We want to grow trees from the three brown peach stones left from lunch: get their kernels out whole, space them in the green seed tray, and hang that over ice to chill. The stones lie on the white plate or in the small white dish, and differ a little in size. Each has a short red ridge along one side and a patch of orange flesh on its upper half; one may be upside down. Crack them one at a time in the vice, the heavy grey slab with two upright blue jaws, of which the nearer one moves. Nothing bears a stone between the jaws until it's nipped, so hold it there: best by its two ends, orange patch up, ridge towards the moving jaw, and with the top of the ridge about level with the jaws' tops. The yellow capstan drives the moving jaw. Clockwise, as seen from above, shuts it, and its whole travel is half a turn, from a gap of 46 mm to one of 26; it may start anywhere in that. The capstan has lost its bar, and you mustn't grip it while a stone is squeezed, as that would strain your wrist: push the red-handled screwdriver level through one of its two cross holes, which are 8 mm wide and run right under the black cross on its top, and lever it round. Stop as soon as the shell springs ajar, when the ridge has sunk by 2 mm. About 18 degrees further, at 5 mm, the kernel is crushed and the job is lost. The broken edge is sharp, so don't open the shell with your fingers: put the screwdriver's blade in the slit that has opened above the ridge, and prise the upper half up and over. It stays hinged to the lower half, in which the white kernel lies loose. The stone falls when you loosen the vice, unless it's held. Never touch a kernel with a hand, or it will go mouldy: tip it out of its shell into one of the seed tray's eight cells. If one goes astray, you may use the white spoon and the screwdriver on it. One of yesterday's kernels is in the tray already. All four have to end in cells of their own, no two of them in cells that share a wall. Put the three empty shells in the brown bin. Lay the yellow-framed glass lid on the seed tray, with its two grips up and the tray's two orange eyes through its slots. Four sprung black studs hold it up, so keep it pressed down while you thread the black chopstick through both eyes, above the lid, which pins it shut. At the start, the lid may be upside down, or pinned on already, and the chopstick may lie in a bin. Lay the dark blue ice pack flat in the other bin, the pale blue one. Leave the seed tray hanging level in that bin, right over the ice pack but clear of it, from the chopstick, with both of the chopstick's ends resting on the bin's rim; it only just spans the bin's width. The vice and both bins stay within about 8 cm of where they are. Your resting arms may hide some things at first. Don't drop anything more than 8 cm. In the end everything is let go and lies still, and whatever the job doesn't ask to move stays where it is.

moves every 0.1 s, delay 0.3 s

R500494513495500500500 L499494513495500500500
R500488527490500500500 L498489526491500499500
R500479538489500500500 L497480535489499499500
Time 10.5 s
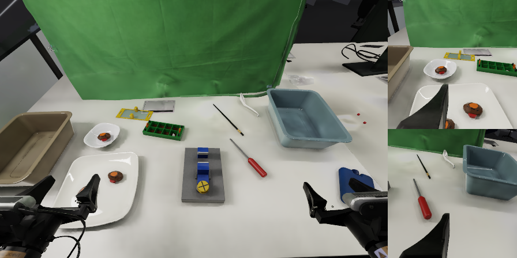C548 R585598292503534594599484503100 L431588291497517598600499503100

R501479530495500500500 L498480527494500500500
R499483531493499499500 L499482529493501500500
R498486534488499499500 L499484533489501500500
R497487533488499499500 L499485532490501499500
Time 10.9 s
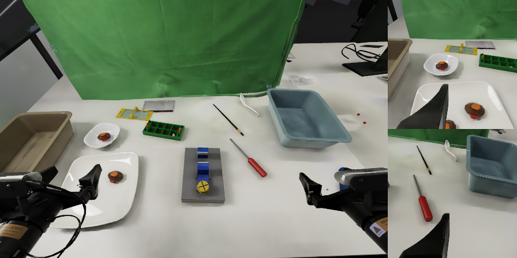C548 R584594300502546589599485505100 L430585299496531595600499505100

R490496529486496499491 L501496525486502499500
R484508525482494499491 L502508520482503500500
R477518521479492498486 L503522512479505501491
R473524517479491498489 L504529506479505502491
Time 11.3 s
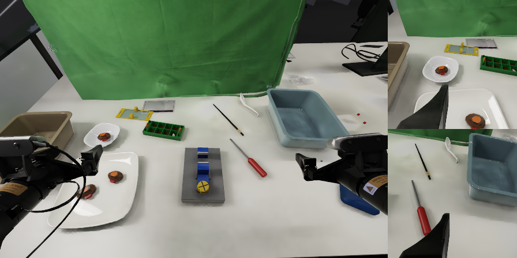C548 R582590311502557582599485508095 L430581308497541591600500503100

R471527513479490499485 L504534502479506503491
R472528512479490499490 L505534500478505502495
R471528512479490499486 L504533500478506503493
R470528512478489499489 L504533500479506503495
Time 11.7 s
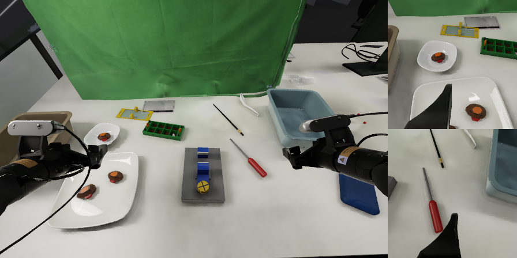C548 R574597317496575567597487521076 L431590311501562579600501498089

R470526512479489499485 L505533500479506503492
R470526511479489499490 L506533500479506503494
R479518506486493499495 L504523500485504502500
R482516505487493499490 L503519500487503502495
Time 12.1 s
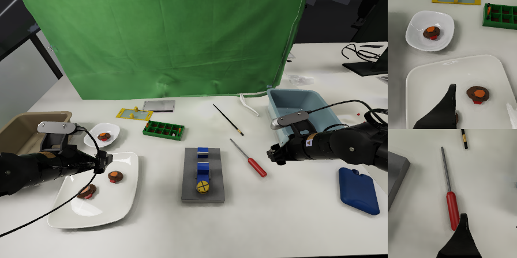C548 R564606322491589545593492535056 L431601311503580560600502492080

R484515505488494499490 L503518500488503502495
R483515505488493499495 L504518500488503501500
R486512503490495499500 L503514500490503501500
R492507500493497499500 L503513500491503501495
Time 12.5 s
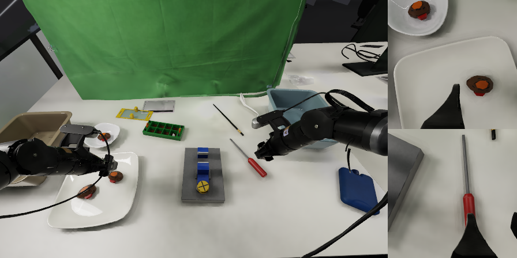C548 R557612325489595530590497543043 L432609311504589546599502487073

R496503499496498500500 L503512500492503501495
R498502498 L503511499493503501500
R499501498 L503510499493502501500
R499501499 L502509499493502501500
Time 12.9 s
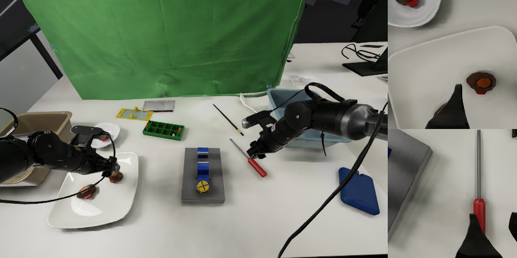C548 R554615326489597522589500546042 L433614311504593537599502485068

R499501499 L502509499493502501500
R500501499 L502509499494502501500
L502506499496502501500
L502503500497501500500
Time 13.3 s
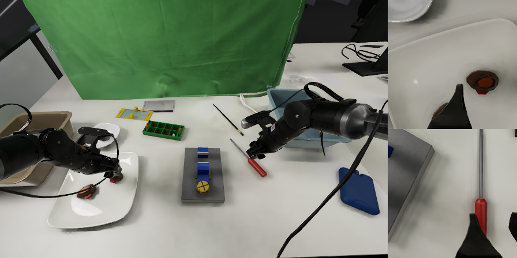C548 R554615326488597521588500547042 L433617310504595530598501482068

L502501500
hold
hold
hold
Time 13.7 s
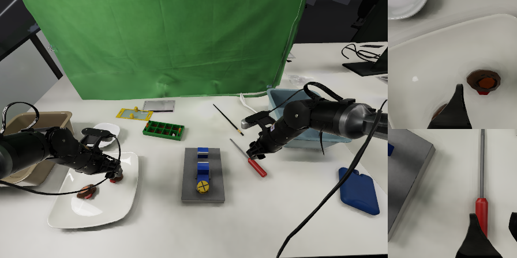C548 R554615325488597521588501547042 L433618310504596528598501481068

hold
hold
hold
hold
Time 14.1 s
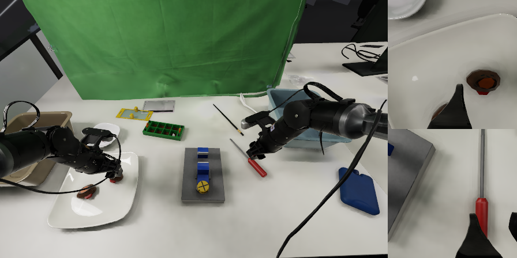C548 R554615325488597521588501548042 L433618310504596527598501481068

hold
R500510500 L500512500
R500520500 L500522500501501500500
R500519500 L500520501
R500519501 L501521501502501499495
R501517502 L501520502503501499495
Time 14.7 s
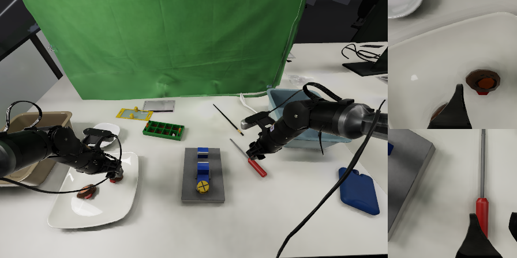C548 R554618325488597520588501548042 L433621310504597526598501481068

R501518502 L501520502503501499500
R500514502 L500515501
R500512502 L500509501
R500510502 L499504501
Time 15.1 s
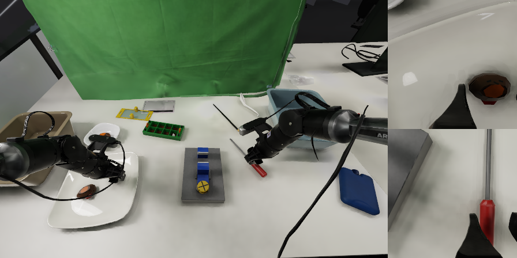C548 R554624325488597519588501548042 L434627310505596526598501479064

R501510502 L499502500
R501510501 L499502500
R501510501502501500500 L499502500
R501511501 L499502500
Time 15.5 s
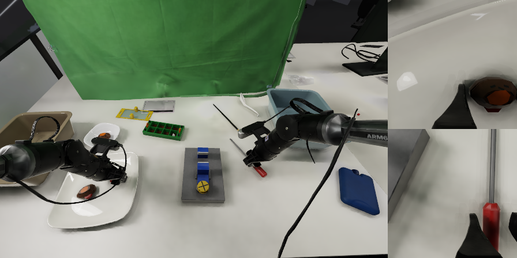C548 R554627325488597520588501548042 L434629310505596527598501478064

R501509501
R501505501 L500501499500499500460
R501502501 L500501500500499500460
L500500500500499500460
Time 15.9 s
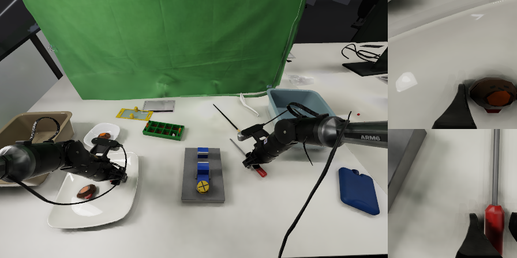C548 R554630325488597520588501548042 L434629310505596528598501478064

L499500500500500500460
L499500500500500500460
R500501501501500500460
R500501501501500500460
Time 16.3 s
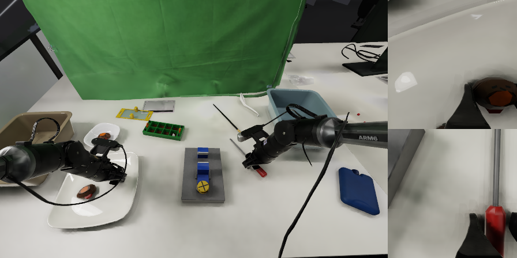C548 R554630325488597520588500547042 L434629310505596528598501478050

R500501500500500500474
R500501500500500500481
R500500500500500500481
R500500500500500500481
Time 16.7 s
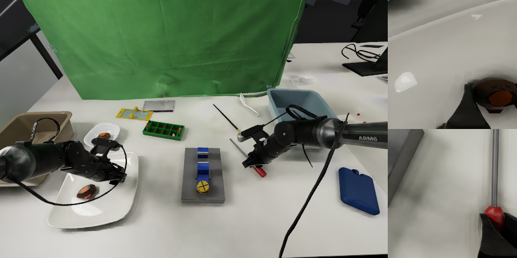C548 R554630326488597521588500547019 L434629310505596528598501478050

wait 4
R500477499 L507480500
R500454500 L513460501
R494450490501501500490 L522453500501498499490
R490458479 L528456496500497500490
R491475478501501499490 L523470495500496501490
R489487472500502499490 L525480493500494501490
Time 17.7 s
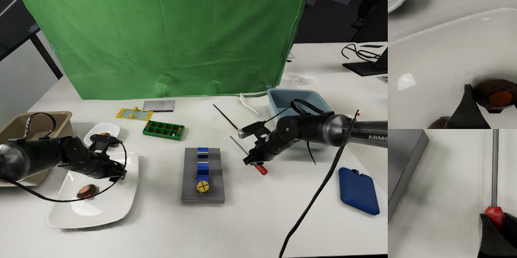C548 R554622325488597521589501546019 L437621311506596528598500480050

R486493466501502500490 L530486492500493501490
R484495462501503500490 L534487491500492500490
R483495463502503500490 L536488491500490500490
R482494465503503500490 L536488491500490500490
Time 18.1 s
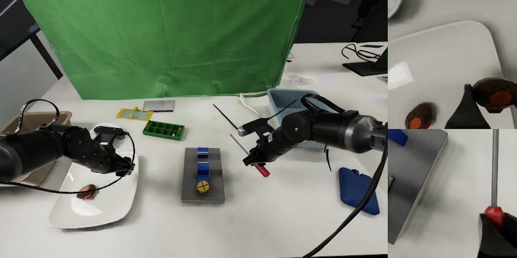C548 R549616315488597522589501545019 L447615309504596528599500485050

R482494466503503501490 L537489491500490501490
R482494466503503501490 L536490491500490501490
R482494465503503501490 L536491491500490501490
R482494465503504500490 L536491491500490501490
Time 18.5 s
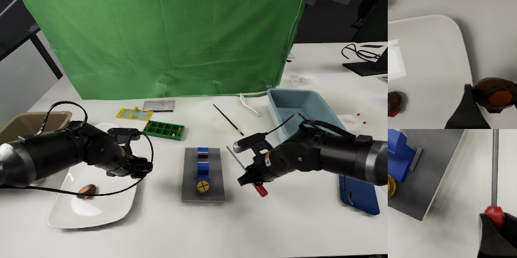C548 R543616301489597522591501542019 L460612306502596528600499495050

R484495464502504500490 L536491491501490502490
R485495464502504500490 L536490491501490502490
R485495464502504500490 L535490491501489502490
R485495464502504499490 L535490491500489501490
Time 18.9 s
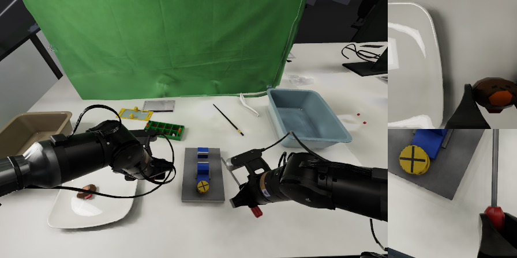C548 R536616288488596524592501540019 L473611303500596527600499505050

R485495465502505499490 L535490491501490501490
R485496466503505499490 L535489491501490501490
R484495466503505499490 L522491495501493502490
R483495466503504500490 L510493498501496502490
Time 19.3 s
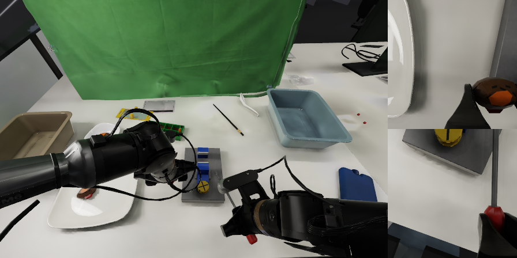C548 R530615274488596525593502537019 L486609300497596526599499517050

R483494468503504500490 L501495500
R489495481503503500490 L499495501
R493504490503503499490 L499495501
R495511495503502499490 L499494501
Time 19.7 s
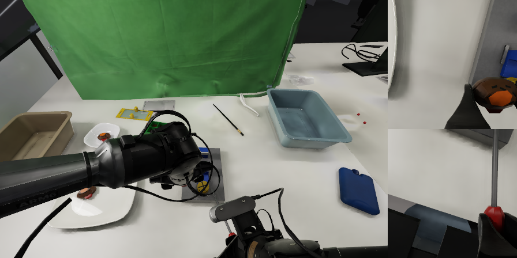C548 R524615261488596526594502534019 L492608299495596526597499522050

R495514496503501499490 L499496501
R495513496 L499497501
R495509498 L500498501
R496504504
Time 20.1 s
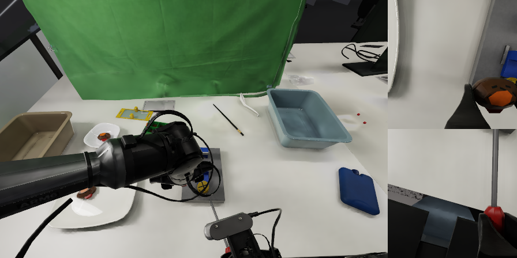C548 R523618257491596528595500531019 L492608299494596527597500522050

R497501509
R497500511
R497500513
R497500514
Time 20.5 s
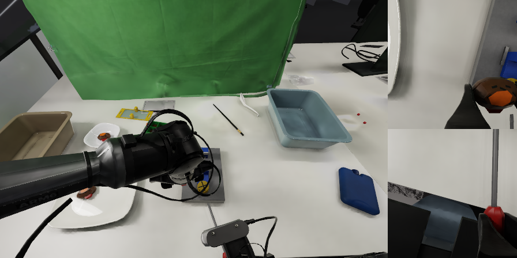C548 R522621256490596528595501531019 L492607299493596527597501522050

R497500514
R497499511
R497498508
R498497506
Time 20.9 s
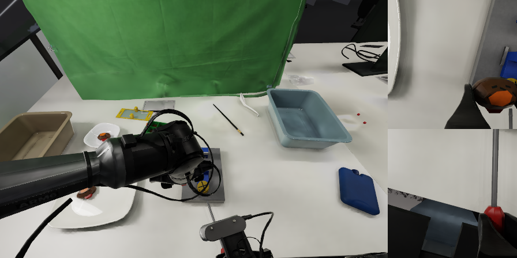C548 R521622258491596528595501530019 L492607299493596527597501522050

R498497505
R498497505
R498497504
R498498503
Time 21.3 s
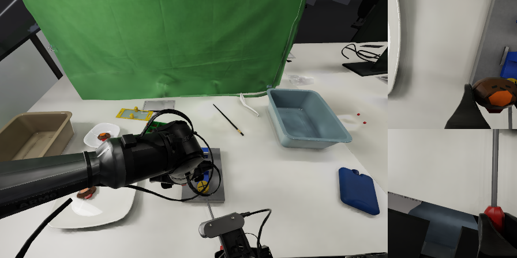C548 R521622259491596528595500531019 L492607299493596527597501522050

R499499502
hold
hold
hold
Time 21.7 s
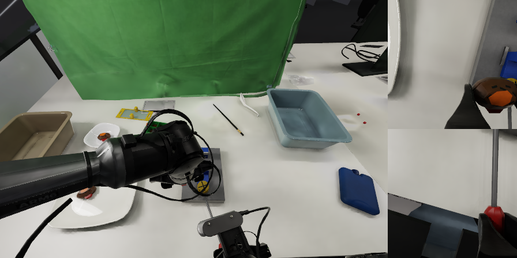C548 R520622260490595529595501532019 L492607299493596527597501522050

hold
R500500501 L504499514500506500490
R501500502 L509499528501511500490
R501500502 L510499532500513500490
R502500503 L513500535500514500490
R502500503 L517500537500515499490
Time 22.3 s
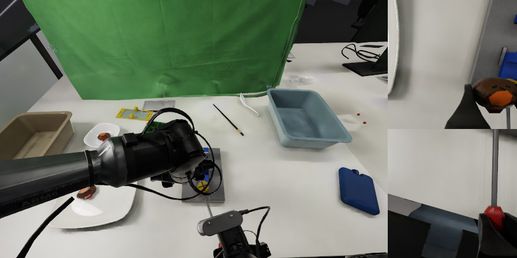C548 R520622261490595529595500532019 L493607302494596528598501518050

R503500503 L516500531500513499490
R503500503 L524501522500509498490
R503500502 L530501515499505498490
R503500502 L531502511499502498490
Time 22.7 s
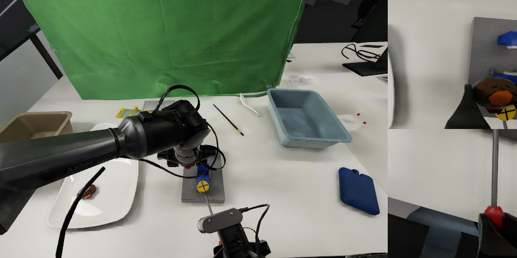C548 R520622262490595529595500531019 L496606314496596528600503503050

R503500502 L524502505
R503500501 L514507500
R503500500 L509511498
R502500501 L505513498
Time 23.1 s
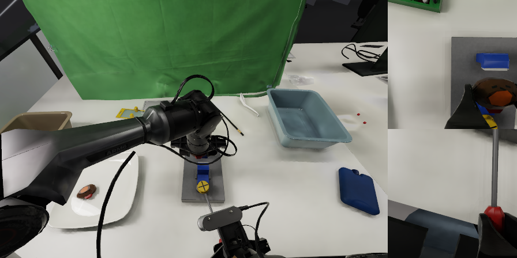C548 R520622263491595529595500531019 L505607320499595530600501499050

R502500501 L504513498
R502500501 L503511498
R502500501 L503509498
R501500502 L503506499
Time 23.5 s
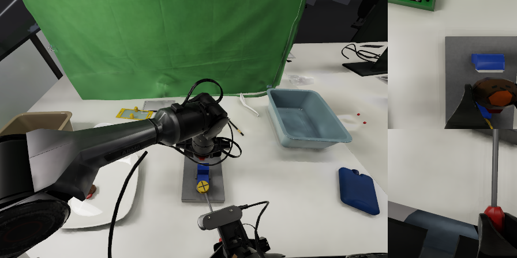C548 R521622263491595529595500531019 L506609320498596528600503498050

R501500503 L503505499
R501500503 L503504499
R500500502 L503504499
R500500502 L503504499
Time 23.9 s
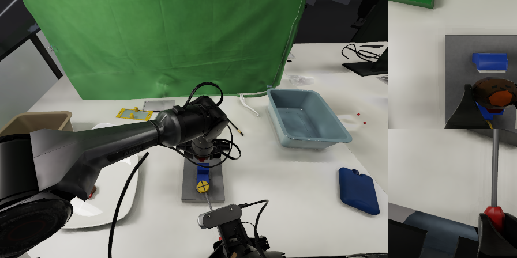C548 R521622264491595529595500531019 L506610320498596528600503498050

R499501504 L502503499
R498501506
R499500505
R500500503
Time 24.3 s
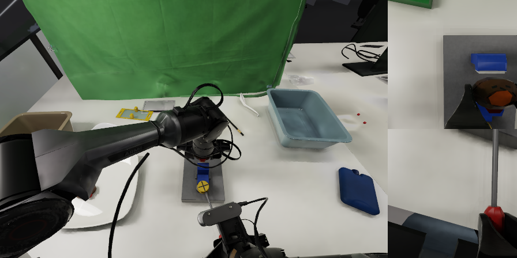C548 R520622265491595529595500531019 L507611320499596528600502498050

hold
hold
hold
R497500511
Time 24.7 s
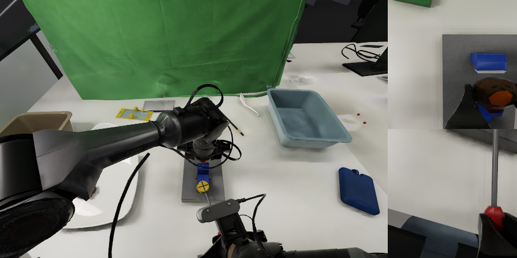C548 R520622266490595529595500532019 L507612320499596528600501498050

R494500521
R499500521499496500490
R506499516499490500490
R513500510499484499490
R518500507499481500490
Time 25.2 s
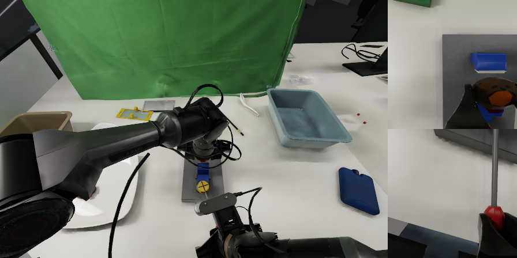C548 R518622271490595530594500533019 L507612320499596528600501498050

R519501507499479500490
R521501508500478499490
R521501510501477498490
R520501511501477498490
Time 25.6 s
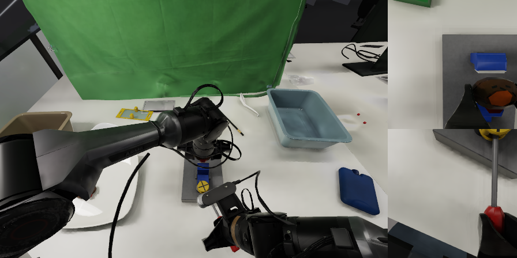C548 R522621276484595526587502549019 L507612320499596528600501498050

R519501512501477498490
R518501513501477499490
R517502514500477499490
R516502515500478499490
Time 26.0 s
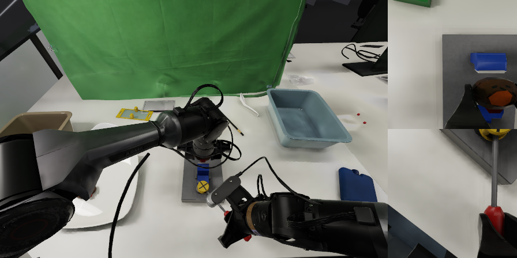C548 R527621280479595521572501570019 L507612320499596528600501498050

R515502516500478499490
R513502516500478499490
R512502516499479499490
R511502517499479499490
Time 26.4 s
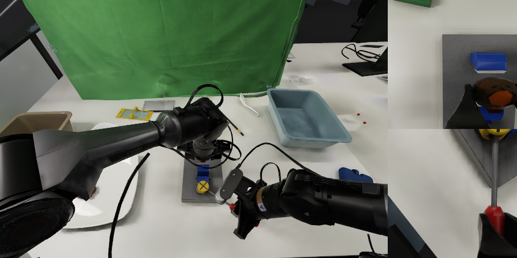C548 R531621286474595515551500586019 L507612320499596528600501498050

R508502511499486500490
R505502505499493500490
R500501494499505500490 L500504500
R497500487500514500490 L501508500
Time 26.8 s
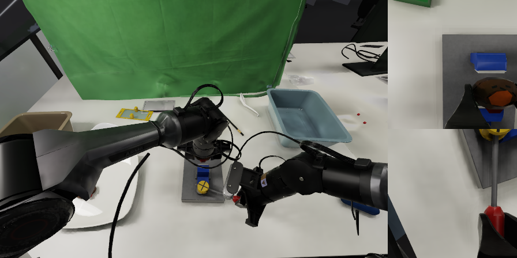C548 R534621292471595509530500595019 L507612320499596528600501498050

R494501482499521500490 L501511501
R492501480499523501490 L502512501
R490501480499524501490 L501508501
R490501480499524501490 L501504501
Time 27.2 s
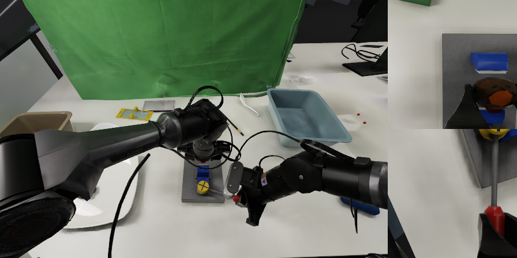C548 R533621289473595512539500592019 L507613319499596528600501499050

R489502481499524501490
R488503481498526501490
R486502482498526501490
R485502483498526501490
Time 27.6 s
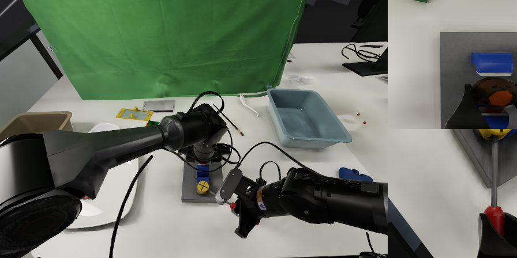C548 R530621284477596519559498581019 L507615320500596528600501499050

R484502484498526501490
R483502485498526501490
R483501486498525501490 L499500498
R485501488498522502490 L499500498
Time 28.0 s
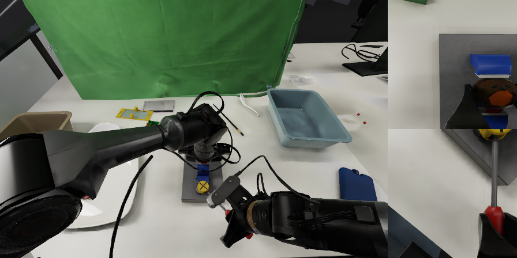C548 R526621278482595524577498563019 L508615320500596528600501498050

R484501489497522504490
R488501491497518504490
R489501492497516504490
R488501493497516504490
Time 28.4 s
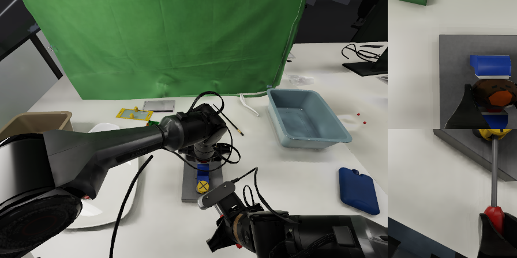C548 R522621276489595529587495549019 L508615320500596529600501498050

R487501493498517505490
R486501492498518505490
R487501492497517505490
R490501494497514505490
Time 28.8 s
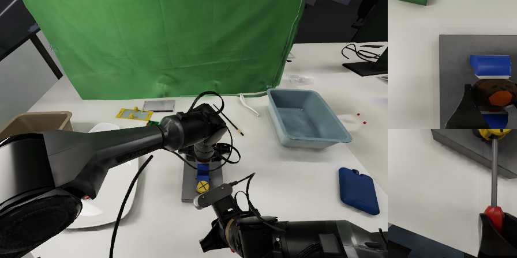C548 R520621274492595530591495541019 L508615320500596529600501498050

R492501495497511505490
R493501495498510505490
R493501495498509505490
R493501495497509505490
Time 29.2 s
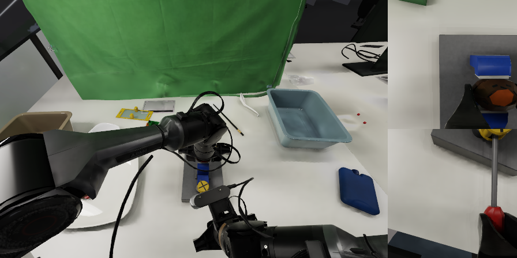C548 R518621274494595531594494535019 L508615320500596529600501498050

R494501495497509505490
R495500495498508504490
R495500495498506504490
R497500497498505503490
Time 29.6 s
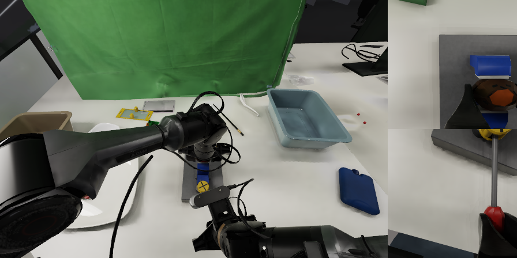C548 R518622273494595531594495532019 L508615320500596529600501498050

R498500498498503502490
R499500498
R500500497
R500500498
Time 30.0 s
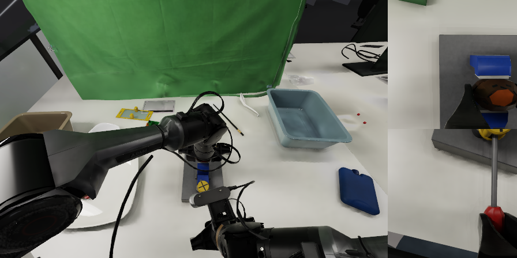C548 R517622273493595530596498528019 L508615320500596529600501498051

hold
hold
hold
hold
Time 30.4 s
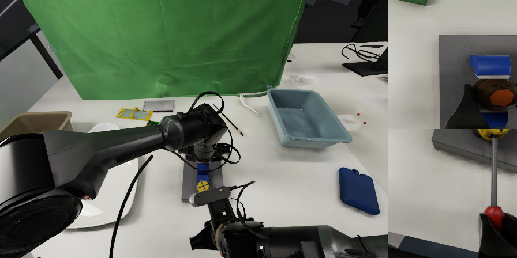C548 R516622273493595530596499527019 L508615320500596529600501498051

R508500501500492500490 L500500500500501500519
R515499504500484500490 L500500500500501500519
R519500491501485499490 L500500500500501500515
R522501479502487496490 L500499504
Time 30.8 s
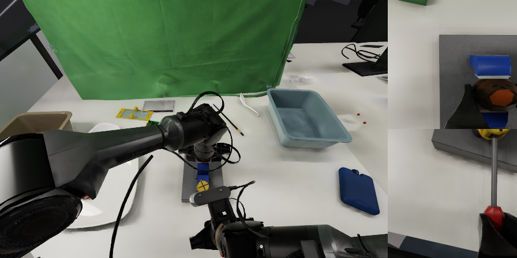C548 R516622273492595529596500527019 L508615320500596529600501498052

R522501476504489494490 L499483505502500498500
R522500479505490493490 L498468504503500497500
R521499483506490493490 L498458503504500496500
R523485496507492493490 L496464502506505495500
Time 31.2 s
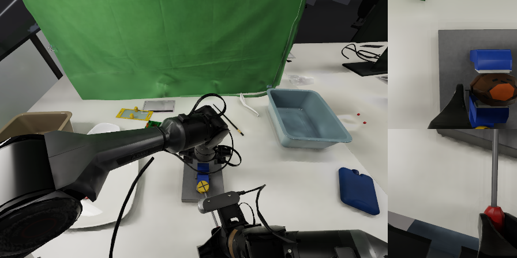C548 R519621265484596523595508531019 L508616319499596528600502497068

R525471507507493493490 L493476500507510495500
R523472513507493492490 L492488499506510497500
R515478527507493492490 L493495499507513496500
R509484541507494492490 L492497498508515495500
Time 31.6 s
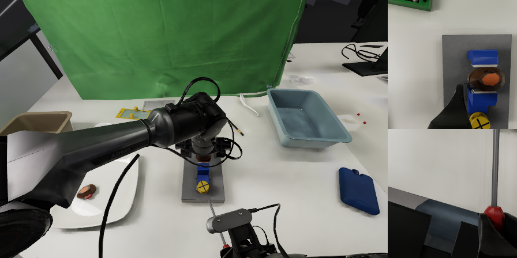C548 R524618259484596523595509529019 L506605317503595531600499494068

R507488541507493492490 L494497500508513495500
R502495542507492492490 L493496501508514495500
R498502544506492491490 L492496500509516494500
R499504537506491491490 L494496501508513495500
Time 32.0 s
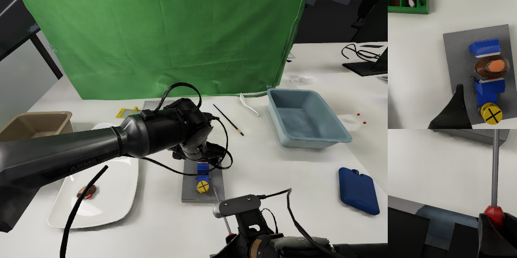C548 R524611266484596524596509525019 L502605314510593534598498479068

R499504533506490492490 L494496499508514494500
R500505532506490493490 L493495498509516494500
R502504525505490493490 L490495496511519494500
R505502517505489493490 L489495496511520493500
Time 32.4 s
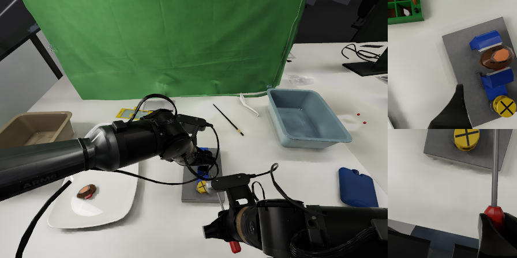C548 R521612275487596524597507523019 L498605312518591538593496464068

R507501511505489493490 L489495496511520493500
R507500510505489493490 L490495496512520493500
R508500510505490492490 L489494496512520494500
R508501510505490492490 L489494497512520494500
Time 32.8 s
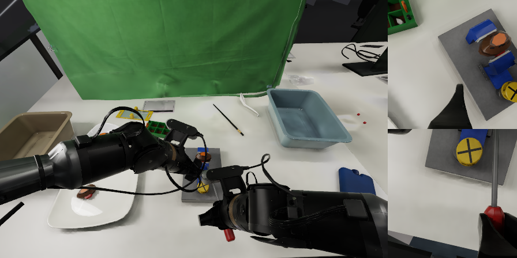C548 R520613279487596525597507523019 L493606308531587539583496444068

R508500508505491493490 L488494497512520494500
R506500506504493495490 L487494496512520494500
R505500503502496496490 L491501500510514495500
R504501501501498497490 L495506503508507497500
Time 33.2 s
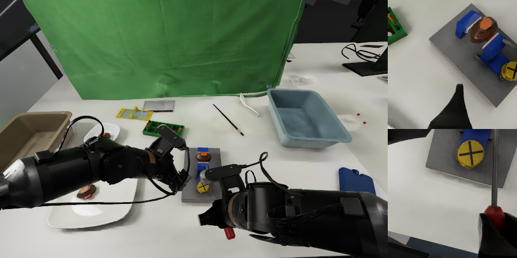C548 R520613281488596526596504528019 L489606303545581536566496425068

R503501500 L497509505505502498500
L497509508504499499500
L496509509503499500500
L496509509
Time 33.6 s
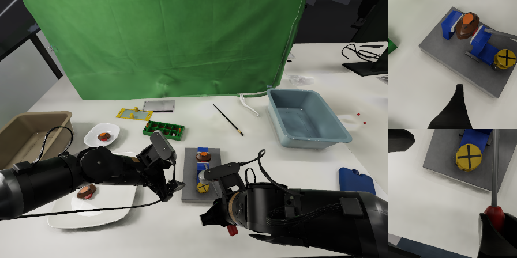C548 R521613282490595528595501532019 L488607301555576534555499416068

L496509508
L496509507
L495508507502498500500
L495506508
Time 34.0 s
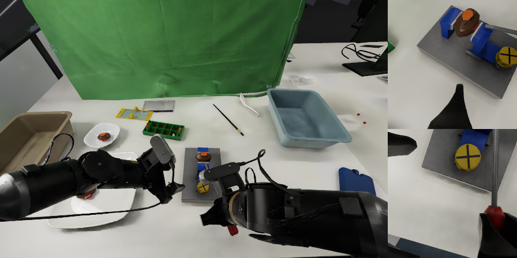C548 R521613282490595528595500532019 L488610301556576534553499415068

L496503508
L496502508
L496502507501497501500
L496502507501497501500
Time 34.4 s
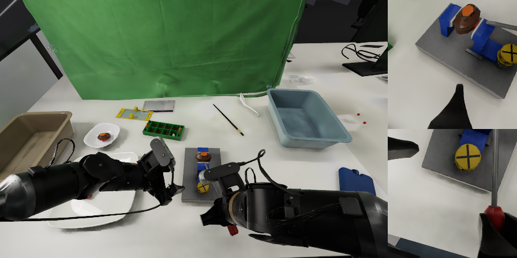C548 R521613282490595528595500532019 L488612301557575535552500415068

L497501506
L498501504
L499500502
hold
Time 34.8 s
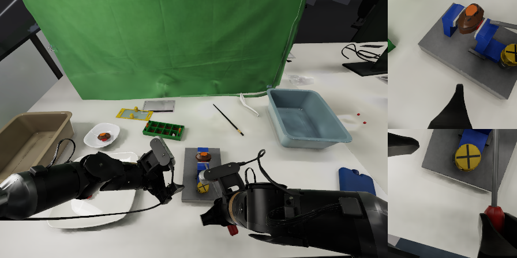C548 R521613282490595528595500532019 L487612302555575536554501416068

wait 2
R500501501
R501501502
R500501503
R500502504
R500502505
R500501505
R500500504
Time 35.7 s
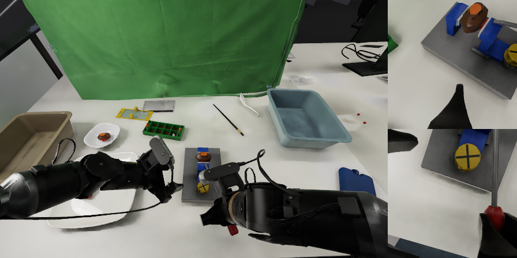C548 R522613282491596528595500532019 L487612303555575537555501416068

R498500504
R498500504
R497500504
R497499504
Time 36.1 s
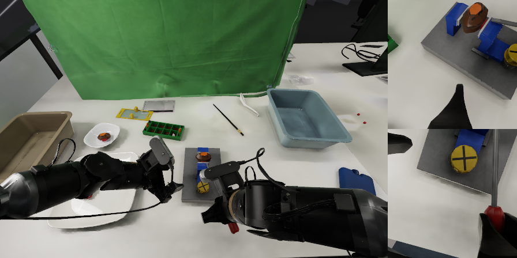C548 R522614283492596528595499532019 L487612303555575537555501416068

R496500505
R496500505
R496500505
R496500504
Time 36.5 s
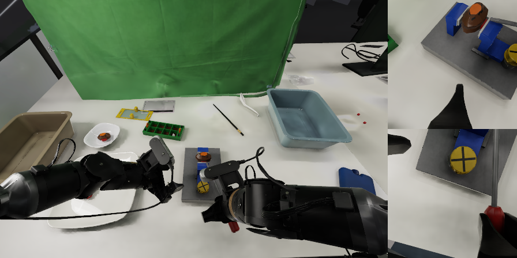C548 R522614284492596528595498532019 L487612303555575537555501416068

R496500504
R495500505
R494500507
R495500506
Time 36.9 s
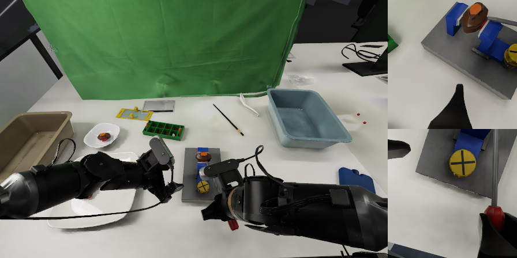C548 R522614285492596528595498532019 L487612303555575537555501416068

R495500504
R496497504
R496494506
R497491508
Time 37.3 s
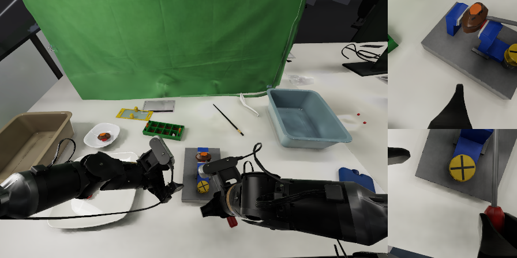C548 R522614286492596529595498532019 L487612303555575537555501416068

R497489509
R497489511
R497490512
R497492513
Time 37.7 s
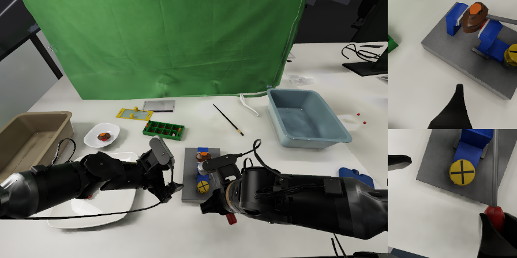C548 R521613288492596528595499533019 L487612303555575537555501416068

R497493514
R497494515
R497495517501501503490
R496496519501501504490
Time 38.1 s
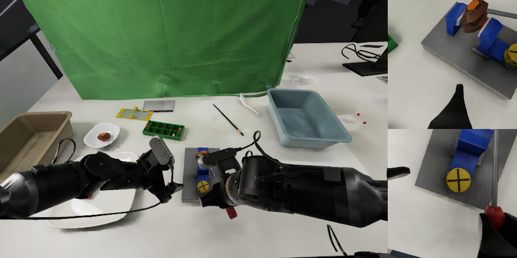C548 R522611291493596527594498533019 L487612303555575537555501416068

R496497521502502504490
R496497518502502504490
R495498514502502504490
R496498509501501503490
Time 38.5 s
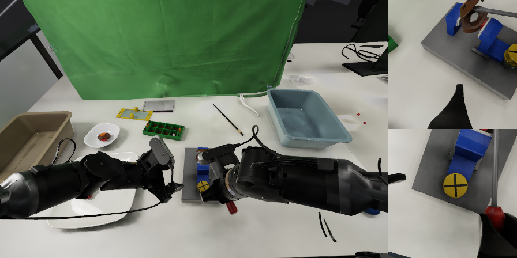C548 R522611294493596526594498534019 L487612303555575537555501416068

R496497508501502503490
R499495494501501503490
R502494479502501503490
R503494474
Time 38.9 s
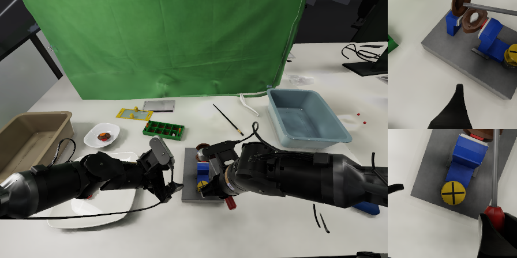C548 R522611295492596526594498534019 L487612303555575537555501416068

R505493465
R507493461500500501490
R507494466
R507499464499499500490
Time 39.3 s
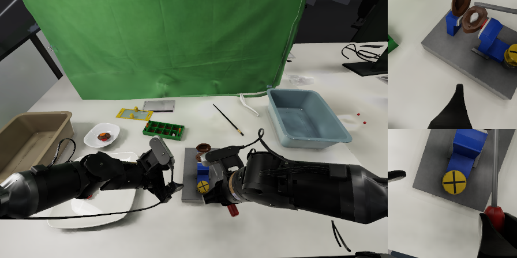C548 R523610289490596528595500533019 L487612303555575537555501416068

R506502461
R505503462500498500490
R504506462500497500490
R503508461500496500490
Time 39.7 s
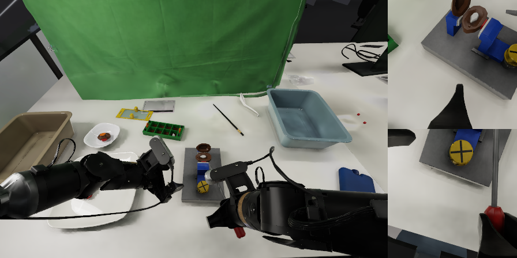C548 R525610277489596527594501534019 L487612303555575537555501416068

R503509461500496500490
R503515471
R503519482
R502521490
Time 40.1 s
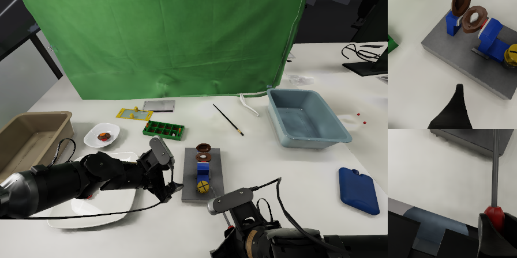C548 R525613264489596526593501538019 L487612303555575537555501416068

R499519492501498500490
R498515493
R497509498
R497505503
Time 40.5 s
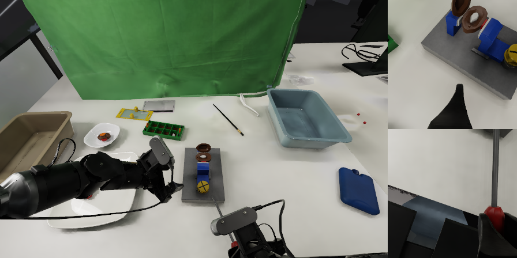C548 R527619260490596527593499537019 L487612303555575537555501416068

R496502505
R496502507
R496501507
R495500507
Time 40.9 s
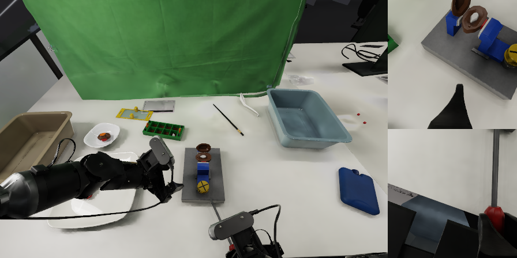C548 R526621260490596527593499538019 L487612303555575537555501416068

R495499504
R495499502
R496499500
R497499500
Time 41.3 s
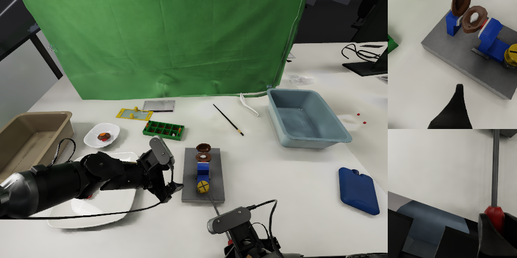C548 R526622262491596527593498538019 L487612303555575537555501416068

R497499500
R497499500
R497499500
R498499500
hold
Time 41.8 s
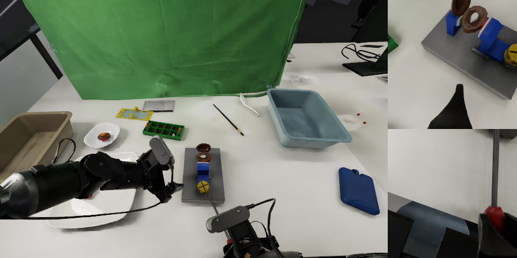C548 R525622262490596527592499539019 L487612303555575537555501416068

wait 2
R499500502 L504498503497494502500
R498500503 L508495507494487504500
R497500504 L510494510491482505500
R497501504 L510494511490479505500
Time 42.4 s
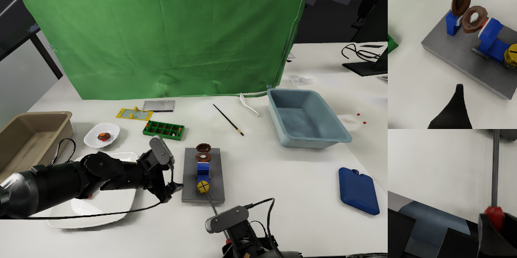C548 R525622262489596527592499539019 L487612303554575537556500417068

R498501503 L510495511490478505500
L510496508489478505500
R500500501 L509497507489479506500
R499500502 L509496507489479506500
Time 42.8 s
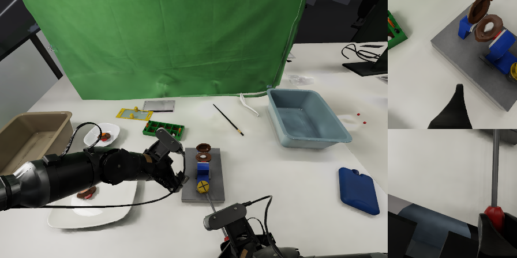C548 R524622264489596527592499539019 L490609307542582540573496432068

R499500502 L509496507489479506500
R499500503 L509495507489479506500
R499501503 L509495506489480506500
R499501502 L509495506489480506500
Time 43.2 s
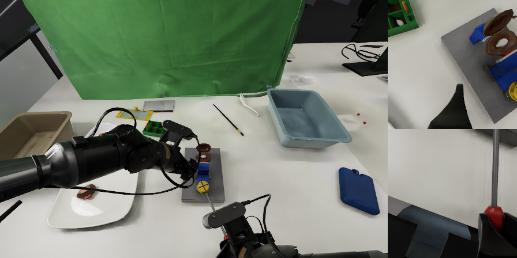C548 R524622264489596527592499539019 L494607311528588538587494452068

R499500502 L509495505489480507500
R499500502 L508495505489480507500
R499500503 L508498503491484506500
R499500503 L507500502493488505500
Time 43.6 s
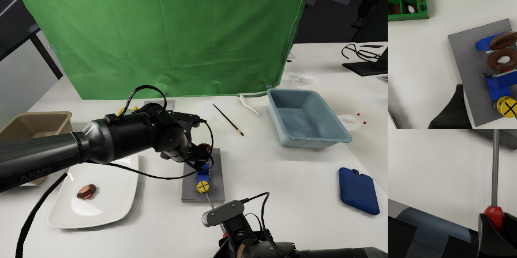C548 R523622265489596527592499539019 L497604315514593533597494475068

R498500503 L507502501495491504500
R498501503 L508502501495492503500
R499501502 L512507502496495503500
L515512502497498502500
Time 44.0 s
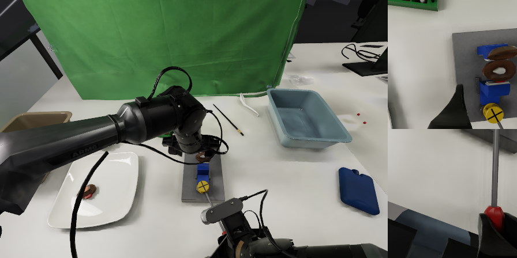C548 R523622267489596528592499540019 L500603317505596527600497492068

L517516502
L516516501
L513512500
L508511499499500502500
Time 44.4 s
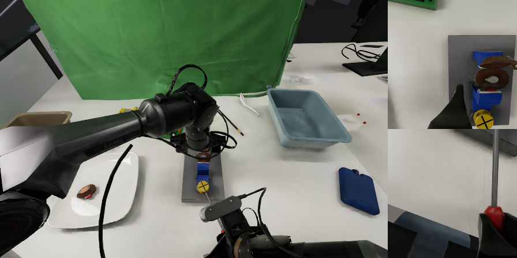C548 R522622267489596528592499540019 L505606320503597524600498497068

L505510499
L502511499
L501508499499501501500
L501508500
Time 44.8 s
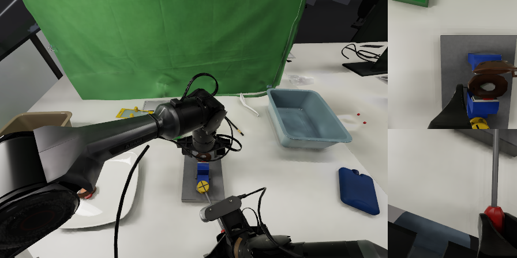C548 R522622267489596528592499540019 L507610320501597523600499498068

L501509500
L501511500499501501500
L501511500
L501509499
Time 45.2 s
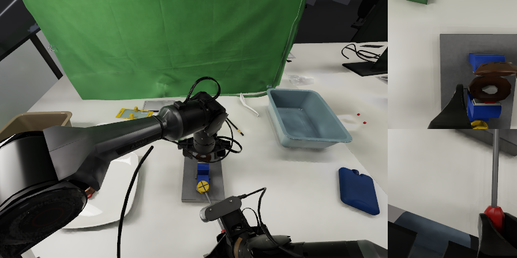C548 R522622267489596527592499539019 L508612320500598522600500498068

L501506499
L501504499500501501460
L501504498500501501460
L500503498500501501460
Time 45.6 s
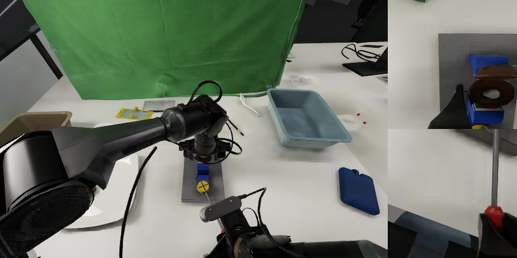C548 R522622267489596527592499539019 L508614321500598522600501498068

L501503499500501500460
L500503500500501500460
L500503500500501500460
L500503500
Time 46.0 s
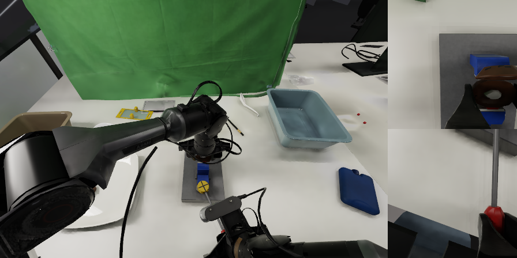C548 R522622267489596527592499539019 L508614321499598521600501498050

L500502500
L500502500
L500502500
L500502499
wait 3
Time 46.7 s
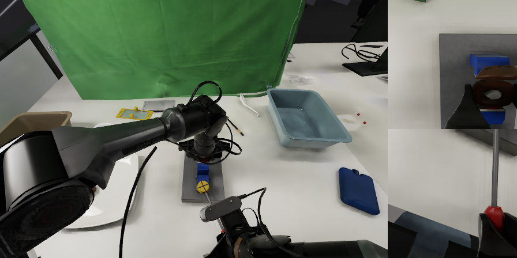C548 R522622267489596527592499539019 L508614321500598522600501498050

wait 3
R496500510
R493499520
R498499522499495500490
R504499518499490501490
R512499513500484500490
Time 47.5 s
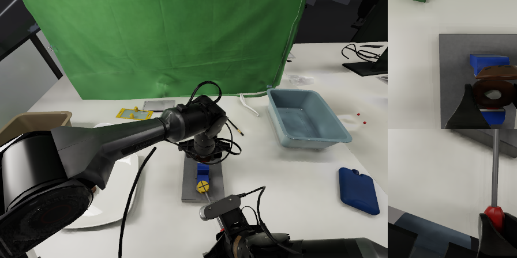C548 R521622270489596527592499539020 L508614321500598522600501498050

R516500510500481500490
R518500510500479500490
R519500511501479499490
R519500512501478499490
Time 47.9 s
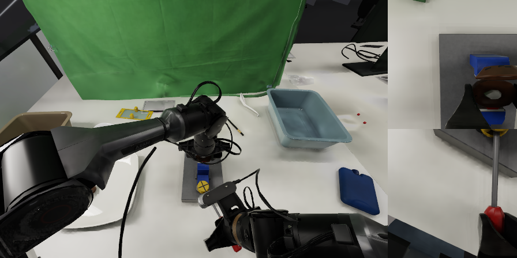C548 R523622276485596524586501552019 L508614321500598522600501498050

R518500513501478499490
R517500514501478499490
R516501515502479499490
R515501516501479499490
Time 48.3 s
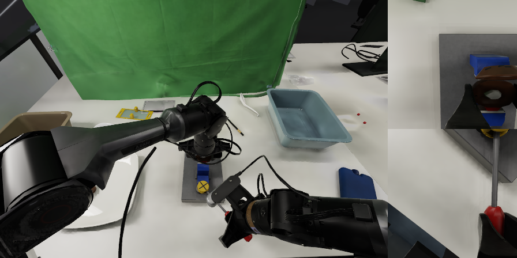C548 R528622280479596519571502570019 L508614321500598522600501498050

R514502516501479499490
R513502517501478499490
R512501518501478499490
R508501512500485499490
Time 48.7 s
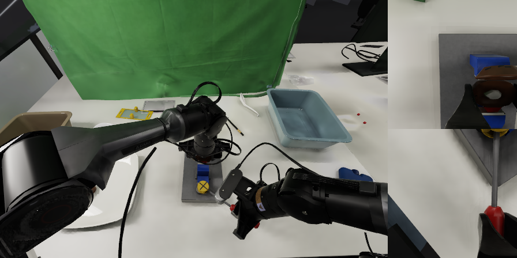C548 R531622285475596514553502585019 L508615321500598522600501498050

R505501507500492499490
R503501502500497499490 L500492500501500499490
R503501502 L500485500502500498490
R502501501 L500479500503500497490
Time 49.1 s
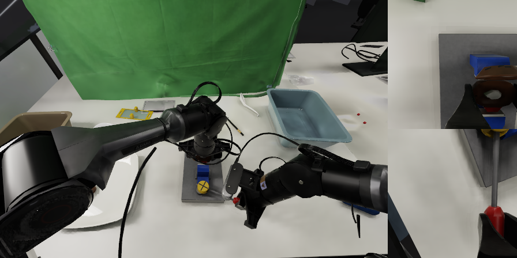C548 R533622289473596509538502593019 L508615321500598522600501498050

R502501501 L500474499503500497490
R502501501 L500469500504500496490
R502501501 L500465500505499495490
L492470512505501497490
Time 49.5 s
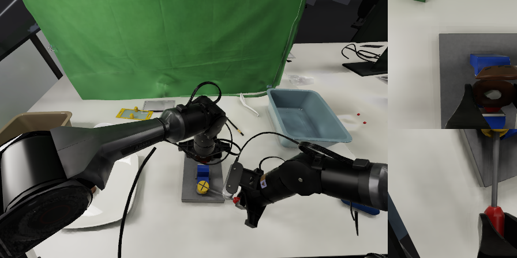C548 R533622290473596509537502593019 L507614321500597522600500498050

L485476525505503498490
L482481531505504499490
L478481538506504499490
L479482540507505499490
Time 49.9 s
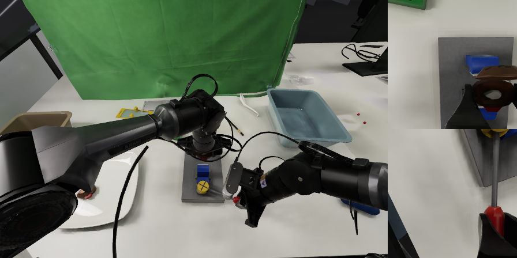C548 R533622290473596509536502593019 L507609322503597525600498495050

L483483537506505499490
L483484537506505498490
L482483539506505498490
L483483536506505498490
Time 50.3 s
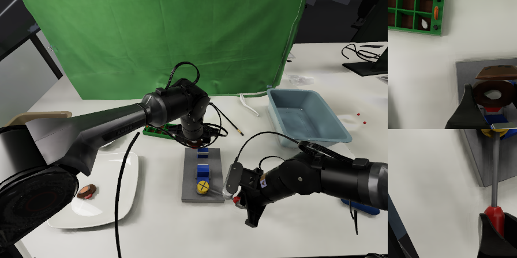C548 R533622290473596509536501593019 L499608334503596529599500489050

L483485537507504498490
L482488538507504497490
L484489534506504497490
L484492535506504497490
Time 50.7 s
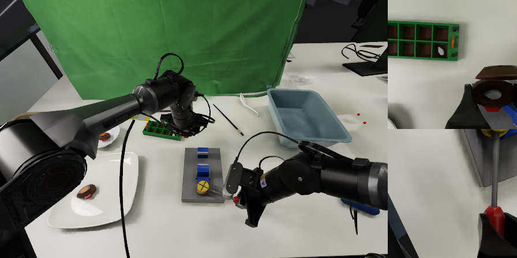C548 R534622290473596509536501593019 L492608345504595532598502483050

L484494537507504497490
L486494533507503497490
L485495534507503496490
L484496536507503496490
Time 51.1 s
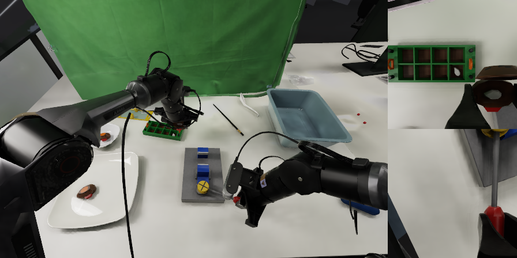C548 R534622290473596509536501593019 L485611355506593535597502477050

L486494534507503496490
L487493531507503497490
L490492527507503497490
L492491525506502497490
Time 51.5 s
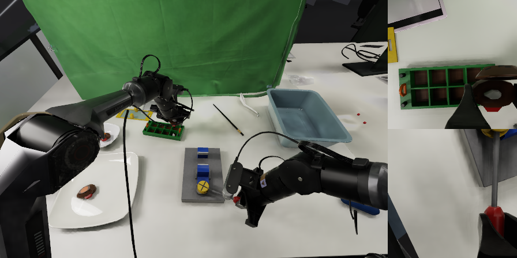C548 R534622290473596509536501593019 L479616365509592538596502473050

L493490522506501497490
L495487517505500497490
L497487512504500497490
L499488509504500497490
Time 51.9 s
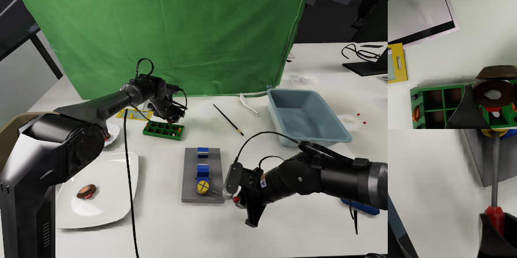C548 R534622290473596509536501593019 L475620372511591540595502469050

L501489508504499497490
L501491508504499497490
L500493506503499497490
L499494505502499497490
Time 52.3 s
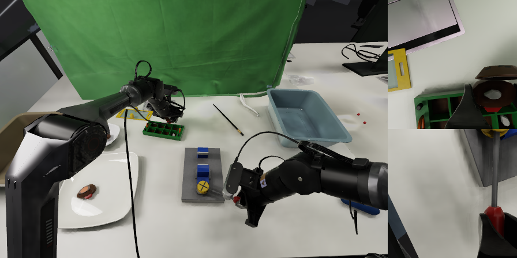C548 R534622290473596509536501593019 L475621374512590541595502468050

L499492504502498498490
L499489504502498498490
L499487503503498498490
L499486503503499498490
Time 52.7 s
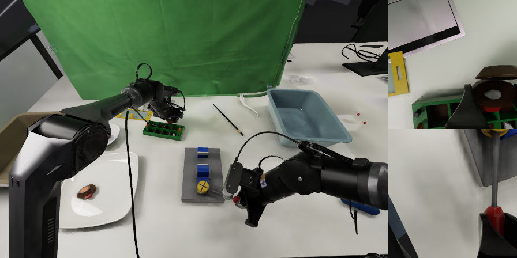C548 R534622290473596509536501593019 L475624374512590542595502468050

L499485504503499498490
L500483504503499498490
L500483504503498498490
L500486504502499498490
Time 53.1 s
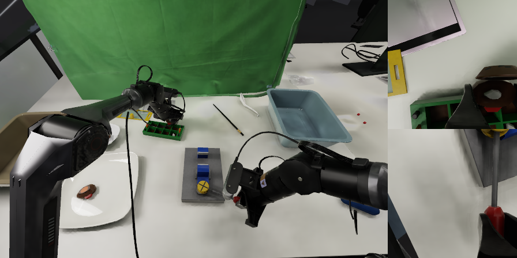C548 R534622290473596509536501593019 L475625374512590541595502468050

L500490503
L500495501
hold
L500501498
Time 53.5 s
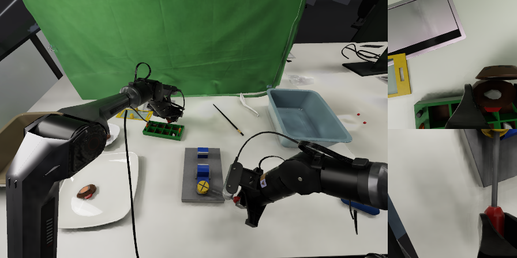C548 R534622290473596509536501593019 L475621376513589544595501469050

L500501498
hold
hold
hold
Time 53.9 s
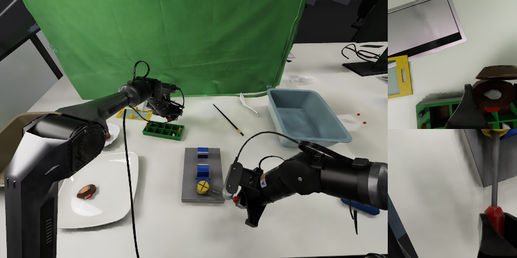C548 R534622290473596509536501593019 L474620375513589544595501469050

hold
L501503501507500498490
L501507501514500495490
L501507502520500493490
L501505503522500493490
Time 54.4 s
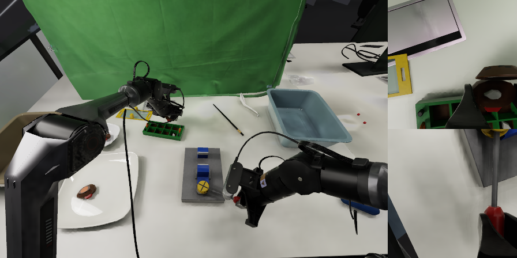C548 R534622290473596509536501593019 L474621375514589544595501469050

L501500503522500493490
L501496503521500493490
L501495502519500494490
L501495502517501495490
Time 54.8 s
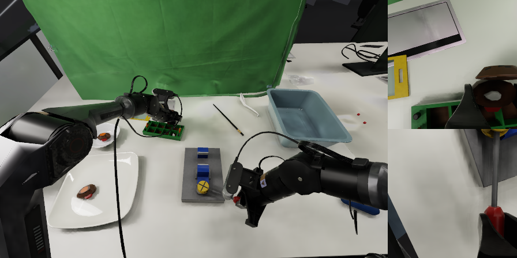C548 R534622290473596509536501593019 L474623375519577562595501470050

L501496501516501495490
L502496500515501495490
L501498499515501495490
L501499498515501495490
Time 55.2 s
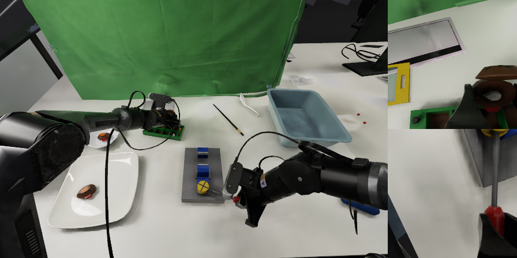C548 R534622290473596509536501593019 L474622375523563574596501470050

L500499498515500495490
L500500498514500495490
L499503498514500496490
L499504497514500496490
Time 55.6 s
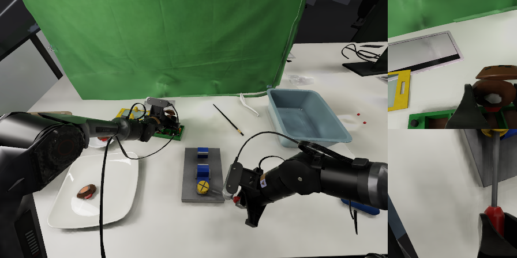C548 R534622290473596509536501593019 L474621375526549583595501470050

L500504497509501497490
L500503497505501499490
L500503498
L500504498
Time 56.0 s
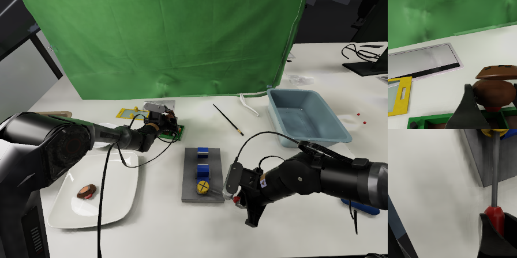C548 R534622290473596509536501593019 L474621375528536589595501470050

L500505497
L500505497
L500505498
L500504498
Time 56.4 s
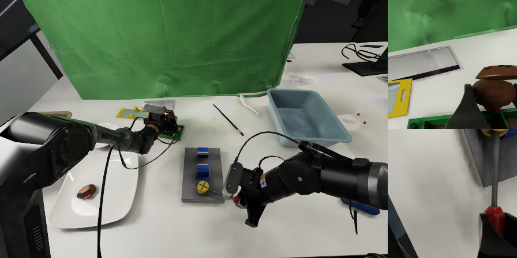C548 R534622290473596509536501593019 L474620375528534590595501470050

L500502499
hold
hold
hold
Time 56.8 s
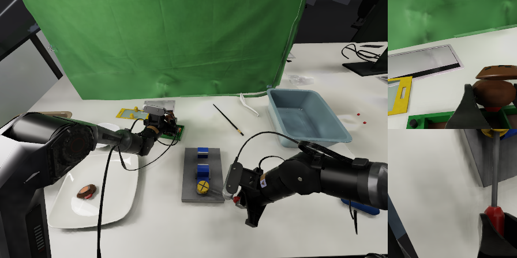C548 R534622290473596509536501593019 L474621375528534590595501470050

L498490499497499501490
L495481499493499502490
L493474498490498503490
L492470499489498503490
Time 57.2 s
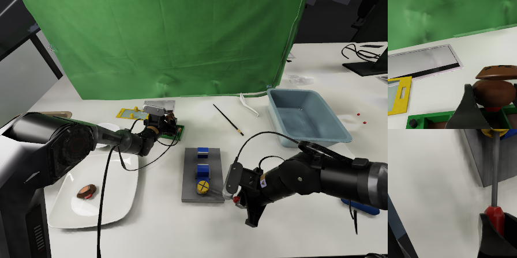C548 R534622290473596509536501593019 L474621375528534590595501470050

L486475498490497503490
L479480497490495502490
L474485495490494502490
L472486495490494502490
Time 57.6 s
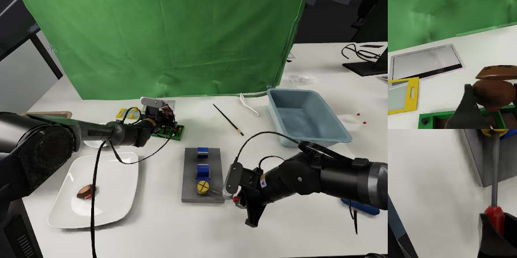C548 R534622290473596509536501593019 L471614374525545586596501471050

L468484494489493502490
L463482493488492502490
L462482492488492502490
L460483492488491501490
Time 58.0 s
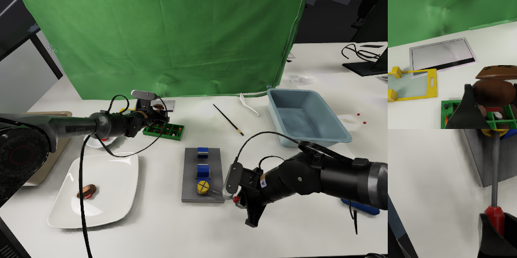C548 R534622290473596509536501593019 L462610371518555582597501478050

L459485491488491501490
L460486491488490500490
L460486490488490500490
L460486490488490499490
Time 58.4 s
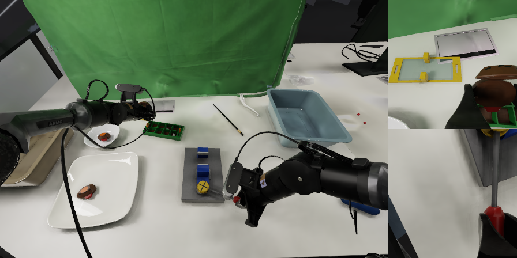C548 R534622290473596509536501593019 L448606369508566575599501488050

L460486490488490499490
L459488489488490499490
L459489489488490499490
L460490488489490499490
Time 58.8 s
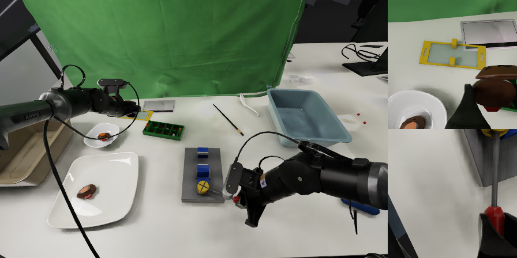C548 R534622290473596509536501593019 L434603366500575566600501499050

L460491489491492499490
L460494489492493499490
L460496489492494499490
L461498489493496499490
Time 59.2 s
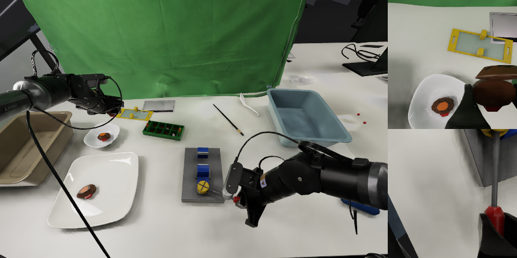C548 R534622290473596509536501593019 L420600362493582558599501511050

L462499489495497498490
L462499490496498498490
L462499491496498498490
L462498491496498498490
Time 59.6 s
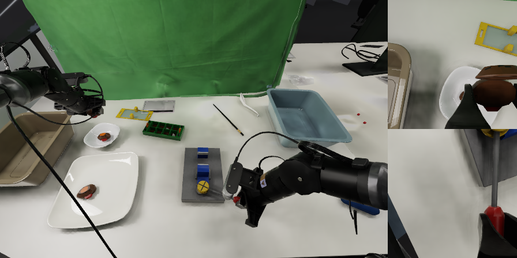C548 R534622290473596509536501593019 L405599359489585552599502517050

L463498491496498498490
L463498490496498497490
L463498490497498497490
L464498490497498497490
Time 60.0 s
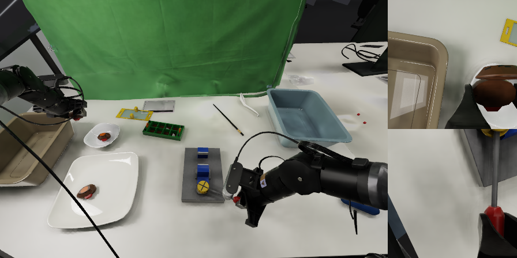C548 R534622290473596509536501593019 L390600356487587548598503520050

L464498491497498497490
L463497491496498497490
L464497491496499497490
L464498491497499497490
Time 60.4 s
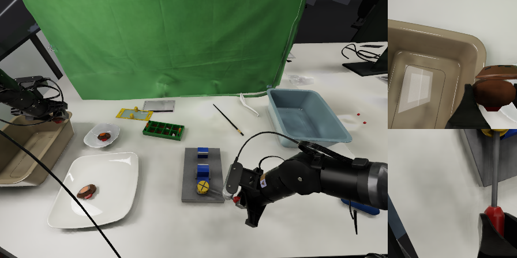C548 R534622290473596509536501593019 L375600352486588546597503524050

L464500491497499497490
L468500492497499497490
L474511493497499497490
L479521495498499498490
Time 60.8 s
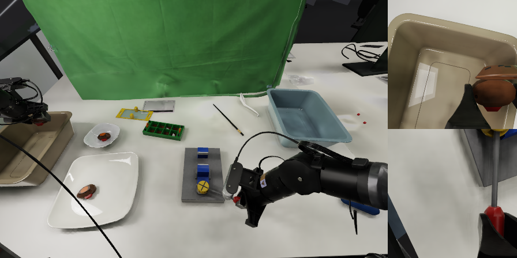C548 R534622290473596509536501593019 L361600349485589542596503527050

L488531497
L493533500
L497529502
L500518503
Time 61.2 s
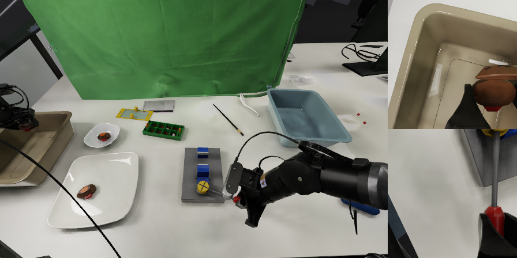C548 R534622290473596509536501593019 L351606346485591539596503529050

L501514503
L501512502
L501513502
L501512501
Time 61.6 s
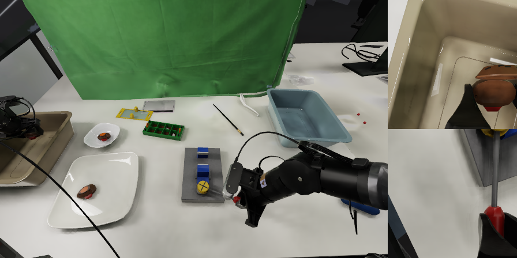C548 R534622290473596509536501593019 L350615346485591539596503529050

L501510501
L502509501
L502508502
L502508502
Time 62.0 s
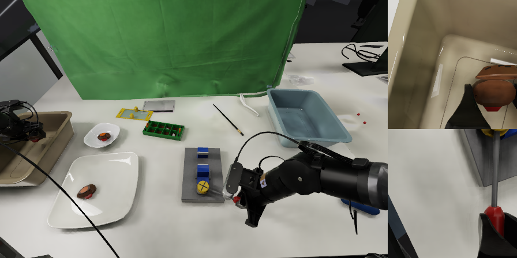C548 R534622290473596509536501593019 L349619346485591539596503529050

L502507501
L502504501
L503502501
L503500501501500498517
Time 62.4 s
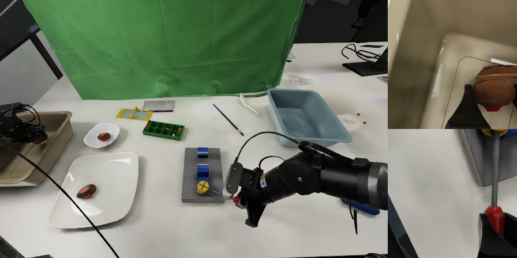C548 R534622290473596509536501593019 L349622346485591539596503529050

L504499501501500498517
L504499501501500498514
L504499501
L503499501
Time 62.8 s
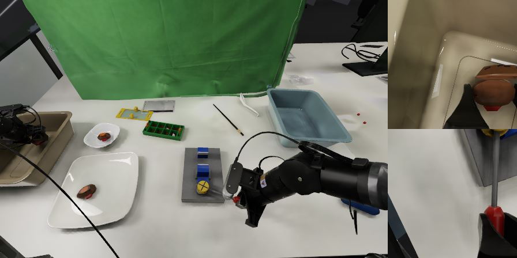C548 R534622290473596509536501593019 L349623346485591539596503529064

L502499500
hold
hold
hold
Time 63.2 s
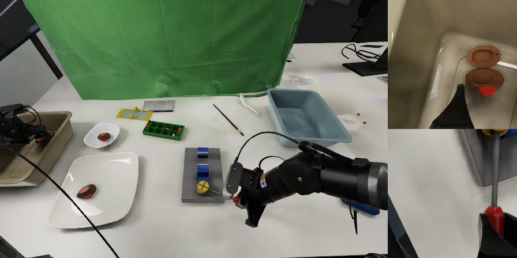C548 R534622290473596509536501593019 L349623346486591540596502529066

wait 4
L501475499
L502450499
L505433500
L507428500500500502500
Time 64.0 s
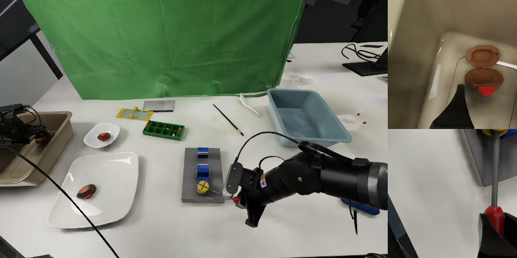C548 R534622290473596509536501593019 L350622346487591540596501528066

L520451502499500502500
L533475503497501500500
L542490506497501500500
L546499506496501499500
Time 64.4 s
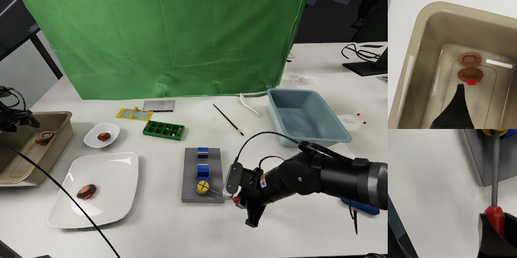C548 R534622290473596509536501593019 L351601346487591541596501528066

L545501506496501499500
L544500506496501500500
L530499505
L530500504497500501500
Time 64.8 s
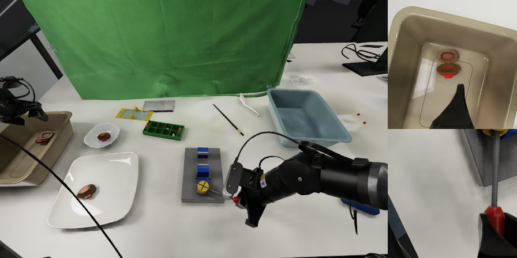C548 R534622290473596509536501593019 L366598348490592537597500526066

L534500504497501501500
L540501504496501500500
L532500504497501501500
L532501504497500500500
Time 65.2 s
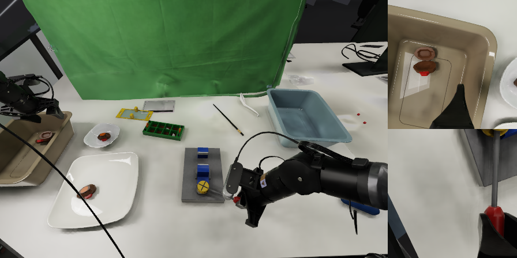C548 R534622290473596509536501593019 L377598350491593535597500525066

L535503503497500500500
L539505503496500500500
L538514504496501501500
L534523505497501501500
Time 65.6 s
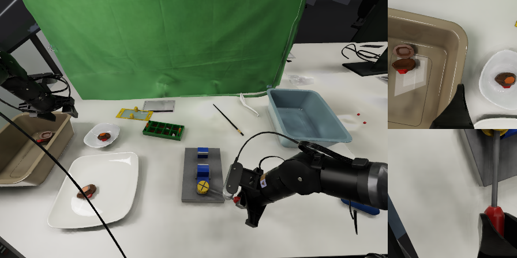C548 R534622290473596509536501593019 L389599352493595532597500523066

L528527505
L519526507
L512524507
L507521507
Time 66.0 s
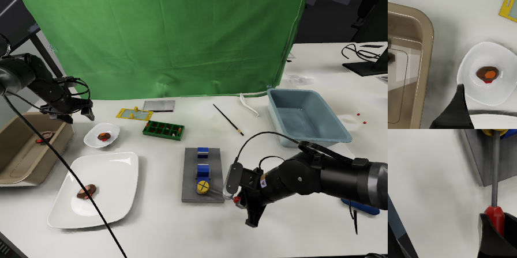C548 R534622290473596509536501593019 L402605352495596527598499521066

L505519507
L505517506500500501500
L504514506
L504513505
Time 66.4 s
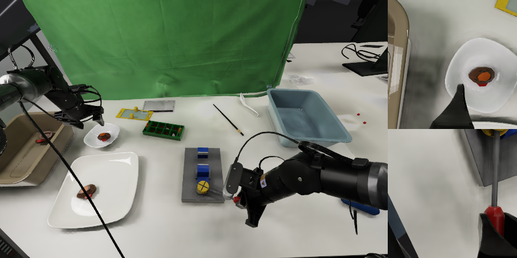C548 R534622290473596509536501593019 L405611353494596527598500522066

L504512505
L504512505
L504512505
L503510505
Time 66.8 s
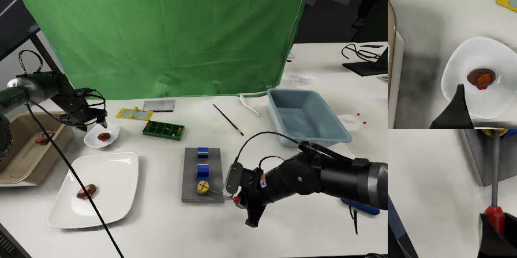C548 R534622290473596509536501593019 L407614353495596526598500522066

L501507505
L500505504
L500504504
L500504504
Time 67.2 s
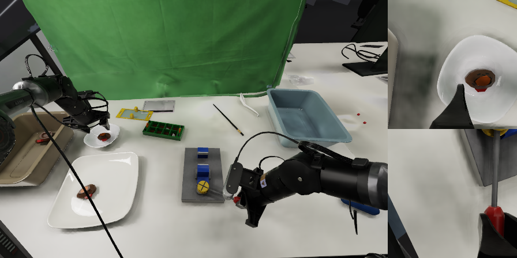C548 R534622290473596509536501593019 L407617354495596526598499522066

L500503504
L500503503
L500502502
hold
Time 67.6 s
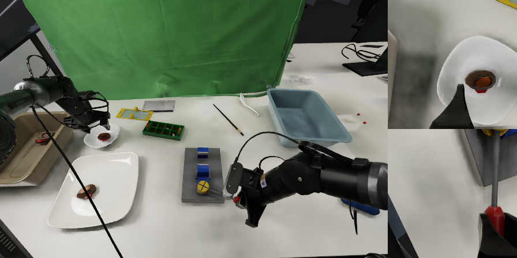C548 R534622290473596509536501593019 L407617354494596527598500522066

hold
hold
hold
L500509500500499501500
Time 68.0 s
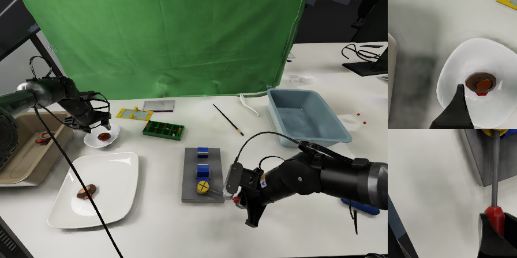C548 R534622290473596509536501593019 L407618354493596527598501522066

L500516500
L500519500501498501500
L500514500
L500511501501499501495
L500509502500499501495
L500509501
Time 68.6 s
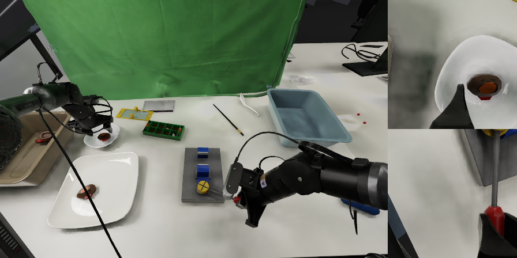C548 R534622290473596509536501593019 L407623354492596527597502523066

L500510500
L499509500
L500509500
L500508500501499500500
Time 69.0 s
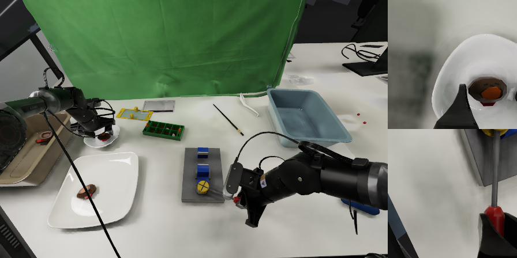C548 R534622290473596509536501593019 L408626355491596527597503524062

L500505500
L500502501
L500501501500500500460
L500500500500500500460
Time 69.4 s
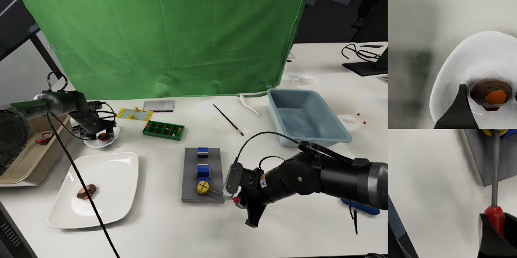C548 R534622290473596509536501593019 L408629354491596528597502525062

L500500500500500500460
L500500500500500500460
L500500500500500500460
L499500500
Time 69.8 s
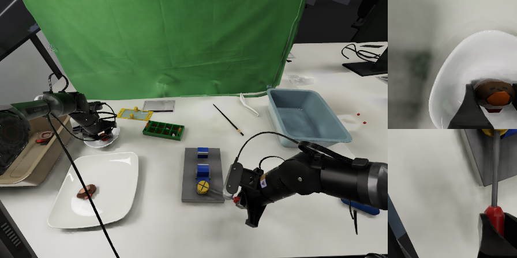C548 R534622290473596509536501593019 L408629355490596528597502525047

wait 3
L508478497
L517456493
L531450487500501500490
L540451484501502500490
L543467483500503500490
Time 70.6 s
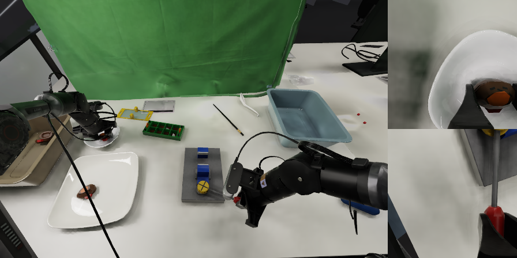C548 R534622290473596509536501593019 L409626354490596527597503525047

L543483480499503499490
L542492479498502499490
L527495484
L527494485499501500490
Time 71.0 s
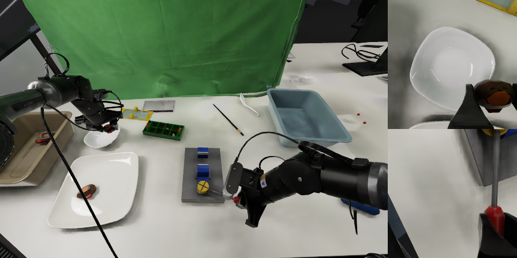C548 R534622290473596509536501593019 L423613351491595530598502521047

L531493484499502500490
L536492481499503500490
L527493485
L527493484499502500490
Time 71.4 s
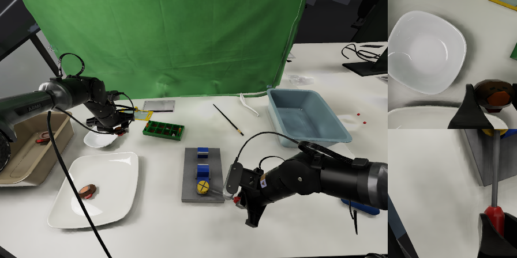C548 R534622290473596509536501593019 L434612347492595529598502519047

L530493483499502500490
L535493481499502500490
L526494485
L526494485499501500490
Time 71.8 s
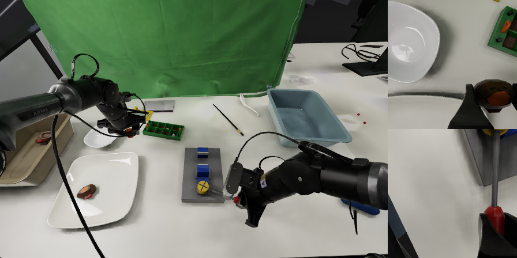C548 R534622290473596509536501593019 L445611343494595529599502515047

L530493483499502500490
L535492481498502500490
L526494485
L525493485499502500490
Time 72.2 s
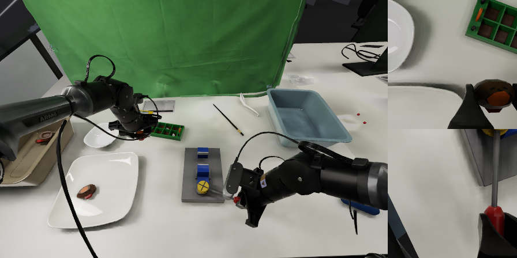C548 R534622290473596509536501593019 L456610340495595530599501512047

L530492486
L536491485500502500490
L527491489
L526492488500502500490
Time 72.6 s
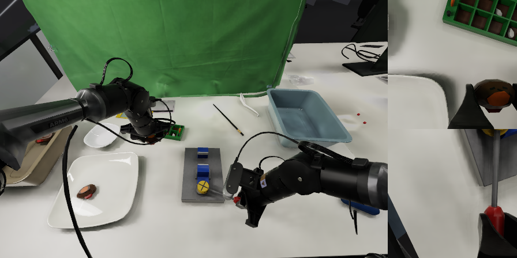C548 R534622290473596509536501593019 L466609335496596528600501509047

L529494486499502500490
L535494484499502501490
L526495488
L526496488499502501490
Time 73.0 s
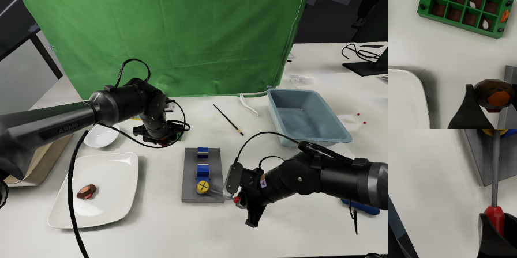C548 R534622290473596509536501593019 L477607331498596529600500506047

L529496487
L535496485499502500490
L525497488
L524497489499501501490
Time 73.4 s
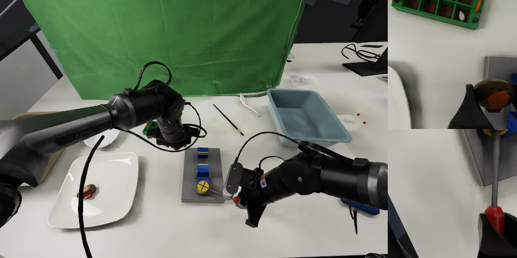C548 R534622290473596509536501593019 L488607328499596529600500502047

L524498489499501501490
L525498488
L523498488500501501490
L517497491
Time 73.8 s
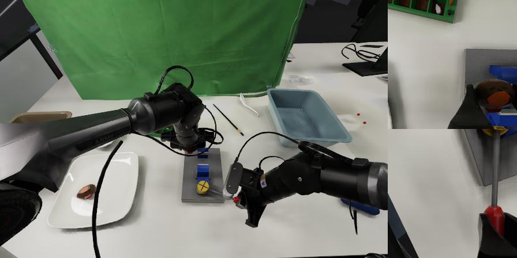C548 R534622290473596509536501593019 L499607325501596529600499500047

L512500494500500501490
L508502496
L506503497
L505502498500500501490
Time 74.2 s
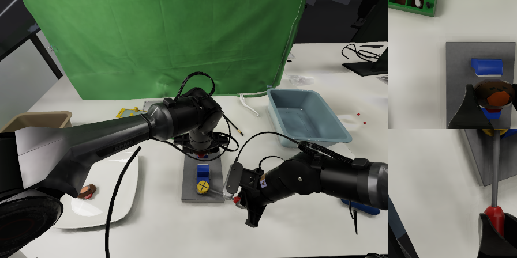C548 R534622290473596509536501593019 L506607322501596529600499498047

L503502499
L501503499
L500505500
L500504500
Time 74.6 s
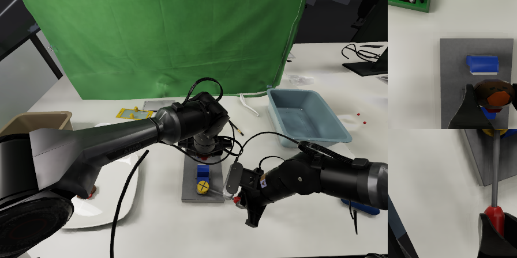C548 R534622290473596509536501593019 L508609320500596529600500498047

L499503500
hold
hold
hold
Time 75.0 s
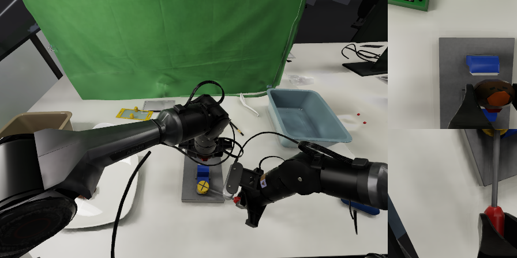C548 R534622290473596509536501593019 L508610321500596529600500498047

hold
R497499493500507500490 L499504500
R494498487500514500490 L498508500
R491499483500520500490 L498511501
R489499482500521500490 L498512501
R488500482500522500490 L499508502
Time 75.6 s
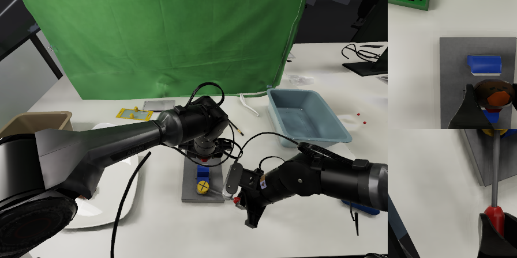C548 R533622288475596510542501591019 L508612320500596529600501498047

R488501482500522500490 L499504502
R486501483499523501490 L499501502
R485501482499524501490 L499500502
R484500483498525501490 L498500502
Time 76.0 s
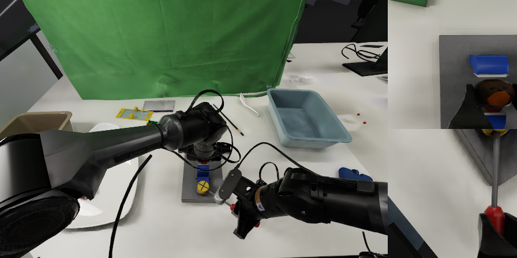C548 R530622283479596517561499579019 L508615320500596529600501498047

R483500484498525501490
R482499486498525500490
R481499487499525500490
R481499488499524500490
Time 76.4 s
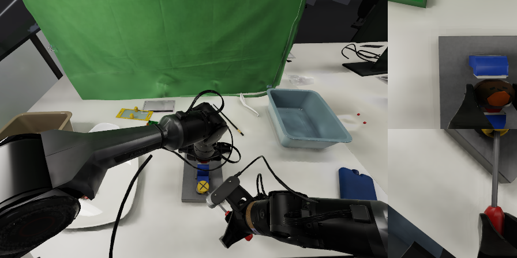C548 R526622278483596522579499562019 L508614321500596529600501497047

R480499489499524501490
R481499491499522500490 L499501498
R481499492498523502490 L499501498
R482499493498521503490
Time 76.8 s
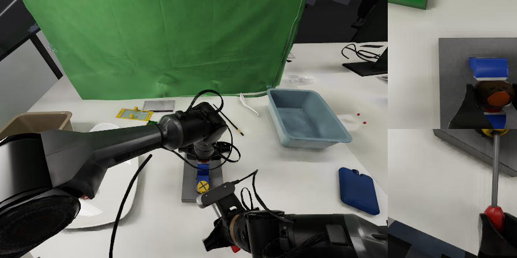C548 R520622274490596526591498542019 L508614321501595530600500498047

R486499494498516504490
R488499495499514503490
R488499495499514503490
R487499495499515503490
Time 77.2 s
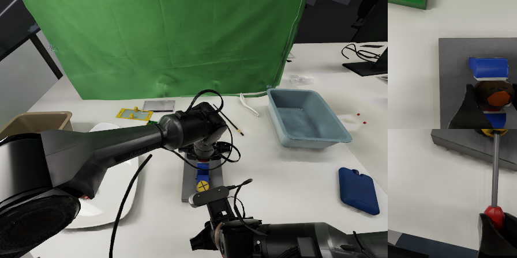C548 R516622272496596528596497526019 L508614321501595530600500498047

R487498496498515503490
R487498496498515503490
R489498496498512504490
R491498496499510504490
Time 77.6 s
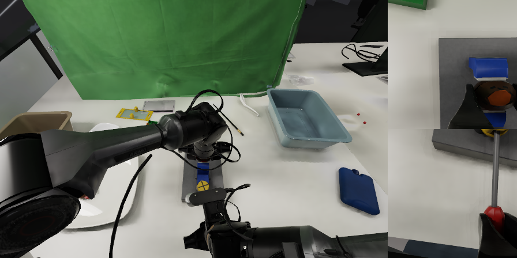C548 R514622271498596529598496518019 L508614321501595530600500498047

R493498497499508504490
R494499497498507503490
R495498497498506503490
R495498497499506503490
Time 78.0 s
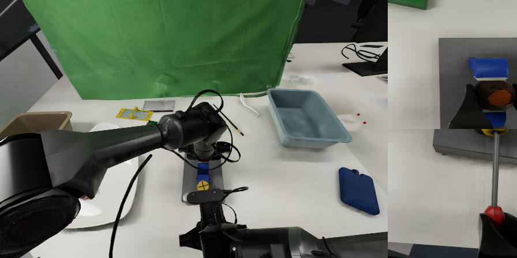C548 R513622271500596529599497513019 L508614321501595530600500498047

R495498497499505503490
R496498497499504503490
R497499498499503502490
R498499498
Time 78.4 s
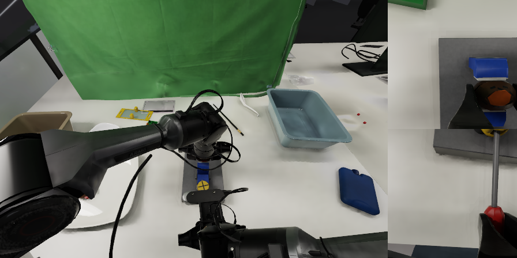C548 R512622271500596529599497510019 L508614321501595530600500498047

R498499498
R499499498
R499499498
R499499498
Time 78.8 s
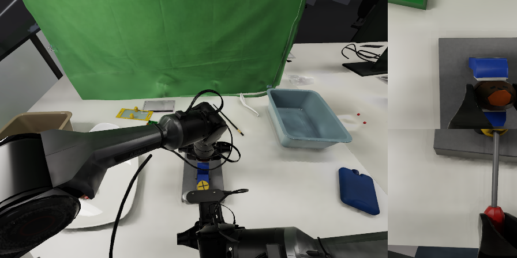C548 R511622271499596528600498508019 L508614321501595530600500498047

R499499498
R499499498
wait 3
R507499500500492501490 L500500500499500500519
R514498501500484501490 L500500500499500500519
R516499487500485500490 L500500500500500500515
R516500473501487497490 L502498501
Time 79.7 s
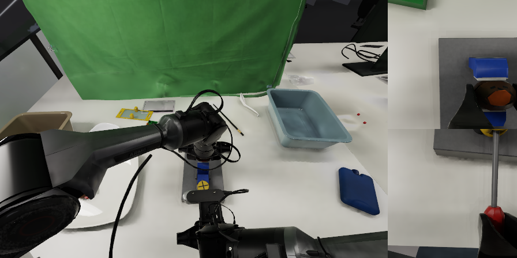C548 R511622271498596528600499508019 L508614321501595530600500497049

R517500469503488494490 L502483501502501498500
R517500472504488492490 L502468500502501497500
R517498477504488492490 L502457500503501496500
R524488493505485492490 L499461499506506495500
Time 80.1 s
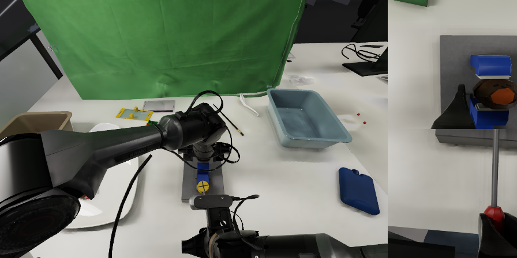C548 R513621263490597524599508509019 L507615320500596529600501498064

R532479507505483492490 L495473497507511495500
R533478514506482491490 L494485497507512497500
R530484527506481491490 L495492496507514496500
R526489538506480491490 L495494496508516495500
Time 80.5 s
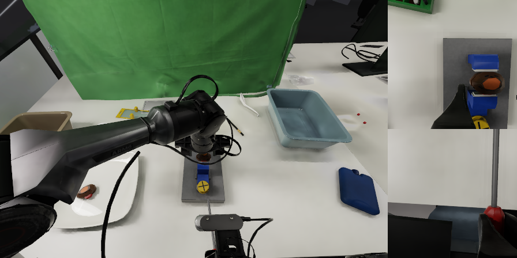C548 R516616256489597523599509509019 L505605319503595531600498496064

R523493539506480491490 L496494497508515496500
R515500540506480491490 L495493498509515495500
R507507543505480491490 L495493497509516495500
R503509539505480491490 L496493498508515495500
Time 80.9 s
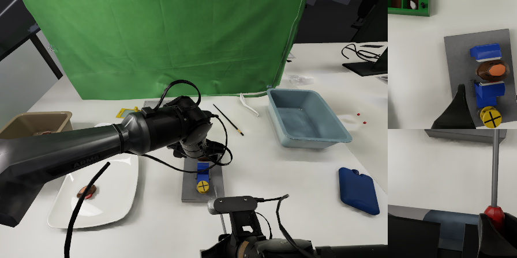C548 R522610265488597523599509514019 L502605316510593535598497481064

R499509535505481492490 L495493497509517494500
R497509532505483493490 L493493495510519494500
R500507523504485493490 L491493493511521494500
R502505514504485493490 L491493493512521494500
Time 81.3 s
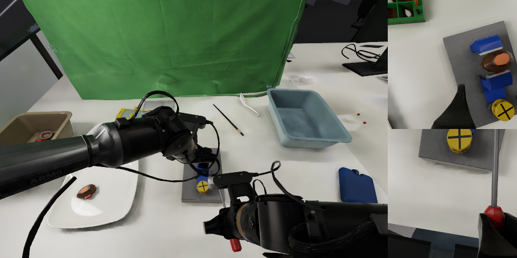C548 R522612276489597524598506519019 L499605313518591538594496465064

R504504507504485493490 L491493493512521493500
R505504505504485493490 L491492494512521493500
R505505505504486493490 L490492494513522494500
R506505505504486493490 L490492494513522494500
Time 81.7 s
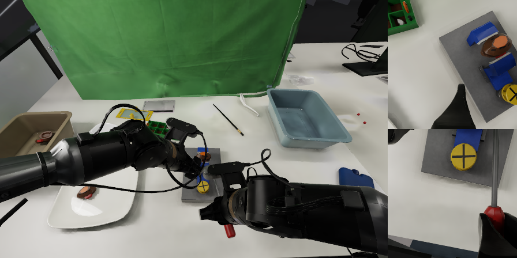C548 R521612281489597524598506520019 L494605309531587539583495445064

R505504505503487493490 L490492494513521494500
R505503504503489494490 L489492494513521494500
R504502502502491496490 L493498498511515496500
R503501501501494497490 L497504502509509497500
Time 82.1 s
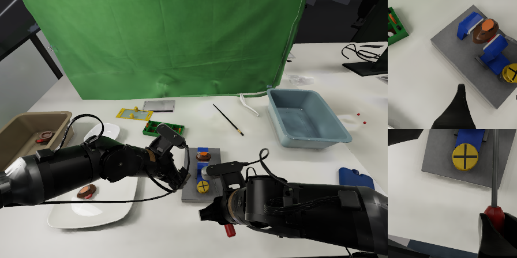C548 R521613282490596525597504525019 L489606304545581537567496426064

R502501500500497498490 L499507505506503498500
L498506507505501499500
L498506507504500500500
L498507506503500500500
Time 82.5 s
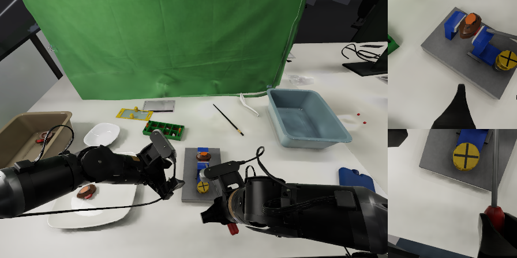C548 R522613282491596525595500532019 L488607302554576535556498417064

L498507506
L498508506503500500500
L498506506
L498503506
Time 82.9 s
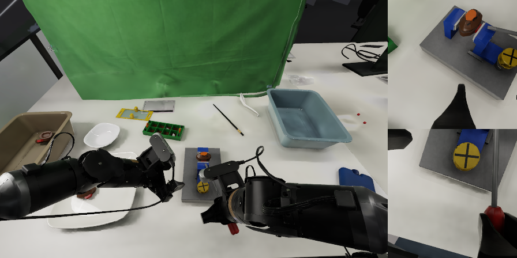C548 R522613282491596525595500532019 L487610302555576535555499417064

L498500506
L498499506
L498500506
L498500505
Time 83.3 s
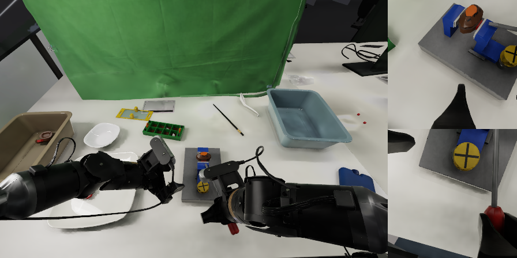C548 R522613282491596525595500532019 L487611302556575536554499416064

L499499504
L499499503
hold
hold
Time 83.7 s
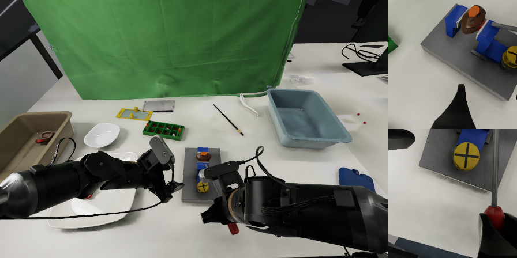C548 R522613282491596525595500532019 L487611303555575537555501417064

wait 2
R500500501
R500500502
R500499503
R500499503
R500500503
R500500503
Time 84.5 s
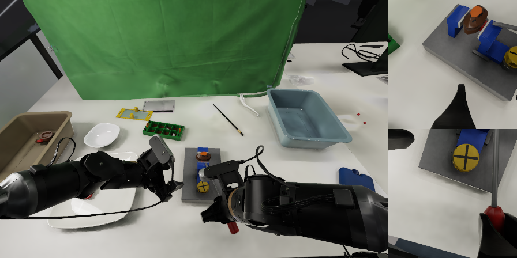C548 R522613283491596526595500532019 L487611303555575537556501417064

R500500502
R499500502
hold
R499501502
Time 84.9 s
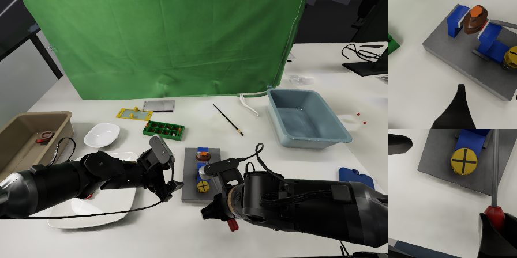C548 R522613284492596526595500532019 L487611303555575537556501417064

hold
R499500502
R498500502
R498500502
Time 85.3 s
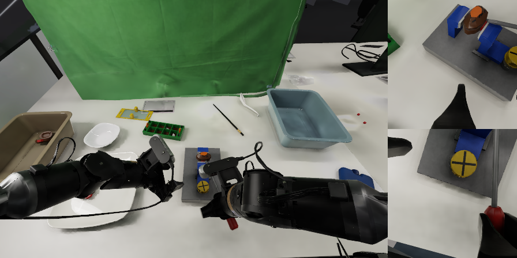C548 R522613285492596526595499531019 L487611303555575537555501417064

R499500502
R499500502
R498500503
R497500504
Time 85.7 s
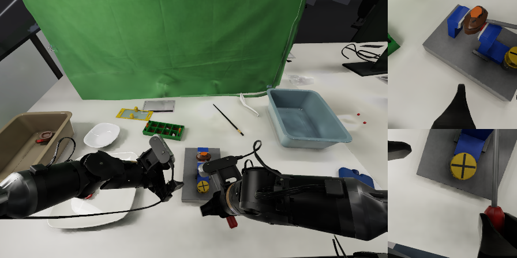C548 R522613286492596526595499531019 L487611303555575537555501417064

R497500503
R497500502
R498497504
R499494506
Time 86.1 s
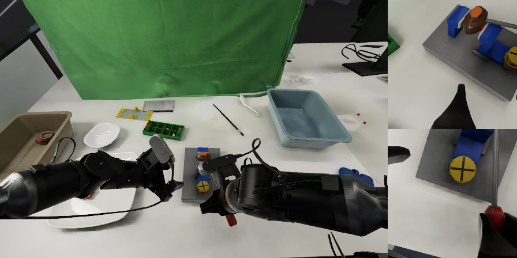C548 R521613287493596525595499531019 L487611303555575537555501417064

R500492508
R500491509
R500490511
R500491512
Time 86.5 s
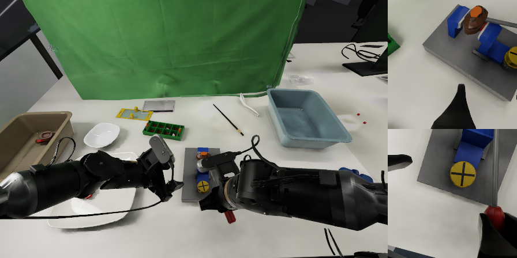C548 R521612288492597525595500531019 L487611303555575537555501417064

R500493514
R500495516
R499497518502500502490
R499499519502500502490
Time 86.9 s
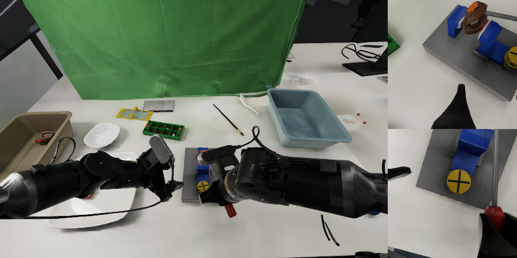C548 R521611291493597524595499532019 L487611303555575537555501417064

R498499515502500502490
R497498511502501503490
R496497508503501503490
R496497508503501503490
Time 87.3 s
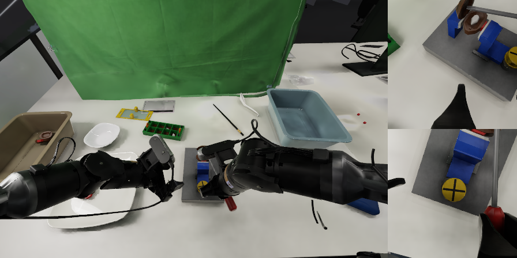C548 R522611295494597523594498533019 L487611303555575537555501417064

R499495493503501503490
R502494478503501503490
R504494471502500503490
R506496463
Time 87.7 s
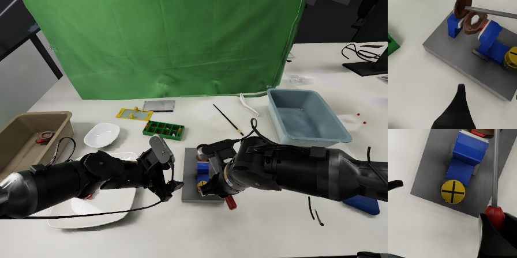C548 R522611295493597523595499533019 L487611303555575537555501417064

R508497458
R509497462
R505502461500502498490
R500506460500503497490
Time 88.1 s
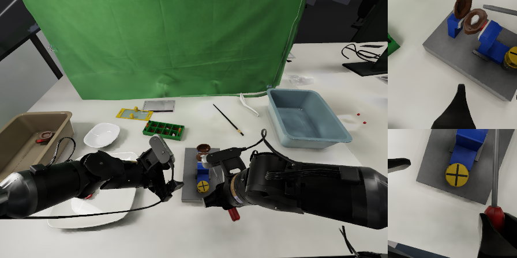C548 R523609285489596525595502532019 L487611303555575537555501417064

R498508459500504497490
R495509460500505498490
R494512460500506498490
R493513460500507497490
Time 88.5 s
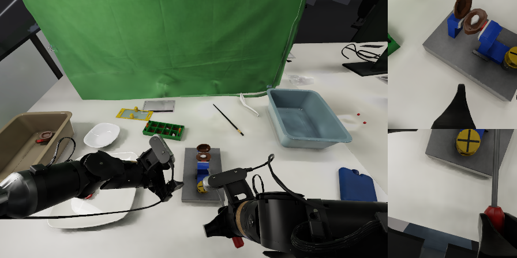C548 R522610272489596525595503530019 L487611303555575537555501417064

R497509473501505497490
R499513482501503498490
R500518488
R500521490501501498490
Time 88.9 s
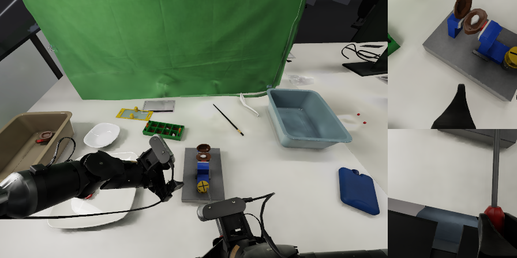C548 R519613259492596525597502523019 L487611303555575537555501417064

R500520490
R500516492
R501511498
R502507503
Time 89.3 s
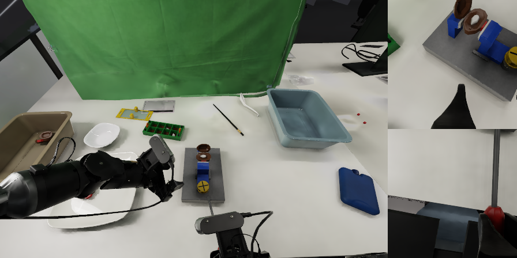C548 R518618257494596526598501519019 L487611303555575537555501417064

R502505506
R503505508
R503505509
R503504509
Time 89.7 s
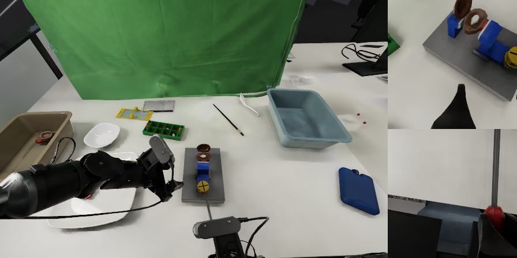C548 R517621257494596526598501519019 L487611303555575537555501417064

R504504506
R504503502
R504503500
R504503500
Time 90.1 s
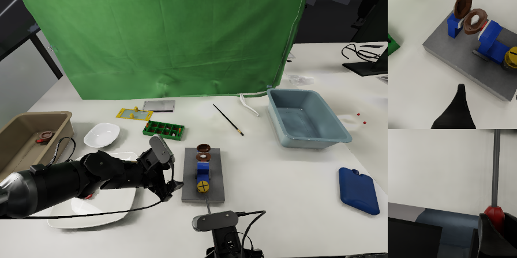C548 R517621259494596526598501519019 L487611303555575537555501417064

R504503500
R504503500
R503502500
R502501499
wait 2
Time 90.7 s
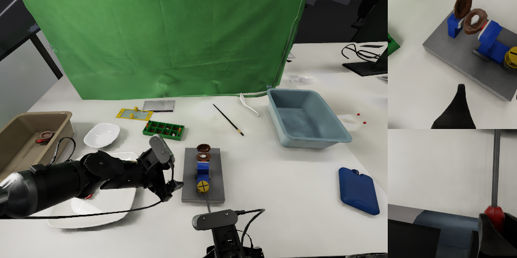C548 R517622260494596526598500520019 L487611303555575537555501417064

R500500501 L505498503496494502500
R499500503 L509495507493488503500
R498501504 L511494509490481504500
R497500504 L511494510489479504500
R497500503 L510494510489478505500
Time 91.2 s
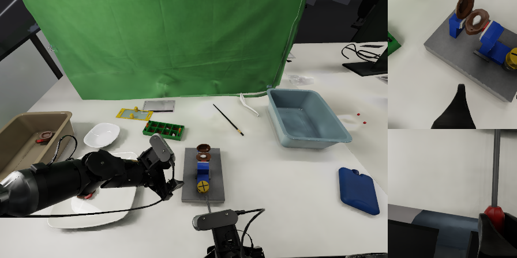C548 R518622260495596527598500521019 L488611304552577537559499419064

R497499502 L510495508488478505500
R497498503 L509495507488478505500
R496498504 L509495506488478505500
R496498504 L509495506488479505500
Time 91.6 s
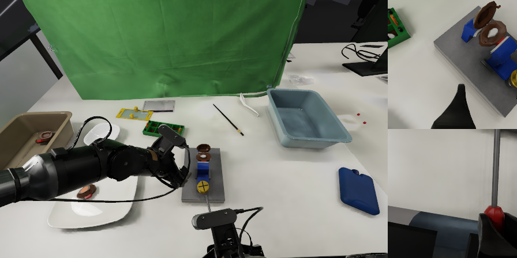C548 R518622260496596527598499521019 L491608309538584539577495436064

R496498504 L509495506488479505500
R496497504 L509495506488479505500
R495497505 L509495505488479506500
R495497505 L509495504489479506500
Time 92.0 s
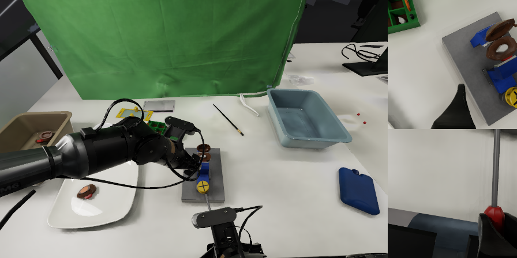C548 R518623261496596527598498521019 L495606313525590536590492457064

R495498504 L508494504489480506500
R495498504 L508496503491484505500
R495498506 L507499501492487504500
R495498507 L507501500493490503500
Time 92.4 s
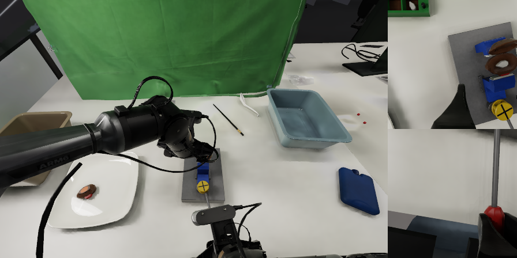C548 R518622262496596527598498521019 L499604316512595530598493481064

R496498506 L508501500494491503500
R496498504 L512505500496494502500
R497498503 L516511500497497501500
R497499502 L518515500498499501500
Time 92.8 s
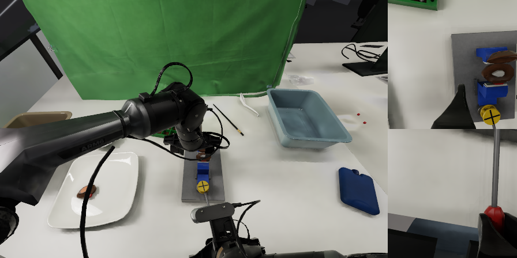C548 R517622264495596527598499522019 L501604319506597524600496494064

R497499502 L518514501
R497499502 L515510500
R497498502 L509509500499499500500
R498499501 L504509499499499501500
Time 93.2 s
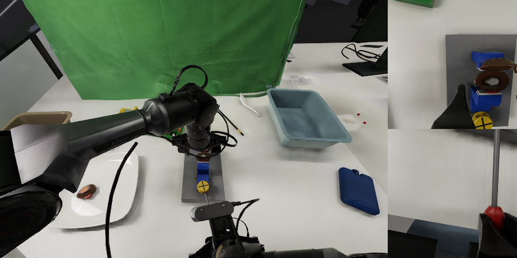C548 R517622264495596527598499522019 L506608320503598522600497497064

L503509499
L503506499
L503505499499500500500
L503506500
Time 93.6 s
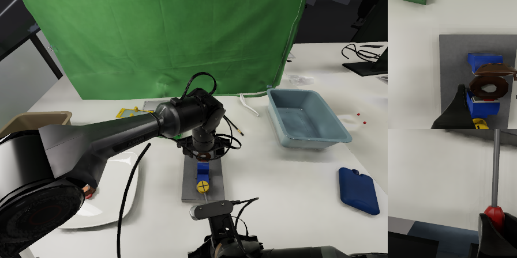C548 R516622265495596527598499521019 L507612321502598520600499498064

L503508500
L502508500
L502505500
L502504499
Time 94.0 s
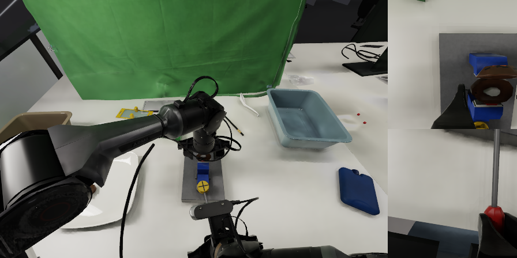C548 R516622265495596527598499521019 L508614321501598519600499498064

L501503497499501500460
L501502497499501501460
L501502497499500500460
L502501498500500500460
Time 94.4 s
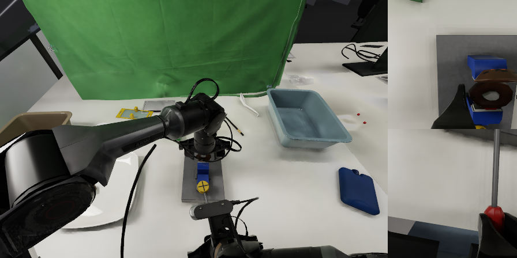C548 R516622265495596527598499521019 L508615321501598520600499498050

L501502498500500500460
L501501499500500500460
L501501498
L501501499
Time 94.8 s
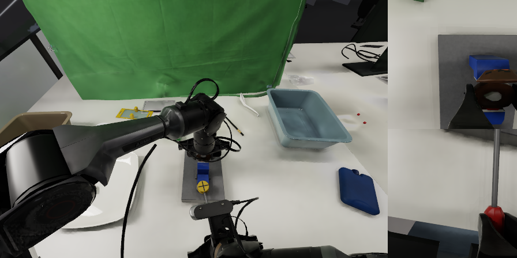C548 R516622265495596527598499521019 L508615321501598520600499498047

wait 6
R498499511
R497499523 L501501499
R503500523500494500490
R510501517500487500490
R517501511500481499490
R521500508500478499490
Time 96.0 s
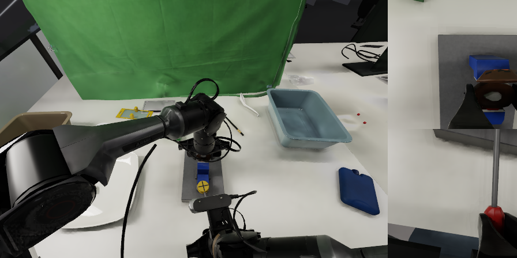C548 R515622270494596526598500521019 L508615321501598520600499498047

R522501508500477499490
R523501509501476499490
R523501511501475498490
R523501513501475498490
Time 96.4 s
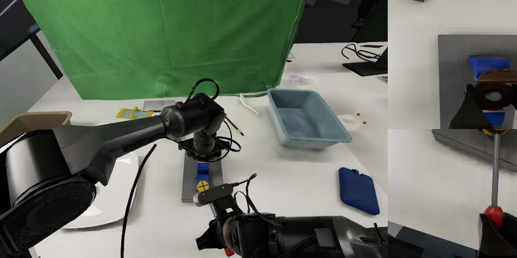C548 R520622274488596523591502541019 L508615321501598520600499498047

R521501514501475498490
R520502515502475499490
R519502516502476499490
R518502518502475499490 L497499500
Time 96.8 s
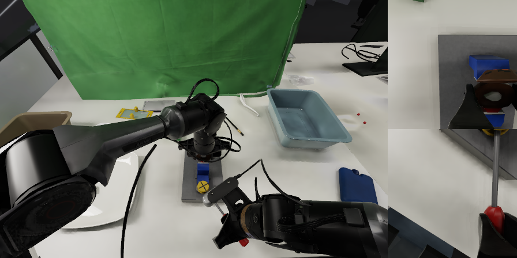C548 R526621278482597519577502563019 L508615321501598520600499498047

R517502519501475498490 L496499500
R516503519501475498490 L496500500
R514503520501476499490 L496499500
R513502520501476499490 L497500500
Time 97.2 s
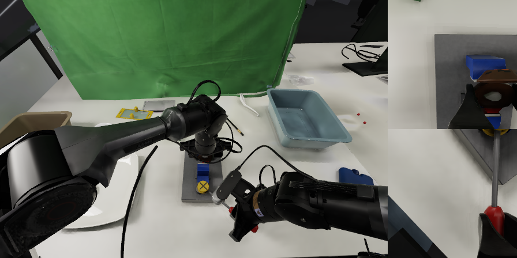C548 R531622284478597514558502581019 L509615321502598521600498499047

R511502521501476499490 L496492500500500500490
R510502522501476499490 L497484500501500498490
R508501522501476499490 L498479500502501497490
R506501523501476499490 L499474500504500496490
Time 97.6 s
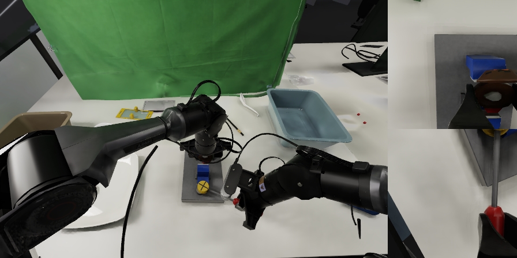C548 R534622290474596508535502594019 L509615321502598521600498498047

R505501523501476499490 L499471501504500496490
R503501524501476499490 L499472501504500497490
R503501517501483500490 L489478513505501498490
R502501510501490500490 L480482526506503499490
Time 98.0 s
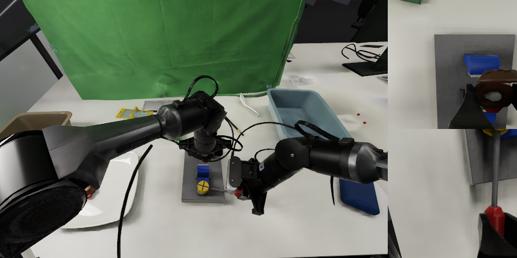C548 R535622297473596501509502600019 L509610321505597522600496497047

R501502505501496500490 L477485531506504500490
R501501503 L473487535506504500490
R501501502 L474488537507505500490
R501501502 L477488536507505499490
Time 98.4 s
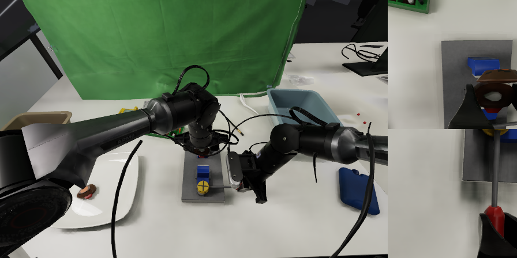C548 R535622301473596497496502600019 L503607325504597524600497495047

R501501502 L477488536508505499490
R501501502 L477488538508505499490
L480488536507505499490
L479491537507505499490
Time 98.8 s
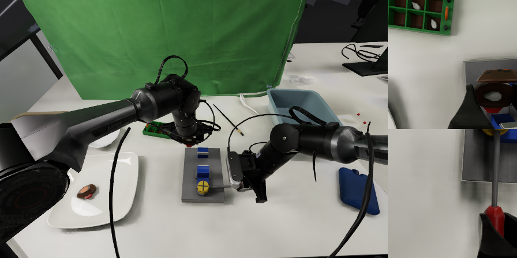C548 R535622301473596497495502600019 L494607334504596527600499490047

L478494538508505499490
L480495535508504499490
L480498536508504498490
L480501537508504498490
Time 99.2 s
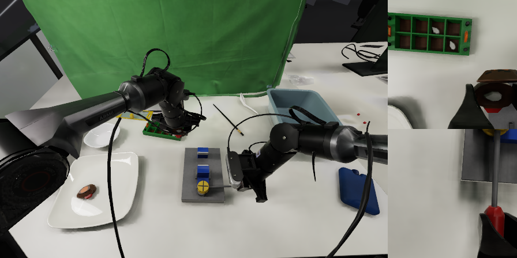C548 R535622302473596497494501600019 L485607344504595530599501485047

L482500535508504498490
L481501536508504498490
L480502538508504498490
L482501535508503498490
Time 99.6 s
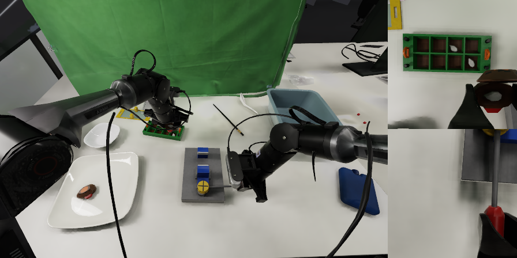C548 R535622302473596497494501600019 L477611353505594533598502481047

L483501532508503498490
L486499529508503498490
L488498527508503498490
L490496525507502498490
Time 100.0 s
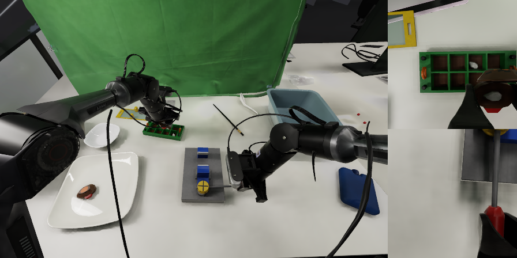C548 R535622302473596497494501600019 L470615361507593536597502477047

L493494521506501498490
L497494516506500498490
L499495513505500498490
L500497511505500498490
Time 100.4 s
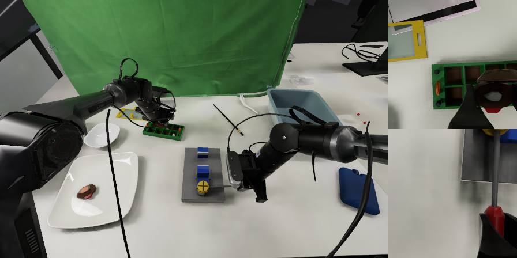C548 R535622302473596497494501600019 L465619366509592538597502474047

L500499509504500499490
L499500509504500499490
L499501508504500499490
L499499508503500499490
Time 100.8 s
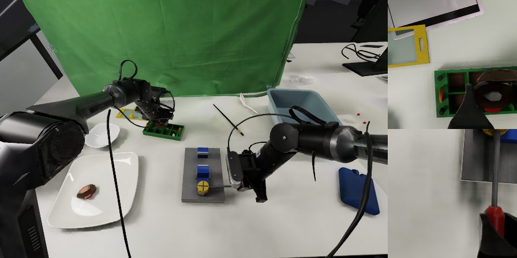C548 R535622302473596497494501600019 L465620367509591540596501474047

L499496507503499499490
L499494507503499499490
L499492507504499499490
L499491507504499499490
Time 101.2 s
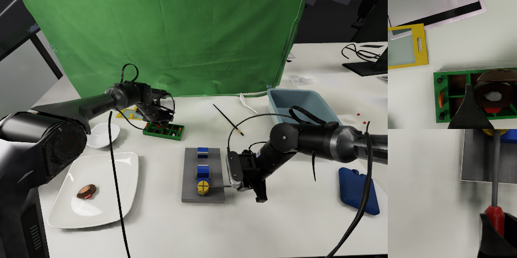C548 R535622302473596497494501600019 L465623367509591539596502473047

L499491507504499499490
L499492506503500499490
L500493505
L500494504
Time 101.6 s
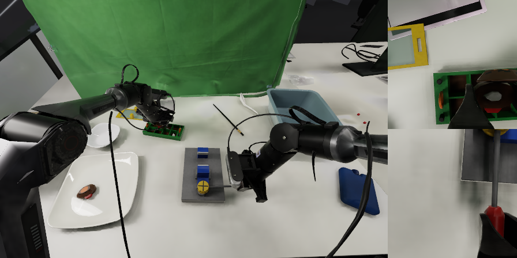C548 R535622302473596497494501600019 L465622368510591540596502473047

L501494503
L501495502
L501496501
L501498501
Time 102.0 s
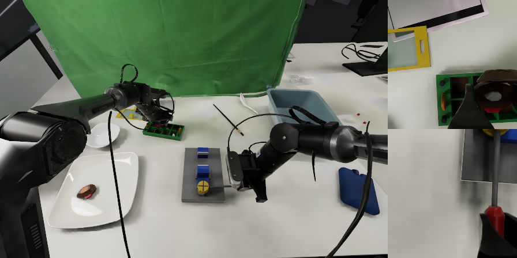C548 R535622302473596497494501600019 L465622369510591541597502474047

hold
hold
hold
hold
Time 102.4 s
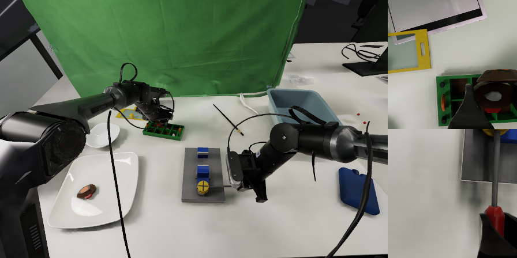C548 R535622302473596497494501600019 L465621369510590542596502474047

L500505500507499498490
L500508501512499497490
L500509500512499497490
L500507499514500496490
L500504499516500495490
L500502499518500495490
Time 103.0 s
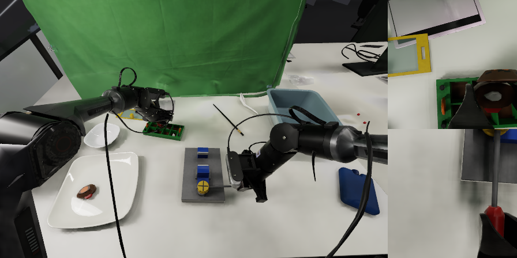C548 R535622302473596497494501600019 L465622370512585551597502474047

L499500499518500495490
L499499499516500495490
L499498498514500496490
L500499498513500496490
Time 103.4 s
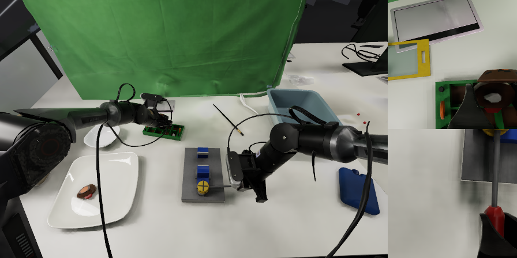C548 R535622302473596497494501600019 L465623370516573566597502475047

L500500497513500496490
L500501497513500496490
L499503496513501497490
L499503496512501496490
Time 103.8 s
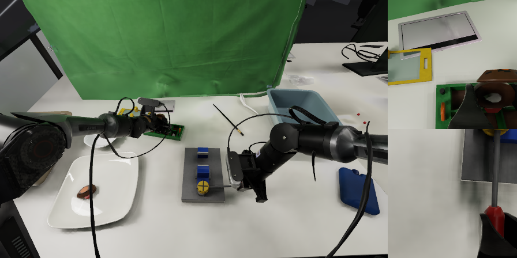C548 R535622302473596497494501600019 L465622370519561577597502475047

L499505496512500496490
L500507495511500496490
L500507495511501497490
L501507495507501498490
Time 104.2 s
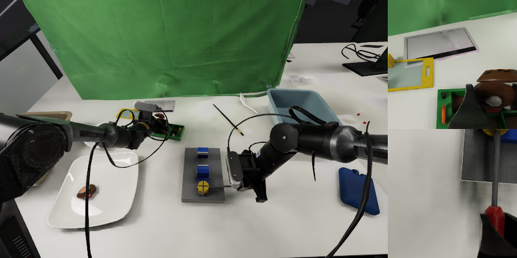C548 R535622302473596497494501600019 L464620370521547586597502476047

L501507495503501499490
L501507496
L501508496
L501509495
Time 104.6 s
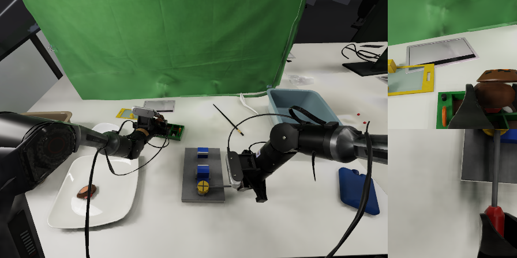C548 R535622302473596497494501600019 L464620370522536591597502476047

L501509495
L501508496
L501506497
L501503499
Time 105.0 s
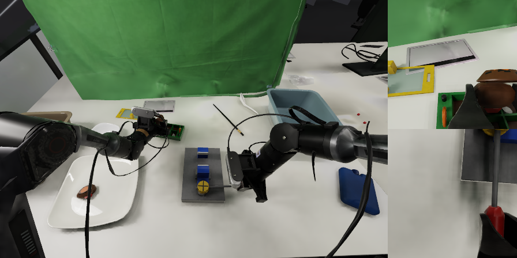C548 R535622302473596497494501600019 L464621370522536591597502476047

hold
hold
hold
hold
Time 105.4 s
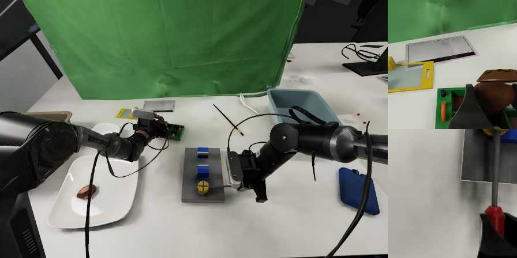C548 R535622302473596497494501600019 L464622369523537590597501475047

L497491499496499501490
L495480498493499502490
L493474497490498503490
L492468499489498503490
L485472498490496502490
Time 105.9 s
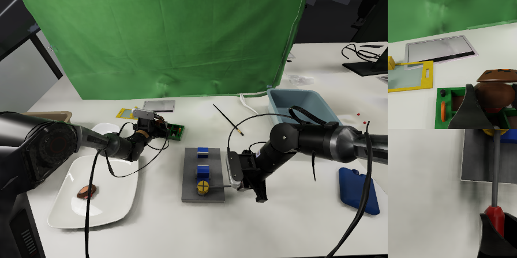C548 R535622302473596497494501600019 L464621368522540589597501475047

L477477496490495502490
L472482494491494502490
L470483494491493501490
L467481493490492502490
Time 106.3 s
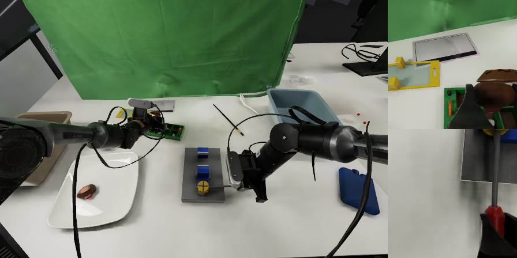C548 R535622302473596497494501600019 L460613367518551584598501478047

L462479491489491502490
L461479490488491502490
L459481489489490501490
L459482489489490500490
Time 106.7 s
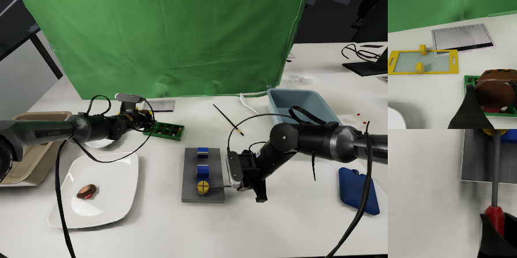C548 R535622302473596497494501600019 L449610363510562578599501486047

L459483488489490500490
L459483488489490499490
L459484488489489499490
L460484488490489499490
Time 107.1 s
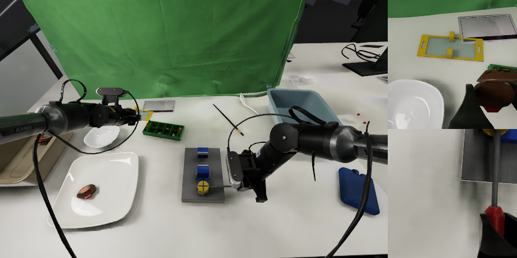C548 R535622302473596497494501600019 L435606359501572570600501498047

L460485487490490499490
L459487487490491499490
L459488487491491499490
L460490487492494499490
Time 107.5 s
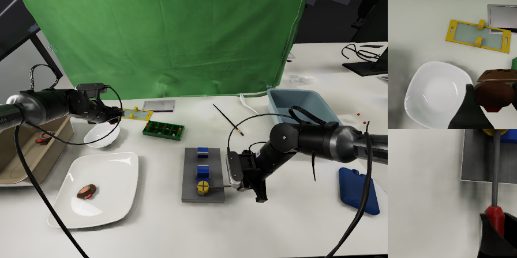C548 R535622302473596497494501600019 L421603355493580560599501510047

L461493487493496498490
L460495487494498498490
L475496491496499498490
L475497491497500498490
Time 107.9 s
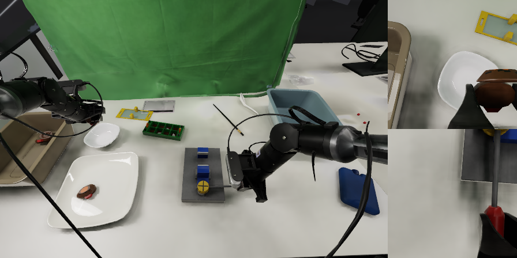C548 R535622302473596497494501600019 L407600350488585551598502520047

L471496491496500498490
L464496489496500498490
L474496492497500499490
L475496492497500499490
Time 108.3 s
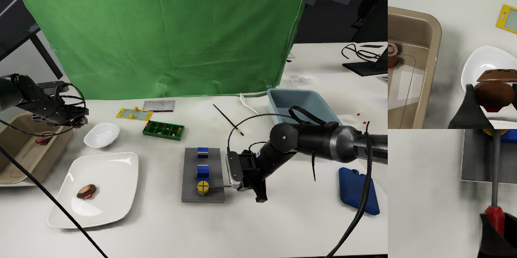C548 R535622302473596497494501600019 L396601347488587547597501522047

L471496491497500498490
L465496490496500498490
L474496492497500498490
L475496492497500498490
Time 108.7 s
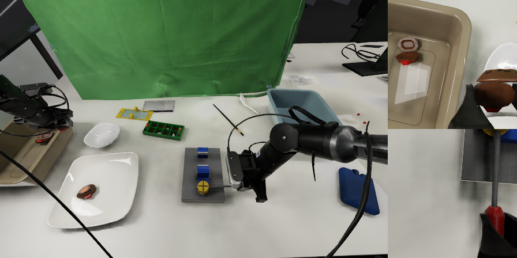C548 R535622302473596497494501600019 L385601343487589544597502524047

L472495491497500498490
L466495489496500498490
L475495492497500498490
L476496492497500498490
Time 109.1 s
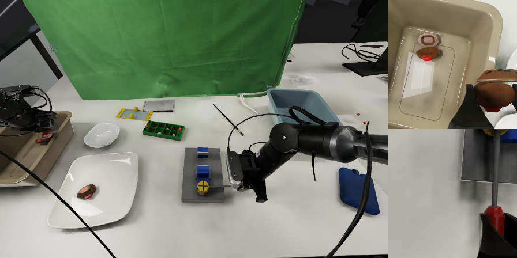C548 R535622302473596497494501600019 L374601340487591540597502526047

L472497491497501497490
L467497489497500497490
L468508489497500498490
L473518492
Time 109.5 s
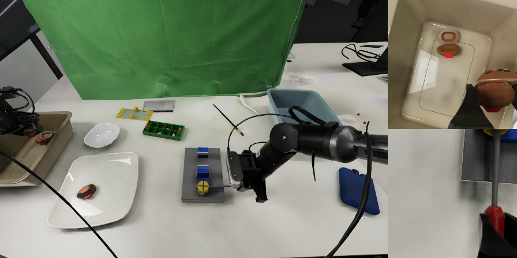C548 R535622302473596497494501600019 L363601337487592536596503528047

L484529496
L490530500
L495527502
L498517503
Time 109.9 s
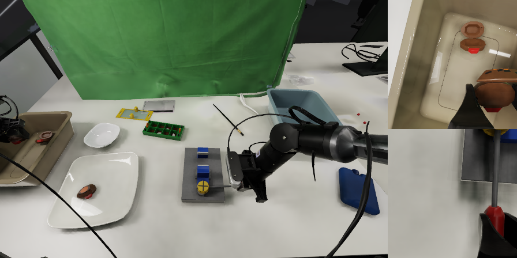C548 R535622302473596497494501600019 L353607332488594532596502529047

L499513503
L498511503
L498511502
L499511502
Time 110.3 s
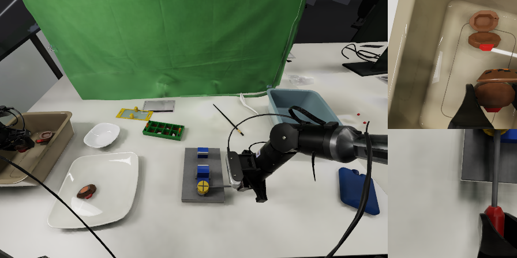C548 R535622302473596497494501600019 L351616332489594532596502528047

L500509502
L500507502
L500506502
L500506502
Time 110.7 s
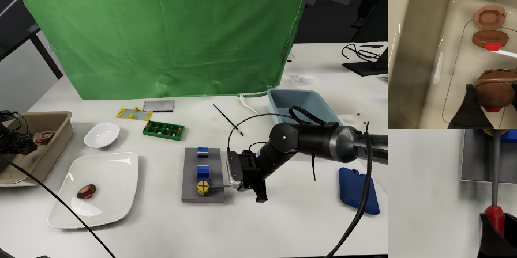C548 R535622302473596497494501600019 L350620332488594532596502528047

L500506501
L500503501
hold
L501498502501500499517
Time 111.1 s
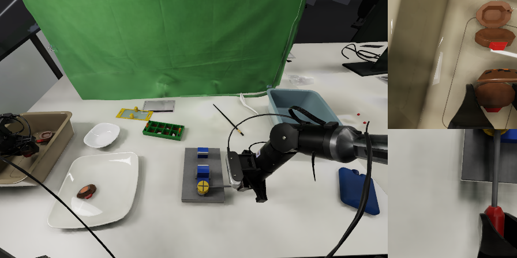C548 R535622302473596497494501600019 L350623332488594532596502528047

L502497502501500499517
L502497503501500499514
L501497502
L501498502
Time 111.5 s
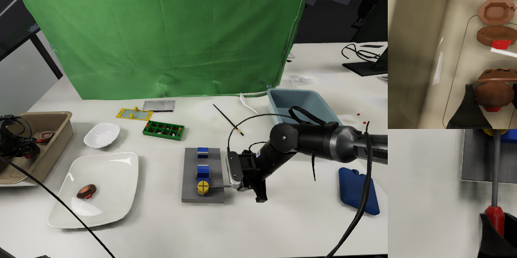C548 R535622302473596497494501600019 L350624332489594532596502528061

L501498501
L500498501
hold
hold
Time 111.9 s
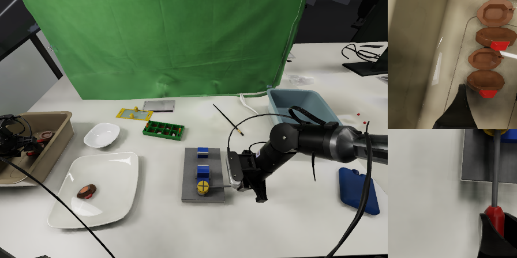C548 R535622302473596497494501600019 L350623332489594533596501528063

hold
L501501499
hold
hold
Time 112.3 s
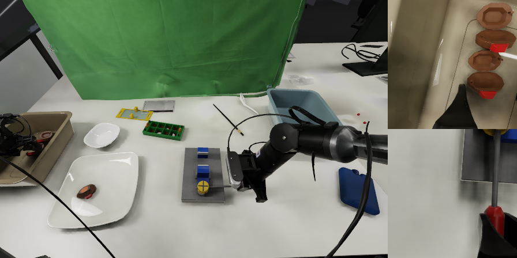C548 R535622302473596497494501600019 L350623332489594533596501528063

hold
L501477499
L501454498
L503439497
L503432495
L515450487500497501508
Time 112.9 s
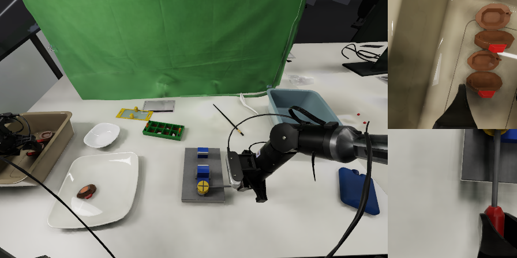C548 R535622302473596497494501600019 L350619333490594533596500527063

L526470481499495501508
L529485480498495501500
L533496480498494500500
L535499481499492500500
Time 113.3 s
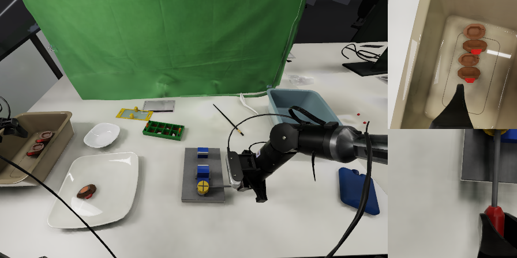C548 R535622302473596497494501600019 L354600330489593534596500529070

L534500481500491501500
L534499481500491501500
L534499481500491502500
L534499481500491502500
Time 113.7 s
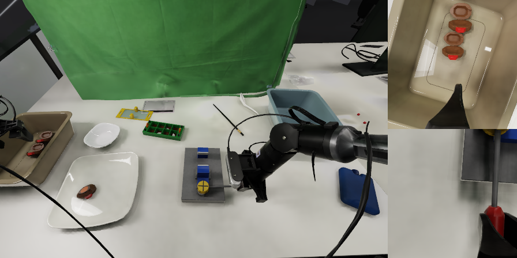C548 R535622302473596497494501600019 L367599323490595530593499536070

L534499481500491502500
L534500480500491501500
L534500480500491501500
L534500480500491501500
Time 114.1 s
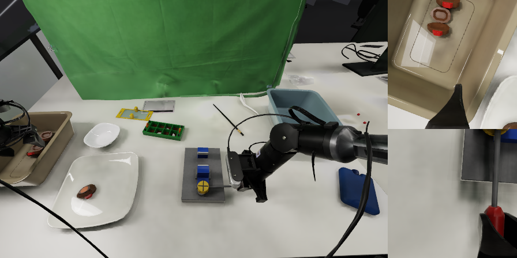C548 R535622302473596497494501600019 L379599317487595528590499544070

L535500480500491501500
L534500480499491501500
L534504480499491501500
L535507478499491501500
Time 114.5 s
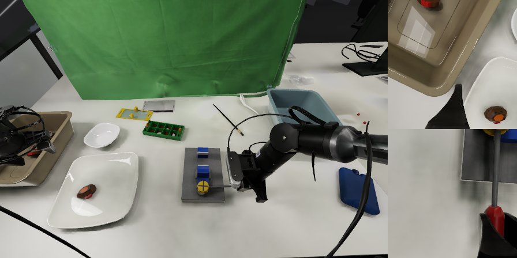C548 R535622302473596497494501600019 L392599310486596525585499552070

L532508478499492500500
L528517481499494500500
L523524484499495501500
L519526487499496501500
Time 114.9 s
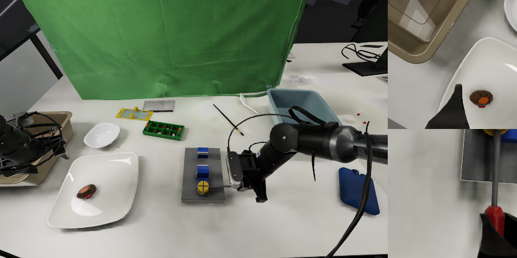C548 R535622302473596497494501600019 L405600305484596523580499560070

L512524493501497502500
L508521497502499502500
L505519499503500502500
L504516500
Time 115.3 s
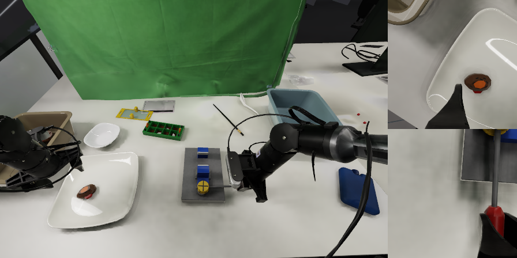C548 R535622302473596497494501600019 L412608299484597519577501563070

L503514500
L502511501
L501511500
L501511500500500501500
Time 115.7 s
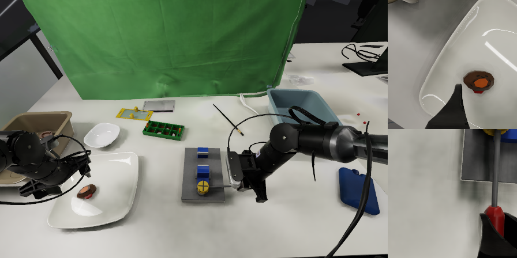C548 R535622302473596497494501600019 L414613298483596520577500564070

L502511500
L502511500
L501508500
L500506500
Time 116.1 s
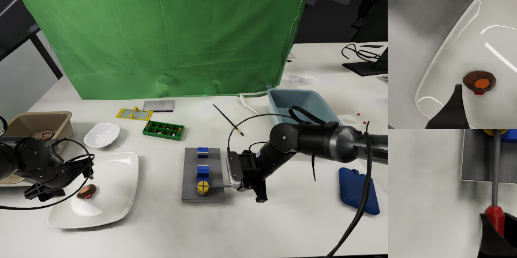C548 R535622302473596497494501600019 L415616298483597520577500564070

L499504501
L499503501
L499503500
L499503500
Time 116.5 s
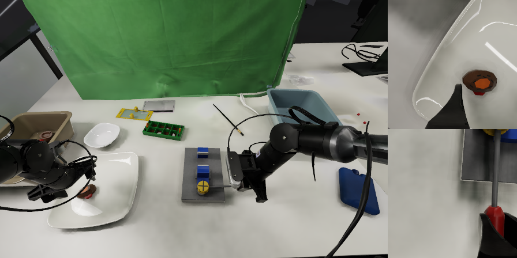C548 R535622302473596497494501600019 L416617298483597520576500565070

L500503500
hold
hold
hold
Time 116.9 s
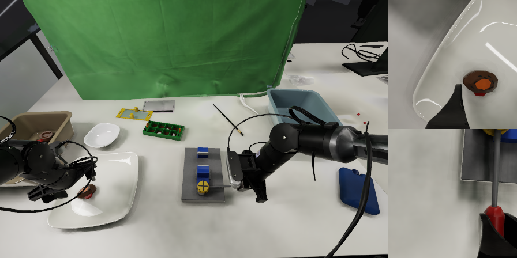C548 R535622302473596497494501600019 L415617298482596520577501564070

hold
L500509500501501500500
L499516500
L499519501501502499500
L499513501
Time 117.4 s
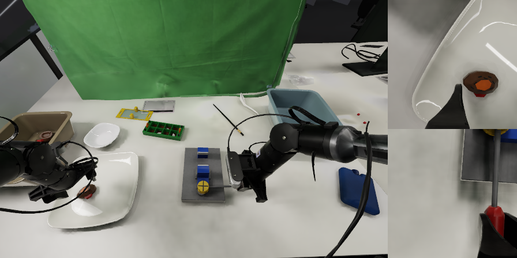C548 R535622302473596497494501600019 L415618298482596521577501564070

L499510502501501500496
L499510501
L498510500501501500500
L498509500
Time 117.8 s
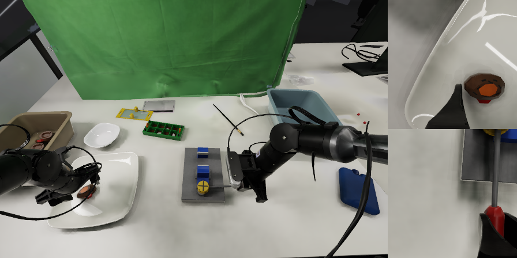C548 R535622302473596497494501600019 L416624298483596522578500562069

L498508500
L498508501501501499500
L498508500
L498505500
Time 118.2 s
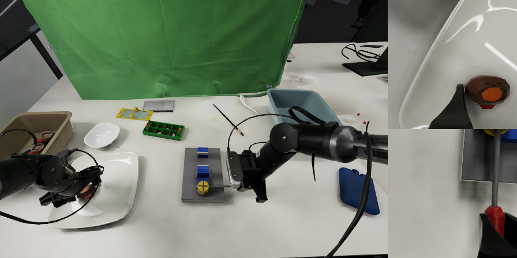C548 R535622302473596497494501600019 L416627298483596522579500561067

L499503500
L499501500500499500460
L499500500500499500460
L500500499500499499460
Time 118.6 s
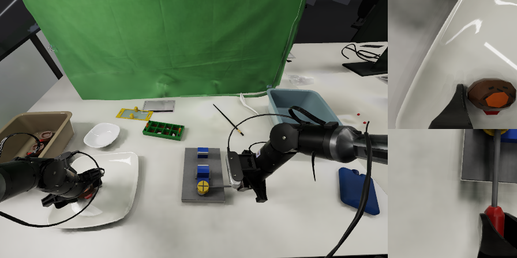C548 R535622302473596497494501600019 L415629298484596523580499560067

L499500499500499500460
L499500499500500500460
hold
hold
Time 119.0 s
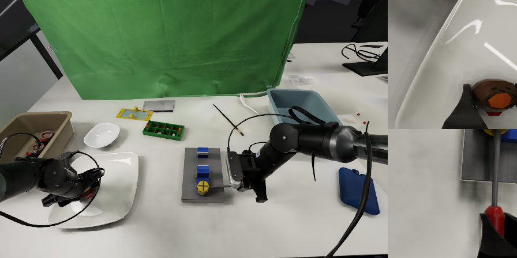C548 R535622302473596497494501600019 L415629298484596523580499560053

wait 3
R500500496500504500490 L506486501
R500499492500508500490 L512473502
R499499489501512500490 L516461503501500499490
R499499491501509500490 L514468504
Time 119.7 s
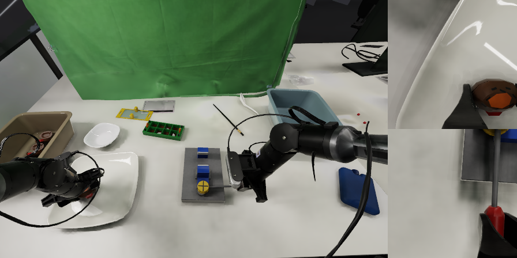C548 R535622302473596497495501600019 L415629298483596524580499560053

R499499490501510500490 L521472505501501499490
R498499488501511500490 L529474507500503499490
R498499487500512500490 L531474508500504500490
R498500487500512501490 L535479509501505500490
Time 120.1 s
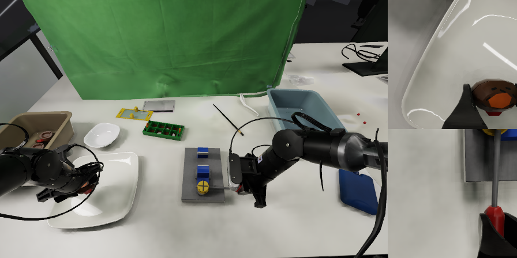C548 R535622299473596500506501600019 L420620299484596524581499559053

R497500487500513501490 L539485509501507500490
R497500487500513500490 L542488510501509501490
R498500489499511500490 L529492508500506501490
R499500492498508501490 L529493508500506501490
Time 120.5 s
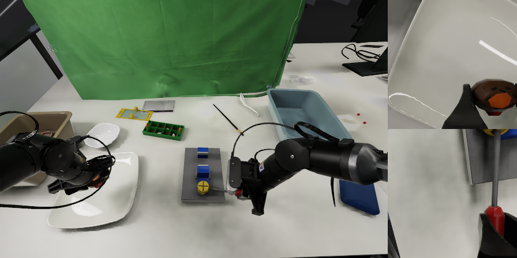C548 R535622295474596505518500598019 L431614301487596525585498553053

R499500494498506501490 L533492508500507501490
R500500495498505501490 L540490510500509501490
R500500495498504501490 L529492508500506501490
R500500495498504501490 L530492508500506502490
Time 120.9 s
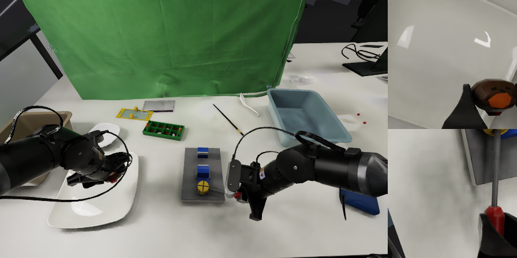C548 R535622294475596508523498597019 L443612304489596526589498545053

R500500496498504501490 L534492508500507502490
R500500497498503500490 L541490509500509501490
R500500497 L529491507501506501490
R501500498 L530492507501507501490
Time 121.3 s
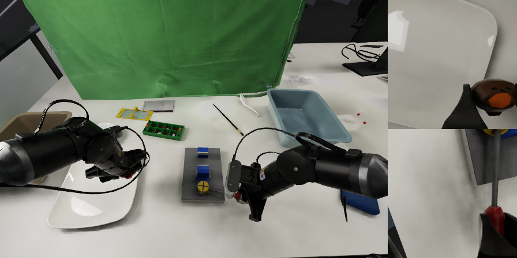C548 R535622293474596508526499597019 L454611307491596527593498537053

L534492508500507501490
L541490510500509501490
L530491507501507501490
L531492506501507501490
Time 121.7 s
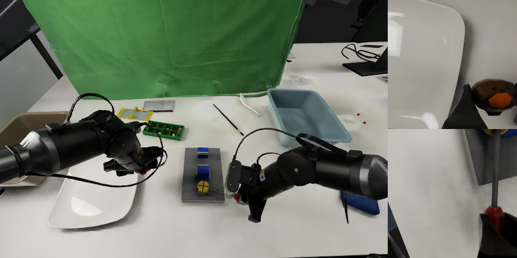C548 R534622293474596507527500596019 L464610310493596527596499528053

L535492506500508501490
L542491508500509501490
L530492506500507501490
L531493505500507501490
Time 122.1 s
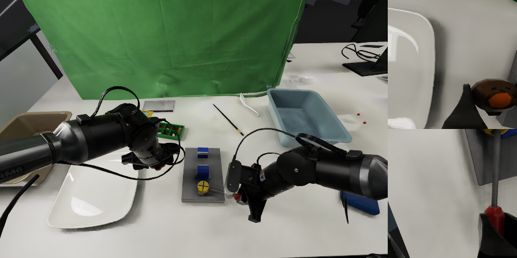C548 R534622293474596507527500596019 L475608313496596528598499520053

L535494505500507501490
L543494506500508501490
L532494504500506501490
L531495503500506501490
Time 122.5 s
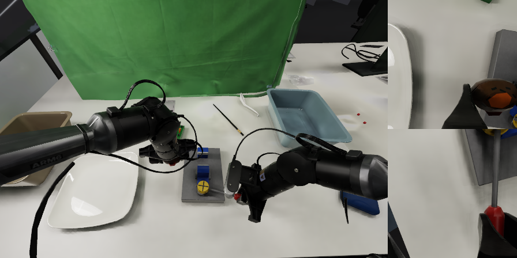C548 R534622293474596507527500596019 L486607316497596528599499512053

L531496503500506501490
L532496504500506500490
L529496503500506500490
L523495501500504500490
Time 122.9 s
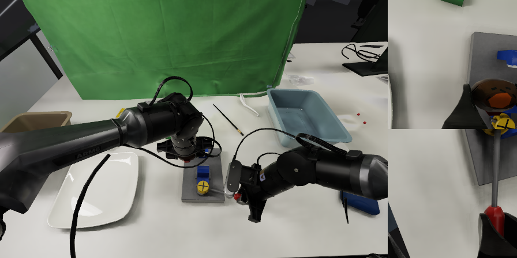C548 R534622292474596507527500596019 L497607319499596529600500505053

L519498500500503500490
L516500499
L513501499500502500490
L511500499
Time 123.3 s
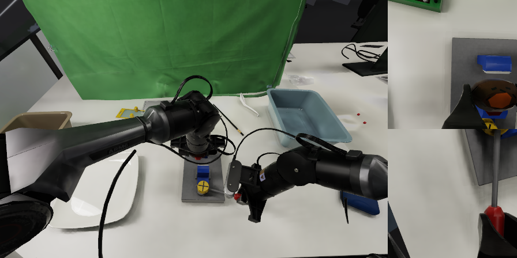C548 R534622292474596507527500596019 L504608321500596529600500500053

L509500499
L507501498
L506503498
L505502498
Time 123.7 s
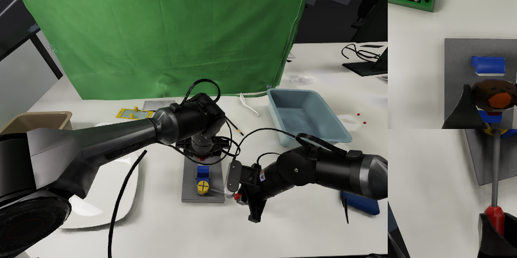C548 R534622292474596507527500596019 L506610321499596529600501499053

L505501498
L505499498
L505498498
L505498498
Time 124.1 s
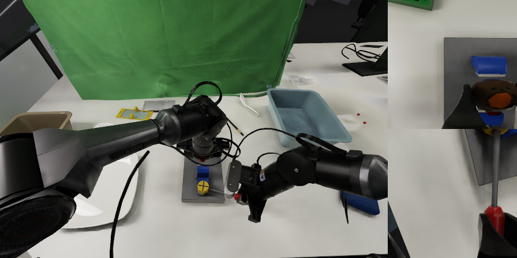C548 R534622292474596507527500596019 L506611321499596528600501499053

L504498498
L503498499
L502499500
hold
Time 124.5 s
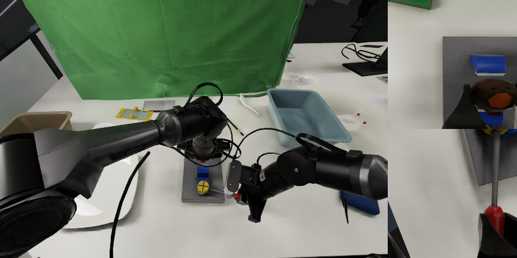C548 R534622292474596507527500596019 L507611320499596528600501498053

hold
hold
L500503501
L500507501
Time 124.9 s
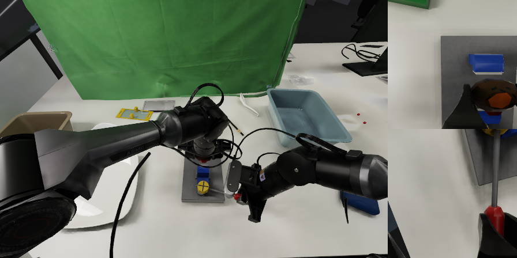C548 R534622292474596507527500596019 L507611320500596528600501498053

L500511501
L498514501
R498500494500507500490 L497511500
R496501488499513500490 L497507500
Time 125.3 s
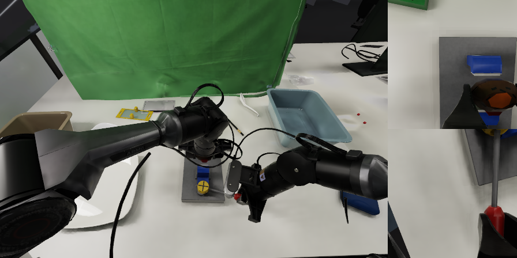C548 R534622292474596507527500596019 L508612321501596529600500498053

R494501483499519500490 L496504501
R492501482500520500490 L496503501
R491502482501521500490 L496503501
R490502482501521500490 L497502501
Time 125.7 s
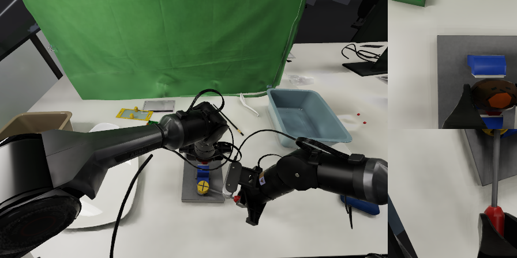C548 R534622289476597508539502592019 L508614320501596529600499498053

R489502483500521500490 L497501501
R488503483500521500490 L497501500
R487503484500522500490 L498501499
R486502484500522500490 L498501499
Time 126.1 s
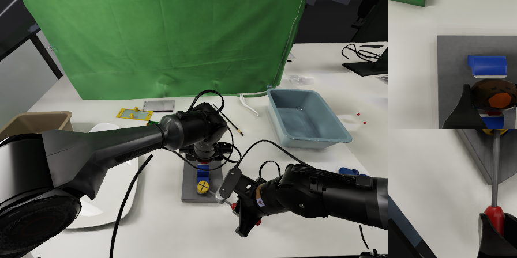C548 R531622283479597515559500581019 L508615321501596529600500498053

R486502486499521500490 L498501498
R484501488498520501490 L498501498
R486501489498518502490 L499501498
R489501492498513502490 L499501499
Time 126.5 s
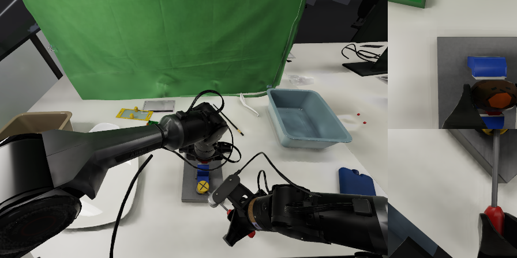C548 R527622279483596521574498567019 L508615321501596529600500498053

R490501493498512501490
R489501493499512501490
R488501492499513501490
R488501492499513502490
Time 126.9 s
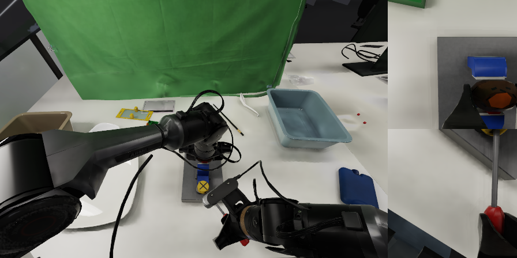C548 R525622277486596523582499557019 L508615321501596529600500498053

R489501493499511501490
R492501494499508501490
R494501496499505501490
R495501496499504501490
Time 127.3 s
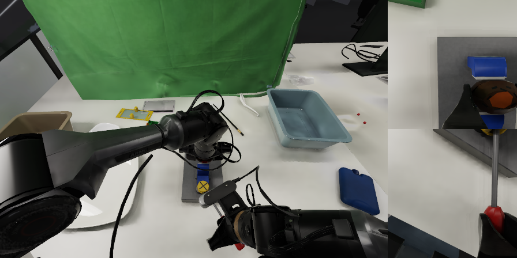C548 R523622275488596524588499548019 L508615321501596529600500498053

R496501496499503501490
R496501497499503501490
R496501497499503500490
R496501497
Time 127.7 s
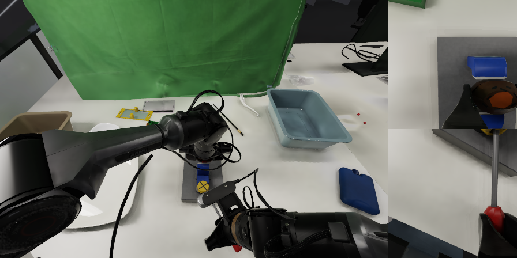C548 R522622275488596524589499546019 L508615321501596529600500498053

R497501497
R498501498
R499501498
hold
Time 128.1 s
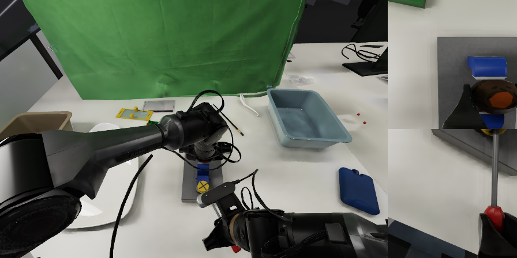C548 R521622274489596524590499544019 L508615321501596529600500498053

hold
R506500502500492500490 L500501500500501500518
R513500506500485500490 L500500500500501500519
R519501494500485500490 L500500499500500500515
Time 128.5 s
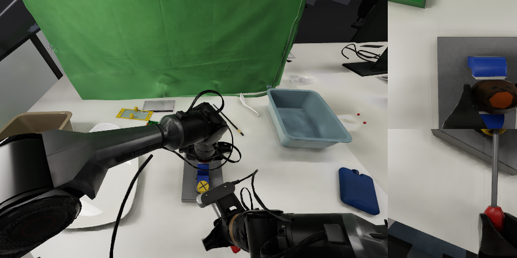C548 R521622274489596524590499544019 L508615321501596529600500498053

R524501481501487498490 L502498501
R526500475502489496490 L502482501502501498500
R525500474502491496490 L501467500503501497500
R523499477502490495490 L501457500503501496500
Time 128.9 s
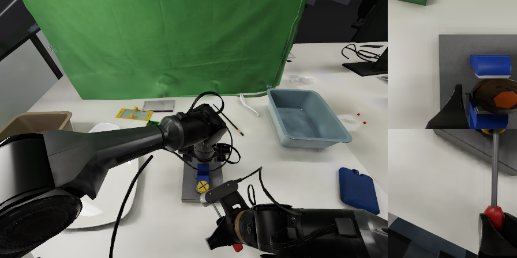C548 R524622273483596521588504548019 L507615320500596529600501498070

R520485486503494495490 L499461499506506495500
R514469493503496496490 L495472496507511494500
R509470497503495497490 L495485496506510496500
R498477510503498497490 L495492495507513495500
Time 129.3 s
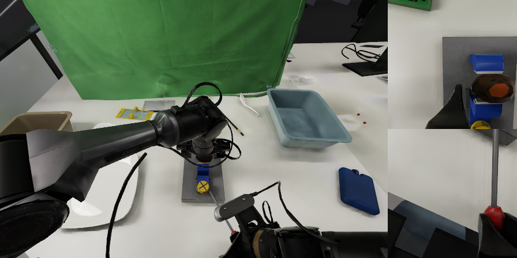C548 R530621265486597521590504543019 L506607320501595530600500496070

R489484523502501497490 L494494495508515494500
R488488522502499497490 L496494497508513494500
R486496526502497497490 L496493497508514494500
R484502529502496496490 L495493496509516494500
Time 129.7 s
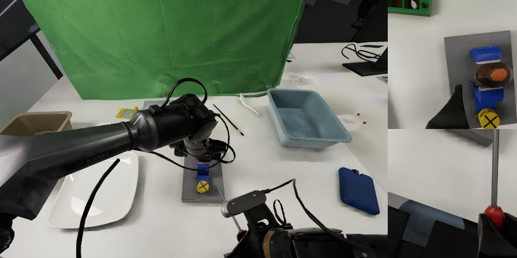C548 R530613267488597523594504533019 L503605316508594534598498482070

R487503523502493496490 L497492498508513494500
R490503521502490497490 L496492497508514494500
R491503521503487498490 L494492495509516493500
R493501516503486498490 L491493493510519493500
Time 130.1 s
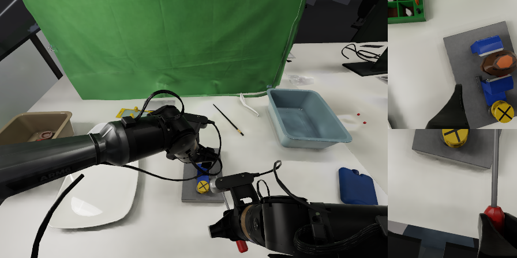C548 R525613276493597523598502521019 L499605313516591538594497466070

R495499508503486498490 L491493493511520493500
R497498503502486498490 L491493493512521492500
R497498501502486498490 L491492493512521492500
R497498501502486498490 L491491494512520493500
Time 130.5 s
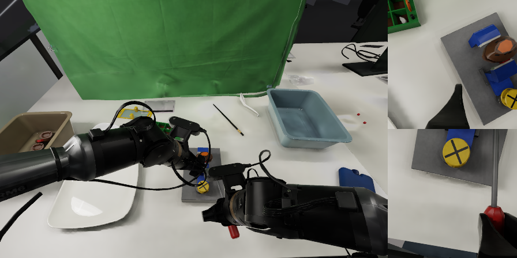C548 R523614281493597523598502521019 L495606310527588539586496449070

R497498500503487498490 L491491494512520493500
R498498500502488498490 L490491494512520493500
R499499500502490499490 L489492494512520493500
R499499501502492499490 L493498498510514495500
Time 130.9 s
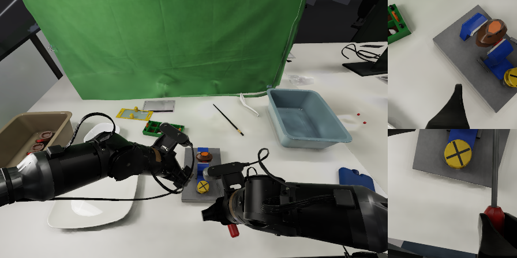C548 R523614281493597523597501523019 L490606305541583538571497430070

R500499500501494499490 L497503502508507496500
R502499500501497499490 L499506504505502497500
L499506506504500498500
L498506507503499499500
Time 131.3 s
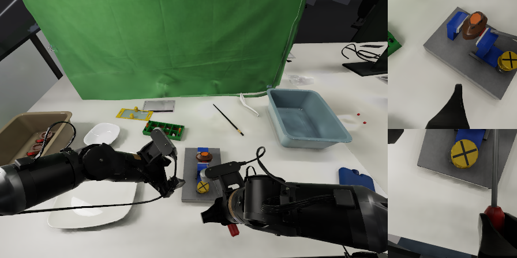C548 R522614282492597524595500530019 L488607302553577534555499417070

L498507506503499500500
L498507506
L498507506
L498506506
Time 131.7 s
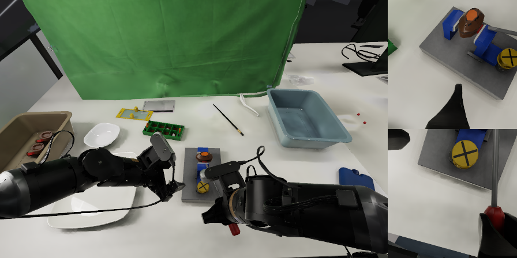C548 R522613282492597524595500532019 L488609302555576535554500416070

L498503506
L498500506
L498499506
L498499505
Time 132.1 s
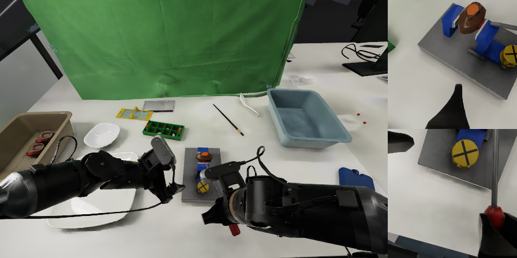C548 R522613282492597524595500532019 L488612302555576535553500415070

L498499505
L498499504
L499500503
hold
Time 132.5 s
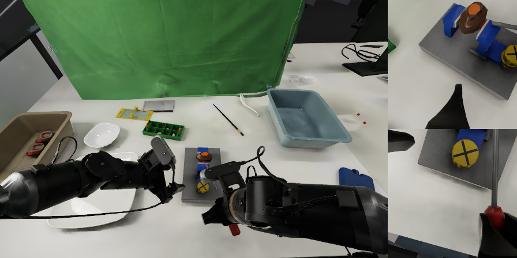C548 R522613282492597524595500532019 L487612303555575536554501416070

hold
hold
hold
R500500501
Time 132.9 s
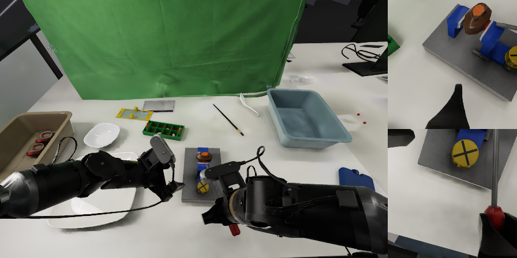C548 R522613282492597524595500532019 L487612303555575537555501417070

R500499502
R500499503
R500498504
R499498504
R499498505
R498498505
R497498505
R497498505
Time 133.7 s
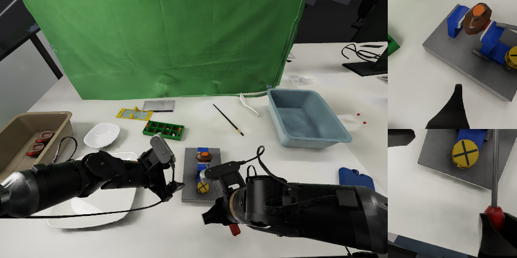C548 R523613282492597525595500533019 L487612303555575537555501417070

R498499505
R498500505
R498500505
R497501505
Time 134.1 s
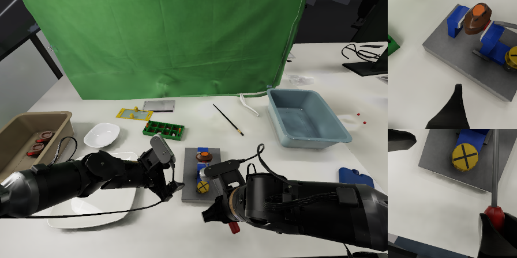C548 R522613283491596525594500533019 L487612303555575537555501417070

R497501504
R498502504
R498501504
R497501506
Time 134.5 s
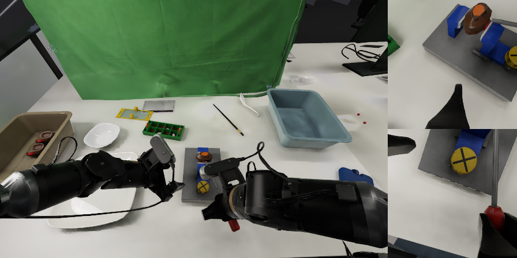C548 R522612284491596525594500533019 L487612303555575537555501417070

R496501507
R497501506
R498501505
R498497506
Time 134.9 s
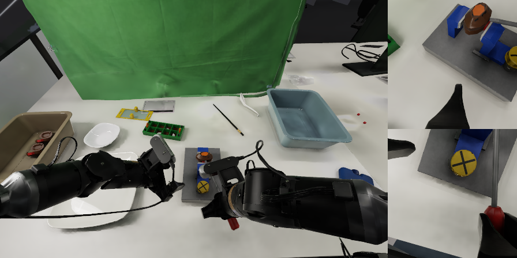C548 R522613285492596525594499533019 L487612303555575537555501417070

R498494508
R498492511
R498490512
R498492513
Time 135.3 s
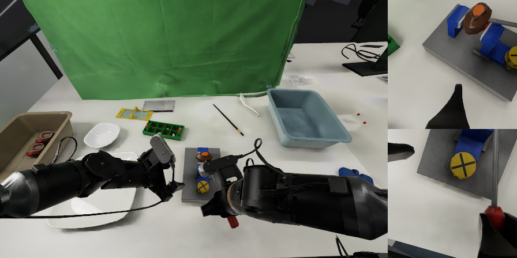C548 R522612286492597525594499533019 L487612303555575537555501417070

R498493513
R498495514
R498496515
R498498517
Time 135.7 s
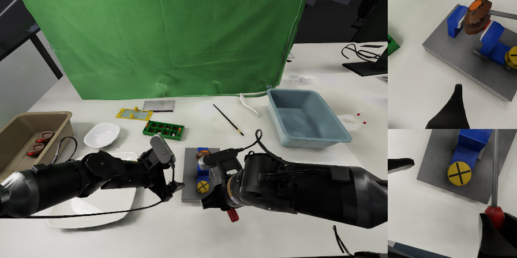C548 R522610289492597525594499533019 L487612303555575537555501417070

R498499518
R498501519
R498503520
R497502516
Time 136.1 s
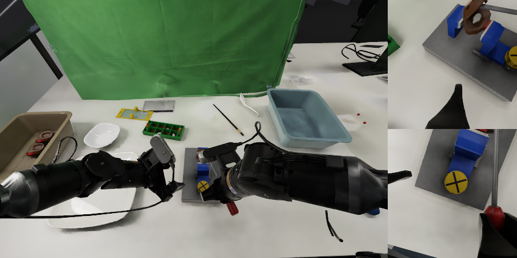C548 R522609293493597524594499533019 L487612303555575537555501417070

R496501511
R496500508501502502490
R496500507501502503490
R498499492501502503490
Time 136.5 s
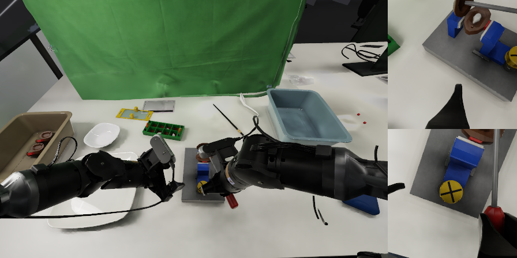C548 R523610296494597524594498534019 L487612303555575537555501417070

R501498478501502503490
R503498472
R505498465
R506498461
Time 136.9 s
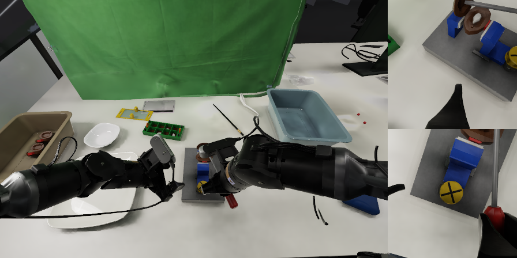C548 R523610294493597524595499532019 L487612303555575537555501417070

R507498466
R511502465500496499490
R515506463500492498490
R514507468500492498490
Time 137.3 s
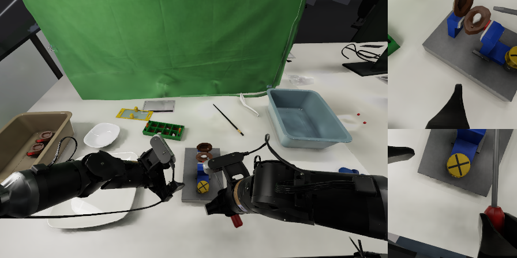C548 R524609282490596525594502533019 L487612303555575537555501417070

R516509469500489499490
R518511467500486499490
R517511470500486499490
R510517480500490499490
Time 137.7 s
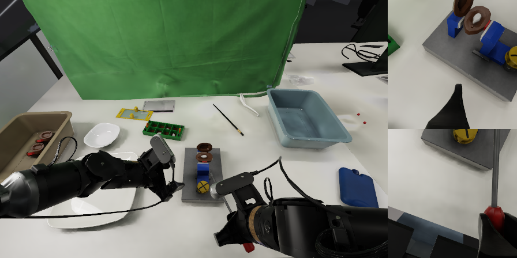C548 R528611272488596524591501541019 L487612303555575537555501417070

R504520488500493500490
R501521492500495501490
R501520494500496500490
R501516495
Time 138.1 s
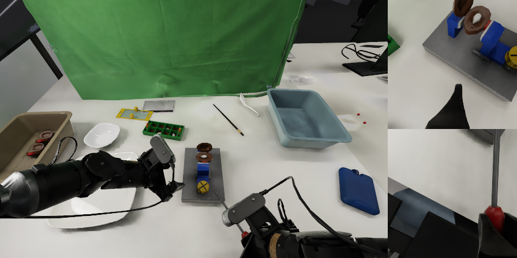C548 R534616264487597522585499552019 L487612303555575537555501417070

R498511500
R496507503
R495505505
R495503507
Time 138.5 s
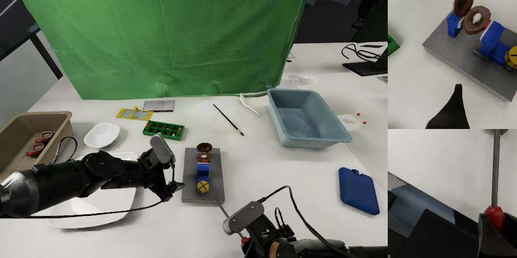C548 R534620263486597522584500554019 L487612303555575537555501417070

R494502508
R493501508
R495501505
R496501502
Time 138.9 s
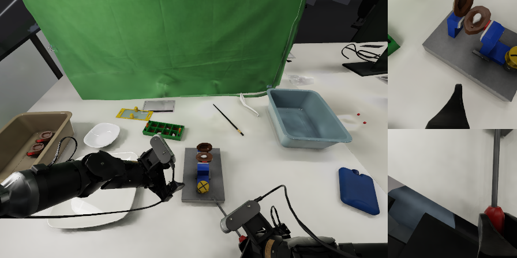C548 R533622265487597522584499554019 L487612303555575537555501417070

R497501500
R497501500
R497501500
R497501500
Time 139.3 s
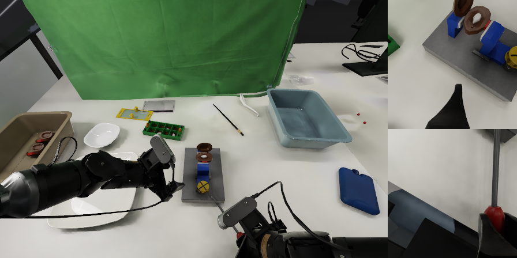C548 R532622266487597522584499555019 L487612303555575537555501417070

hold
hold
hold
hold
hold
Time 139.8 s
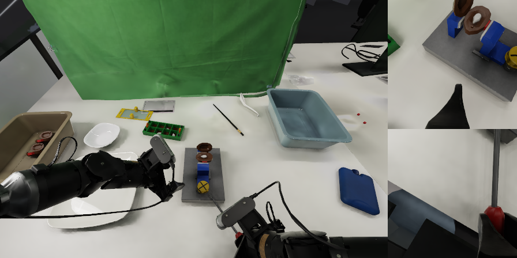C548 R532622266487597522583499555019 L487612303555575537555501417070

R499500501 L504497503497494501500
R498501502 L509494507494488502500
R497501503 L512491511492482503500
R497501503 L513489513492479504500
R498500502 L512489513493478504500
L512489512492478505500
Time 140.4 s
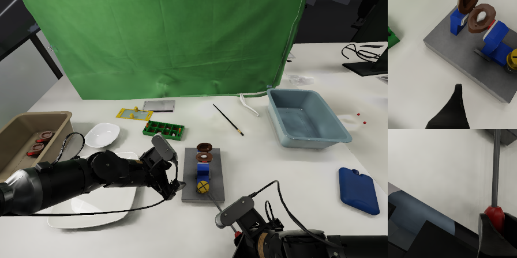C548 R531622267487597522583499555019 L488611304549579537564497423070

R499500501 L511490511491478505500
L510490511491479505500
R499500502 L510490510491479505500
R498500502 L510490510492479505500
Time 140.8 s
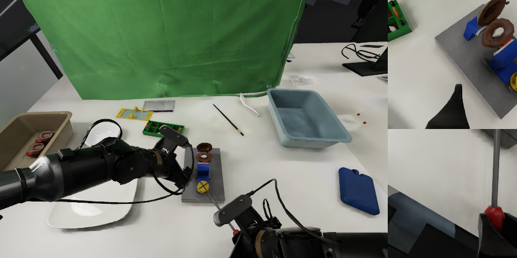C548 R530622268487597522583499555019 L492609309534585540581495442070

R498500502 L510489510492479505500
R498500502 L510489510492479505500
R498500502 L510489510492479506500
R498500502 L510489509492479506500
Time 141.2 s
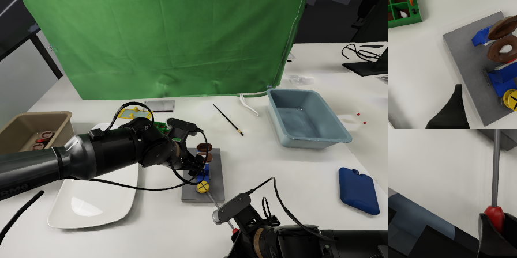C548 R530622268487597522583499555019 L496607312521590537593494463070

R498500502 L509492507494483505500
R498500503 L508494506495487504500
R498500503 L508496505497490503500
R498500503 L509496505497491503500
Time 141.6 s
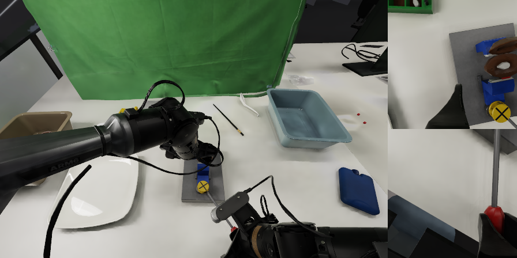C548 R529622269487597522583499555019 L500604315508595531599496486070

R499500502 L512501505498494502500
L515506506499496501500
L517509506
L517509505
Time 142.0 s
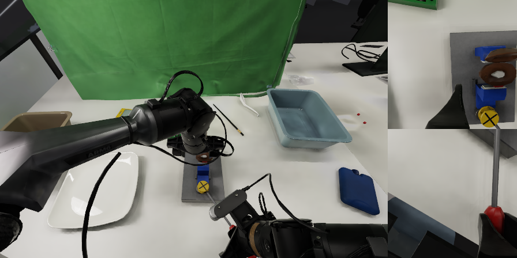C548 R528622270486597522583499556019 L503605318503596528600498496070

L514505503
L508505502501500501500
L505505503
L503505503501500501500
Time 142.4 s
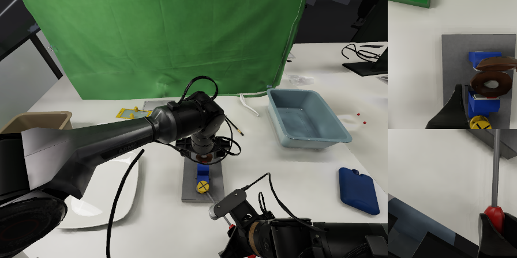C548 R528622270486597522583499556019 L507610319501597526600499497070

L503501503
L503501504
L504501504502500500500
L503503505
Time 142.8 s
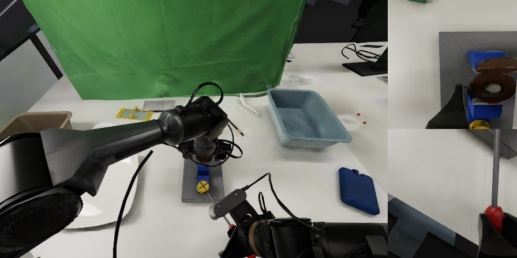C548 R528622270486597522583499555019 L508613319499597524600501497070

L503504505
L503501505
L502498504
L501497504502499500460
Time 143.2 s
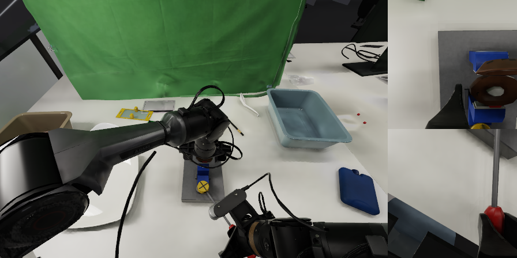C548 R528622270486597522583499555019 L508615319499597524600502497070

L501497503502499500460
L501497503502499500460
L502496503502500500460
L502496503502500500460
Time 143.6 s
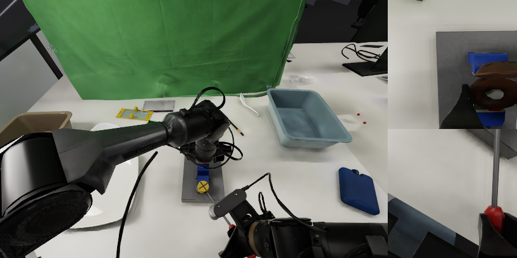C548 R528622270486597522583499555019 L508616320499597524600502497053

L501497503502500500460
L501497503
L501497503
L501497502
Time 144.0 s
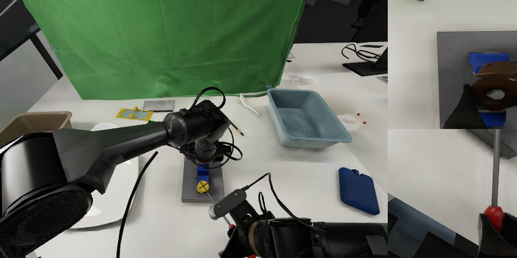C548 R528622270486597522583499555019 L508616320499597524600502497053

L501497502
L501497502
L501498502
L501498502
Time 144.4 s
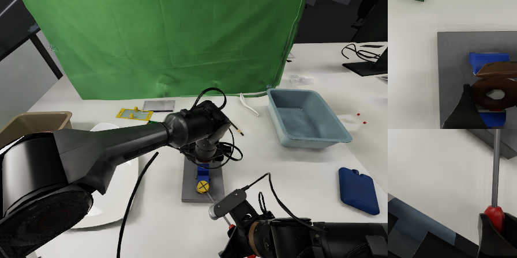C548 R528622270486597522583499555019 L508616320498597524600503497053

L501498502
L501498502
L501498502
L501498501
L501498501
L501499501
L501499501
L501499501
L501499501
L501499501
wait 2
R494500510
R488500519
R494500522500494501490
R502500520499488501490
R510500517499483500490
R514500515500480500490
R516500514500479500490
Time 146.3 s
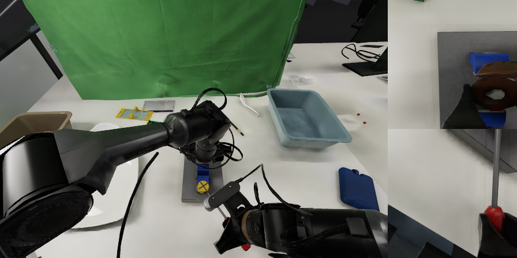C548 R526622277485597521580500560019 L508616320498597524600503497053

R517500515501478500490
R516501516501478499490
R514501517501478499490
R513501518501478500490
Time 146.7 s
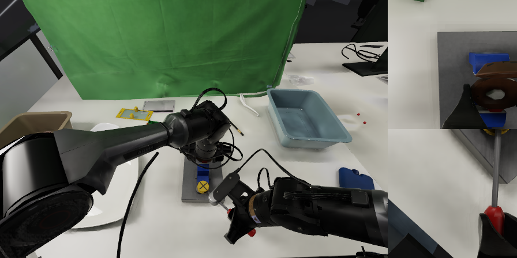C548 R530622282480597515564501577019 L508616320498597524600503497053

R512501519501478500490
R510500520501478500490
R510500521501477499490
R507500515501484499490 L497502500
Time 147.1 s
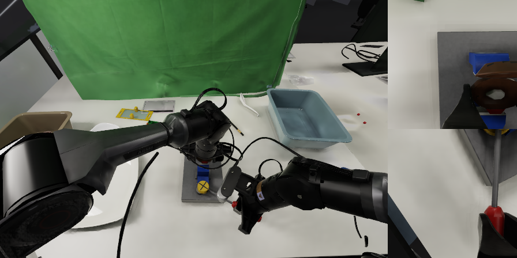C548 R533622288476597510544502590019 L509615320499597525600502497053

R504500509501491499490 L497502500
R503500505501495499490 L498502500
R502500504502497499490 L498502500
R502500503502497499490 L498494499500499499490
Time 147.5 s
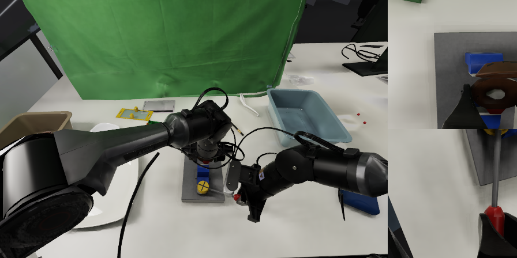C548 R534622292474597505528503596019 L509615320499597525600502497053

R502500503 L498486499
R502500503 L497481499500499498490
R502500503 L497478498
R502500502 L495482493499500500490
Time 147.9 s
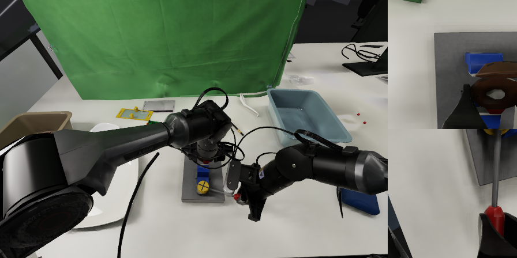C548 R534622292474597504527503596019 L509614320499597525600501497053

R501500502 L494487488497500502490
L483494498497501504490
L473499509498502505490
L468504516498502506490
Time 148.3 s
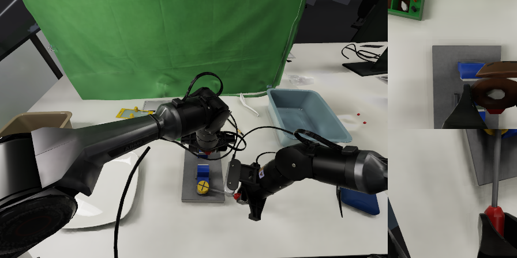C548 R534622293475597505525502597019 L511605323506595532600495497053

L466506519499503506490
L467507520499503505490
L471507517499503504490
L471508518498503504490
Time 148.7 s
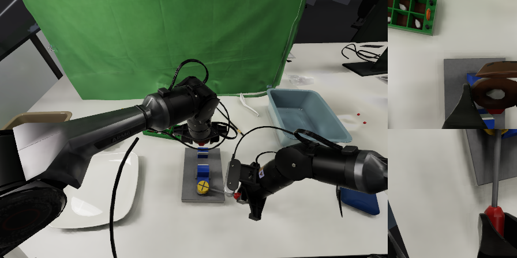C548 R534622293475597505525501597019 L503602331505594535600496496053

L470509519498504504490
L472510518498504504490
L474511519498503503490
L475512520497503502490
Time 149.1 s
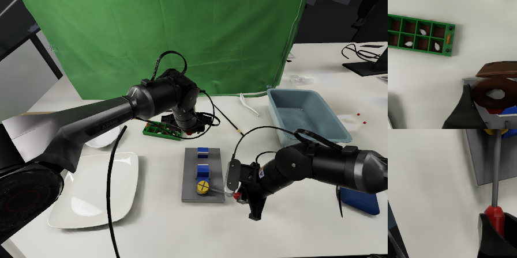C548 R534622293475597505524501597019 L493602342504592539600499492053

L478512518497503501490
L478515518497503501490
L478518519497503501490
L481519517497503500490
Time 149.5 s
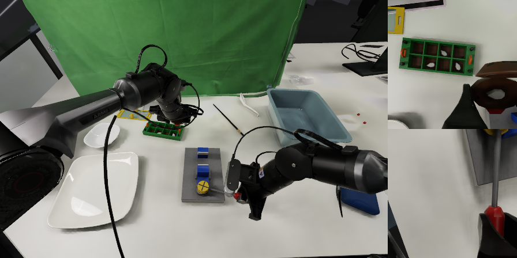C548 R535622293475597505524501597019 L483601352504590543599501489053

L481522518497503500490
L481524519497503500490
L484523516497502499490
L483524517497502499490
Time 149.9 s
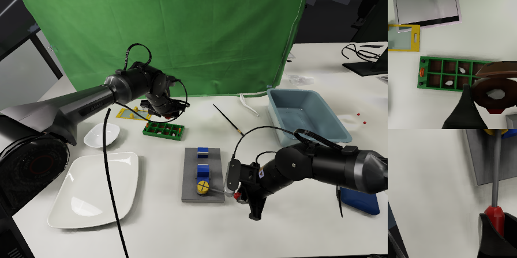C548 R535622293475597505524501597019 L474604361504588546599502486053

L482524519497503499490
L484523517497503499490
L486523515497502499490
L489522511497502498490
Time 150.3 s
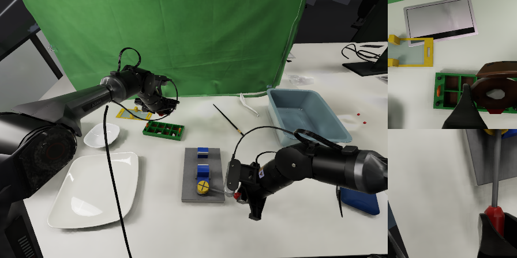C548 R535622293475597505524501597019 L466608371505587549599503484053

L493521508496502498490
L495519505496502498490
L498517502495501498490
L502518497495501498490
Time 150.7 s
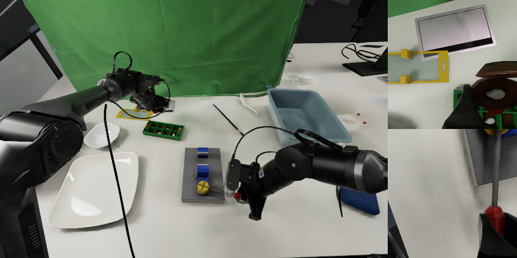C548 R535622293475597505524501597019 L459612378506585552598504482053

L505520494494500498490
L506521492494500498490
L506522491494500498490
L506522491494500498490
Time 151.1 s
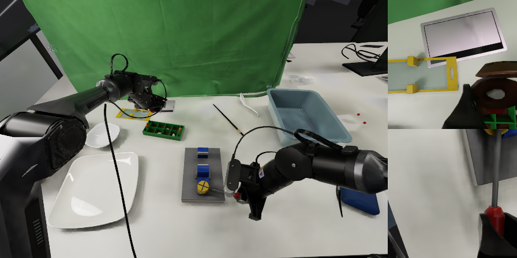C548 R535622293475597505524501597019 L457614381506585553598505481053

L505524490493500498490
L505524488493500498490
L505521487492500498490
L506519487493500498490
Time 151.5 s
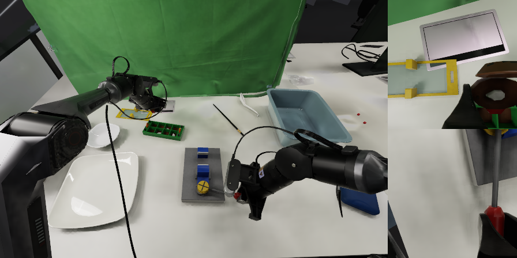C548 R535622293475597505524501597019 L457616382507584554598505481053

L506517487493500498490
L506516487493500498490
L506516487492500498490
L505514488493500499490
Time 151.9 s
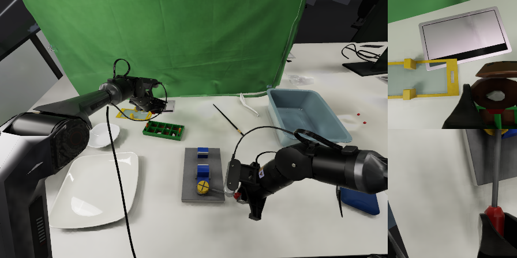C548 R535622293475597505524501597019 L457617382507584554598505480053

L504510491495500499490
L502506494497500500490
L501503497
L501501498
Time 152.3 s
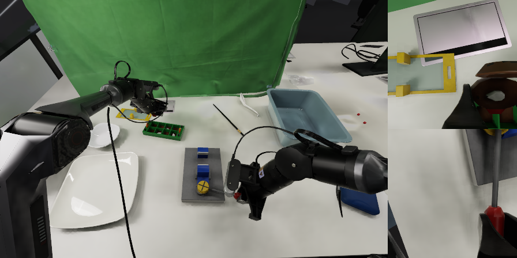C548 R535622293475597505524501597019 L457620380508586550598502481053

hold
hold
hold
hold
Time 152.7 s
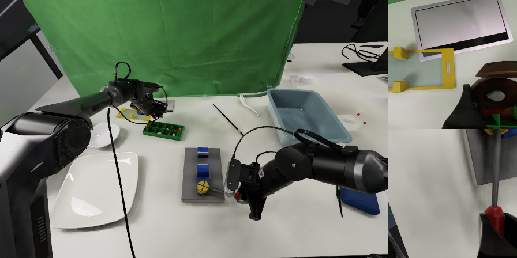C548 R535622293475597505524501597019 L457621379508587548598502481053

L501504501507501499490
L501507501513501497490
L501504504514501497490
L502496508518500496490
L502490509522500495490
L502490507523500495490
L501489506523500495490
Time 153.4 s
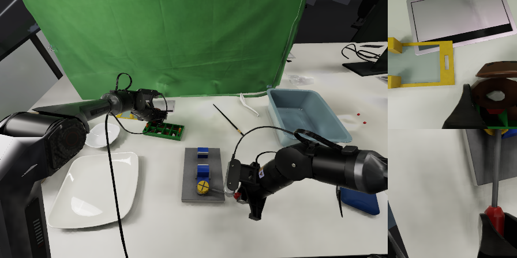C548 R535622293475597505524501597019 L457626378510582556598502480053

L501489505520500496490
L501489505518500496490
L501490504517500496490
L501491503517500496490
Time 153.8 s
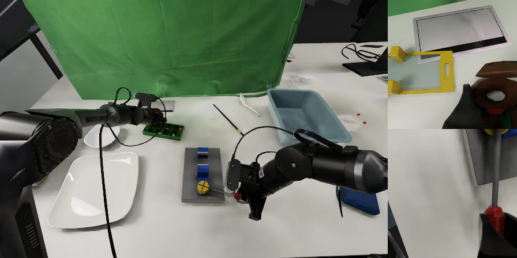C548 R535622293475597505524501597019 L458626378513567573598502481053

L501491503517500496490
L501492503516501496490
L501491503516501496490
L501491503516500496490
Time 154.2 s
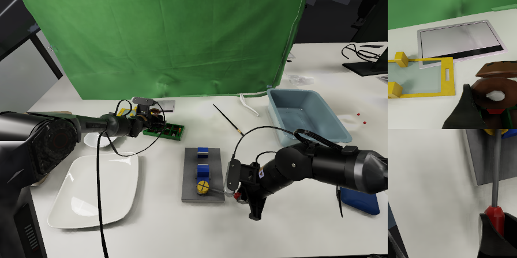C548 R535622293475597505524501597019 L458625378514555582598502481053

L500490503517500496490
L499489503517500496490
L500490503513500497490
L500491503508500498490
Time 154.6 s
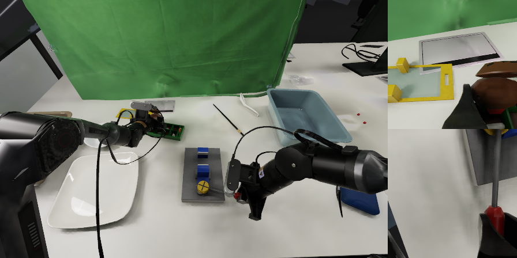C548 R535622293475597505524501597019 L458624379516541590598502481053

L499492503505500499490
L499493502503500499490
L499494502503500499490
L499494502503500499490
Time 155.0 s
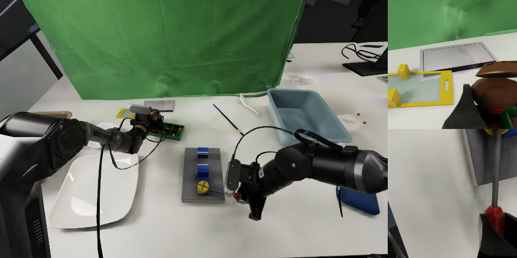C548 R535622293475597505524501597019 L458623379517533593598502481053

L500495502
L500497501
hold
hold
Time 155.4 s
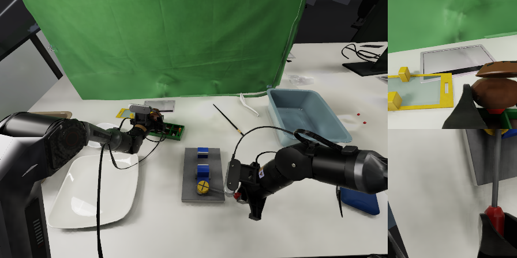C548 R535622293475597505524501597019 L458622379517531593598502481053

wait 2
R499499496500504500490 L498490499496500501490
R498499493500508500490 L495480497493499502490
R498499492500509501490 L494478497491499502490
R497500492500509501490 L493479498492498502490
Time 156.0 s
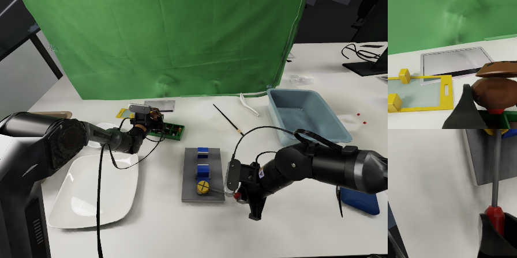C548 R535622293475597505525501597019 L458621379518531593598501481053

R496500493500508501490 L493483499493498501490
R496500493500508501490 L493484499493498501490
R499500494499506501490 L490486498494498501490
R503500494499504501490 L487488496494497501490
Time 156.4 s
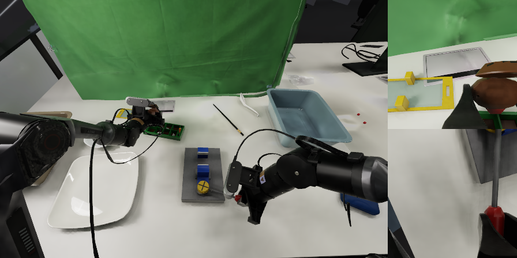C548 R535622291476597508532500595019 L457615378516540590598501482053

R506500494 L485490495494497501490
R508500493 L484491495494497501490
R508500494 L484491494494497501490
R509500494 L484491494494496501490
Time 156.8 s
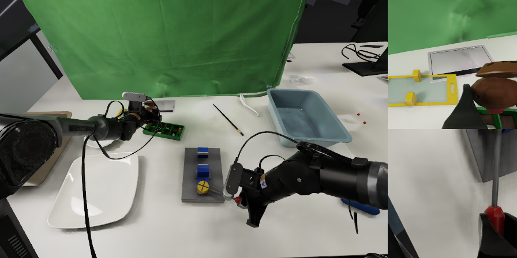C548 R536622290477597509536500593019 L454612376514546588599501484053

R508500493 L484491493494496501490
R508500493498502501490 L485491493494497501490
R513499490498503502490 L475489489491495501490
R518497487498503502490 L467486485488493502490
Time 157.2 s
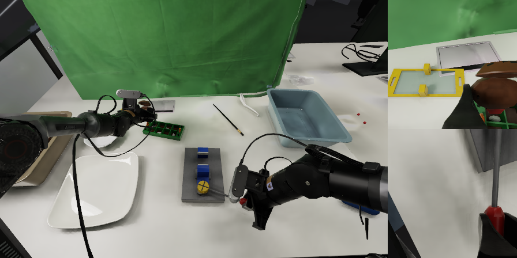C548 R539622289477597510535499594019 L450610374511551585599501487053

R520496486498503502490 L462484482487492502490
R513481487 L460484481487491501490
R508469488498498502490 L460486480487491501490
R506460489499497502490 L460488479486491500490
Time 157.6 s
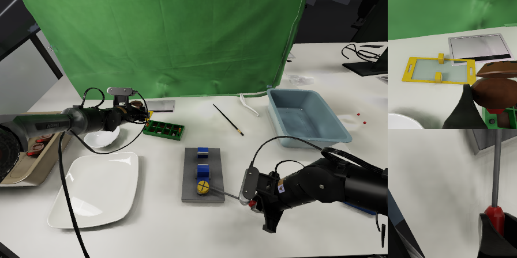C548 R546622287478597511539498592019 L441607369505560580600501493053

R503466499499500502490 L461489478486490499490
R501474506499503502490 L461488478487490499490
R498479512499505502490 L461488478487490498490
R497487519499507501490 L461489477488491499490
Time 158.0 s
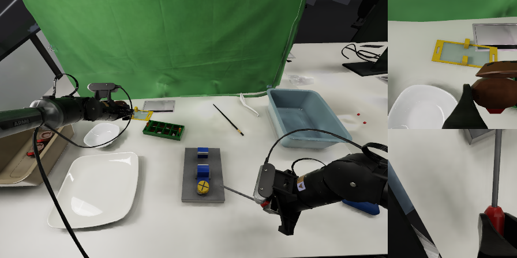C548 R551613285478597510541500591019 L428604363496571570600501504053

R497495524498510501490 L461489477488491498490
R497500527498511501490 L462489477488492498490
R495499519500507502490 L475491483492495499490
R494498522501507502490 L475493483493497499490
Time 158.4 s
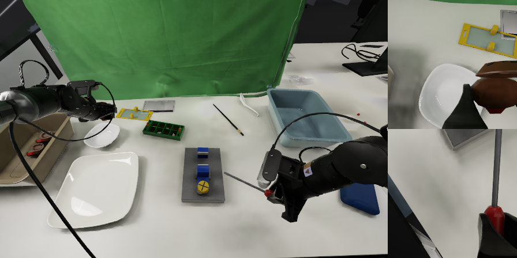C548 R553609291480597511550501586019 L415601355490580559599501516053

R494498525501509502490 L471495481494498498490
R495499531501512501490 L465495479493498498490
R494498524501508502490 L474494484495499498490
R494498524501508502490 L475495484495500498490
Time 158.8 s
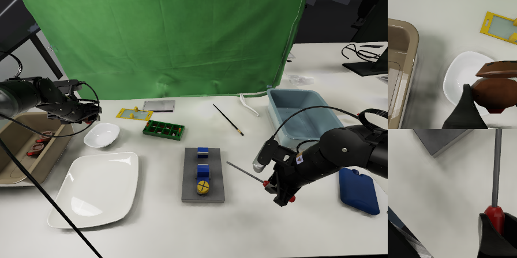C548 R554611298483598511560502580019 L405600350487585551598502522053

R495499526501509502490 L472497482495500498490
R495500530501511501490 L467498479494500498490
R494498524501508502490 L475499484495500498490
R494498524501508502490 L476500484495501498490
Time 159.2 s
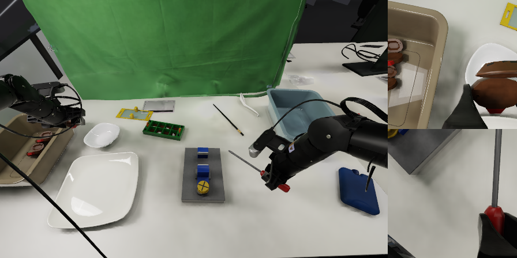C548 R555612306485598513570501571019 L394600344487587547597502524053

R494499527501509502490 L473500482494500497490
R494499531501511501490 L467500479493500497490
R494498524501508501490 L476499484495500497490
R494502521502507502490 L476500484495501497490
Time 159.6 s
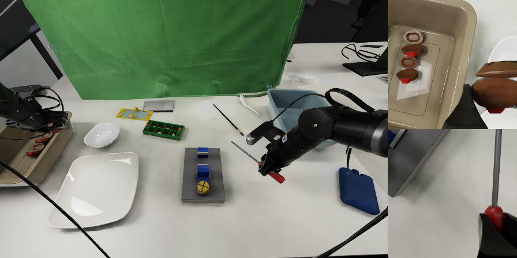C548 R556613313488598514579501561019 L384599338487590542597503525053

R493507520501507502490 L473500482494501497490
R493510522501507502490 L468499479494500496490
R492506518502505502490 L477499483495500497490
R492514512502502502490 L477500484495501497490
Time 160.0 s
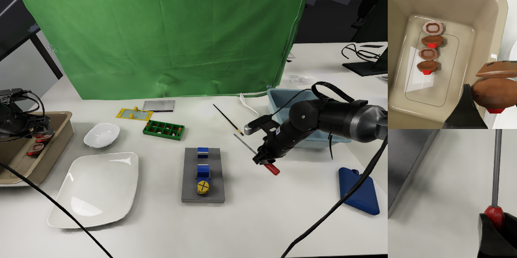C548 R556615320491599514586500552019 L373600332487592537596503527053

R491524507 L474500483494501497490
R491533505 L469500479494501496490
R491525502 L478500483495501497490
R490519502 L481511485496501497490
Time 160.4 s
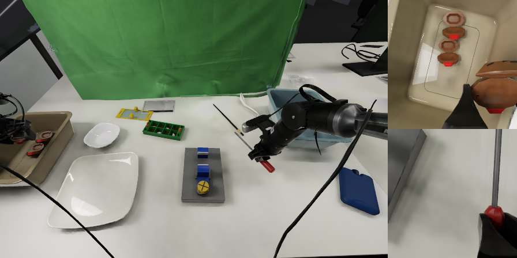C548 R557621325492598515589500546019 L363600327488594532596503528053

R490516502 L482521487496501497490
R490511501 L488518491497502497490
R490505500 L490524494
R490503499 L494526498
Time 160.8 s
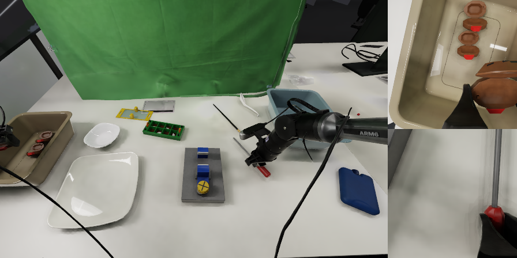C548 R557630325493599516589499546019 L355603321489595528596502529053

R491503497 L496529499
R491503497 L500522499
R492503497499499501521 L500518500
R494503497498499501521 L500516500
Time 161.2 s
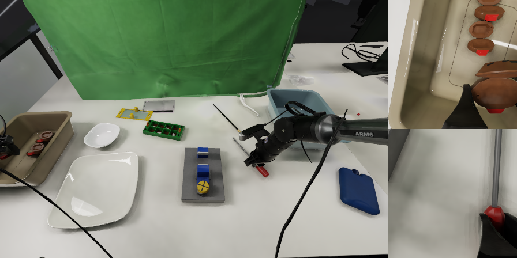C548 R557630326492598517589499546019 L351611319490596526596503528053

R496502497498499500516 L500516500
R497499498 L500515499
R498500498 L501513499
L501511499
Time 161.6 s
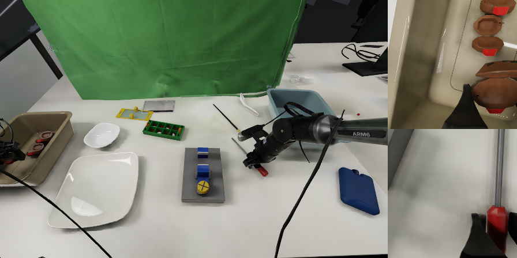C548 R556631326491598517589501546039 L351617319490596527596503528053

L501510499
L501510499
L501510499
L502507499
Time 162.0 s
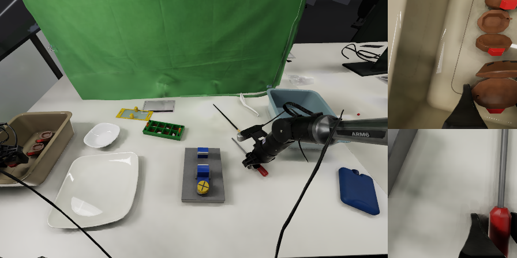C548 R555631325491598517588501547039 L350620319490596527596503528053

L503504499
L503502500500500498517
L503501500500500498517
L503501500500500498513
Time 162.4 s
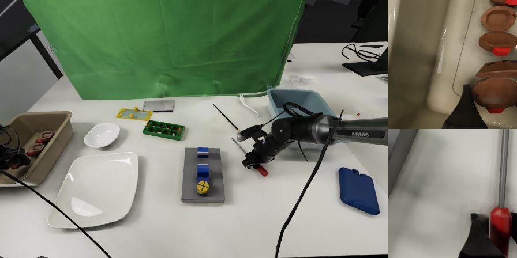C548 R555631325491598517588501547039 L350623318490596527596503528053

L503501500
L503501500
L502501499
L502501499
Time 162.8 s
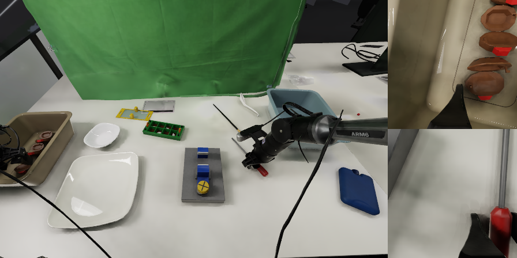C548 R555631325491598517588501547039 L350623319490596527596502528068

hold
hold
hold
hold
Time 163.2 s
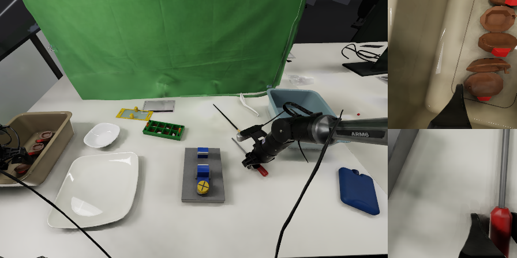C548 R555631325491598517588501547039 L350623319491596527596502528068

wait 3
R501477501501501500500 L500477499
R501455501 L500453499501500501500
R509452499502504501505 L501443499
R518460498503506501505 L501442500
R523473496503507500500 L502452498
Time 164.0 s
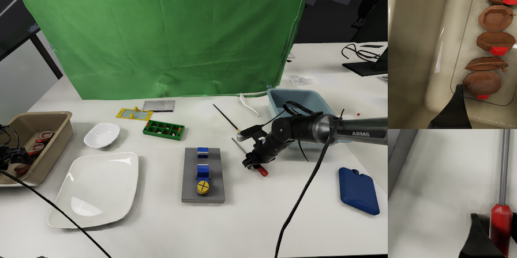C548 R555627324491599514589502546039 L351619319492596527596500527068

R531483494503511500509 L512465506501501502466
R538490491503514500509 L521474515503502503466
R541495490502515500500 L526480520504502504480
R542495490503514499508 L531487525504504503500
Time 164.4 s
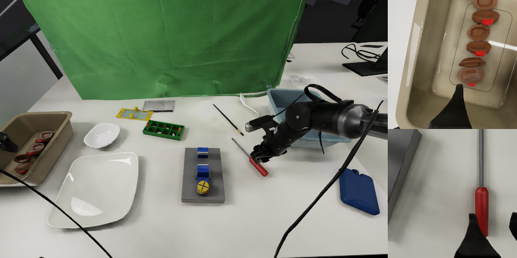C548 R560618322491598515592502540048 L351602319492595529596500527055

R541495490503514499508 L533493527503504502500
R541495491504514500500 L532496529504505502500
R542495491504515500509 L533497530504505502500
R543495491504515499508 L533497530504505502500
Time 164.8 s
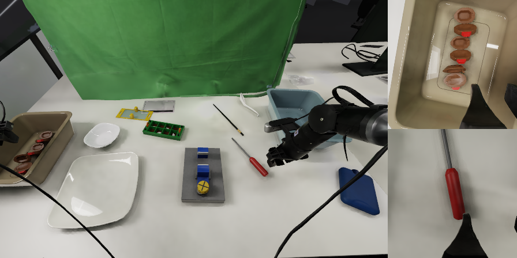C548 R573617317494599515597502524059 L361598327492594532597501522035

R541494492505514499500 L533497530505504501500
R541494492505514499509 L533497530505504501500
R542494492505514499509 L533498531505505501500
R541495492505514499500 L533498531504505501500
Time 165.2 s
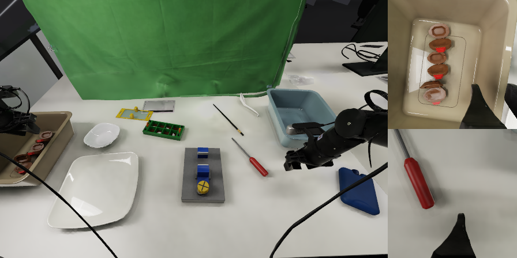C548 R587617313498599515600501506067 L371598336494594535599501515035

R541495492504514499508 L533498532504505501500
R542495492504515499508 L533498533505504501500
R542495492504514499500 L532497533505504501500
R542496492504514499508 L532496533506504501500
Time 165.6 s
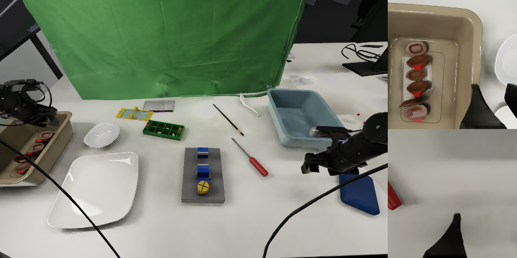C548 R600617308501599516599501490080 L382598345497593537600500508035

R543496492504514498508 L532496533506505502500
R543496492503514498500 L532496533506505502500
R544495492503515498509 L532496533505505502500
R545495492504515498509 L532496533505505502500
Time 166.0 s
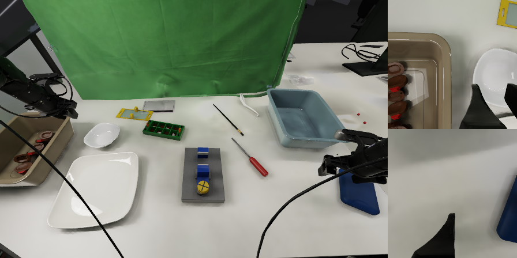C548 R613617304503599516596501473091 L393598355500591541600499502035

R544495491503514498500 L532496532505505502500
R530496495503509498500 L533496532505505501500
R517496500503504498500 L533496532505505501500
R508496502502501498500 L532497530505504501500
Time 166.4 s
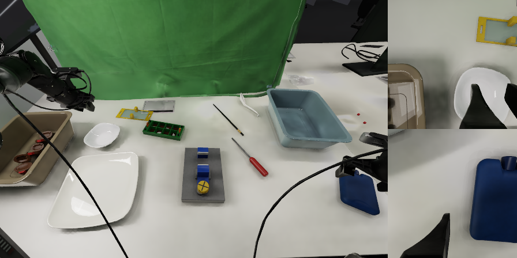C548 R626617300506599516590501457099 L404598365502590544600500495035

R506496503502500498500 L532503529504504501500
R506495503503501498500 L532509528504504501500
R505496503502501498500 L526509524503503501500
R505496503 L521517521503502502500
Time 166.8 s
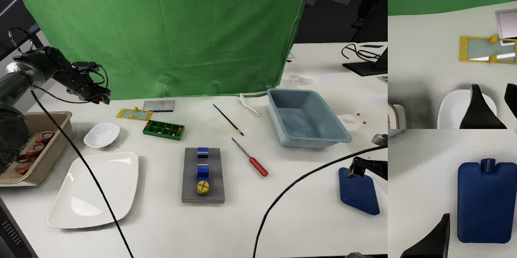C548 R629617299507599516589501454099 L415599375505588548599500489035

R504497503 L516523519504501502500
R503498502 L514525518504501502500
R502498501 L511525515503500501500
R501499501 L509523511
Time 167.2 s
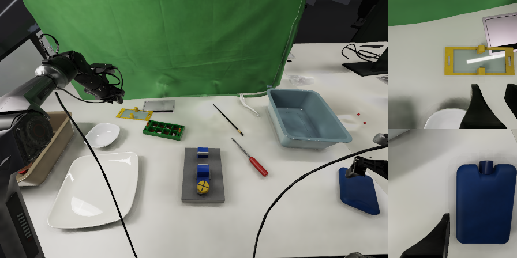C548 R630616300507598516589501454099 L422605381507588548599500485035

L507519509
L506515508503500501500
L505512507503500501500
L505509506
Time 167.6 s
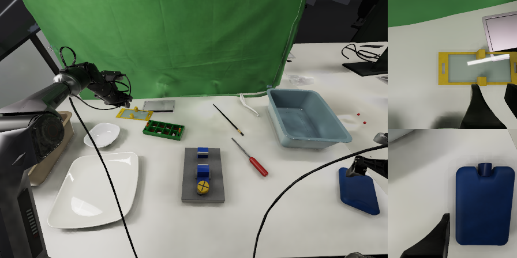C548 R630616300508598517589501454099 L425614385507587548599500485035

L505508505
L506507505
L506508505
L506508505
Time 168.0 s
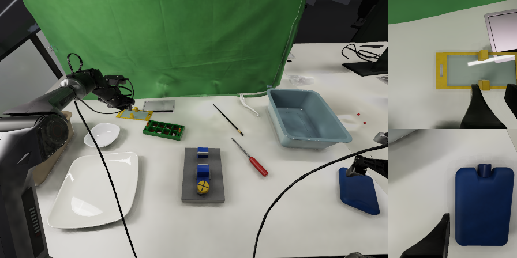C548 R630616300508598517589501454099 L425617386507587549599501485035

L505505504
L504502504
L503500503
L503499503
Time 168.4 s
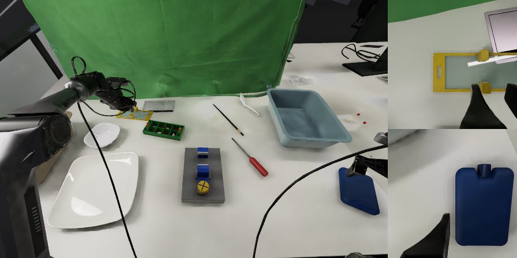C548 R630616300508598517589501453099 L426620386507587549599501484035

L503499503
L503499503
L502499503
L501499502
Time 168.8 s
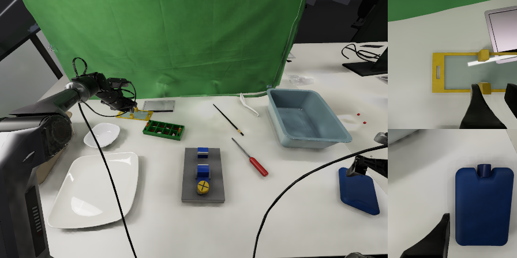C548 R630616300508598517588501453099 L427620386507587549599501484035

hold
hold
hold
hold
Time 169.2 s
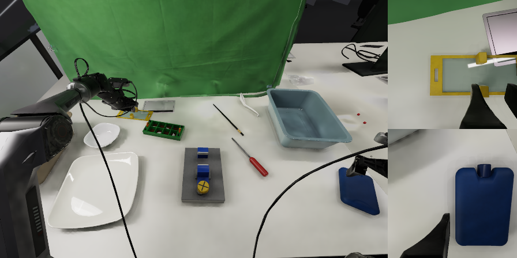C548 R630616300508598517588501453099 L427620387507586550599501485035

hold
R501512499 L501509500
R501522499 L501517500
R501521499 L501518500
R501522500 L501521500
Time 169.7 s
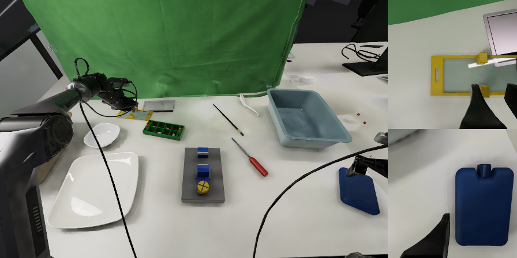C548 R630616300509598518588500453099 L427620387507586551599501485035

R501520500 L501519500
R501520500 L501517500
R500516499 L501514500
R500514499 L502508500
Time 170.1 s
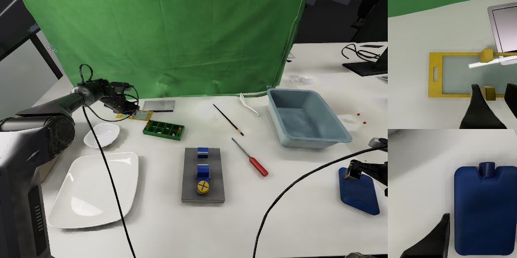C548 R631623300509598518588500453099 L427627387506586550599502486035

R500513499 L502504500
R500513499 L502502500
R500513499 L502502500
R500513499 L502501500
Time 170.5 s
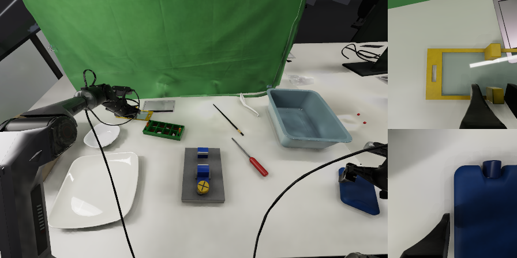C548 R631627300510598518588500453099 L427630387505586550599502485035

R499511499 L502502500
R499508499 L502501500500500499466
R499505499 L501501500500500499466
R499504499 L501500500500500500481
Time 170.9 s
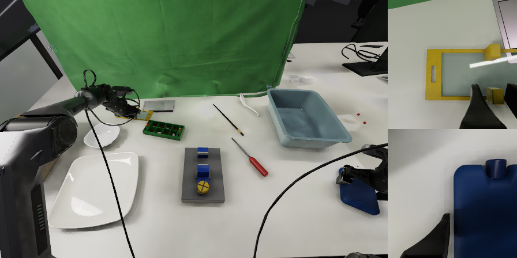C548 R631630300510598518588500453099 L427630387506586551599502485035

R499504499 L500501499500500500490
R499504499 L500501499500500500490
R499503499 L500500499500500500490
R500502499500500501477
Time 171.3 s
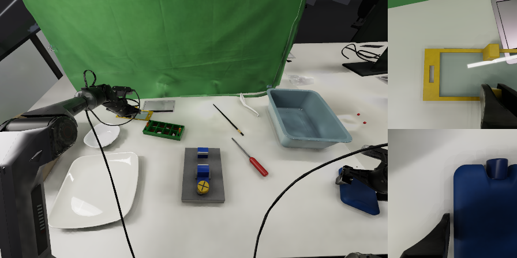C548 R631630300509598518588500453099 L427630387507586551599501485012

R500501499500500501477
R500501499500500500488
R500501499500500500488
R500501499500500500487
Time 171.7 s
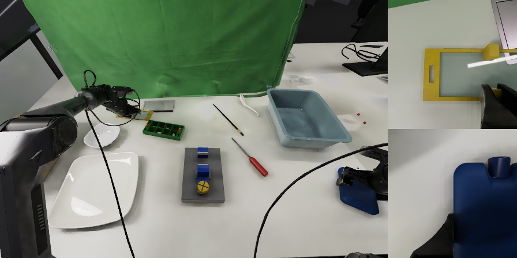C548 R631631300509598518589501454089 L427630387507586551599501486012

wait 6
R501481500 L500481499
R501462501 L499462499
R500443506 L500448499
R500432512501499498490 L500436501
R498435514 L508448496504500501490
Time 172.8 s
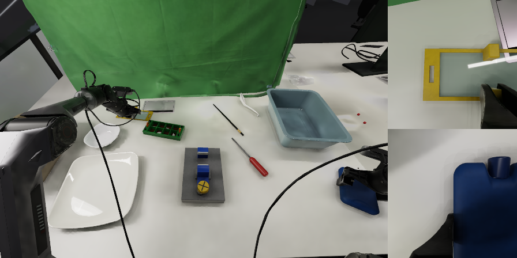C548 R630628300508598518589501454089 L428629386508587548599500485012

R496441515501498498490 L517466489
R495450513 L523480486
R494456518501497499490 L529490482501500499490
R493461523502496498490 L532491481
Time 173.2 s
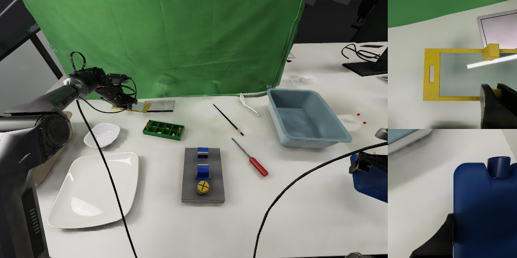C548 R630610303507598518589502454089 L430613384507587550598502483012

R493466524502496498490 L529490485504500499490
R492474530502495498490 L530488485505500499490
R491480536502494498490 L530488484505500499490
R490484536502494498490 L528488485505499499490
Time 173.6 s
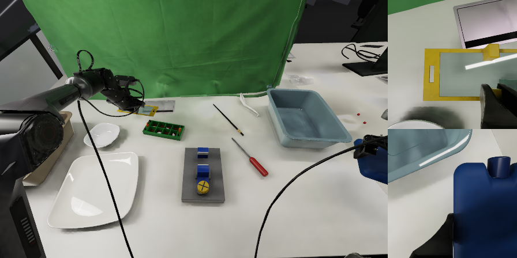C548 R629600310507598520591502458089 L441613376509588547598501481012

R490486538502493497490 L529488486504499499490
R490488540503493497490 L530489486504499499490
R490488541503493497490 L530489485504500499490
R489488543504493497490 L530490485505500499490
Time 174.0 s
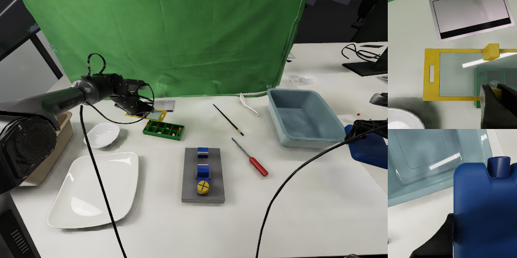C548 R625597322506597522594502465089 L451613369509588547598501479012

R489487544504492497490 L529491486505500498490
R489487543504492497490 L528491487504499498490
R489486543504492497490 L519497494504499498490
R488486543504492497490 L511503500504499498490
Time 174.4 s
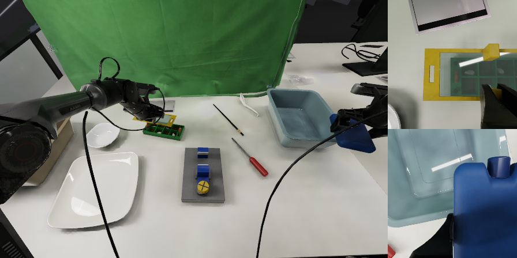C548 R622598335505597525596502473089 L461612361510588547597502477012

R488486542504492497490 L505507504504499499490
R487486542504492497490 L503509506503498499490
R487486541504492497490 L502511507503498499490
R488486538504492497490 L502512507503499499490
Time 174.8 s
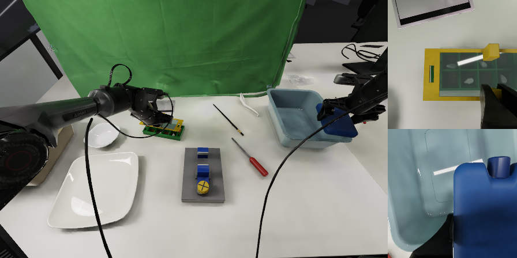C548 R618598349504596528598501482089 L466615358510587548597502476012

R490485527503494497490 L502508506503499499490
R492489522503496498490 L502502507503499499490
R493491518502498498490 L502497507503499498490
R494492517502498498490 L502496507503499498490
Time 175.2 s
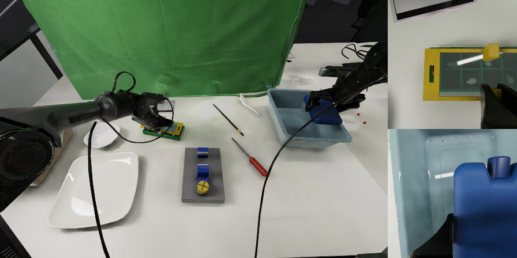C548 R615598362503595531600501490089 L466619358510587548597502477012

R493492515502498498490 L502496507503499499490
R494490513503499498490 L502496506502499499490
R495488511503499498490 L502497505
R495487511503499498490 L502496505
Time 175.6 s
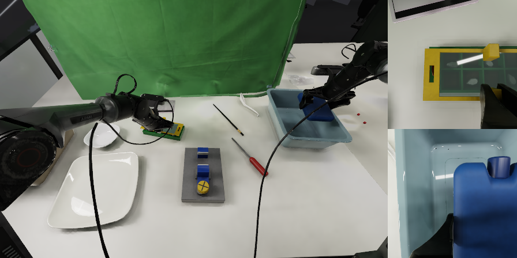C548 R614601367502595531600500492089 L466620358510587549597502477012

R495486511503500498490 L502496504
R495487511503500498490 L501497503
R496487509503500498490 L501498501
R497485506503500498490
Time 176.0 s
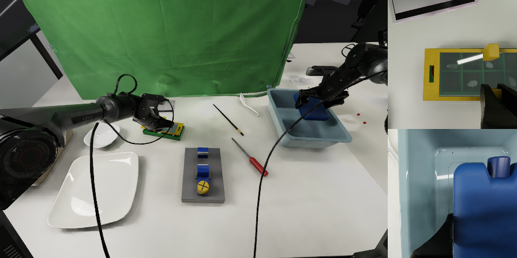C548 R612603370502595531600500494089 L466619359510586549597502478012

R497484504503500498490
R498482503503500498490
R497482503503500498490
R497482504503500498490
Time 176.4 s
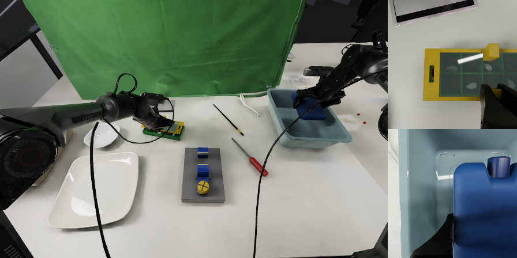C548 R612604371502595531600500494089 L466619360510586550598501478012

R498485502
R499488501
R499492500
R499495500
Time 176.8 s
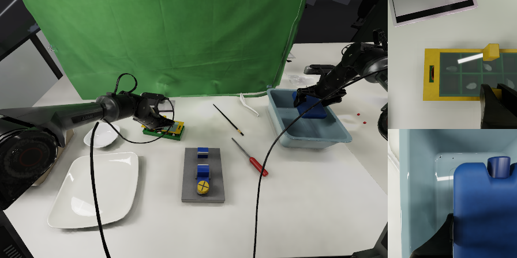C548 R612602372503595532600499494089 L466619360510586550597501478012

hold
hold
hold
hold
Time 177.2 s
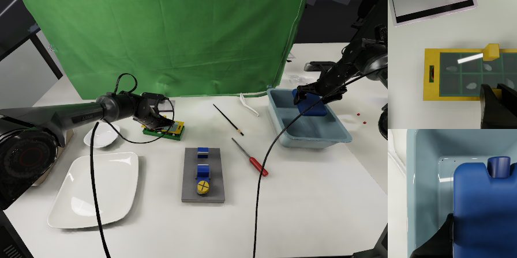C548 R611600372503594533600499494089 L466619360510586550597502478012

R501515500498500501490 L499501501
R501530499496500501490 L499502501
R501533499495500501490 L499502502
R501543500493501502490 L499504501
R502547501492500502490 L499506501
R501539502493500502490 L499506501
R501536502495500501490 L499506501
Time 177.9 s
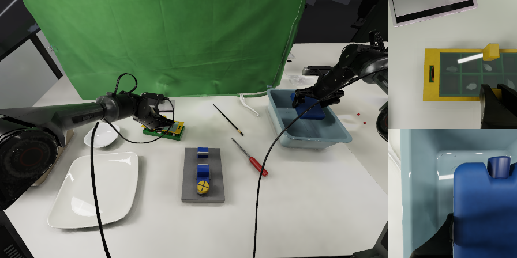C548 R611606371502596529600499494089 L466619360510586550597502478012

R501531502497500501490 L499506500
R500528502 L498506499
R500527502498500501490 L498506499
R499525501 L498507499
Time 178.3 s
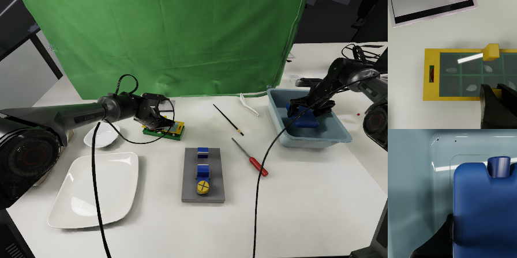C548 R611617371501597522600500494089 L467620360510586550597501478012

R499522500 L498508498
R499519501 L498508498
R499518501 L498508497
R499518500 L498508497
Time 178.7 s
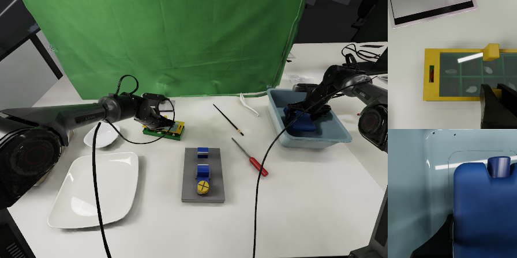C548 R612623371501598521600501493089 L467620361510586551597501477012

R498519500 L498509497
R498518500 L498509497
R498515500 L498509497
R498512500 L497509496
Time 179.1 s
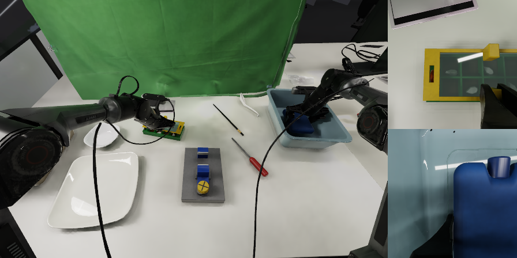C548 R612625372501598521600500493089 L467621361510585551597502477012

R498510500499499501514 L497509496
R498510500499499501511 L498508496
R498509500499499500508 L498504498
R498510499
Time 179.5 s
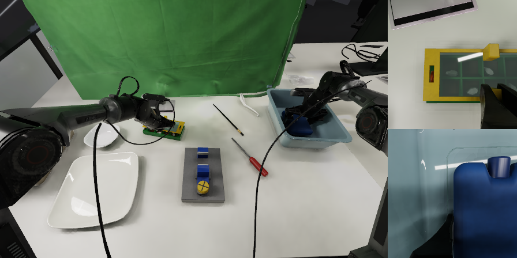C548 R612627372501598521600500493091 L467622360510586551597502477012

R499510498
R499510497
R499509497
R499505498
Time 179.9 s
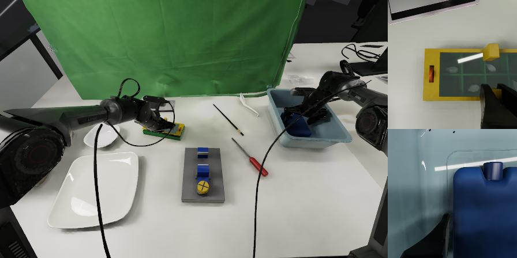C548 R612627373501597522600500493099 L466623360510586550597502477012

R499502499
hold
hold
hold
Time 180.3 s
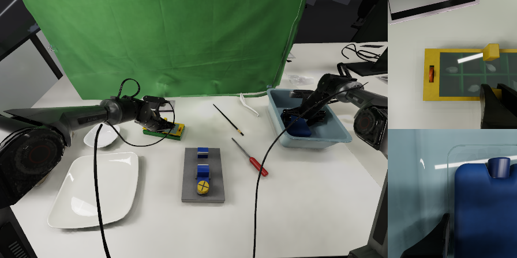C548 R611629372501598521600500494099 L466623360510586550597502477012

hold
R501482500
R501465500501501500500
R501448499504501499500
R501437497507501498500
R500432497511500498500
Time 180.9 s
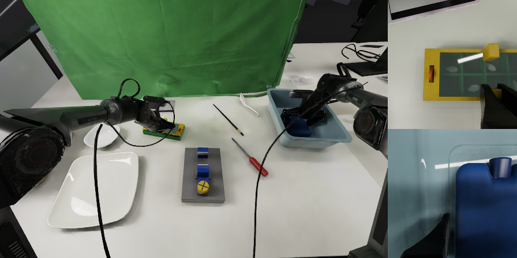C548 R611627372501598521600500494099 L466623360510586550597502477012

R499431498513500497500
R485449494510496498488
R472468493506493499488
R470483494504492500494
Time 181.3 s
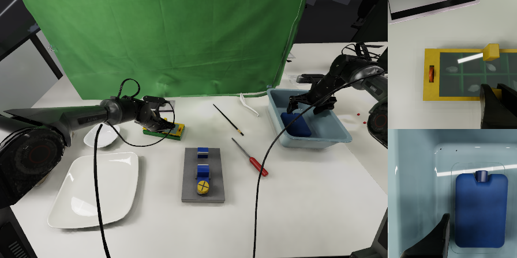C548 R611606373503595531600498495099 L466623360510586550597502477012

R463492496502490501484
R460495496501489501484
R457495495501488501493
R471495497502492501500
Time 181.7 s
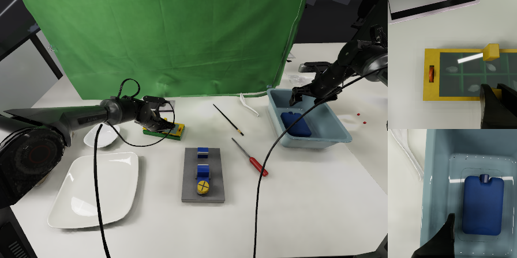C548 R602599370501593536600498503079 L466623360510586550597502477012

R469494497502491501485
R465494496502490501485
R459495495501488501492
R469495497501491501500
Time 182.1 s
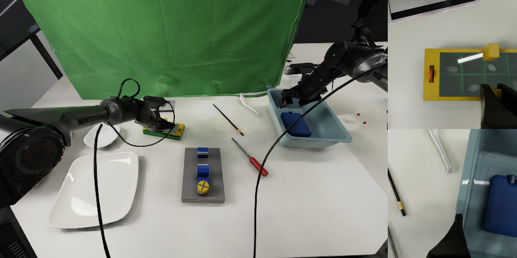C548 R591599368496593535599498515064 L466623360510586550597502477012

R468495496501491502484
R465495495501491502485
R459495494501489501493
R470495496501492501500
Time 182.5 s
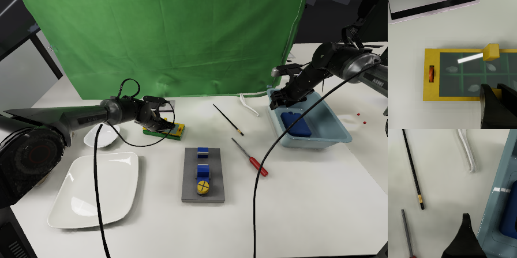C548 R579599367492594534596499526049 L466623360510586550597502477012

R470501496501492501486
R468506496501492501486
R468507496501492501493
R470516497501493501500
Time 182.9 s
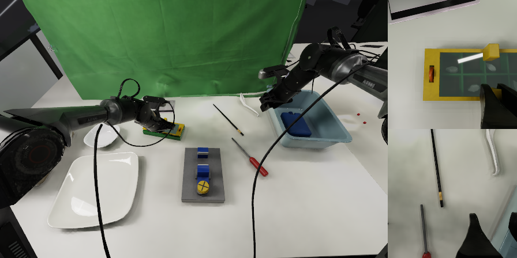C548 R568599365487594533593500537035 L466623360510586550597502477012

R474524498501495502500
R478529499501496501500
R487521500
R490519501
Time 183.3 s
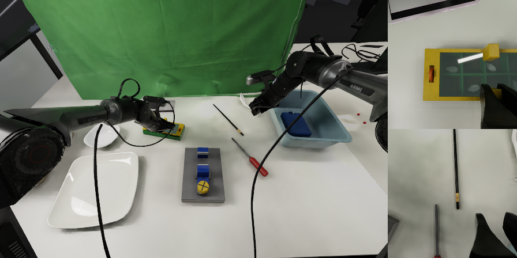C548 R559605363484593532590500545028 L466623360510586550597502477012

R492518501
R493519501
R494518500
R494514500
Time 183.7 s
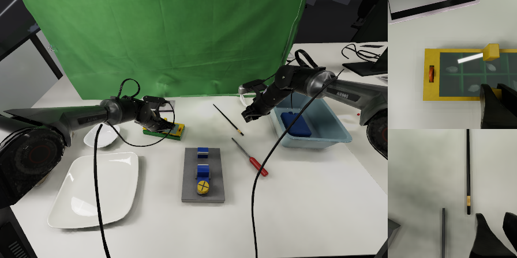C548 R555612363484593532589500546028 L466623360510586550597502477012

R494511500
R495510501500500502500
R496510501
R496510500
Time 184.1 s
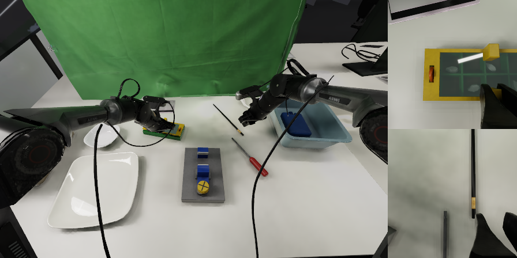C548 R554617362484593532588499547028 L466623360510586550597502477012

R496509500
R497506500
R498504500
R498502500
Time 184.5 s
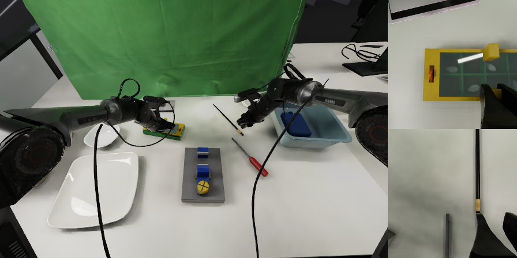C548 R553620362483593532588500547028 L466623360510586550597502477012

hold
R499502500
hold
hold
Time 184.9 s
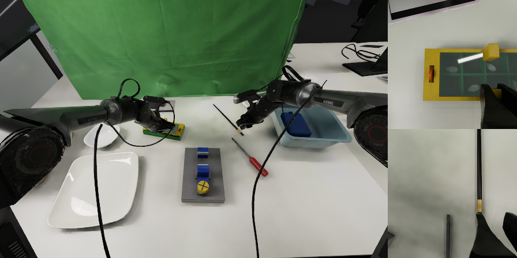C548 R552620362483593532588500547028 L466623360510586550597502477012

hold
hold
hold
hold
R500509500
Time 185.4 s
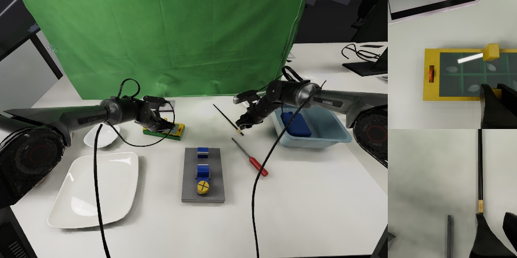C548 R552621362482593532588501547028 L466623360510586550597502477012

R499516500
R499518500
R499517500
R499514501
R499511501
R499509501
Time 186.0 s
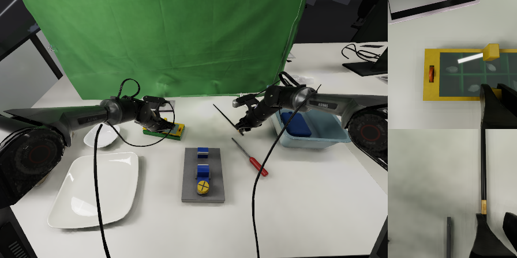C548 R552626362482593532589501546028 L466623360510586550597502477012

R499506500
R499506500500500500492
R500507500500500500492
R500508500
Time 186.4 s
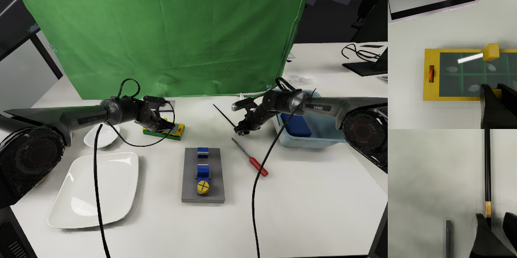C548 R552630362482593532589501546028 L466623360510586550597502477012

R500506500
R500503500
R500503499
R500503499
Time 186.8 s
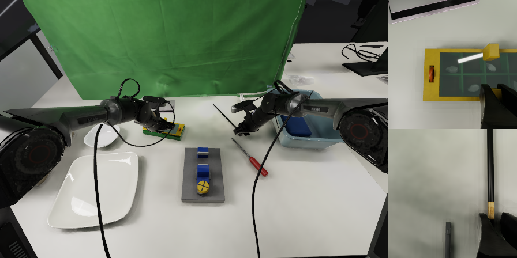C548 R552631363482593532589501546020 L466623360510586550597502477012

R500503498499500499479
R500503499499500499479
R500502498498500499494
R500502498498500500495
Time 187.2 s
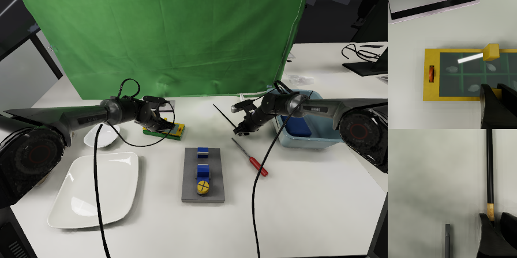C548 R552631363482593533589500546006 L466623360510586550597502477012

R500502498499499500495
R500502498499499500495
R500502498
R501502498
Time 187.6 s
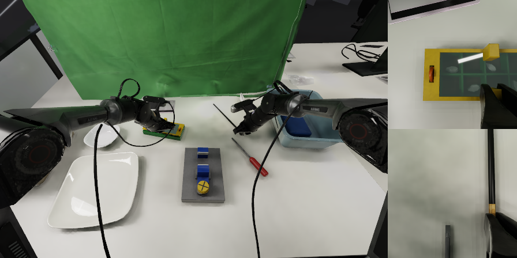C548 R552631363482593533589500546005 L466623360510586550597502477012

R500502498
R500502498
R500502499
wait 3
R500486499 L500502500
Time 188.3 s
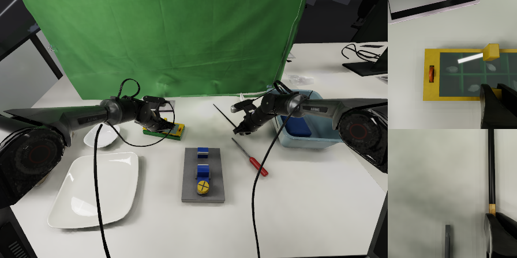C548 R552631363482593533588500547005 L466623360510586550597502477012

R500471499500499500495 L500504500
R500463499 L501506500
R500465496503492498495 L501508501
R500469496507486498495 L501511501
R500474496509480497495 L500509501
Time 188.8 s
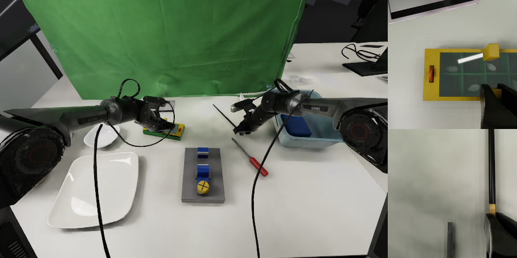C548 R551629361481594528588503548005 L466623360510586550597501478012

R500479494509479497495 L500507501
R501481493509479498495 L500505501
R501481493509479498495 L500504501
R501481494509479498495 L500504501
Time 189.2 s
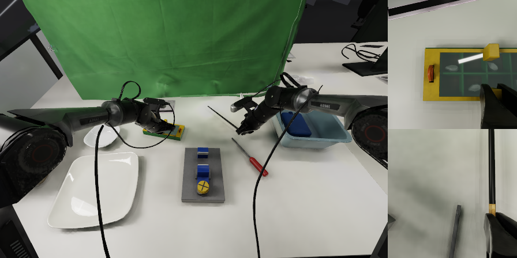C548 R550625357478594527577499564005 L466625360510586550598501478012

R501481495509479498495 L500504501
R501481494509479498495 L500504501
R501482493509479498495 L500503501
R501482492508479498495 L500503501
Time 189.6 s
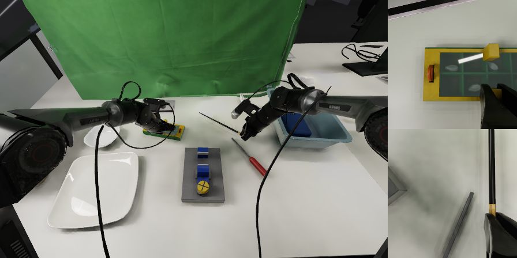C548 R549624354473593525558495581005 L467625360510586550598501478012

R501482492508479498495 L500503500
R500486494508481498495 L500503500
R499489496507484498495 L500502500
R498493500506490499495 L500502500
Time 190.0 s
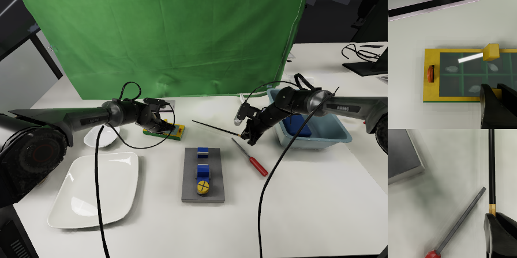C548 R548622350469592523536489593005 L467625360511586551598501478012

R498494503505496500495 L500502500
R498496505504499500495 L499502500
R498497506504500500495
R497499506504500500495
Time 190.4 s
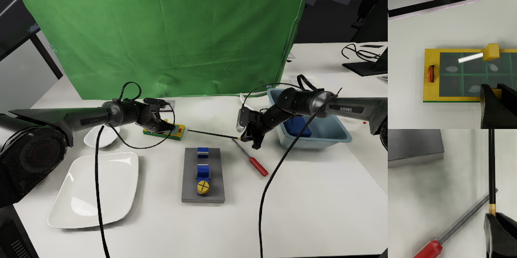C548 R547623348467592520521486597005 L467625360511585551598501478012

R498498507504501500495
R498496508504501500495
R499493508505501500495
R500491508505502500495
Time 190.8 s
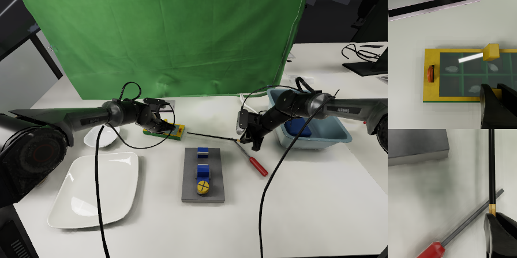C548 R547625347467592519520487597005 L467625360511585551598501478012

R500491508505502501495
R500490508505502501495
R501490508505501500495
R501491507504501500495
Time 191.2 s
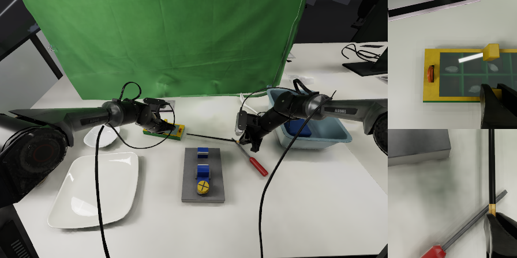C548 R547626347467592519520488597005 L467625360511585551598501478012

R501492505503501500495
R501494503
R500496502
R500498501
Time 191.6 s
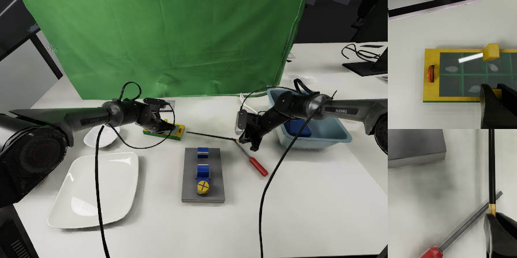C548 R547625348466592522521485597005 L467625360511585551598501478012

hold
hold
R497500502
R494500502
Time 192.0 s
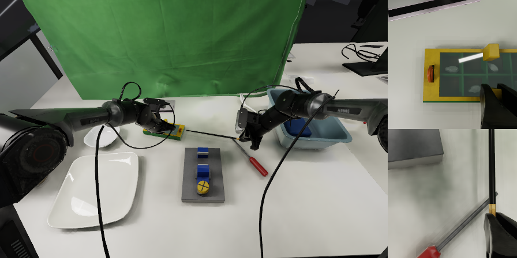C548 R546624349466591523522484596005 L467625360511585551598501478012

R493500502
R493502502
R493503502
R493504502
R494506502
R496506501
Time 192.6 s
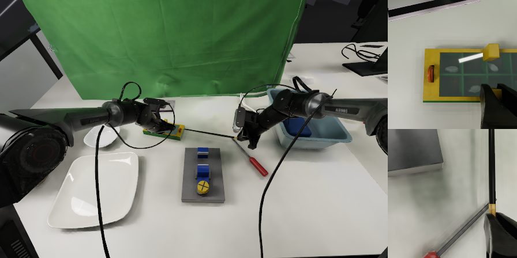C548 R544623350466591524522483596005 L467625360511585551598501478012

R499506501
R500505501
R500505500
R500505500
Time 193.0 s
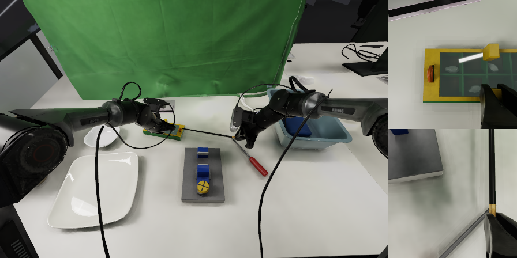C548 R542623350466591524522483596005 L467625360511585551598501478012

R500506500
R501505500
R501503500
hold
hold
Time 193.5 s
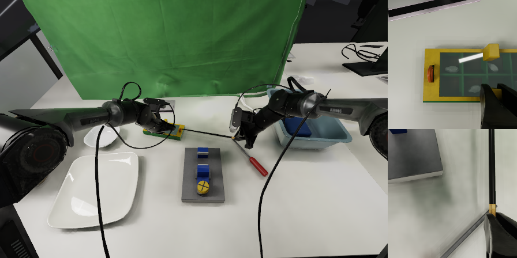C548 R542624350466591523522484596005 L467625360511585551598501478012

hold
R499500499
R499501498
R498501499
R497501498
R496501498
R495501499
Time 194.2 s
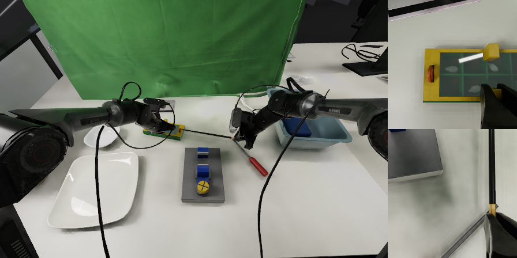C548 R542624350466591523522483596005 L467625360511585551598501478012

R495501500
R495500501
R495500501
R495500501
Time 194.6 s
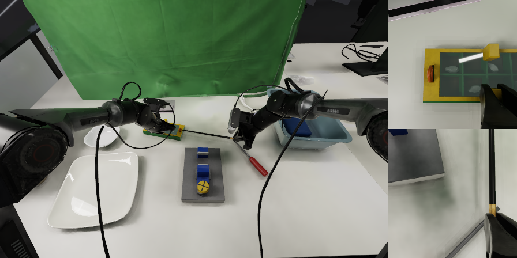C548 R541624350467591523521484596005 L467625360511585551598501478012

R494500501
R493499502
R487499503
R482499504
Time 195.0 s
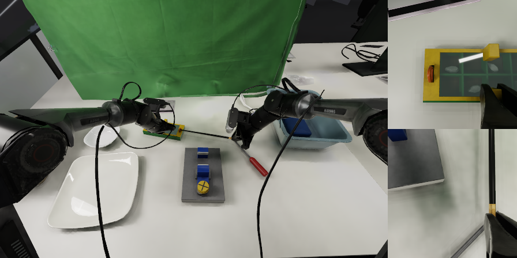C548 R539624350467591523521484596005 L467625360511585551598501478012

R474499505
R468499507
R465499508
R464499507
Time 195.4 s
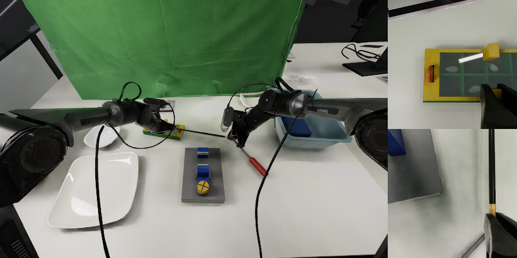C548 R534624352467591523521483596005 L467625360511585551598501478012

R466498506
R471498504499500501495
R477498503
R486499501
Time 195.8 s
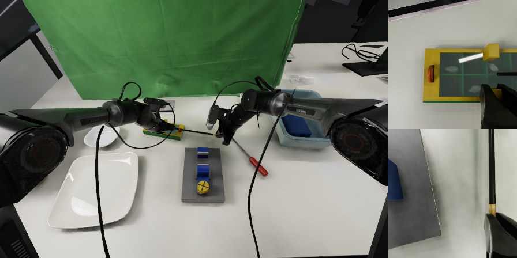C548 R521624355467591524521482596005 L467625360511585551598501478012

R488498500
R489498500
R489498500
R490498500
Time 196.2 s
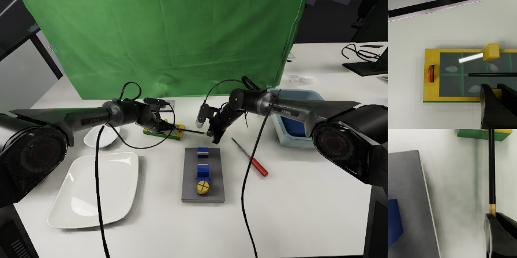C548 R515624357466591524521482596005 L467625360511585551598501478012

R491498500
R491498500
R491498500
R493498500
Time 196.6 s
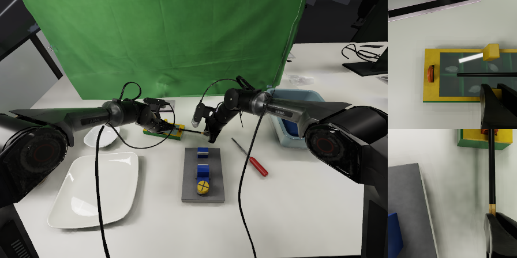C548 R512624357466591524521482596005 L467625360511585551598501478012

R496498499
R498498498
R500498498
R500498498
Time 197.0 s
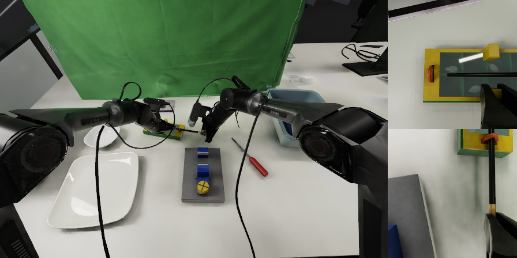C548 R509624358466591524521483596005 L467625360511585551598501478012

R500498498
R500498498
R500498498
R500498498
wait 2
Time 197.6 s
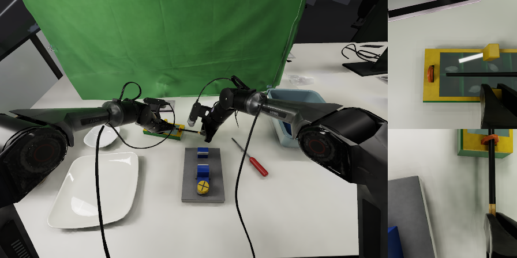C548 R509624358466591524521483596005 L467625360511585551598501478012

hold
R499500500
R498501501
R495500502
R492500502
R491501502
R490501502
R490501502
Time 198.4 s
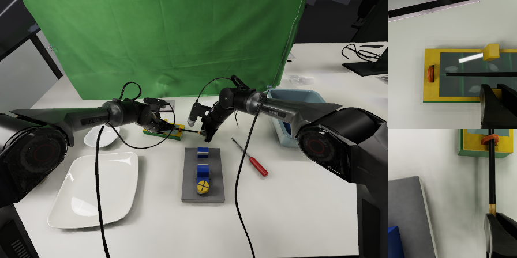C548 R509624358467592523521484596005 L467625360511585551598501478012

R491501502
R491501502
R491501501
R492500501
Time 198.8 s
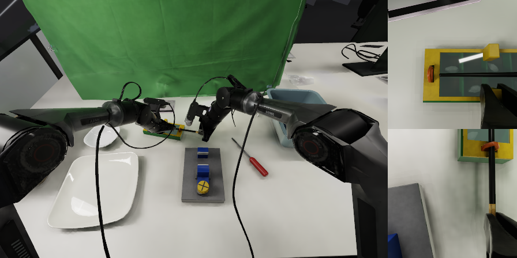C548 R507624358467592523521484596005 L467625360511585551598501478012

R492500502
R489500502
R486500503
R482500504
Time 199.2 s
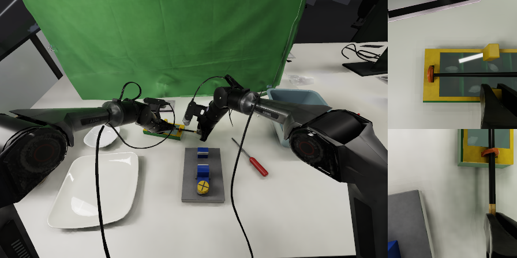C548 R505624359467592523521484596005 L467625360511585551598501478012

R480500505
R481500504
R487500503
R489500502
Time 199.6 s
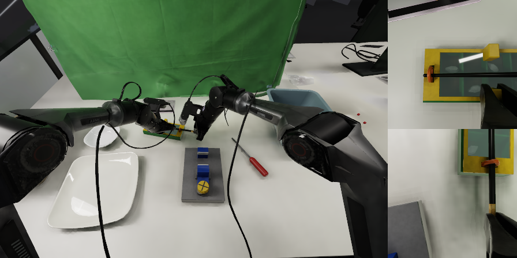C548 R501624360467592522520484597005 L467625361511585551598501478012

R488499503
R486499503
R485500503
R485500503
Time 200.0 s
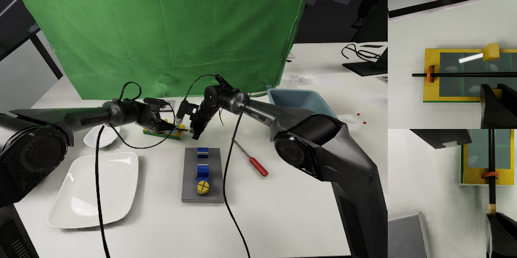C548 R499624360467592522521485597005 L466625361511585551598501478012

R486499503
R489499502
R492499501
R493499501
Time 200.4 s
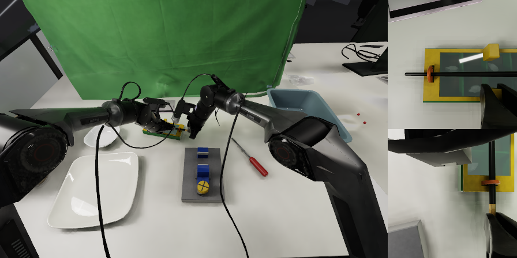C548 R496624361468592522521484596005 L466625361510585551598501478012

R493500501
R493499501
R493499501
R494499501
R495499501
R496499500
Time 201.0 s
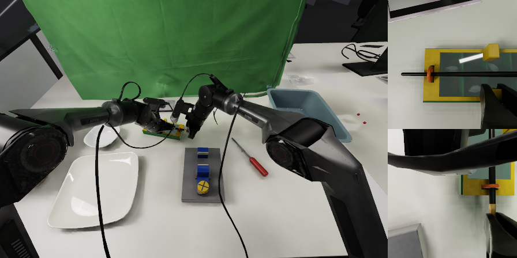C548 R495624361468592522521484596005 L466625361510585551598501478012

R498499500
hold
hold
hold
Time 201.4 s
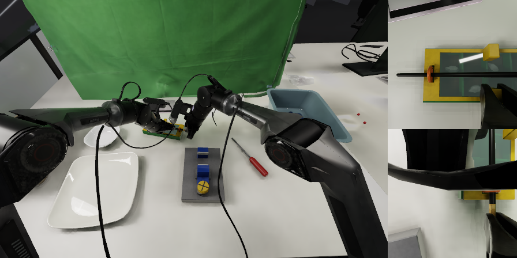C548 R494624361467592523521483596005 L466625361510585551598501478012

R500499500500501501521 L501500499
R500499500500501501521
R501500500500501501514
R505502501
R513490499
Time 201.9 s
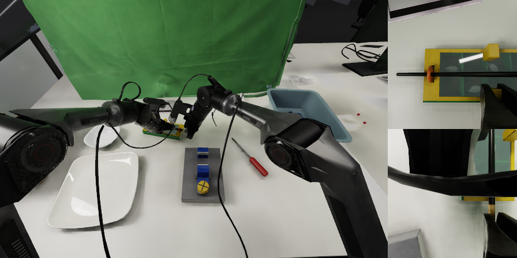C548 R492624361466591523521483596024 L466625361510585551598501478012

R520476498
R525465498
R521473498
R522481497498506500500
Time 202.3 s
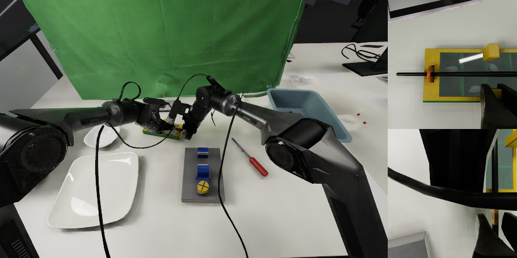C548 R493621360465591524521483596025 L466625361510585551598501478012

R523487495497512500500
R525492496496518502500
R525493500498522503500
R525495504500524503500
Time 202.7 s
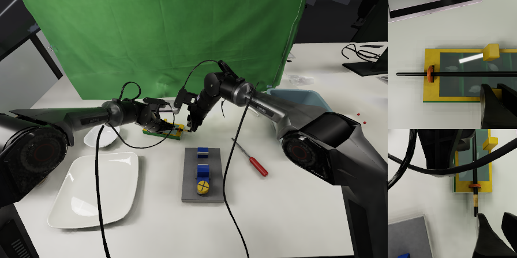C548 R498611359465590525526483595025 L466625361510585551598501478012

R525495505500525503500
R524495505500525503500 L501489500
R524495504500524503500 L501478500501500501490
R523495504501524503505 L513480495500493501490
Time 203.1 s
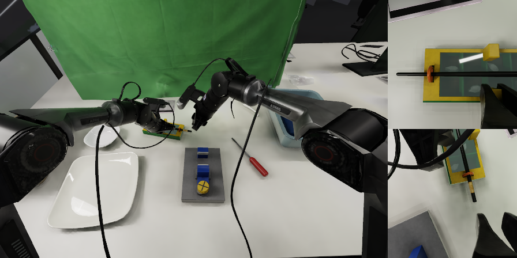C548 R505609358468590531549487586025 L466625361510585551598501478012

R523495503501524503505 L526482491499486500490
R522495503501524504500 L534482491502480499490
R521495502501524504500 L537483493505478498490
R521495502500524503500 L526492499506484497490
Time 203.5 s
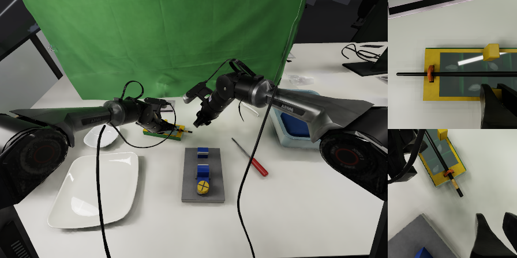C548 R511607358474589539571490570029 L469624358505587548599503483012

R521495502500524503500 L514502505505491497490
R515497501500516501500 L506500508504497497490
R516498500500516501500 L503498508503499497490
R518498499500517501500 L502497507503499498490
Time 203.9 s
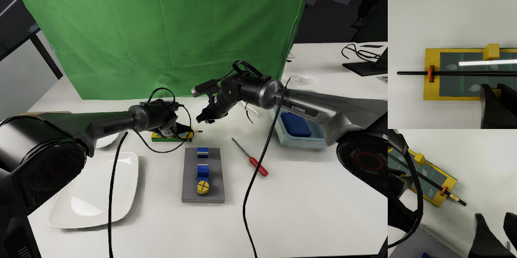C548 R517604358481587545588494548029 L478624354495586550600504502012

R515500499500514501500 L502497507503499498490
R515499499499514500500 L502497506502500498522
R515499498499514500500 L502497506502500498522
R516499498499514500500 L502496507502500498515
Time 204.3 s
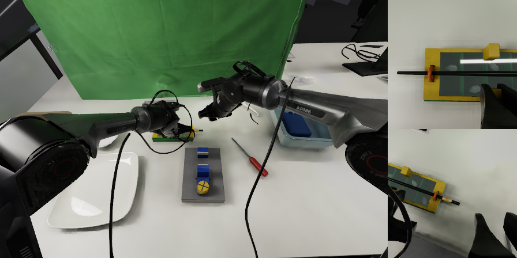C548 R521603358487587548595498531029 L478624355495586551600504503012

R513499499499510499500 L504492506503500497500
R513500498499509499500 L504492506503500496500
R513500498499510499500 L504493506502500496500
R514499498499512499500 L503494505502499497500
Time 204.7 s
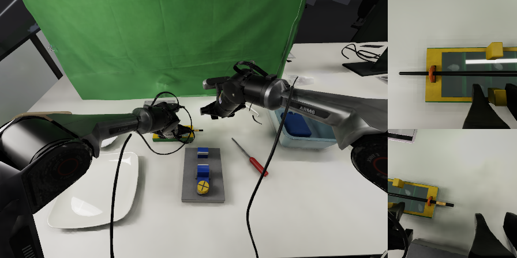C548 R524602357491586550599501517029 L478626355494586550600506503032

R515499498499512499500 L502494503
R512500499499508498500 L502494503
R509500500500505498500 L501494503
R507500500500502497500 L501495502
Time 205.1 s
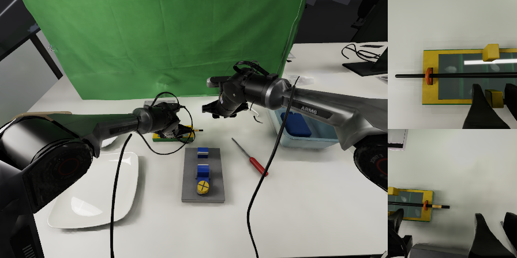C548 R526602357495587550600502506029 L479626355495586551600505502032

R506500500 L501495502
R506500499 L501496502
R506501499 L500496501
R505500500 L500497501
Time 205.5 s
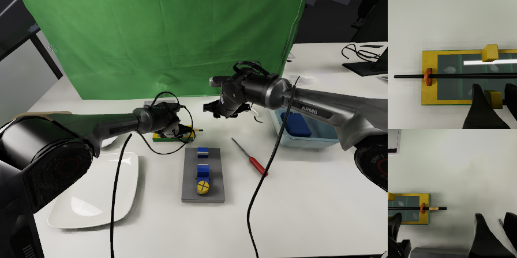C548 R527601357496586550600503503029 L479626356496586551600504502032

R503500500
R502501500
hold
hold
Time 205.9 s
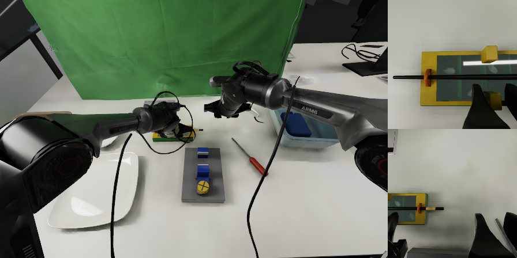C548 R528601357499587550600500502029 L479625356496585552600504502032

hold
L499488495
R500500500 L498478489
L497473484
L495476479
L482482482497500503500
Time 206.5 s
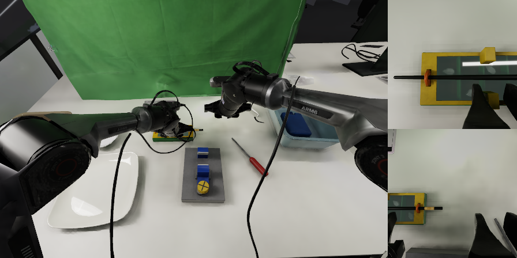C548 R528601357499587550600500502029 L479621356497584553600501503032

L470486487496499504500
L466491491495499504500
L459494494495498504500
L456495495495498503500
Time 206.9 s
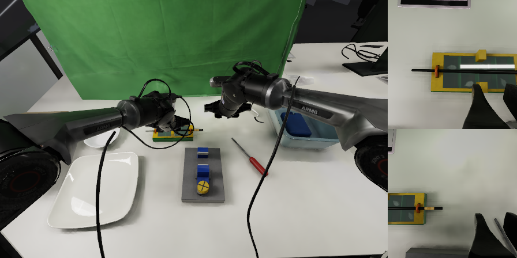C548 R528601357499587550600500502029 L476612352498584554600500504032

L454495495495498503500
L467499495495499503500
L468499493495499503500
L465498491496499503500
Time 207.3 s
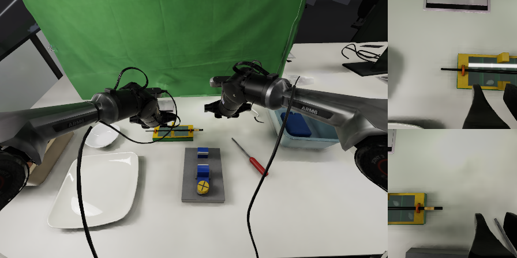C548 R528601357499587550600500502029 L463607352495585552600501508032

L459495490496499502500
L469498492496499502500
L469498490496500502500
L466497488496500502500
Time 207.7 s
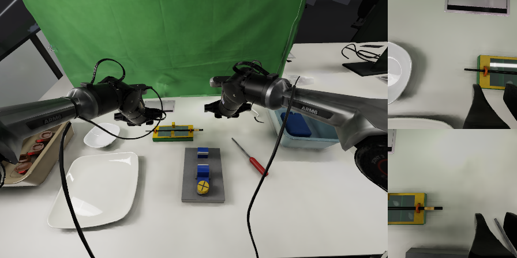C548 R528601357499587550600500502029 L452604351493586550599501511032

L461495486496500502500
L471498488496500502500
L471498486496500501500
L468497484496500501500
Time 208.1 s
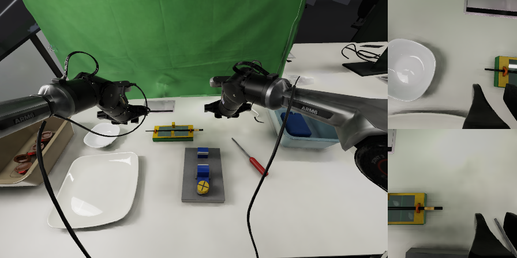C548 R528601357499587550600500502029 L441601350492586550599502513032

L462495482496500501500
L473498485497500501500
R487503500 L474498484497501500500
R475507500502500501500 L471496481497500500500
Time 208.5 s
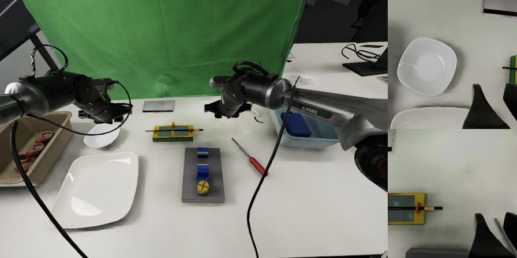C548 R528601357499587550600500502029 L430597346491587549599501515032

R465510501 L466494479
R474510501 L476497483
R472510502502500500500 L489502488497502500500
R467511501503500499500 L498506492497502500500
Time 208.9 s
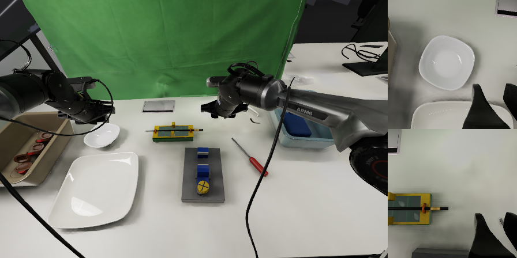C548 R522602356498586551600501503029 L420593342491587549599501517032

R467511502503501499500 L501508494497502500500
R463512500503501499500 L501507494497501500500
R461513500503501500500 L501507495
R465511501 L501505496
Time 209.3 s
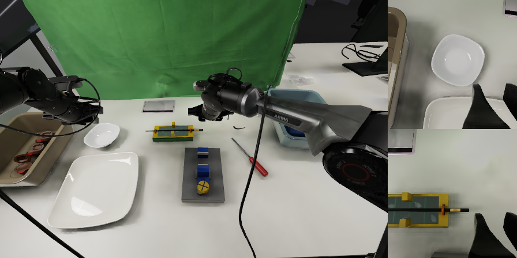C548 R512605356497584554600501503029 L417592340491587549599501516032

R464512501503501499500 L501503497
R465512501503501499500 L501502498
R468511500503501499500
R479509500
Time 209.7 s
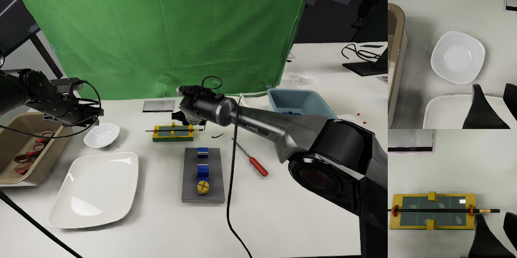C548 R499608356497582557600501503029 L417593339492587548599501516032

R484508500
R485507501501501499500
R485507501
R488507500
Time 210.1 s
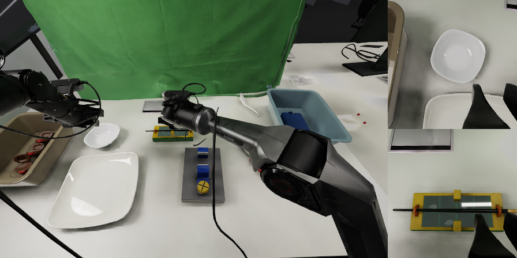C548 R489611355497581559600501504029 L417594339492588547599501516032

R489506499501501499500
R491506499
R492505500
R492505500
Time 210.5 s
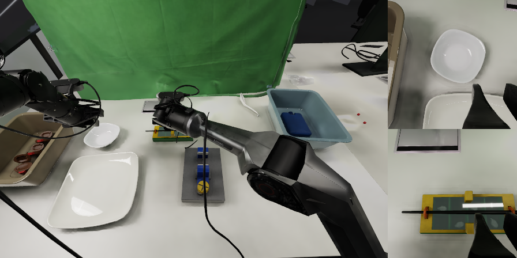C548 R485612356497580560600501503029 L417594339492588547599501516032

R493505500
R495505499
R497505499
R499505499
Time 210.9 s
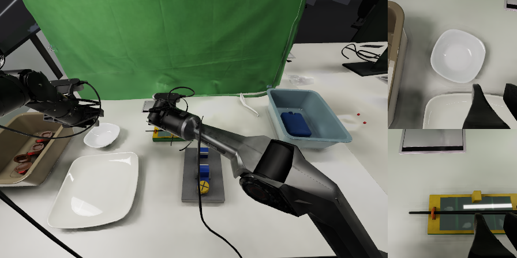C548 R482612356497579561600502502029 L417594339492588547599501516032

R500505499
R500504499
R500504499
R500503499
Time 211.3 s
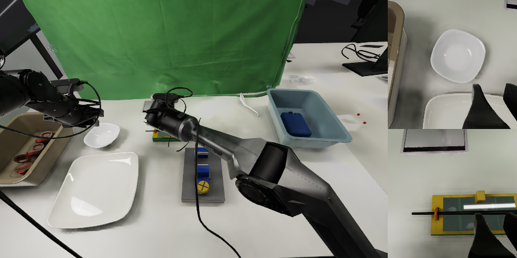C548 R481613356498579561600502501029 L417594339492588547599501516032

R500502499
hold
hold
hold
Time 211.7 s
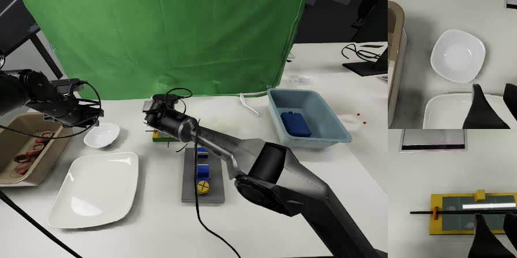C548 R481614356498579561600501502029 L417594339492588547599501516032

R500509499501499500500
R499515499
R498518499
R496509501
R496507501
R497507501
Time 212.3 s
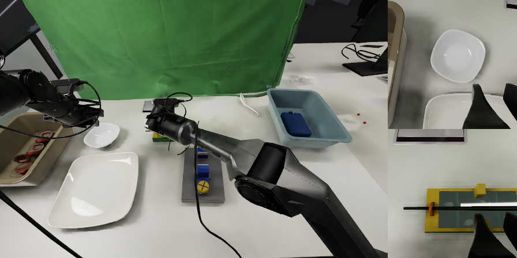C548 R482618355500580560600499502029 L417594339492588547599501516032

R497509501
R497509501
R497509501
R498510501
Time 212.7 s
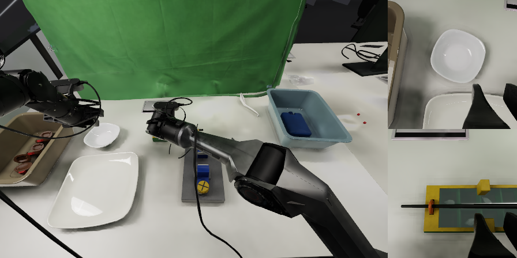C548 R481621355499580561600499502029 L417594339492588547599501516032

R498509501
R498506501
R498503501
R498501501501499501470
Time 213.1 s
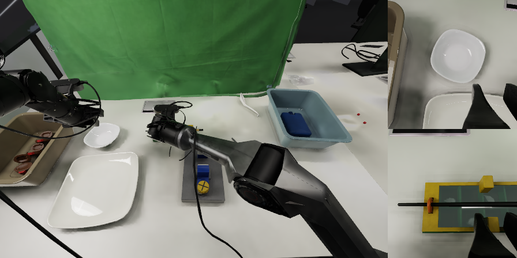C548 R481623354499579561600499502029 L417594339492588547599501516032

R498501501501499501470
R498500501501499501485
R499500501500500500489
R499499500500500500489
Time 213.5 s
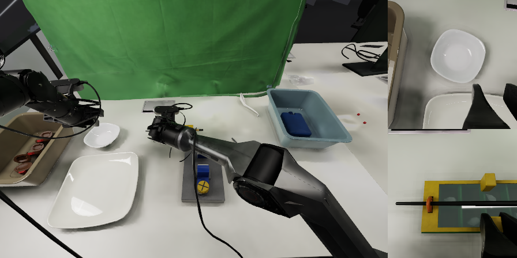C548 R481624355498579561600500503011 L417594339492588547599501516032

R500499500500500500489
R500499500
hold
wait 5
R500487500
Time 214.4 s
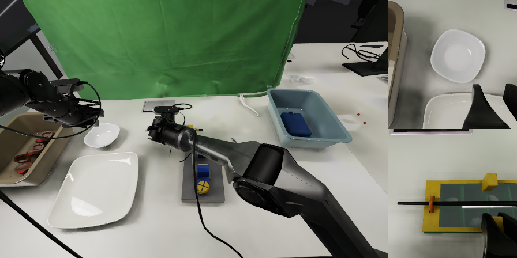C548 R481624355498579561600500503011 L418594339492588547599501516032

R500475500
R507459500
R513446501
R522437502
R527431504503500502490
R537443507503501502490
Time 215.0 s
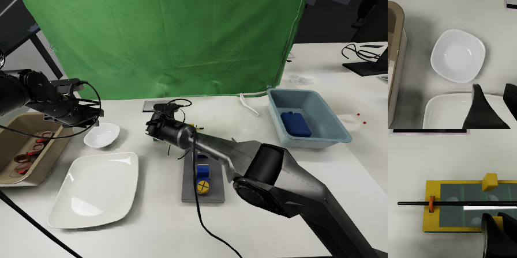C548 R482619353500581559600498503011 L418594339492588547599501516032

R544458508502502501490
R538473506
R536481507502501502490
R537483507503500503490
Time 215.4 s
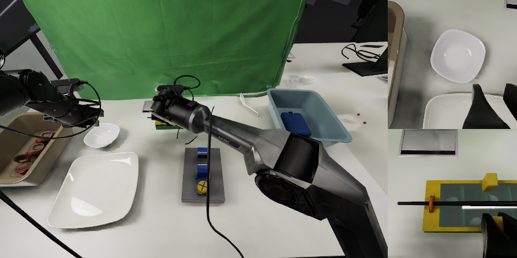C548 R491602354500580560600499502011 L418594339492588547599501516032

R535483507504499503490
R538483508504500503490
R540482508504500503490
R537483508504500502490
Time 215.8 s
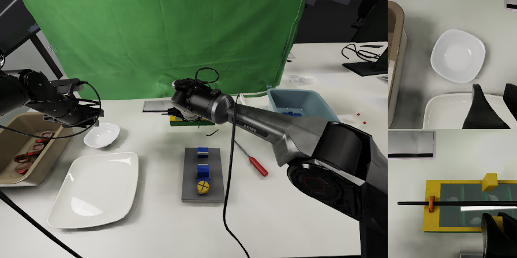C548 R504600355502581558600498500011 L418594339492588547599501516032

R538483508504500502490
R539483507504499502490
R537484507504499503490
R538484507504500503490
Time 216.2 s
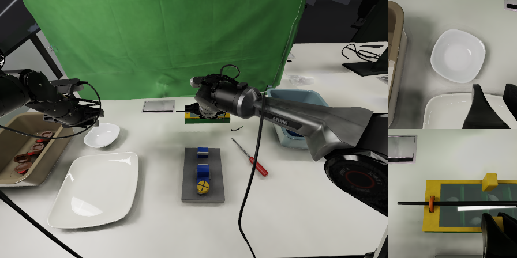C548 R517599356503581559600498499011 L418594339492588547599501516032

R539484507504500503490
R536484507504500502490
R538484507504499502490
R539483507504499502490
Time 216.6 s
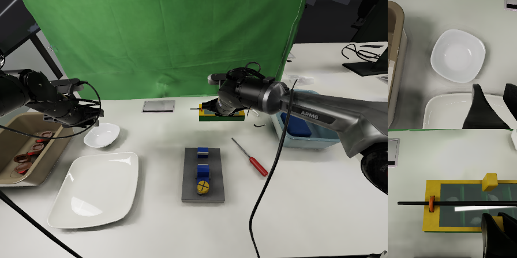C548 R530597358503581558600498498011 L418594339492588547599501516032

R537484506504499502490
R538484506504500502490
R539484506505500502490
R536484507505500502490
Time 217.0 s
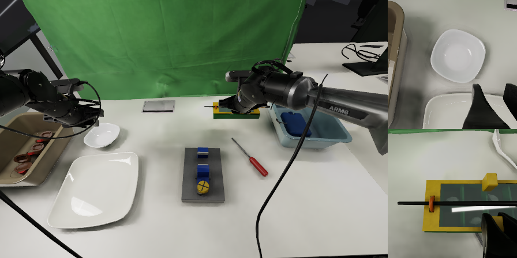C548 R544596359503582558600498497011 L418594339492588547599501516032

R538483507505500502490
R539483507505500502490
R537483507505499502490
R538483507505500501490
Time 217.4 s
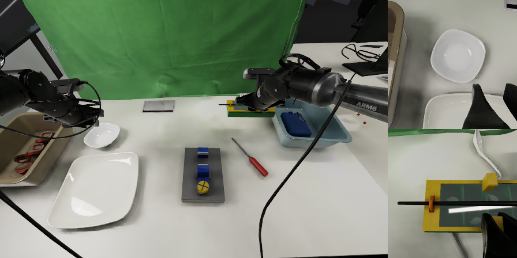C548 R556595360504582557600498496011 L418594339492588547599501516032

R540483507506500501490
R537483507506500501490
R539483507506500501490
R540482508506500501490
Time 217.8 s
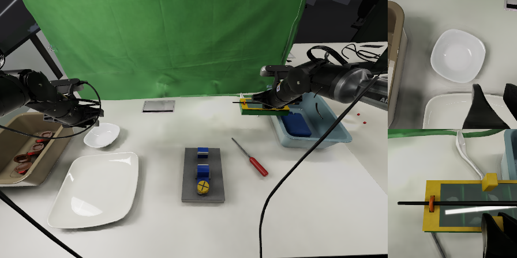C548 R569594361504582557600499495011 L418594339492588547599501516032

R538481508506500501490
R540480509507501500490
R541481509506501500490
R537484508505501500490
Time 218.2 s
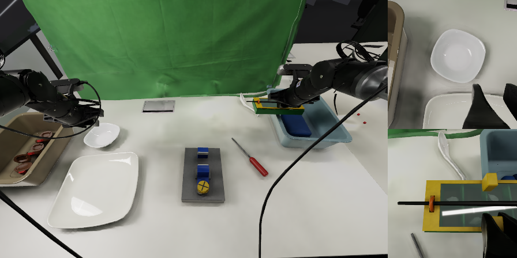C548 R582593362503583556600500495011 L418594339492588547599501516032

R537488508505500500490
R538491507504500500490
R539492507504500500490
R538492506504501500490
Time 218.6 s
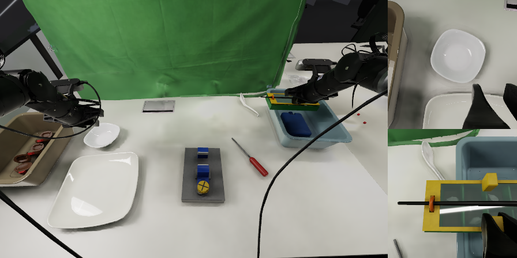C548 R594591364503581558600500494011 L418594339492588547599501516032

R527491505504501500490
R520496505504501500490
R516500505504501500490
R514500505504501500490
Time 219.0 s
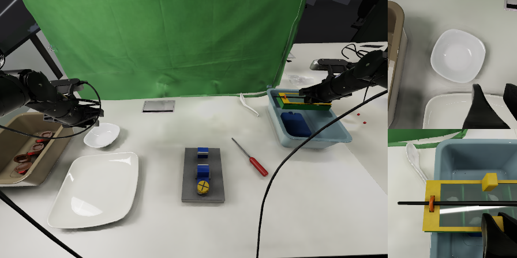C548 R606592365503581558600501494011 L418594339492588547599501516032

R511501505504501499490
R508501505505501499490
R507500505505502499490
R506500505505502499490
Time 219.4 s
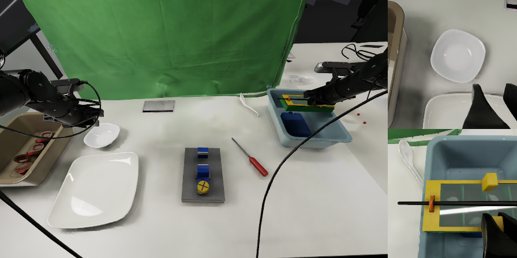C548 R608595365502582557600501495011 L418594339492588547599501516032

R507500505505502499490
R506499506505502499490
R506498506505502499490
R506495505505502500490
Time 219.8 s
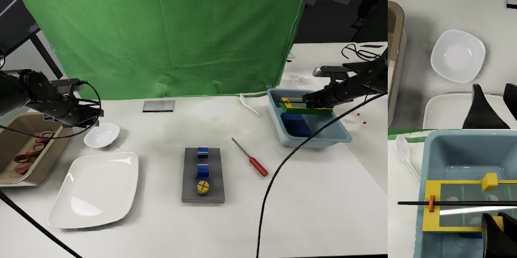C548 R608598365502582557600501496011 L418594339492588547599501516032

R506493505505502500490
R506491505505502499490
R507491505505502499490
R507491505505502499490
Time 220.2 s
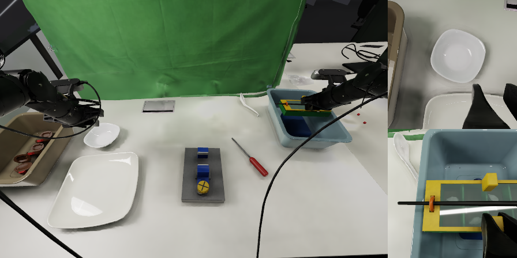C548 R608600365501582557600501496011 L418594339492588547599501516032

R507491505505502499490
R505492504504502499490
R503494502503502499490
R501495501
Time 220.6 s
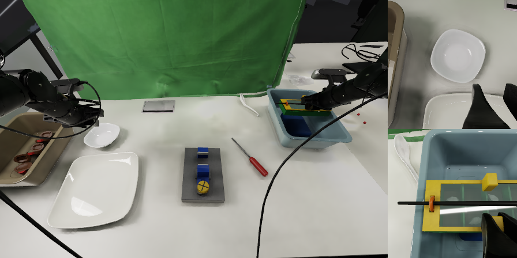C548 R609599366502581559600501495011 L418594339492588547599501516032

R500496500
R500496500
R500497500
hold
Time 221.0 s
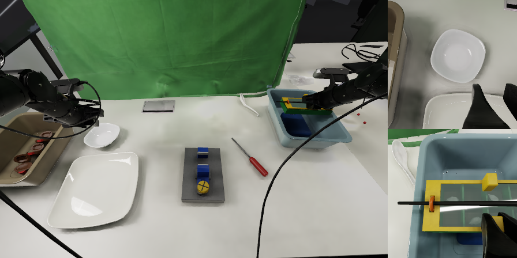C548 R610598367503580560600501494011 L418594339492588547599501516032

hold
hold
hold
R500509500500499500490
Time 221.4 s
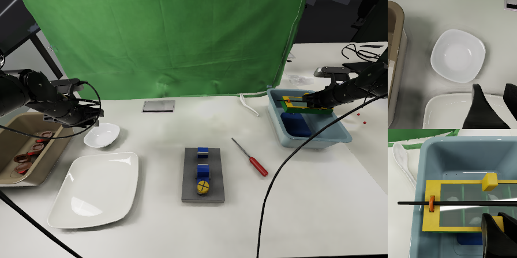C548 R610598367503579561600501493011 L418594339492588547599501516032

R500515501
R500517501
R500517501
R500518501499499502490
R500517502
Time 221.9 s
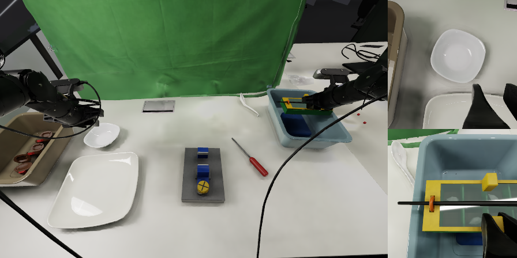C548 R610600367504579562600500494011 L418594339492588547599501516032

R501516501
R502514501
R502513500
R501514500
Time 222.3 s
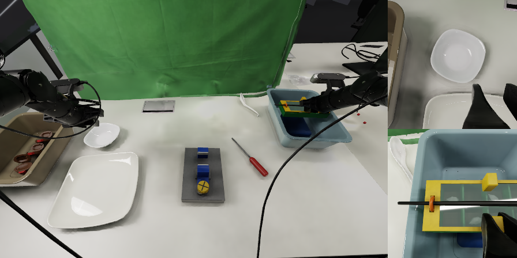C548 R610603367502579562600501495011 L418594339492588547599501516032

R501513500
R501511500
R501508500
R501507500499500501521
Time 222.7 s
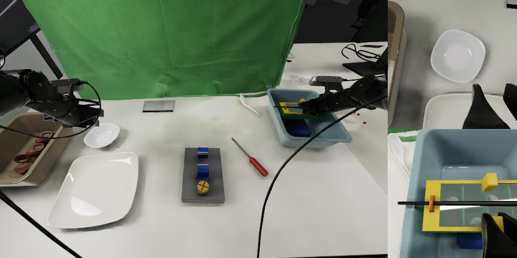C548 R610606367502579562600501495011 L418594339492588547599501516032

R501506500499500501521
R501506500499500501515
R500508498
R499508498
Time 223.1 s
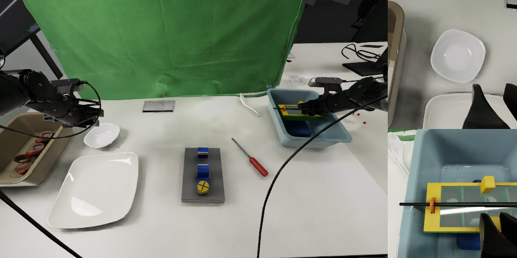C548 R610606368503578563600500495030 L418594339492588547599501516032

R499507498
R498506498
R499504498
R499503498
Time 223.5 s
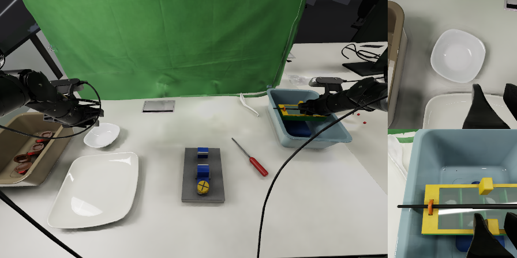C548 R610607368503578562600501495031 L418594339492588547599501516032

R499502498
R499501498
R499501499
hold
hold
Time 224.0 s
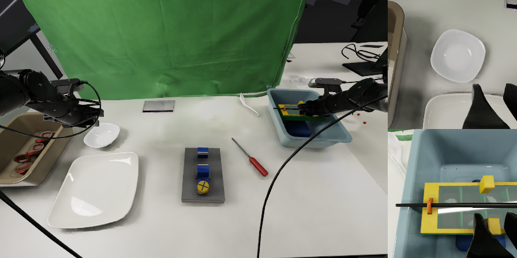C548 R610607367502579562600501495031 L418594339492588547599501516032

hold
R499493494
R499485488
R498479483
R499475482
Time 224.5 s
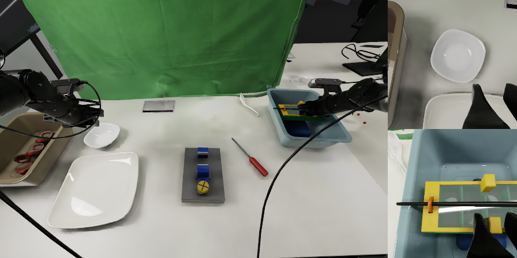C548 R610608367502579561600501495031 L418594339492588547599501516032

R499465483
R500457484
R500448489
R501442494
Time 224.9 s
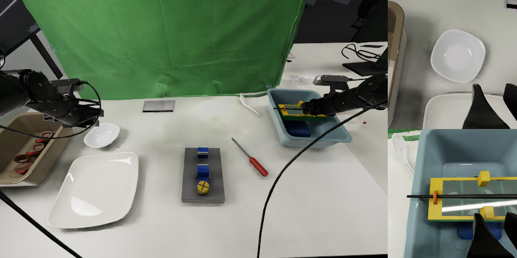C548 R610600362501579561600502495031 L418594339492588547599501516032

R501459496
R501478497
R501492497
R501496498
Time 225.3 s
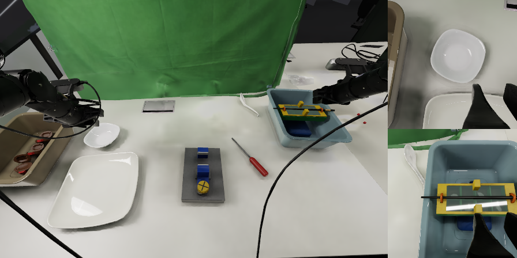C548 R609584360501579562600502496031 L418594339492588547599501516032

R502495499
R502495499
R501495500
R501495500
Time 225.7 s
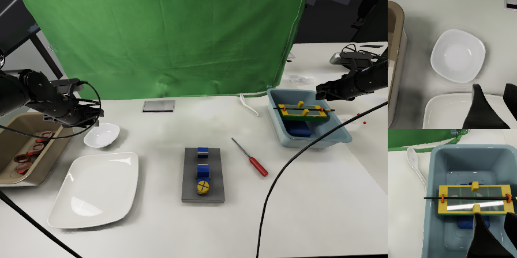C548 R609584360501579561600502496031 L418594339492588547599501516032

R501497500
hold
hold
hold
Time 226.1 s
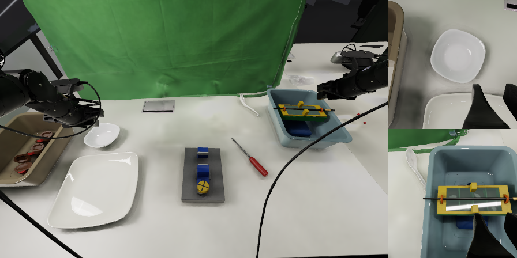C548 R610583359502579561600501495031 L418594339492588547599501516032

hold
hold
hold
hold
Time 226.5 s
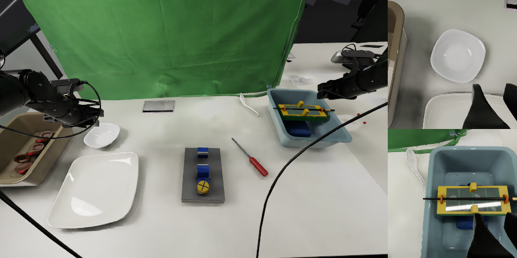C548 R610583359502579561600501495031 L418594339492588547599501516032

hold
hold
hold
hold
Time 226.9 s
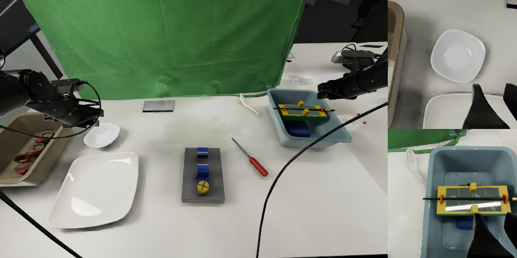C548 R610583359502579561600501495031 L418594339492588547599501516032

hold
hold
hold
hold
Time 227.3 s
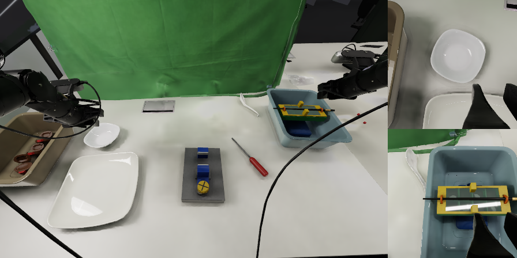C548 R610583359502579561600501495031 L418594339492588547599501516032

done
